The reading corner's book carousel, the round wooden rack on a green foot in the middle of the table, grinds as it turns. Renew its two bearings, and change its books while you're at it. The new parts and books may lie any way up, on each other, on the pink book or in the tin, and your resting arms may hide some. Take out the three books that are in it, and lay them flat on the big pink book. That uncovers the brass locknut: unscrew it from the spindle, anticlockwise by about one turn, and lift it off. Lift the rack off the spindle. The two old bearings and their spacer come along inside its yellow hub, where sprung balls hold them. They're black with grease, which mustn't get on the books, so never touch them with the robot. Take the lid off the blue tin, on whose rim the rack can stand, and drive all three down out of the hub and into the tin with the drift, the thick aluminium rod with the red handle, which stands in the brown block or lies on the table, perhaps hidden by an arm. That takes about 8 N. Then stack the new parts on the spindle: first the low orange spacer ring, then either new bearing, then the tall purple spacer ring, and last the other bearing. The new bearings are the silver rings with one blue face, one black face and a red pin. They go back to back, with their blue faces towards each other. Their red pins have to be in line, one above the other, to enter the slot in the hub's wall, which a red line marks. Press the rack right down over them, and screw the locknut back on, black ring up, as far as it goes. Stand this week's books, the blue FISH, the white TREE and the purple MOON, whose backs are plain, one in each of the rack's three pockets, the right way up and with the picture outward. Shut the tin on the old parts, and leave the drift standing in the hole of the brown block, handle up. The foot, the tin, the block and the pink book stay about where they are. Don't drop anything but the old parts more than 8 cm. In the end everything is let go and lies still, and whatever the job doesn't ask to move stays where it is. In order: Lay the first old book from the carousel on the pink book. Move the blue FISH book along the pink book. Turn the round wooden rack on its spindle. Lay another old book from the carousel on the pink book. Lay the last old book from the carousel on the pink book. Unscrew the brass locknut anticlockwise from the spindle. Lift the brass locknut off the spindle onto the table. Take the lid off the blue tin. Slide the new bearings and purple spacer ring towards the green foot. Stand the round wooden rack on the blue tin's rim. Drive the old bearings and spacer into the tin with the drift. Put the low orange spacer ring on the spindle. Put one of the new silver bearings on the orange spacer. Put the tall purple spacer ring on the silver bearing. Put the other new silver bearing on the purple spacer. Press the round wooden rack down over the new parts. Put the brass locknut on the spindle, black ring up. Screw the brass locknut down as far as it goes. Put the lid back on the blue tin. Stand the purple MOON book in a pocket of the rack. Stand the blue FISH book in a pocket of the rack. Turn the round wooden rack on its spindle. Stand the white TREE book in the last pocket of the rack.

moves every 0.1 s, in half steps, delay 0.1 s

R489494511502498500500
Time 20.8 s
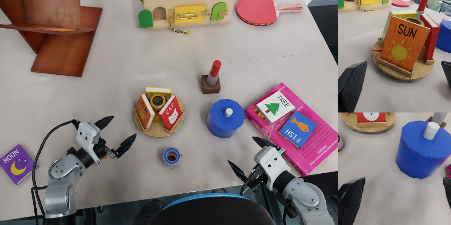C566 R544646288446547570575490565084e576626214 L471642306565521573576483437083e447635226

R480486522506494501500
R460478536506490503500
R448472541504486502500
R444474539502486502500
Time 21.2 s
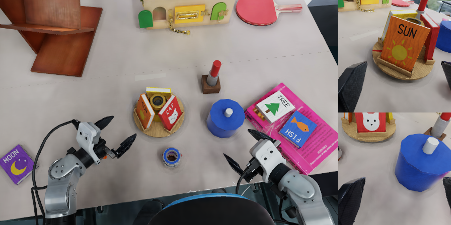C566 R538642295442543569572487568084e577628222 L471642306565521573576483437083e447635226

R443478533496486502500
R437480532492486503500
R433480532490484503500
R454492520490490501500e497494570
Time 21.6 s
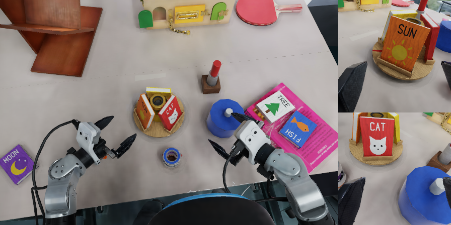C566 R527635301434541563565489575084e577631237 L471642306565521573576483437083e447635226

R456500520486490499500e491492570
R445496525486488501500
R435488532486486503500
R460502518488492499500
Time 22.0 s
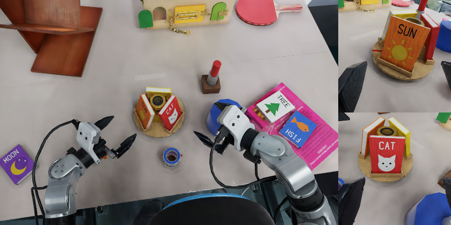C566 R517633306429544555559495581084e574630250 L471642306565521573576483437083e447635226

R471518513488496497500
R471524511488496497500
R466520515490496497500
R475518514492498497500
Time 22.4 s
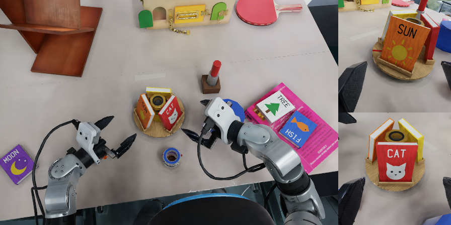C566 R511636307427548548555501583084e569630257 L471642306565521573576483437083e447635226

R481514512
R487510513498500498500
R489508511
R491506509500500498500
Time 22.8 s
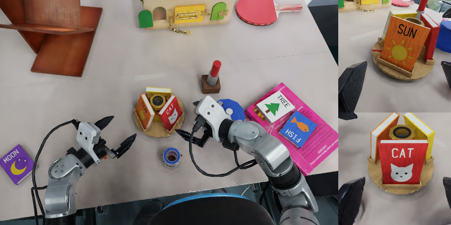C566 R508640308427551545555504583084e567631259 L471642306565521573576483437083e447635226

R491506507
R491506509500500498500
R493504509
R495498510
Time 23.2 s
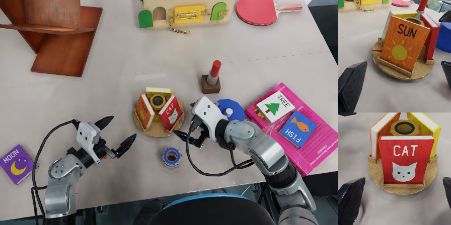C566 R507642308427553544554506584084e566631259 L471642306565521573576483437083e447635226

R499492508
R499492508
R499492508
R499492508
R499492508
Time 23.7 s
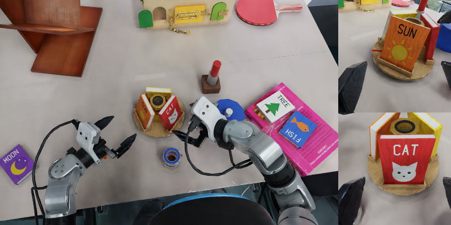C566 R507642308427552544555505584084e566631259 L471642306565521573576483437083e447635226

R500494504
hold
hold
hold
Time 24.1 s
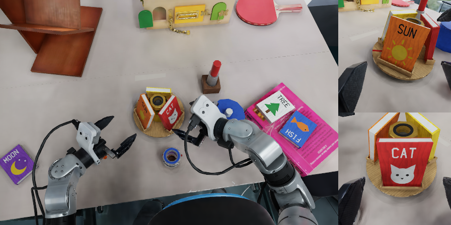C566 R507642309427552545555504584084e565631260 L471642306565521573576484437083e447635226

R495504506
R491508509
R480516516498502500500
R476522518
R478520516
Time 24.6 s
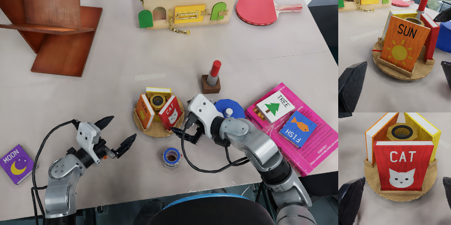C566 R503643311427552545555505583084e564631261 L471642306565521573576483437083e447635226

R485520515
R485516511
R485514509
R487512509
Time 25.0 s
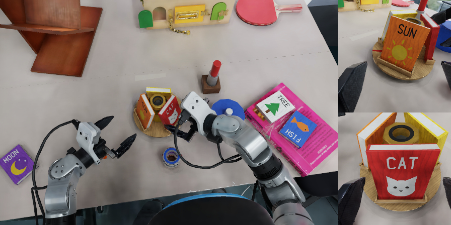C566 R501646313428552545556505583084e561631262 L471642306565521573576483437083e447635226

R489508507
R489508507
R487508505
R490506503502500500460
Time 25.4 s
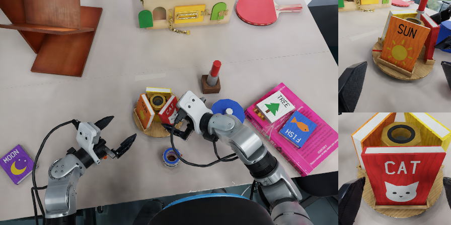C566 R499647315428552545556505583084e560632263 L471642306565521573576483437083e447635226

R496504502502500500460
R498500500500500500460
R498502500500500500460
R500502500500500500460
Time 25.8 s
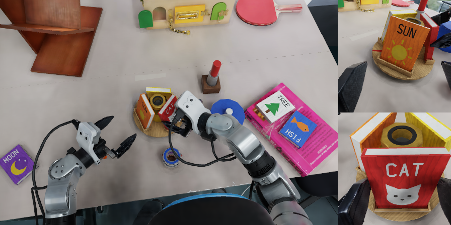C566 R499648315428552546556504583068e559632263 L471642306565521573576483437083e447635226

R498500500500500500460
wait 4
R498492500
R498484500
R500466502500498498490
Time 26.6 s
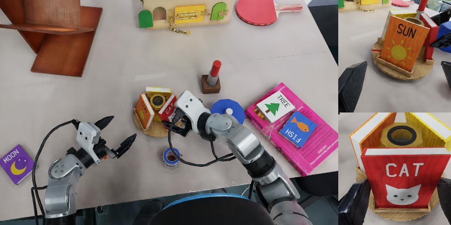C566 R499647315429553546556504583068e559631264 L471642306565521573576484437083e447635226

R502446502
R524432498501492492490
R549430493500488484490
R578428485500480474490
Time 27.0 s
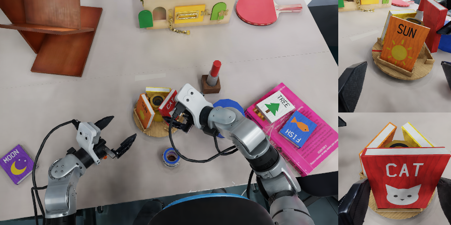C566 R503637316431557545554499584068e562624268 L471642306565521573576484437083e447635226

R589428476499474472490
R599432473497472468490
R595434471497472470490
R587460472497472470490
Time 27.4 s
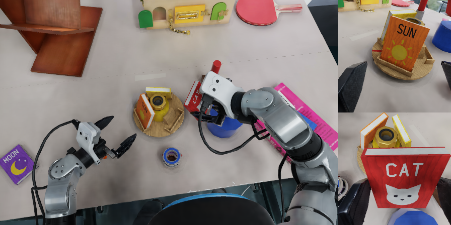C566 R520625312438570535538489592068e573609270 L471642306565521573576483437083e447635226

R582482478496474474490
R564494484498480480490
R567504492502482480490
R571516491500482478490
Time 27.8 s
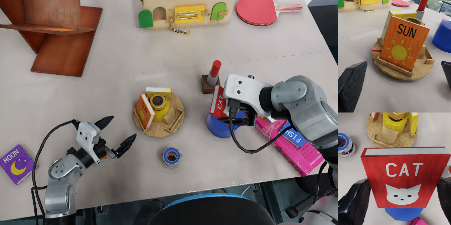C566 R532623307444580523521487597068e581598265 L471642306565521573576483437083e447635226

R573520493502484476490
R573520491502484476490
R577522491502482476490
R575518493502484476490
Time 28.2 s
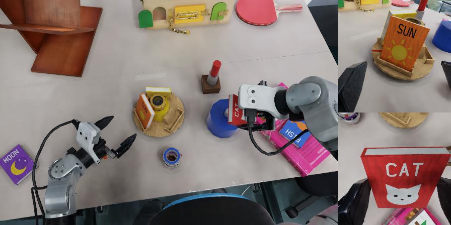C566 R544628305454587517508485599068e585596259 L471642306565521573576484437083e447635226

R575518493504482476490
R579520491504482474490
R577518491504484476490
R577516493504484476490
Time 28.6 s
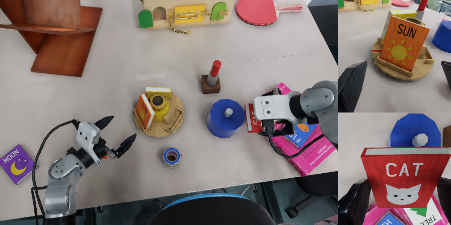C566 R556633303465593513494484598068e587594255 L471642306565521573576484437083e447635226

R581518492502482474490
R579518491502484474490
R581520490502484474490
R586520488503484472490
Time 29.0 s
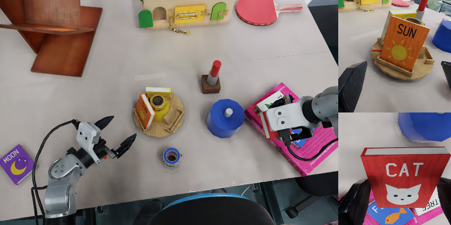C566 R568637301477597510480485597068e588593252 L471642306565521573576484437083e447635226

R579518491504486474490
R581518492504484474490
R586520488503484472490
R584518488502486474490
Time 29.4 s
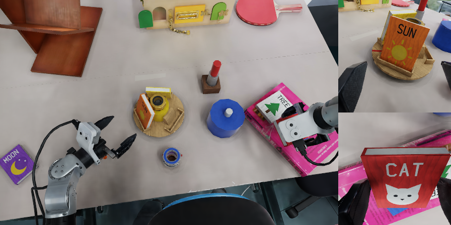C566 R580642299489599510467487593068e589593250 L471642306565521573576484437083e447635226

R586518488503484472490
R590518486503484470490
R584518486501486472490
R582520484500486474490
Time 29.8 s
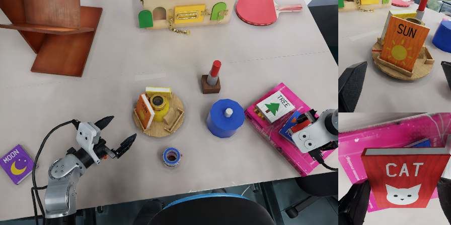C566 R593647297504599511454492589068e589593250 L471642306565521573576483437083e447635226

R580518485500486474490
R578518483500488476490
R558512485500494482490
R547512486499496486490
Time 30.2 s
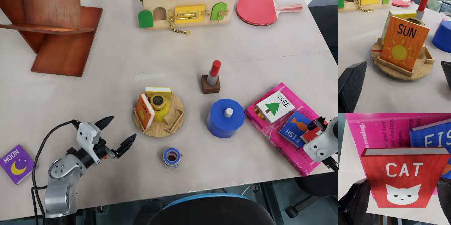C566 R603650296514598513445497583068e589595250 L471642306565521573576483437083e447635226

R541512488499498488490
R541512490499498488490
R537510489499500488490
R533506491499502490490
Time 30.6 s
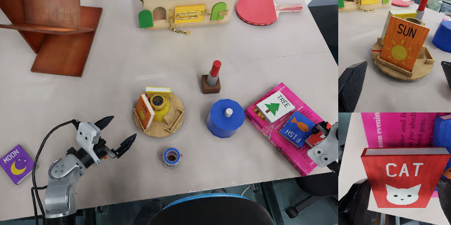C566 R607654295518598513442499581068e589596250 L471642306565521573576483437083e447635226

R525504494501504492490
R521508492501504494490
R518508496500504496490
R517508494
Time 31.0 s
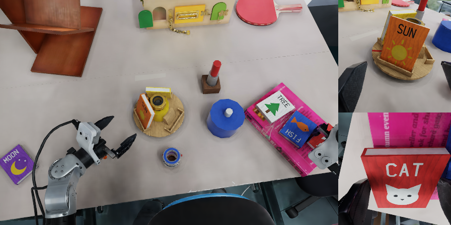C566 R608656295519597514441500581068e589597251 L471642306565521573576483437083e447635226

R515506495
R517500494500506496490
R515502493500506496490
R513500493500506498514
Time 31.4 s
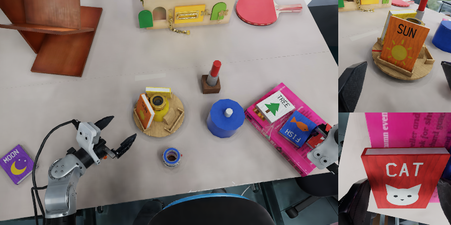C566 R608656295520597514441500581068e589598251 L471642306565521573576484437083e447635226

R515500491498506498512
R515500491498506498510
R515498491
R511498493
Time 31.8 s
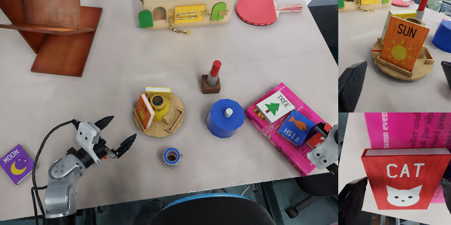C566 R609657295519597514442500581079e589598251 L471642306565521573576484437083e447635226

R509498495
R509498495
R504498496
R504498496
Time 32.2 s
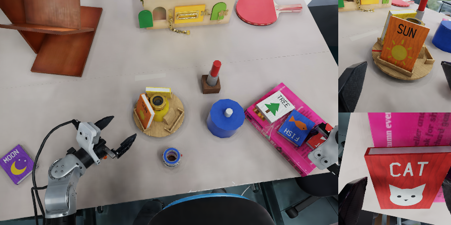C566 R609657294520597514443500582079e589598251 L471642306565521573576483437083e447635226

hold
hold
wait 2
R498496502
R498494502
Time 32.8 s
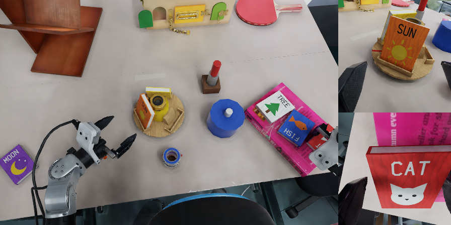C566 R610657294521597513443501582079e589597251 L471642306565521573576483437083e447635226

R496486502
R491478505
R485468505
R481462506
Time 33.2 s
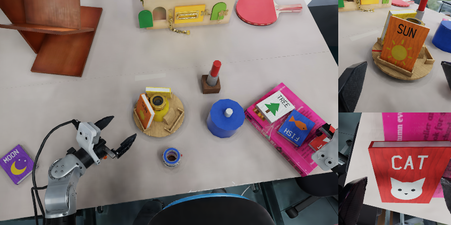C566 R611653293523597512444503582079e589596250 L471642306565521573576483437083e447635226

R465460511499494508500
R450464515497490512500
R428474521492484519500
R422484521488482521500
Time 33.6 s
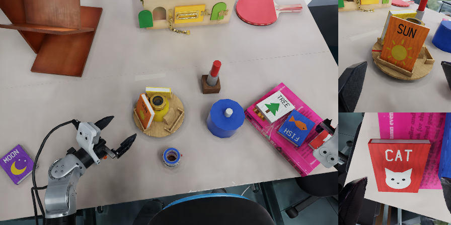C566 R605647294519598509440504580079e589594251 L471642306565521573576483437083e447635226

R430492520488484519500
R447496511489488515500
R453498510491490513500
R457498510493490513500
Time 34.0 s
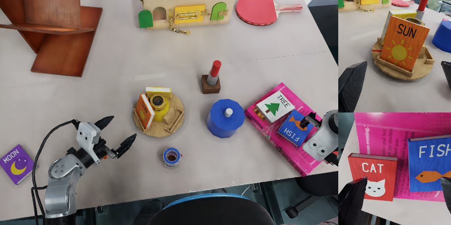C566 R595646297510599504434504575079e587596255 L471642306565521573576483437083e447635226

R461498510495490512500
R467498509497492510500
R473498510499494508500
R475498510499494508500
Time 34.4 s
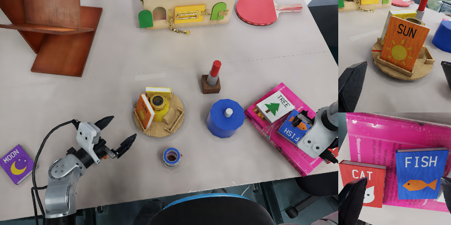C566 R591646297506600500431504572079e586597257 L471642306565521573576483437083e447635226

R473498512499494508500e493490513
R471498511499494508500e493488513
R475500506497496508500
R482504502497496506500
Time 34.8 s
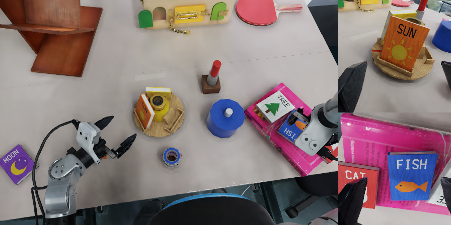C566 R588646298504600498429504570079e585596259 L471642306565521573576483437083e447635226

R485500507
R487498507
R487496509
R487496509
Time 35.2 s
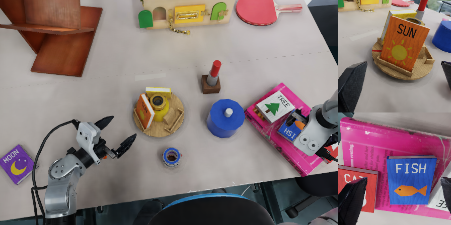C566 R588646298503600498428503570079e585596259 L471642306565521573576483437083e447635226

R491498507
R494500503
R496500502
hold
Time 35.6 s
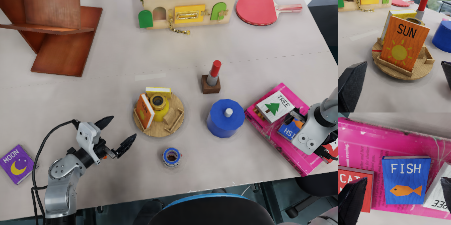C566 R587646299502600499428502569079e585597260 L471642306565521573576483437083e447635226

hold
R500506502
R498514504
R497528506
R499536506498498498500
R502534502
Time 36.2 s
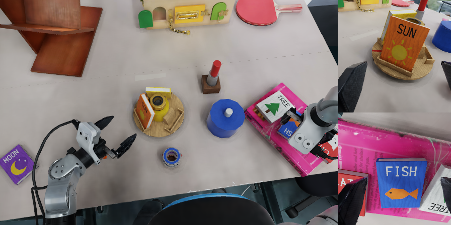C566 R585649300501600499427501568079e584598261 L471642306565521573576483437083e447635226

R506530501
R506524499
R504524496
R504522496
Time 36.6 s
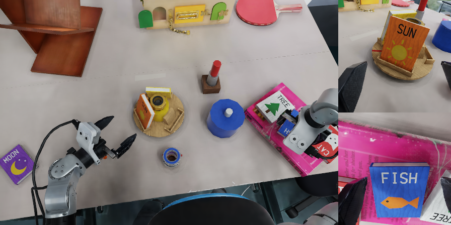C566 R585653301501600499427502568079e583600262 L471642306565521573576483437083e447635226

R504520498
R504520496
R505520494
R504514496498500498460
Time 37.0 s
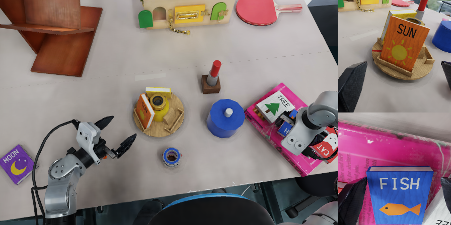C566 R585656301501600499427502568079e583601262 L471642306565521573576483437083e447635226

R502508498500500498460
R504506496500500500460
R502504498500500500460
R504504496498500500460
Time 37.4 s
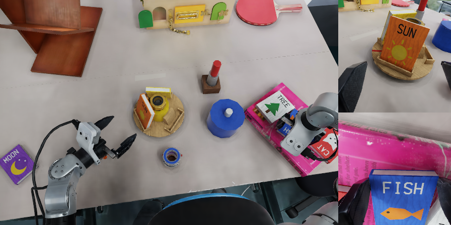C566 R585656301501600499427501568068e583602262 L471642306565521573576483437083e447635226

R502504498
R502504498
R500504498
R500504498
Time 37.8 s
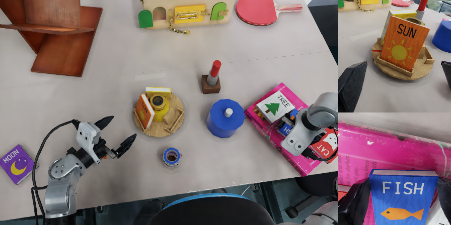C566 R585656301500600499427501568068e583602262 L471642306565521573576483437083e447635226

R500504498
R500504498
R500504498
R500504498
R500504498
R500504498
R500504498
R500504498
R500504498
R500496498 L514504499498502504460
R500490498 L528506499497504510460
R494470495500502498490 L555514497492510519460
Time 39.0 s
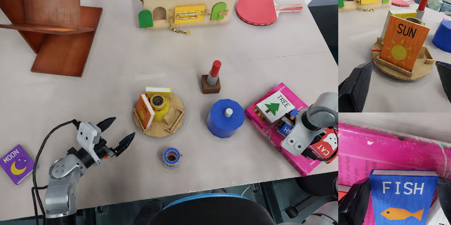C566 R585656301501600498427502568068e583601262 L472643305565523573576484437052e447635227

R490450497 L573518497491514527460
R490456499504502500490 L557516495492510521462
R472452499508504501490 L544522498490510523477
R460440496514510499490 L536528503487510527500
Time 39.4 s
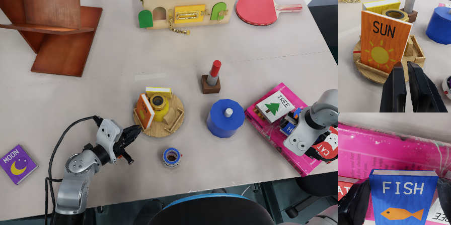C566 R584650300503600499428502570068e585597259 L482645305566534567573490433000e447635230

R458442494514510499490 L534526503488510525500
R441450488514512501490 L524530504488508525500
R433454484514516501490 L516532505488508525500
R435456482514516499490 L509528509490508523500
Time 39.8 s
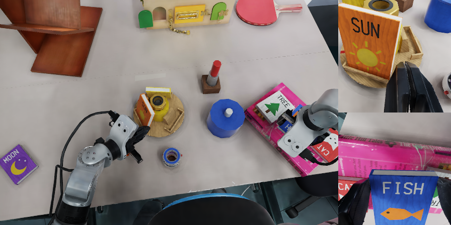C566 R577641297506600506434499575068e587592253 L488649306564547560569497428000e447634235

R430480477510518501490 L505526507490504519500
R429500469506522503490 L502522504491502515500
R435508468506522503490 L500516504493502511500
R441522468502524502490 L498510504497500508500
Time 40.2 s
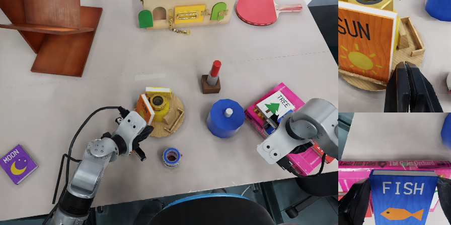C566 R565640292506599510443495582068e588590252 L489652307562556555567499426000e446632240

R443536468498526504490 L496506504
R450542471496526504490e491532531 L496502504
R466550475492526501490e489532531 L496500504
R476556480490524501490 L496500504
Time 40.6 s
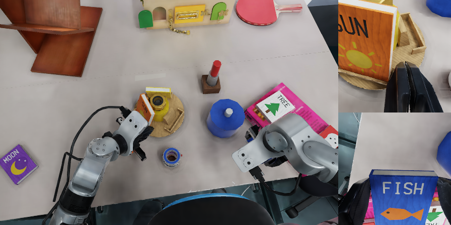C566 R555647286503600506456496590068e587595256 L489653307561557555567500426000e446632240

R480560480488520503490 L498500504
R491536491494514501490
R494530495494510499490
R496528498496508500490
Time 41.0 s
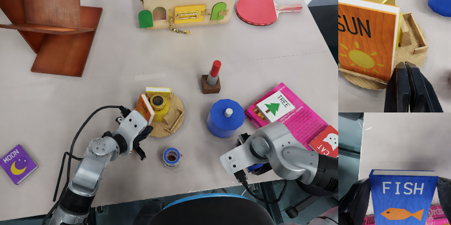C566 R551655283502600499465502594068e585600259 L489653307561557556567500426000e446632240

R494530497496506502490
R498524498
R498518500500504500490
R498510502
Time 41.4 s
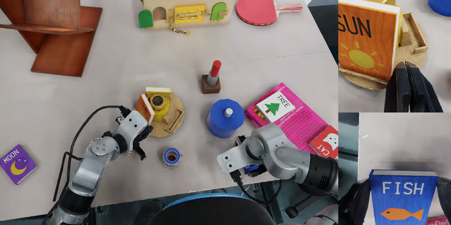C566 R550659282501600496468504595068e584603260 L488653307560557556567500426000e446632241

R500510502
R500512502
R500514502
R498512502
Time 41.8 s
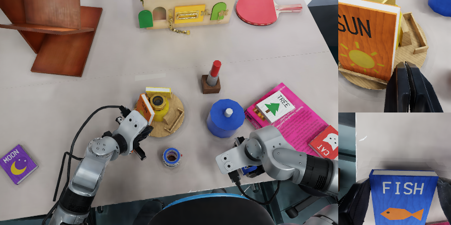C566 R550662282501600496470504595068e584604260 L489653307560557556567500426000e446632241

R500508502
R500506502
hold
R498500502500498500516
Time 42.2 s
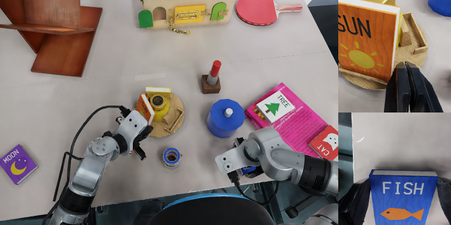C566 R550663283501600496470504595068e583605260 L489653307560557556567500426000e446632241

R498500502500498500516
R498500502500498500514
hold
hold
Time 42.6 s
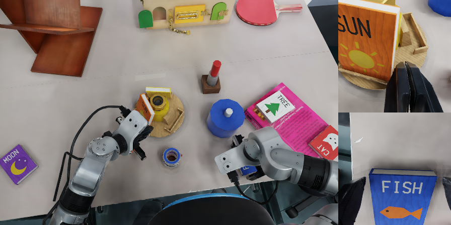C566 R550663283501600496470504595082e583605261 L489653307560557556567500426000e446632241

hold
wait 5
R500490500 L500504500
R500480500 L498510500
R498458500500500504500 L498520500
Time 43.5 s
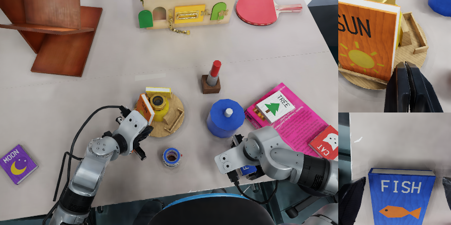C566 R550662283502600497469504595082e583604261 L488653308560557556568500426000e447632240

R494440499499502506500 L498530498
R484432498497506516500 L494530499498498500500
R474432500494508524500 L488524501
R466434499489512533500 L475516510
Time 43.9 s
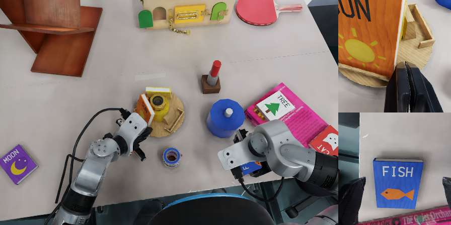C566 R549652284495600496472503596082e585600260 L487657308559557556569500427000e447633240

R458434502488512541500 L464510515
R455442510490516545500e505478490 L453504530
R453448514490516545500e502486496 L452498542
R447464527490516545500 L459498554
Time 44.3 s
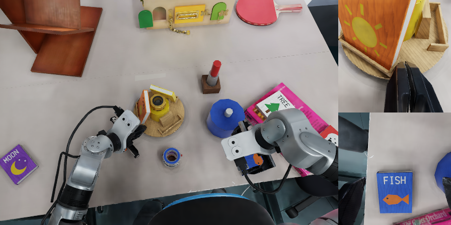C566 R542642284472595490478503597082e585598259 L481659312560558556568500427000e446631242

R442476539492516545500 L465500557502500500500
R441486549494518546500 L476504558
R445490553494520544500 L487508555
R442494559494518544500 L494506546
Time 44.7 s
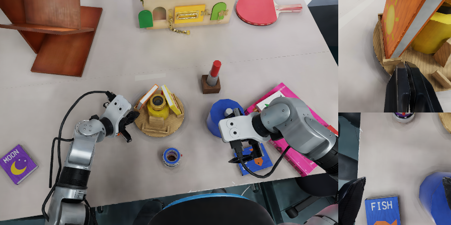C566 R531640291447584489485504599082e583602262 L478658323560556556568500427000e448628250

R442492565496518544500 L496506538
R463492547497514530500 L500504520
R467488551500512524500 L497494514
R460488559502512524500 L495484510500502500500
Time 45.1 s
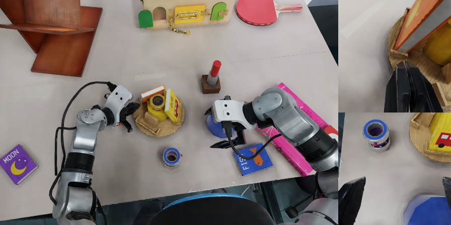C566 R524640300431572492493505600083e578609267 L477659328560558556569500427000e450626256

R452490564501512528500 L497478510
R462494561502512524500 L491476507
R469492555502510518500 L490476503
R473492548502508516500 L492474503
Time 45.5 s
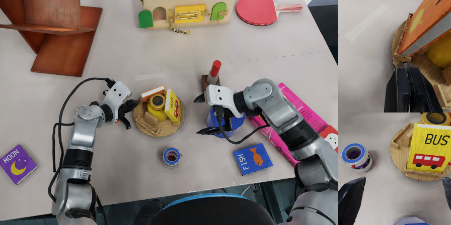C566 R515639310421561496498505600083e571612271 L476656329560558555568500427000e450625257

R480494538501508512500 L496472504
R483494531501506510500 L498474504
R486490525501504508500 L498478504
R488490519501502508500 L500478502
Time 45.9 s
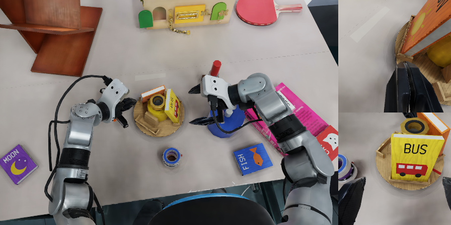C566 R512640315418557499502505600083e567613274 L475654329560558555568500427000e449624258

R488492517501502508500 L498480504
R486490517503502508500 L498480504
R486488517503502508500 L498480504
R488488517503502506500 L496482502
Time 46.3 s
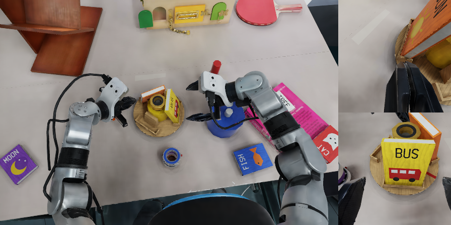C566 R511640318416554500503505600083e564614275 L475653329560558555568500427000e449623258

R491488513503502506500 L498482502
R493488509 L500484502
R493486505 L500486502
R496488504 L500488504
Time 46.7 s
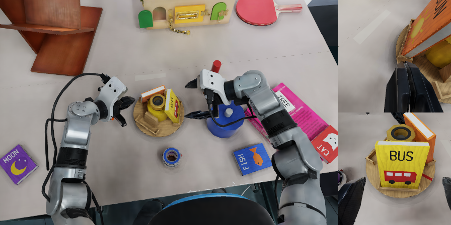C566 R510640319415553501504505600083e563614276 L475652329560558555568500427000e448623258

R496486504 L500488504
R496486504 L500488504
R496488502 L500492502
R496492500 L500496502
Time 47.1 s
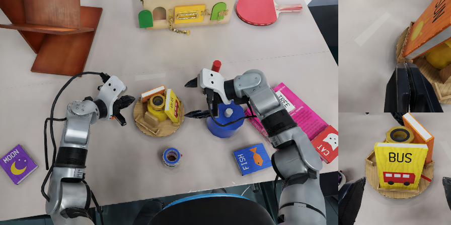C566 R510639319415553502504504600083e563614276 L475651329560558555568500427000e448622258

R496494500
hold
hold
hold
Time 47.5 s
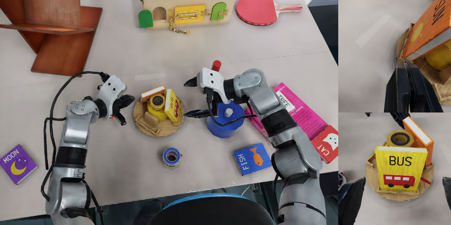C566 R509639319415552501504503600083e562614276 L475650329560557556568500426000e448622258

hold
R494504499
R488508499498504500500
R476516500498506500500
R468520497500506500500
R470524495
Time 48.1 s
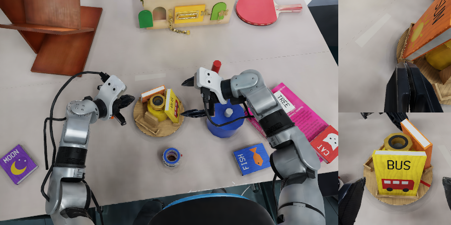C566 R506639320414551504507504600083e561614276 L475650329560557556568500427000e448622258

R478522496
R482520496
R484520497
R486520499498502496500
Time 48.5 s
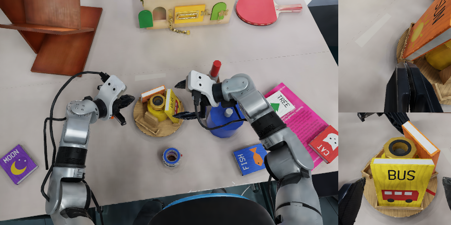C566 R502642319414551505508504600083e559616276 L475650329560557556568500427000e448622258

R488516499
R490516499
R490516499
R492512499500500498460
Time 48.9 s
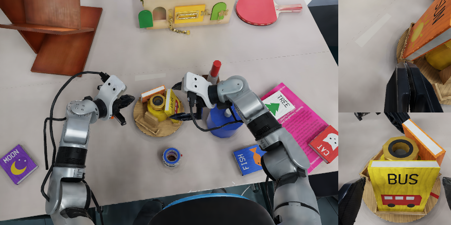C566 R500643319414551505509505599083e558617276 L475650329560557556568500427000e448622258

R496508500502498498460
R498506500502498498460
R498506498502498498460
R498504498500500496460
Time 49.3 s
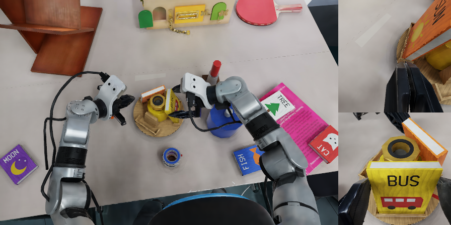C566 R500644319414551505509505600068e558617276 L475650329560557556568500427000e448622258

R498504498500500496460
R498504498
R498504498
R498504498
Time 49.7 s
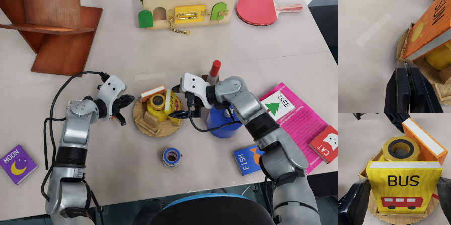C566 R500644319415552505509504600068e558617277 L475650330560557556568500427000e448622258

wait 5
R498494498
R496488500
R498468498
R500450498
R516428496497500492490
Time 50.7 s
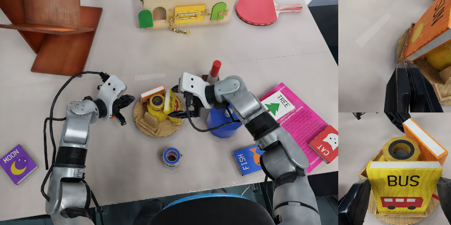C566 R499641319416554505509504600068e559614277 L475650330560557556568500427000e448622258

R537418495493504485490
R562412486488506473490
R574414477485506468490
R585424474483508464490
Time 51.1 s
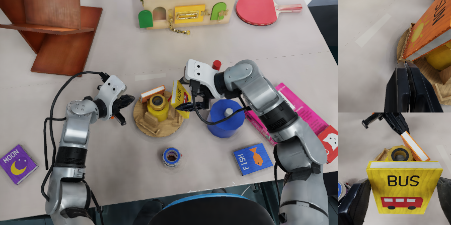C566 R508627318426567506512505599068e563604278 L475650330560557556568500427000e448622258

R585440470479510464490
R587474472479516464490
R589500476479522466490
R560510486486516479490
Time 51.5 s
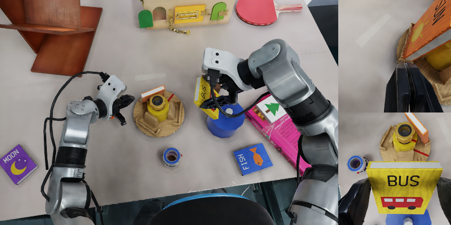C566 R522621313442582502521513597068e568593277 L475650330560557556568500427000e448622258

R555514487488516481490
R560522486488520479490
R557518489492520481490
R557522489490520479490
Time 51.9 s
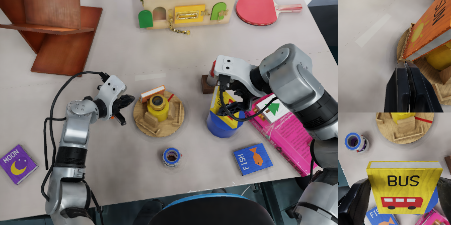C566 R531624310454589501532516593068e571591275 L475650330560557556568500427000e448622258

R566528486488522477490e518480484
R559524490490520481490e518480484
R560524486490520481490
R562530482486520479490
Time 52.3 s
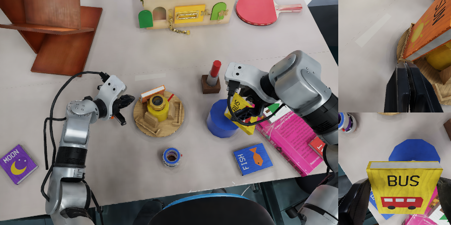C566 R540630308467594499543516589068e574589273 L475650330560557556568500427000e448622258

R557520489490520481490
R559522490490520479490
R565524488490522477490
R559520490492520481490
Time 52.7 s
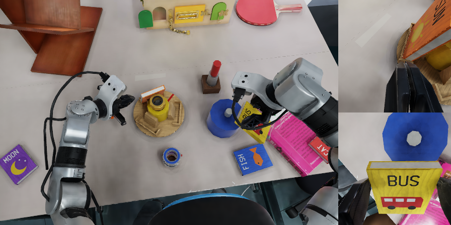C566 R550635305480598494554516583068e575589272 L475650330560557556568500427000e448622258

R561522488492522479490
R568530484488524477490
R561524488490522479490
R563526488490522479490e500494498
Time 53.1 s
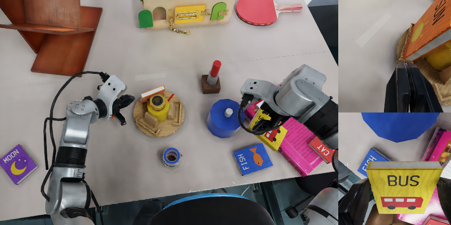C566 R559640302492599489563513576068e576589271 L475650330560557556568500427000e448622258

R572528487490526475490e500496500
R559524488492524481490
R562526486490524481490
R560526486490522481490
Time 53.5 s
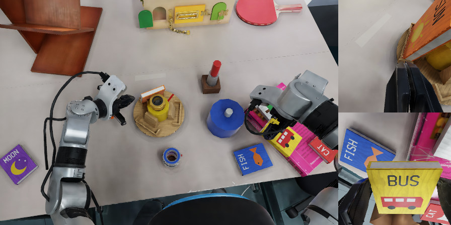C566 R568644301503599484572509569068e575589271 L475650330560557556568500427000e448622258

R557524487492520481490
R549522493496516484490
R539524494497514488490
R534522497497514490490
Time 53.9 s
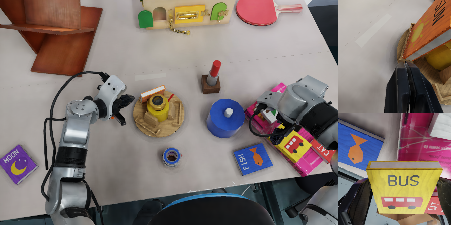C566 R575650298511597478578505563068e575592272 L475650330560557556568500427000e448622258

R526518500499510492490
R520516504500508496490
R516516502502506498490
R512508503502506498490
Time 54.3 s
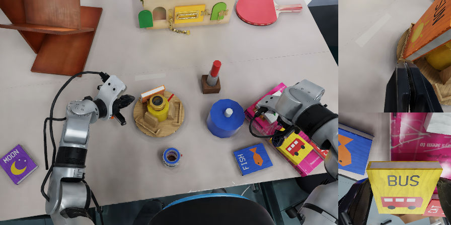C566 R577653298514596476579504561068e574594273 L475650330560557556568500427000e448622258

R508506505504506500490
R508510503502506500490
R508508503502506500490
R508504503502506502490
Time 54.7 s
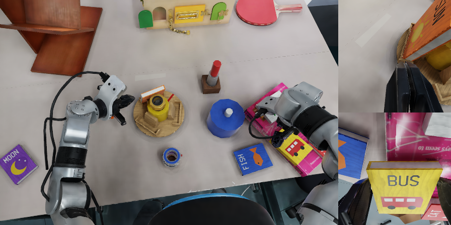C566 R577655298515596477579503561068e574595273 L475650330560557556568500427000e448622258

R508502503502506502490
R508502501502506502490
R508502501502506500490
R508502501502506500514
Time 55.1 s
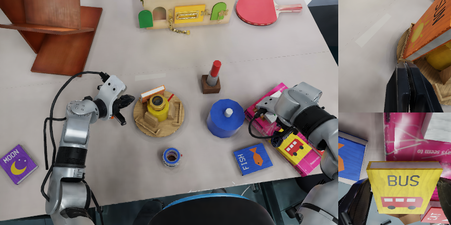C566 R577656299514596477579503561068e574596273 L475650330560557556568500427000e448622258

R508500499502506500514
R508500499500506500512
R506498499500506500500
R508498499
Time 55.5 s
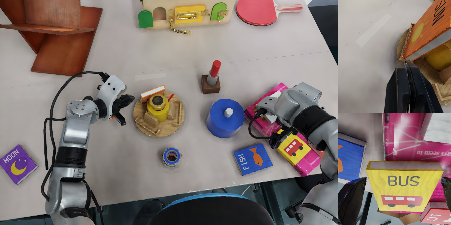C566 R578656299514596477579503561080e574596273 L475650330560557556568500427000e448622258

R506498501
R504498500
R504500500
hold
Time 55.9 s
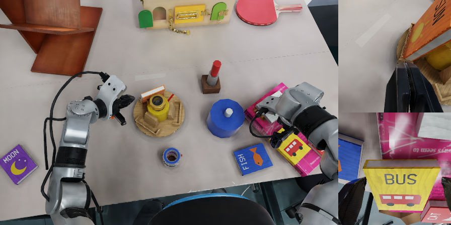C566 R578656299514596477581502559080e574596273 L475650330560557556568500427000e448622258

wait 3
R500498500 L476500496
R500494500 L450500493
R500490502 L430500491
R500484504 L429500491
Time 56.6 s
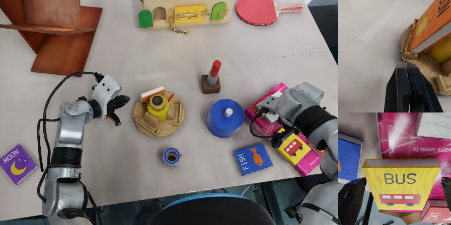C566 R578656299514596477581503559080e574596273 L468650328560558555568500426000e447621257

R499474506 L454498494
R501468506 L478500498
R495460508502496504500 L494502499
R491456509501494506500 L496502500
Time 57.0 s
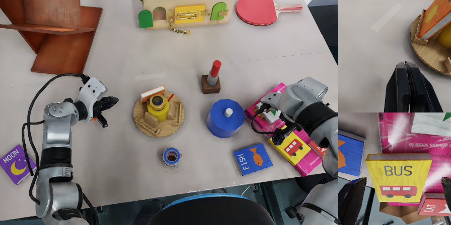C566 R578650300513597478581503559080e574593273 L463650328561557555568500426000e445619257

R481462512503484514500
R472472515504476520500
R466480517505470529500
R458480522507468533500
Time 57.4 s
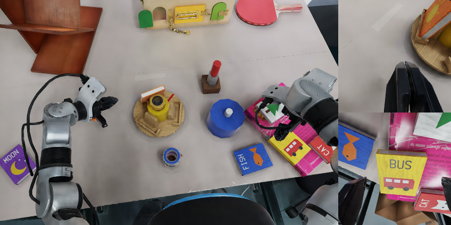C566 R575645302506598481573509568080e575590272 L462650328561557556568500426000e445619257

R452480524509466537500
R451478526511466537500
R454478524511468537500e500486496
R454480522509468537500e498490502
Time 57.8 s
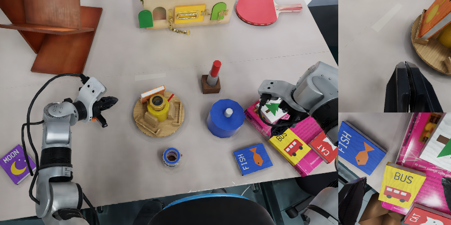C566 R568642306490598485555518581080e576589271 L463650328561557556568500426000e445619257

R452482520511474537500
R448486519513480537500
R432484518518492540500
R426482519524502540500
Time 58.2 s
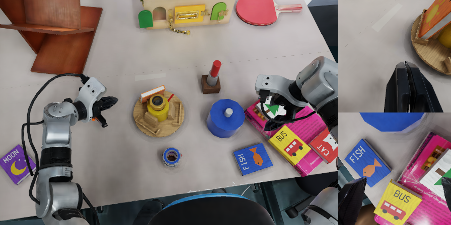C566 R561640309472595489541522589081e576588270 L463650328561557556568500426000e445619257

R416480516526508543500
R410480518526510543500
R408476517526512543500
R410474518526514543500
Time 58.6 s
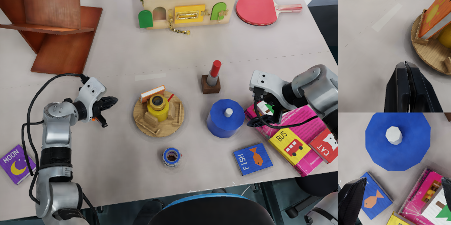C566 R549638312451587506543518589081e579589267 L463650328561557556568500426000e445619257

R410474516526514543500
R410472516528512543500
R408468517530512545500
R408466517530512545500
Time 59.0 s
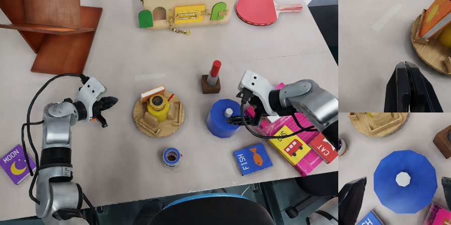C566 R536637313435573522547515587081e582592265 L462650328561557556568500426000e445619257

R410464518530514545500
R410462518528512545500
R410462518528512545500
R414462518530514543500
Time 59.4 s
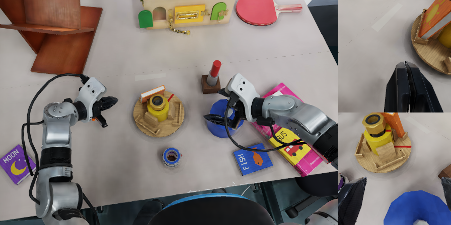C566 R522635316423552538551513585081e582598264 L462650328561557556568500426000e445619257

R418462516530514543500
R418460516530514543500
R420462517530514543500
R424462517530514541500
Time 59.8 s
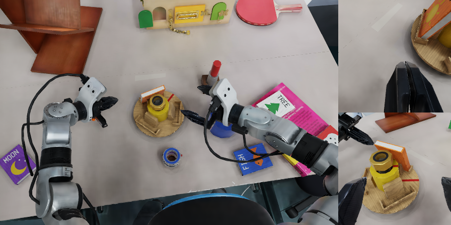C566 R508633318418526550555514583081e578608266 L462650328561557556568500426000e445619257

R436470516527520535500
R446478515524524526500e453568504
R459498506515530513500e460558498
R470508503510538501500
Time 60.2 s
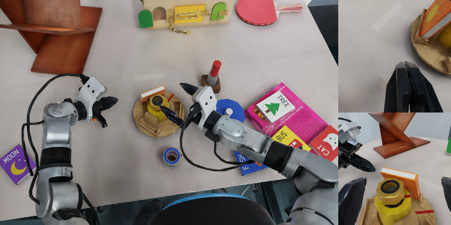C566 R497632320423507563563514576081e571618268 L462650328561557556568500426000e445619257

R480514498507540493500
R477520486503534492500
R483520486501526492500
R485514489501522494500
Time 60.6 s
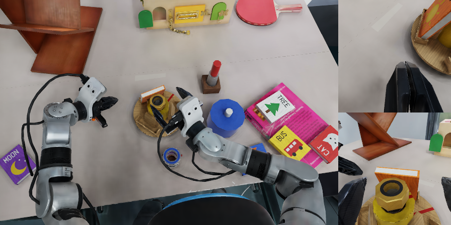C566 R494636320440509579580507560081e564624268 L462650328561557556568500426000e445619257

R487512489498518496500
R487510489498516498500
R491512491498516496500
R491508493500512498500
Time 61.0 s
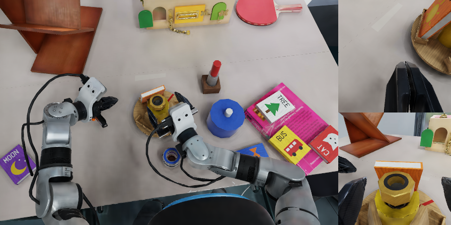C566 R492639320450511586586505550081e560627268 L462650328561557556568500426000e445619257

R491508491500512498500
R491508491498512498500
R491506491498508498500
R493502493
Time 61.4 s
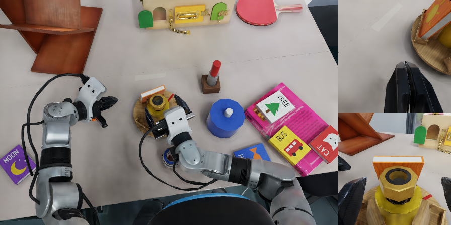C566 R491641319457513589590503543081e557629268 L462650328561557556568500426000e445619257

R495496493
R493494493
R491494493
R491494493
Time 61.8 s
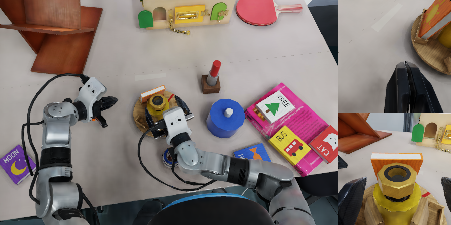C566 R492641320458513590591502542081e556629268 L462650328561557556568500426000e445619257

R493494493
R494494495
R496496498
hold
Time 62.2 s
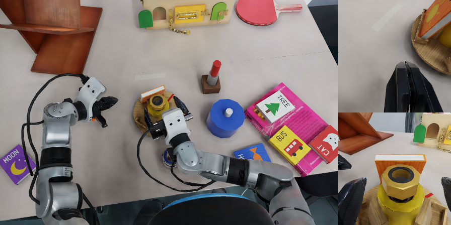C566 R491641319457513589590503543081e556629268 L462650328561557556568500426000e445619257

hold
R495500506
R493502513
R489504527
R491506533
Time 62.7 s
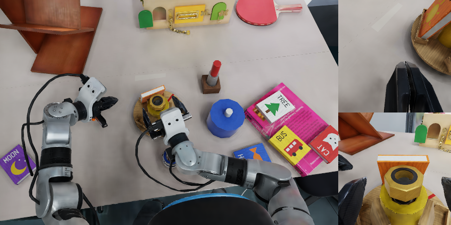C566 R489641320456513589590502544081e555629268 L462650328561557556568500426000e445619257

R493504533
R495504530
R496502526
R496500524
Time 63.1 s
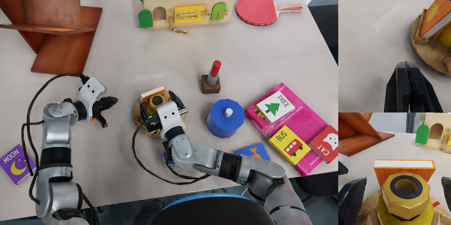C566 R488642324456513589590502544081e552629269 L462650328561557556568500426000e445619257

R496500522
R498500518
R498500518
R498500520
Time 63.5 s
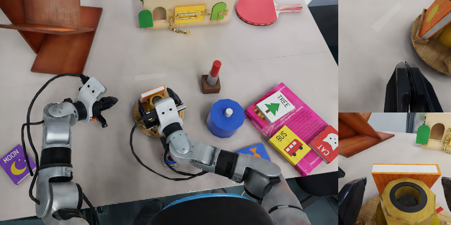C566 R487643327457513589590502543081e549628270 L462650328561557556568500426000e445619257

R498498516500502502460
R503498510500502502460
R503498506500502502460
R501498506500502502460
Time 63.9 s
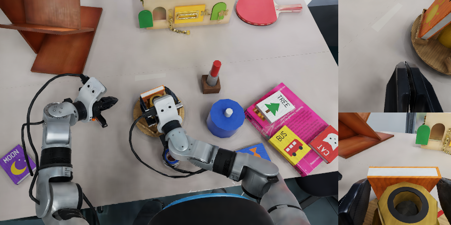C566 R486643328457513589590502543068e548628270 L462650328561557556568500426000e445619257

R502498504500502502460
R504498504
R504498504
R502498504
R502498502
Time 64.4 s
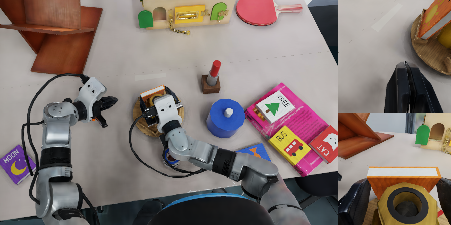C566 R486643328457513589590503543068e548628270 L462650328561557556568500426000e445619257

hold
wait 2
R498490500
R498484500
R498462502
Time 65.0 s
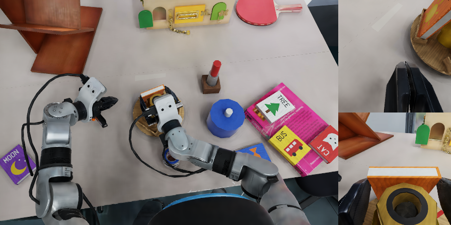C566 R486642328457513589590503543068e549627271 L462650328561557556568500426000e445619257

R498442502
R499422506504498498490 L507492493500502500540
R500420504504494496490 L515486485498502500540
R502446502503494494490 L515484487498502500540
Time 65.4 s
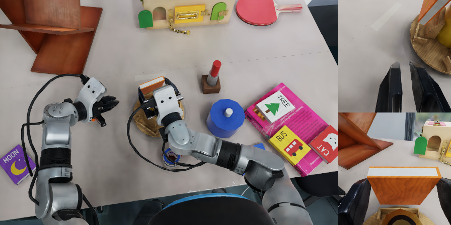C566 R486630330456511589590501544068e551623274 L463650326560558554567500426030e444620256

R508442505509490489490 L536466477496502498537
R515430507518486484490 L550452462494502497523
R525414512524480476490 L569434446490504499510
R523414510527476474490 L580426441488506497500
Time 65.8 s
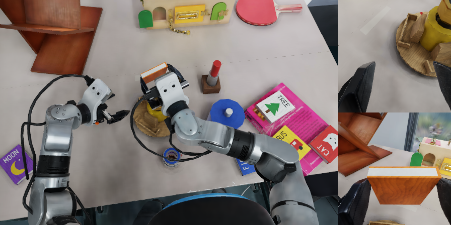C566 R489618332451507587586488550068e556615277 L470643321561560552566497425065e442620253

R527420511527476472490e544450504 L582426435486506499500
R529424511527476472490e540454498 L581426433488506499500
R534444505519480472490 L570434440488504499500
R540464502513484473490 L561448446488504499500
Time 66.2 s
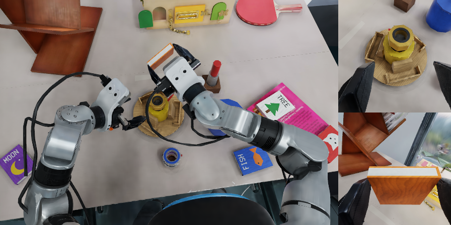C566 R495606334439504579574467558068e564606278 L484630311563563546563493423066e442617255

R536484497504488476490 L547460454488502499500
R549504491499488472490 L537480471494506497500
R560518484493488465490 L536494481497512492500
R547518488492492473490 L524500496501508492500
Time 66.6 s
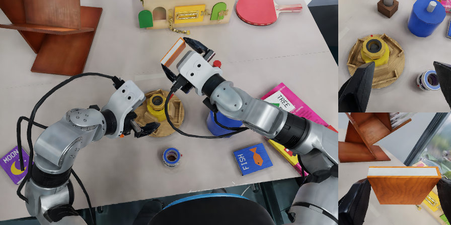C566 R504606332435515574562454564068e571600275 L491625305565564542561491421066e442614258

R540524486490492475490 L504520520507508493500
R546528484490490473490 L490542539513510489500e475500466
R553526489492494473490 L483546549517510492500e479504470
R551526489493492471490 L485546551519512490500
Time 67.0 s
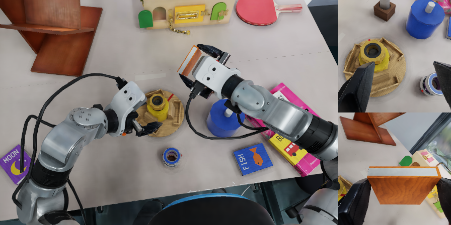C566 R512610329434530569550449570068e577595270 L490630309569559542556492418066e441615255

R555528487491490467490 L485548555521512490500
R555524491493494471490 L481544548519508492500
R559528488491492467490 L484534539515506493500
R566534484489490463490 L485526531511506495500
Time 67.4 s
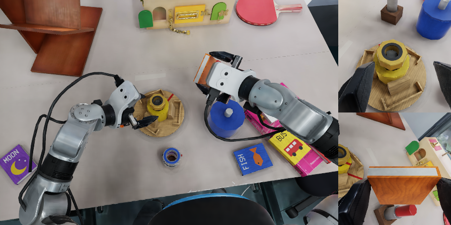C566 R520615326436545562536446576068e581591266 L488637317575550543551498414066e441617254

R555524491493494471490 L492518519506504497500
R555528491491494471490 L495508512
R567532490491494467490 L499498506
R561524496494498473490 L502498504
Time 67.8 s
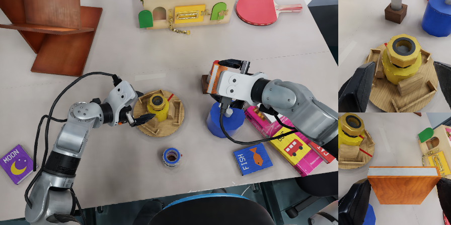C566 R529620322442560555520445581068e583589262 L487640319576549543549499413066e442619254

R561526494493496471490 L502496504
R567532488489492467490 L502494502
R563524494493496471490 L502496502
R565526492493496469490 L502496502
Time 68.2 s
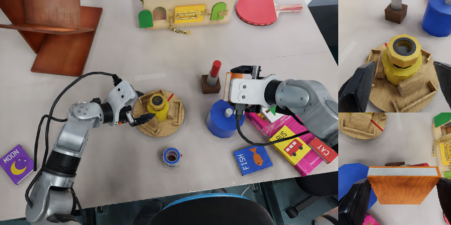C566 R538624320450572548506447585068e584587260 L487640319576549543549499413066e443619255

R569530488491494465490 L500496502
R563524494493498471490
R565526492493496471490
R572530487489494467490
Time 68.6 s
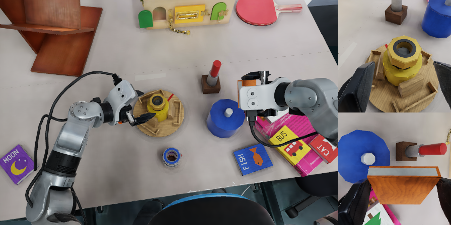C566 R546628318460581542492451587068e585587258 L487639319576548543549500413066e443619255

R563524492493496471490
R565528488491496469490
R576530485489494465490
R565524490493498471490
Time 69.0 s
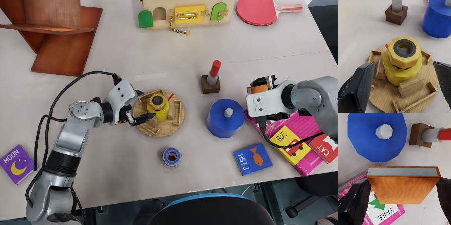C566 R556632315474590536478458588068e585586258 L487639319576548543549500413066e443619255

R567528488491498469490
R576534483489496465490
R566528486491498471490
R570530484491496469490e505512494
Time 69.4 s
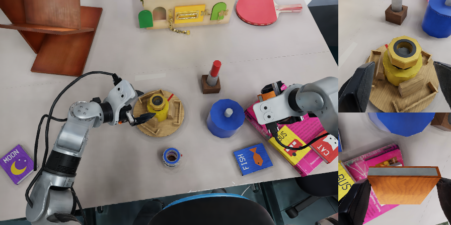C566 R565636313488594531466467588068e585587257 L487639319576548543549500413066e443619255

R578532481489496465490e505514494
R563520490495498471490
R561514494495494471490
R572526487491494465490
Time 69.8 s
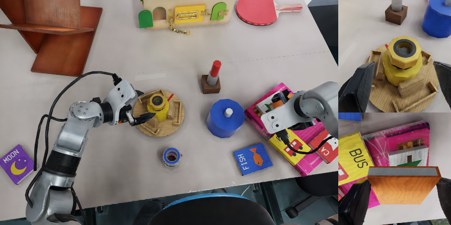C566 R574641311503597526457478587068e586588257 L487639319576548543549500413066e443619255

R564524486491496471490
R568528480489496469490
R568530480489496469490
R564528482491498471490
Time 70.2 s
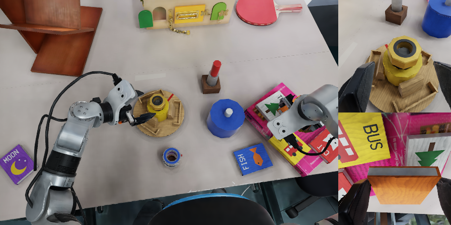C566 R584645309519596522449491585068e586589257 L487639319576548543549500413066e443619255

R556528485492498475490
R549528487494500479490
R545528486494500479490
R535526489495502485490
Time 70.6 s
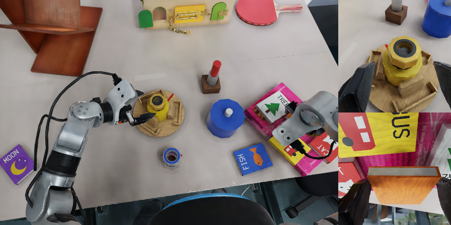C566 R590649307529594519445500583068e586591257 L487639319576548543549500413066e443619255

R527524492497504490490
R523524492499506494490
R521516494498506496490
R519514494498506496490
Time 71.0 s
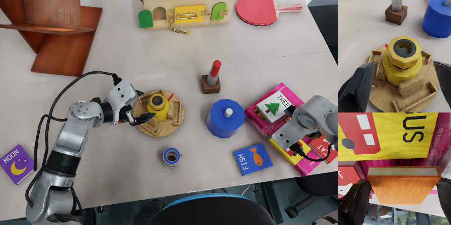C566 R591652307531593519444502583068e585592258 L487639319576548543549500413066e443619255

R517516494498506496490
R517516494500506496490
R519514494500506496490
R519512494500506496490
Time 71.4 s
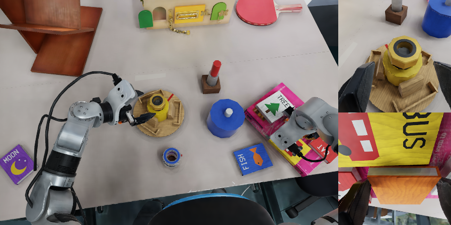C566 R591654307531593519444502583068e585593259 L487639319576548543549500413066e443619255

R517510494498504496490
R519508494498506496490
R517506494498506496514
R517506492498506498512
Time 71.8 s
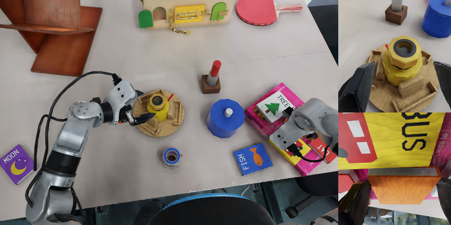C566 R591655307532593519444501583069e585593259 L487639319576548543549500413066e443619255

R517506492498504498510
R517506492498504498500
R513504493
R509500495
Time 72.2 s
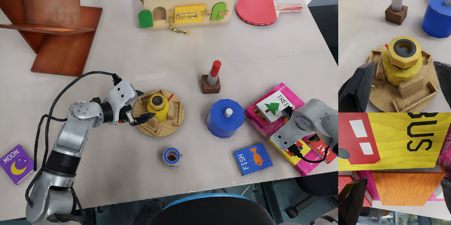C566 R592656307532593518445502584079e585593259 L487639319576548543549500413066e443619255

R506500497
R504500498
hold
hold
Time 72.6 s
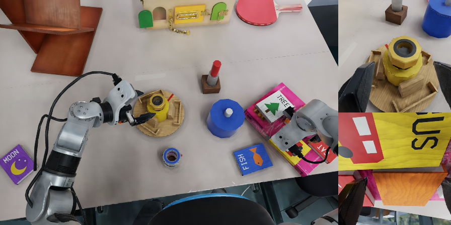C566 R593656306532593518446502584079e585593259 L487639319576548543549500413066e442617255

Le486476501
Le476448504
L504504498e473428508
L509510495
L498512496496496498500
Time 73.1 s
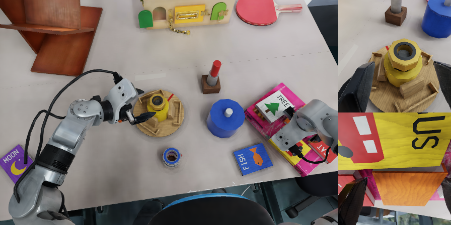C566 R593656306532593518446502584079e585593259 L488640319577549540546500411066e439611256

L489498505500494498500
L487486511504494500500
L491488509504496500500
L493494505
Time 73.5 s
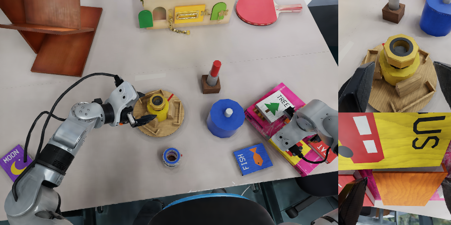C566 R593656306532593518446502584079e585593259 L488640319577549542548499412066e439609256

L496498504
L498496504
L498498502
hold
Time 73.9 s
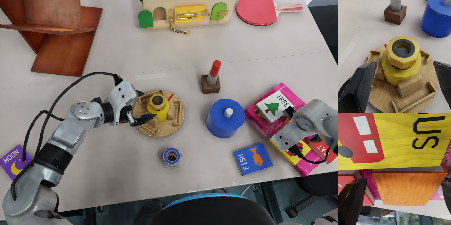C566 R593656306532593518446502584079e585593259 L487640319576549542549500413066e439609256

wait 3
L508504503500510500500
L515508507500520500500
L525514512500530500500
L525518512500534502500
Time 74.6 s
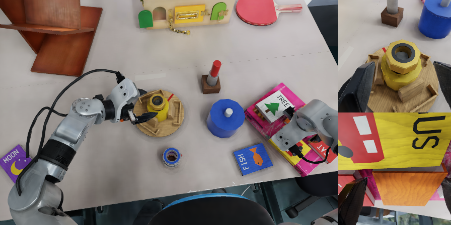C566 R593656306532593518446502584079e585593259 L490640321581547535540499408066e442609259

L515518509500524504500
L507518507500520504500
L510514505500520504500
L514512505500520502500
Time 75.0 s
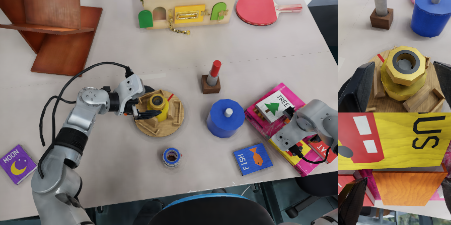C566 R593656306532593518446502584079e585593259 L494642322585547523526499403066e449611265

L504510502500510504465
L498508500500504504465
L498504498500502504477
L500504500500502502487
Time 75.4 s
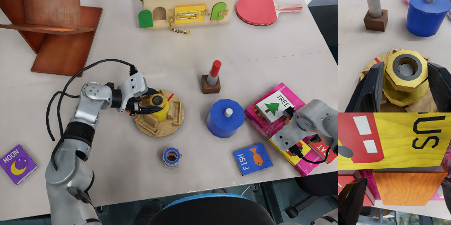C566 R593656306532593518446502584079e585593259 L494642323586547519522499402044e453611268

L500504500500500502487
L500504500500500502487
L500504500500488502490
L500504502500476502490
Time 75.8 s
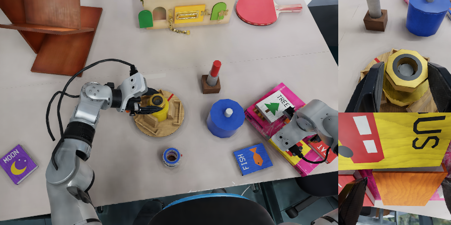C566 R593656306532593518446502584079e585593259 L494642323586548520523500403044e451611267

L500502502498464500490
L500502502496458500490
L500502502496454500490
L500502500498454500490
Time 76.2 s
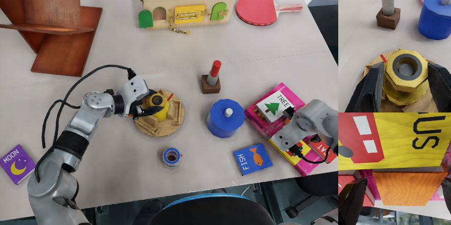C566 R593656306532593518446502584079e585593259 L494642323578548539544501410044e445611262

L500502500498454498490
L498502500498454498490
L498502498496454498490
L498502498496454500490
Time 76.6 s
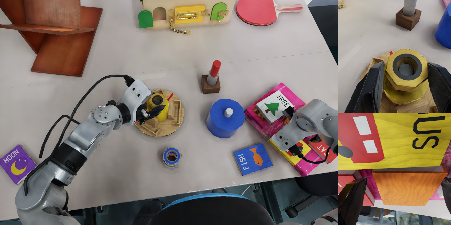C566 R593656306532593518446502584079e585593259 L493642324564548560568502426044e441613257

L498502498496454500490
L498504496498456498490
L498502496498456498490
L498502496498456498490
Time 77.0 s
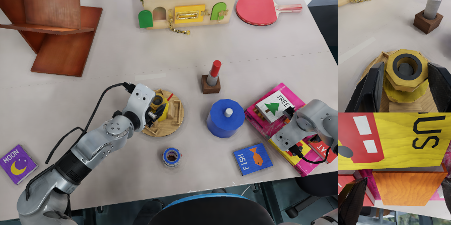C566 R593656306532593518446502584079e585593259 L492642324545548576585502448044e442616256

L498504496496456498490
L498504496498456498490
L499504494498456498490
L499504494498456498490
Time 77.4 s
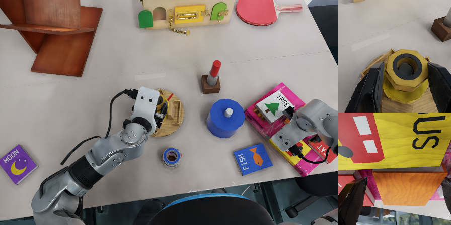C566 R593656306532593518446502584079e585593259 L492642325522547585596503473044e446621257

L499504494498456498490
L499504494498456498490
L499504494498456498490
L498504496498456498490
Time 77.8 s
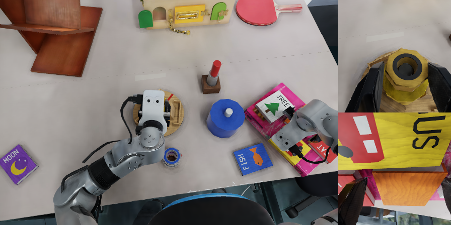C566 R593656306533593518446502584079e585593259 L491642324498548588600502501044e454626259

L498504496498462500490
L498504496500464500490
L500504496500480500521
L500504496500490500521
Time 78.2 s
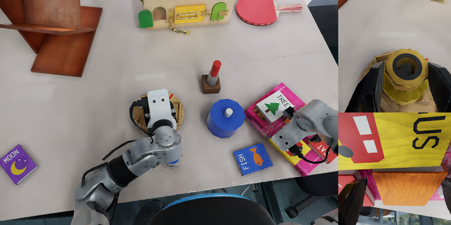C566 R593656306533593518446502584079e585593259 L490642324479548585597502522048e461629261

L504502498500500498516
L504500498
L506500499
L506500499
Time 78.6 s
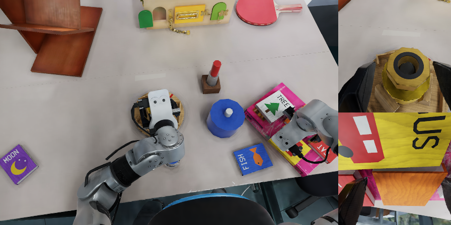C566 R593656306533593518446502584079e585593259 L490642324478548585597503523064e461629261

L506500499
L504498498502506498500
L504496500502512500500
L506494501500524500500
L504496502498532502500
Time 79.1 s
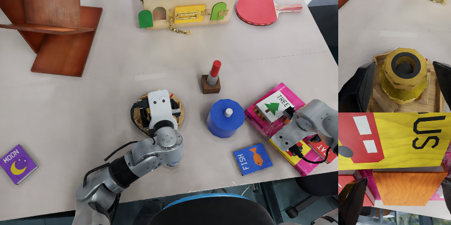C566 R593656306533593518446502584079e585593259 L490642324484547587598502517064e459628260

L508496501498540500500e459486488
L510494501498544498500e457484486
L508496499498546498500
L506498499498548500500
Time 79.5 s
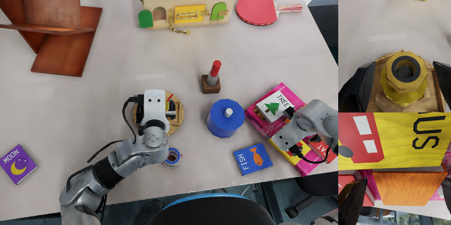C566 R593656306533593518446502584079e585593259 L491641325506547588600502492064e452625258

L506500497498548500500
L506500497498546500500
L506498499498544498500
L502498502500544500500
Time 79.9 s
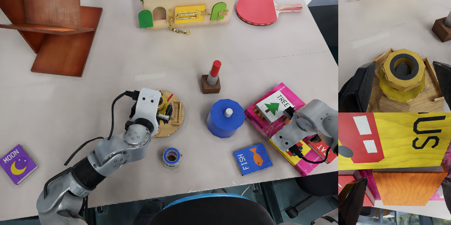C566 R593656306533593518446502584079e585593259 L493641324531548582593501464064e445620256

L498500502500544500500
L496500502500544500500
L496498504500542500500
L495498506500542500500
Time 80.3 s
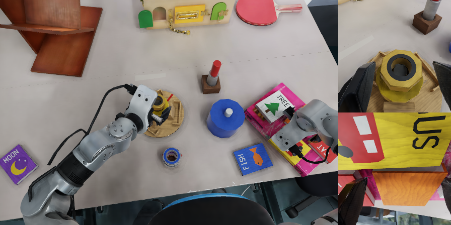C566 R593656306533593518446502584079e585593259 L494642323553549569579500439064e442616256

L494500503500542500500
L492500503502542500500
L489498505502542502500
L489498505502542502500
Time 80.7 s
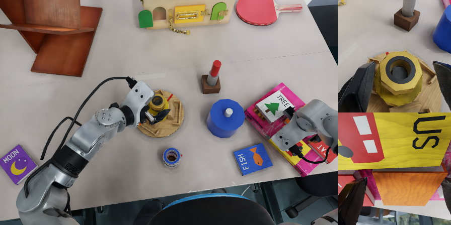C566 R593656306533593518446502584079e585593259 L495642323570548552560500420064e442613258

L492498503500542500500
L490500503500540500500
L489498505500538500500
L487498505500536500500
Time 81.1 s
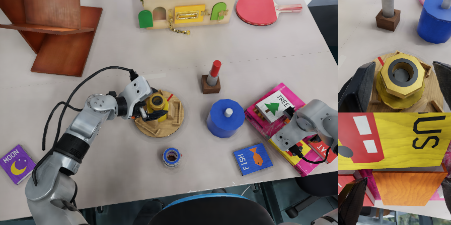C566 R593656306533593518446502584079e585593259 L496642322582548531535499406064e447612263

L485498505500528500500
L484500504502518500500
L485498505502506500500
L489494505
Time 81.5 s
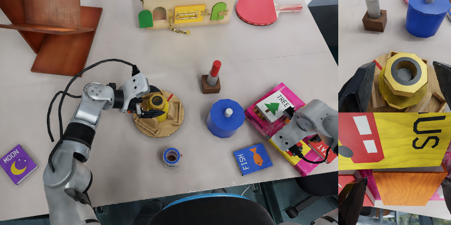C566 R593656306533593518446502584079e585593259 L495643322586548518521499402064e452611268

L493492505
L493492505
L493492505
L495492506
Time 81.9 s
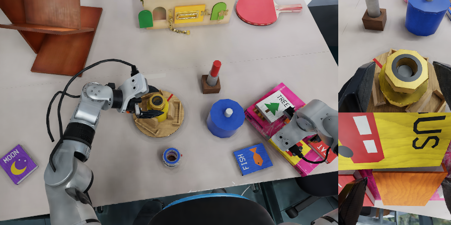C566 R593656306533593518446502584079e585593259 L495642322585548519522500402064e452611268

L498494504
L498496504
hold
hold
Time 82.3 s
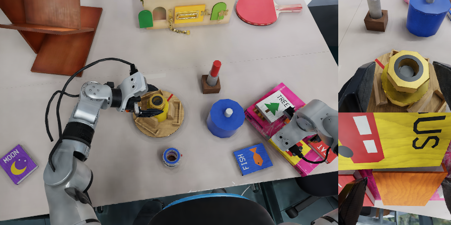C566 R593656306533593518446502584079e585593259 L494642323586548520522500403064e452611268

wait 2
L502504498
L502510496
L502510496500502500466
L503508494498502500466
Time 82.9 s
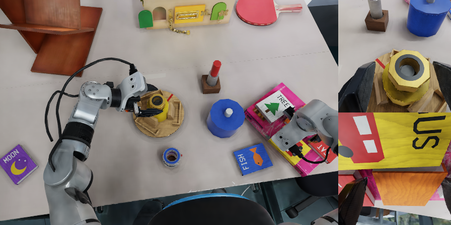C566 R593656306533593518446502584079e585593259 L494642322586548519522500402052e452611268

L502506496498500500479
L500506498498498502488
L500506498498500502488
L498506498498500500488
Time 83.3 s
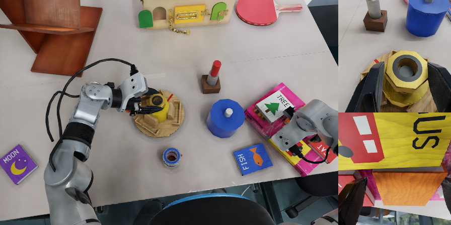C566 R593656306533593518446502584079e585593259 L495642322586548519521500402044e452611267

L498506500498488500490
L498506502498476502490
L500504502498464502490
L500504502498458502490
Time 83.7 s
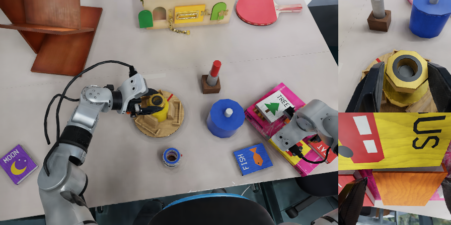C566 R593656306533593518446502584079e585593259 L494642323583547528532501405044e448612264

L498504502498454502490
L498504500498454500490
L498504500496454500490
L498504500496454500490
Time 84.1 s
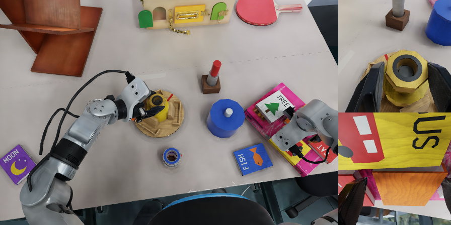C566 R593656306533593518446502584079e585593259 L494642323573547550556501417044e442613259

L498506500496454502490
L498504498498454502490
L496504498498454502490
L498504496498454500490
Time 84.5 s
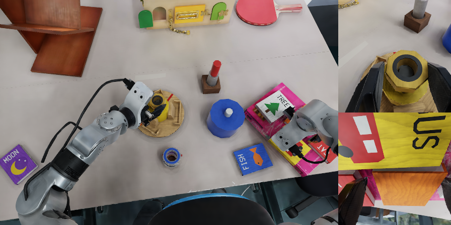C566 R593656306533593518446502584079e585593259 L493642324555547569577501437044e442615256

L498506496496456500490
L498504496496456500490
L496504496498456500490
L496504496498456500490
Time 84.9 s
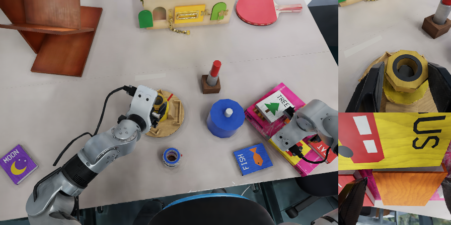C566 R593656306533593518446502584079e585593259 L492642325534547581592501461044e444620256

L496504496498458500490
L499504494498458502490
L499504494498456500490
L499504494498456500490
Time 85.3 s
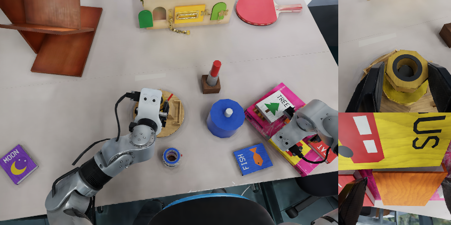C566 R593656306533593518446502584079e585593259 L491641325510547587599502487044e451625257

L496504496498456500490
L496504496500456500490
L496504496500460502490
L496504496500466502490
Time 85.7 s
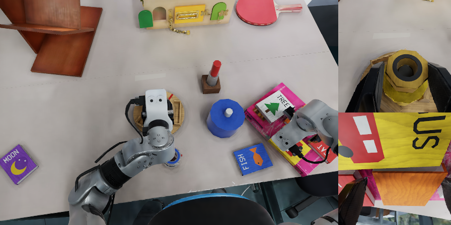C566 R593656306533593518446502584079e585593259 L491641324487548587599501515044e459629259

L498504498500480502522
L500504496500490502522
L500500498502498502515
hold
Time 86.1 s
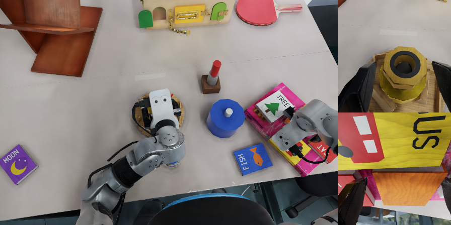C566 R593656306533593518446502584079e585593259 L491642324479549585597502523064e463630260

hold
hold
hold
L502498500500506498500
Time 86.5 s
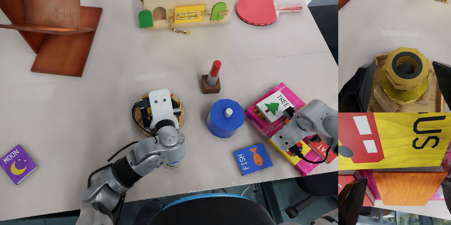C566 R593656306533593518446502584079e585593259 L490642324479548585597503523064e463630260

L504496500500510498500
L504494500500524500500
L504494498500534500500
L506494499498542500500e457490486
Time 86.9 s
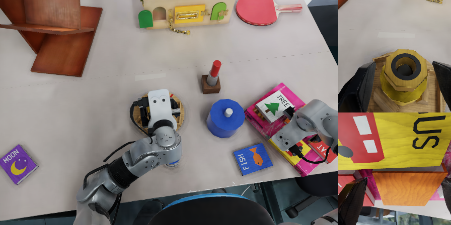C566 R593656306533593518446502584079e585593259 L490641324488547587599503512064e459629259

L510494497498544498500e457486486
L510494499498546498500
L504494498500546498500
L508496499498546498500
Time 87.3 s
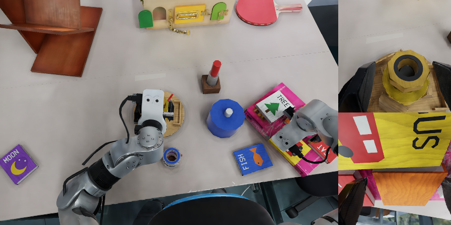C566 R593656306533593518446502584079e585593259 L491641324512548587599503485064e451625257

L506496499498546498500
L506498499498546498500
L500496502500544500500
L500496504502544500500
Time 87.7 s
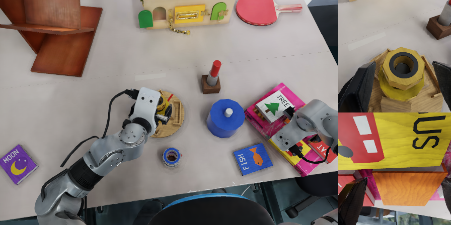C566 R593656306533593518446502584079e585593259 L493641323537549579590501457064e444620255

L500496504502544500500
L498496504502542498500
L496494504500542498500
L494494503500542500500
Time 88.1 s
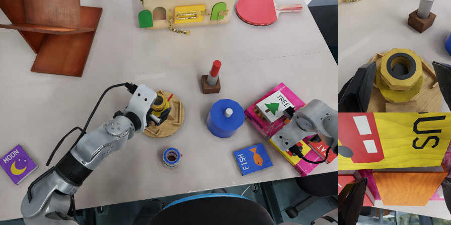C566 R593656306533593518446502584079e585593259 L495642322558549565575500434064e442616256

L491494505502542500500
L491496505502542500500
L491496505502542500500
L493496505502542500500
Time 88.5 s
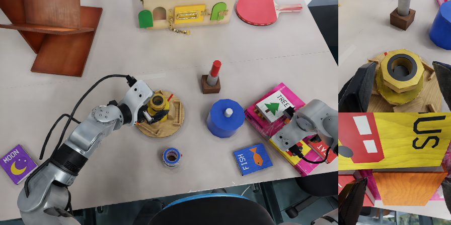C566 R593656306533593518446502584079e585593259 L495641322573549547554500416064e443613259

L492496503500542498500
L490496503500540498500
L487496505502538500500
L487496505502528500500
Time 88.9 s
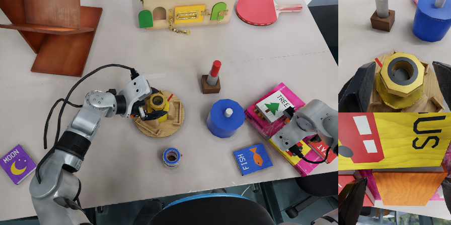C566 R593656306533593518446502584079e585593259 L496642322584548525529499404064e448612264

L487496505502518500500
L487494505502506500500
L491492507
L493490507
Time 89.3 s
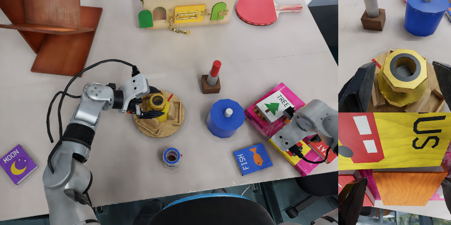C566 R593656306533593518446502584079e585593259 L495642321585549518521499402064e452612267

L493488507
L495488508
L497490506
L498492504
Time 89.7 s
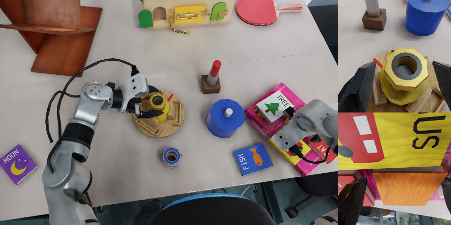C566 R593656306533593518446502584079e585593259 L495642322585549519522500402064e451611267

L500494502
L500496502
hold
hold
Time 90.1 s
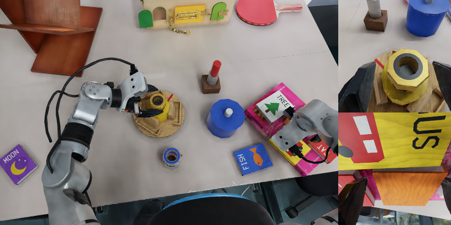C566 R593656306533593518446502584079e585593259 L494641322585548519522500402064e452611268

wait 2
L502502500501506494500
L502504498501510488500
L500506498503514484500
L496506498503514484500
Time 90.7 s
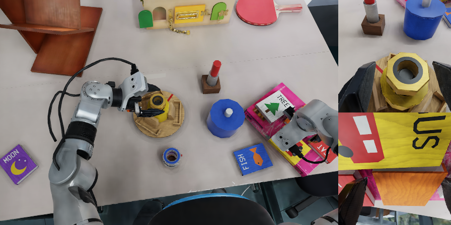C566 R593656306533593518446502584079e585593259 L496641322589542515517499401064e456612270

L494506497503508490467
L486510499500502498467
L486508499498500502479
L494508499498502502489
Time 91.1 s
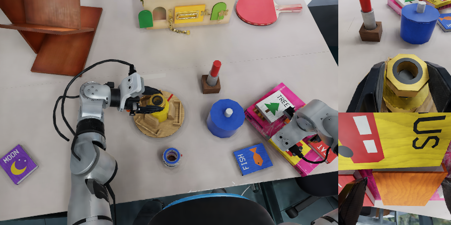C566 R593656306533593518446502584079e585593259 L496641322592537513514500401043e463611273

L496508500498502502489
L496508500498502502489
L496508504498494502490
L496506502498490502490
L496506500498480502490e414522452
L496506502498464502490e388528429
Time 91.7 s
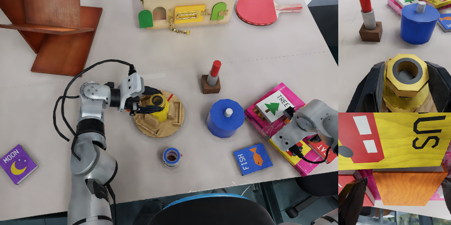C566 R593656306533593518446502584079e585593259 L495640323592536517518501402043e459612270

L503504494498456504490
L523504490496462500490
L523504490496462498490
L521504488494462495490
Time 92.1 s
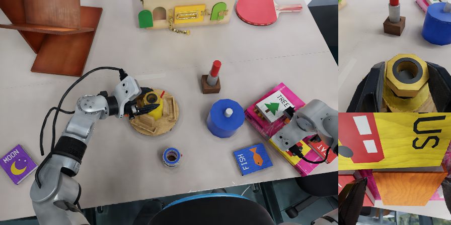C566 R593656306533593518446502584079e585593259 L491641325581539544547504412043e445615260

L519504488494460495490
L519504488494460495490
L517504488494460495490
L515506487494460495490
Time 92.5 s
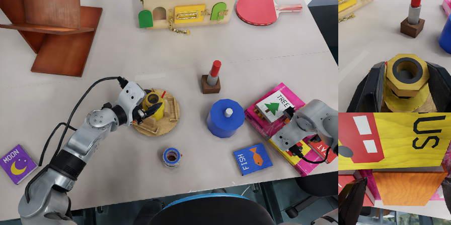C566 R593656306533593518446502584079e585593259 L492641325566538565569503428043e441617254

L511504489494460497490
L511504489494460497490
L511506489496460498490
L511506487496460496490
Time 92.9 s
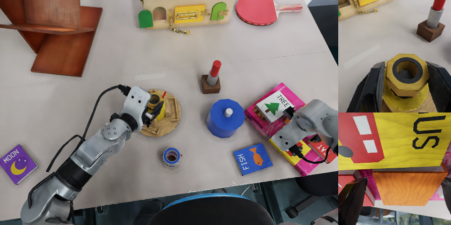C566 R593656306533593518446502584079e585593259 L491640326545538581587503450043e442620252

L509506487496460496490
L509504487496460496490
L509504489496460498490
L507504489496460498490
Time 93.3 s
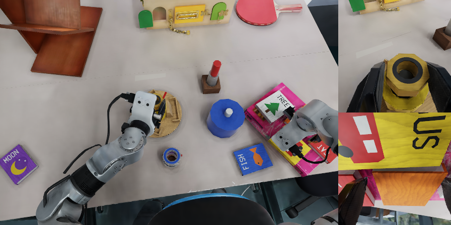C566 R593656306533593518446502584079e585593259 L491640325522537590597503475043e447626253

L505506490496460498490
L505504490498460498490
L505504490498460498490
L503504492498458500490
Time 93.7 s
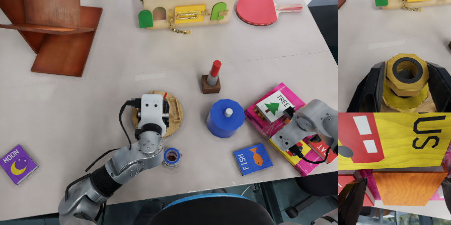C566 R593656306533593518446502584079e585593259 L490640325497538593600502502043e456630255

L501504494498456500490
L501504494500456500490
L503504494500458500490
L503504494500462498490
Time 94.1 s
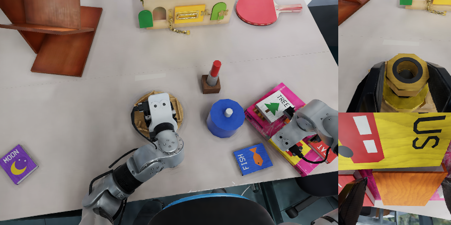C566 R593656306533593518446502584079e585593259 L489640324472537588596503529043e466633257

L503504494500466498490
L505498494500480498490e551512491
L507494495498492498490e540514486
L506490497
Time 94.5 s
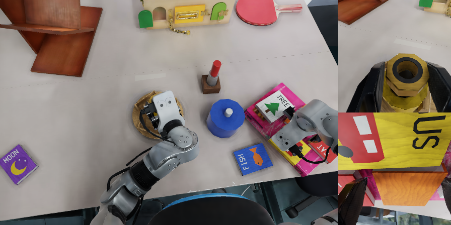C566 R593656306533593518446502584079e585593259 L489640324458538583590503544043e473634258

L506486499
L506486497
L506488497
L508488497
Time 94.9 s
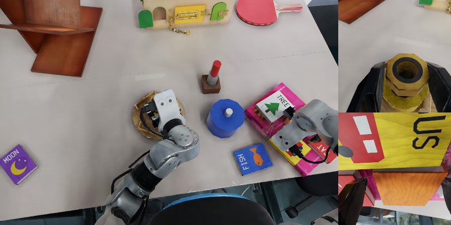C566 R593656306533593518446502584079e585593259 L489640324459539582590505543043e475635257

L508490497
L508490497
L508490497
L506492499
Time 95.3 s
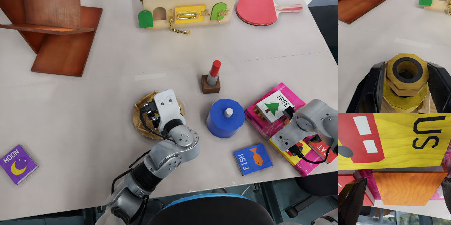C566 R593656306533593518446502584079e585593259 L489639323459539583590503543043e475635257

L504494498
hold
hold
hold
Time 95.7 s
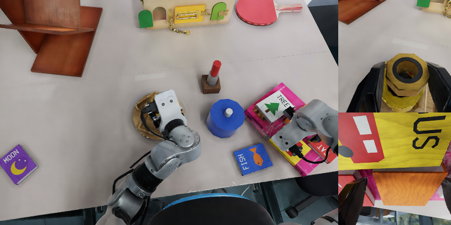C566 R593656306533593518446502584079e585593259 L490638323460539583590502543043e475635257

hold
L498496502
R498500500 L498490502
R496496500 L498482502502508500490
R494490501 L496472500502516500490
R494482501 L478472498503524506490
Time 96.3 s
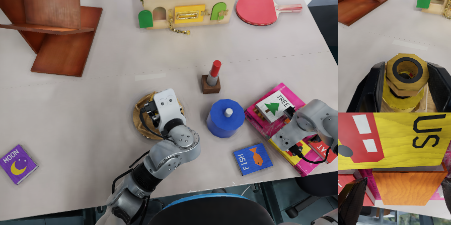C566 R593655306533593518446503584079e585593259 L489636323462538584592503540043e473635257

R492476503 L458476496503528512490e448508481
R488470503 L438482492504526518490e437508470
R484470500 L429484491508522521490
R486468501502502502500 L422480495512514523490
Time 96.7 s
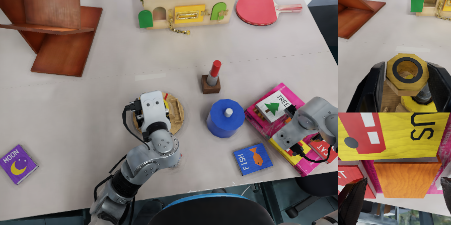C566 R592651306534592518446503584079e586592258 L479633322471533590596512526043e463635253

R478470502503506508461 L426488493510514521490
R470470503505510513461 L427494491508514517490
R468474503505510515475 L429496491509510515490
R461478504506514519494 L443514489506510501490
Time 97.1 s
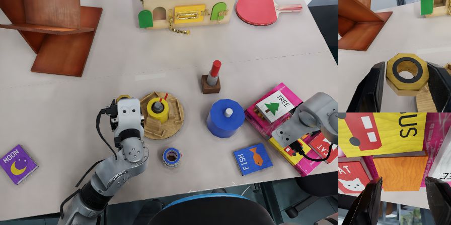C566 R588647306530594518450500587041e586590257 L466634320476527593595524518043e450633244

R455482508506516525500 L451534485503508490490
R457486510506516525500 L457538486501506488490
R457488510506516523500 L465542489502502484490
R453488510504516522500 L469552487498502480490
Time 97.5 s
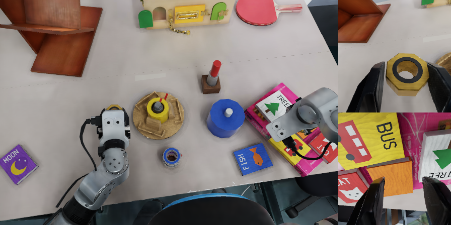C566 R582645307520596518460492591040e586589257 L461643317484530594598518511043e444632235

R449488509502518524500 L469564483494502475490
R439484512497522528500 L471564485496502478490
R431482512493526531500 L473562489498500482490
R422480513491528533500 L478548494501498488490
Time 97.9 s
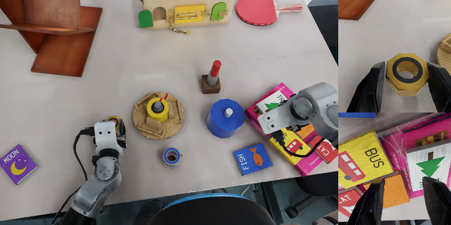C566 R572643308508599514472488595040e584590260 L458656313491537592600504508043e445633228

R427480511491532533500 L484534498
R426480513491532533500 L488518501
R426478513489532535500 L488510499
R426478513489530533500 L490504499
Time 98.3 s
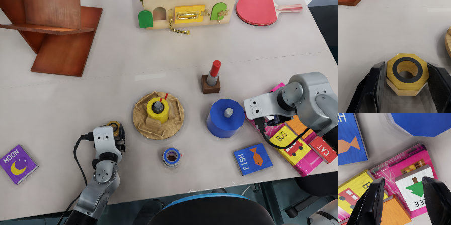C566 R560641309491599507492492599040e581592265 L457660313491537593600502509043e446634227

R435480512491526529500 L490502499
R449482509494520524500 L490502499
R457484508496516520500 L490502499500498500516
R463484509496514518500 L490500499498498500516
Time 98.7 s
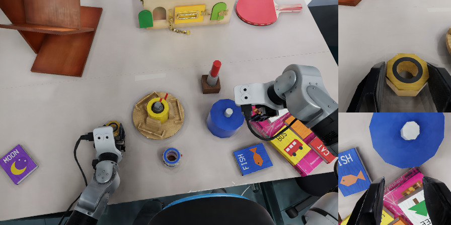C566 R551639310478597504507498600040e578593269 L457660313491536593600501509045e446634227

R465486509497512516500 L490502497498498502512
R471486509499510512500 L490504497
R473486508499506510500 L494502499
R479486506501504508500 L496502498
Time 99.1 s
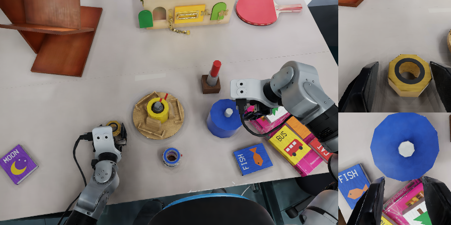C566 R547638311472596502514502599040e577594270 L457660313491536593600502509057e446634227

R479488506501504508500 L496502498
R477488506501506510500
R475488508501504510500
R481488506501502508500e493488505
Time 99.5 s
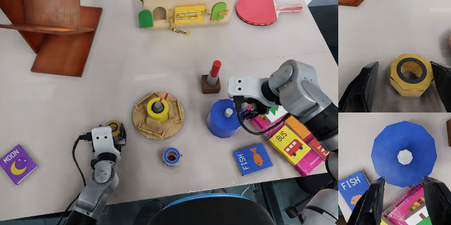C566 R544637311468595502518504598040e576593271 L456660313491536593600502509057e446634227

R487490505e496488504
R494494501
R496498500
R496496502
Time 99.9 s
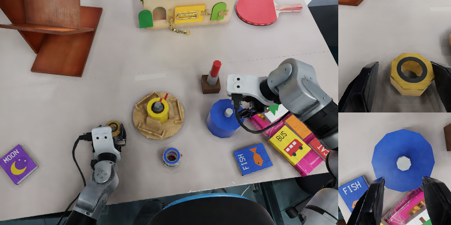C566 R543637312467594503518504598040e576593271 L456661313491536593600502509057e446634227

R496496502
R496496502
R496496502
R498498502
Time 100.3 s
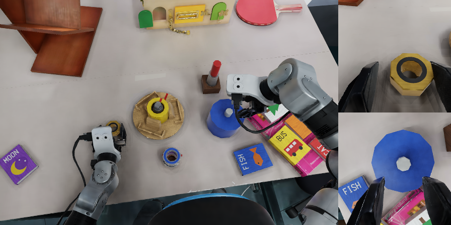C566 R543636312466594503518503598040e576592271 L456660313491536593600502509057e446634227

hold
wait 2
R496506502
R494514501
R492528503
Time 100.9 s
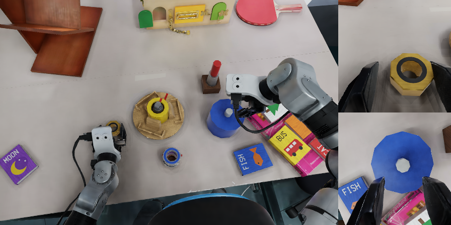C566 R542637312466594504517503598040e576593271 L456660313491536593600502509057e446634227

R492536501
R492532501
R496526502
R496524502498502500500
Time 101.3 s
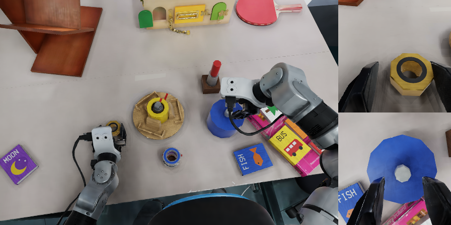C566 R540641313466594504517503598040e575595272 L456660313491536593600502509057e446634227

R496522500
R496522500
R498518498
R498518498
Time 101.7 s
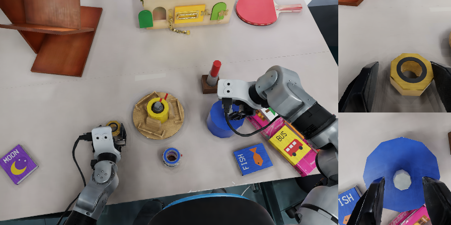C566 R539644313466594504518503598040e574597273 L456660313491536593600502509057e446634227

R498518498
R498514498498502498460
R500510498498502498460
R504506498498502498474
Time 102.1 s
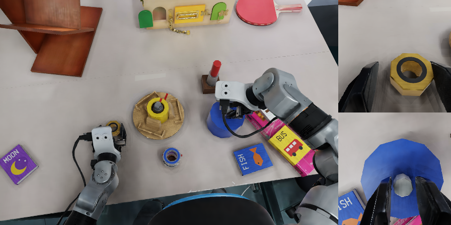C566 R539646313466594504518503598019e573598273 L456660313491536593600502509057e446634227

R502506498498500500481
R502506498498500500481
R502506498498500500481
R502506496
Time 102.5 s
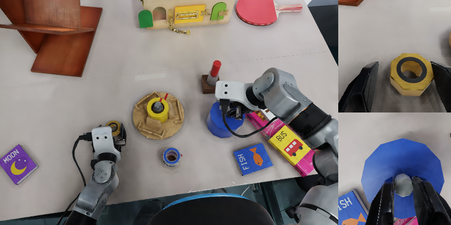C566 R539646313466594504518503598019e573598273 L456660313491536593600502509057e446634227

R502504496
R502504496
R502504498
R502504498
R502504498
R500504496
R500504498
R500504498
R502504498
R502504498
R500504498
R500504498
R502500498 L501496492
R500496498 L503490484
R500486498 L509478471500504500500
R502478498 L516470463500508500500
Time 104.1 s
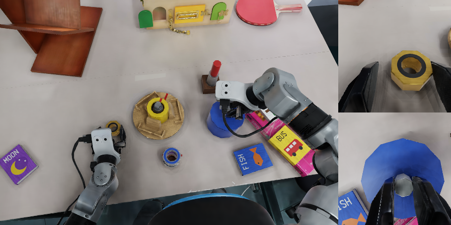C566 R539646313466594503518503598019e573597273 L457659310491537592600503509057e445632224

R493468487498496498490 L524470462502520500509
R484460480498492496490 L531476465502528500509
R466460461496482496490 L533482473502534500505
R455464448493476493490 L534486481502536500500
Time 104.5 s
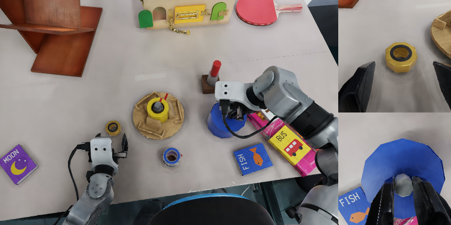C566 R537642310469595499515506599019e573595274 L460656303503538593600505495065e441628219

R455468446493476493490 L529490487502532500500
R453472443491474493490 L526494484500530502500
R452476437491472493490 L526496482500530502500
R452476437491472493490 L524496482500530502500
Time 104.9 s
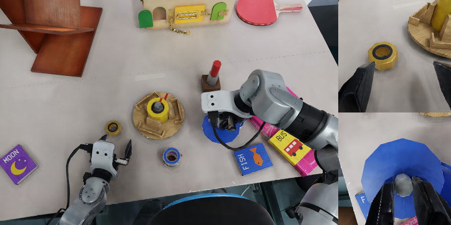C566 R530638299474596488500512599019e571593275 L465655300521539590597505475065e438624218

R464498434494470497490 L528494481502534502500
R474520433500468502490 L530496477500540504500
R486518456504476504490 L520498484500528504500
R498526474509480511490 L517500486500524504500
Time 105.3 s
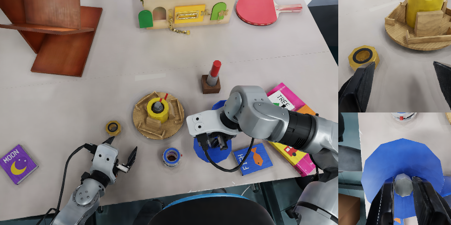C566 R526641287479596479484517597019e571594275 L471654297539539584589507456065e436620218

R510542483515482515490 L517502486498524504500
R516558477516478518490 L520502484495528506500
R509560485518476518490 L528502483493532507500
R507562489519478516490 L536504481491538509500
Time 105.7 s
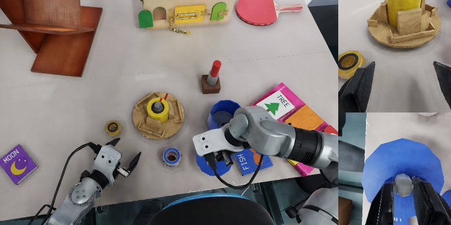C566 R529652283472594481474511596019e577599270 L475653294550541576581508442065e434617220

R504540496515484511490 L528506485491526507500
R500524502511490507490 L530508483489528507500
R497516506508494505490 L534508481487534509500
R498516504 L540506480485542513500
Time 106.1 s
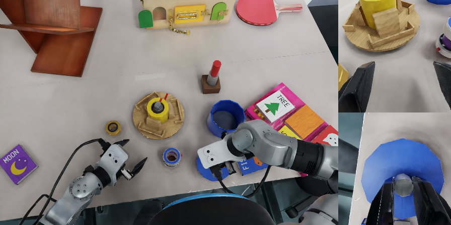C566 R530659281469594484468505595019e579602267 L481653292562547562568508427065e433616224

R497508506 L542510476483542512500
R497502506 L539512474483540512500
R497500506 L534512475485534511500
R498498504 L526510480487526509500
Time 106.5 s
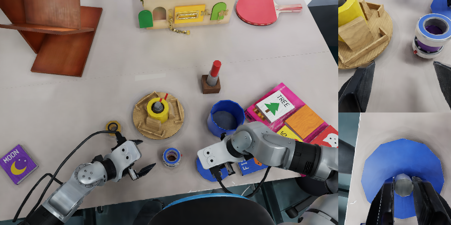C566 R530661281469594485468505595019e579603267 L488654289571556542547506412065e432615231

R498498504502498500520 L522508484489522507500
R498498504502500500520 L517506488491520507500
R498498504502500500516 L517506490493518505500
R498496504 L515506491493516505500
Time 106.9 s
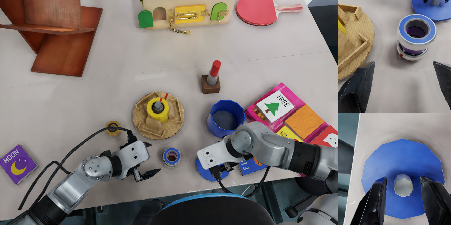C566 R530661281469594485468505595038e579603267 L492654286574561529535503406065e433615235

R498496502 L511504495496512504500
R498496502 L508504497496510504500
R498496502 L508504497496510504500
L506502501496508504500
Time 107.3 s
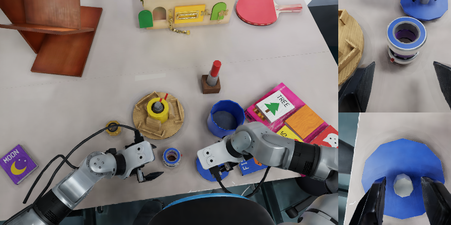C566 R530661281469594485468505595038e579603267 L495655285575563522527501404065e433615238

hold
L498502504
L498502504
L497500506
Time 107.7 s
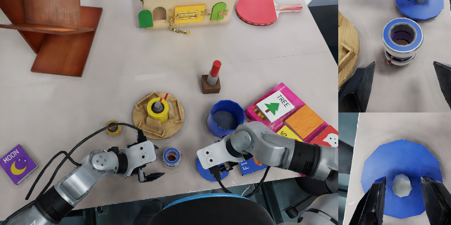C566 R530661282469594485468504594038e579603267 L495655284575564519525500403065e434615239

L497500506
hold
hold
hold
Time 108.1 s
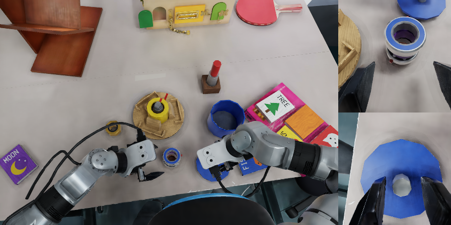C566 R530661282469594485468504595038e579603267 L495655285574564520526500403065e434616239

hold
L506504501
L512510503
L520520504
L522526506
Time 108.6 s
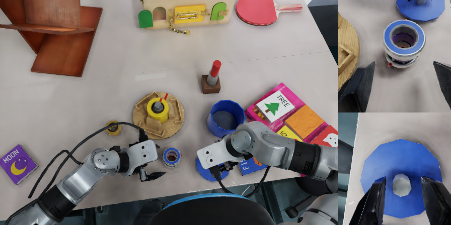C566 R530661282469594485468504595038e579603267 L497656285575563519525500403065e435617240

L518526504
L514522503
L512518503
L512516503
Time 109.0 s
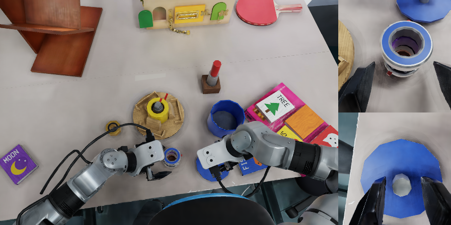C566 R530661282469594485468504595038e579603267 L500660286575563519525500403065e437620242

L512514503
L510512503
L510512503
L508512503
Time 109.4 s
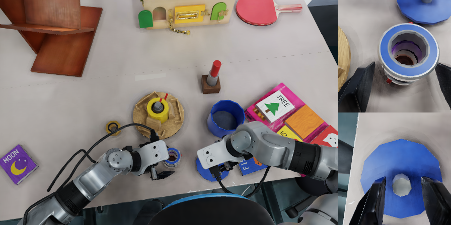C566 R530661282469594485468504595038e579603267 L502662286575564519525500403065e439622243

L506508501500498500460
L502504500500498500460
L500502500500500500460
L500502498500500500460
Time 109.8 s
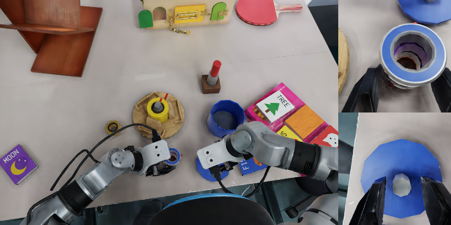C566 R530661282469594485468504595038e579603267 L503662287575564520526500403048e439623244

L500502498500500500460
L500502498500500500460
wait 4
R502490500 L500500498
R502480500 L500498498
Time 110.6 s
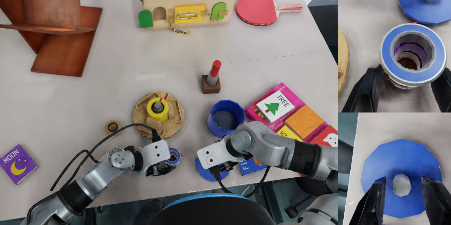C566 R530660282469594486468503595038e580602267 L503662287575563520526500403048e439623244

R500464502502502502500 L500492498
R496456502499506506500 L500486498
R487460509501516512540 L490484501
R476470518502524518540 L481480506500496500490
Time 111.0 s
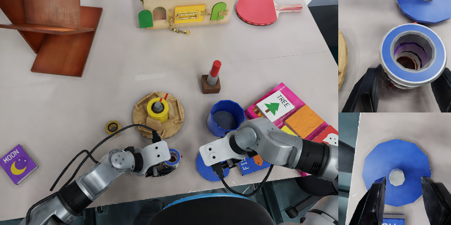C566 R530654283466593489471501596052e581600266 L502662286574565520526500403048e438622243

R466482525506532525528 L465480511502494498490
R463488529506536527509 L455484508502492496490
R459490530505538529500 L447486511502492496490
R459490532505536529500 L442486517504490496490
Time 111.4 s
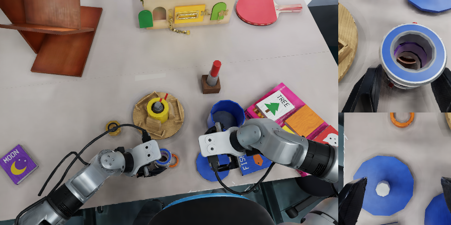C566 R523651288451587501491494599080e581602265 L494662286572566522531499405048e436619240

R461492532505538529500 L442486519504490496490
R460492536508538527500 L438488516504488496490
R460490536508540527500 L442488517505490494490
R462490537508540527500 L444488517504490496490
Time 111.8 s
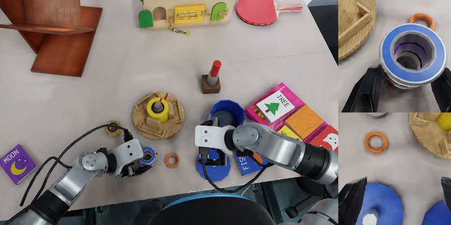C566 R516650293439578517514490598080e580607264 L483662287571566526536498407048e433616236

R465490535505540529500 L458492518506492497490
R464490537507538529500e481556492 L466496515506494499490
R464490537508538527500e477558490 L483502510504496496490
R466488539508538527500 L491506509
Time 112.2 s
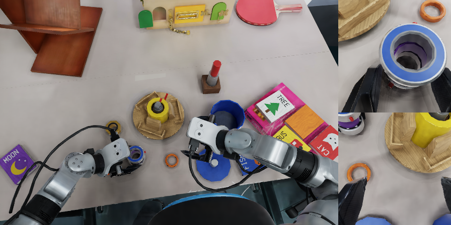C566 R508649299432565534538491592080e577616263 L478663289570565530540499408048e433615234

R470488539508540525500 L495508508
R469492535508540527500 L497506506
R469492533508538527500 L497502506
R471492531506532525500 L497500506
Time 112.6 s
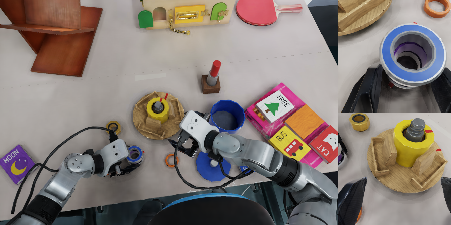C566 R502647305433553552559495581080e571624262 L478664289571564531540499408048e433616234

R480494524504524518500 L498500504
R484496521505520515500 L498500504
R487498515505518511500 L498500504
R485498513503516510500 L498500504
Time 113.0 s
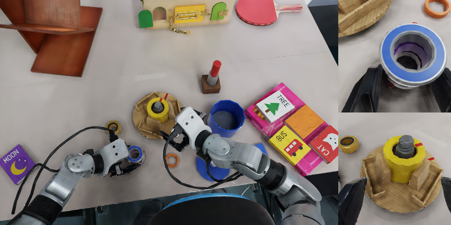C566 R498646309436545563570500571080e567630261 L478664289571563531540500408048e433616234

R485500509503514510500 L498500504
R487504505501510508500 L496500504
R486502503501510508500 L498500502500500502522
R486502503501510508500 L498500502500500502522
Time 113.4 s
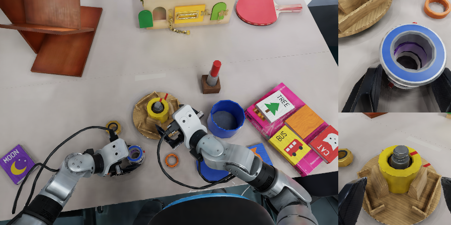C566 R497645312440540569576502565080e563632260 L478664289571563530540499408049e433616234

R486502499501506506500 L498500502500500500519
R492504497
R493506493
R493506493
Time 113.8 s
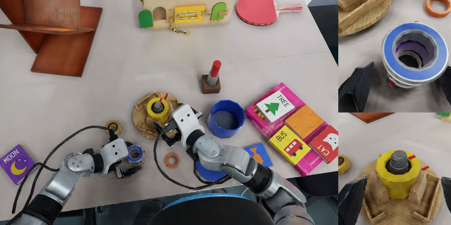C566 R496645313441538571578503563080e562633259 L477664290571564530540500408068e433616234

R493504491
R493504491
R493502491
R495500493
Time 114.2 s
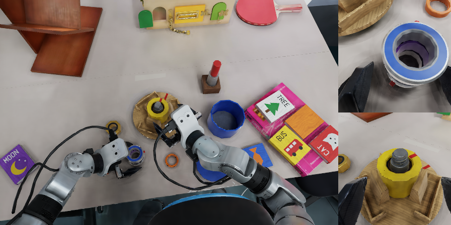C566 R496646312441539571578504563080e562633259 L477664290571564531540500408068e433616234

R496498498
R498498500
R500500500
hold
R495502506
R493506511
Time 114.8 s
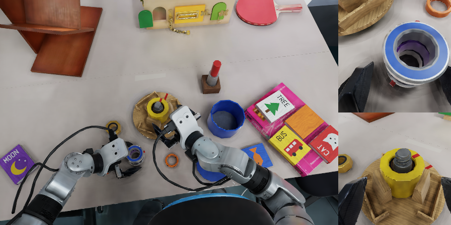C566 R495645312440538571577504563080e561634259 L477664290571564531540500408068e433616234

R488510523
R483510527500498500500
R486512525
R488512521
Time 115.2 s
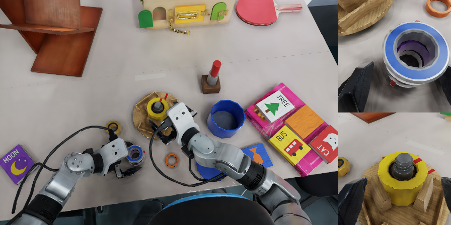C566 R492647315440538570577504564080e559633261 L477664290571564531540500408068e433616234

R490510519
R488506517
R491506515
R493504513
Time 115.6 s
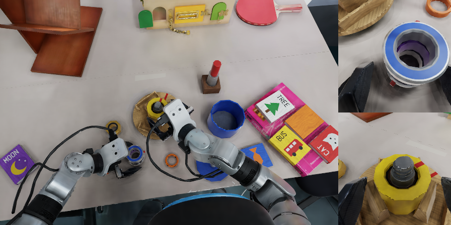C566 R491649318440538570577504564080e556633262 L477664290571564531540500408068e433616234

R493504513
R493504513
R493502509500500498460
R497500508500500498460
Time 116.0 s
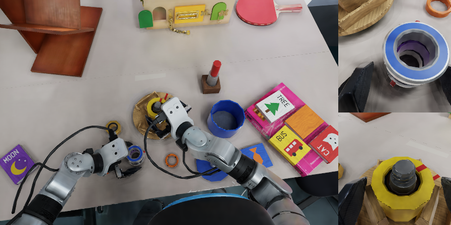C566 R490650320440539570577504563066e555633263 L477664290571564531540500408068e433616234

R498498504500500500460
R500498504500500500460
R500498504502500500460
R500498504500500500460
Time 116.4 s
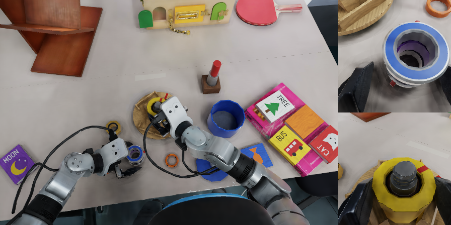C566 R489650320440539570577504564060e555633264 L477664290571564531540500408068e433616234

hold
hold
hold
hold
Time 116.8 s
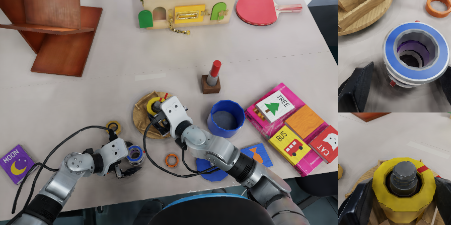C566 R489650320440539570577504564060e555633264 L477664290571564531540500408068e433615234

R500492502 L490486495
R500484502 L479472490
R500460504 L473458485
R497438506 L475454488
R495414506504500504490 L487466493
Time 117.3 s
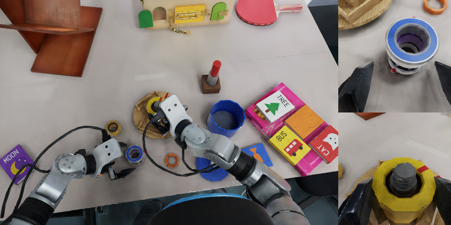C566 R489647320441541569577503564060e554631266 L472659288570565530540500408068e431612232

R498406504506500505490 L496482500
R498408502506500505490 L502492500
R500416502504500504490
R500436502
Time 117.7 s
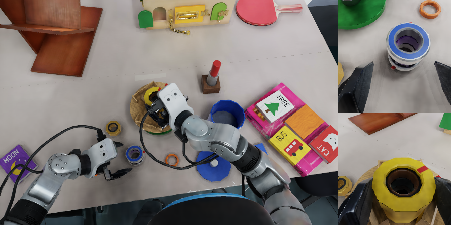C566 R489633321441540570577502564060e553628270 L472657287571564531540500408068e431610231

R500454500
R504464498
R510464499
R537468495
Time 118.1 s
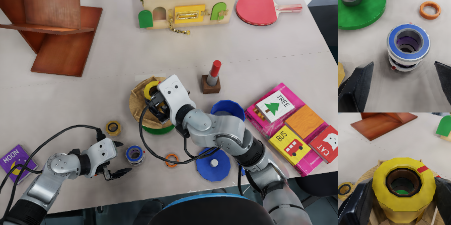C566 R490628320440541569576503564060e554625272 L472657287571564531540500408068e431609231

R565470494504502504490
R555478495504502504490
R553482491
R559482490501500506490
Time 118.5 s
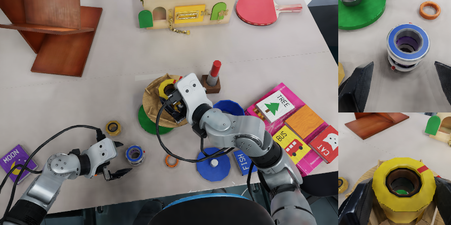C566 R499625319440540569577503564060e560625270 L472657287571564531540500408068e431609231

R583484492e558500465
R555482493504502504490
R553488493506500505490
R565496494
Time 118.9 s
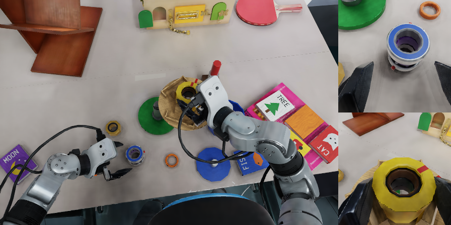C566 R510625317440540569577504564060e569625264 L472657287571564531540500408068e431609231

R583502496
R556488501508502505490
R552490499508502505490
R558500497506502505490
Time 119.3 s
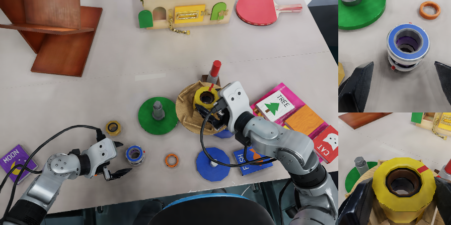C566 R521628316440541569577505563060e577624256 L472657287571564531540500408068e431609231

R572508499506504503490
R556498503508502503490
R546496504510502503490
R540502504508502501490
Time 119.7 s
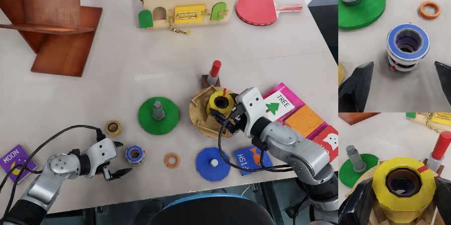C566 R531631315441540570578506562060e581623249 L472657287571564531540500408068e431609231

R536506503506504501490
R532502505506504501490
R528500505506502501490
R520496504
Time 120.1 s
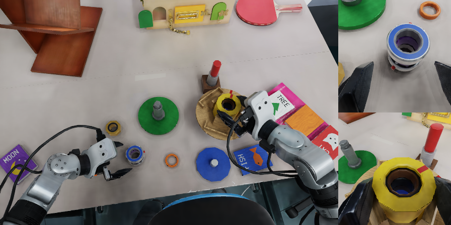C566 R536634314441540571578506562060e583623245 L472657287571564531540500408068e431609231

R516498505
R512502503
R512510503
R508508501
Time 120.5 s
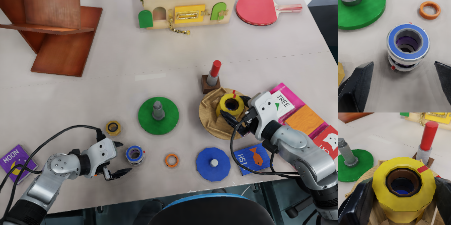C566 R537635315442539572579505561060e583623244 L472657287571564531540500408068e431609231

R504506500
R504502500
R504502500
R504502500
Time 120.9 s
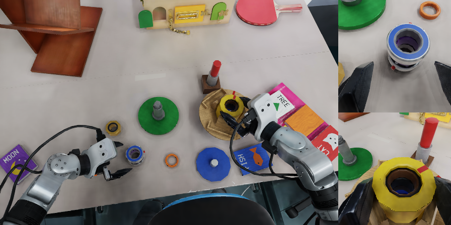C566 R537636315442539572579505561060e583623243 L472657287571564531540500408068e431609231

R504502500502502500520
R504500500500502500520
R506502499500502498517
R506506497
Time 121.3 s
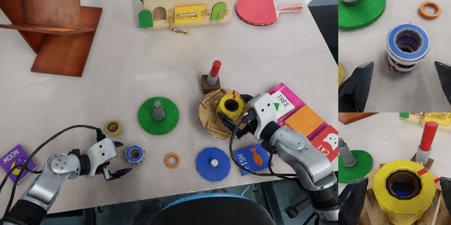C566 R537635315441537572579505561079e582623243 L472657287571564531540500408068e431609231

R506504499
R504504498
R504502498
R502502498
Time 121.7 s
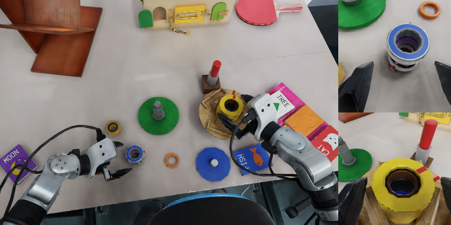C566 R537636315442538572579504561079e583623243 L472657287571564531540500408068e431609231

hold
hold
hold
R504494496
R507486493
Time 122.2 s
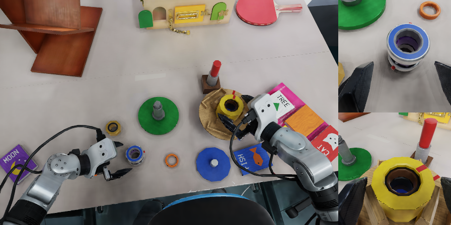C566 R538636315443538572579504561079e583623243 L472657287571564531540500408068e431609231

R511470493
R511456495498500502500
R504456522492504499466
R496458546488508499466
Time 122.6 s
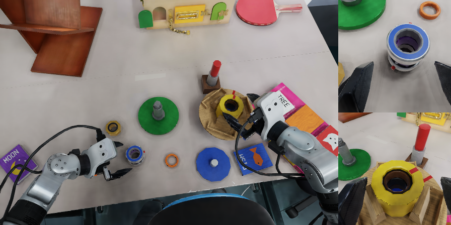C566 R540629315444539573580503561066e584620246 L472657287571564531540500408068e431609231

R490484567482510494479
R490518567477508492500
R492530566477508492500
R495540554479506490500
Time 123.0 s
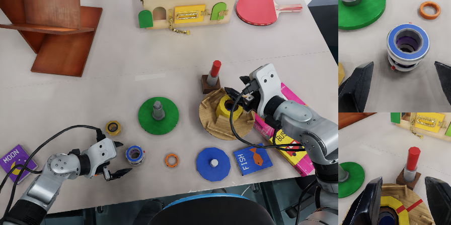C566 R536625327447546572582505557046e580616259 L472657287571564531540500408068e431609231

R498538544483506490500
R497534536487502491500
R495526530491502493500
R496518526494502495500
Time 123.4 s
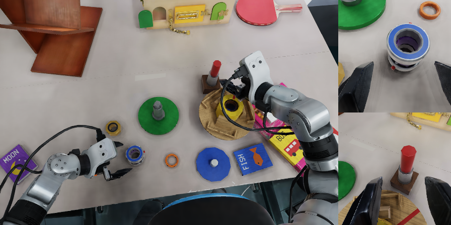C566 R536631334452554569584505555046e576614266 L472657287571564531540500408068e431609231

R496510520496500498500
R497506516498500498500
R495506516498500496500
R493508515
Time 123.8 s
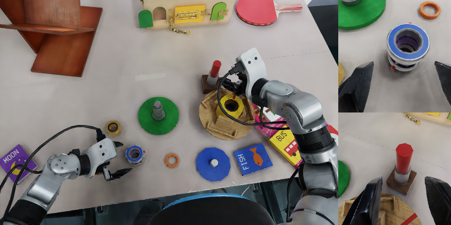C566 R536633337453557568584505554046e574613268 L472657287571564531540500408068e431609231

R492506517498500496500
R495504514
R495500510
R495498506
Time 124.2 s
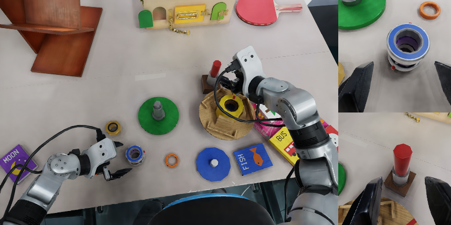C566 R536635338455559567585504553046e573613270 L472657287571564531540500408068e431609231

R493494505
R494492503
R494492503
R496494504
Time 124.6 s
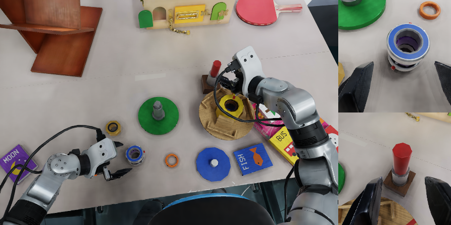C566 R535635339455559567584504554046e573613270 L472657287571564531540500408068e431609231

R496496502
hold
hold
hold
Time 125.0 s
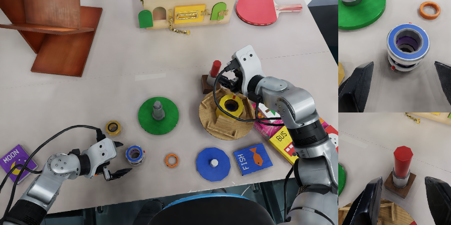C566 R535634339454558567584504554046e572613270 L472657287571564531540500408068e431609231

R495504506500502500500
R493508513500506500500
R490518523500510500500
R491522527500512500500
R494522526500512500500
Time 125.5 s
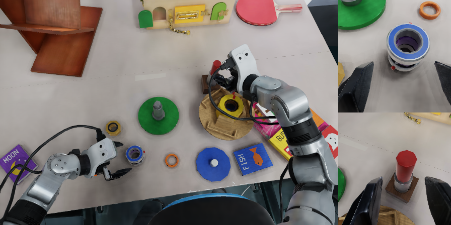C566 R532636342456558569586505551046e569614272 L472657287571564531540500408068e431609231

R496518522500508498500
R496514518
R497512516
R497512514
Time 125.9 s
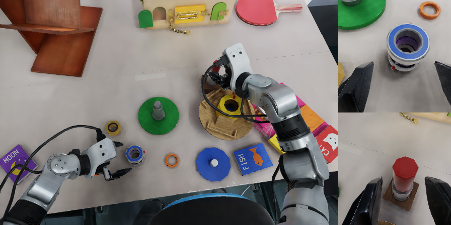C566 R531639345459558570588504547046e566615274 L472657287571564531540500408068e431609231

R495510510
R495510510
R493510511
R495506508500500500460
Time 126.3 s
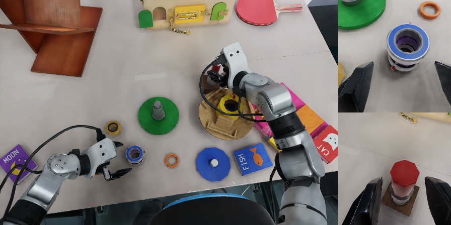C566 R530641347459558570588505547046e564615275 L472657287571564531540500408068e431609231

R498504504500502500460
R500500500500500498469
R498500500500500500477
R498500500500500500477
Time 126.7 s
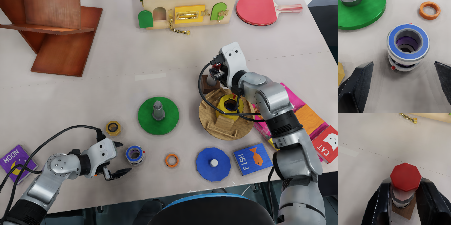C566 R530641348460558570588504547024e563614275 L472657287571564531540500408068e431609231

R498500500500500500477
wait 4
R498494502
R498486504
R499464506
R501444508
R505438507
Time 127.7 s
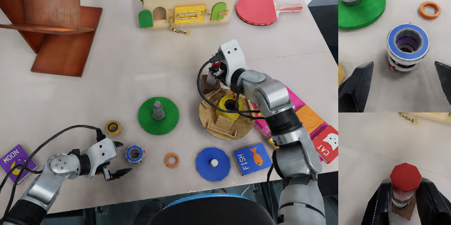C566 R529637348460560570588503547024e563612276 L472657287571564531540500408068e431609231

R504442504
R502452502
R502460502
R506456497504498502490
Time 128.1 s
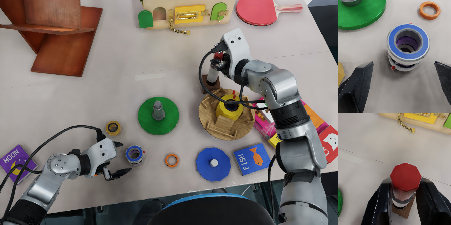C566 R529630348460560569588504547024e564608278 L472657287571564531540500408068e431609231

R509446493506494505490
R516418477507488507490
R519398464509482509490
R523388446509476511490
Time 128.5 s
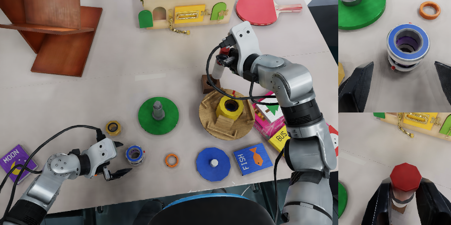C566 R533619345456558569586503551024e568603276 L472657287571564531540500408068e431609231

R520392436507472511490
R511424423503468506490
R504456418502468502490
R499478424500472500490
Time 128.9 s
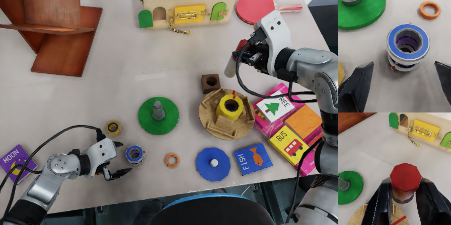C566 R537606333444555562576504565024e576597271 L472657287571564531540500408068e431609231

R498492436500476500490
R497494447500482500490
R498498458500486500490
R499494466502488500490
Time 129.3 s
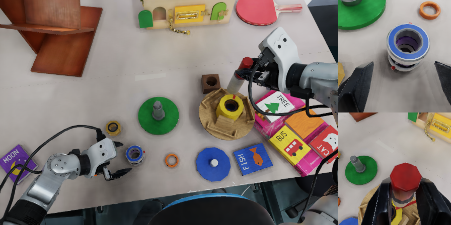C566 R536607322438557553567504574024e581596266 L472657287571564531540500408068e431609231

R502498474502492500490
R504496480502494502490
R501492486502494502490
R505494488
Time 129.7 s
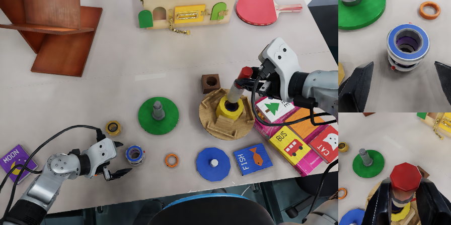C566 R536608318436559549563504577024e583597263 L472657287571564531540500408068e431609231

R505498488502496502490
R505502486
R505496492502498502490
R502492496
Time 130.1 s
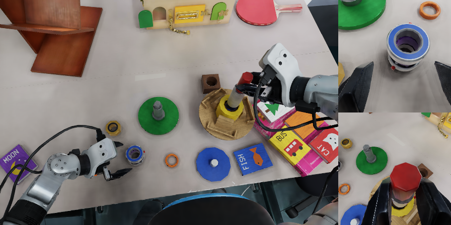C566 R536609315434559547561504579024e584597261 L472657287571564531540500408068e431609231

R506490503
R506492503
R506492503
R506490505
R504494502
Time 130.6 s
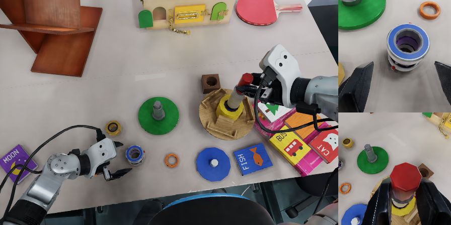C566 R537608315434559548561503579024e584597261 L472657287571564531540500408068e431609231

R504498502
R502498502
hold
hold
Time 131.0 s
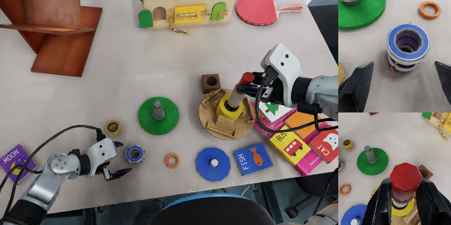C566 R537608315434558548561503579024e584597261 L472657287571564531540500408068e431609231

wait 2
R500504498
R498506498
R496512498
R494512497
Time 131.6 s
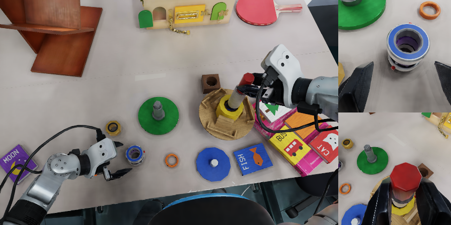C566 R537609315435558548562504579024e585597260 L472657287571564531540500408068e431609231

R492518495
R494518497
R494520497
R494522499
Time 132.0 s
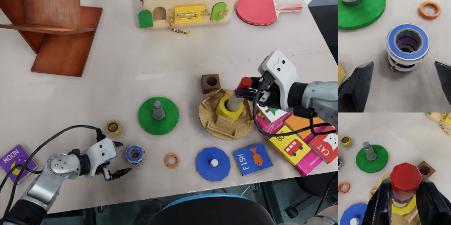C566 R537613315434558548561505579024e585599259 L472657287571564531540500408068e431609231

R496526498
R496532496
R496532496
R496528498
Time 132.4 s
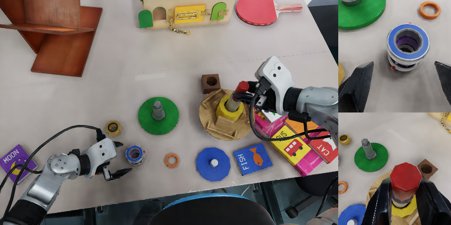C566 R537618314434558547561506579024e585602258 L472657287571564531540500408068e431609231

R496522500
R496520500
R496514500
R498516500
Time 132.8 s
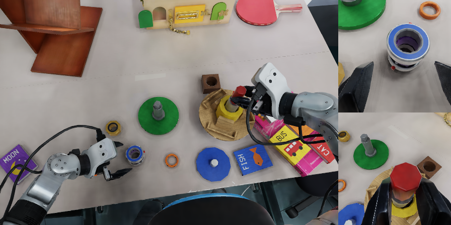C566 R536621314434558548561505579024e586604257 L472657287571564531540500408068e431609231

R498518500
R498522498
R498524496
R500526496
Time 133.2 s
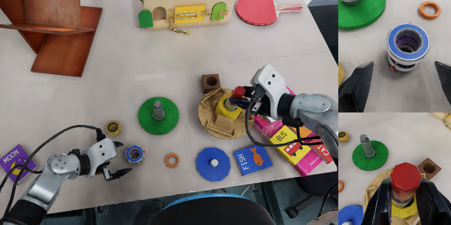C566 R536622315432555549560504580024e586605256 L472657287571564531540500408068e431609231

R500526496
R503524494494500495490
R501512494
R500506496
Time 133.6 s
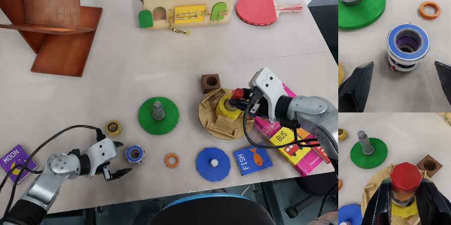C566 R536625315434557549561504579024e586606256 L472657287571564531540500408068e431609231

R498506496
R498506496
R498504498
hold
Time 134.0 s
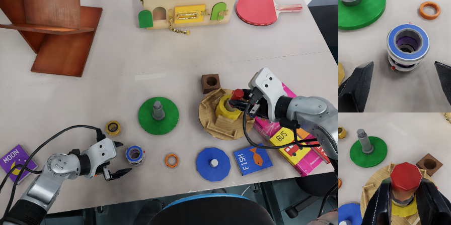C566 R536625315434558548561504579024e586606256 L472657287571564531540500408068e431609231

hold
hold
hold
hold
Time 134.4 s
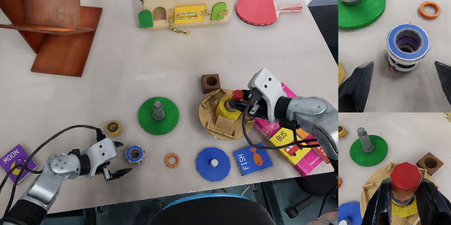C566 R536625314434558548561504579024e586606256 L472657287571564531540500408068e431609231

R498488500
R498480500
R500456500
R502440500
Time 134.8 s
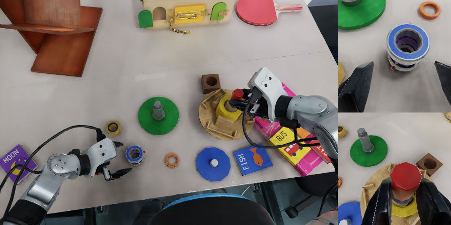C566 R536623314435559547561503579024e585604257 L472657287571564531540500408068e431609231

R502428500
R504430500
R506442501
R506458501
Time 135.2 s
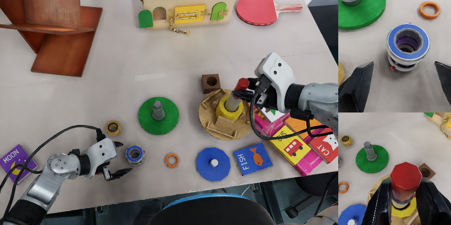C566 R536609314434557548560501580024e585598260 L472657287571564531540500408068e431609231

R506476501
R504480500
R497484514500506502490
R489484527502508502490
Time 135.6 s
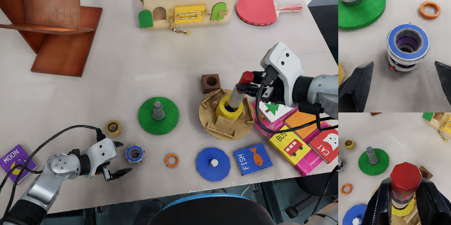C566 R535605314434558548560502580024e583596263 L472657287571564531540500408068e431609231

R477492552506514503490
R473502570506520501490
R480508566504520500490
R489518569504524500490
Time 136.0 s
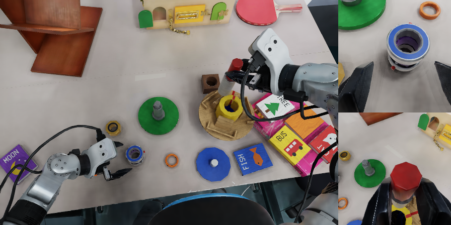C566 R529604323436555554565501576024e578597269 L472657287571564531540500408068e431609231

R495528574502528500490
R491530575504526500490
R497538570502526498490
R504550563500524498490
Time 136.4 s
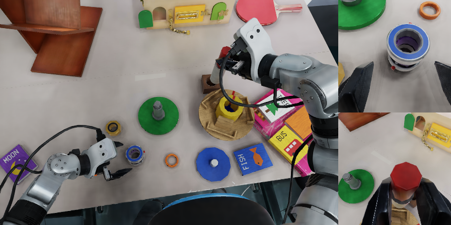C566 R527610335444555562575502566024e571600275 L472657287571563531540500408068e431609231

R505554555500522500490
R508556543498520500490
R505552529498516500490
R502542520498510498490
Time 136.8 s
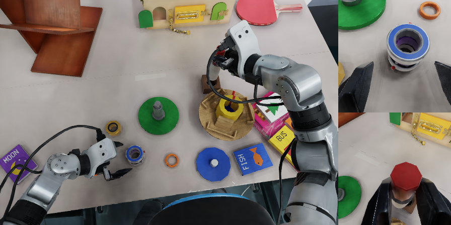C566 R527621342451557566582504557024e567605277 L472657287571564531540500408068e431609231

R502532516500508498490
R501524514500506498490
R501518510
R499514508500504500490
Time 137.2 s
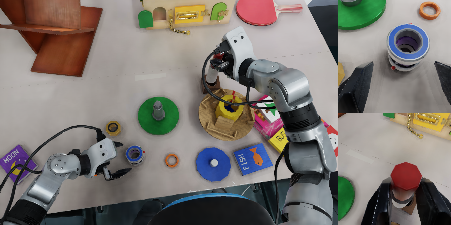C566 R528626344454558567584504554024e566607277 L472657287571564531540500408068e431609231

R499512508
R497514508
R499512508502504498490
R499514508
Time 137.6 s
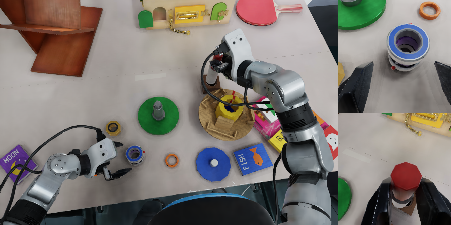C566 R528629345456558568585505552024e565608277 L472657287571564531540500408068e431609231

R495508506
R499500506
R498498502
R498498502
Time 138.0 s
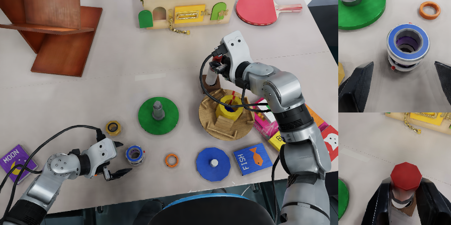C566 R528630345456559568586505551024e565609277 L472657287571564531540500408068e431609231

R496496502
R496494504
R496494502
R496494502
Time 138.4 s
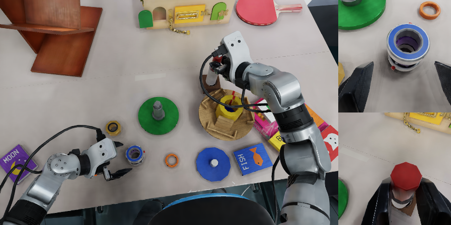C566 R528631346457559568586504551024e565609277 L472657287571564531540500408068e431609231

R496494502
R498496502
hold
hold
hold
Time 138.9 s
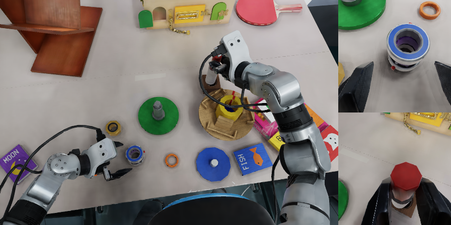C566 R528630346457558569586503551024e565609277 L472657287571564531540500408068e431609231

hold
R504502502
R507506507
R511514511
R515520511
R511516509
R506518505
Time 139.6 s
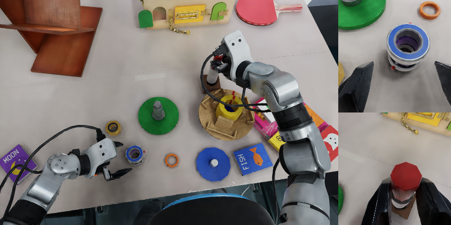C566 R529632348457558569586503551024e565609277 L472657287571564531540500408068e431609231

R504522500
R502518500
R504522498
R504524498
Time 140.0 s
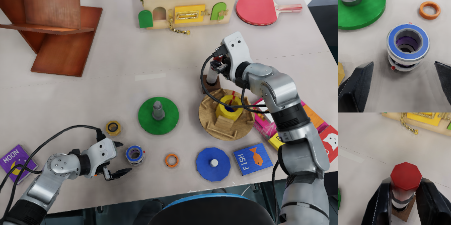C566 R529633348457557570586503551024e564610277 L472657287571564531540500408068e431609231

R504522498
R504520498
R506518499
R504518496
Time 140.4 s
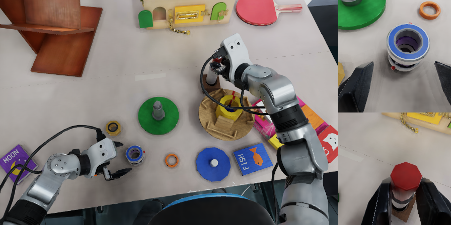C566 R529635349456557570586503551024e564611277 L472657287571564531540500408068e431609231

R505518494
R505516494494502499490
R503514494
R502514496
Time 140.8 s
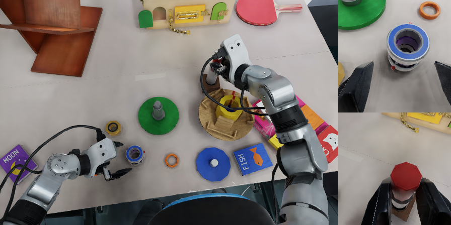C566 R529636348456558569586503551024e564611276 L472657287571564531540500408068e431609231

R504508498
R504506498
hold
hold
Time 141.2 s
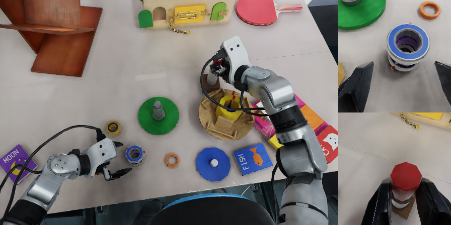C566 R530637348457558569586504551024e564611276 L472657287571564531540500408068e431609231

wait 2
R500504500
R500512500
R500514502
R498516502
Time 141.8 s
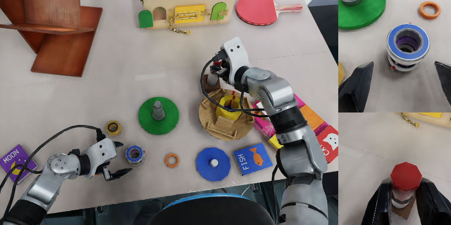C566 R530638348457559569586504551024e564612276 L472657287571564531540500408068e431609231

R498516502
R498514502
R498508502500498500522
R498504502500500500522
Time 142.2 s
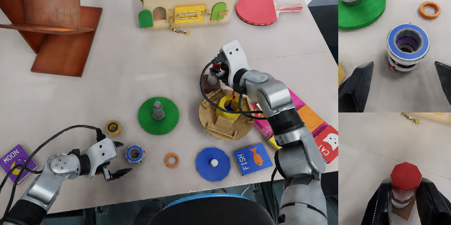C566 R530641348457558569586504550026e564613276 L472657287571564531540500408068e431609231

R498502500500500500518
hold
R496502498
R496502498
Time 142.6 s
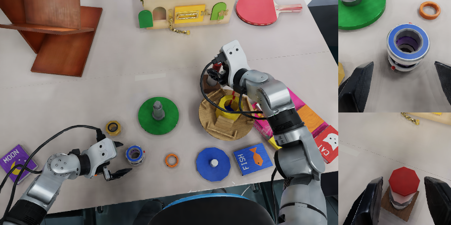C566 R530640348457558569586504551044e564613276 L472657287571564531540500408068e431609231

R496502500
hold
hold
hold
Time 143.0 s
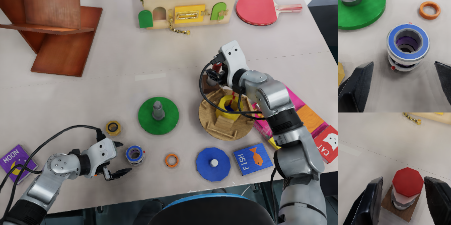C566 R529641348456558569586504551044e564613276 L472657287571564531540500408068e431609231

hold
R505494494
R507486489
R511464471502496500500
R512450457
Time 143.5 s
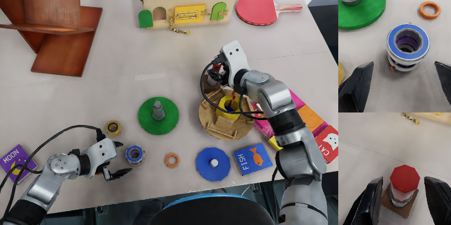C566 R531639346458559569586503551044e566612275 L472657287571564531540500408068e431609231

R498434438502488496511
R479424424503480492511
R470440417501474490506
R466464414499470490500
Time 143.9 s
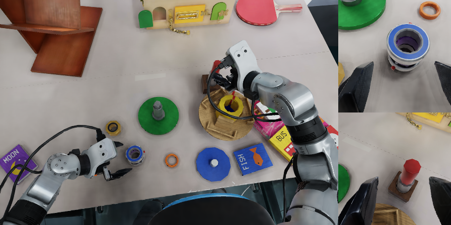C566 R530627335454560566581497559055e572610272 L472657287571564531540500408068e431609231

R469480427497474494500
R471498429497474494500
R471514427494474495500
R471522423495472493500
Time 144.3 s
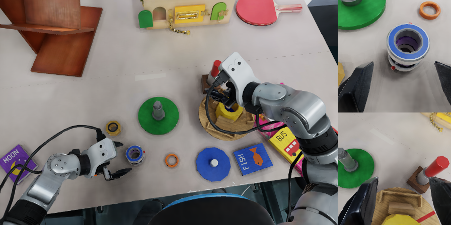C566 R525626322447563556570495571055e575609269 L472657287571564531540500408068e431609231

R469524423495470493500
R469524423495470493500
R471528421494470495500
R481520446496480498500e515496485
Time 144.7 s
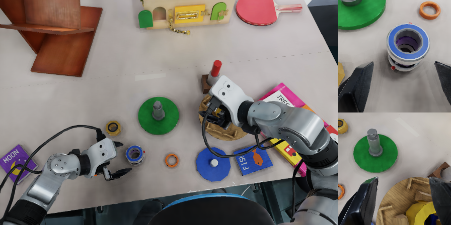C566 R519630309440566545556494583055e577610267 L472657287571564531540500408068e431609231

R481524448496482498500e513496485
R475530441494478497500
R469538427492472497500
R474550431490474495500
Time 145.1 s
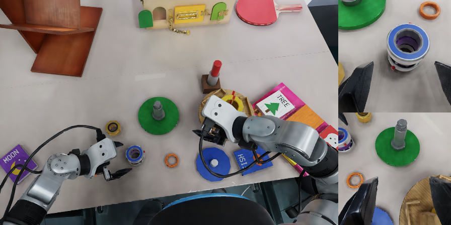C566 R515634299436568535544495590055e579611264 L472657287571564531540500408068e431609231

R478560438490478497500
R479564444492480497500
R480562452492482499500
R483556462494486501500
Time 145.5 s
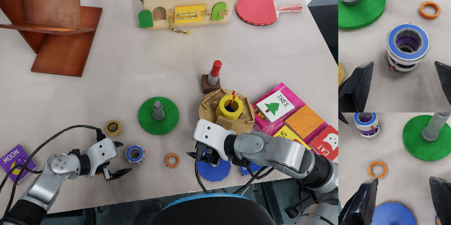C566 R512644289433571523532499595055e579615261 L472657287571564531540500408068e431609231

R489550471494488501500
R492540475496492502500
R494534479496494500500
R496528484494496499500
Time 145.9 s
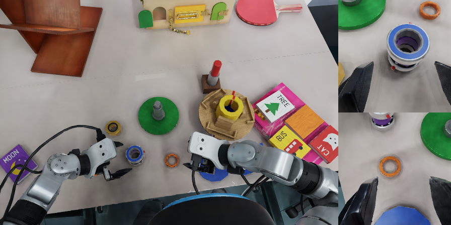C566 R510650285431570518526500596055e579617259 L472657287571564531540500408068e431609231

R497524486494496499500
R499522486494496499500
R499522486
R497522486
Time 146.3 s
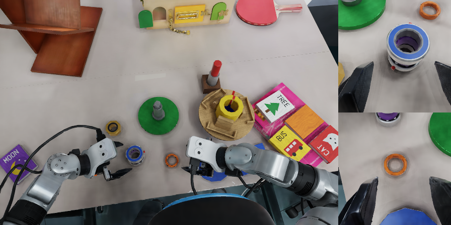C566 R509653284431571516524502597055e579618259 L472657287571564531540500408068e431609231

R497522486496498502500
R499518488
R501514492
R503510492
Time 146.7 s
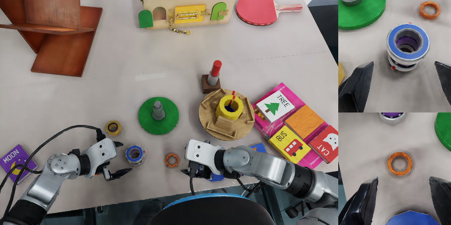C566 R509655283430570515523502597055e579619258 L472657287571564531540500408068e431609231

R503508492
R503506492
R503508492
R501506494
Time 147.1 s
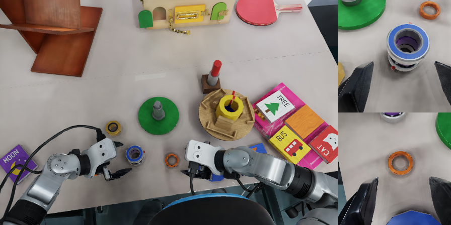C566 R509656282430570514523503597055e579619258 L472657287571564531540500408068e431609231

R500504498
hold
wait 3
R494506501
R490510503
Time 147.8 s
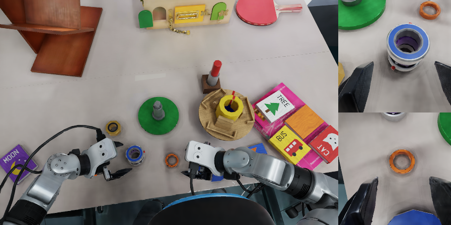C566 R509656282431571514523504597055e578620258 L472657287571564531540500408068e431609231

R481520506
R479524510
R479522510
R485518509
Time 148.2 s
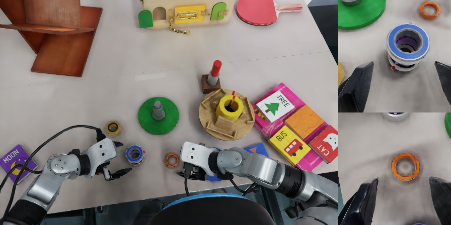C566 R505660282430570512522505597055e576623259 L472657287571564531540500408068e431609231

R487514509
R487512507
R487510507
R489506507
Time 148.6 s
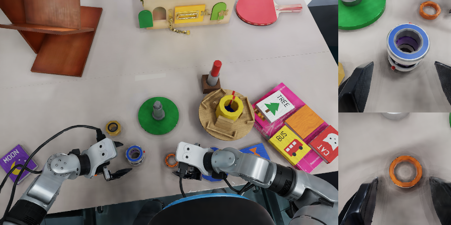C566 R503663283430571513523505597055e573625260 L472657287571564531540500408069e431609231

R489506507
R489508507
R491504505502498498460
R498504504500498498460
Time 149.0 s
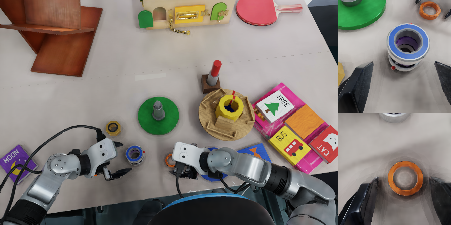C566 R501664284430570514523503597042e572626260 L472657287571564531540500408069e431609231

R500504498498498498460
R502504498498500498463
R502502498498500498464
R502502498498500498464
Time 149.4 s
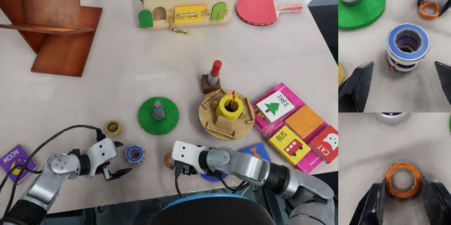C566 R501664284430570514522504597037e572626261 L472657287571564531540500408069e431609231

hold
hold
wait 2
R502494500 L498494502500510502500
R502486500 L498488504500518504500
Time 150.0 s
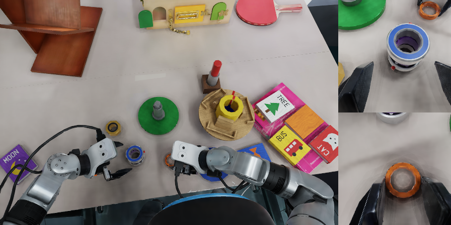C566 R501664284430571513522503597037e572625261 L472657287571563529539499408069e431609232

R497464506502502500490 L495484506499528508500
R495444514504504502490 L496484502499534508500
R481424532507510509490 L494486501497534508500
R474420546507516513490 L492490501497530508500
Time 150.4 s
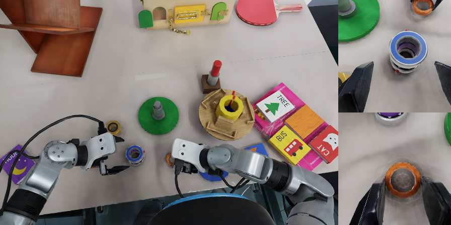C566 R501658286433572515525503597037e570624263 L472653289573566516521501402069e431609237

R474430546507516513490 L494492501497524506500
R477434552507518513490 L494492501497524506500
R476436560507522513490 L494490501497524506500
R474430566507524515490 L494488501499524506500
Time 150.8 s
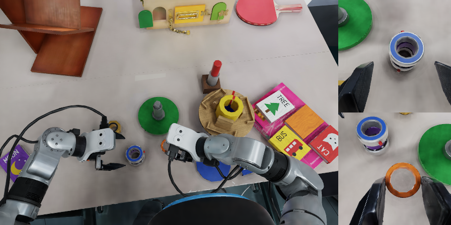C566 R497648294431568524534501594037e565624268 L471651289573568504505501400069e432610241

R482450546505518511490 L496494500500516504500
R485458553501516506490 L496494502500514504500
R484462561502518504490 L498492504500516504500
R481458569500518504490 L497490506500516504500
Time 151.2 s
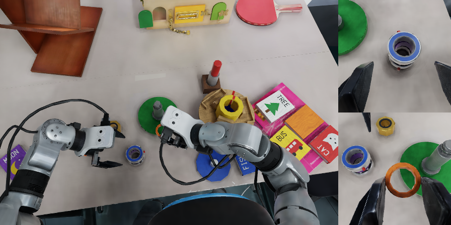C566 R494641302432566532543501590037e560622272 L471649289571570497495500400069e433610244

R489470551500514504490 L498496502500512502500
R494482546498512500490 Le499484510
R492490541496510500490 Le497482508
R490492541496508500490e490466521
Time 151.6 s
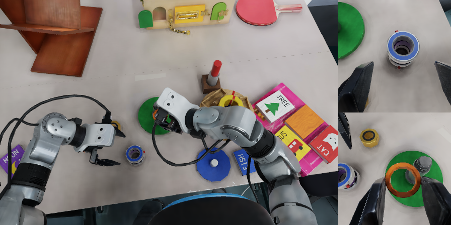C566 R492639310436568535550502587037e555618276 L470649289570571493489500401069e434609247

R493496535498506500490e496470518
R493494528498504502490 L500496504
R490492523500504502490 L499496506
R490488519 L500496504
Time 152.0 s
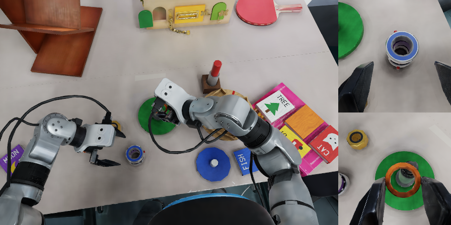C566 R493640315440572535553503585037e554615279 L470649289570571492490499401069e434608247

R490490519502502502490
R490492519 Le498486502
R490492521502502502490 Le498484504
R490488517
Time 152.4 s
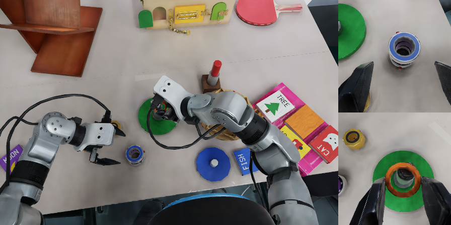C566 R492641316441573534554504584037e553614279 L470648290570571493489501401069e434607247

R491486511 L502504498
R493486509506502505490
R493486507506502505490
R491486507504500504490
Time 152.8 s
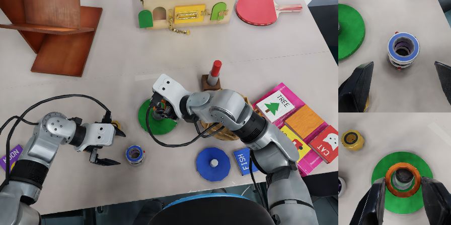C566 R492642317441573534554504584037e552613280 L470649289570571492489500401069e434606248

R493486505504500504490
R493486505
R495486506
R496490504
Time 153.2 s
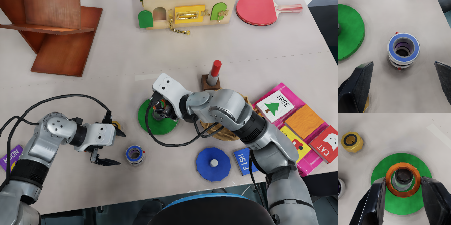C566 R492641317440572535554504584037e552613280 L471649289570571492489500401069e434606248

R496494502
R498496502
hold
hold
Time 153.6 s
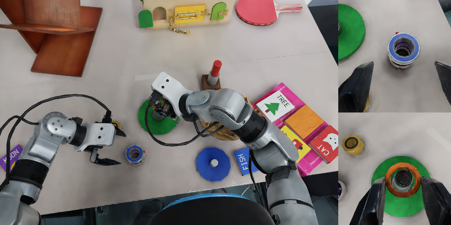C566 R491640318440571536554504584037e552613280 L470648289570571492489500401069e434606248

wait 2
R500504502
R500506504
R499514506
R500520504
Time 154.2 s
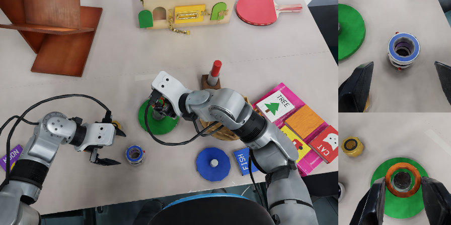C566 R491640318440571536554504584037e552613280 L470648289570571492489500401069e434606248

R500526502
R502528500
R502528498
R502524498
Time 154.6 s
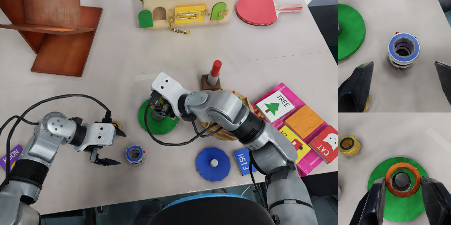C566 R491643319439571536554503584037e552614279 L470648289570571492489500401069e434606248

R500526498
R502524498
R502522498
R502520498
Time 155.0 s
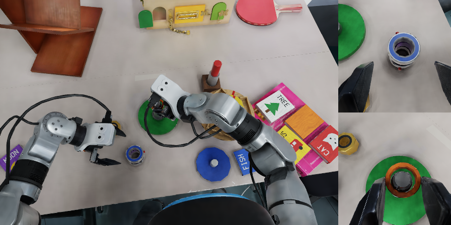C566 R490645319439571536554503584037e551615279 L470648289570571492489500401069e434606248

R502516498
R502514496
R504514496
R502514496
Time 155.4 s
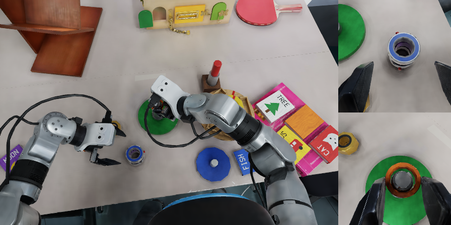C566 R490645319439570536554504584037e551615279 L470648289570571492489500401069e434606248

R504514496
R504514496
R505512494
R505512494
R505512494
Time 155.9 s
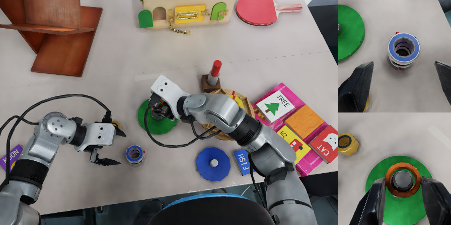C566 R490646319438570536554504584037e552615279 L470648289570571492489500401069e434606248

R505510494
R504510496
hold
hold
hold
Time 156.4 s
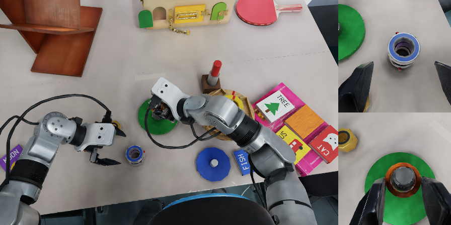C566 R490647319440571536554504584037e552616278 L470648289570571492489500401069e434606248

R502510500
R500522502
R500532502
R500534502
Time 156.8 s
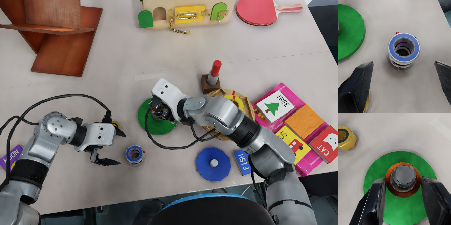C566 R490650319440572535554504584037e552617278 L470648289570571492489500401069e434606248

R500528502
R500524502
R500516502
R500514502
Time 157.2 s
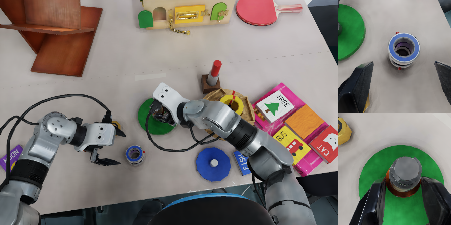C566 R491654319440572535554504584037e551618277 L470648289570571492489500401069e434606248

R498514502
R498516502
R500518502
R500512502
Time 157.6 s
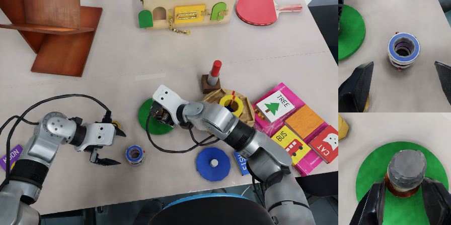C566 R491657319440572535554504584037e551619277 L470648289570571492489500401069e434606248

R500506502502500502518
R498502500502500500518
R498500500502500500515
R496496502
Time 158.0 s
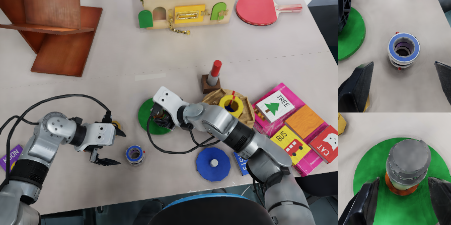C566 R491658318440572535554504584053e551620276 L470648289570571492489500401069e434606248

R494496501
R494496501
R496496502
hold
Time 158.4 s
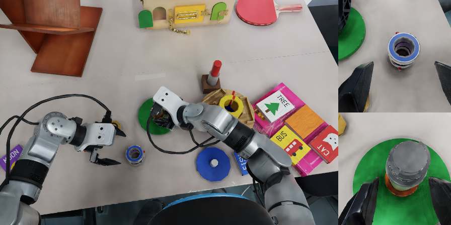C566 R491658319440572535554504584053e551620276 L470648289570571492489500401069e434606248

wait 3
L504506498
L510512497
L519522494500502502500
L525528490
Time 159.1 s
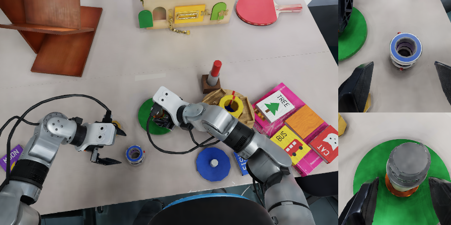C566 R491658319440572535554504584053e551620276 L471649290570571494490501400069e434606248

L525528492
L521524492
L517522494
L515520493
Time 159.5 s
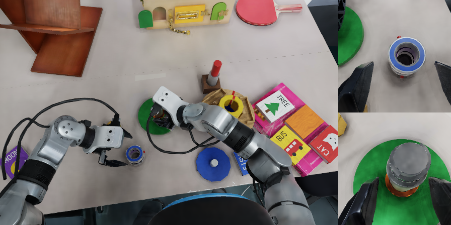C566 R491658319440572535554504584053e551620276 L475653289570571493490501401069e434608248

L517518494
L513516493
L515516491
L515516493
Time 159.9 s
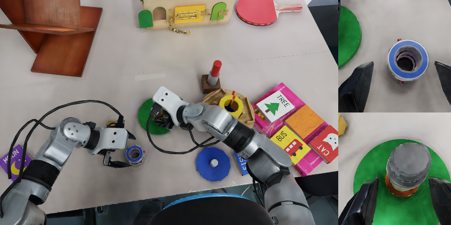C566 R491658319440571535554504584053e551620276 L477655289570571493490501401069e435609249

L511512493496504500460
L507508493496504500460
L503506494498502500460
L502506496500502500460
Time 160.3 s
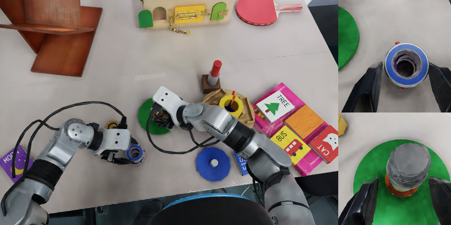C566 R490658319440571535554504584053e551620276 L478656289570571493489500401048e435610249

L502504496500502500460
L501504494498502500460
L500504496
L500504496
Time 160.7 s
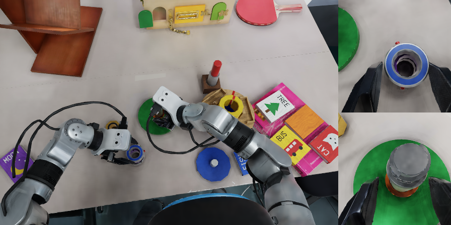C566 R490658319440571535554504584053e551620276 L478656289570571492488501401048e435610249

L500504496
L500504498
L500504498
L500504498
L500504498
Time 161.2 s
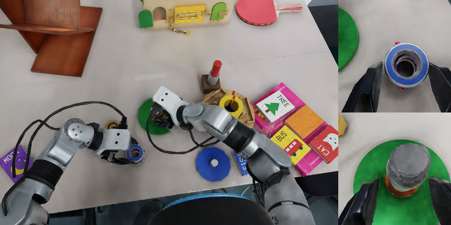C566 R490658319440571535554504584053e551620276 L478656289570571492488501401048e435610249

hold
L500504498
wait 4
R504496496 L500494498
R509490495 L500486498
R519472486 L502468500500496502490
R528460481498498502500 L503452506500492500490
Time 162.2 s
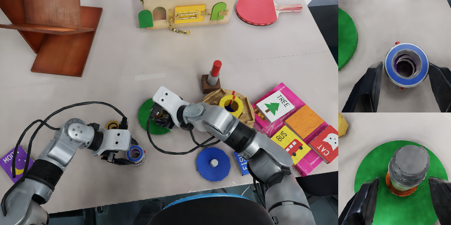C566 R492656319440571537554502584053e553619276 L478656288569572491489498401048e435609249

R531456465498488502512 L512444523504480498490
R533460453496478502512 L519448536504470496490
R536468441496468502507 L520456544504460498490
R534474433496462502500 L522460548504456498490
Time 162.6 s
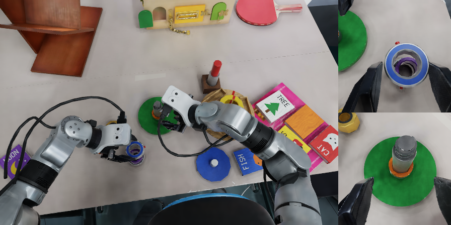C566 R498648313437571530545501589065e562616275 L479649292569572501504498400048e434605248

R533484429496458502500 L519462550504452498490
R529492426496454502500 L519462550504452498490
R533504429496454502500 L519462550504452498490
R534512433498456500500 L520462548504452498490
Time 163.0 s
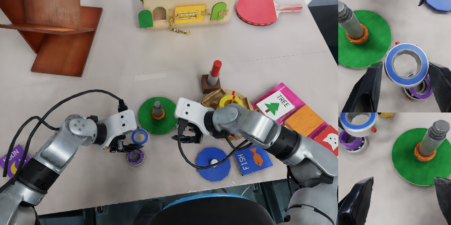C566 R505645301431571512520503598065e571611272 L482645300566572522533499405048e434604249

R534518437498458500500 L522462548504452498490
R532520441500460502500 L520462548504452500490
R526518456500470502500 L520462546502452500490
R519514468500478500500 L518462546502452500490
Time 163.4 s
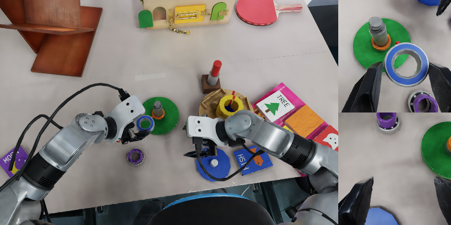C566 R510648291429571495496503600065e577609268 L486641307556573540559499419048e436605253

R512508483498490500500 L518466544502452498490
R509506493 L514472545504452498490
R506506497 L510480545504454500490
R506506499 L510484541504458500490
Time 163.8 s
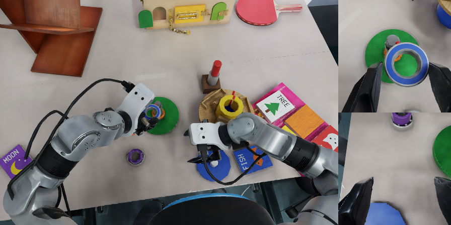C566 R511648289429570491490503599065e578609266 L489639314542573554579500438048e441608259

R506506499 L509486533504466498490
R508506501 L505490529504474498490
R506504501 L506488527506478499490
R504502502 L506490525504482498490
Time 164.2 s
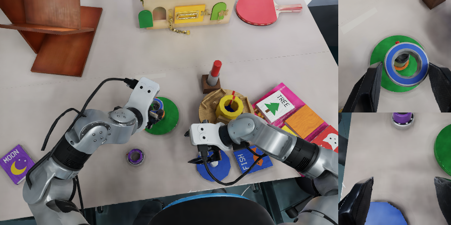C566 R512649288430571491491504599065e578609266 L490640318532573560588501452048e445611262

L508490521504484498490
L504488518506488499490e517514510
L505490515506492499490e518518506
L501492514506492499490
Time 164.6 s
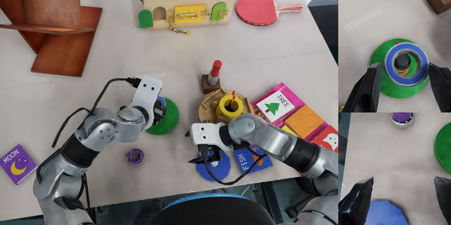C566 R512649289430571491491504600065e578609266 L492641320529573562591500458048e448613264

L495490514506494501490
L499488512506496501490
L499484510506498499490
L499484508
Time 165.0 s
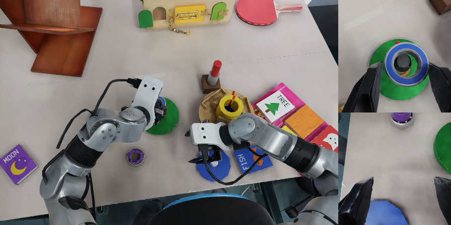C566 R512649289430571491491504600065e578609266 L491642320526573562592501460048e449615264

L499484508
L499484508
L501486508
L501488506
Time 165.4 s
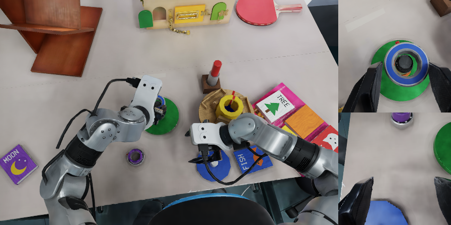C566 R512649289430571491491504600065e578609266 L491641321526573564592501461048e449615264

L502492504
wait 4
L500502498
L500506498502500500490
L500514498504498498490
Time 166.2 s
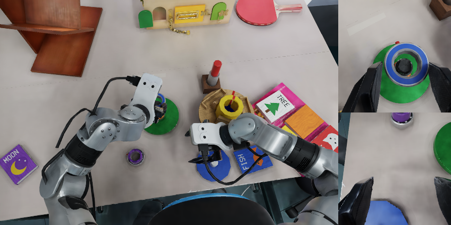C566 R512649289430571491491504600065e578609266 L491640322527571565592501461048e449615264

L500522498
L500526498
L502524498
L502522496
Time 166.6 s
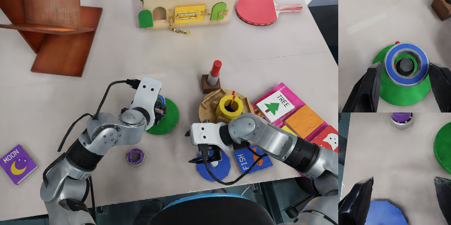C566 R512649289430571491491504600065e578609266 L491643322526570567593501462048e449617262

L502522496
L502522496
L502522498
L502518498
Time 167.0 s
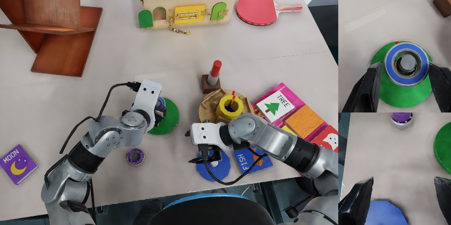C566 R512649289430571491491504600065e578609266 L491645322526570567593501462048e449618262

L502518498
L500516498
L500514496
L500512496
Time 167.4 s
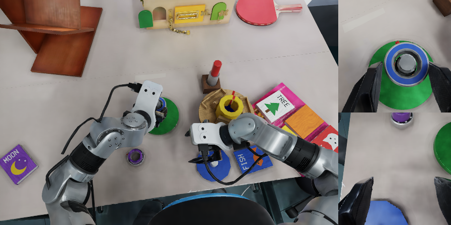C566 R512649289430571491491504600065e578609266 L491646322527569567592502462048e449619261

L500510496
L500510496
L500510496
L500508498
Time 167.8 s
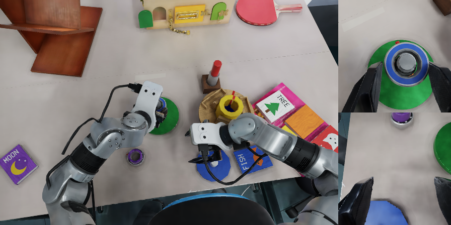C566 R512649289430571491491504600065e578609266 L491647322526570567592501462048e449619261

L500504498
hold
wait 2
L500516500
L500526500
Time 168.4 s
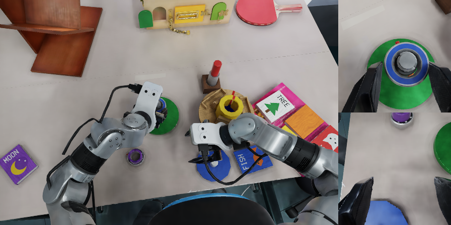C566 R512649289430571491491504600065e578609266 L491648322526570566593501462048e449619261

L500532500
L500520500
L500518500
L500516500
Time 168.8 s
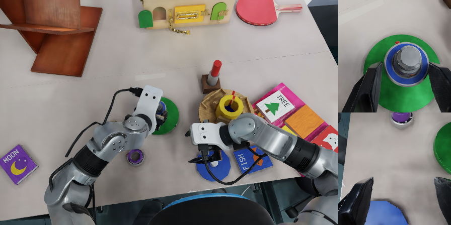C566 R512649289430571491491504600065e578609266 L491652322526570566593501462048e449621260

L500518500
L500518500
L500518500
L500516500
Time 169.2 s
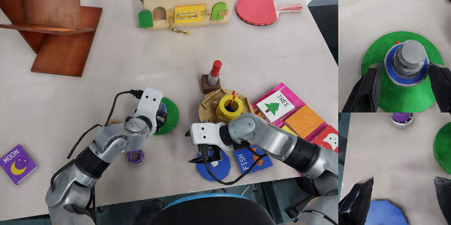C566 R512649289430571491491504600065e578609266 L491655322526570566593501462048e449622259

L500510500500500500518
L500506500500500500518
L500502500500500500516
hold
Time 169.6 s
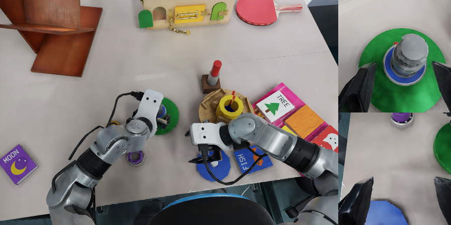C566 R512649289430571491491504600065e578609266 L491656321527570566593501462064e450622259

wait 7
L499492494
L495484489
L489468471500504500500
L482458456500506500500
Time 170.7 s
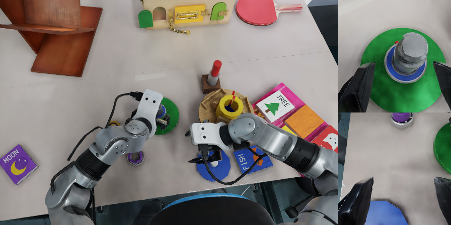C566 R512649289430571491491504600065e578609266 L490654320526570566593501462065e447622257

L474466439500514500491
L473478429500520498491
L474486435500522498495
L478490436500524498500
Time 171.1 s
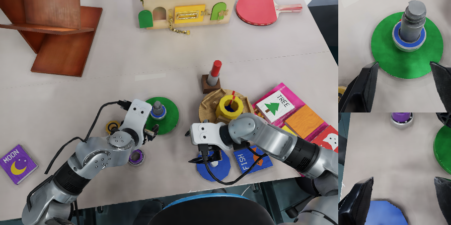C566 R512649289430571491491504600065e578609266 L483651309530572563589502455057e439618249

L476494435502526498500
L466498431502526500500
L482492454504520498500
L485488462506518499500
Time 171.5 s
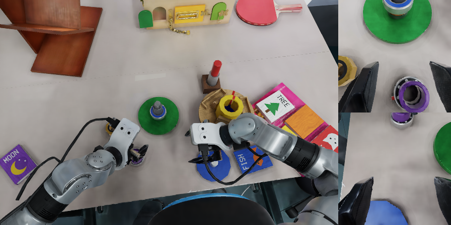C566 R512649289430571491491504600065e578609266 L478652296539573556582500443057e433612238

L485492464504518498500
L475498462504516500500
L485494472504514498500
L488492479504512498500
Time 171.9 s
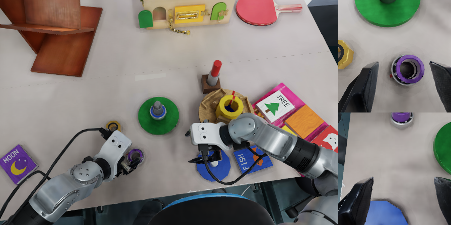C566 R512649289430571491491504600065e578609266 L475653289544572553577499436057e430606230

L491492485504508500500
L491496487504506500500
L491498487502506500500
L489498487502506502500
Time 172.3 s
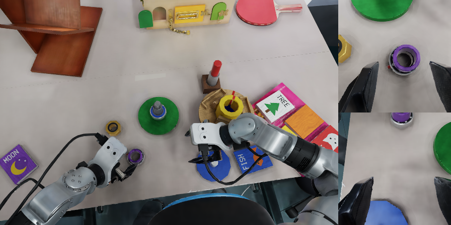C566 R512649289430571491491504600065e578609266 L474653286547572551574499433057e429602227

L489498487
L489500487502504502500
L493498491
L496496498
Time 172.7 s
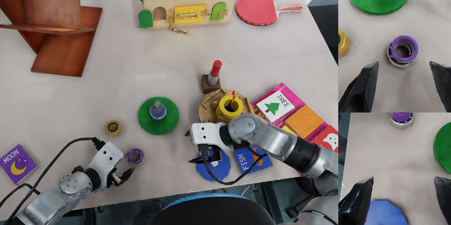C566 R512649289430571491491504600065e578609266 L472653284548572551572500431057e429600225

hold
L496502498
L496504498
L496504498
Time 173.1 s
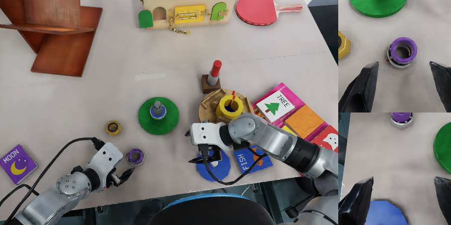C566 R512649289430571491491504600065e578609266 L472652284548571551572501431057e429599225

L496502498
L498502498
hold
hold
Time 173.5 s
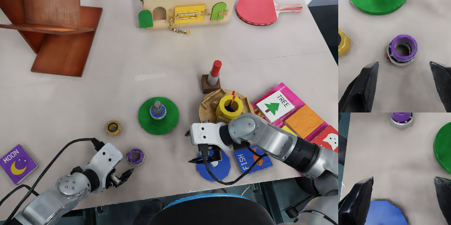C566 R512649289430571491491504600065e578609266 L472652284548572551572501431057e429599225

hold
L506506503
L509512507
L515524511
L513532511
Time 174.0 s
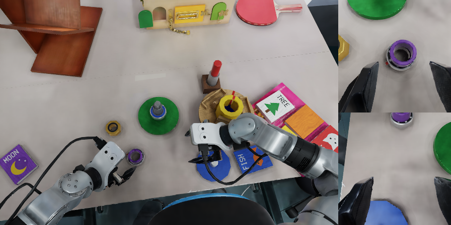C566 R512649289430571491491504600065e578609266 L474653286549570551572501430057e429602226

L509532507
L506530505
L506524505
L507520507
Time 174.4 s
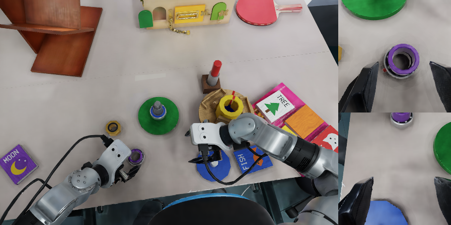C566 R512649289430571491491504600065e578609266 L476657288549571551572500430057e430608228

L505518507
L503514506
L504512504
L505512507
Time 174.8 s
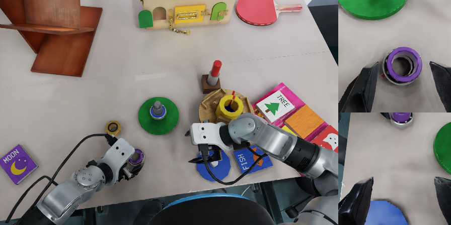C566 R512649289430571491491504600065e578609266 L477659289549571550572500431057e431611230

L504510504500502500460
L502506502500502500460
L500502500500500502460
L500500500500500500464
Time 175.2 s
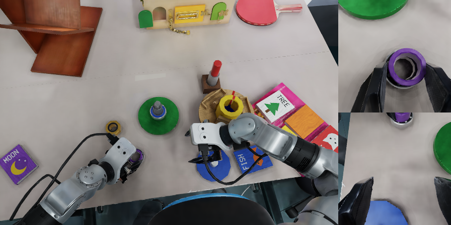C566 R512649289430571491491504600065e578609266 L478660290548571550572500430038e432613230

L502500498500500500464
L502500498500502500464
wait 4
L500492500
L500484500
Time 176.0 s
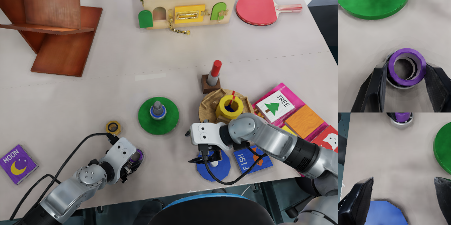C566 R512649289430571491491504600065e578609266 L478660289548572550572501430038e431612231

L503464506
L507444515
L515426534
L520418548498496498490
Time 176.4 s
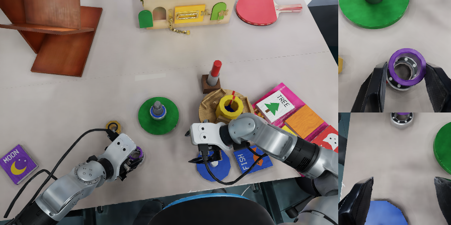C566 R512649289430571491491504600065e578609266 L479652292548571550571502429038e431609235

L528418565496496498490
L529428573492494499490
L527456573492494501490
L522484564490494501490
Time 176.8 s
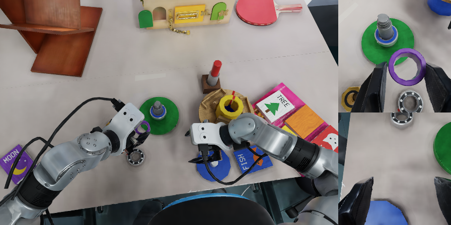C566 R512649289430571491491504600065e578609266 L486636306549570552570503429038e435608249

L514498560492492501490
L506498547496494502490
L504502541498494502490
L507504537
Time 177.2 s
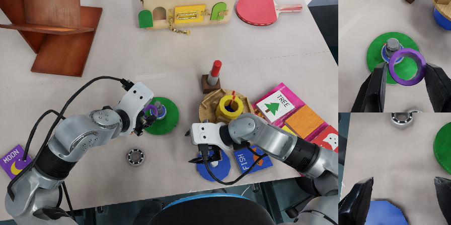C566 R512649289430571491491504600065e578609266 L488637313547572550572500431038e441608259

L511502537
L507500533
L507496531
L508494527
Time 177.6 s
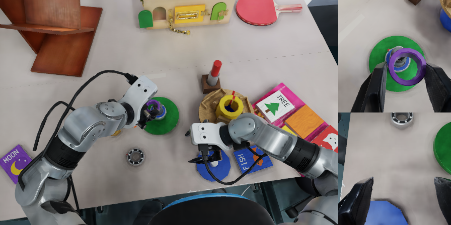C566 R512649289430571491491504600065e578609266 L490639318547573550573500432038e443608262

L506494525
L506496521
L506496521
L506496519
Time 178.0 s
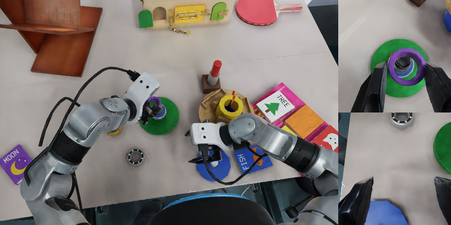C566 R512649289430571491491504600065e578609266 L491641320546573550573500432038e445608263

L504492516
L505488513
L505486511
L505486509
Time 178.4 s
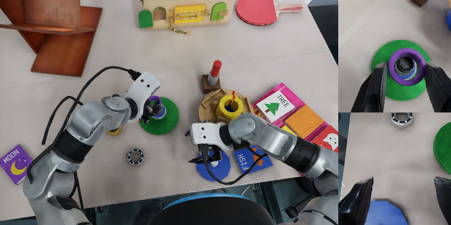C566 R512649289430571491491504600065e578609266 L491641321546573550573500432038e446608264

L503486508
L503486508
L501490506
L502492504
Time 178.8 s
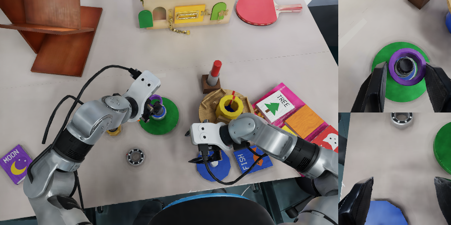C566 R512649289430571491491504600065e578609266 L491640322547573550573500432038e446608264

L502494504
L500496502
hold
hold
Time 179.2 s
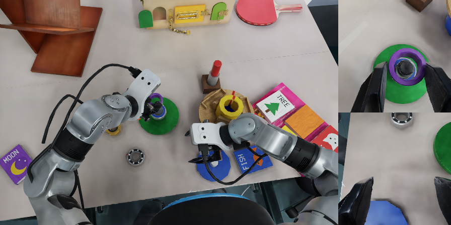C566 R512649289430571491491504600065e578609266 L492639322547572551573500432038e446608264

hold
L500504498
L502506498
L502514496502500498490
L504520496
L504522496
L502520498
L502522496
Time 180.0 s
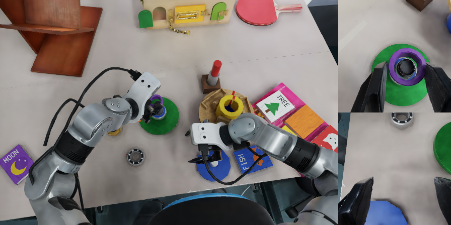C566 R512649289430571491491504600065e578609266 L492642322547571552574501432038e446610263

L504522496
L504522496
L502522496
L500518498
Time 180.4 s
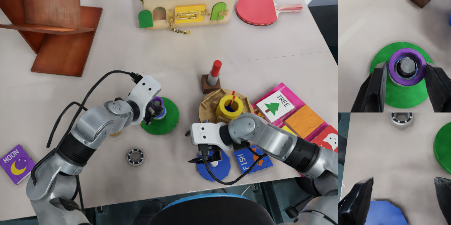C566 R512649289430571491491504600065e578609266 L492645322547571553574501432038e446611263

L502516498
L502512498
L500512496
L498510496
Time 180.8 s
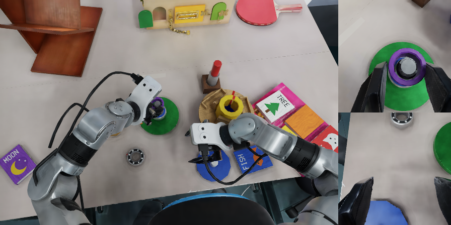C566 R512649289430571491491504600065e578609266 L492646322548570552573501432038e446612263

L498510496
L498510496
L498510496
L500508498
L500504498
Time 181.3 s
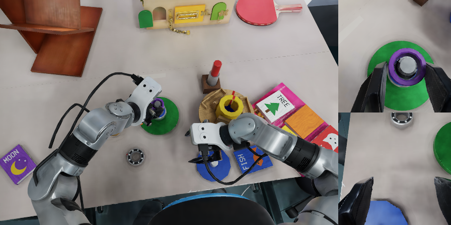C566 R512649289430571491491504600065e578609266 L492646322548571552573501432038e446612263

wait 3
L500510500
L500516500
L500520500
L500520500
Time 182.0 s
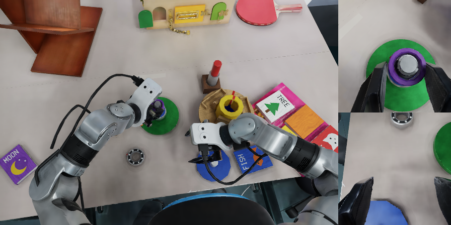C566 R512649289430571491491504600065e578609266 L492649322547571552573501432038e446613262

L498518500
L500518500
L500514500
L500510500498500500518
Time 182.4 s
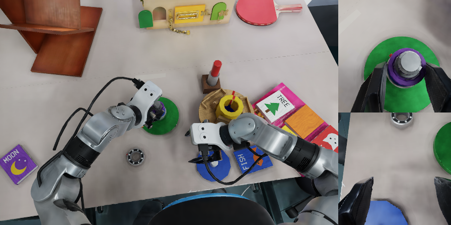C566 R512649289430571491491504600065e578609266 L492651322547571552573501432038e446614262

L500506500500500500518
L500504500500500500515
hold
L504496502
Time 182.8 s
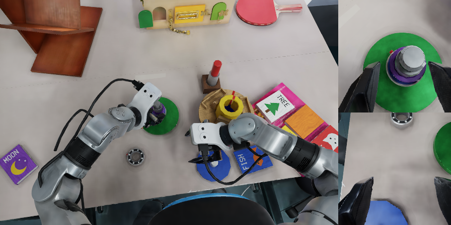C566 R512649289430571491491504600065e578609266 L492653322547572552574500433053e446615262

L504496502
L502496502
L502496502
hold
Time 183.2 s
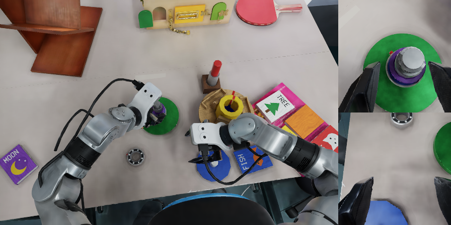C566 R512649289430571491491504600065e578609266 L492653322547571552574500432053e446614262

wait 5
L496494496
L495488493
L485470485
L478460478
R472508499500496500500 L462452478
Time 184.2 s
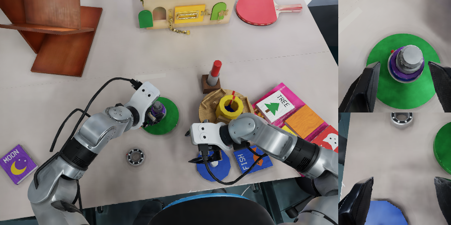C566 R512649289430571491491504600065e577610267 L489648320547571552574501432053e444612260

R442514499500492500500 L454452478
R442516501500492498500 L459462482
R443520503500492496500 L461464486
R438524502500492496500 L455468488
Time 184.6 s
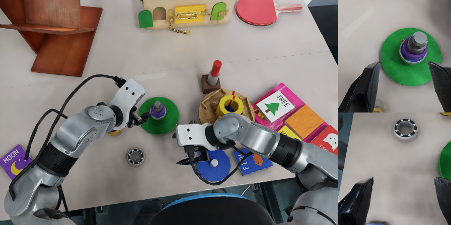C566 R502651288430570487486505599065e570613271 L482642318547571552574501432053e439607256

R428524501500490498500 L443466491
R451520503502494496500 L458474494
R459516504502496496500 L460478496
R461514504502496498500 L462480496
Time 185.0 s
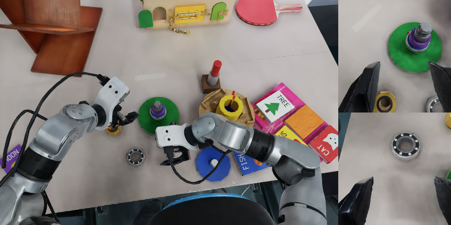C566 R492654288431570483481505598065e561616275 L474637316548571551573500431053e435603252

R460512502502494498500 L460480496
R467510505 L466484499
R474506504502494498500 L470488499
R478504502 L476488500
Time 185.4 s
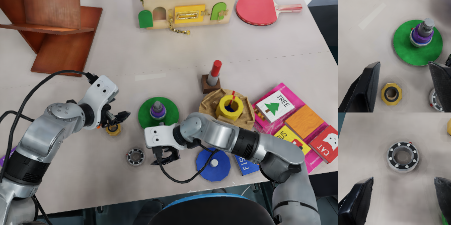C566 R485656288431571482479505598065e556617277 L469634315548571551573500431053e434600250

R486502501 L478490500
R492500499 L478490500
R496498500 L476490500
R496496500 L476490500
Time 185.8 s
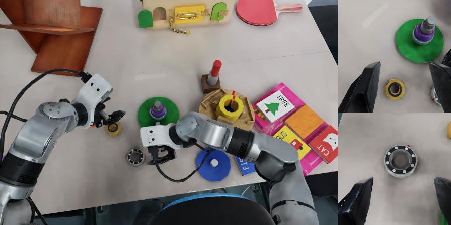C566 R484656289432571482479505598065e554617277 L466633315548571551573500431053e433599249

R494496497 L482494500
R494496497 L488496501
R496498498 L492498501
L490498501
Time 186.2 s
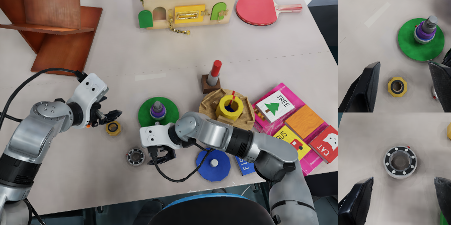C566 R484656288432571482478504597065e554617277 L465632315549571551572500431053e433599248

L490500501
L490500501
L494500501
hold
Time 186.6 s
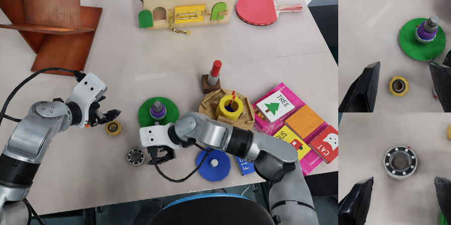C566 R484656288432571482478504597065e553617277 L464632315548571552573500432053e433599248

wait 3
R494506497
R490512497
R482522496
R482528498
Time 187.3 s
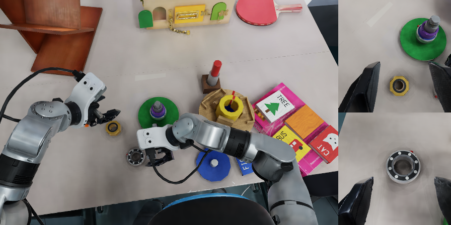C566 R482657287432571481476504597065e552618277 L464632315548571552573500432053e433598248

R484528497
R490526497498500500500
R492524499
R492520497
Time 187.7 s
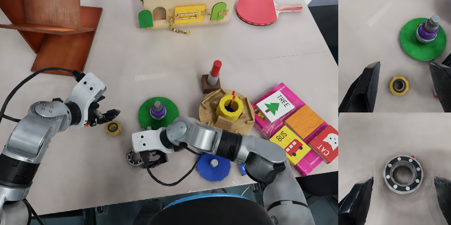C566 R478660287432570481476503597065e549619277 L464632315548571552573500432053e433598248

R494520497
R494518497
R496518500
R494518497
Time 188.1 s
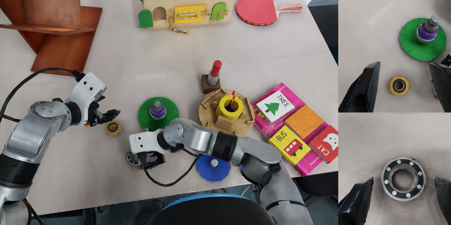C566 R477662286432570480475503597065e547620277 L464632315548571552573500432053e433598248

R498514498498502498460
R500510498498502498460
R504508500498502498460
R504508500498502498460
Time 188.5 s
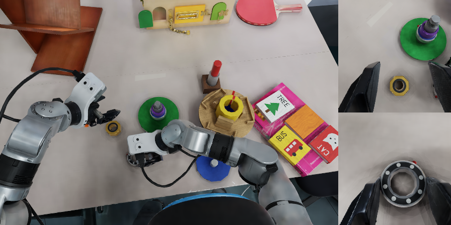C566 R476663286432570480475503597048e546621276 L464632315548571552573500432053e433598248

R504508500498502498460
R506508501498502498460
R504508500
R504506498
R504506500
R504506498
R504506498
R504506498
R502504498
R502504498
R502504498
R502504498
R502504498
R502504498
R502504498
R502504498
R502496498
R502488498
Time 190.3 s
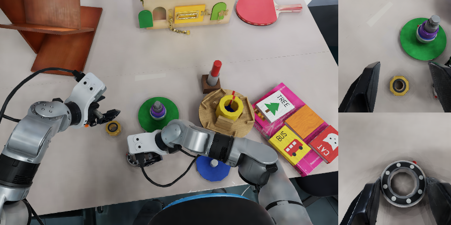C566 R476663286431570480475503597048e546621276 L464632315548571552573500432053e433598248

R506470501500504500490
R512454505500506502490
R521446514501516510490
R521440516504522518490
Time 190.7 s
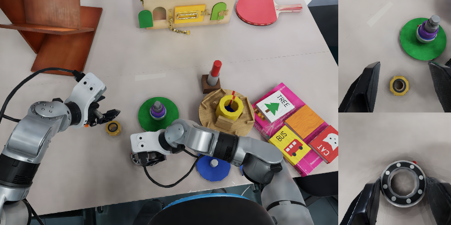C566 R480661287433572484482505598048e550620276 L464632315548571552573500432053e433598248

R530446521504532524490
R536450523504536524490
R540450528506538527490
R539448530508538527490
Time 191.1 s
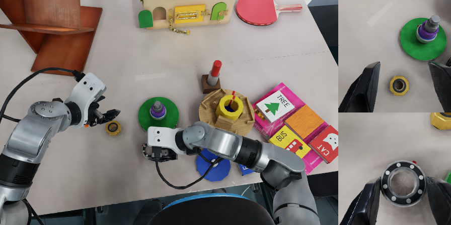C566 R488657291425566501505504600048e561622272 L464632315548571552573500432053e433598248

R535446533508538525490
R531442537506540521490
R522438542503542514490
R520438544501544510490
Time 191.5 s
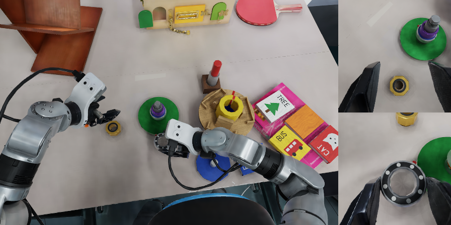C566 R495651297423559522531504595048e567625266 L464632315548571552573500432053e433598248

R518438544499544508490e484516498
R520442542497544508490
R522442544495544506490
R524446546496544504490
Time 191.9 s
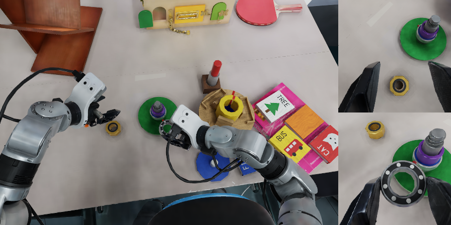C566 R499644304431559541556508583048e562627266 L464632315548571552573500432053e433598248

R506452545496542500490
R495462548494544495490
R480476542493538491490
R476486538493532489490e445474533
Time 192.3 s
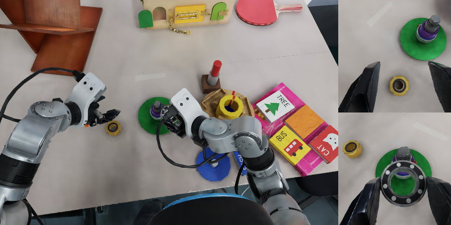C566 R497638312445563555575509565048e551628270 L464632315548571552573500432053e433598248

R477490532495526487490e469466531
R482494520497518494490
R473496510494512499490
R477494512498510498490
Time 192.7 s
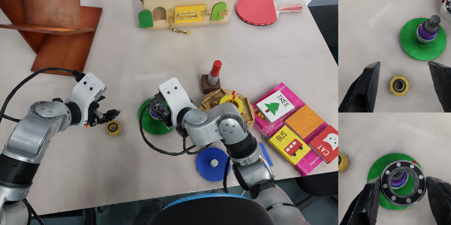C566 R495639317458569559584505554048e545625274 L464632315548571552573500432053e433598248

R475490514498510498490e484478517
R479490514500510498490e491478515
R481492512500510500490
R483490506500506502490
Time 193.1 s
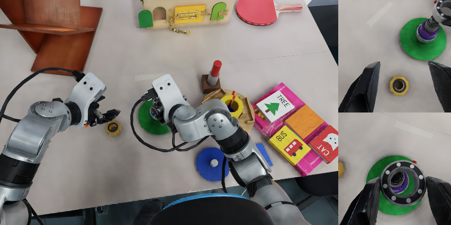C566 R492640319465572560587503548048e542622275 L464632315548571552573500432053e433598248

R483492506
R483492508502504502490
R485490507
R487486505
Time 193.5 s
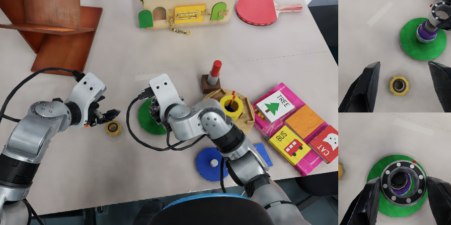C566 R490641319466573559588504546048e541622275 L464632315548571552573500432053e433598248

R491484505506500503490
R491484505506498505490
R491484505506498505490
R492484503506500505490
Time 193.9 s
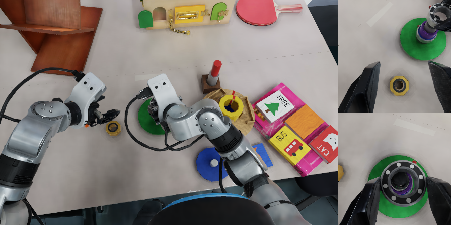C566 R491641319466573559589503546048e540622275 L464632315548571552573500432053e433598248

R494484503
R494488501
R494494499
hold
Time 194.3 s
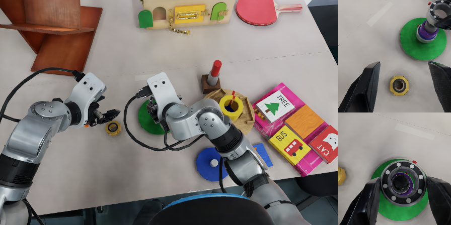C566 R490639320465571561589504546048e540621276 L464632315548571552573500432053e433598248

hold
hold
R500504500500498500490
R500506500500496500490
R498512498
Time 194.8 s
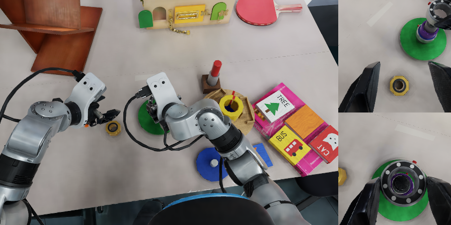C566 R489639319464571561588504547048e540622276 L464632315548571552573500432054e433598248

R504520500500496498490
R504526500
R506526501
R502522500
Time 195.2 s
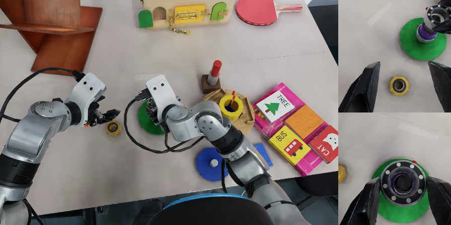C566 R489642319463571560587503549048e541622275 L464632315548571552573500432054e433598248

R504520500
R504520502
R504520500
R504518502
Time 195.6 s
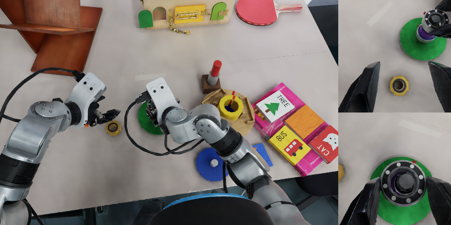C566 R489644320463570561587503549048e542623275 L464632315548571552573500432054e433598248

R504518500
R506516501
R506516499
R506516497
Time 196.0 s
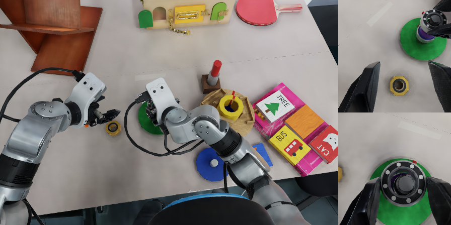C566 R489645320463570561587503549048e542623275 L464632315548571552573500432054e433598248

R506516497494502497490
R506516497494502497490
R506516497494502497490
R506512497
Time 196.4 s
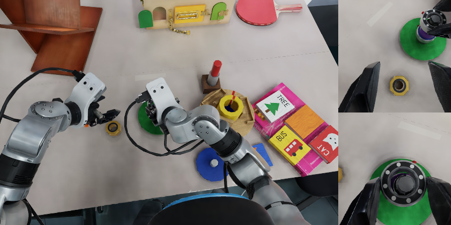C566 R488645320463569562587503549048e542623275 L464632315548571552573500432054e433598248

R506512497
R506512497
R506512497
R506512497
R506512499
R506512497
R506512497
R506512497
R506512497
R506504497
R506496497
R506486497
R504474498
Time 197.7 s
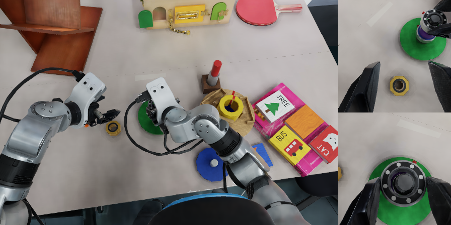C566 R490645320465572560588502548048e541623275 L464632315548571552573500432054e433598248

R500464502
R498464502
R498474502
R498484502
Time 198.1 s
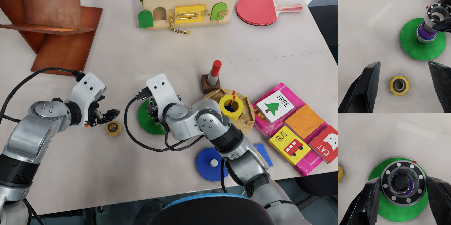C566 R490641320465572560588502548048e541621276 L464632315548571552573500432054e433598248

R496488502
R496490502
R498490502
R498488502
R498490502
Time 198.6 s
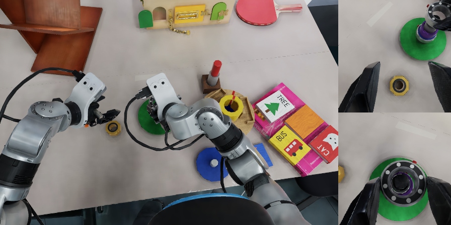C566 R490640320465572560588503548048e540621276 L464632315548571552573500432054e433598248

R498494502
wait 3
R500500500
R500504498
R500512496502498500490
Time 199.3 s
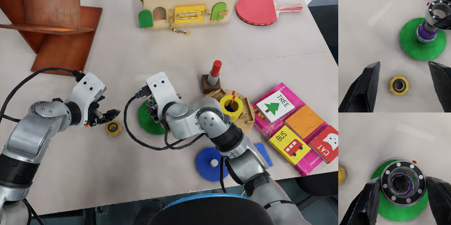C566 R489639320464571560587503548048e540621276 L464632315548571552573500432054e433598248

R500520496
R502528496
R504526500
R504522500
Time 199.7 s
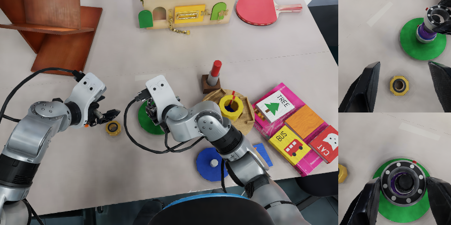C566 R489642319463571560587504549048e541622275 L464632315548571552573500432054e433598248

R504522500
R504524500
R504524500
R502520500
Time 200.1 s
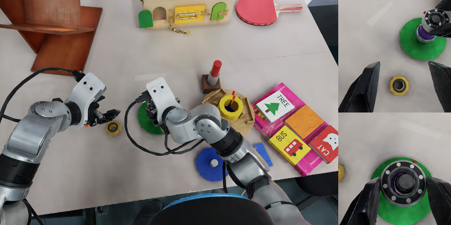C566 R489644320463570561587503550048e542623275 L464632315548571552573500432054e433598248

R504520500
R504516500
R504516498
R504516496
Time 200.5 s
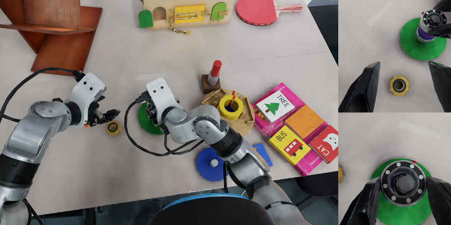C566 R488645320463570561587503549048e542623275 L464632315548571552573500432054e433598248

R504516496
R504516496
R504516496
R505516494
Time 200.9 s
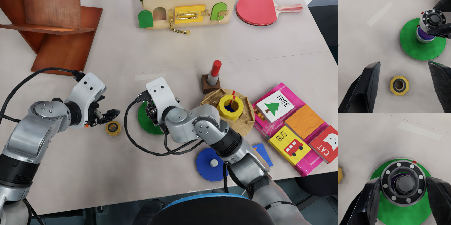C566 R488645320463569561587504549048e542623275 L464632315548571552573500432054e433598248

R505516494
R505516494
R505516494
R505516494
R505516494
R505516494
R505508494
R505498494
R506488497
R506476499
R502468502
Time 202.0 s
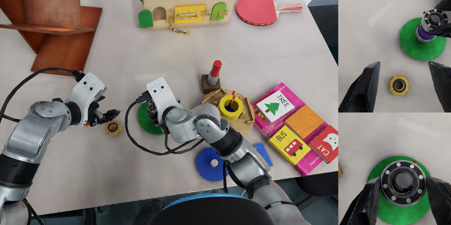C566 R489643320464571561587502549048e541623275 L464632315548571552573500432054e433598248

R500472500
R500482500
R500492500
hold
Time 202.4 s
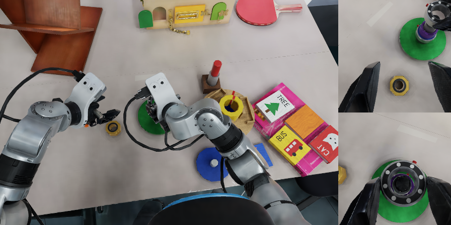C566 R489640320464571560587503550048e540621276 L464632315548571552573500432054e433598248

hold
hold
R502500498
R502502498500498500490
R502508496
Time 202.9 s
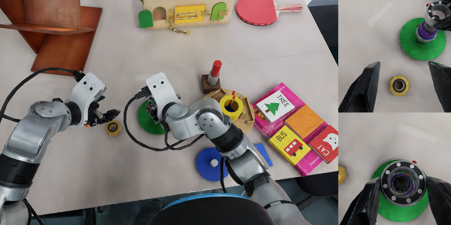C566 R489640320464571560587503549048e541621276 L464632315548571552573500432054e433598248

R505516494500496500490
R504524496
R504524500
R502520500
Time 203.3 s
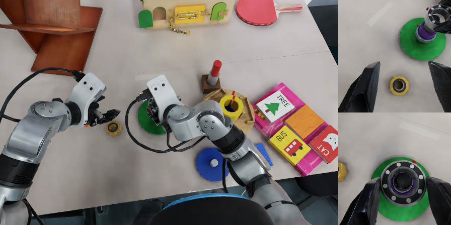C566 R489642319462571559586504551048e542622275 L464632315548571552573500432054e433598248

R502520500
R500520500
R502520502
R502518502
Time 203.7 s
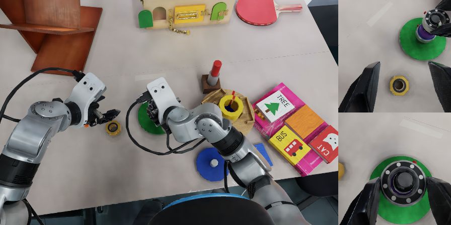C566 R489645319461571559586504551048e542623275 L464632315548571552573500432054e433598248

R504516502
R504516500
R506516499
R506516499
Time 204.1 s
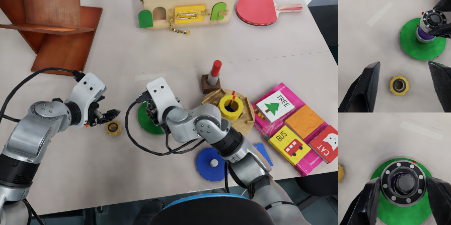C566 R488645320461570560586504551048e542623275 L464632315548571552573500432054e433598248

R506516497
R506516497
R506516497
R506516497
R506516497
R506516497
R506516497
R507516495
R507514495
R507514495
R507508495
R506498497
R506486497
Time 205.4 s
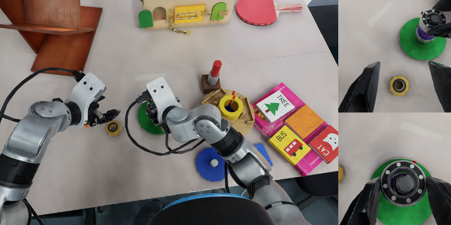C566 R489645320462570560586502551048e542623275 L464632315548571552573500432054e433598248

R502472498
R498464500
R496462502
R494472501
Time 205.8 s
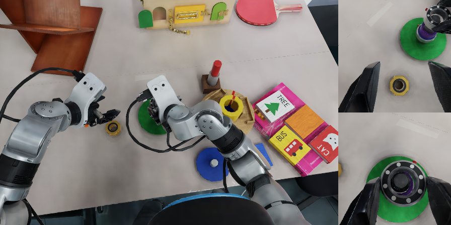C566 R490642320464572559586502551048e541622276 L464632315548571552573500432054e433598248

R494480501
R496488502
R496488504
R496488504
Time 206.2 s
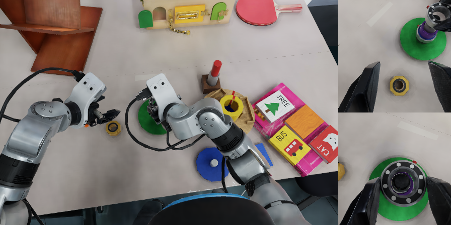C566 R490641319464572559586502551048e541621276 L464632315548571552573500432054e433598248

R496488504
R496490502
R498494502
R498496500
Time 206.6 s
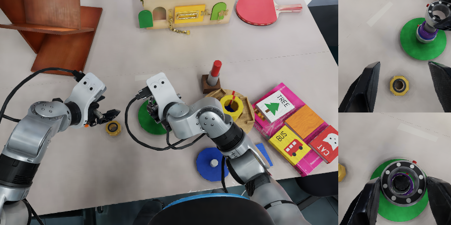C566 R490640320463572559586503551048e541621276 L464632315548571552573500432054e433598248

R498496500
hold
hold
hold
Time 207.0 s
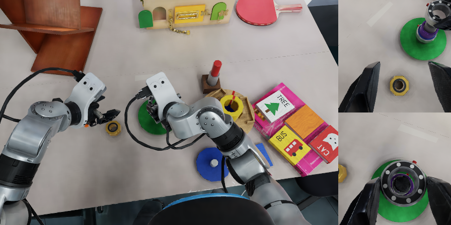C566 R489640320462571559586503551048e541621276 L464632315548571552573500432054e433598248

hold
R500504500
R500506500
R502512500
R504518500
R506522501
R506522501
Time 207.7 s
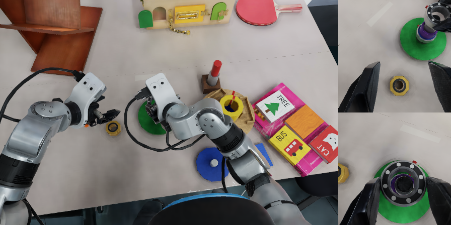C566 R489641320461571559586504551048e541621276 L464632315548571552573500432054e433598248

R506520501
R506518501
R506514501
R506512501
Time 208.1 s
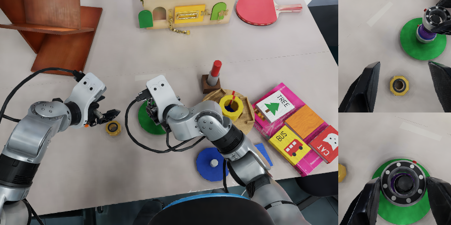C566 R489643320461571559586504551048e542622275 L464632315548571552573500432054e433598248

R506508501
R506508501
R506508501
R506508501
R504508500
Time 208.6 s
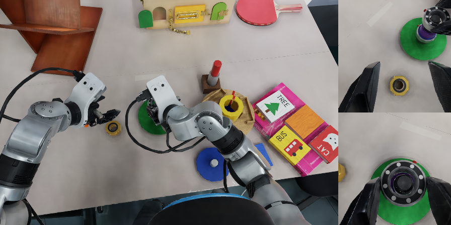C566 R489643320462571559586503551048e542622275 L464632315548571552573500432054e433598248

R502504500
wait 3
R502502500
hold
R502504500
R502504500
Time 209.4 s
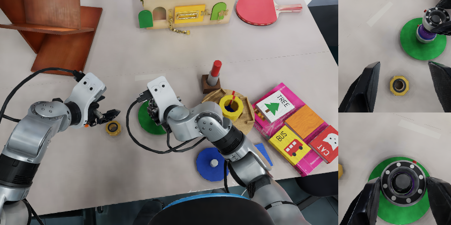C566 R490644320462571559586503551048e542622275 L464632315548571552573500432054e433598248

R502504500
R500504500
R500504500
R500506500
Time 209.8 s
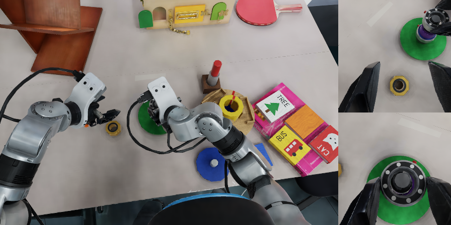C566 R490645320462571559586503551048e542623275 L464632315548571552573500432054e433598248

R500506500
R500506498
R500508498
R500508498
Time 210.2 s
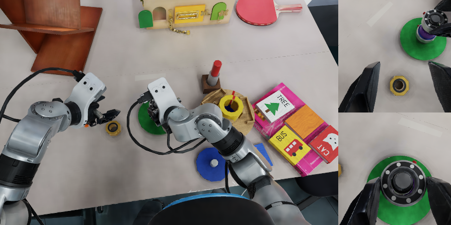C566 R490645320462571559586504551048e543623275 L464632315548571552573500432054e433598248

R502508498
R502508498
R502506498
R502504498
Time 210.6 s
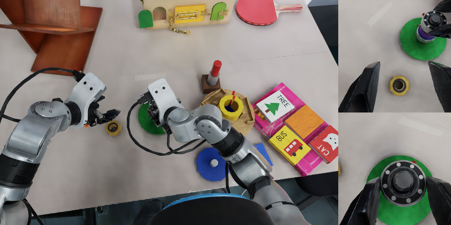C566 R489646320462571560586504551048e543623274 L464632315548571552573500432054e433598248

R502504498
R502504498
R502504498
hold
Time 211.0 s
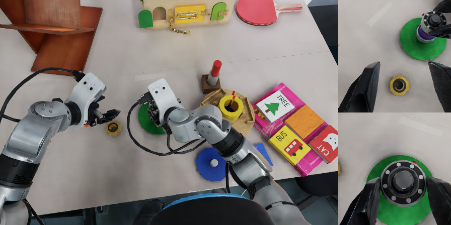C566 R490646320462571559586504551048e543624274 L464632315548571552573500432054e433598248

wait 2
R500504500
R498510500
R500508500500500500518
R500504500500500500518
R500500502500500500515
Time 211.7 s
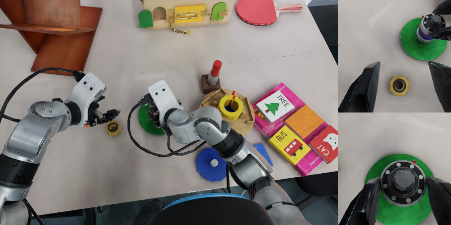C566 R490648319463572559586502551063e543624274 L464632315548571552573500432054e433598248

R496496504
R496496504
R498494504
R496494504
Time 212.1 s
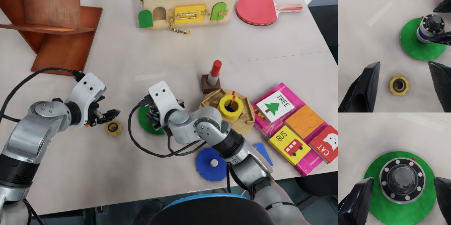C566 R490649319463572559586502551064e543624274 L464632315548571552573500432054e433598248

R496494502
R496496502
hold
hold
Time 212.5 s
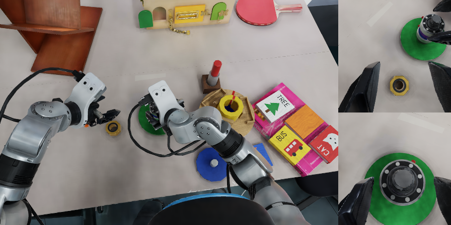C566 R490648320463571559586503551064e543624274 L464632315548571552573500432054e433598248

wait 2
R503492494
R507484491
R511464485502498500500
R516454479504496500500
R521448492512490497515
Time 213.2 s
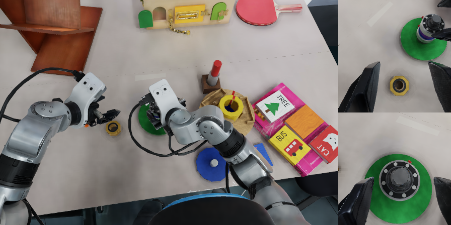C566 R491643318463570561586501551064e544623275 L464632315548571552573500432054e433598248

R527448509519486494515
R542452526527482490509
R548454529529480493500
R564460524528484499500
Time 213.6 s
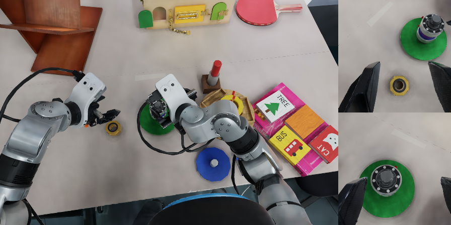C566 R499635321460563566581490558079e552620275 L464632315548571552573500432054e433598248

R567464512526486504500e594480481
R564468504521488510500e591486470
R562468502519490512500
R562466500517490514500
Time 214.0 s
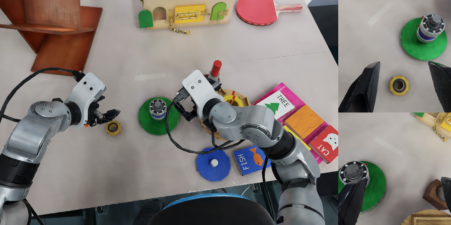C566 R510631322453554570576485563079e567617272 L464632315548571552573500432054e433598248

R576458507521494514500
R550464507517496512500
R550466505517496512500
R560468502515494513500
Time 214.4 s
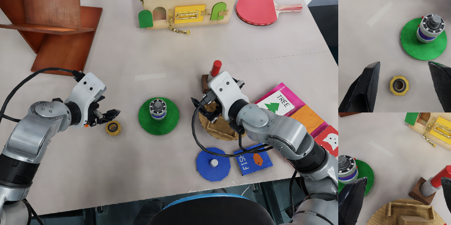C566 R520626323446544572574485565079e578615263 L464632315548571552573500432054e433598248

R580468502517498512500
R570476486513500515500
R569490472504504518500
R555494471503504514500
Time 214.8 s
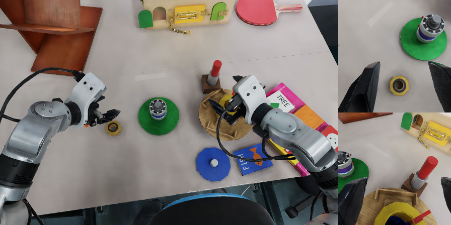C566 R533627320444539573576489564079e585613252 L464632315548571552573500432054e433598248

R537494469501504512500
R527502468497504510500
R523512468493504509500
R521508474495504508500
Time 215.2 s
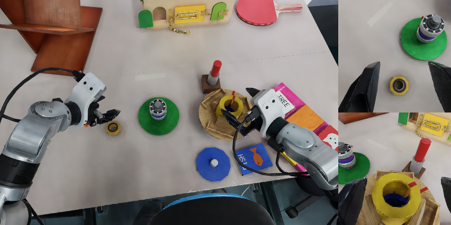C566 R539629314443537573578496563079e588613243 L464632315548571552573500432054e433598248

R518508480495504506500
R514506483496502504500
R511504487498502504500
R511506487496502504500
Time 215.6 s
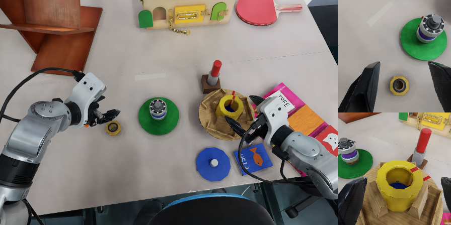C566 R541630311442537573578500562079e588613238 L464632315548571552573500432054e433598248

R513508487496504504500
R513508487
R511510485496504502500
R509506489
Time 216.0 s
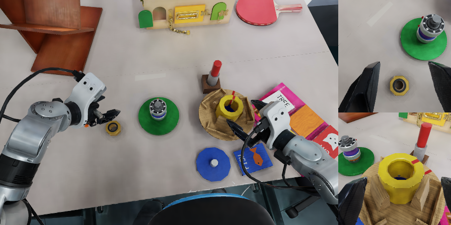C566 R542632308442537573579503561079e589614236 L464632315548571552573500432054e433598248

R509502495
R508500499
R508502499
R506502497
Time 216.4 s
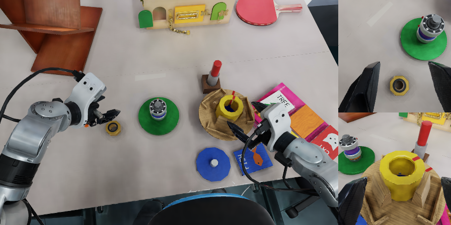C566 R542632308442537573579503561079e589614235 L464632315548571552573500432054e433598248

R506504497
R504502498
hold
hold
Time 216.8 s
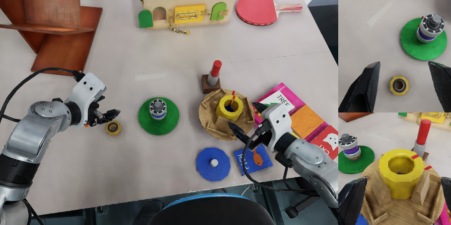C566 R542632308443538573579503561079e589613235 L464632315548571552573500432054e433598248

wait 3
R498504504
R493506509500498500500
R484512519
R482518522498498500500
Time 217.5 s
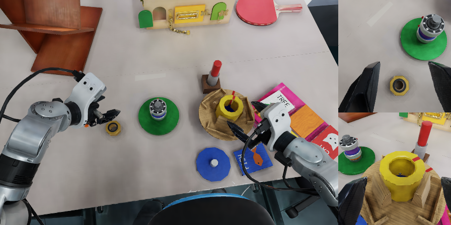C566 R541632309441537572579504562079e588614237 L464632315548571552573500432054e433598248

R486522519
R491522515
R491518515
R491514515
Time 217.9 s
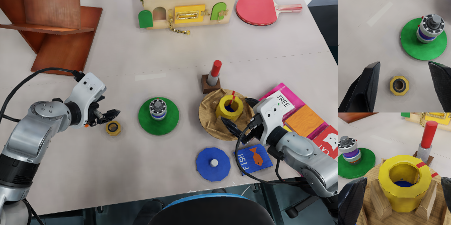C566 R538634312441537571578504562079e587616240 L464632315548571552573500432054e433598248

R491514513
R493512509
R493510511
R493508511
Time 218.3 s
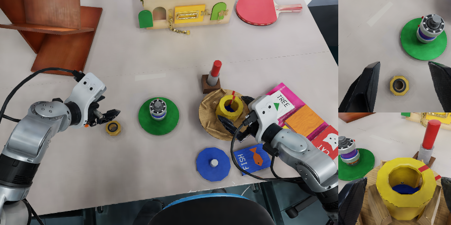C566 R537635314441538571578505562079e586618243 L464632315548571552573500432054e433598248

R495506510500498500460
R498506504500498500460
R498504504500500500460
R498502502500500500460
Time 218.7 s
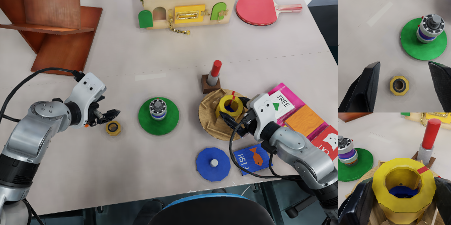C566 R537636315441538571578504562060e586618244 L464632315548571552573500432054e433598248

R498502502500500500460
R498502502500500500460
hold
hold
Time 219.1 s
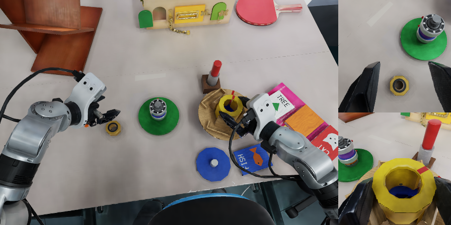C566 R536636315441538571578504562060e585618244 L464632315548571552573500432054e433598248

hold
hold
R498492500 L496510496502500498513
R498484500 L493522491505500494513
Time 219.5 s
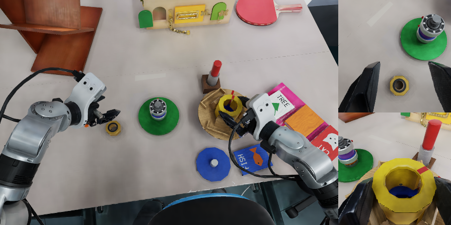C566 R536636315441538571578504562060e585618245 L464633315548571552574500432059e432599247

R478468502500496502490 L484540482511500489507
R459452504502492504490 L480546480520502482500
R435448506501488506490 L480546480524504482500
R423458505499486508490 L481536486526504482500
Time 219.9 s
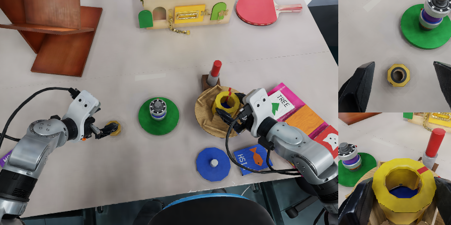C566 R531630317439538570576505565060e584618249 L460644309553565555574496433066e431603240

R417470502497484508490 L477536486524502484500
R446482499497490506490 L485522493517502490500
R447488503500490504490 L487520493515500493500
R439486508500488502490 L485526491513500495500
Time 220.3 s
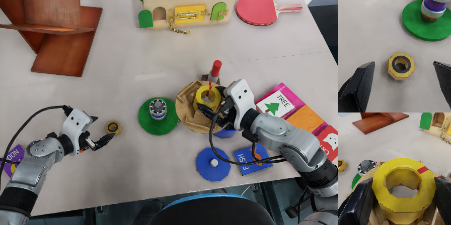C566 R520627317433538564572508569060e579619258 L456649308557555561574498432066e431608235

R417478510502482504490 L482540482513500493500
R445488507500488502490 L485526489511500495500
R445500507502486498490 L491518491506500499500
R437498508504484496490 L495514493
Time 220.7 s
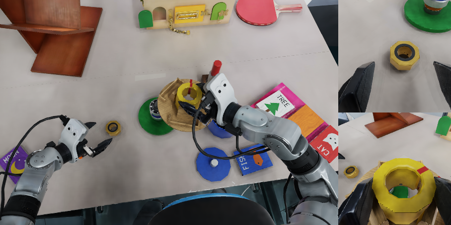C566 R508626318427537557564510576060e573619265 L454655306558549565574500433066e432612234

R419494510506478497490 L495518489502500498500
R443498509504484496490 L495516489
R455504510504488496490 L499510492
R459502508506488499490 L500506496
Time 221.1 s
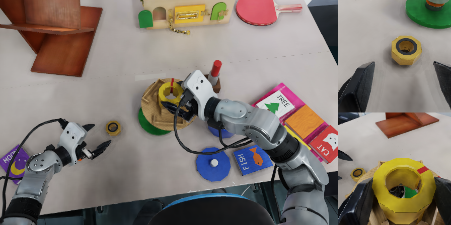C566 R497628319422540549556508582060e566619271 L453656305558548566575500433066e432614233

R453496508508488501490 L502506496
R461494508508490501490 L502506496
R473490508506492501490 L502504496
R483492506506494501490 L502502496
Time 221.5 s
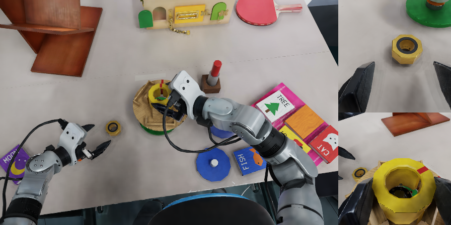C566 R491630319420540544551506586060e562619273 L453657305558548565574500433066e432614233

R487496505506496503490 L502502496
R486496503506498505490
R487496505506498505490
R492496503506498505490
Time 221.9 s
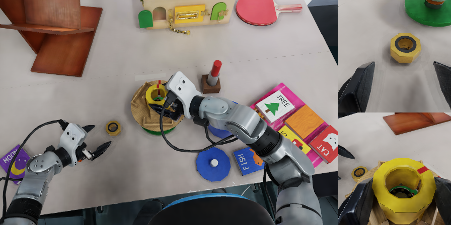C566 R490632319420541544550505587060e561619274 L453657304559548565574500433066e432614233

R494496503506498505490
R494496501506498505490
R494492503506498505490
R494486503506500505490
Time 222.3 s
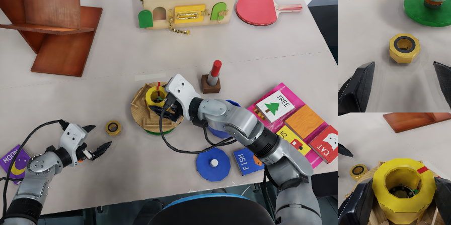C566 R490634319420540544549505587060e561620273 L453657304559548565574500433066e432614233

R494484503
R494484501
R494484501
R494484501
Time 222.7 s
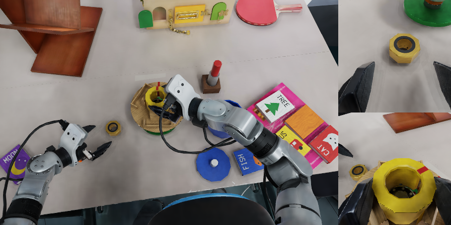C566 R489634319419540544549505587060e561620273 L453657304559548565574500433066e432614233

R494484499
R496486502
R498488502
R500492502
R500494502
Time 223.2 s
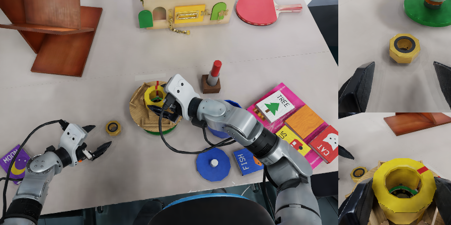C566 R489633319419539544549504587060e561620273 L453657304559548565574500433066e432614233

hold
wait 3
R502502498
hold
R504504496
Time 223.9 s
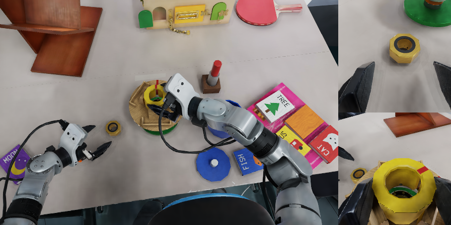C566 R489632319419538544549504587060e561620273 L453657304559548565574500433066e432614233

R506508497498500498490
R506512497
R504518496
R502520496
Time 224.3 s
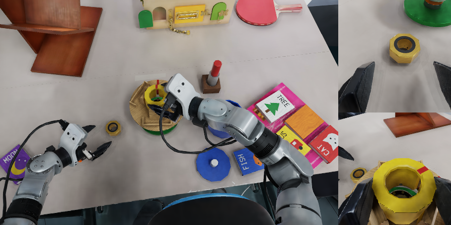C566 R489633319419538544549504587060e561620273 L453657304559548565574500433066e432614233

R502522498
R500526498
R500526496
R500526496
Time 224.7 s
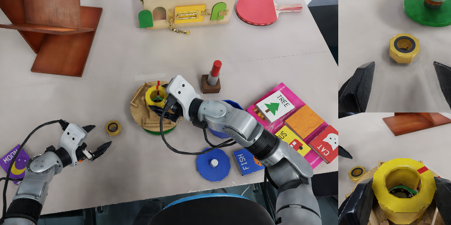C566 R489635320419538545549504587060e561621272 L453657304559548565574500433066e432614233

R502524496
R502524496
R502526496
R502526496496502496490
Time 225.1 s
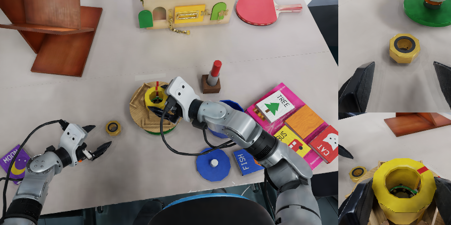C566 R489635319418536544548503587060e561621272 L453657304559548565574500433066e432614233

R504526496494502495490
R505524494494502495490
R505524494494502495490
R505524494494502495490
R505524494494502495490
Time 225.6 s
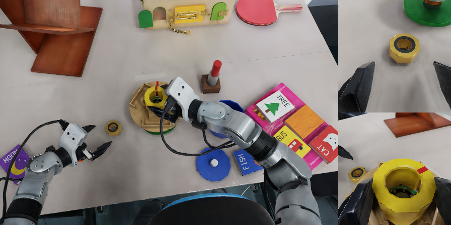C566 R489635320418536545549503587060e561622272 L453657304559548565574500433066e432614233

R503520494494500495490
R502518496496500496490
R502516496496500496490
R504514496
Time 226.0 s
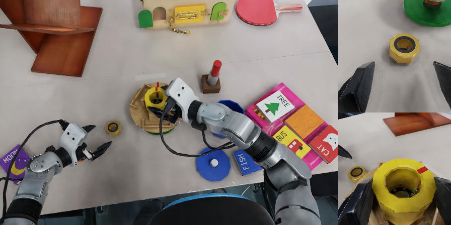C566 R489637319419538545550504587060e561622272 L453657304559548565574500433066e432614233

hold
hold
hold
hold
hold
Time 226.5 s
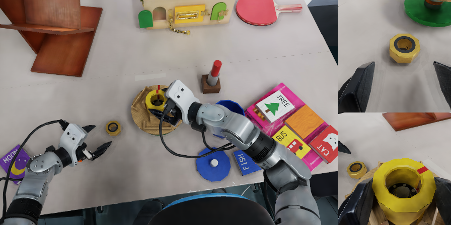C566 R489638319419539545550504587060e561623271 L453657304559548565574500433066e432614233

hold
R500496502
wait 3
R500500502
R500502502
R500508500
R500514500
R500518500
R498522498502500500490
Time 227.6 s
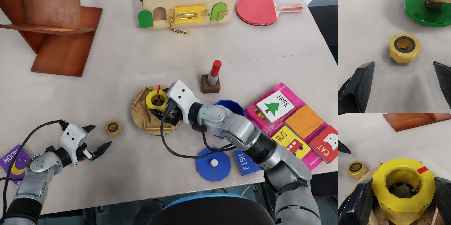C566 R490639319419538545550504587060e561623271 L453657304559548565574500433066e432614233

R498524498
R496518500
R496518500
R496518500
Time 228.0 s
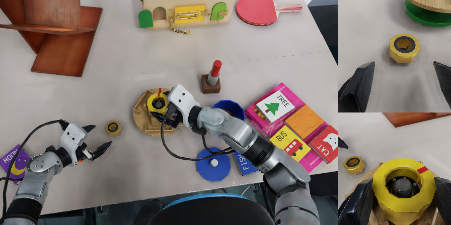C566 R490643319419538545550504586060e561625269 L453657304559548565574500433066e432614233

R496520498
R498520498
R498522496
R498526496
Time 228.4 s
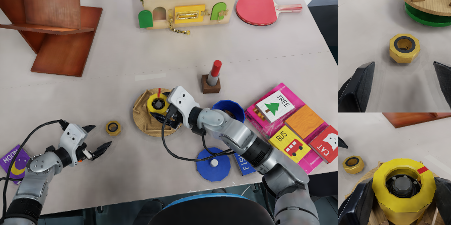C566 R490644319418535545550503587060e561626269 L453657304559548565574500433066e432614233

R498530496
R498518498
R498514496
R498510496
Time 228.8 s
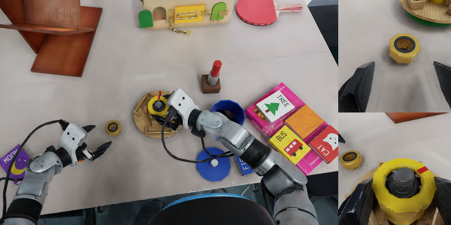C566 R490648319419537545550504586060e561626268 L453657304559548565574500433066e432614233

R496506498
R496508498
R496508498
R496506496
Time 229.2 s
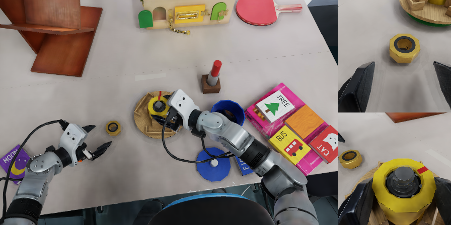C566 R490648319419537545550504586060e561627268 L453657304559548565574500433066e432614233

R496506496
R496506496
R496506496
R498506496
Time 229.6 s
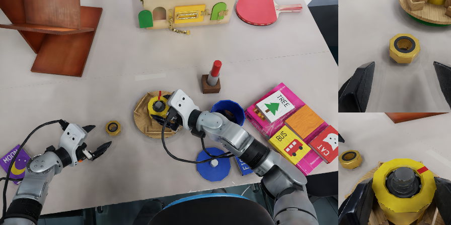C566 R490648319419536546550503586060e560627268 L453657304559548565574500433066e432614233

R498506496
R498506496
R498506498
R500504498
R500504498
R500504498
R500504498
hold
R500498498
R500494498
R500496498498500500520
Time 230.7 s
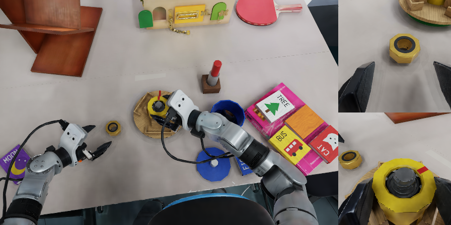C566 R490648319419537546551503586060e560627268 L453657304559548565574500433066e432614233

R500496500498500500520
R502494502500498502517
R500490502
R500492502
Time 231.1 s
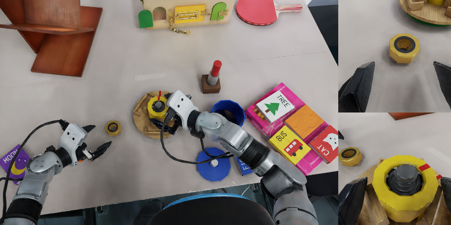C566 R490648318420539545550503587079e560627268 L453657304559548565574500433066e432614233

R502492504
R502492504
R502492504
R500492504
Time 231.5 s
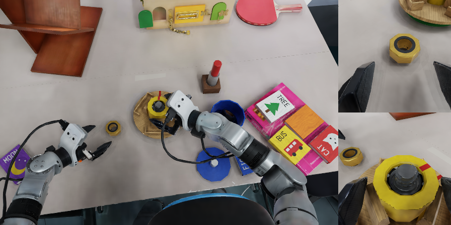C566 R490648318419538545549503587079e560626268 L453657304559548565574500433066e432614233

R500492504
R500492504
R500494502
R500494502
R498494502
R498496500
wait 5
L505502507498500502500
L511506511496500504500
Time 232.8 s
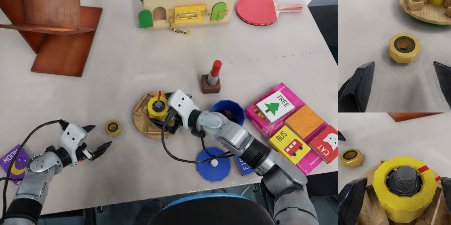C566 R490648319419538545549503587079e561626268 L453657304559548565574500433066e432614234

L520512518493502507500
L526518519493502507500
L525520516493502505500
L519518514494500503500
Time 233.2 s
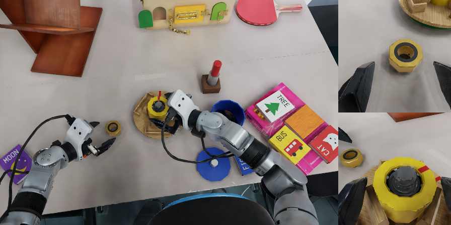C566 R490648319419538545549503587079e561626268 L457659308558552563574500433066e433615236

L515516513
L511514511
L509514511
L507510511
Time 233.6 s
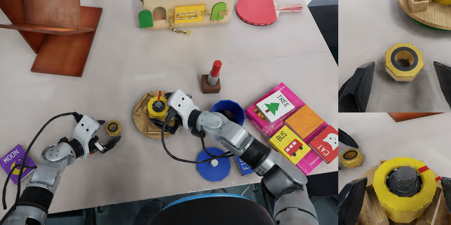C566 R490648319419538545549503587079e561626268 L459661309557554562574499433066e434616238

L507510511
L509510511
L507506509500500502460
L504504504500500502460
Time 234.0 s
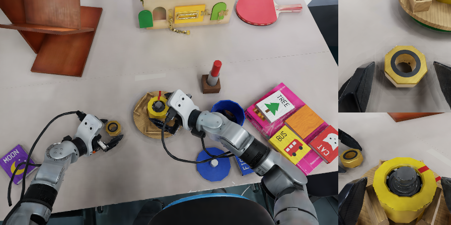C566 R490648319419538545549503587079e561626268 L460662311557554562574499433053e435617240

L502502502500500502460
L502500502500502502460
L502500502500502502460
L502500502500502502460
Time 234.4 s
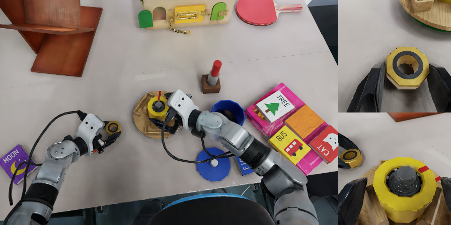C566 R490648319419538545549503587079e561626268 L460662311557554562574500433042e435618240

hold
hold
hold
hold
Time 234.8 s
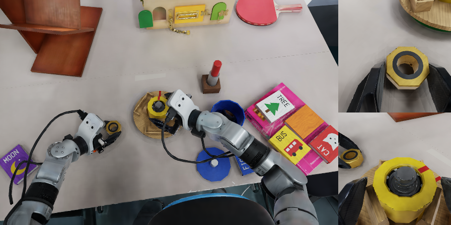C566 R490648319419538545549503587079e561626268 L460662311557554562574500432042e435617240

R506492497 L500494500
R511482495 L500488500
R530470479 L504470500
R547464466498498502500 L508452505502498498490
R559466453498492504461 L521438510504494496490
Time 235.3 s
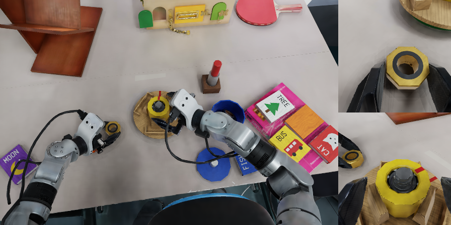C566 R495643316419538545549503587079e566625266 L460660311555557561574500433042e434615240

R555468447497488506461 L535436515504492496490
R556474443497488508474 L541436516504490496490
R556474443499486510494 L546436518504488496490
R558474443499486510500 L550436519504486496490
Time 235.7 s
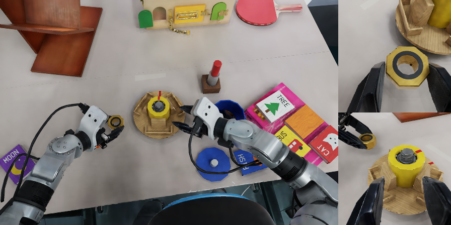C566 R506640306415536539544506590040e577621258 L465651313551556565578500438042e433611240

R557474445501486510500 L556436519504486496490
R540478462501490508500 L541452514502490498490
R542486464502490504500 L543452514502490498490
R550496459500490500500 L549446517502486496490
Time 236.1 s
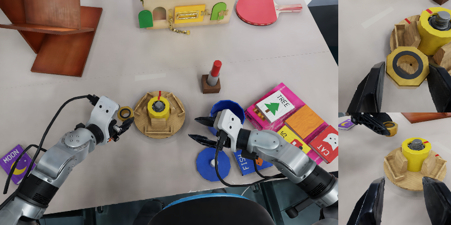C566 R514637298411533532536507593040e585616249 L472644315546557569583501444042e433610244

R563504452498488498500 L560436520504486496490
R556516455501486494500 L561450518502484496490
R556532463501486490500e512486463 L559466518500484498490
R560550465500488482500e507492469 L559476518500484498490
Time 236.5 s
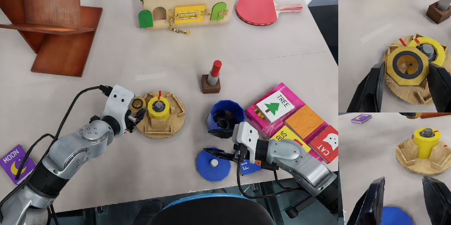C566 R524640289410535524529508596040e589611242 L483636319540555573588501452042e436611250

R542538480499494486500 L537482512502490498490
R538538481500494484500 L528496507502492498490
R538540483500492484500 L517502510502490500490
R540548480498492484500 L527502509502492498490
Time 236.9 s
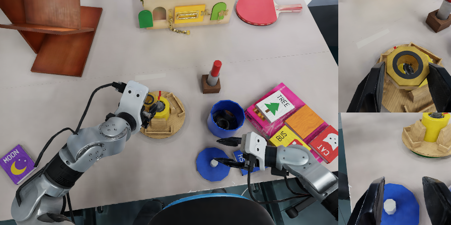C566 R530645286412542520524504597040e589611239 L488636321535556575590501457042e441614255

R536544481495494485500 L521500510504494498490
R530540481495496487500 L517498510504494498490
R526532482495498489500 L515494509504496496490
R521528486495500491500 L511492511506496499490
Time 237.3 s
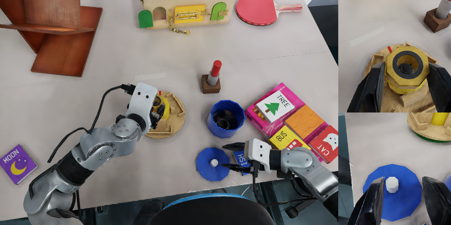C566 R534650284414548517520502598040e589611238 L492638321533557575592501460042e443616257

R519526486495500491500 L507490509506498499490
R519524486495498491500 L507490509506498499490
R519526486495498491500 L507490509506498497490
R521526486495500491500 L507492509506498497490
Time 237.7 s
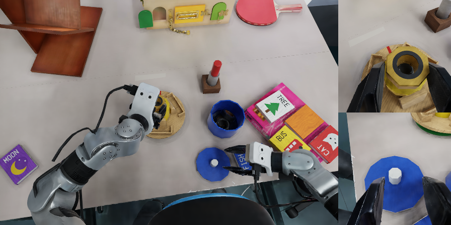C566 R536653282415550515518501598040e589611238 L492639321531557576592502461042e444617258

R519524488495500493500 L507490507504498496490
R515518489494500495500 L506492505
R511514493494502495500 L504492504
R509510493494502495500 L506490505
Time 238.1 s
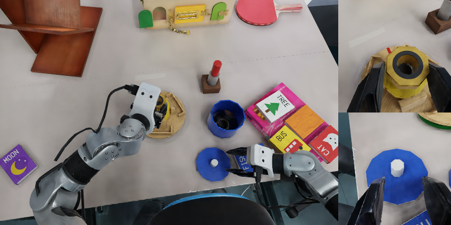C566 R537654282416552514517501598040e589611237 L492639322531556577592502462042e445618258

R509510493494502497500 L506490503
R509510493 L506488503
R507508495 L504488502
R504506496 L504490502
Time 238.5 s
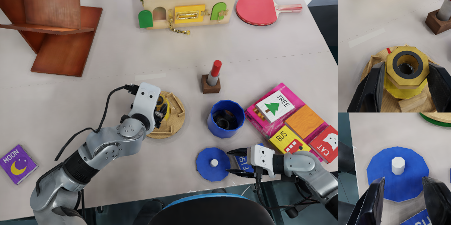C566 R538655281416553514518503598040e589611237 L492639322531556577592501462042e445618258

R502504498 L504492502
L502494502
hold
hold
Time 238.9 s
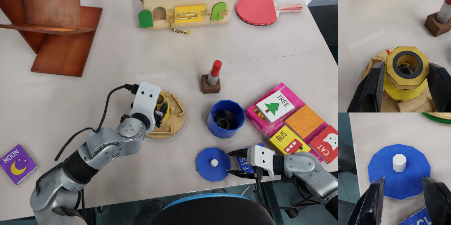C566 R538655281416553514518503598040e589611237 L493638323531555578592501462042e445617258

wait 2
L498504498
L496506498
L494508497
L492510497
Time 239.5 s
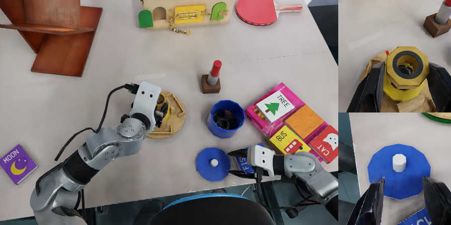C566 R538656281416553514518504598040e589611237 L493638322532554577592501461042e445618258

L492510497
L494508497
L494510499
L496510500
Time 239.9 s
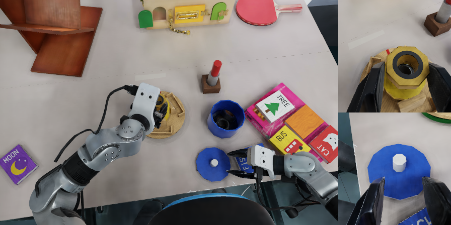C566 R538656281416553514518504598040e589611237 L493639322532554578592501462042e444618257

L496514500
L496516498
L498516500
L498516500
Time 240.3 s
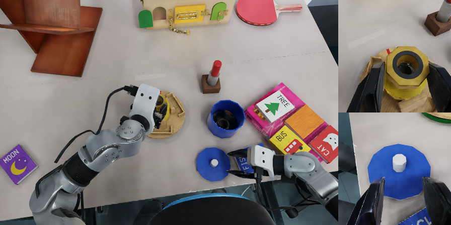C566 R538656281416553514518504598040e589611237 L492640322532554578592501462042e444618257

L500514500
L498514500
L498514500
L496512500
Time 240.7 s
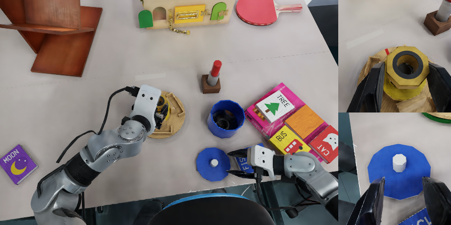C566 R538656281416553514518504598040e589611237 L493640322532554578592501462042e445619257

L496512500
L498510500
L498510500
L498508498
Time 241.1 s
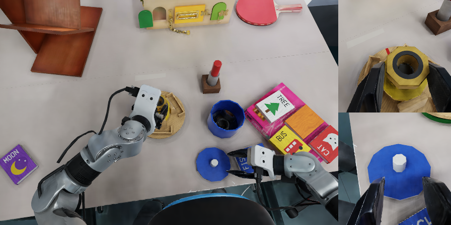C566 R538656281416553514518504598040e589611237 L493641322532554578592501462042e445619257

L498506500
L498506498
hold
hold
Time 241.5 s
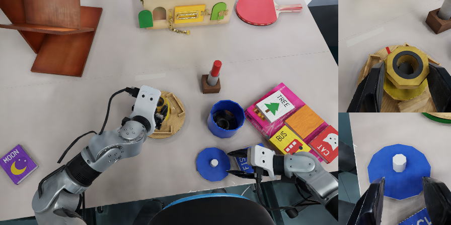C566 R538656281416553514518504598040e589611237 L493642322531554578593501462042e444619257

hold
L500502498500510500490
L500502498500522500490
L500502498500534500490
L502502500500540500490
L502502500500544500490
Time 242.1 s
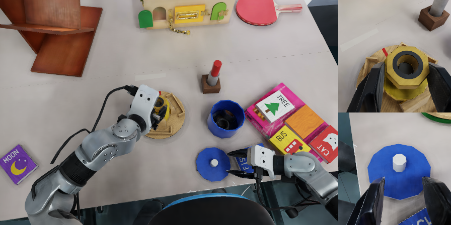C566 R538656281416553514518504598040e589611237 L493642322545554571585500447042e443616256

L502502500500544500490
L500502500500544502490
L500502500500544502490
L498502500500544500490
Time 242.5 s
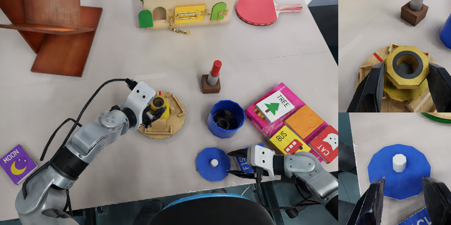C566 R538656281416553514518504598040e589611237 L494642322562554556567500426042e442613257

L498502500500544500490
L498502500500542500490
L498502500500542500490
L496502500502542500490
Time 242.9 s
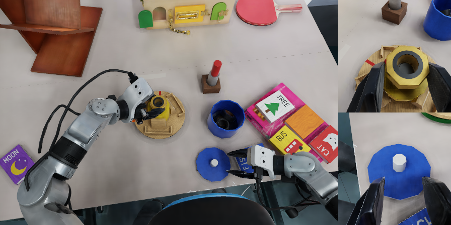C566 R538656281416553514518504598040e589611237 L494642321575554537545499411042e444611261

L496502500502544500490
L496502500502540500490
L496502500500534502490
L496500502500520502523
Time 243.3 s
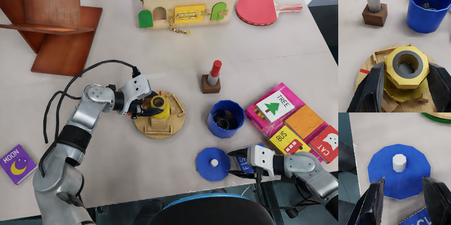C566 R538656281416553514518504598040e589611237 L495642320583553517521499402042e449610266

L496500502500508502523
L496500502500500500520
L498498502
L498498502
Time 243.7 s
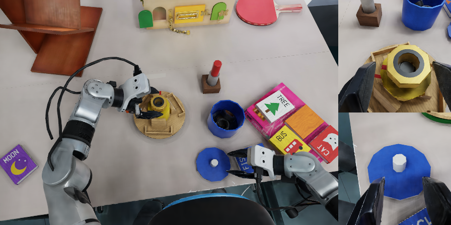C566 R538656281416553514518504598040e589611237 L495643321583554514517499402064e452610268

L498496502
hold
L500496502500494500500
L500494502500490500500
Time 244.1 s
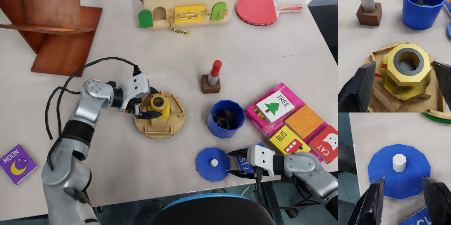C566 R538656281416553514518504598040e589611237 L494642321583554515518500402064e451610267

L502492502500478498500
L504494500498466498500
L506490501500460498500
L508488501502458498500
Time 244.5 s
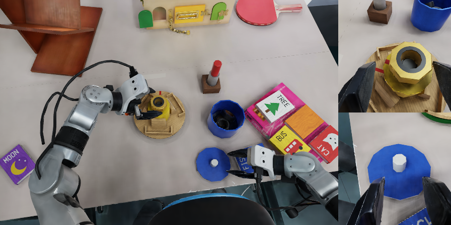C566 R538656281416553514518504598040e589611237 L493642321578554530536500407064e446610263

L508492503502456496500
L504492502502454496500
L504492504504454496500
L500492504504454498500
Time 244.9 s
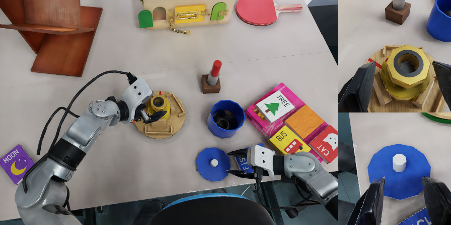C566 R538656281416553514518504598040e589611237 L494642322568553551560501420064e442612258

L500492504504454498500
L498492504504454498500
L498494504504454498500
L498494502504454498500
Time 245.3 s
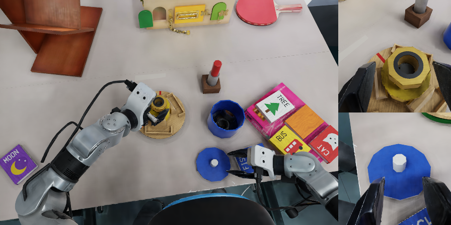C566 R538656281416553514518504598040e589611237 L494641322551552568579502439064e442615256

L496494502504454498500
L496494502504454498500
L494496501504452498500
L494498501504452498500
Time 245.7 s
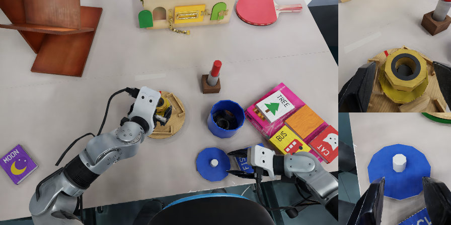C566 R538656281416553514518504598040e589611237 L493641322531550581593503463064e446621256

L492498501504452498500
L492496501504452498500
L492498499504452498500
L492502497504454498500
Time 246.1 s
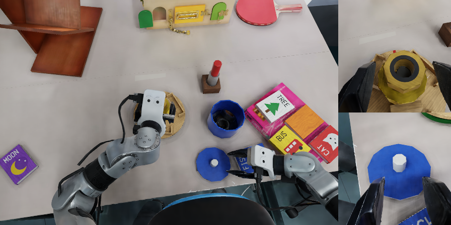C566 R538656281416553514518504598040e589611237 L493640323508548587599501490064e453627257

L488504499504454500500
L486504501504454502500
L490502499502464502500
L492500501502474502500
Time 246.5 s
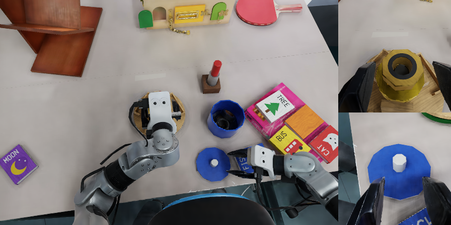C566 R538656281416553514518504598040e589611237 L492641322486548587599501515064e461630259

L494498501504486502500
L498500500504494502500
hold
hold
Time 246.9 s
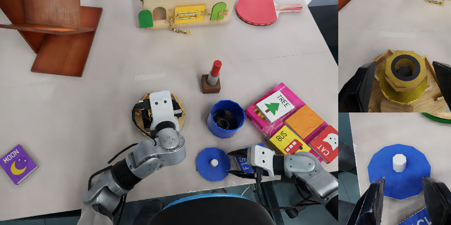C566 R538656281416553514518504598040e589611237 L491641323481547586598502521064e463631259

hold
hold
hold
hold
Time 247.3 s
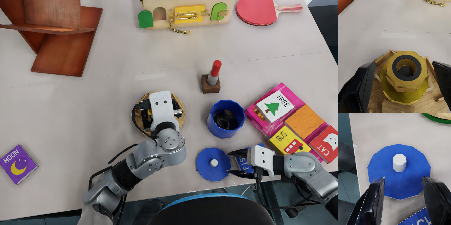C566 R538656281416553514518504598040e589611237 L491641323480546587598502521064e463631259

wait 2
L500502498
L496506498
L498504498500500500467
L500502500500500500467
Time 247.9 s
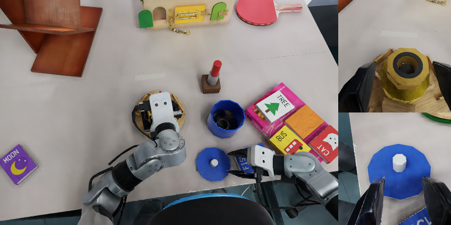C566 R538656281416553514518504598040e589611237 L491642322480546586598502522052e463632258

L500500500500500500479
L500500500500500500489
L498500502500500500489
L498500502500500500489
L500500500500512500490
L502500500500524500490
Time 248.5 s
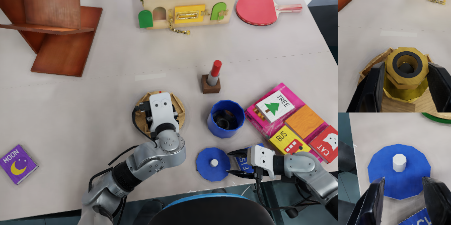C566 R538656281416553514518504598040e589611237 L491642322481546587598502520043e462631258

L502500500500538500490
L504502500498542500490
L504502500498546500490e451482483
L504502500498546498490
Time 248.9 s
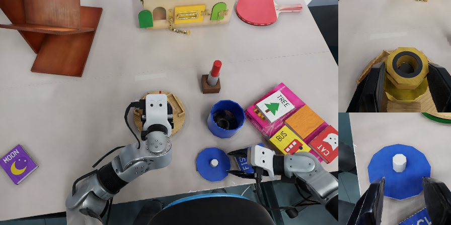C566 R538656281416553514518504598040e589611237 L492642323502546589600502496043e454629256

L502502500498546500490
L502502500498546500490
L502502498498546500490
L502502500498546500490
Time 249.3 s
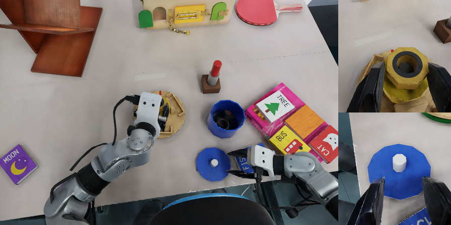C566 R538656281416553514518504598040e589611237 L493642322528546584595501468043e447624254

L502502500498546500490
L502504500498546500490
L502504500498544500490
L502504498498544500490
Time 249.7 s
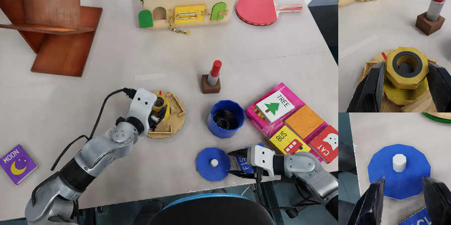C566 R538656281416553514518504598040e589611237 L493642322550546573582501443043e442619254

L500504498498546500490
L498504498498546500490
L498504498498546500490
L498504498498546500490
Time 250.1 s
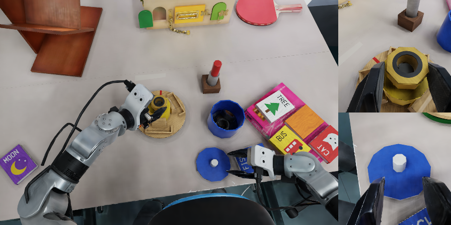C566 R538656281416553514518504598040e589611237 L494642322568546556563501422043e442615256

L498504498498546500490
L498504498498544500490
L496504498498544500490
L496504498498544500490
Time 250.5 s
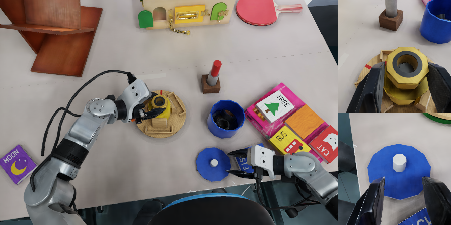C566 R538656281416553514518504598040e589611237 L495642322581547535539501408043e446613261

L496504498498540500490
L494504499498536500490
L492504499498520500523
L488504501498506500523
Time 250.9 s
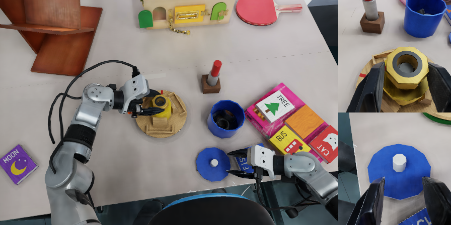C566 R538656281416553514518504598040e589611237 L496643321587547515517500401048e453613268

L490498501500500500516
L491494505
L496492504
L498492504
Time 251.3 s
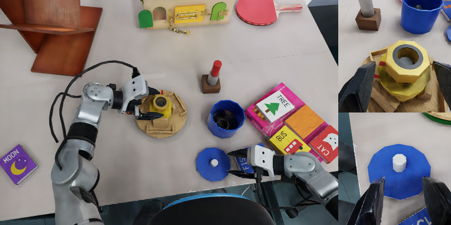C566 R538656281416553514518504598040e589611237 L495644321587547514516499401064e454613269

L498492504
L498492504500492498500
L498492504500488498500
L500492502500476498500
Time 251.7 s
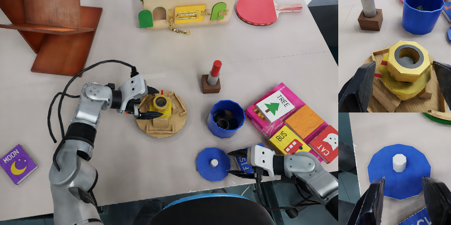C566 R538656281416553514518504598040e589611237 L494643321586547517520500402064e452612267

L502492500500468498500
L502488498500460498500
L508486499500458498500
L506486501500456496500
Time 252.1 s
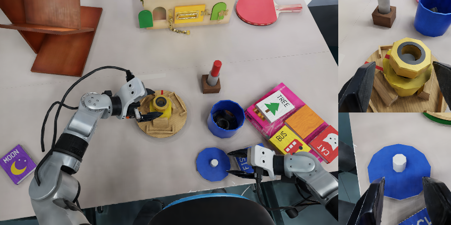C566 R538656281416553514518504598040e589611237 L493643321580548536541500409064e445613261

L504488500502454498500
L502490502502454498500
L502490502502454498500
L500490504502454498500
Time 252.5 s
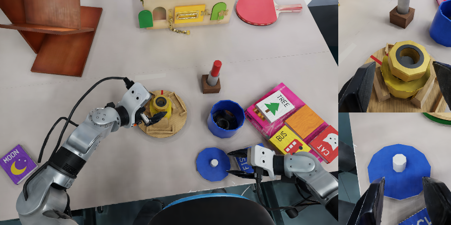C566 R538656281416553514518504598040e589611237 L494642321567548557564500424064e441615255

L496492504502454500500
L496492504502454500500
L498494502502454498500
L496494502502452498500
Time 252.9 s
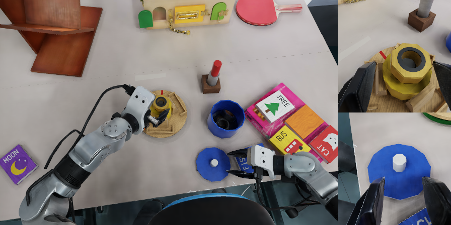C566 R538656281416553514518504598040e589611237 L493642322549548573583501444064e442619254

L494496501502452500500
L494496501500452500500
L492498499500452500500
L490498499500452500500
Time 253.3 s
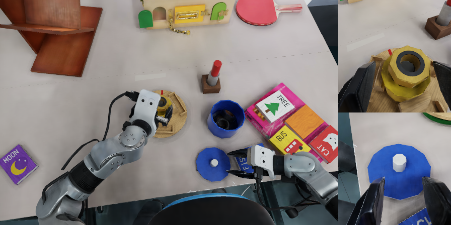C566 R538656281416553514518504598040e589611237 L493641323526547584595501470064e447624255

L488500499502452500500
L490500499502452502500
L490500499502452502500
L486502499500454502500
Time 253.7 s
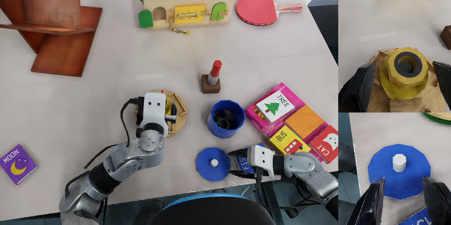C566 R538656281416553514518504598040e589611237 L493641322503547588600501497064e456629256

L486500501502454502500
L488498501502464502500
L490498499502474502500
L492498499502486502500
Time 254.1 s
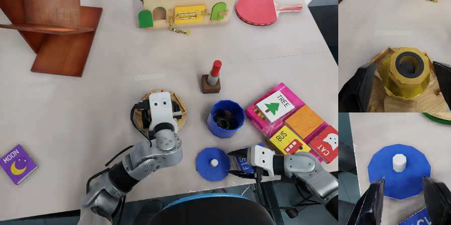C566 R538656281416553514518504598040e589611237 L491641322483547586598502518064e463632258

L498498500502494502500
hold
hold
hold
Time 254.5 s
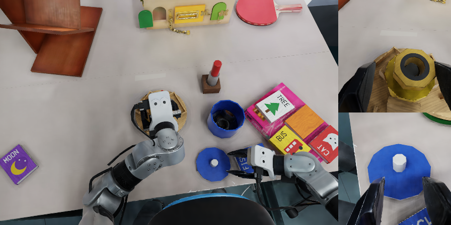C566 R538656281416553514518504598040e589611237 L491641323481547586598502521064e464632258

hold
hold
hold
hold
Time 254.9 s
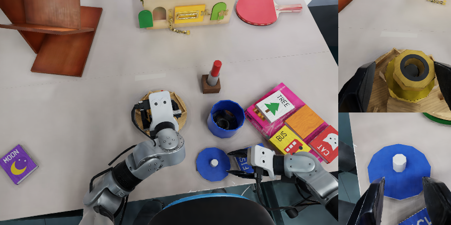C566 R538656281416553514518504598040e589611237 L491641323480546586598503521064e464632258

L508506501
L512512505
L510512505
L504508504500498500467
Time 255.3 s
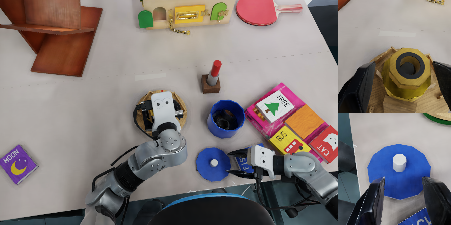C566 R538656281416553514518504598040e589611237 L492642323480546586598502521064e465632258

L502504502500498500467
L500502502500500500479
L498502502500500500488
L498502502500500500488
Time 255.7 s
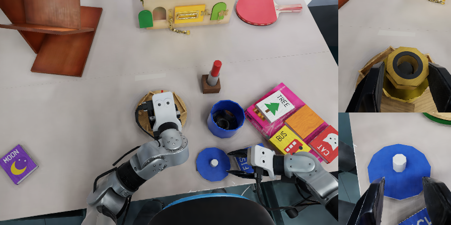C566 R538656281416553514518504598040e589611237 L492642323480546586598502522044e465632258

L500502502500500500488
L500502502500512500490
L502502500500524500490
L502502498498538500490e457496486
L502504496498542500490e451492483
L502502498498546502490
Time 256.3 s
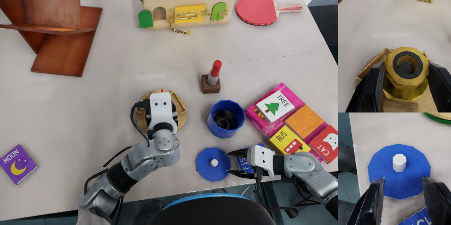C566 R538656281416553514518504598040e589611237 L493642324497545589600501503044e459631257

L502504496498546502490
L502504496498546500490
L502504496498546500490
L502504496498546500490
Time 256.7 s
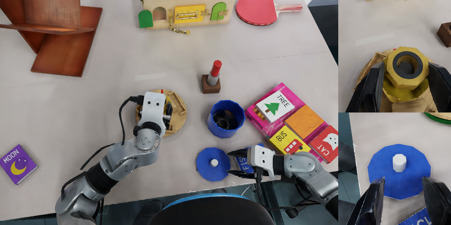C566 R538656281416553514518504598040e589611237 L494642324522545586597501475044e450627255

L500506496498546502490
L498506498498544502490
L498506498498544502490
L498506498498544502490
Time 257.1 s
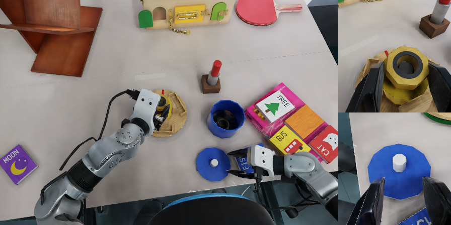C566 R538656281416553514518504598040e589611237 L495643323545546577586501449044e444621254

L496506498498544502490
L496506498498544502490
L496506498498544502490
L494506497498544502490
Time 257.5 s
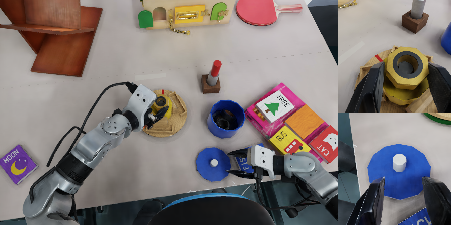C566 R538656281416553514518504598040e589611237 L495643323565546561568501427044e443617256

L494506497498544500490
L494506497498544500490
L492506497498544500490
L492506497498544502490
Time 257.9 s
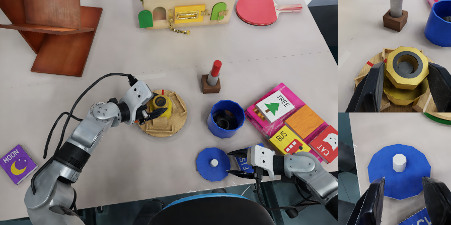C566 R538656281416553514518504598040e589611237 L496643322579546540545501411044e445615260

L492506497498544502490
L492506499498538502490
L492506499498534500490
L490506499498520500522
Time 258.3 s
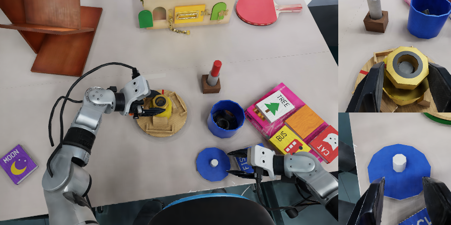C566 R538656281416553514518504598040e589611237 L496643322587546518520500402044e452613267

L488506501500506502522
L490500501500500500516
L493494505
L495494506
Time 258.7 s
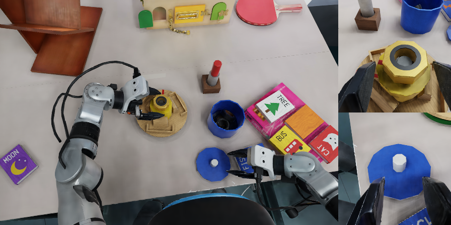C566 R538656281416553514518504598040e589611237 L495645321587547513515499401064e456613269

L497492506
L497494506
L499492506502492498500
L501492506502486498500
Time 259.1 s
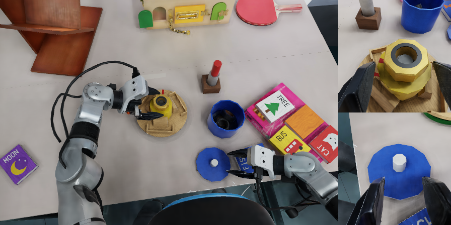C566 R538656281416553514518504598040e589611237 L494644322587547515518499402064e454613268

L508490501502476498500
L512488501500468498500
L512484501500460498500
L516482502502458496500
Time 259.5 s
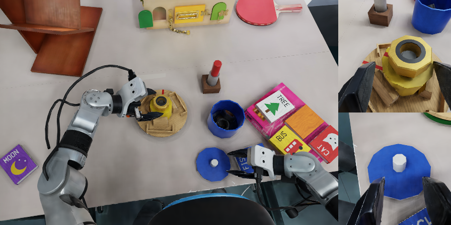C566 R538656281416553514518504598040e589611237 L494644322582548531536500407064e447614263

L512484501502456496500
L510484503502454496500
L506486505502454498500
L502488504502454498500
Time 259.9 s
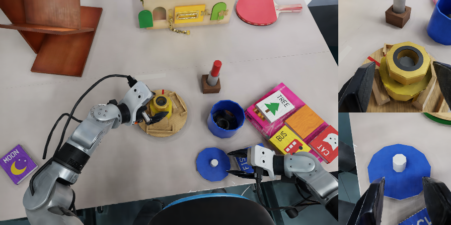C566 R538656281416553514518504598040e589611237 L495644322570548553560500420064e443616257

L500488504504454498500
L498488504504452498500
L500488504504452498500
L500490504502452498500
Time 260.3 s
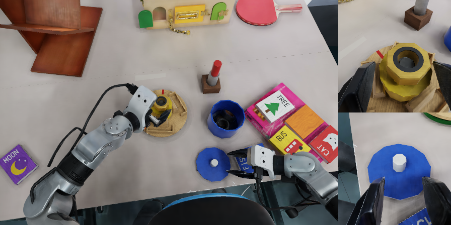C566 R538656281416553514518504598040e589611237 L495644323552548571580501440064e443620255

L498490504502452498500
L496492502502452498500
L494492501502452498500
L492494501502452500500
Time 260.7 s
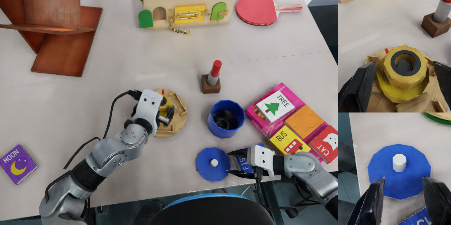C566 R538656281416553514518504598040e589611237 L495643323530547583594501465064e448625255

L492494501502452500500
L492498499502452500500
L490498499502452500500
L490500499502450500500
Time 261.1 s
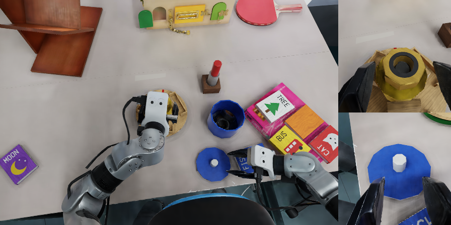C566 R538656281416553514518504598040e589611237 L495642323507547588600501492064e457630256

L486500501502450502500
L488500501502454502500
L490498501502464502500
L492498499502474500500
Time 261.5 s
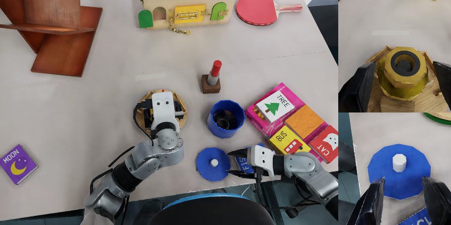C566 R538656281416553514518504598040e589611237 L493643323483548586598502518064e465633257

L494496499504486500500
L498496500504494500500
L500496500
L502496498
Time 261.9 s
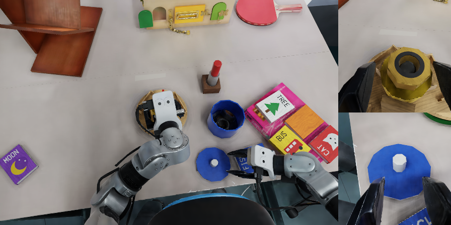C566 R538656281416553514518504598040e589611237 L492643323478547585597503524064e468633258

L502496498
L502496498
L504498498
hold
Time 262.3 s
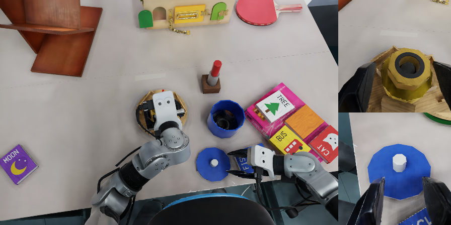C566 R538656281416553514518504598040e589611237 L492642323477546586597502525064e468633258

hold
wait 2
L500502502
L500504504
L500504504500500500466
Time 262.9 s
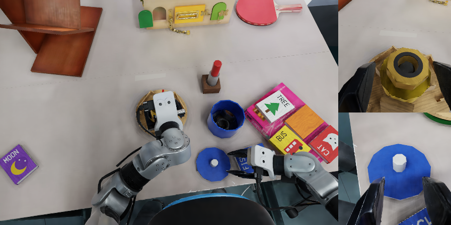C566 R538656281416553514518504598040e589611237 L492642323477546586597502525064e468633258

L498504504498500500466
L498504502498500500479
L498504502498500500487
L498504502498500500487
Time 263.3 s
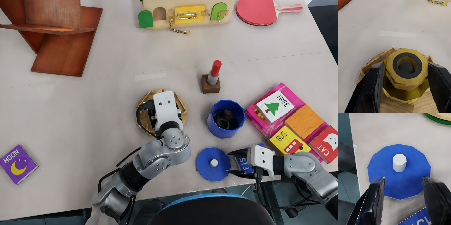C566 R538656281416553514518504598040e589611237 L492642324477546586597502525044e467633258

L498504502498498500487
L498504502498504500490
L498502502500510502490
L500502500500524502490
L500502498500534500490e463500484
L502502496498542500490e453496484
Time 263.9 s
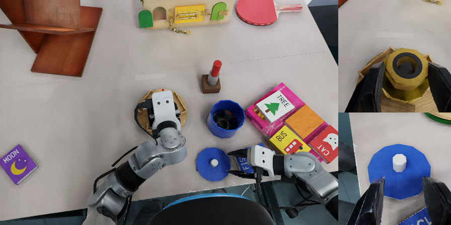C566 R538656281416553514518504598040e589611237 L493643324487545588599502513044e464633257

L502502496498544500490
L502502496498546502490
L502502496498546500490
L500502496498546500490
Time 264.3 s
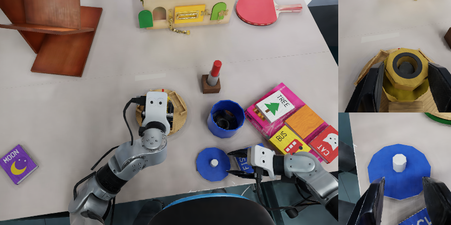C566 R538656281416553514518504598040e589611237 L493643324512546588599501485045e455630255

L500504496498544502490
L500504496500544502490
L500504496500546502490
L498504498500546502490
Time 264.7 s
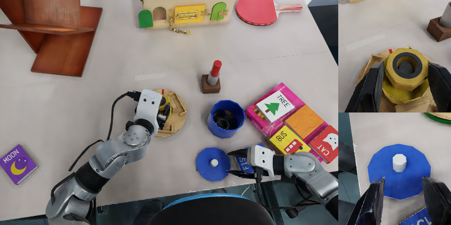C566 R538656281416553514518504598040e589611237 L494643324536546581591501459045e447625254

L498504498498546502490
L498504498498544502490
L496504496500542502490
L494504497500538502490
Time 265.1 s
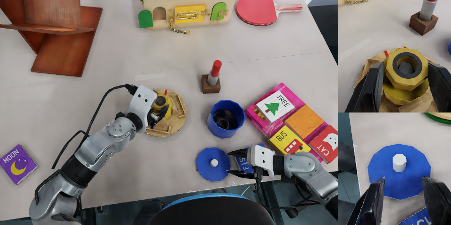C566 R538656281416553514518504598040e589611237 L495643323557546568577500436045e443620254

L494504497500534502490
L492504499500528502490
L492506499500526502490
L490504499500526502490
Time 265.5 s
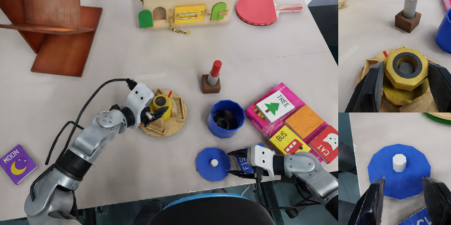C566 R538656281416553514518504598040e589611237 L496643323570545556562500422045e443617256

L490506499498526504490
L492506499498524502490
L492506499498524502490
L492504499500524502490
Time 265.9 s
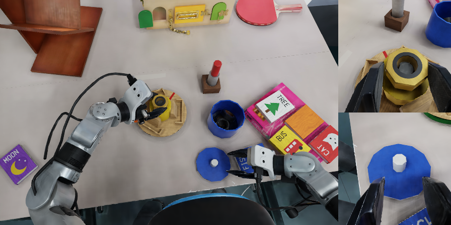C566 R538656281416553514518504598040e589611237 L495643323578545544549500413044e445616259

L492506499500526502490
L492506499500526502490
L492504499498526502490
L490506497498526502490
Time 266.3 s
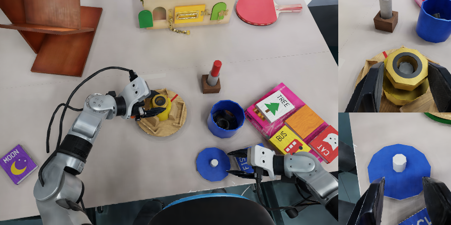C566 R538656281416553514518504598040e589611237 L496643323584545530534500406044e448615263

L490506497498524502490
L490504497500524502490
L492504497500524502490
L492506497500518502490
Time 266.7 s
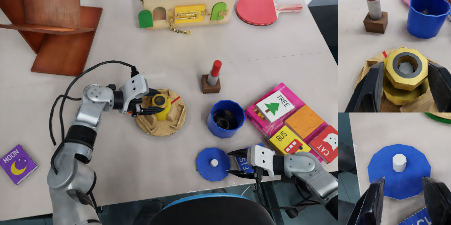C566 R538656281416553514518504598040e589611237 L496643322588545517519500402044e455613268

L490506497500512502490
L490504497498506502521
L490504499498502504521
L492502501500500502515
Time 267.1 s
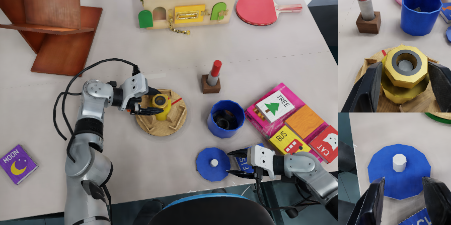C566 R538656281416553514518504598040e589611237 L495644321588546511514498401062e461611272

L496494504
L498492504
L498492504
L500496502
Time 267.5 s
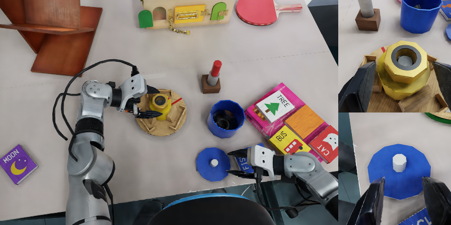C566 R538656281416553514518504598040e589611237 L494644322588546512513500401063e462611272

Le492502497
Le492502497
hold
hold
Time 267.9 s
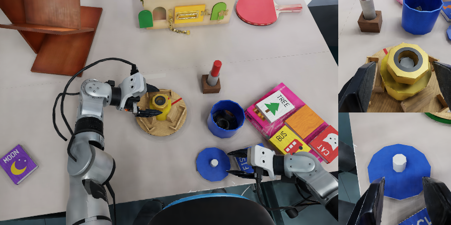C566 R538656281416553514518504598040e589611237 L494643322588546512513500401063e462611273

hold
hold
hold
hold
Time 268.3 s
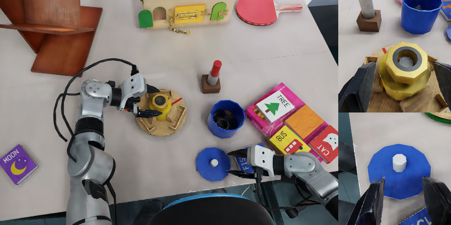C566 R538656281416553514518504598040e589611237 L495643322588546512513500401063e462611273

hold
R494502499
R486506501
R474514500
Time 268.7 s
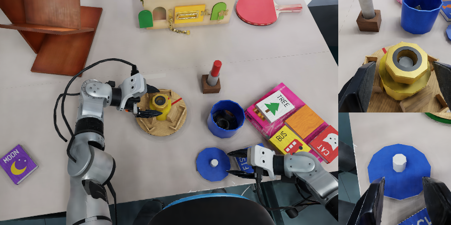C566 R538656281416553514518504598040e589611237 L495643322588546512513500401063e462611273

R468518499
R472518497500496498500
R476516498
R480516498
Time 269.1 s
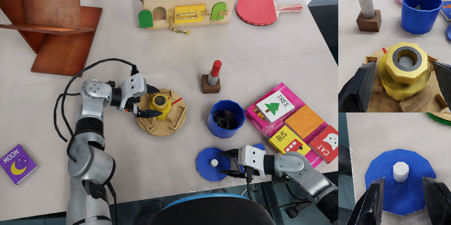C566 R533658282416553513517503598040e588614239 L495643322588546512513500401063e462611273

R482514498
R484512498
R486510499
R486510501
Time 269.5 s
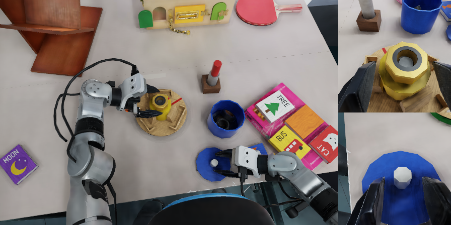C566 R530660282416553513517503598040e587617240 L495643322588546512513500401063e462611273

R486510501
R490506499500500500460
R496506498498500500460
R498502498500500500474
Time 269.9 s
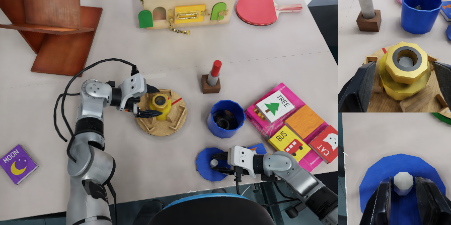C566 R529661282416553513517503598018e586618240 L495643322588546512513500401063e462611273

R498502498498500500483
R498502498500500500483
R498502498498500500483
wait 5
R500494498 L492492499
R500488498 L486486499
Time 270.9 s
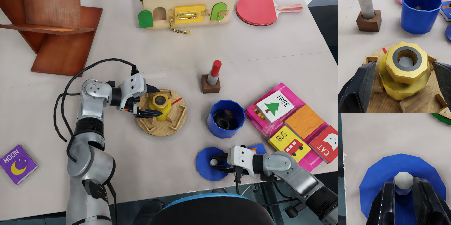C566 R528661282416553513518504598018e587617240 L494643322588546511513500401063e460611272

R502468500 L468468497498496500500
R504450504 L456456496498494500500
R506426517506506503490 L448448493494486501520
R508414523506510503490 L450452493492480503520
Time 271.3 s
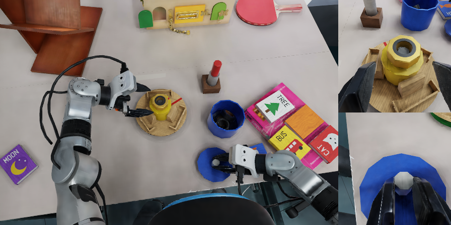C566 R529655282417555512518505598018e588613240 L487638321586548513517498401072e453610269

R506426523506510503490 L458464494492482503512
R507426529506512505490 L462466494490480501500
R515424536504516504490 L452466494488472503500
R517428536506516503490 L448468495489472505500
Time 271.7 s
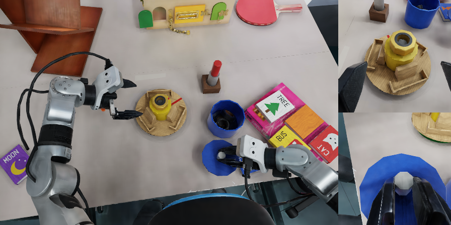C566 R532644285419555518525506597018e590605240 L478633319582553521530492405083e445607263

R522444548506522503490 L448466493487470505500
R529458559506528503490 L440464494484466504500
R527472551506522503490 L448470495488472503500e474464475
R533488557508526501490e500514502 L452472495488472503500e480466478
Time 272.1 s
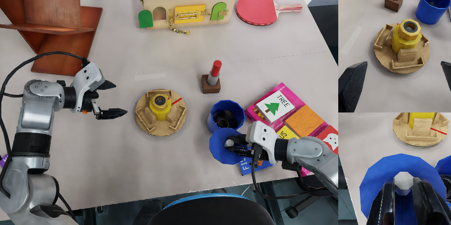C566 R536638292421555529538506592018e591601241 L468628318575559530547486413083e439602258

R540502568508532501490 L444472493487468505500
R537504560506528499490 L450478493489472505500
R541510558504528496490 L449488491489470505500
R543512558504530498490 L443498489487464507500
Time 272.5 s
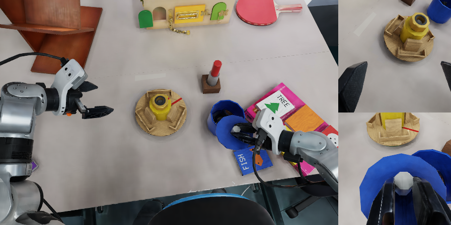C566 R540640300426554540552507585018e590604242 L460626316567565536560481422083e436598254

R539510558506530499490 L427510481485456507500
R534506545504522498490 L430522477483454506500
R521498528504512496490 L432528478485456507500
R514492517506506499490 L432526479485456507500
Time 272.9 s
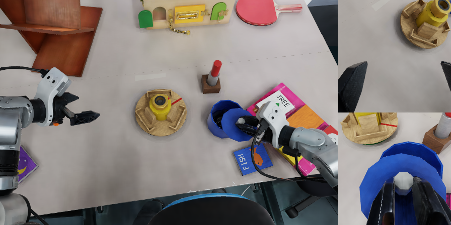C566 R545643307432554550563507577018e590607243 L448631312552573544579478442083e433596249

R507490511506502499490 L430526479487454507500
R507486513508502499490 L428526477487452507500
R507486513508502499490 L428526477487454507500
R505486513508502499490 L430526479487454509500
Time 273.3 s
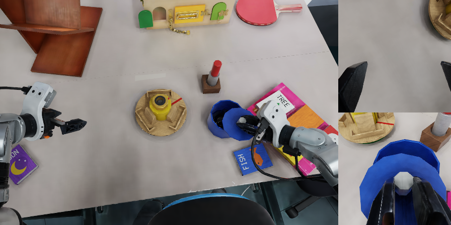C566 R545643307433554550563507577018e590607243 L437638307537580547592478467083e431596244

R505488511506502499490 L426528477487454509500
R503492506 L420528474485452509500
R502494504 L422524473485452509500
R502496502 L427524469485450509500
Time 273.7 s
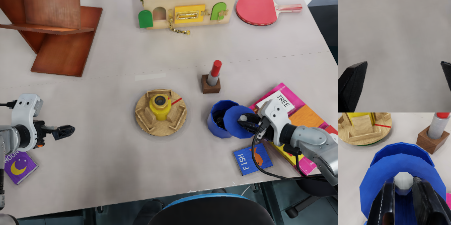C566 R545642308433553552564505577018e590607243 L425643302520586546598481492083e431597242

L435524462485450507500
L441518460485452505500
L445510461485452505500
L444510459485452505500
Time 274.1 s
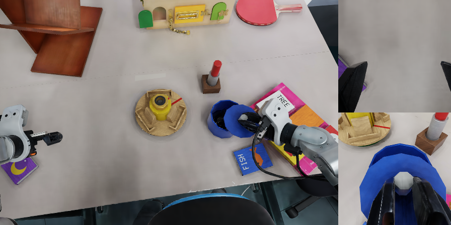C566 R546642308434553552564504577018e590606243 L416648296504591540597486521083e431598241

L448512455485452505500
L448514455486452503500
L452512457486452503500
L454510459488456503500
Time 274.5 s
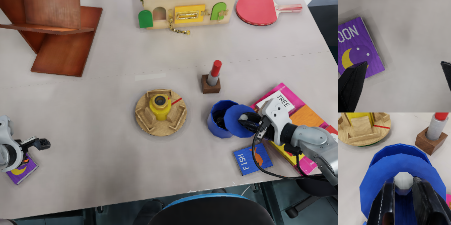C566 R546642308434553552564504577018e590606243 L408651288492595531588492546083e430599240

L465508467490466503500
L469506471492472503500
L474506473492476501500
L474504475494478501500
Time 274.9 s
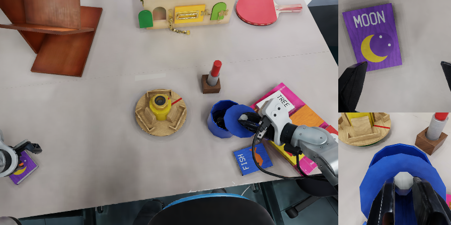C566 R546642308434553552564504577018e590606243 L403653283486596523579497561083e431600241

L478504478496482502500
L480502482496484502500
L483500486498488502500
L483502484496486504500
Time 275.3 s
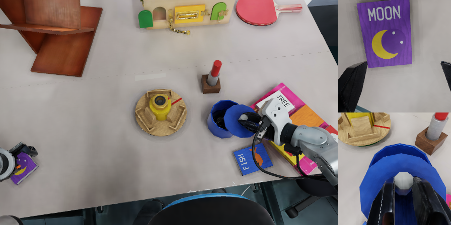C566 R546642308434553552564504577018e590606243 L401654282484597520574498567083e431601241

L480504480494486503500
L481502484496486502500
L483500486498490502500
L487502485496494502500
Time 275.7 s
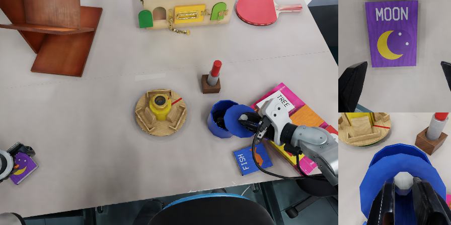C566 R546642308434553552564504577018e590606243 L400654280483597517571500571083e431601242

L491500489
L491500489498496502500
L493500489
L493500491
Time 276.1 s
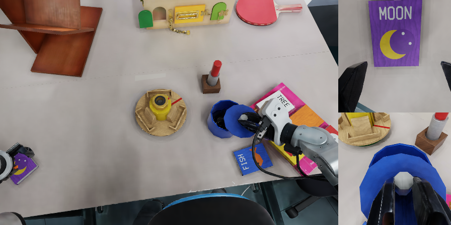C566 R546642308434553552564504577018e590606243 L399655279483597516570501571083e431601242

L494496497
L494496497
L496498498
L496498498
hold
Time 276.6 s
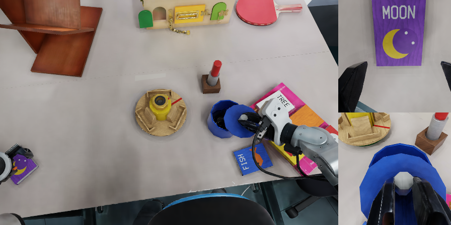C566 R546642308434553552564504577018e590606243 L399654279482597516570501572083e431601242

hold
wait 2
R494500503
R489500509
R476502518
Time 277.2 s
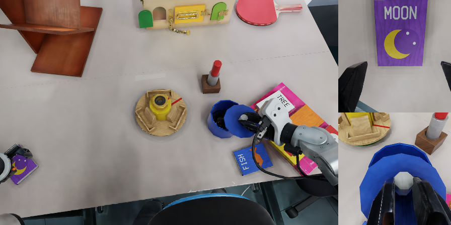C566 R545641309434553553564504577018e589607244 L399654279482597516570501572083e431601242

R470506519
R479510514
R483514512498500498490
R483512512
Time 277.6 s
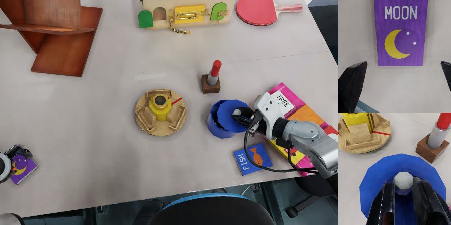C566 R541642312434553552564504577018e588609248 L399654279482597516570501572083e431601242

R481510514
R487508507
R489510505
R491512505
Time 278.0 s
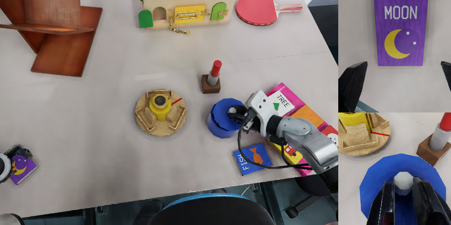C566 R539643313434554552564504577018e587611250 L399654279482597516570501572083e431601242

R491508505
R494510503
R494510501
R494508501
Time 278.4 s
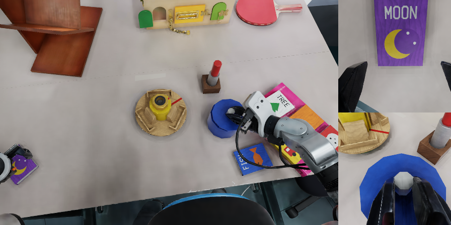C566 R538645314434554552564504577018e586612250 L399654279482597516570501572083e431601242

R496508502
R496506500500500498523
R496506500500500498523
R498504500500500498518
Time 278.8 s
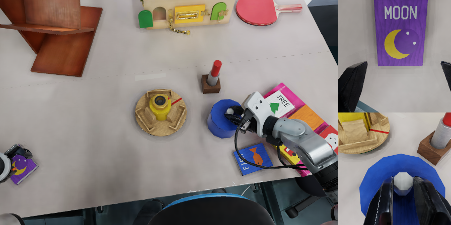C566 R539646314435554553565503576037e586613250 L399654279482597516570501572083e431601242

R494502497
R494500497
R494500497
R496502498
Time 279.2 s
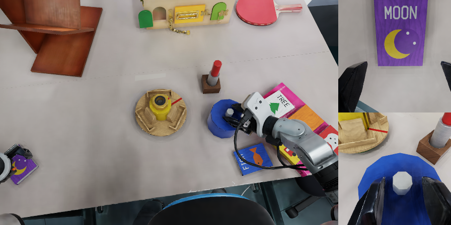C566 R538646314435554553564503576039e586613250 L399654279482597516570501572083e431601242

hold
hold
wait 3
L496508502
L492514503
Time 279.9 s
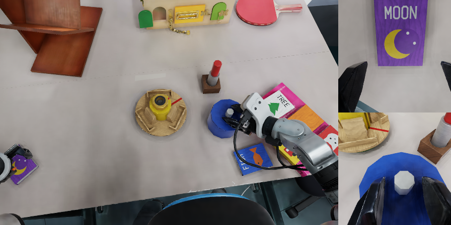C566 R538646314435554553564503577039e586613250 L399654279482597517570500572083e431601242

L486530503
L486538503
L484538498496498504500
L484532497496498504500
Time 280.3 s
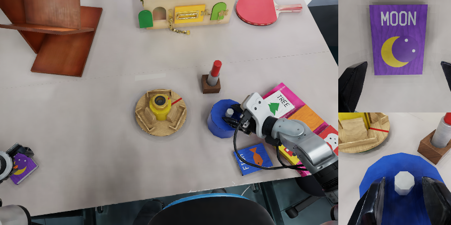C566 R538646314435554553564503577039e586613250 L397658281482597517569500572083e432601246

L490528497
L492524497
L492522497
L496518502
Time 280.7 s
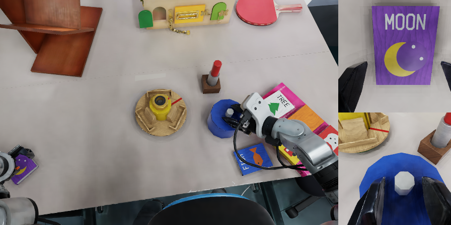C566 R538646314435554553564503577039e586613250 L396662281482597517569500573083e434603250

L494520497
L492520495
L494514497496500502460
L494508495496500502460
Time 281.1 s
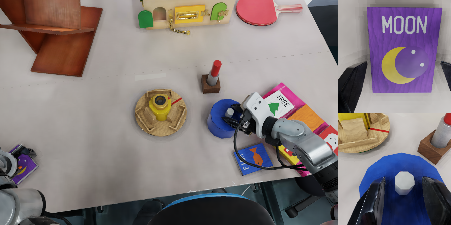C566 R538646314435554553564503577039e586613250 L395665282482597518568500573070e436603253

L496506496496502502460
L496506496496502502460
L498504496496502502460
L498504498496502502460
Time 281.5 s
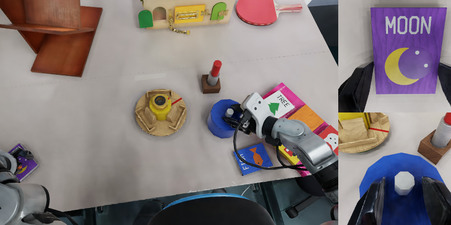C566 R538646314435554553564503577039e586613250 L395665282482597518568500573068e437603255

L500504498
L500504500
L500504500
L500504500e497504494
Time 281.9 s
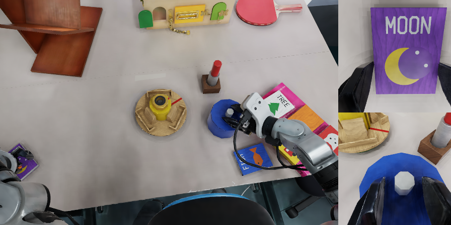C566 R538646314435554553564503577039e586613250 L395664282481597517569500572068e437603255

L500504500e497504492
L500504500e497504492
Le497504492
L500504500e497504492
Le497504492
L500504500e497504492
L500504500e497504492
L500504500e497504492
L500504500e497504492
R502488498 L500494500
R504478496 L500486500
R511464489498496496500 L506470501502502500490
R514460481497492494500 L510454503506504499490
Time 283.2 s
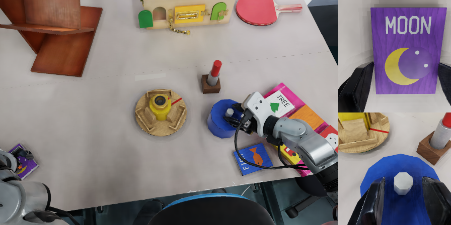C566 R539643314435555553564501577039e587610250 L395663281481597515569503572068e436603252

R517472471494484483540 L527452515518512498490e453498397
R513484467492478477540 L555454539533522493490
R513494465491474469529 L580454572549532489490
R514500463491470467510 L575450573553532489490
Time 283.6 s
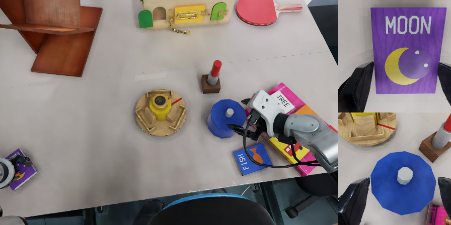C566 R541638309436564543554496584080e589603250 L399661278484596522575497566068e431603238

R518508459489470465500 L575446573555532491490
R520510462489470463500 L572446571555532491490
R522510462491470463500 L570446565555532493490e503524450
R522510462491472463500 L568444565555532493490e506538458
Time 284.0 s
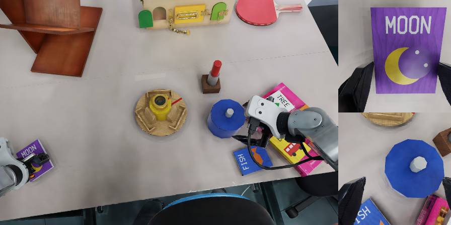C566 R543638303444578529535491593082e589597251 L413659285497589546584478549068e430604227

R524510460489472463500 L561442556553530497490
R522508462490472461500 L554444547550530501490
R526510462490472461500 L560450546548530499490
R526512462490472461500 L560452544549530497490
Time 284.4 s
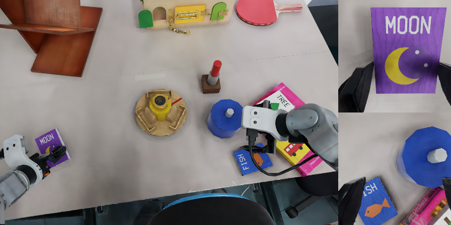C566 R546639296458589516514489598082e588594252 L424655292510574567590464526068e431610221

R528516462492472461500 L560454542547530496490
R525522464492472461500 L561458538546530498490
R527538464492472461500 L567462536542532500490
R525550466491472463500 L575464533540534500490
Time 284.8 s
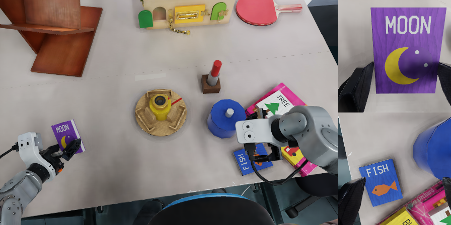C566 R549641290476597506493492599082e587593254 L435651298525555579591458501068e433616219

R523558466491474465500 L577466535538536500490
R521558468491476467500 L579466534538536502490
R518540480494484475500 L554474523528524503490
R515530485496488482500 L556476521526524502490
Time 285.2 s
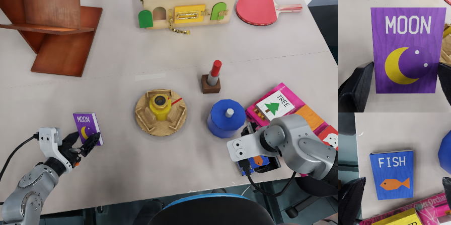C566 R552650285494600499477500597083e586596257 L448648303541540582588459476068e435620221

R513522489497492486500 L564472526530528501490
R509518491499494490500 L552474523526524500490
R507510495499498494500 L550478521524522500490
R504504498 L558478524526526500490
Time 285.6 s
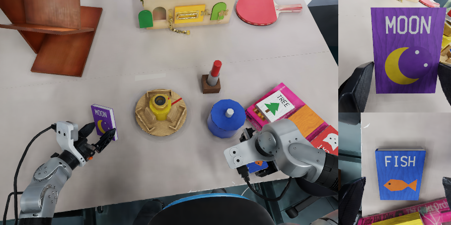C566 R553653284499600498473502596083e586598258 L458646307553529580583463459068e437624225

R504504498 L550478521524522500490
R504502500 L550480519524522502490
R504502500 L558478522528526501490
R504502498 L550476521524522500490
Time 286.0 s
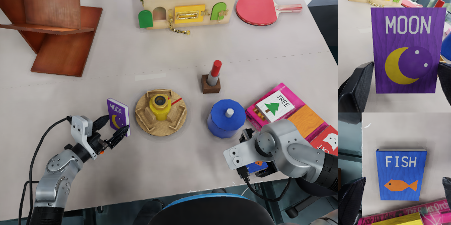C566 R553653284500600498472502596083e586598258 L470643311565518574575470441068e440628231

L542482518522520500490
L541484516520518500490
L542480518522518498490
L529484513518514500490
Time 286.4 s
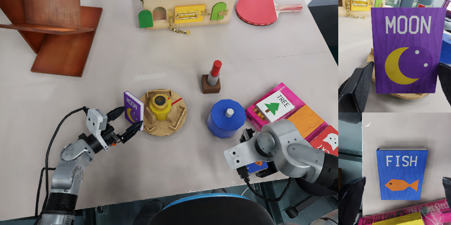C566 R553653283500600498473502596083e586598258 L478642314573510567567477430068e443630237

L523486512514512499490
L519488510512510499490
L517490510512508499490
L513490509512506499490
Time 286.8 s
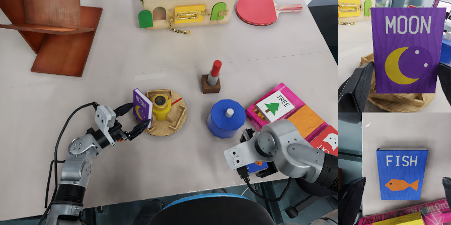C566 R553653283500600497473502596083e586598258 L483643316578507563563481425068e446632241

Re500490502 L513488509512506499490
Re500488502 L509486507510504499490
L505490507508502499490
L503494506506502499490
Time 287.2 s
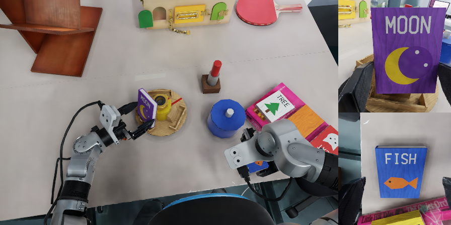C566 R554653284501600498473503596083e586597258 L485644316579506561561483422068e448632242

L501492506506502499490
L499488506506502499490
L500482504506500497490
L500482504506500497490
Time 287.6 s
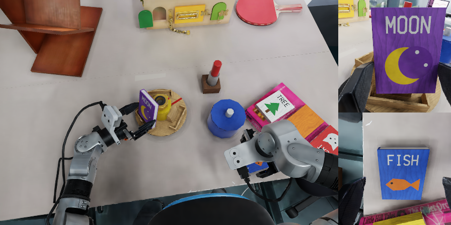C566 R554653283501600497473503596083e586597258 L485645317580506560560484422068e448633243

L500480504504500496490
L498482504
L498484504
L498488504
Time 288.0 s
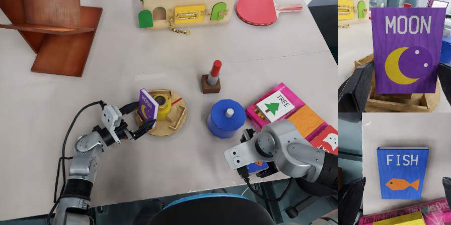C566 R554653283501600497473503596083e586596258 L485644317580504560560484422068e449633243

L500492502
L500496500
hold
hold
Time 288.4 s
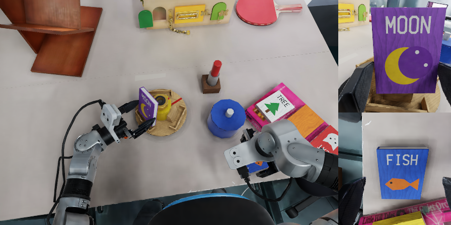C566 R554653283501600497473503596083e586596258 L485643317580503560560484421068e449633243

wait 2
L498502502
L498504502
L498510504500500502490
L498514504
L500516502
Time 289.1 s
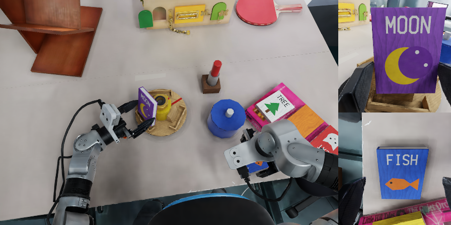C566 R554653284501600497473503596083e586596258 L485643318580503561560484422068e449633244

L500520500
L500516500
L500514498
L502510498
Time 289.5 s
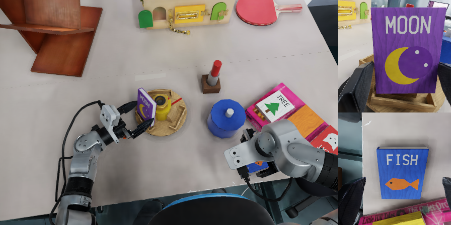C566 R554653284501600497473503596083e586596258 L484645318579503561560484422068e450633245

L504508498
L504508500
L504506500
L502506502
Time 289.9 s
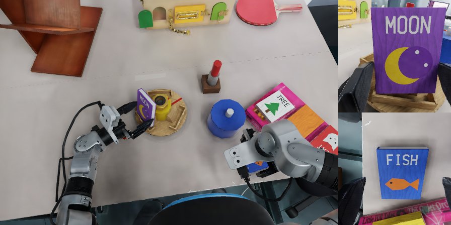C566 R554653284501600497473503596083e586596258 L484646318579503561560484422068e450633245

L500504504
L500504504502502504490
L500506502506502505490
L500508498511504509490
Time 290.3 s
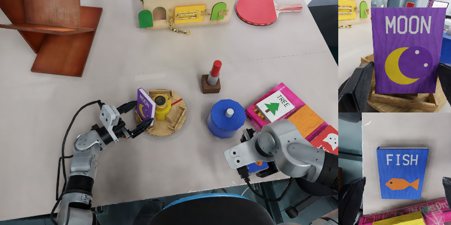C566 R554653284501600497473503596083e586596258 L484646318580503560560486421068e450633246

L502510496515506511490
L503510494515506513490
L503512494515506511490
L503510494509504509490
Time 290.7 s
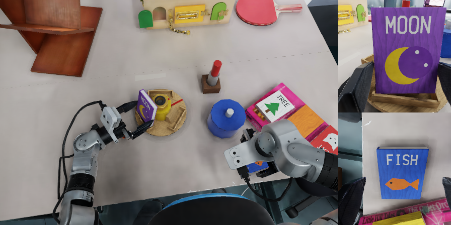C566 R554653284501600497473503596083e586596258 L484647318582503557557497418068e451633247

L500510496506502505490
L500506496
L500506498
L502506498
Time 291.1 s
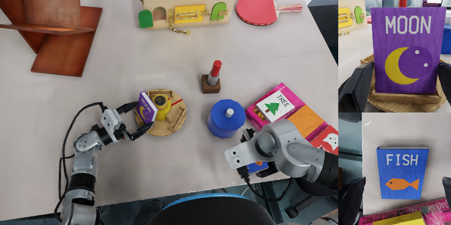C566 R554653284501600497473503596083e586596258 L484647317582503557557500418068e452633247

L502506498
L502504498
L500504498
L502504498
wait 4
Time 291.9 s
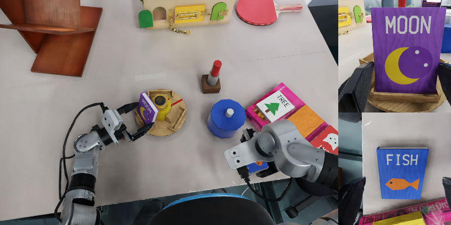C566 R554653284501600497473503596083e586596258 L484648317583503556556500417068e452633247

L500500500500500500517
L500500500500500500517
L500500500500500500514
hold
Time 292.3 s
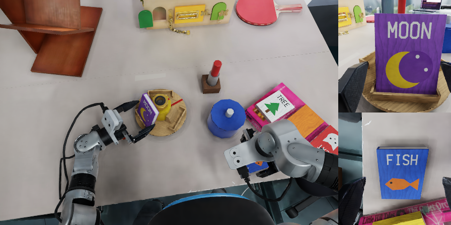C566 R554653284501600497473503596083e586596258 L484648317583503556556500417083e452633247

hold
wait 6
R500508500
R500516500
R500530500
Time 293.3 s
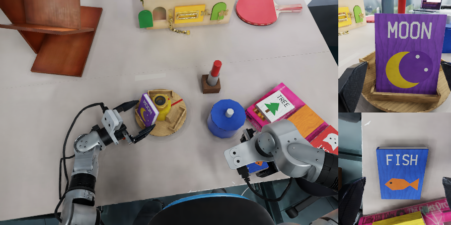C566 R553654283500600498473502596083e585597258 L484648317583503556556500417083e452633247

R500538498
R502534500
R502528500
R502524500
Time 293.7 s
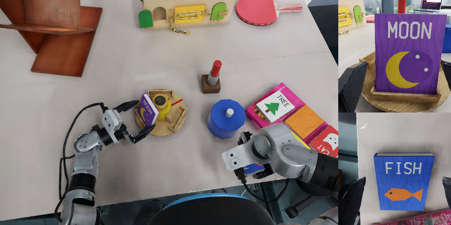C566 R553659283500600497474503596083e585600259 L484648317583503556556500417083e452633247

R500522500
R500522500
R500518498
R502518498
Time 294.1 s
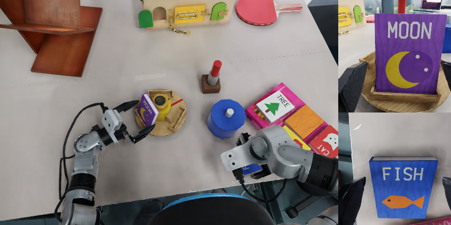C566 R553662284500600497474503596083e585601259 L484648317583503556556500417083e452633247

R502516498
R500514498500500500460
R500508498500500500460
R500504498500500500460
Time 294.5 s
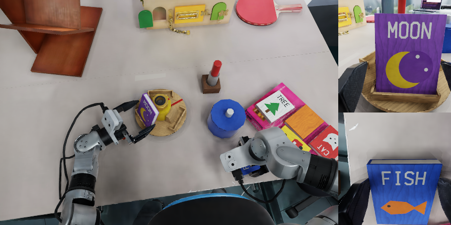C566 R553664284500600497474503596068e585602259 L484648317583503556556500417083e452633247

R500504498500500500460
R500504498500500500460
R500504498500500500460
R500504498
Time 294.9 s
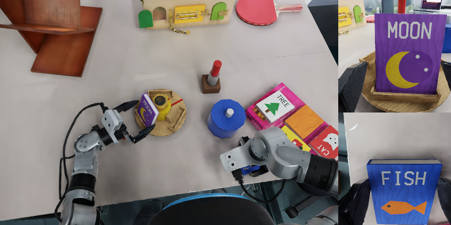C566 R553664284500600497474503596068e585602259 L484648317583503556556500417083e451633246

R500504498
R500504498
R500504498
R500504498
R500504498
R500504498
R500504498
R500504498
R500504498
R500504498
R500504498
R500504498
R500496498 L490498495
R500490498 L483496490
R496468500500500502490 L468488479500498502500
R492446503500502504490 L456478472498498502500
R479428510503506512490 L465478471493496507460
R469422513504508518490 L480480476491496511460
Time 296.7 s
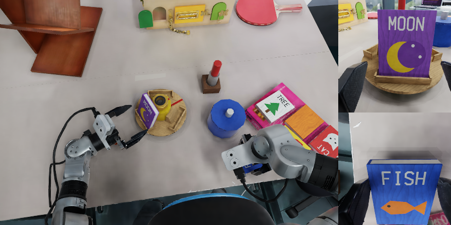C566 R553657285498600499475501597068e585599259 L478647312582508557557500418070e447632242

R469432513502506520490 L494484483491496511460
R464432517504508522490 L501488486489494515460
R460430518504508526490 L505494486484492519462
R460426522506512527490 L505498484482492522478
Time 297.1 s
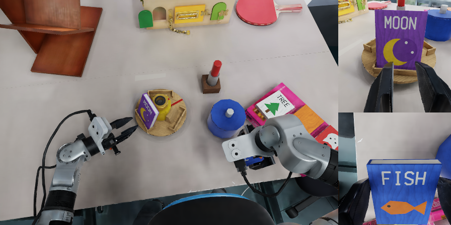C566 R547646287486599502480496598068e585595259 L477646308578521559560500420004e441628236

R453430526505514531490 L510502483478492524500
R447434531507516535490 L510504479475490530500
R460454524506512527490 L508502483482492520500
R457462526507512531490 L508504481480492520500
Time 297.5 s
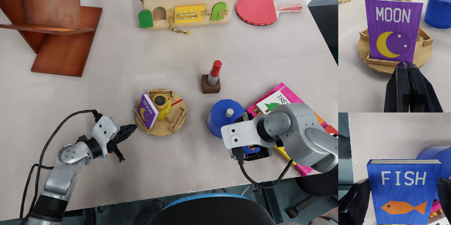C566 R539636291469595505488491599068e585595260 L479647305571540558563501422000e437623234

R451466532509516535490 L506506482478488524500
R438464536508518543490 L504504482480490524500
R438462536508518543490 L505502484484494519500
R440462537508520543490 L499502492491496509500
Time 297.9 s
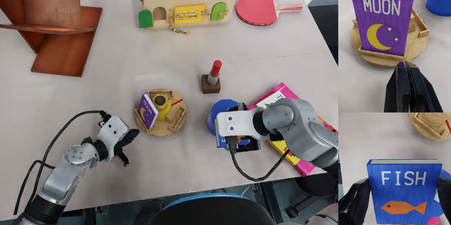C566 R530632296450586512500486599068e583598262 L480648302562554556567500426000e435619234

R440462539510520543490 L496500498496498504500
R440460539510520543490 L494498501
R442460539510518541490 L494498503
R442460539510518541490 L494498503
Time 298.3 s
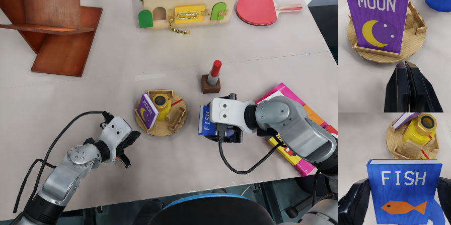C566 R519627301433570523515483597068e580606265 L480648302562556555567500426000e434618235

R442464537510520543490e464556517 L494498503
R442480537510520543490e461568508 L494498503
R446494539510520541490 L494496503
R452510540513518537490 L496498502
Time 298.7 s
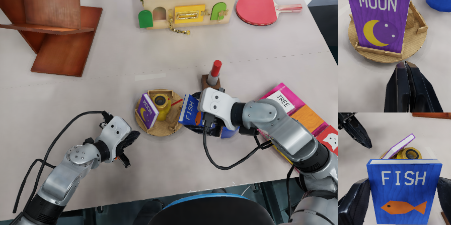C566 R508626307420551532530487594068e574617266 L480648302561556556567500426000e434618235

R459516534511514531490
R465520527510510525490
R474510516509506515490
R479510510509504513490
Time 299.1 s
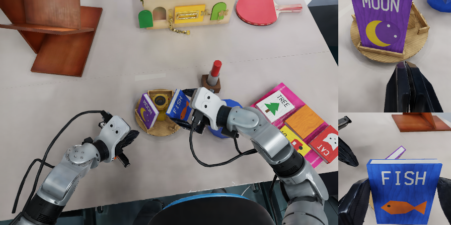C566 R502630312417537541540489591068e569625263 L480648302561556556568500426000e434618235

R481508508507502511490
R481510506505500511490
R484506504505500509490
R484506502505500509490
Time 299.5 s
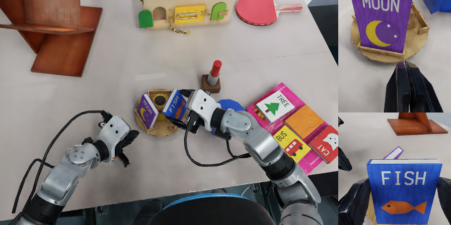C566 R500633313416532544543490590068e567629262 L480648302561556556568500426000e434618235

R484502500503498506490
R486502501504498504490
R488504499
R488500499504498504490
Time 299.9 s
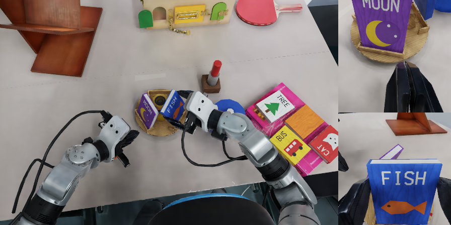C566 R499636314416531545545490589068e566630261 L480648302561556556568500426000e434618235

R490496497
R490492497
R492490495
R492492495
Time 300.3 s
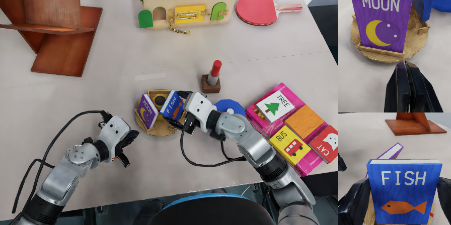C566 R499636315416530546545490589068e565630261 L480648302561556556568500426000e434618235

R492490495504496502490
R492492495
R494494495
R496494498
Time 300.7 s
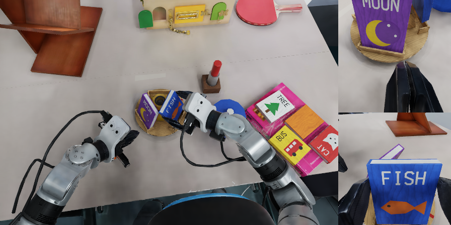C566 R498636314416529545544489589068e565630261 L480648302561556556568500426000e434618235

R496496498
hold
hold
hold
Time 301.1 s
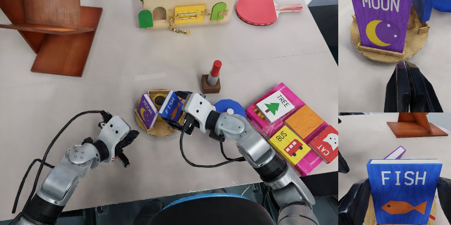C566 R498635314415529545544489589068e565631261 L480648302561556556568500426000e434618235

hold
R500500502
R500504504
R499510506
R501518508500498498490
R501522506
R504524504
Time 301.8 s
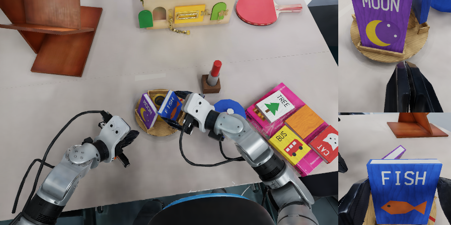C566 R498637315415529544543488590068e565631261 L480648302561556556568500426000e434618235

R504520502
R504520500
R504520500
R504518498
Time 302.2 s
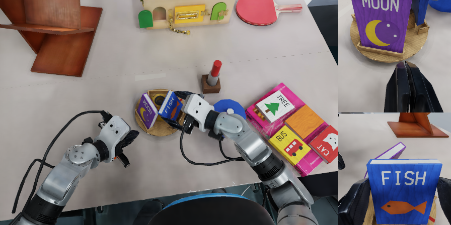C566 R498638315415527544542487590068e565631260 L480648302561556556568500426000e434618235

R504516498
R502514496
R500512496
R501512494
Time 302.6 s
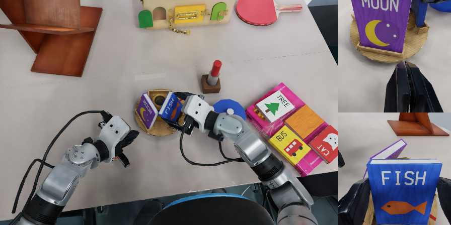C566 R498640315415528544542487590068e565631260 L480648302561556556568500426000e434618235

R499508494496500500490
R499508494494500501490
R500506498491502505490
R504506500487504507490
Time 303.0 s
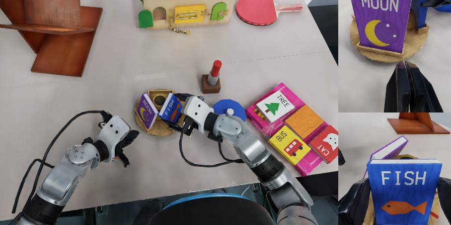C566 R498640315415529544543488590068e564632260 L480648302561556556568500426000e434618235

R506508505483504508490
R507510507481504508490
R509512507483506506490
R509514507483506506490
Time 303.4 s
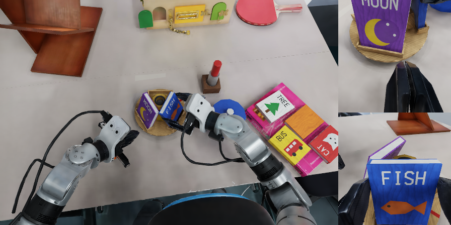C566 R498640315414527544545496589068e564632260 L480648302561556556568500426000e434618235

R508516505486504503490
R508518503488504501490
R508520501490504499490
R506520501492504499490
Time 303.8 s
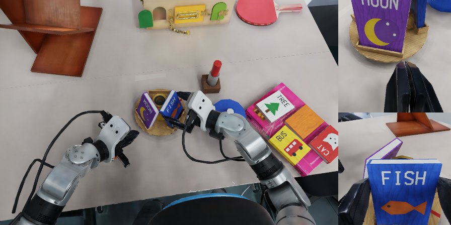C566 R499639316414526544545499589068e564632260 L480648302561556556568500426000e434618235

R506520501492502497490
R508520501492502497490
R508520499492502497490
R506518499492502497490
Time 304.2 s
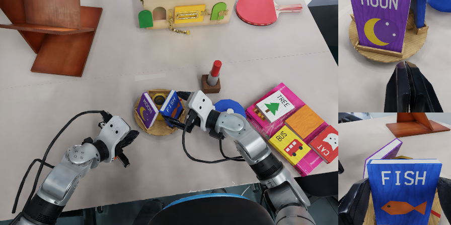C566 R498639316414525544545500589068e563632260 L480648302561556556568500426000e434618235

R506518501492502497490
R506518501492502497490
R506516499492502495490
R504514498494502497490
R506516499494502497490
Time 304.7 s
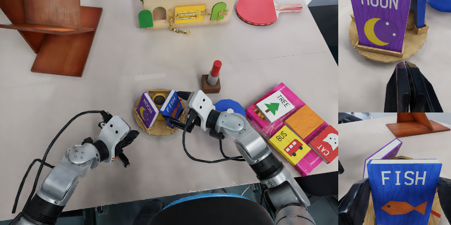C566 R499639316414525544545501589068e563632260 L480648302561556556568500426000e434618235

R506516499494502495490
R506516499494502495490
R506516499494502495490
R506516499494502497490
R506516499494502497490
R504514498494502497490
R504514498
R504514498
R504512496498500496490
R502510496
R501510492505498494490
R499508490511498493490
R495504485513496491490
R493502485513494493490
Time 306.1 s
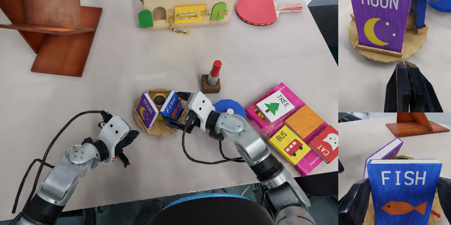C566 R498640316414525545545496589068e564632259 L480648302561556556568500426000e434618235

R495500485509494495490
R495500487508496497490
R497500490
R497500492
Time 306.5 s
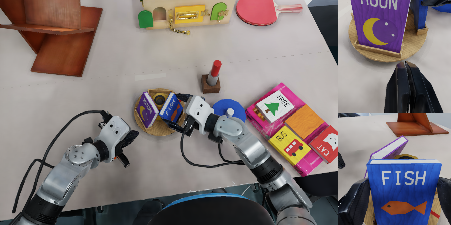C566 R498640315415526545545492589068e564632259 L480648302561556556568500426000e434618235

R497500494
R497500494
R497498494
R497500494
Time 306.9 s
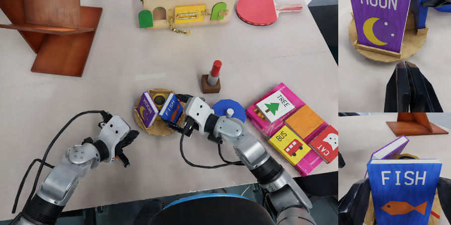C566 R498640314415526546545491589068e564633258 L480648302561556556568500426000e434618235

R497498494
R496492498
R496492498
R498492498
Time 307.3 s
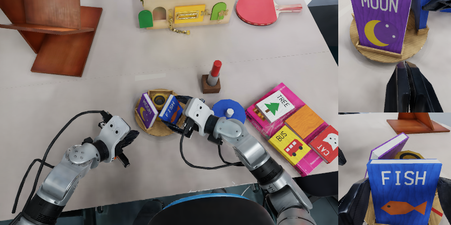C566 R498641314415527545545491589068e564633258 L480648302561556556568500426000e434618235

R498492498
R498494500
R498496500
R498496502
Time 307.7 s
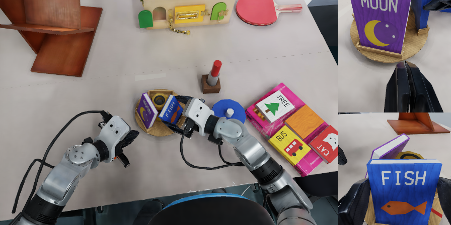C566 R498641314415527545544490589068e564633258 L480648302561556556568500426000e434618235

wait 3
R500498502498502502490
R500498502496506504490
R502500504493508505490
R504500504491510507490
R505502507491508507490
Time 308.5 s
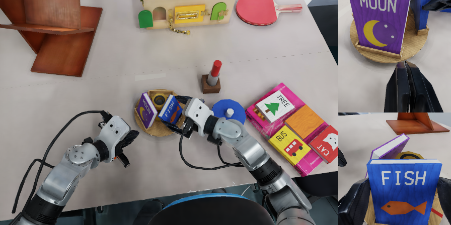C566 R498641314415526546546494588068e564633258 L480648302561556556568500426000e434618235

R505502507489506507490
R505502507489504505490
R507504507489506505490
R505502507494504503490
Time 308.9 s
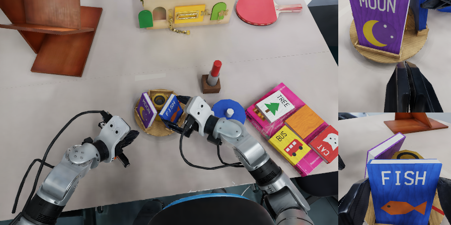C566 R498642315416526547549500587068e563634257 L480648302561556556568500426000e434618235

R505502507496504504490
R506502505
R504500504
R504500504
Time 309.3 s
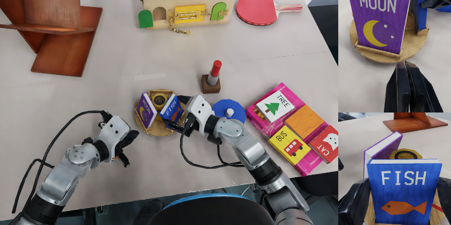C566 R499642315416526547549502587068e563634257 L480648302561556556568500426000e434618235

R504500504
hold
hold
hold
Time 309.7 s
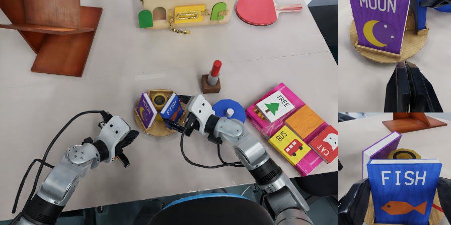C566 R499642315416526548550502587068e563634257 L480648302561556556568500426000e434618235

hold
R500500500500500500516
R500500500500500500516
R500500500500500500514
hold
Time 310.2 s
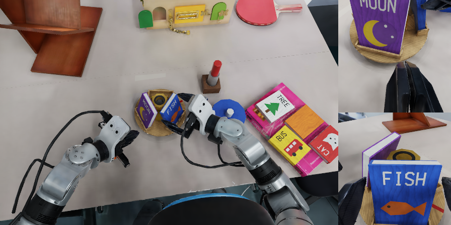C566 R499642315416526548550502587082e563634257 L480648302561556556568500426000e434618235

hold
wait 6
R509492495 L508502503
R515486489 L516504505
R534472483 L535510511
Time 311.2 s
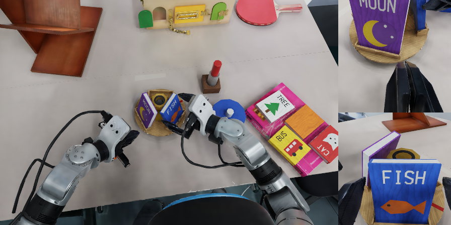C566 R500641315416526548550503586082e565633257 L480648302561556556568500426000e435619236

R548460482502502500500 L547516516
R556450503506510499500 L545522514
R552442523510516499500 L535528511
R543452530508516499500 L523524508
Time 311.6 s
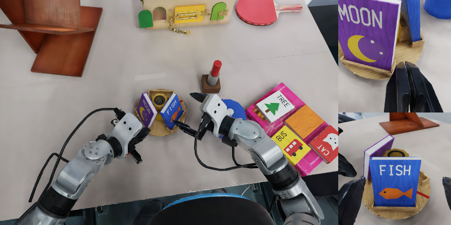C566 R509635314419526552554501584083e570631255 L488651305562556555567499426000e438623239

R540452542510520499500 L513522507
R539450552510522499500 L505522507
R545446560512526497500 L503522506
R538464546508520497500 L506516505
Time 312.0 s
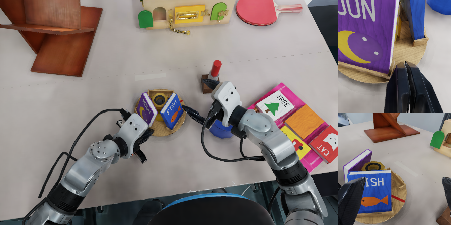C566 R515626322426523563564496577083e571629258 L489655306560557556568499427000e439625241

R540466546506520497500 L500512504
R541460552508522497500 L495510506
R548450563510526497500 L491510505
R540464546508522497500 L494508503
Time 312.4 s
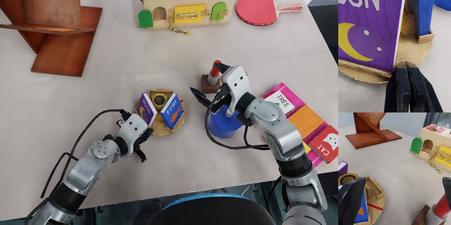C566 R520620330433521572572492569083e570626262 L488657307560557556568500427000e440625241

R544466546506524497500 L487504511
R549460551508526497500 L476502516
R553454557508528497500 L470500521
R562468546502534498500 L467498535
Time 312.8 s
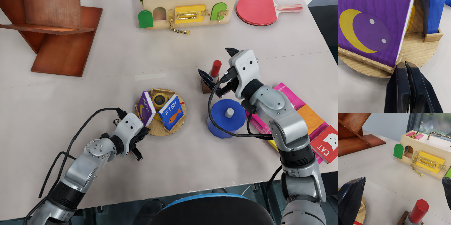C566 R526614338443518580580490559083e569624265 L484658309561557555568499426000e440624242

R567482534496540502500 L461496551
R571496517489544507500 L466498563
R564504504485544513500 L476500566
R561506494483542514500 L490502563
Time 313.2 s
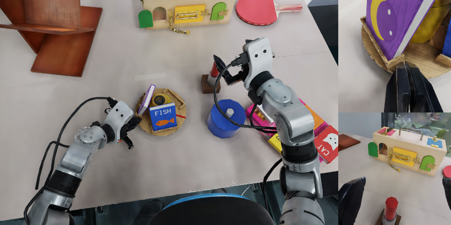C566 R536613343464522591592496538083e567623267 L479657318561556556568499427000e442623248

R563516492481542514500 L498504562
R565516490481542512500 L507504551
R563516490481542512500 L510504541
R563514490481542512500 L506496527
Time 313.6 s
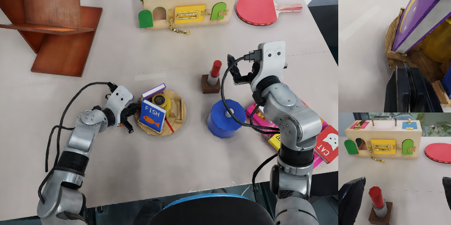C566 R547617341485531594599508513083e563626268 L479657328561556556568499427000e446622256

R559512490481540512500 L500486520
R561516490481540512500 L484472502
R559518490481540512500 L473462489
R559520490479540512500 L465460465
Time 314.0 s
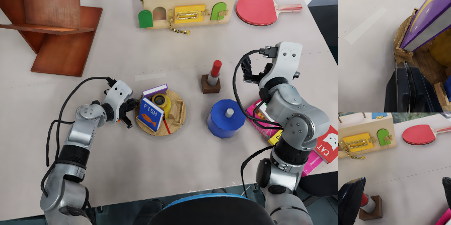C566 R557619340504541591598518488083e557626271 L475655329559558556569500427000e446620256

R557518489479540510500 L473464445
R543514492485528505500 L486472456
R539514494485526505500e499488510 L506472454506504499500
R541510494485528505500e503484510 L518480441
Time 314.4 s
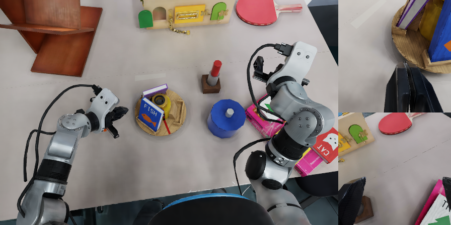C566 R566623339520552583591521465083e553624273 L470652320560558555568499427000e439619248

R526504498489522507500 L515482443
R528504497489522507500 L537478451506502497500
R532506497487526509500 L547480450504502496500
R530506497487524507500 L545486452
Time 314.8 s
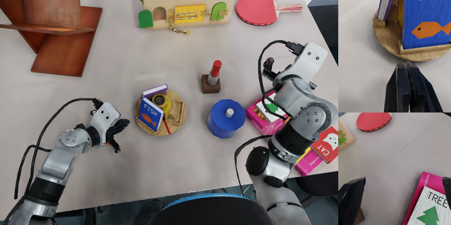C566 R572625338529560575583524450083e552622275 L474652309560558555568499427000e436619240

R535510495485526507500 L558486463
R539510494485528507500e511480509 L569492470
R532504497487524505500e515482507 L565496474
R536502497487526507500 L566502484
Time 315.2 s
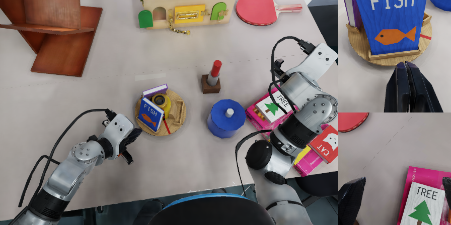C566 R580628336537569563571522433083e552618277 L484650303561557556568501426000e436620238

R538504498485530509500 L569508494
R549508495481536510500 L568514508
R555514489479540510500 L553522515
R532522483477532512500 L527532517
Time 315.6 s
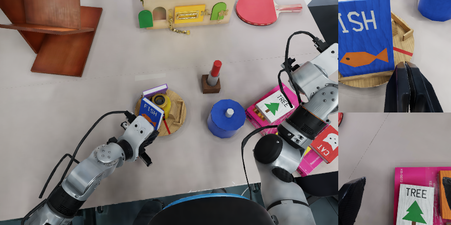C566 R587631335542578547554520419083e555613279 L495651304562556555567499426000e440625241

R510528477473522513500 L509538515
R477534470472506515500 L495528510
R457534466472498515500 L491518505
R457526470479494512500e465496509 L488512503
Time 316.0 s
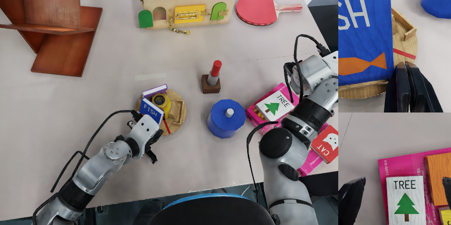C566 R585639330535589529545511412083e554610280 L495656306562556555567499426000e442626243

R454522474481492514500e463490511 L472512503
R455526468477492512500 L457510506
R462524472479492510500 L455510508
R472514479485492507500 L457508512
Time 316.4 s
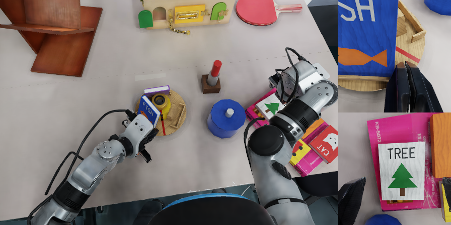C566 R575646325522596518548505413083e549611281 L489658307560558555568500427000e440625242

R479506486490494503500 L464496519
R484498495494494499500 L462494521
R498490502498496496500e487482507 L468490521
R505484507503496494500e491478507 L473478510
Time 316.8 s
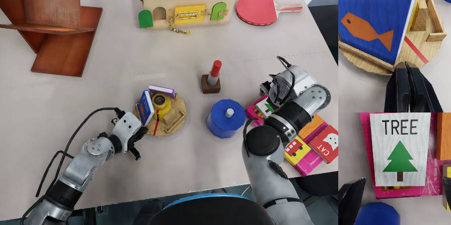C566 R571649322517598514550504413083e546611281 L483658309561558555568499426000e438623241

R508484505501498492500 L472468499
R506486505501498492500 L473462487504506500500
R507484507503498492500 L482464478502510498500
R505486509503496494500 L486468481502510496500
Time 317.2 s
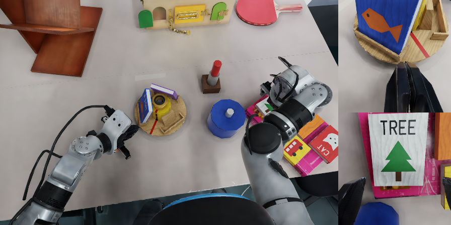C566 R572648322519597513550502413083e545609282 L477654307560559554566500425000e436619239

R503488506 L489470485504508496500
R502494504e493484505 L493476487504506496500
Re492486503 L497482494
R503504494 L499484494
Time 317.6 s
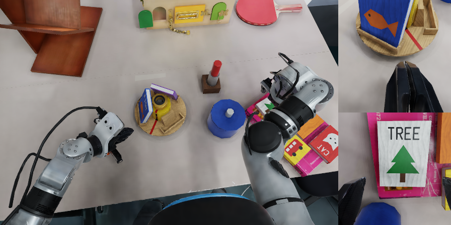C566 R573646323521597514551502414083e545607283 L475650304563557553564500423000e434616237

R500504496 L497486494502504498500
L493486491502506498500
L493484493502506498500
L491486493
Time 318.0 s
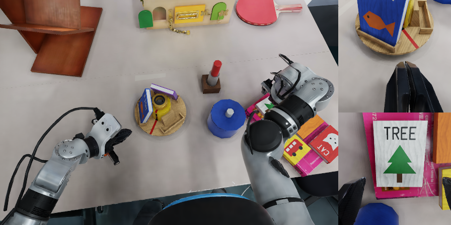C566 R573647323520597514551501414083e545607283 L474649303565557551562500421000e433615235

L494492497
L498494500
L502494502e498490504
L502494502
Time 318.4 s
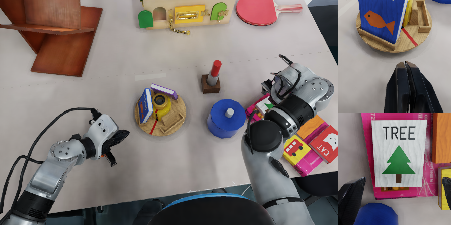C566 R573647323520597514551501414083e545607283 L473648302565557551561500421000e432614235

hold
hold
hold
hold
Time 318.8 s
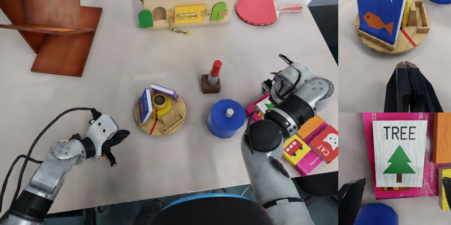C566 R573647323520597514551502414083e545606283 L473648302565557551561500421000e432613235

hold
hold
hold
hold
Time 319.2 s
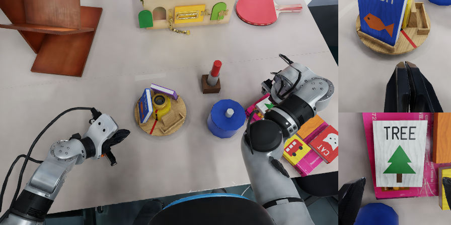C566 R573647323520597514551502414083e545607283 L473648302565556551561500421000e432613235

R500508502
R500514504
R501528506
R503534506
R505526507
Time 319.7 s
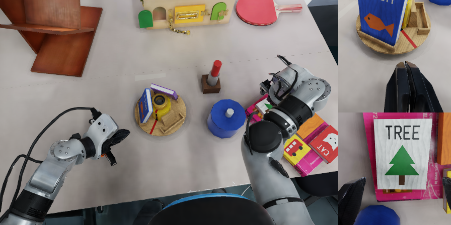C566 R572650324520597514551502414083e545608282 L473648302565556551561500421000e432613235

R507520507
R506520505
R506522503
R506520503
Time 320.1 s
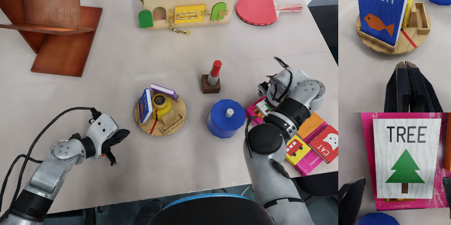C566 R573654325520597514551502414083e547610282 L473648302565556551561500421000e432613235

R508518501
R508516501
R506514499
R506512499
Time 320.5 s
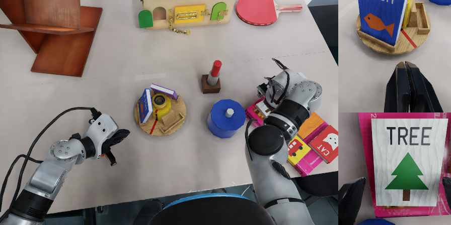C566 R573656325520597514552502414083e548611281 L473648302565556551561500421000e432613235

R504510498500502500460
R504506498500502500460
R504504498500502500460
R504504498500502500460
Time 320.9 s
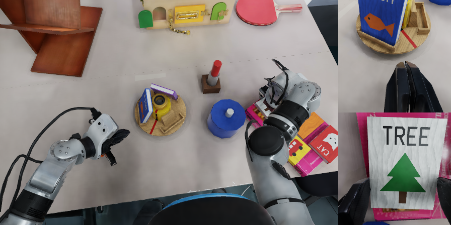C566 R573656325520597514551502414068e548611281 L473648302565556551561500421000e432613235

R504504498500502500460
R504504498500502500460
R502504496
R502504496
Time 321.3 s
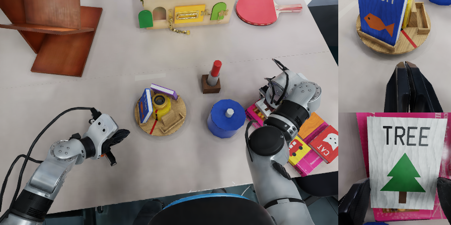C566 R574656325520597515551502414068e549611281 L473648302565556551561500421000e432613235

R502504498
R502504496
R500504498
R500504498
R500504498
R500504498
R500504496
R500504496
R500504498
R500504498
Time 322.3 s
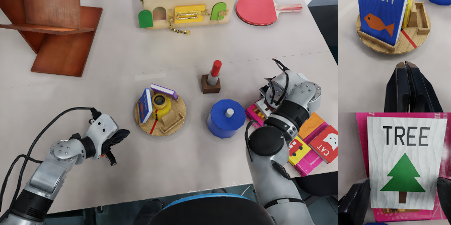C566 R574656325520597515550503414068e549611281 L473648302565556551561500421000e432613235

R500504496
R500498496
R500492498
R500476498
R500462500
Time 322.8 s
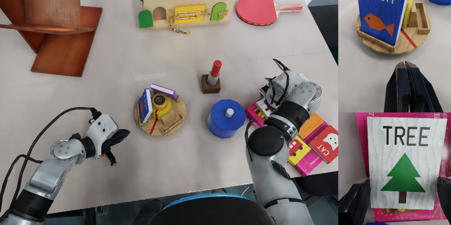C566 R574656325520597514550502414068e548611281 L473648302565556551561500421000e432613235

R505448509505498494490
R509442513509496489490
R514442521516492477490
R515440532523488470490
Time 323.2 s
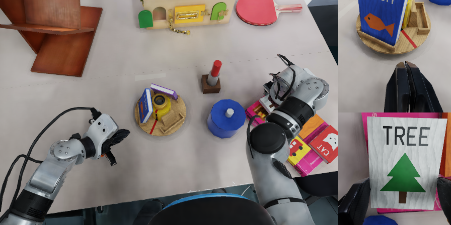C566 R575649326525595517552502414068e547609282 L473648302565556551561500421000e432613235

R521438538529486465490
R523438538530486463490
R520434542532484463490
R518432544532484463490
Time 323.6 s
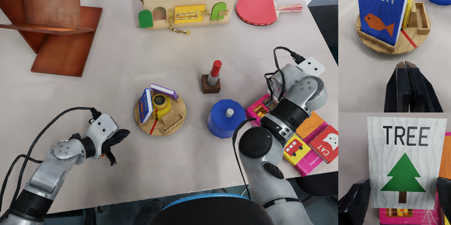C566 R579641331542584534559503419068e546613281 L473648302565556551561500421000e432613235

R518432544532484463490
R516432544534486463490
R518430544534486463490
R520428542534486463490
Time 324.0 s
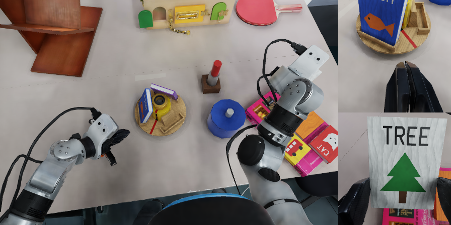C566 R583633337554567550566502425068e547617279 L473648302565556551561500421000e432613235

R520426542534486463490
R518428542534486463490
R518428542534486463490
R519428538534488463490
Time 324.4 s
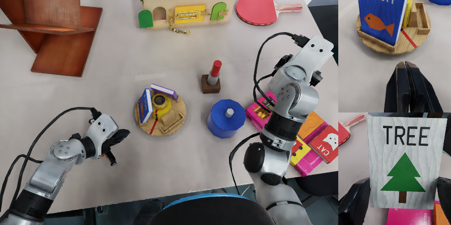C566 R586624344561545565573500432068e552620276 L473648302565556551561500421000e432613235

R519430536533488465490
R519434534533488465490
R500446522531482471490
R479458508526478476490
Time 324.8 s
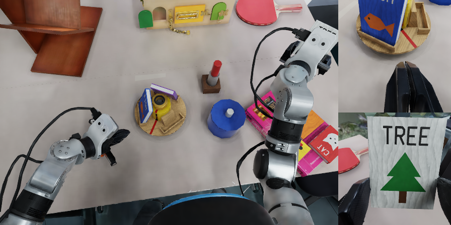C566 R588617349560522577579495439068e556623273 L473648302565556551561500421000e432613235

R451476489519472486490
R436480480517470492490
R436488478512472497490
R436490476512472499490
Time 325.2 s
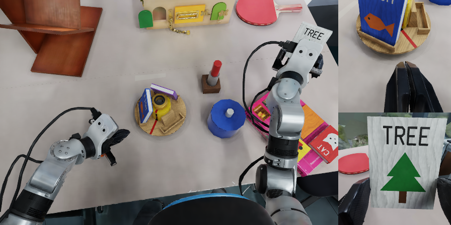C566 R579618347547513587588492454068e558630266 L473648302565556551561500421000e432613235

R432496472510470499490
R434498472510472499490
R434496472510472499490
R432498472510472501490
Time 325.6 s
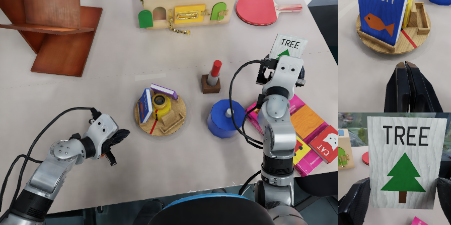C566 R566622342530511595595491471068e558635259 L473648302565556551561500421000e432613235

R436496472510472501490
R434496472510472501490
R433498470510472499490
R436500472510472499490
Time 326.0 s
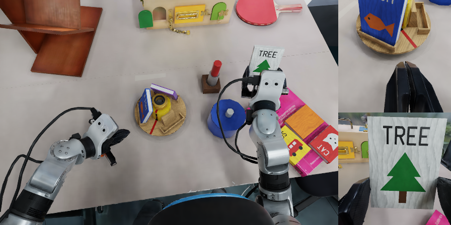C566 R554626336511510599599491490068e559638252 L473648302565556551561500421000e432613235

R436498472510472499490
R434498472510472501490
R440498472510474501490
R438500472510472501490
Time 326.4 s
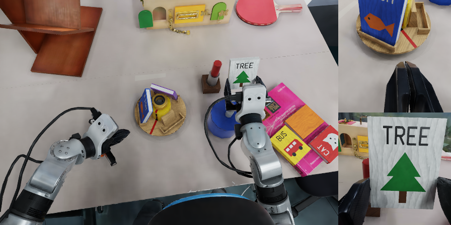C566 R541630331491509599599491510068e559640246 L473648302565556551561500421000e432613235

R436502472510472499490
R440500472510474499490
R440500472508474497490
R440504472508474497490
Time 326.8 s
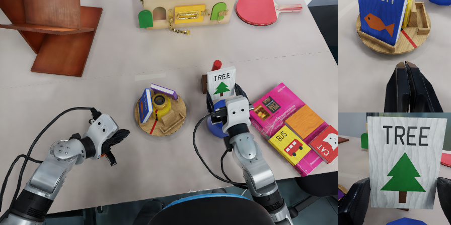C566 R528633325472507596595490528068e560641242 L473648302565556551561500421000e432613235

R444506475508476497490
R442508474508474499490
R440510474506474499490
R442510476506474499490
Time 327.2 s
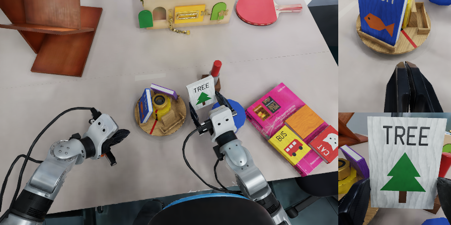C566 R516636319455506589588489545068e560641240 L473648302565556551561500421000e432613235

R442510476506474499490
R446510479506476499490
R451504483508480499490
R465498489508486501490
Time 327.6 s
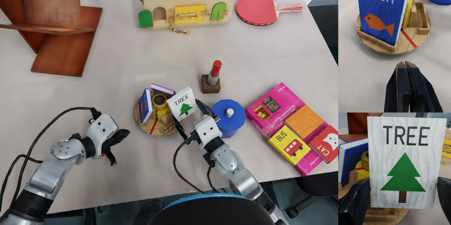C566 R506641314441507580579487560068e560641240 L473648302565556551561500421000e432613235

R474498494508490501490
R480498498506492501490
R484496502506494501490
R488494503506496503490
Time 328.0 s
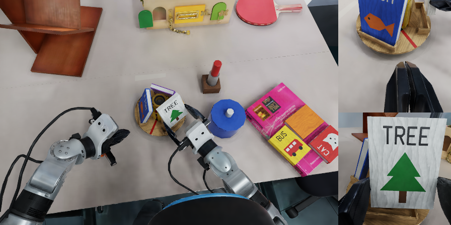C566 R500644311434507575574486566068e559641241 L473648302565556551561500421000e432613235

R492492503506498503490
R493492505506498503490
R497488508506500503490
R499490510506502503490
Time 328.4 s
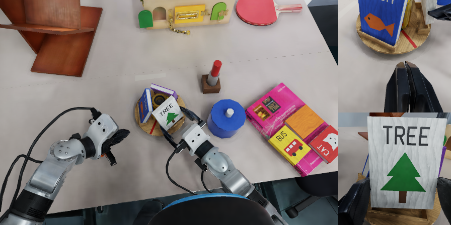C566 R498645310431507573571486569068e558641242 L473648302565556551561500421000e432613235

R501494510506504503490
R503494510506504503490
R505488511508504503490
R505484511506504503490
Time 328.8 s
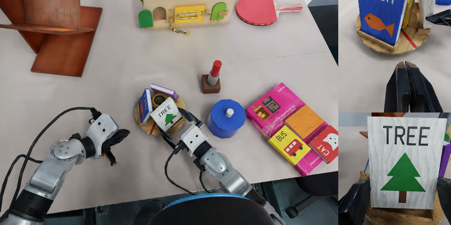C566 R498647310431506572571486569068e558641242 L473648302565556551561500421000e432613235

R507484511506504503490
R507484513504504502490
R507484513504504502490
R507488511504506500490
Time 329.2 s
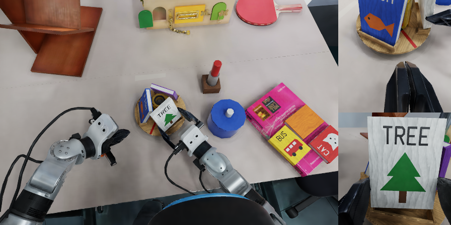C566 R498646311431505572571486569068e558641242 L473648302565556551561500421000e432613235

R505490507
R504492504
R502496502
hold
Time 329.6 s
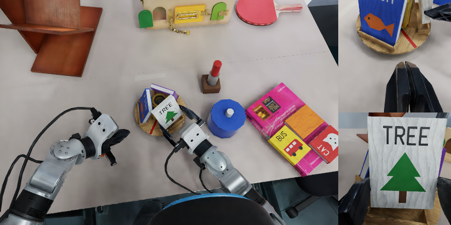C566 R498645311433504574572485567068e557641242 L473648302565556551561500421000e432613235

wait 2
R498500500
R498504500
R496508502
R496514502
R496518500
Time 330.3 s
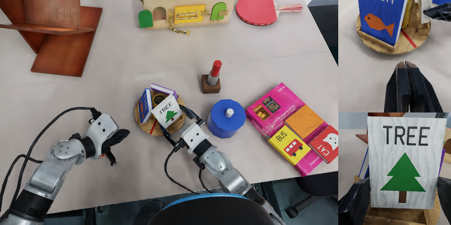C566 R498645312433504574573485567068e557641242 L473648302565556551561500421000e432613235

R498518498
R498516498
R498514496
R498510496
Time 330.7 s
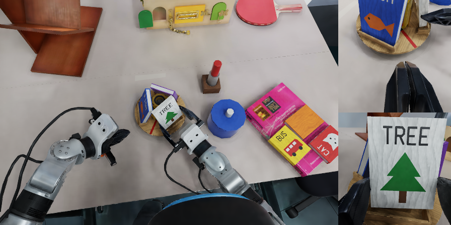C566 R498648312433504574573484567068e557642242 L473648302565556551561500421000e432613235

R498508496
R498510496
R496508496
R495508493
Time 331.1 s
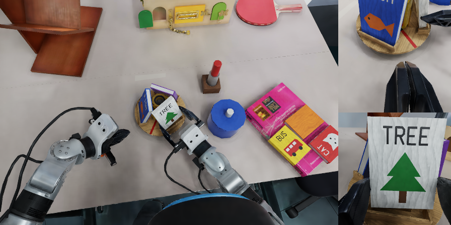C566 R498648312433503574573484567068e556642242 L473648302565556551561500421000e432613235

R493508493
R495508493496500502490
R497508494494500503490
R500510496489502509490
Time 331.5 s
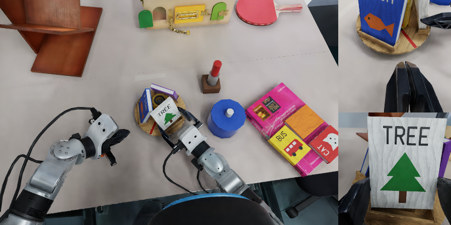C566 R497648311433503574573485567068e556642242 L473648302565556551561500421000e432613235

R502512496487504513490
R504510498486506517490
R508512501487506515490
R506512501489504511490
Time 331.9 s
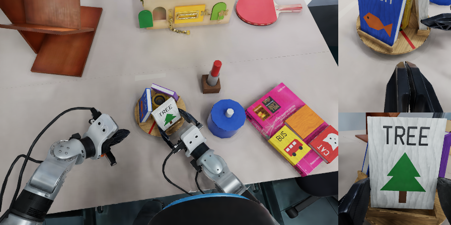C566 R497649311435503576576495565068e555642241 L473648302565556551561500421000e432613235

R506510501493502507490
R504508500
R502506498
R502506498
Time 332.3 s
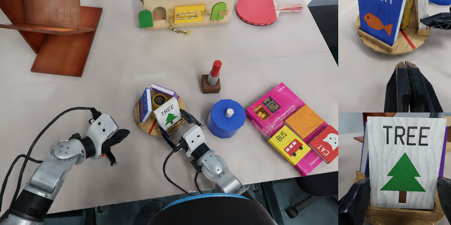C566 R498650311436503577577498564068e554642240 L473648302565556551561500421000e432613235

R502506498
R500504498
R500504498
hold
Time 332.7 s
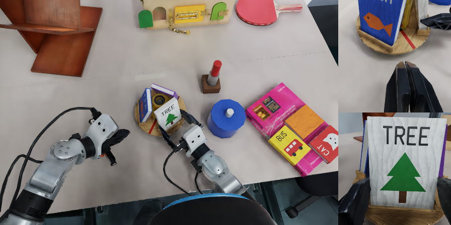C566 R498650311436503577577499564068e554642240 L473648302565556551561500421000e432613235

hold
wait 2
R500500500500500500516
R500500500500500500516
R500500500500500500514
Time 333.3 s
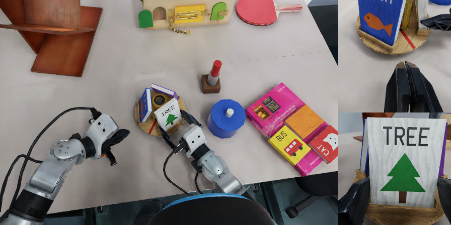C566 R498650311436503577577499564081e554642240 L473648302565556551561500421000e432613235

hold
hold
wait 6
R504498496 L483482484500502500540
R507496491 L467462469500502500540
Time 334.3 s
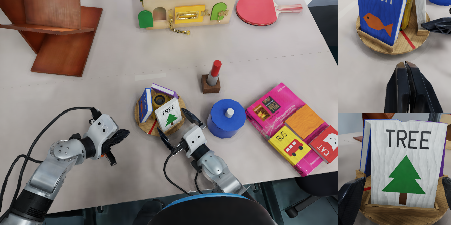C566 R498650311436503577577499564082e555642239 L472647302564557551562501421010e431611234

R507494491 L471458469500502498540
R514486483 L475446471504502496540
R520484476 L469442467504502496540
R520482476 L472450473504500498526
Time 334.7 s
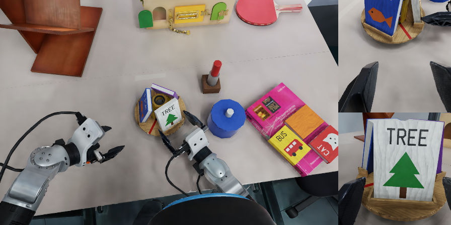C566 R501650308436504577577499564083e557642236 L464642294563559549562499421074e430604228

R523472468 L492458495509502495510
R526466460 L504474504507502495500
R523468464 L502490502
R515466471
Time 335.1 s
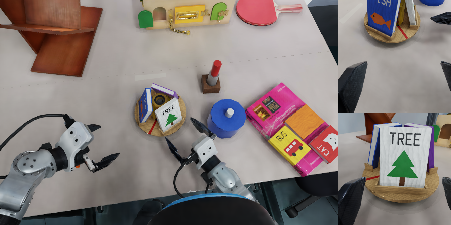C566 R505646302436504577577500564083e561641230 L464637294565557551561501421083e429598225

R515470473
R514474475
R512476479
R509480485
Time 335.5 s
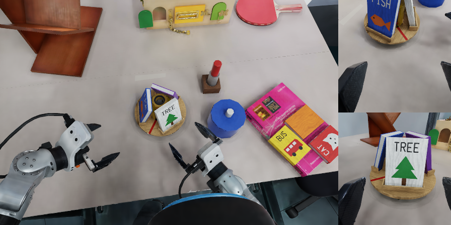C566 R507643297435503576576499565083e564639226 L464636294566556550561500421083e429598226

R507486489
R507488491
R507488489
R507488487
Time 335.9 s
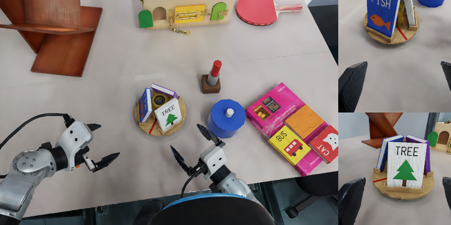C566 R508641295435503576576499565083e565638224 L464636294566556550561500421083e429598226

R507488487
R507492493
R504494496
R502498498
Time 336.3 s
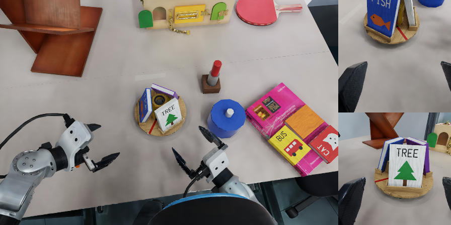C566 R509639294435503576576499565083e566637223 L464636294566556550561500421083e429598226

hold
hold
hold
hold
hold
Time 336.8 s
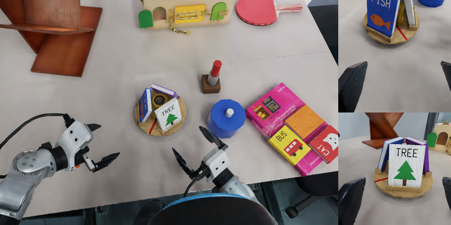C566 R509639294436503576576499564083e566637223 L464636294566556550561500421083e429598226

hold
hold
hold
hold
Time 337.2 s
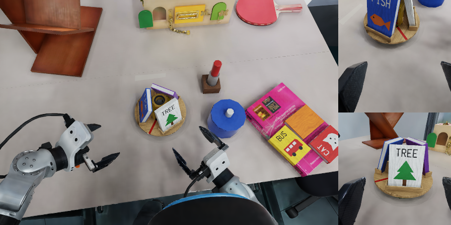C566 R509639294436503576576499564083e566637223 L464636294566556550561500421083e429598226

hold
hold
hold
hold
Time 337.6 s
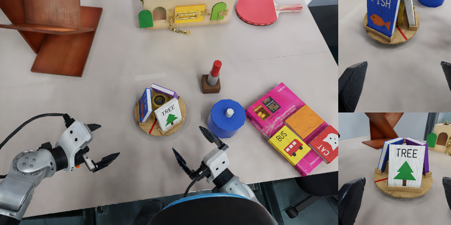C566 R509639294436503576576499564083e566637223 L464636294566556550561500421083e429598226

hold
hold
hold
hold
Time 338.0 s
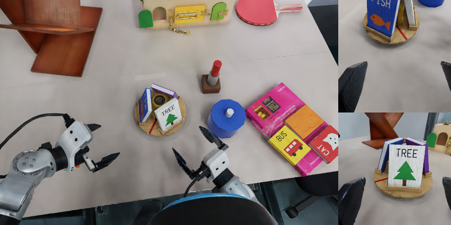C566 R509639294436503576576499564083e566637223 L464636294566556550561500421083e429598226

done
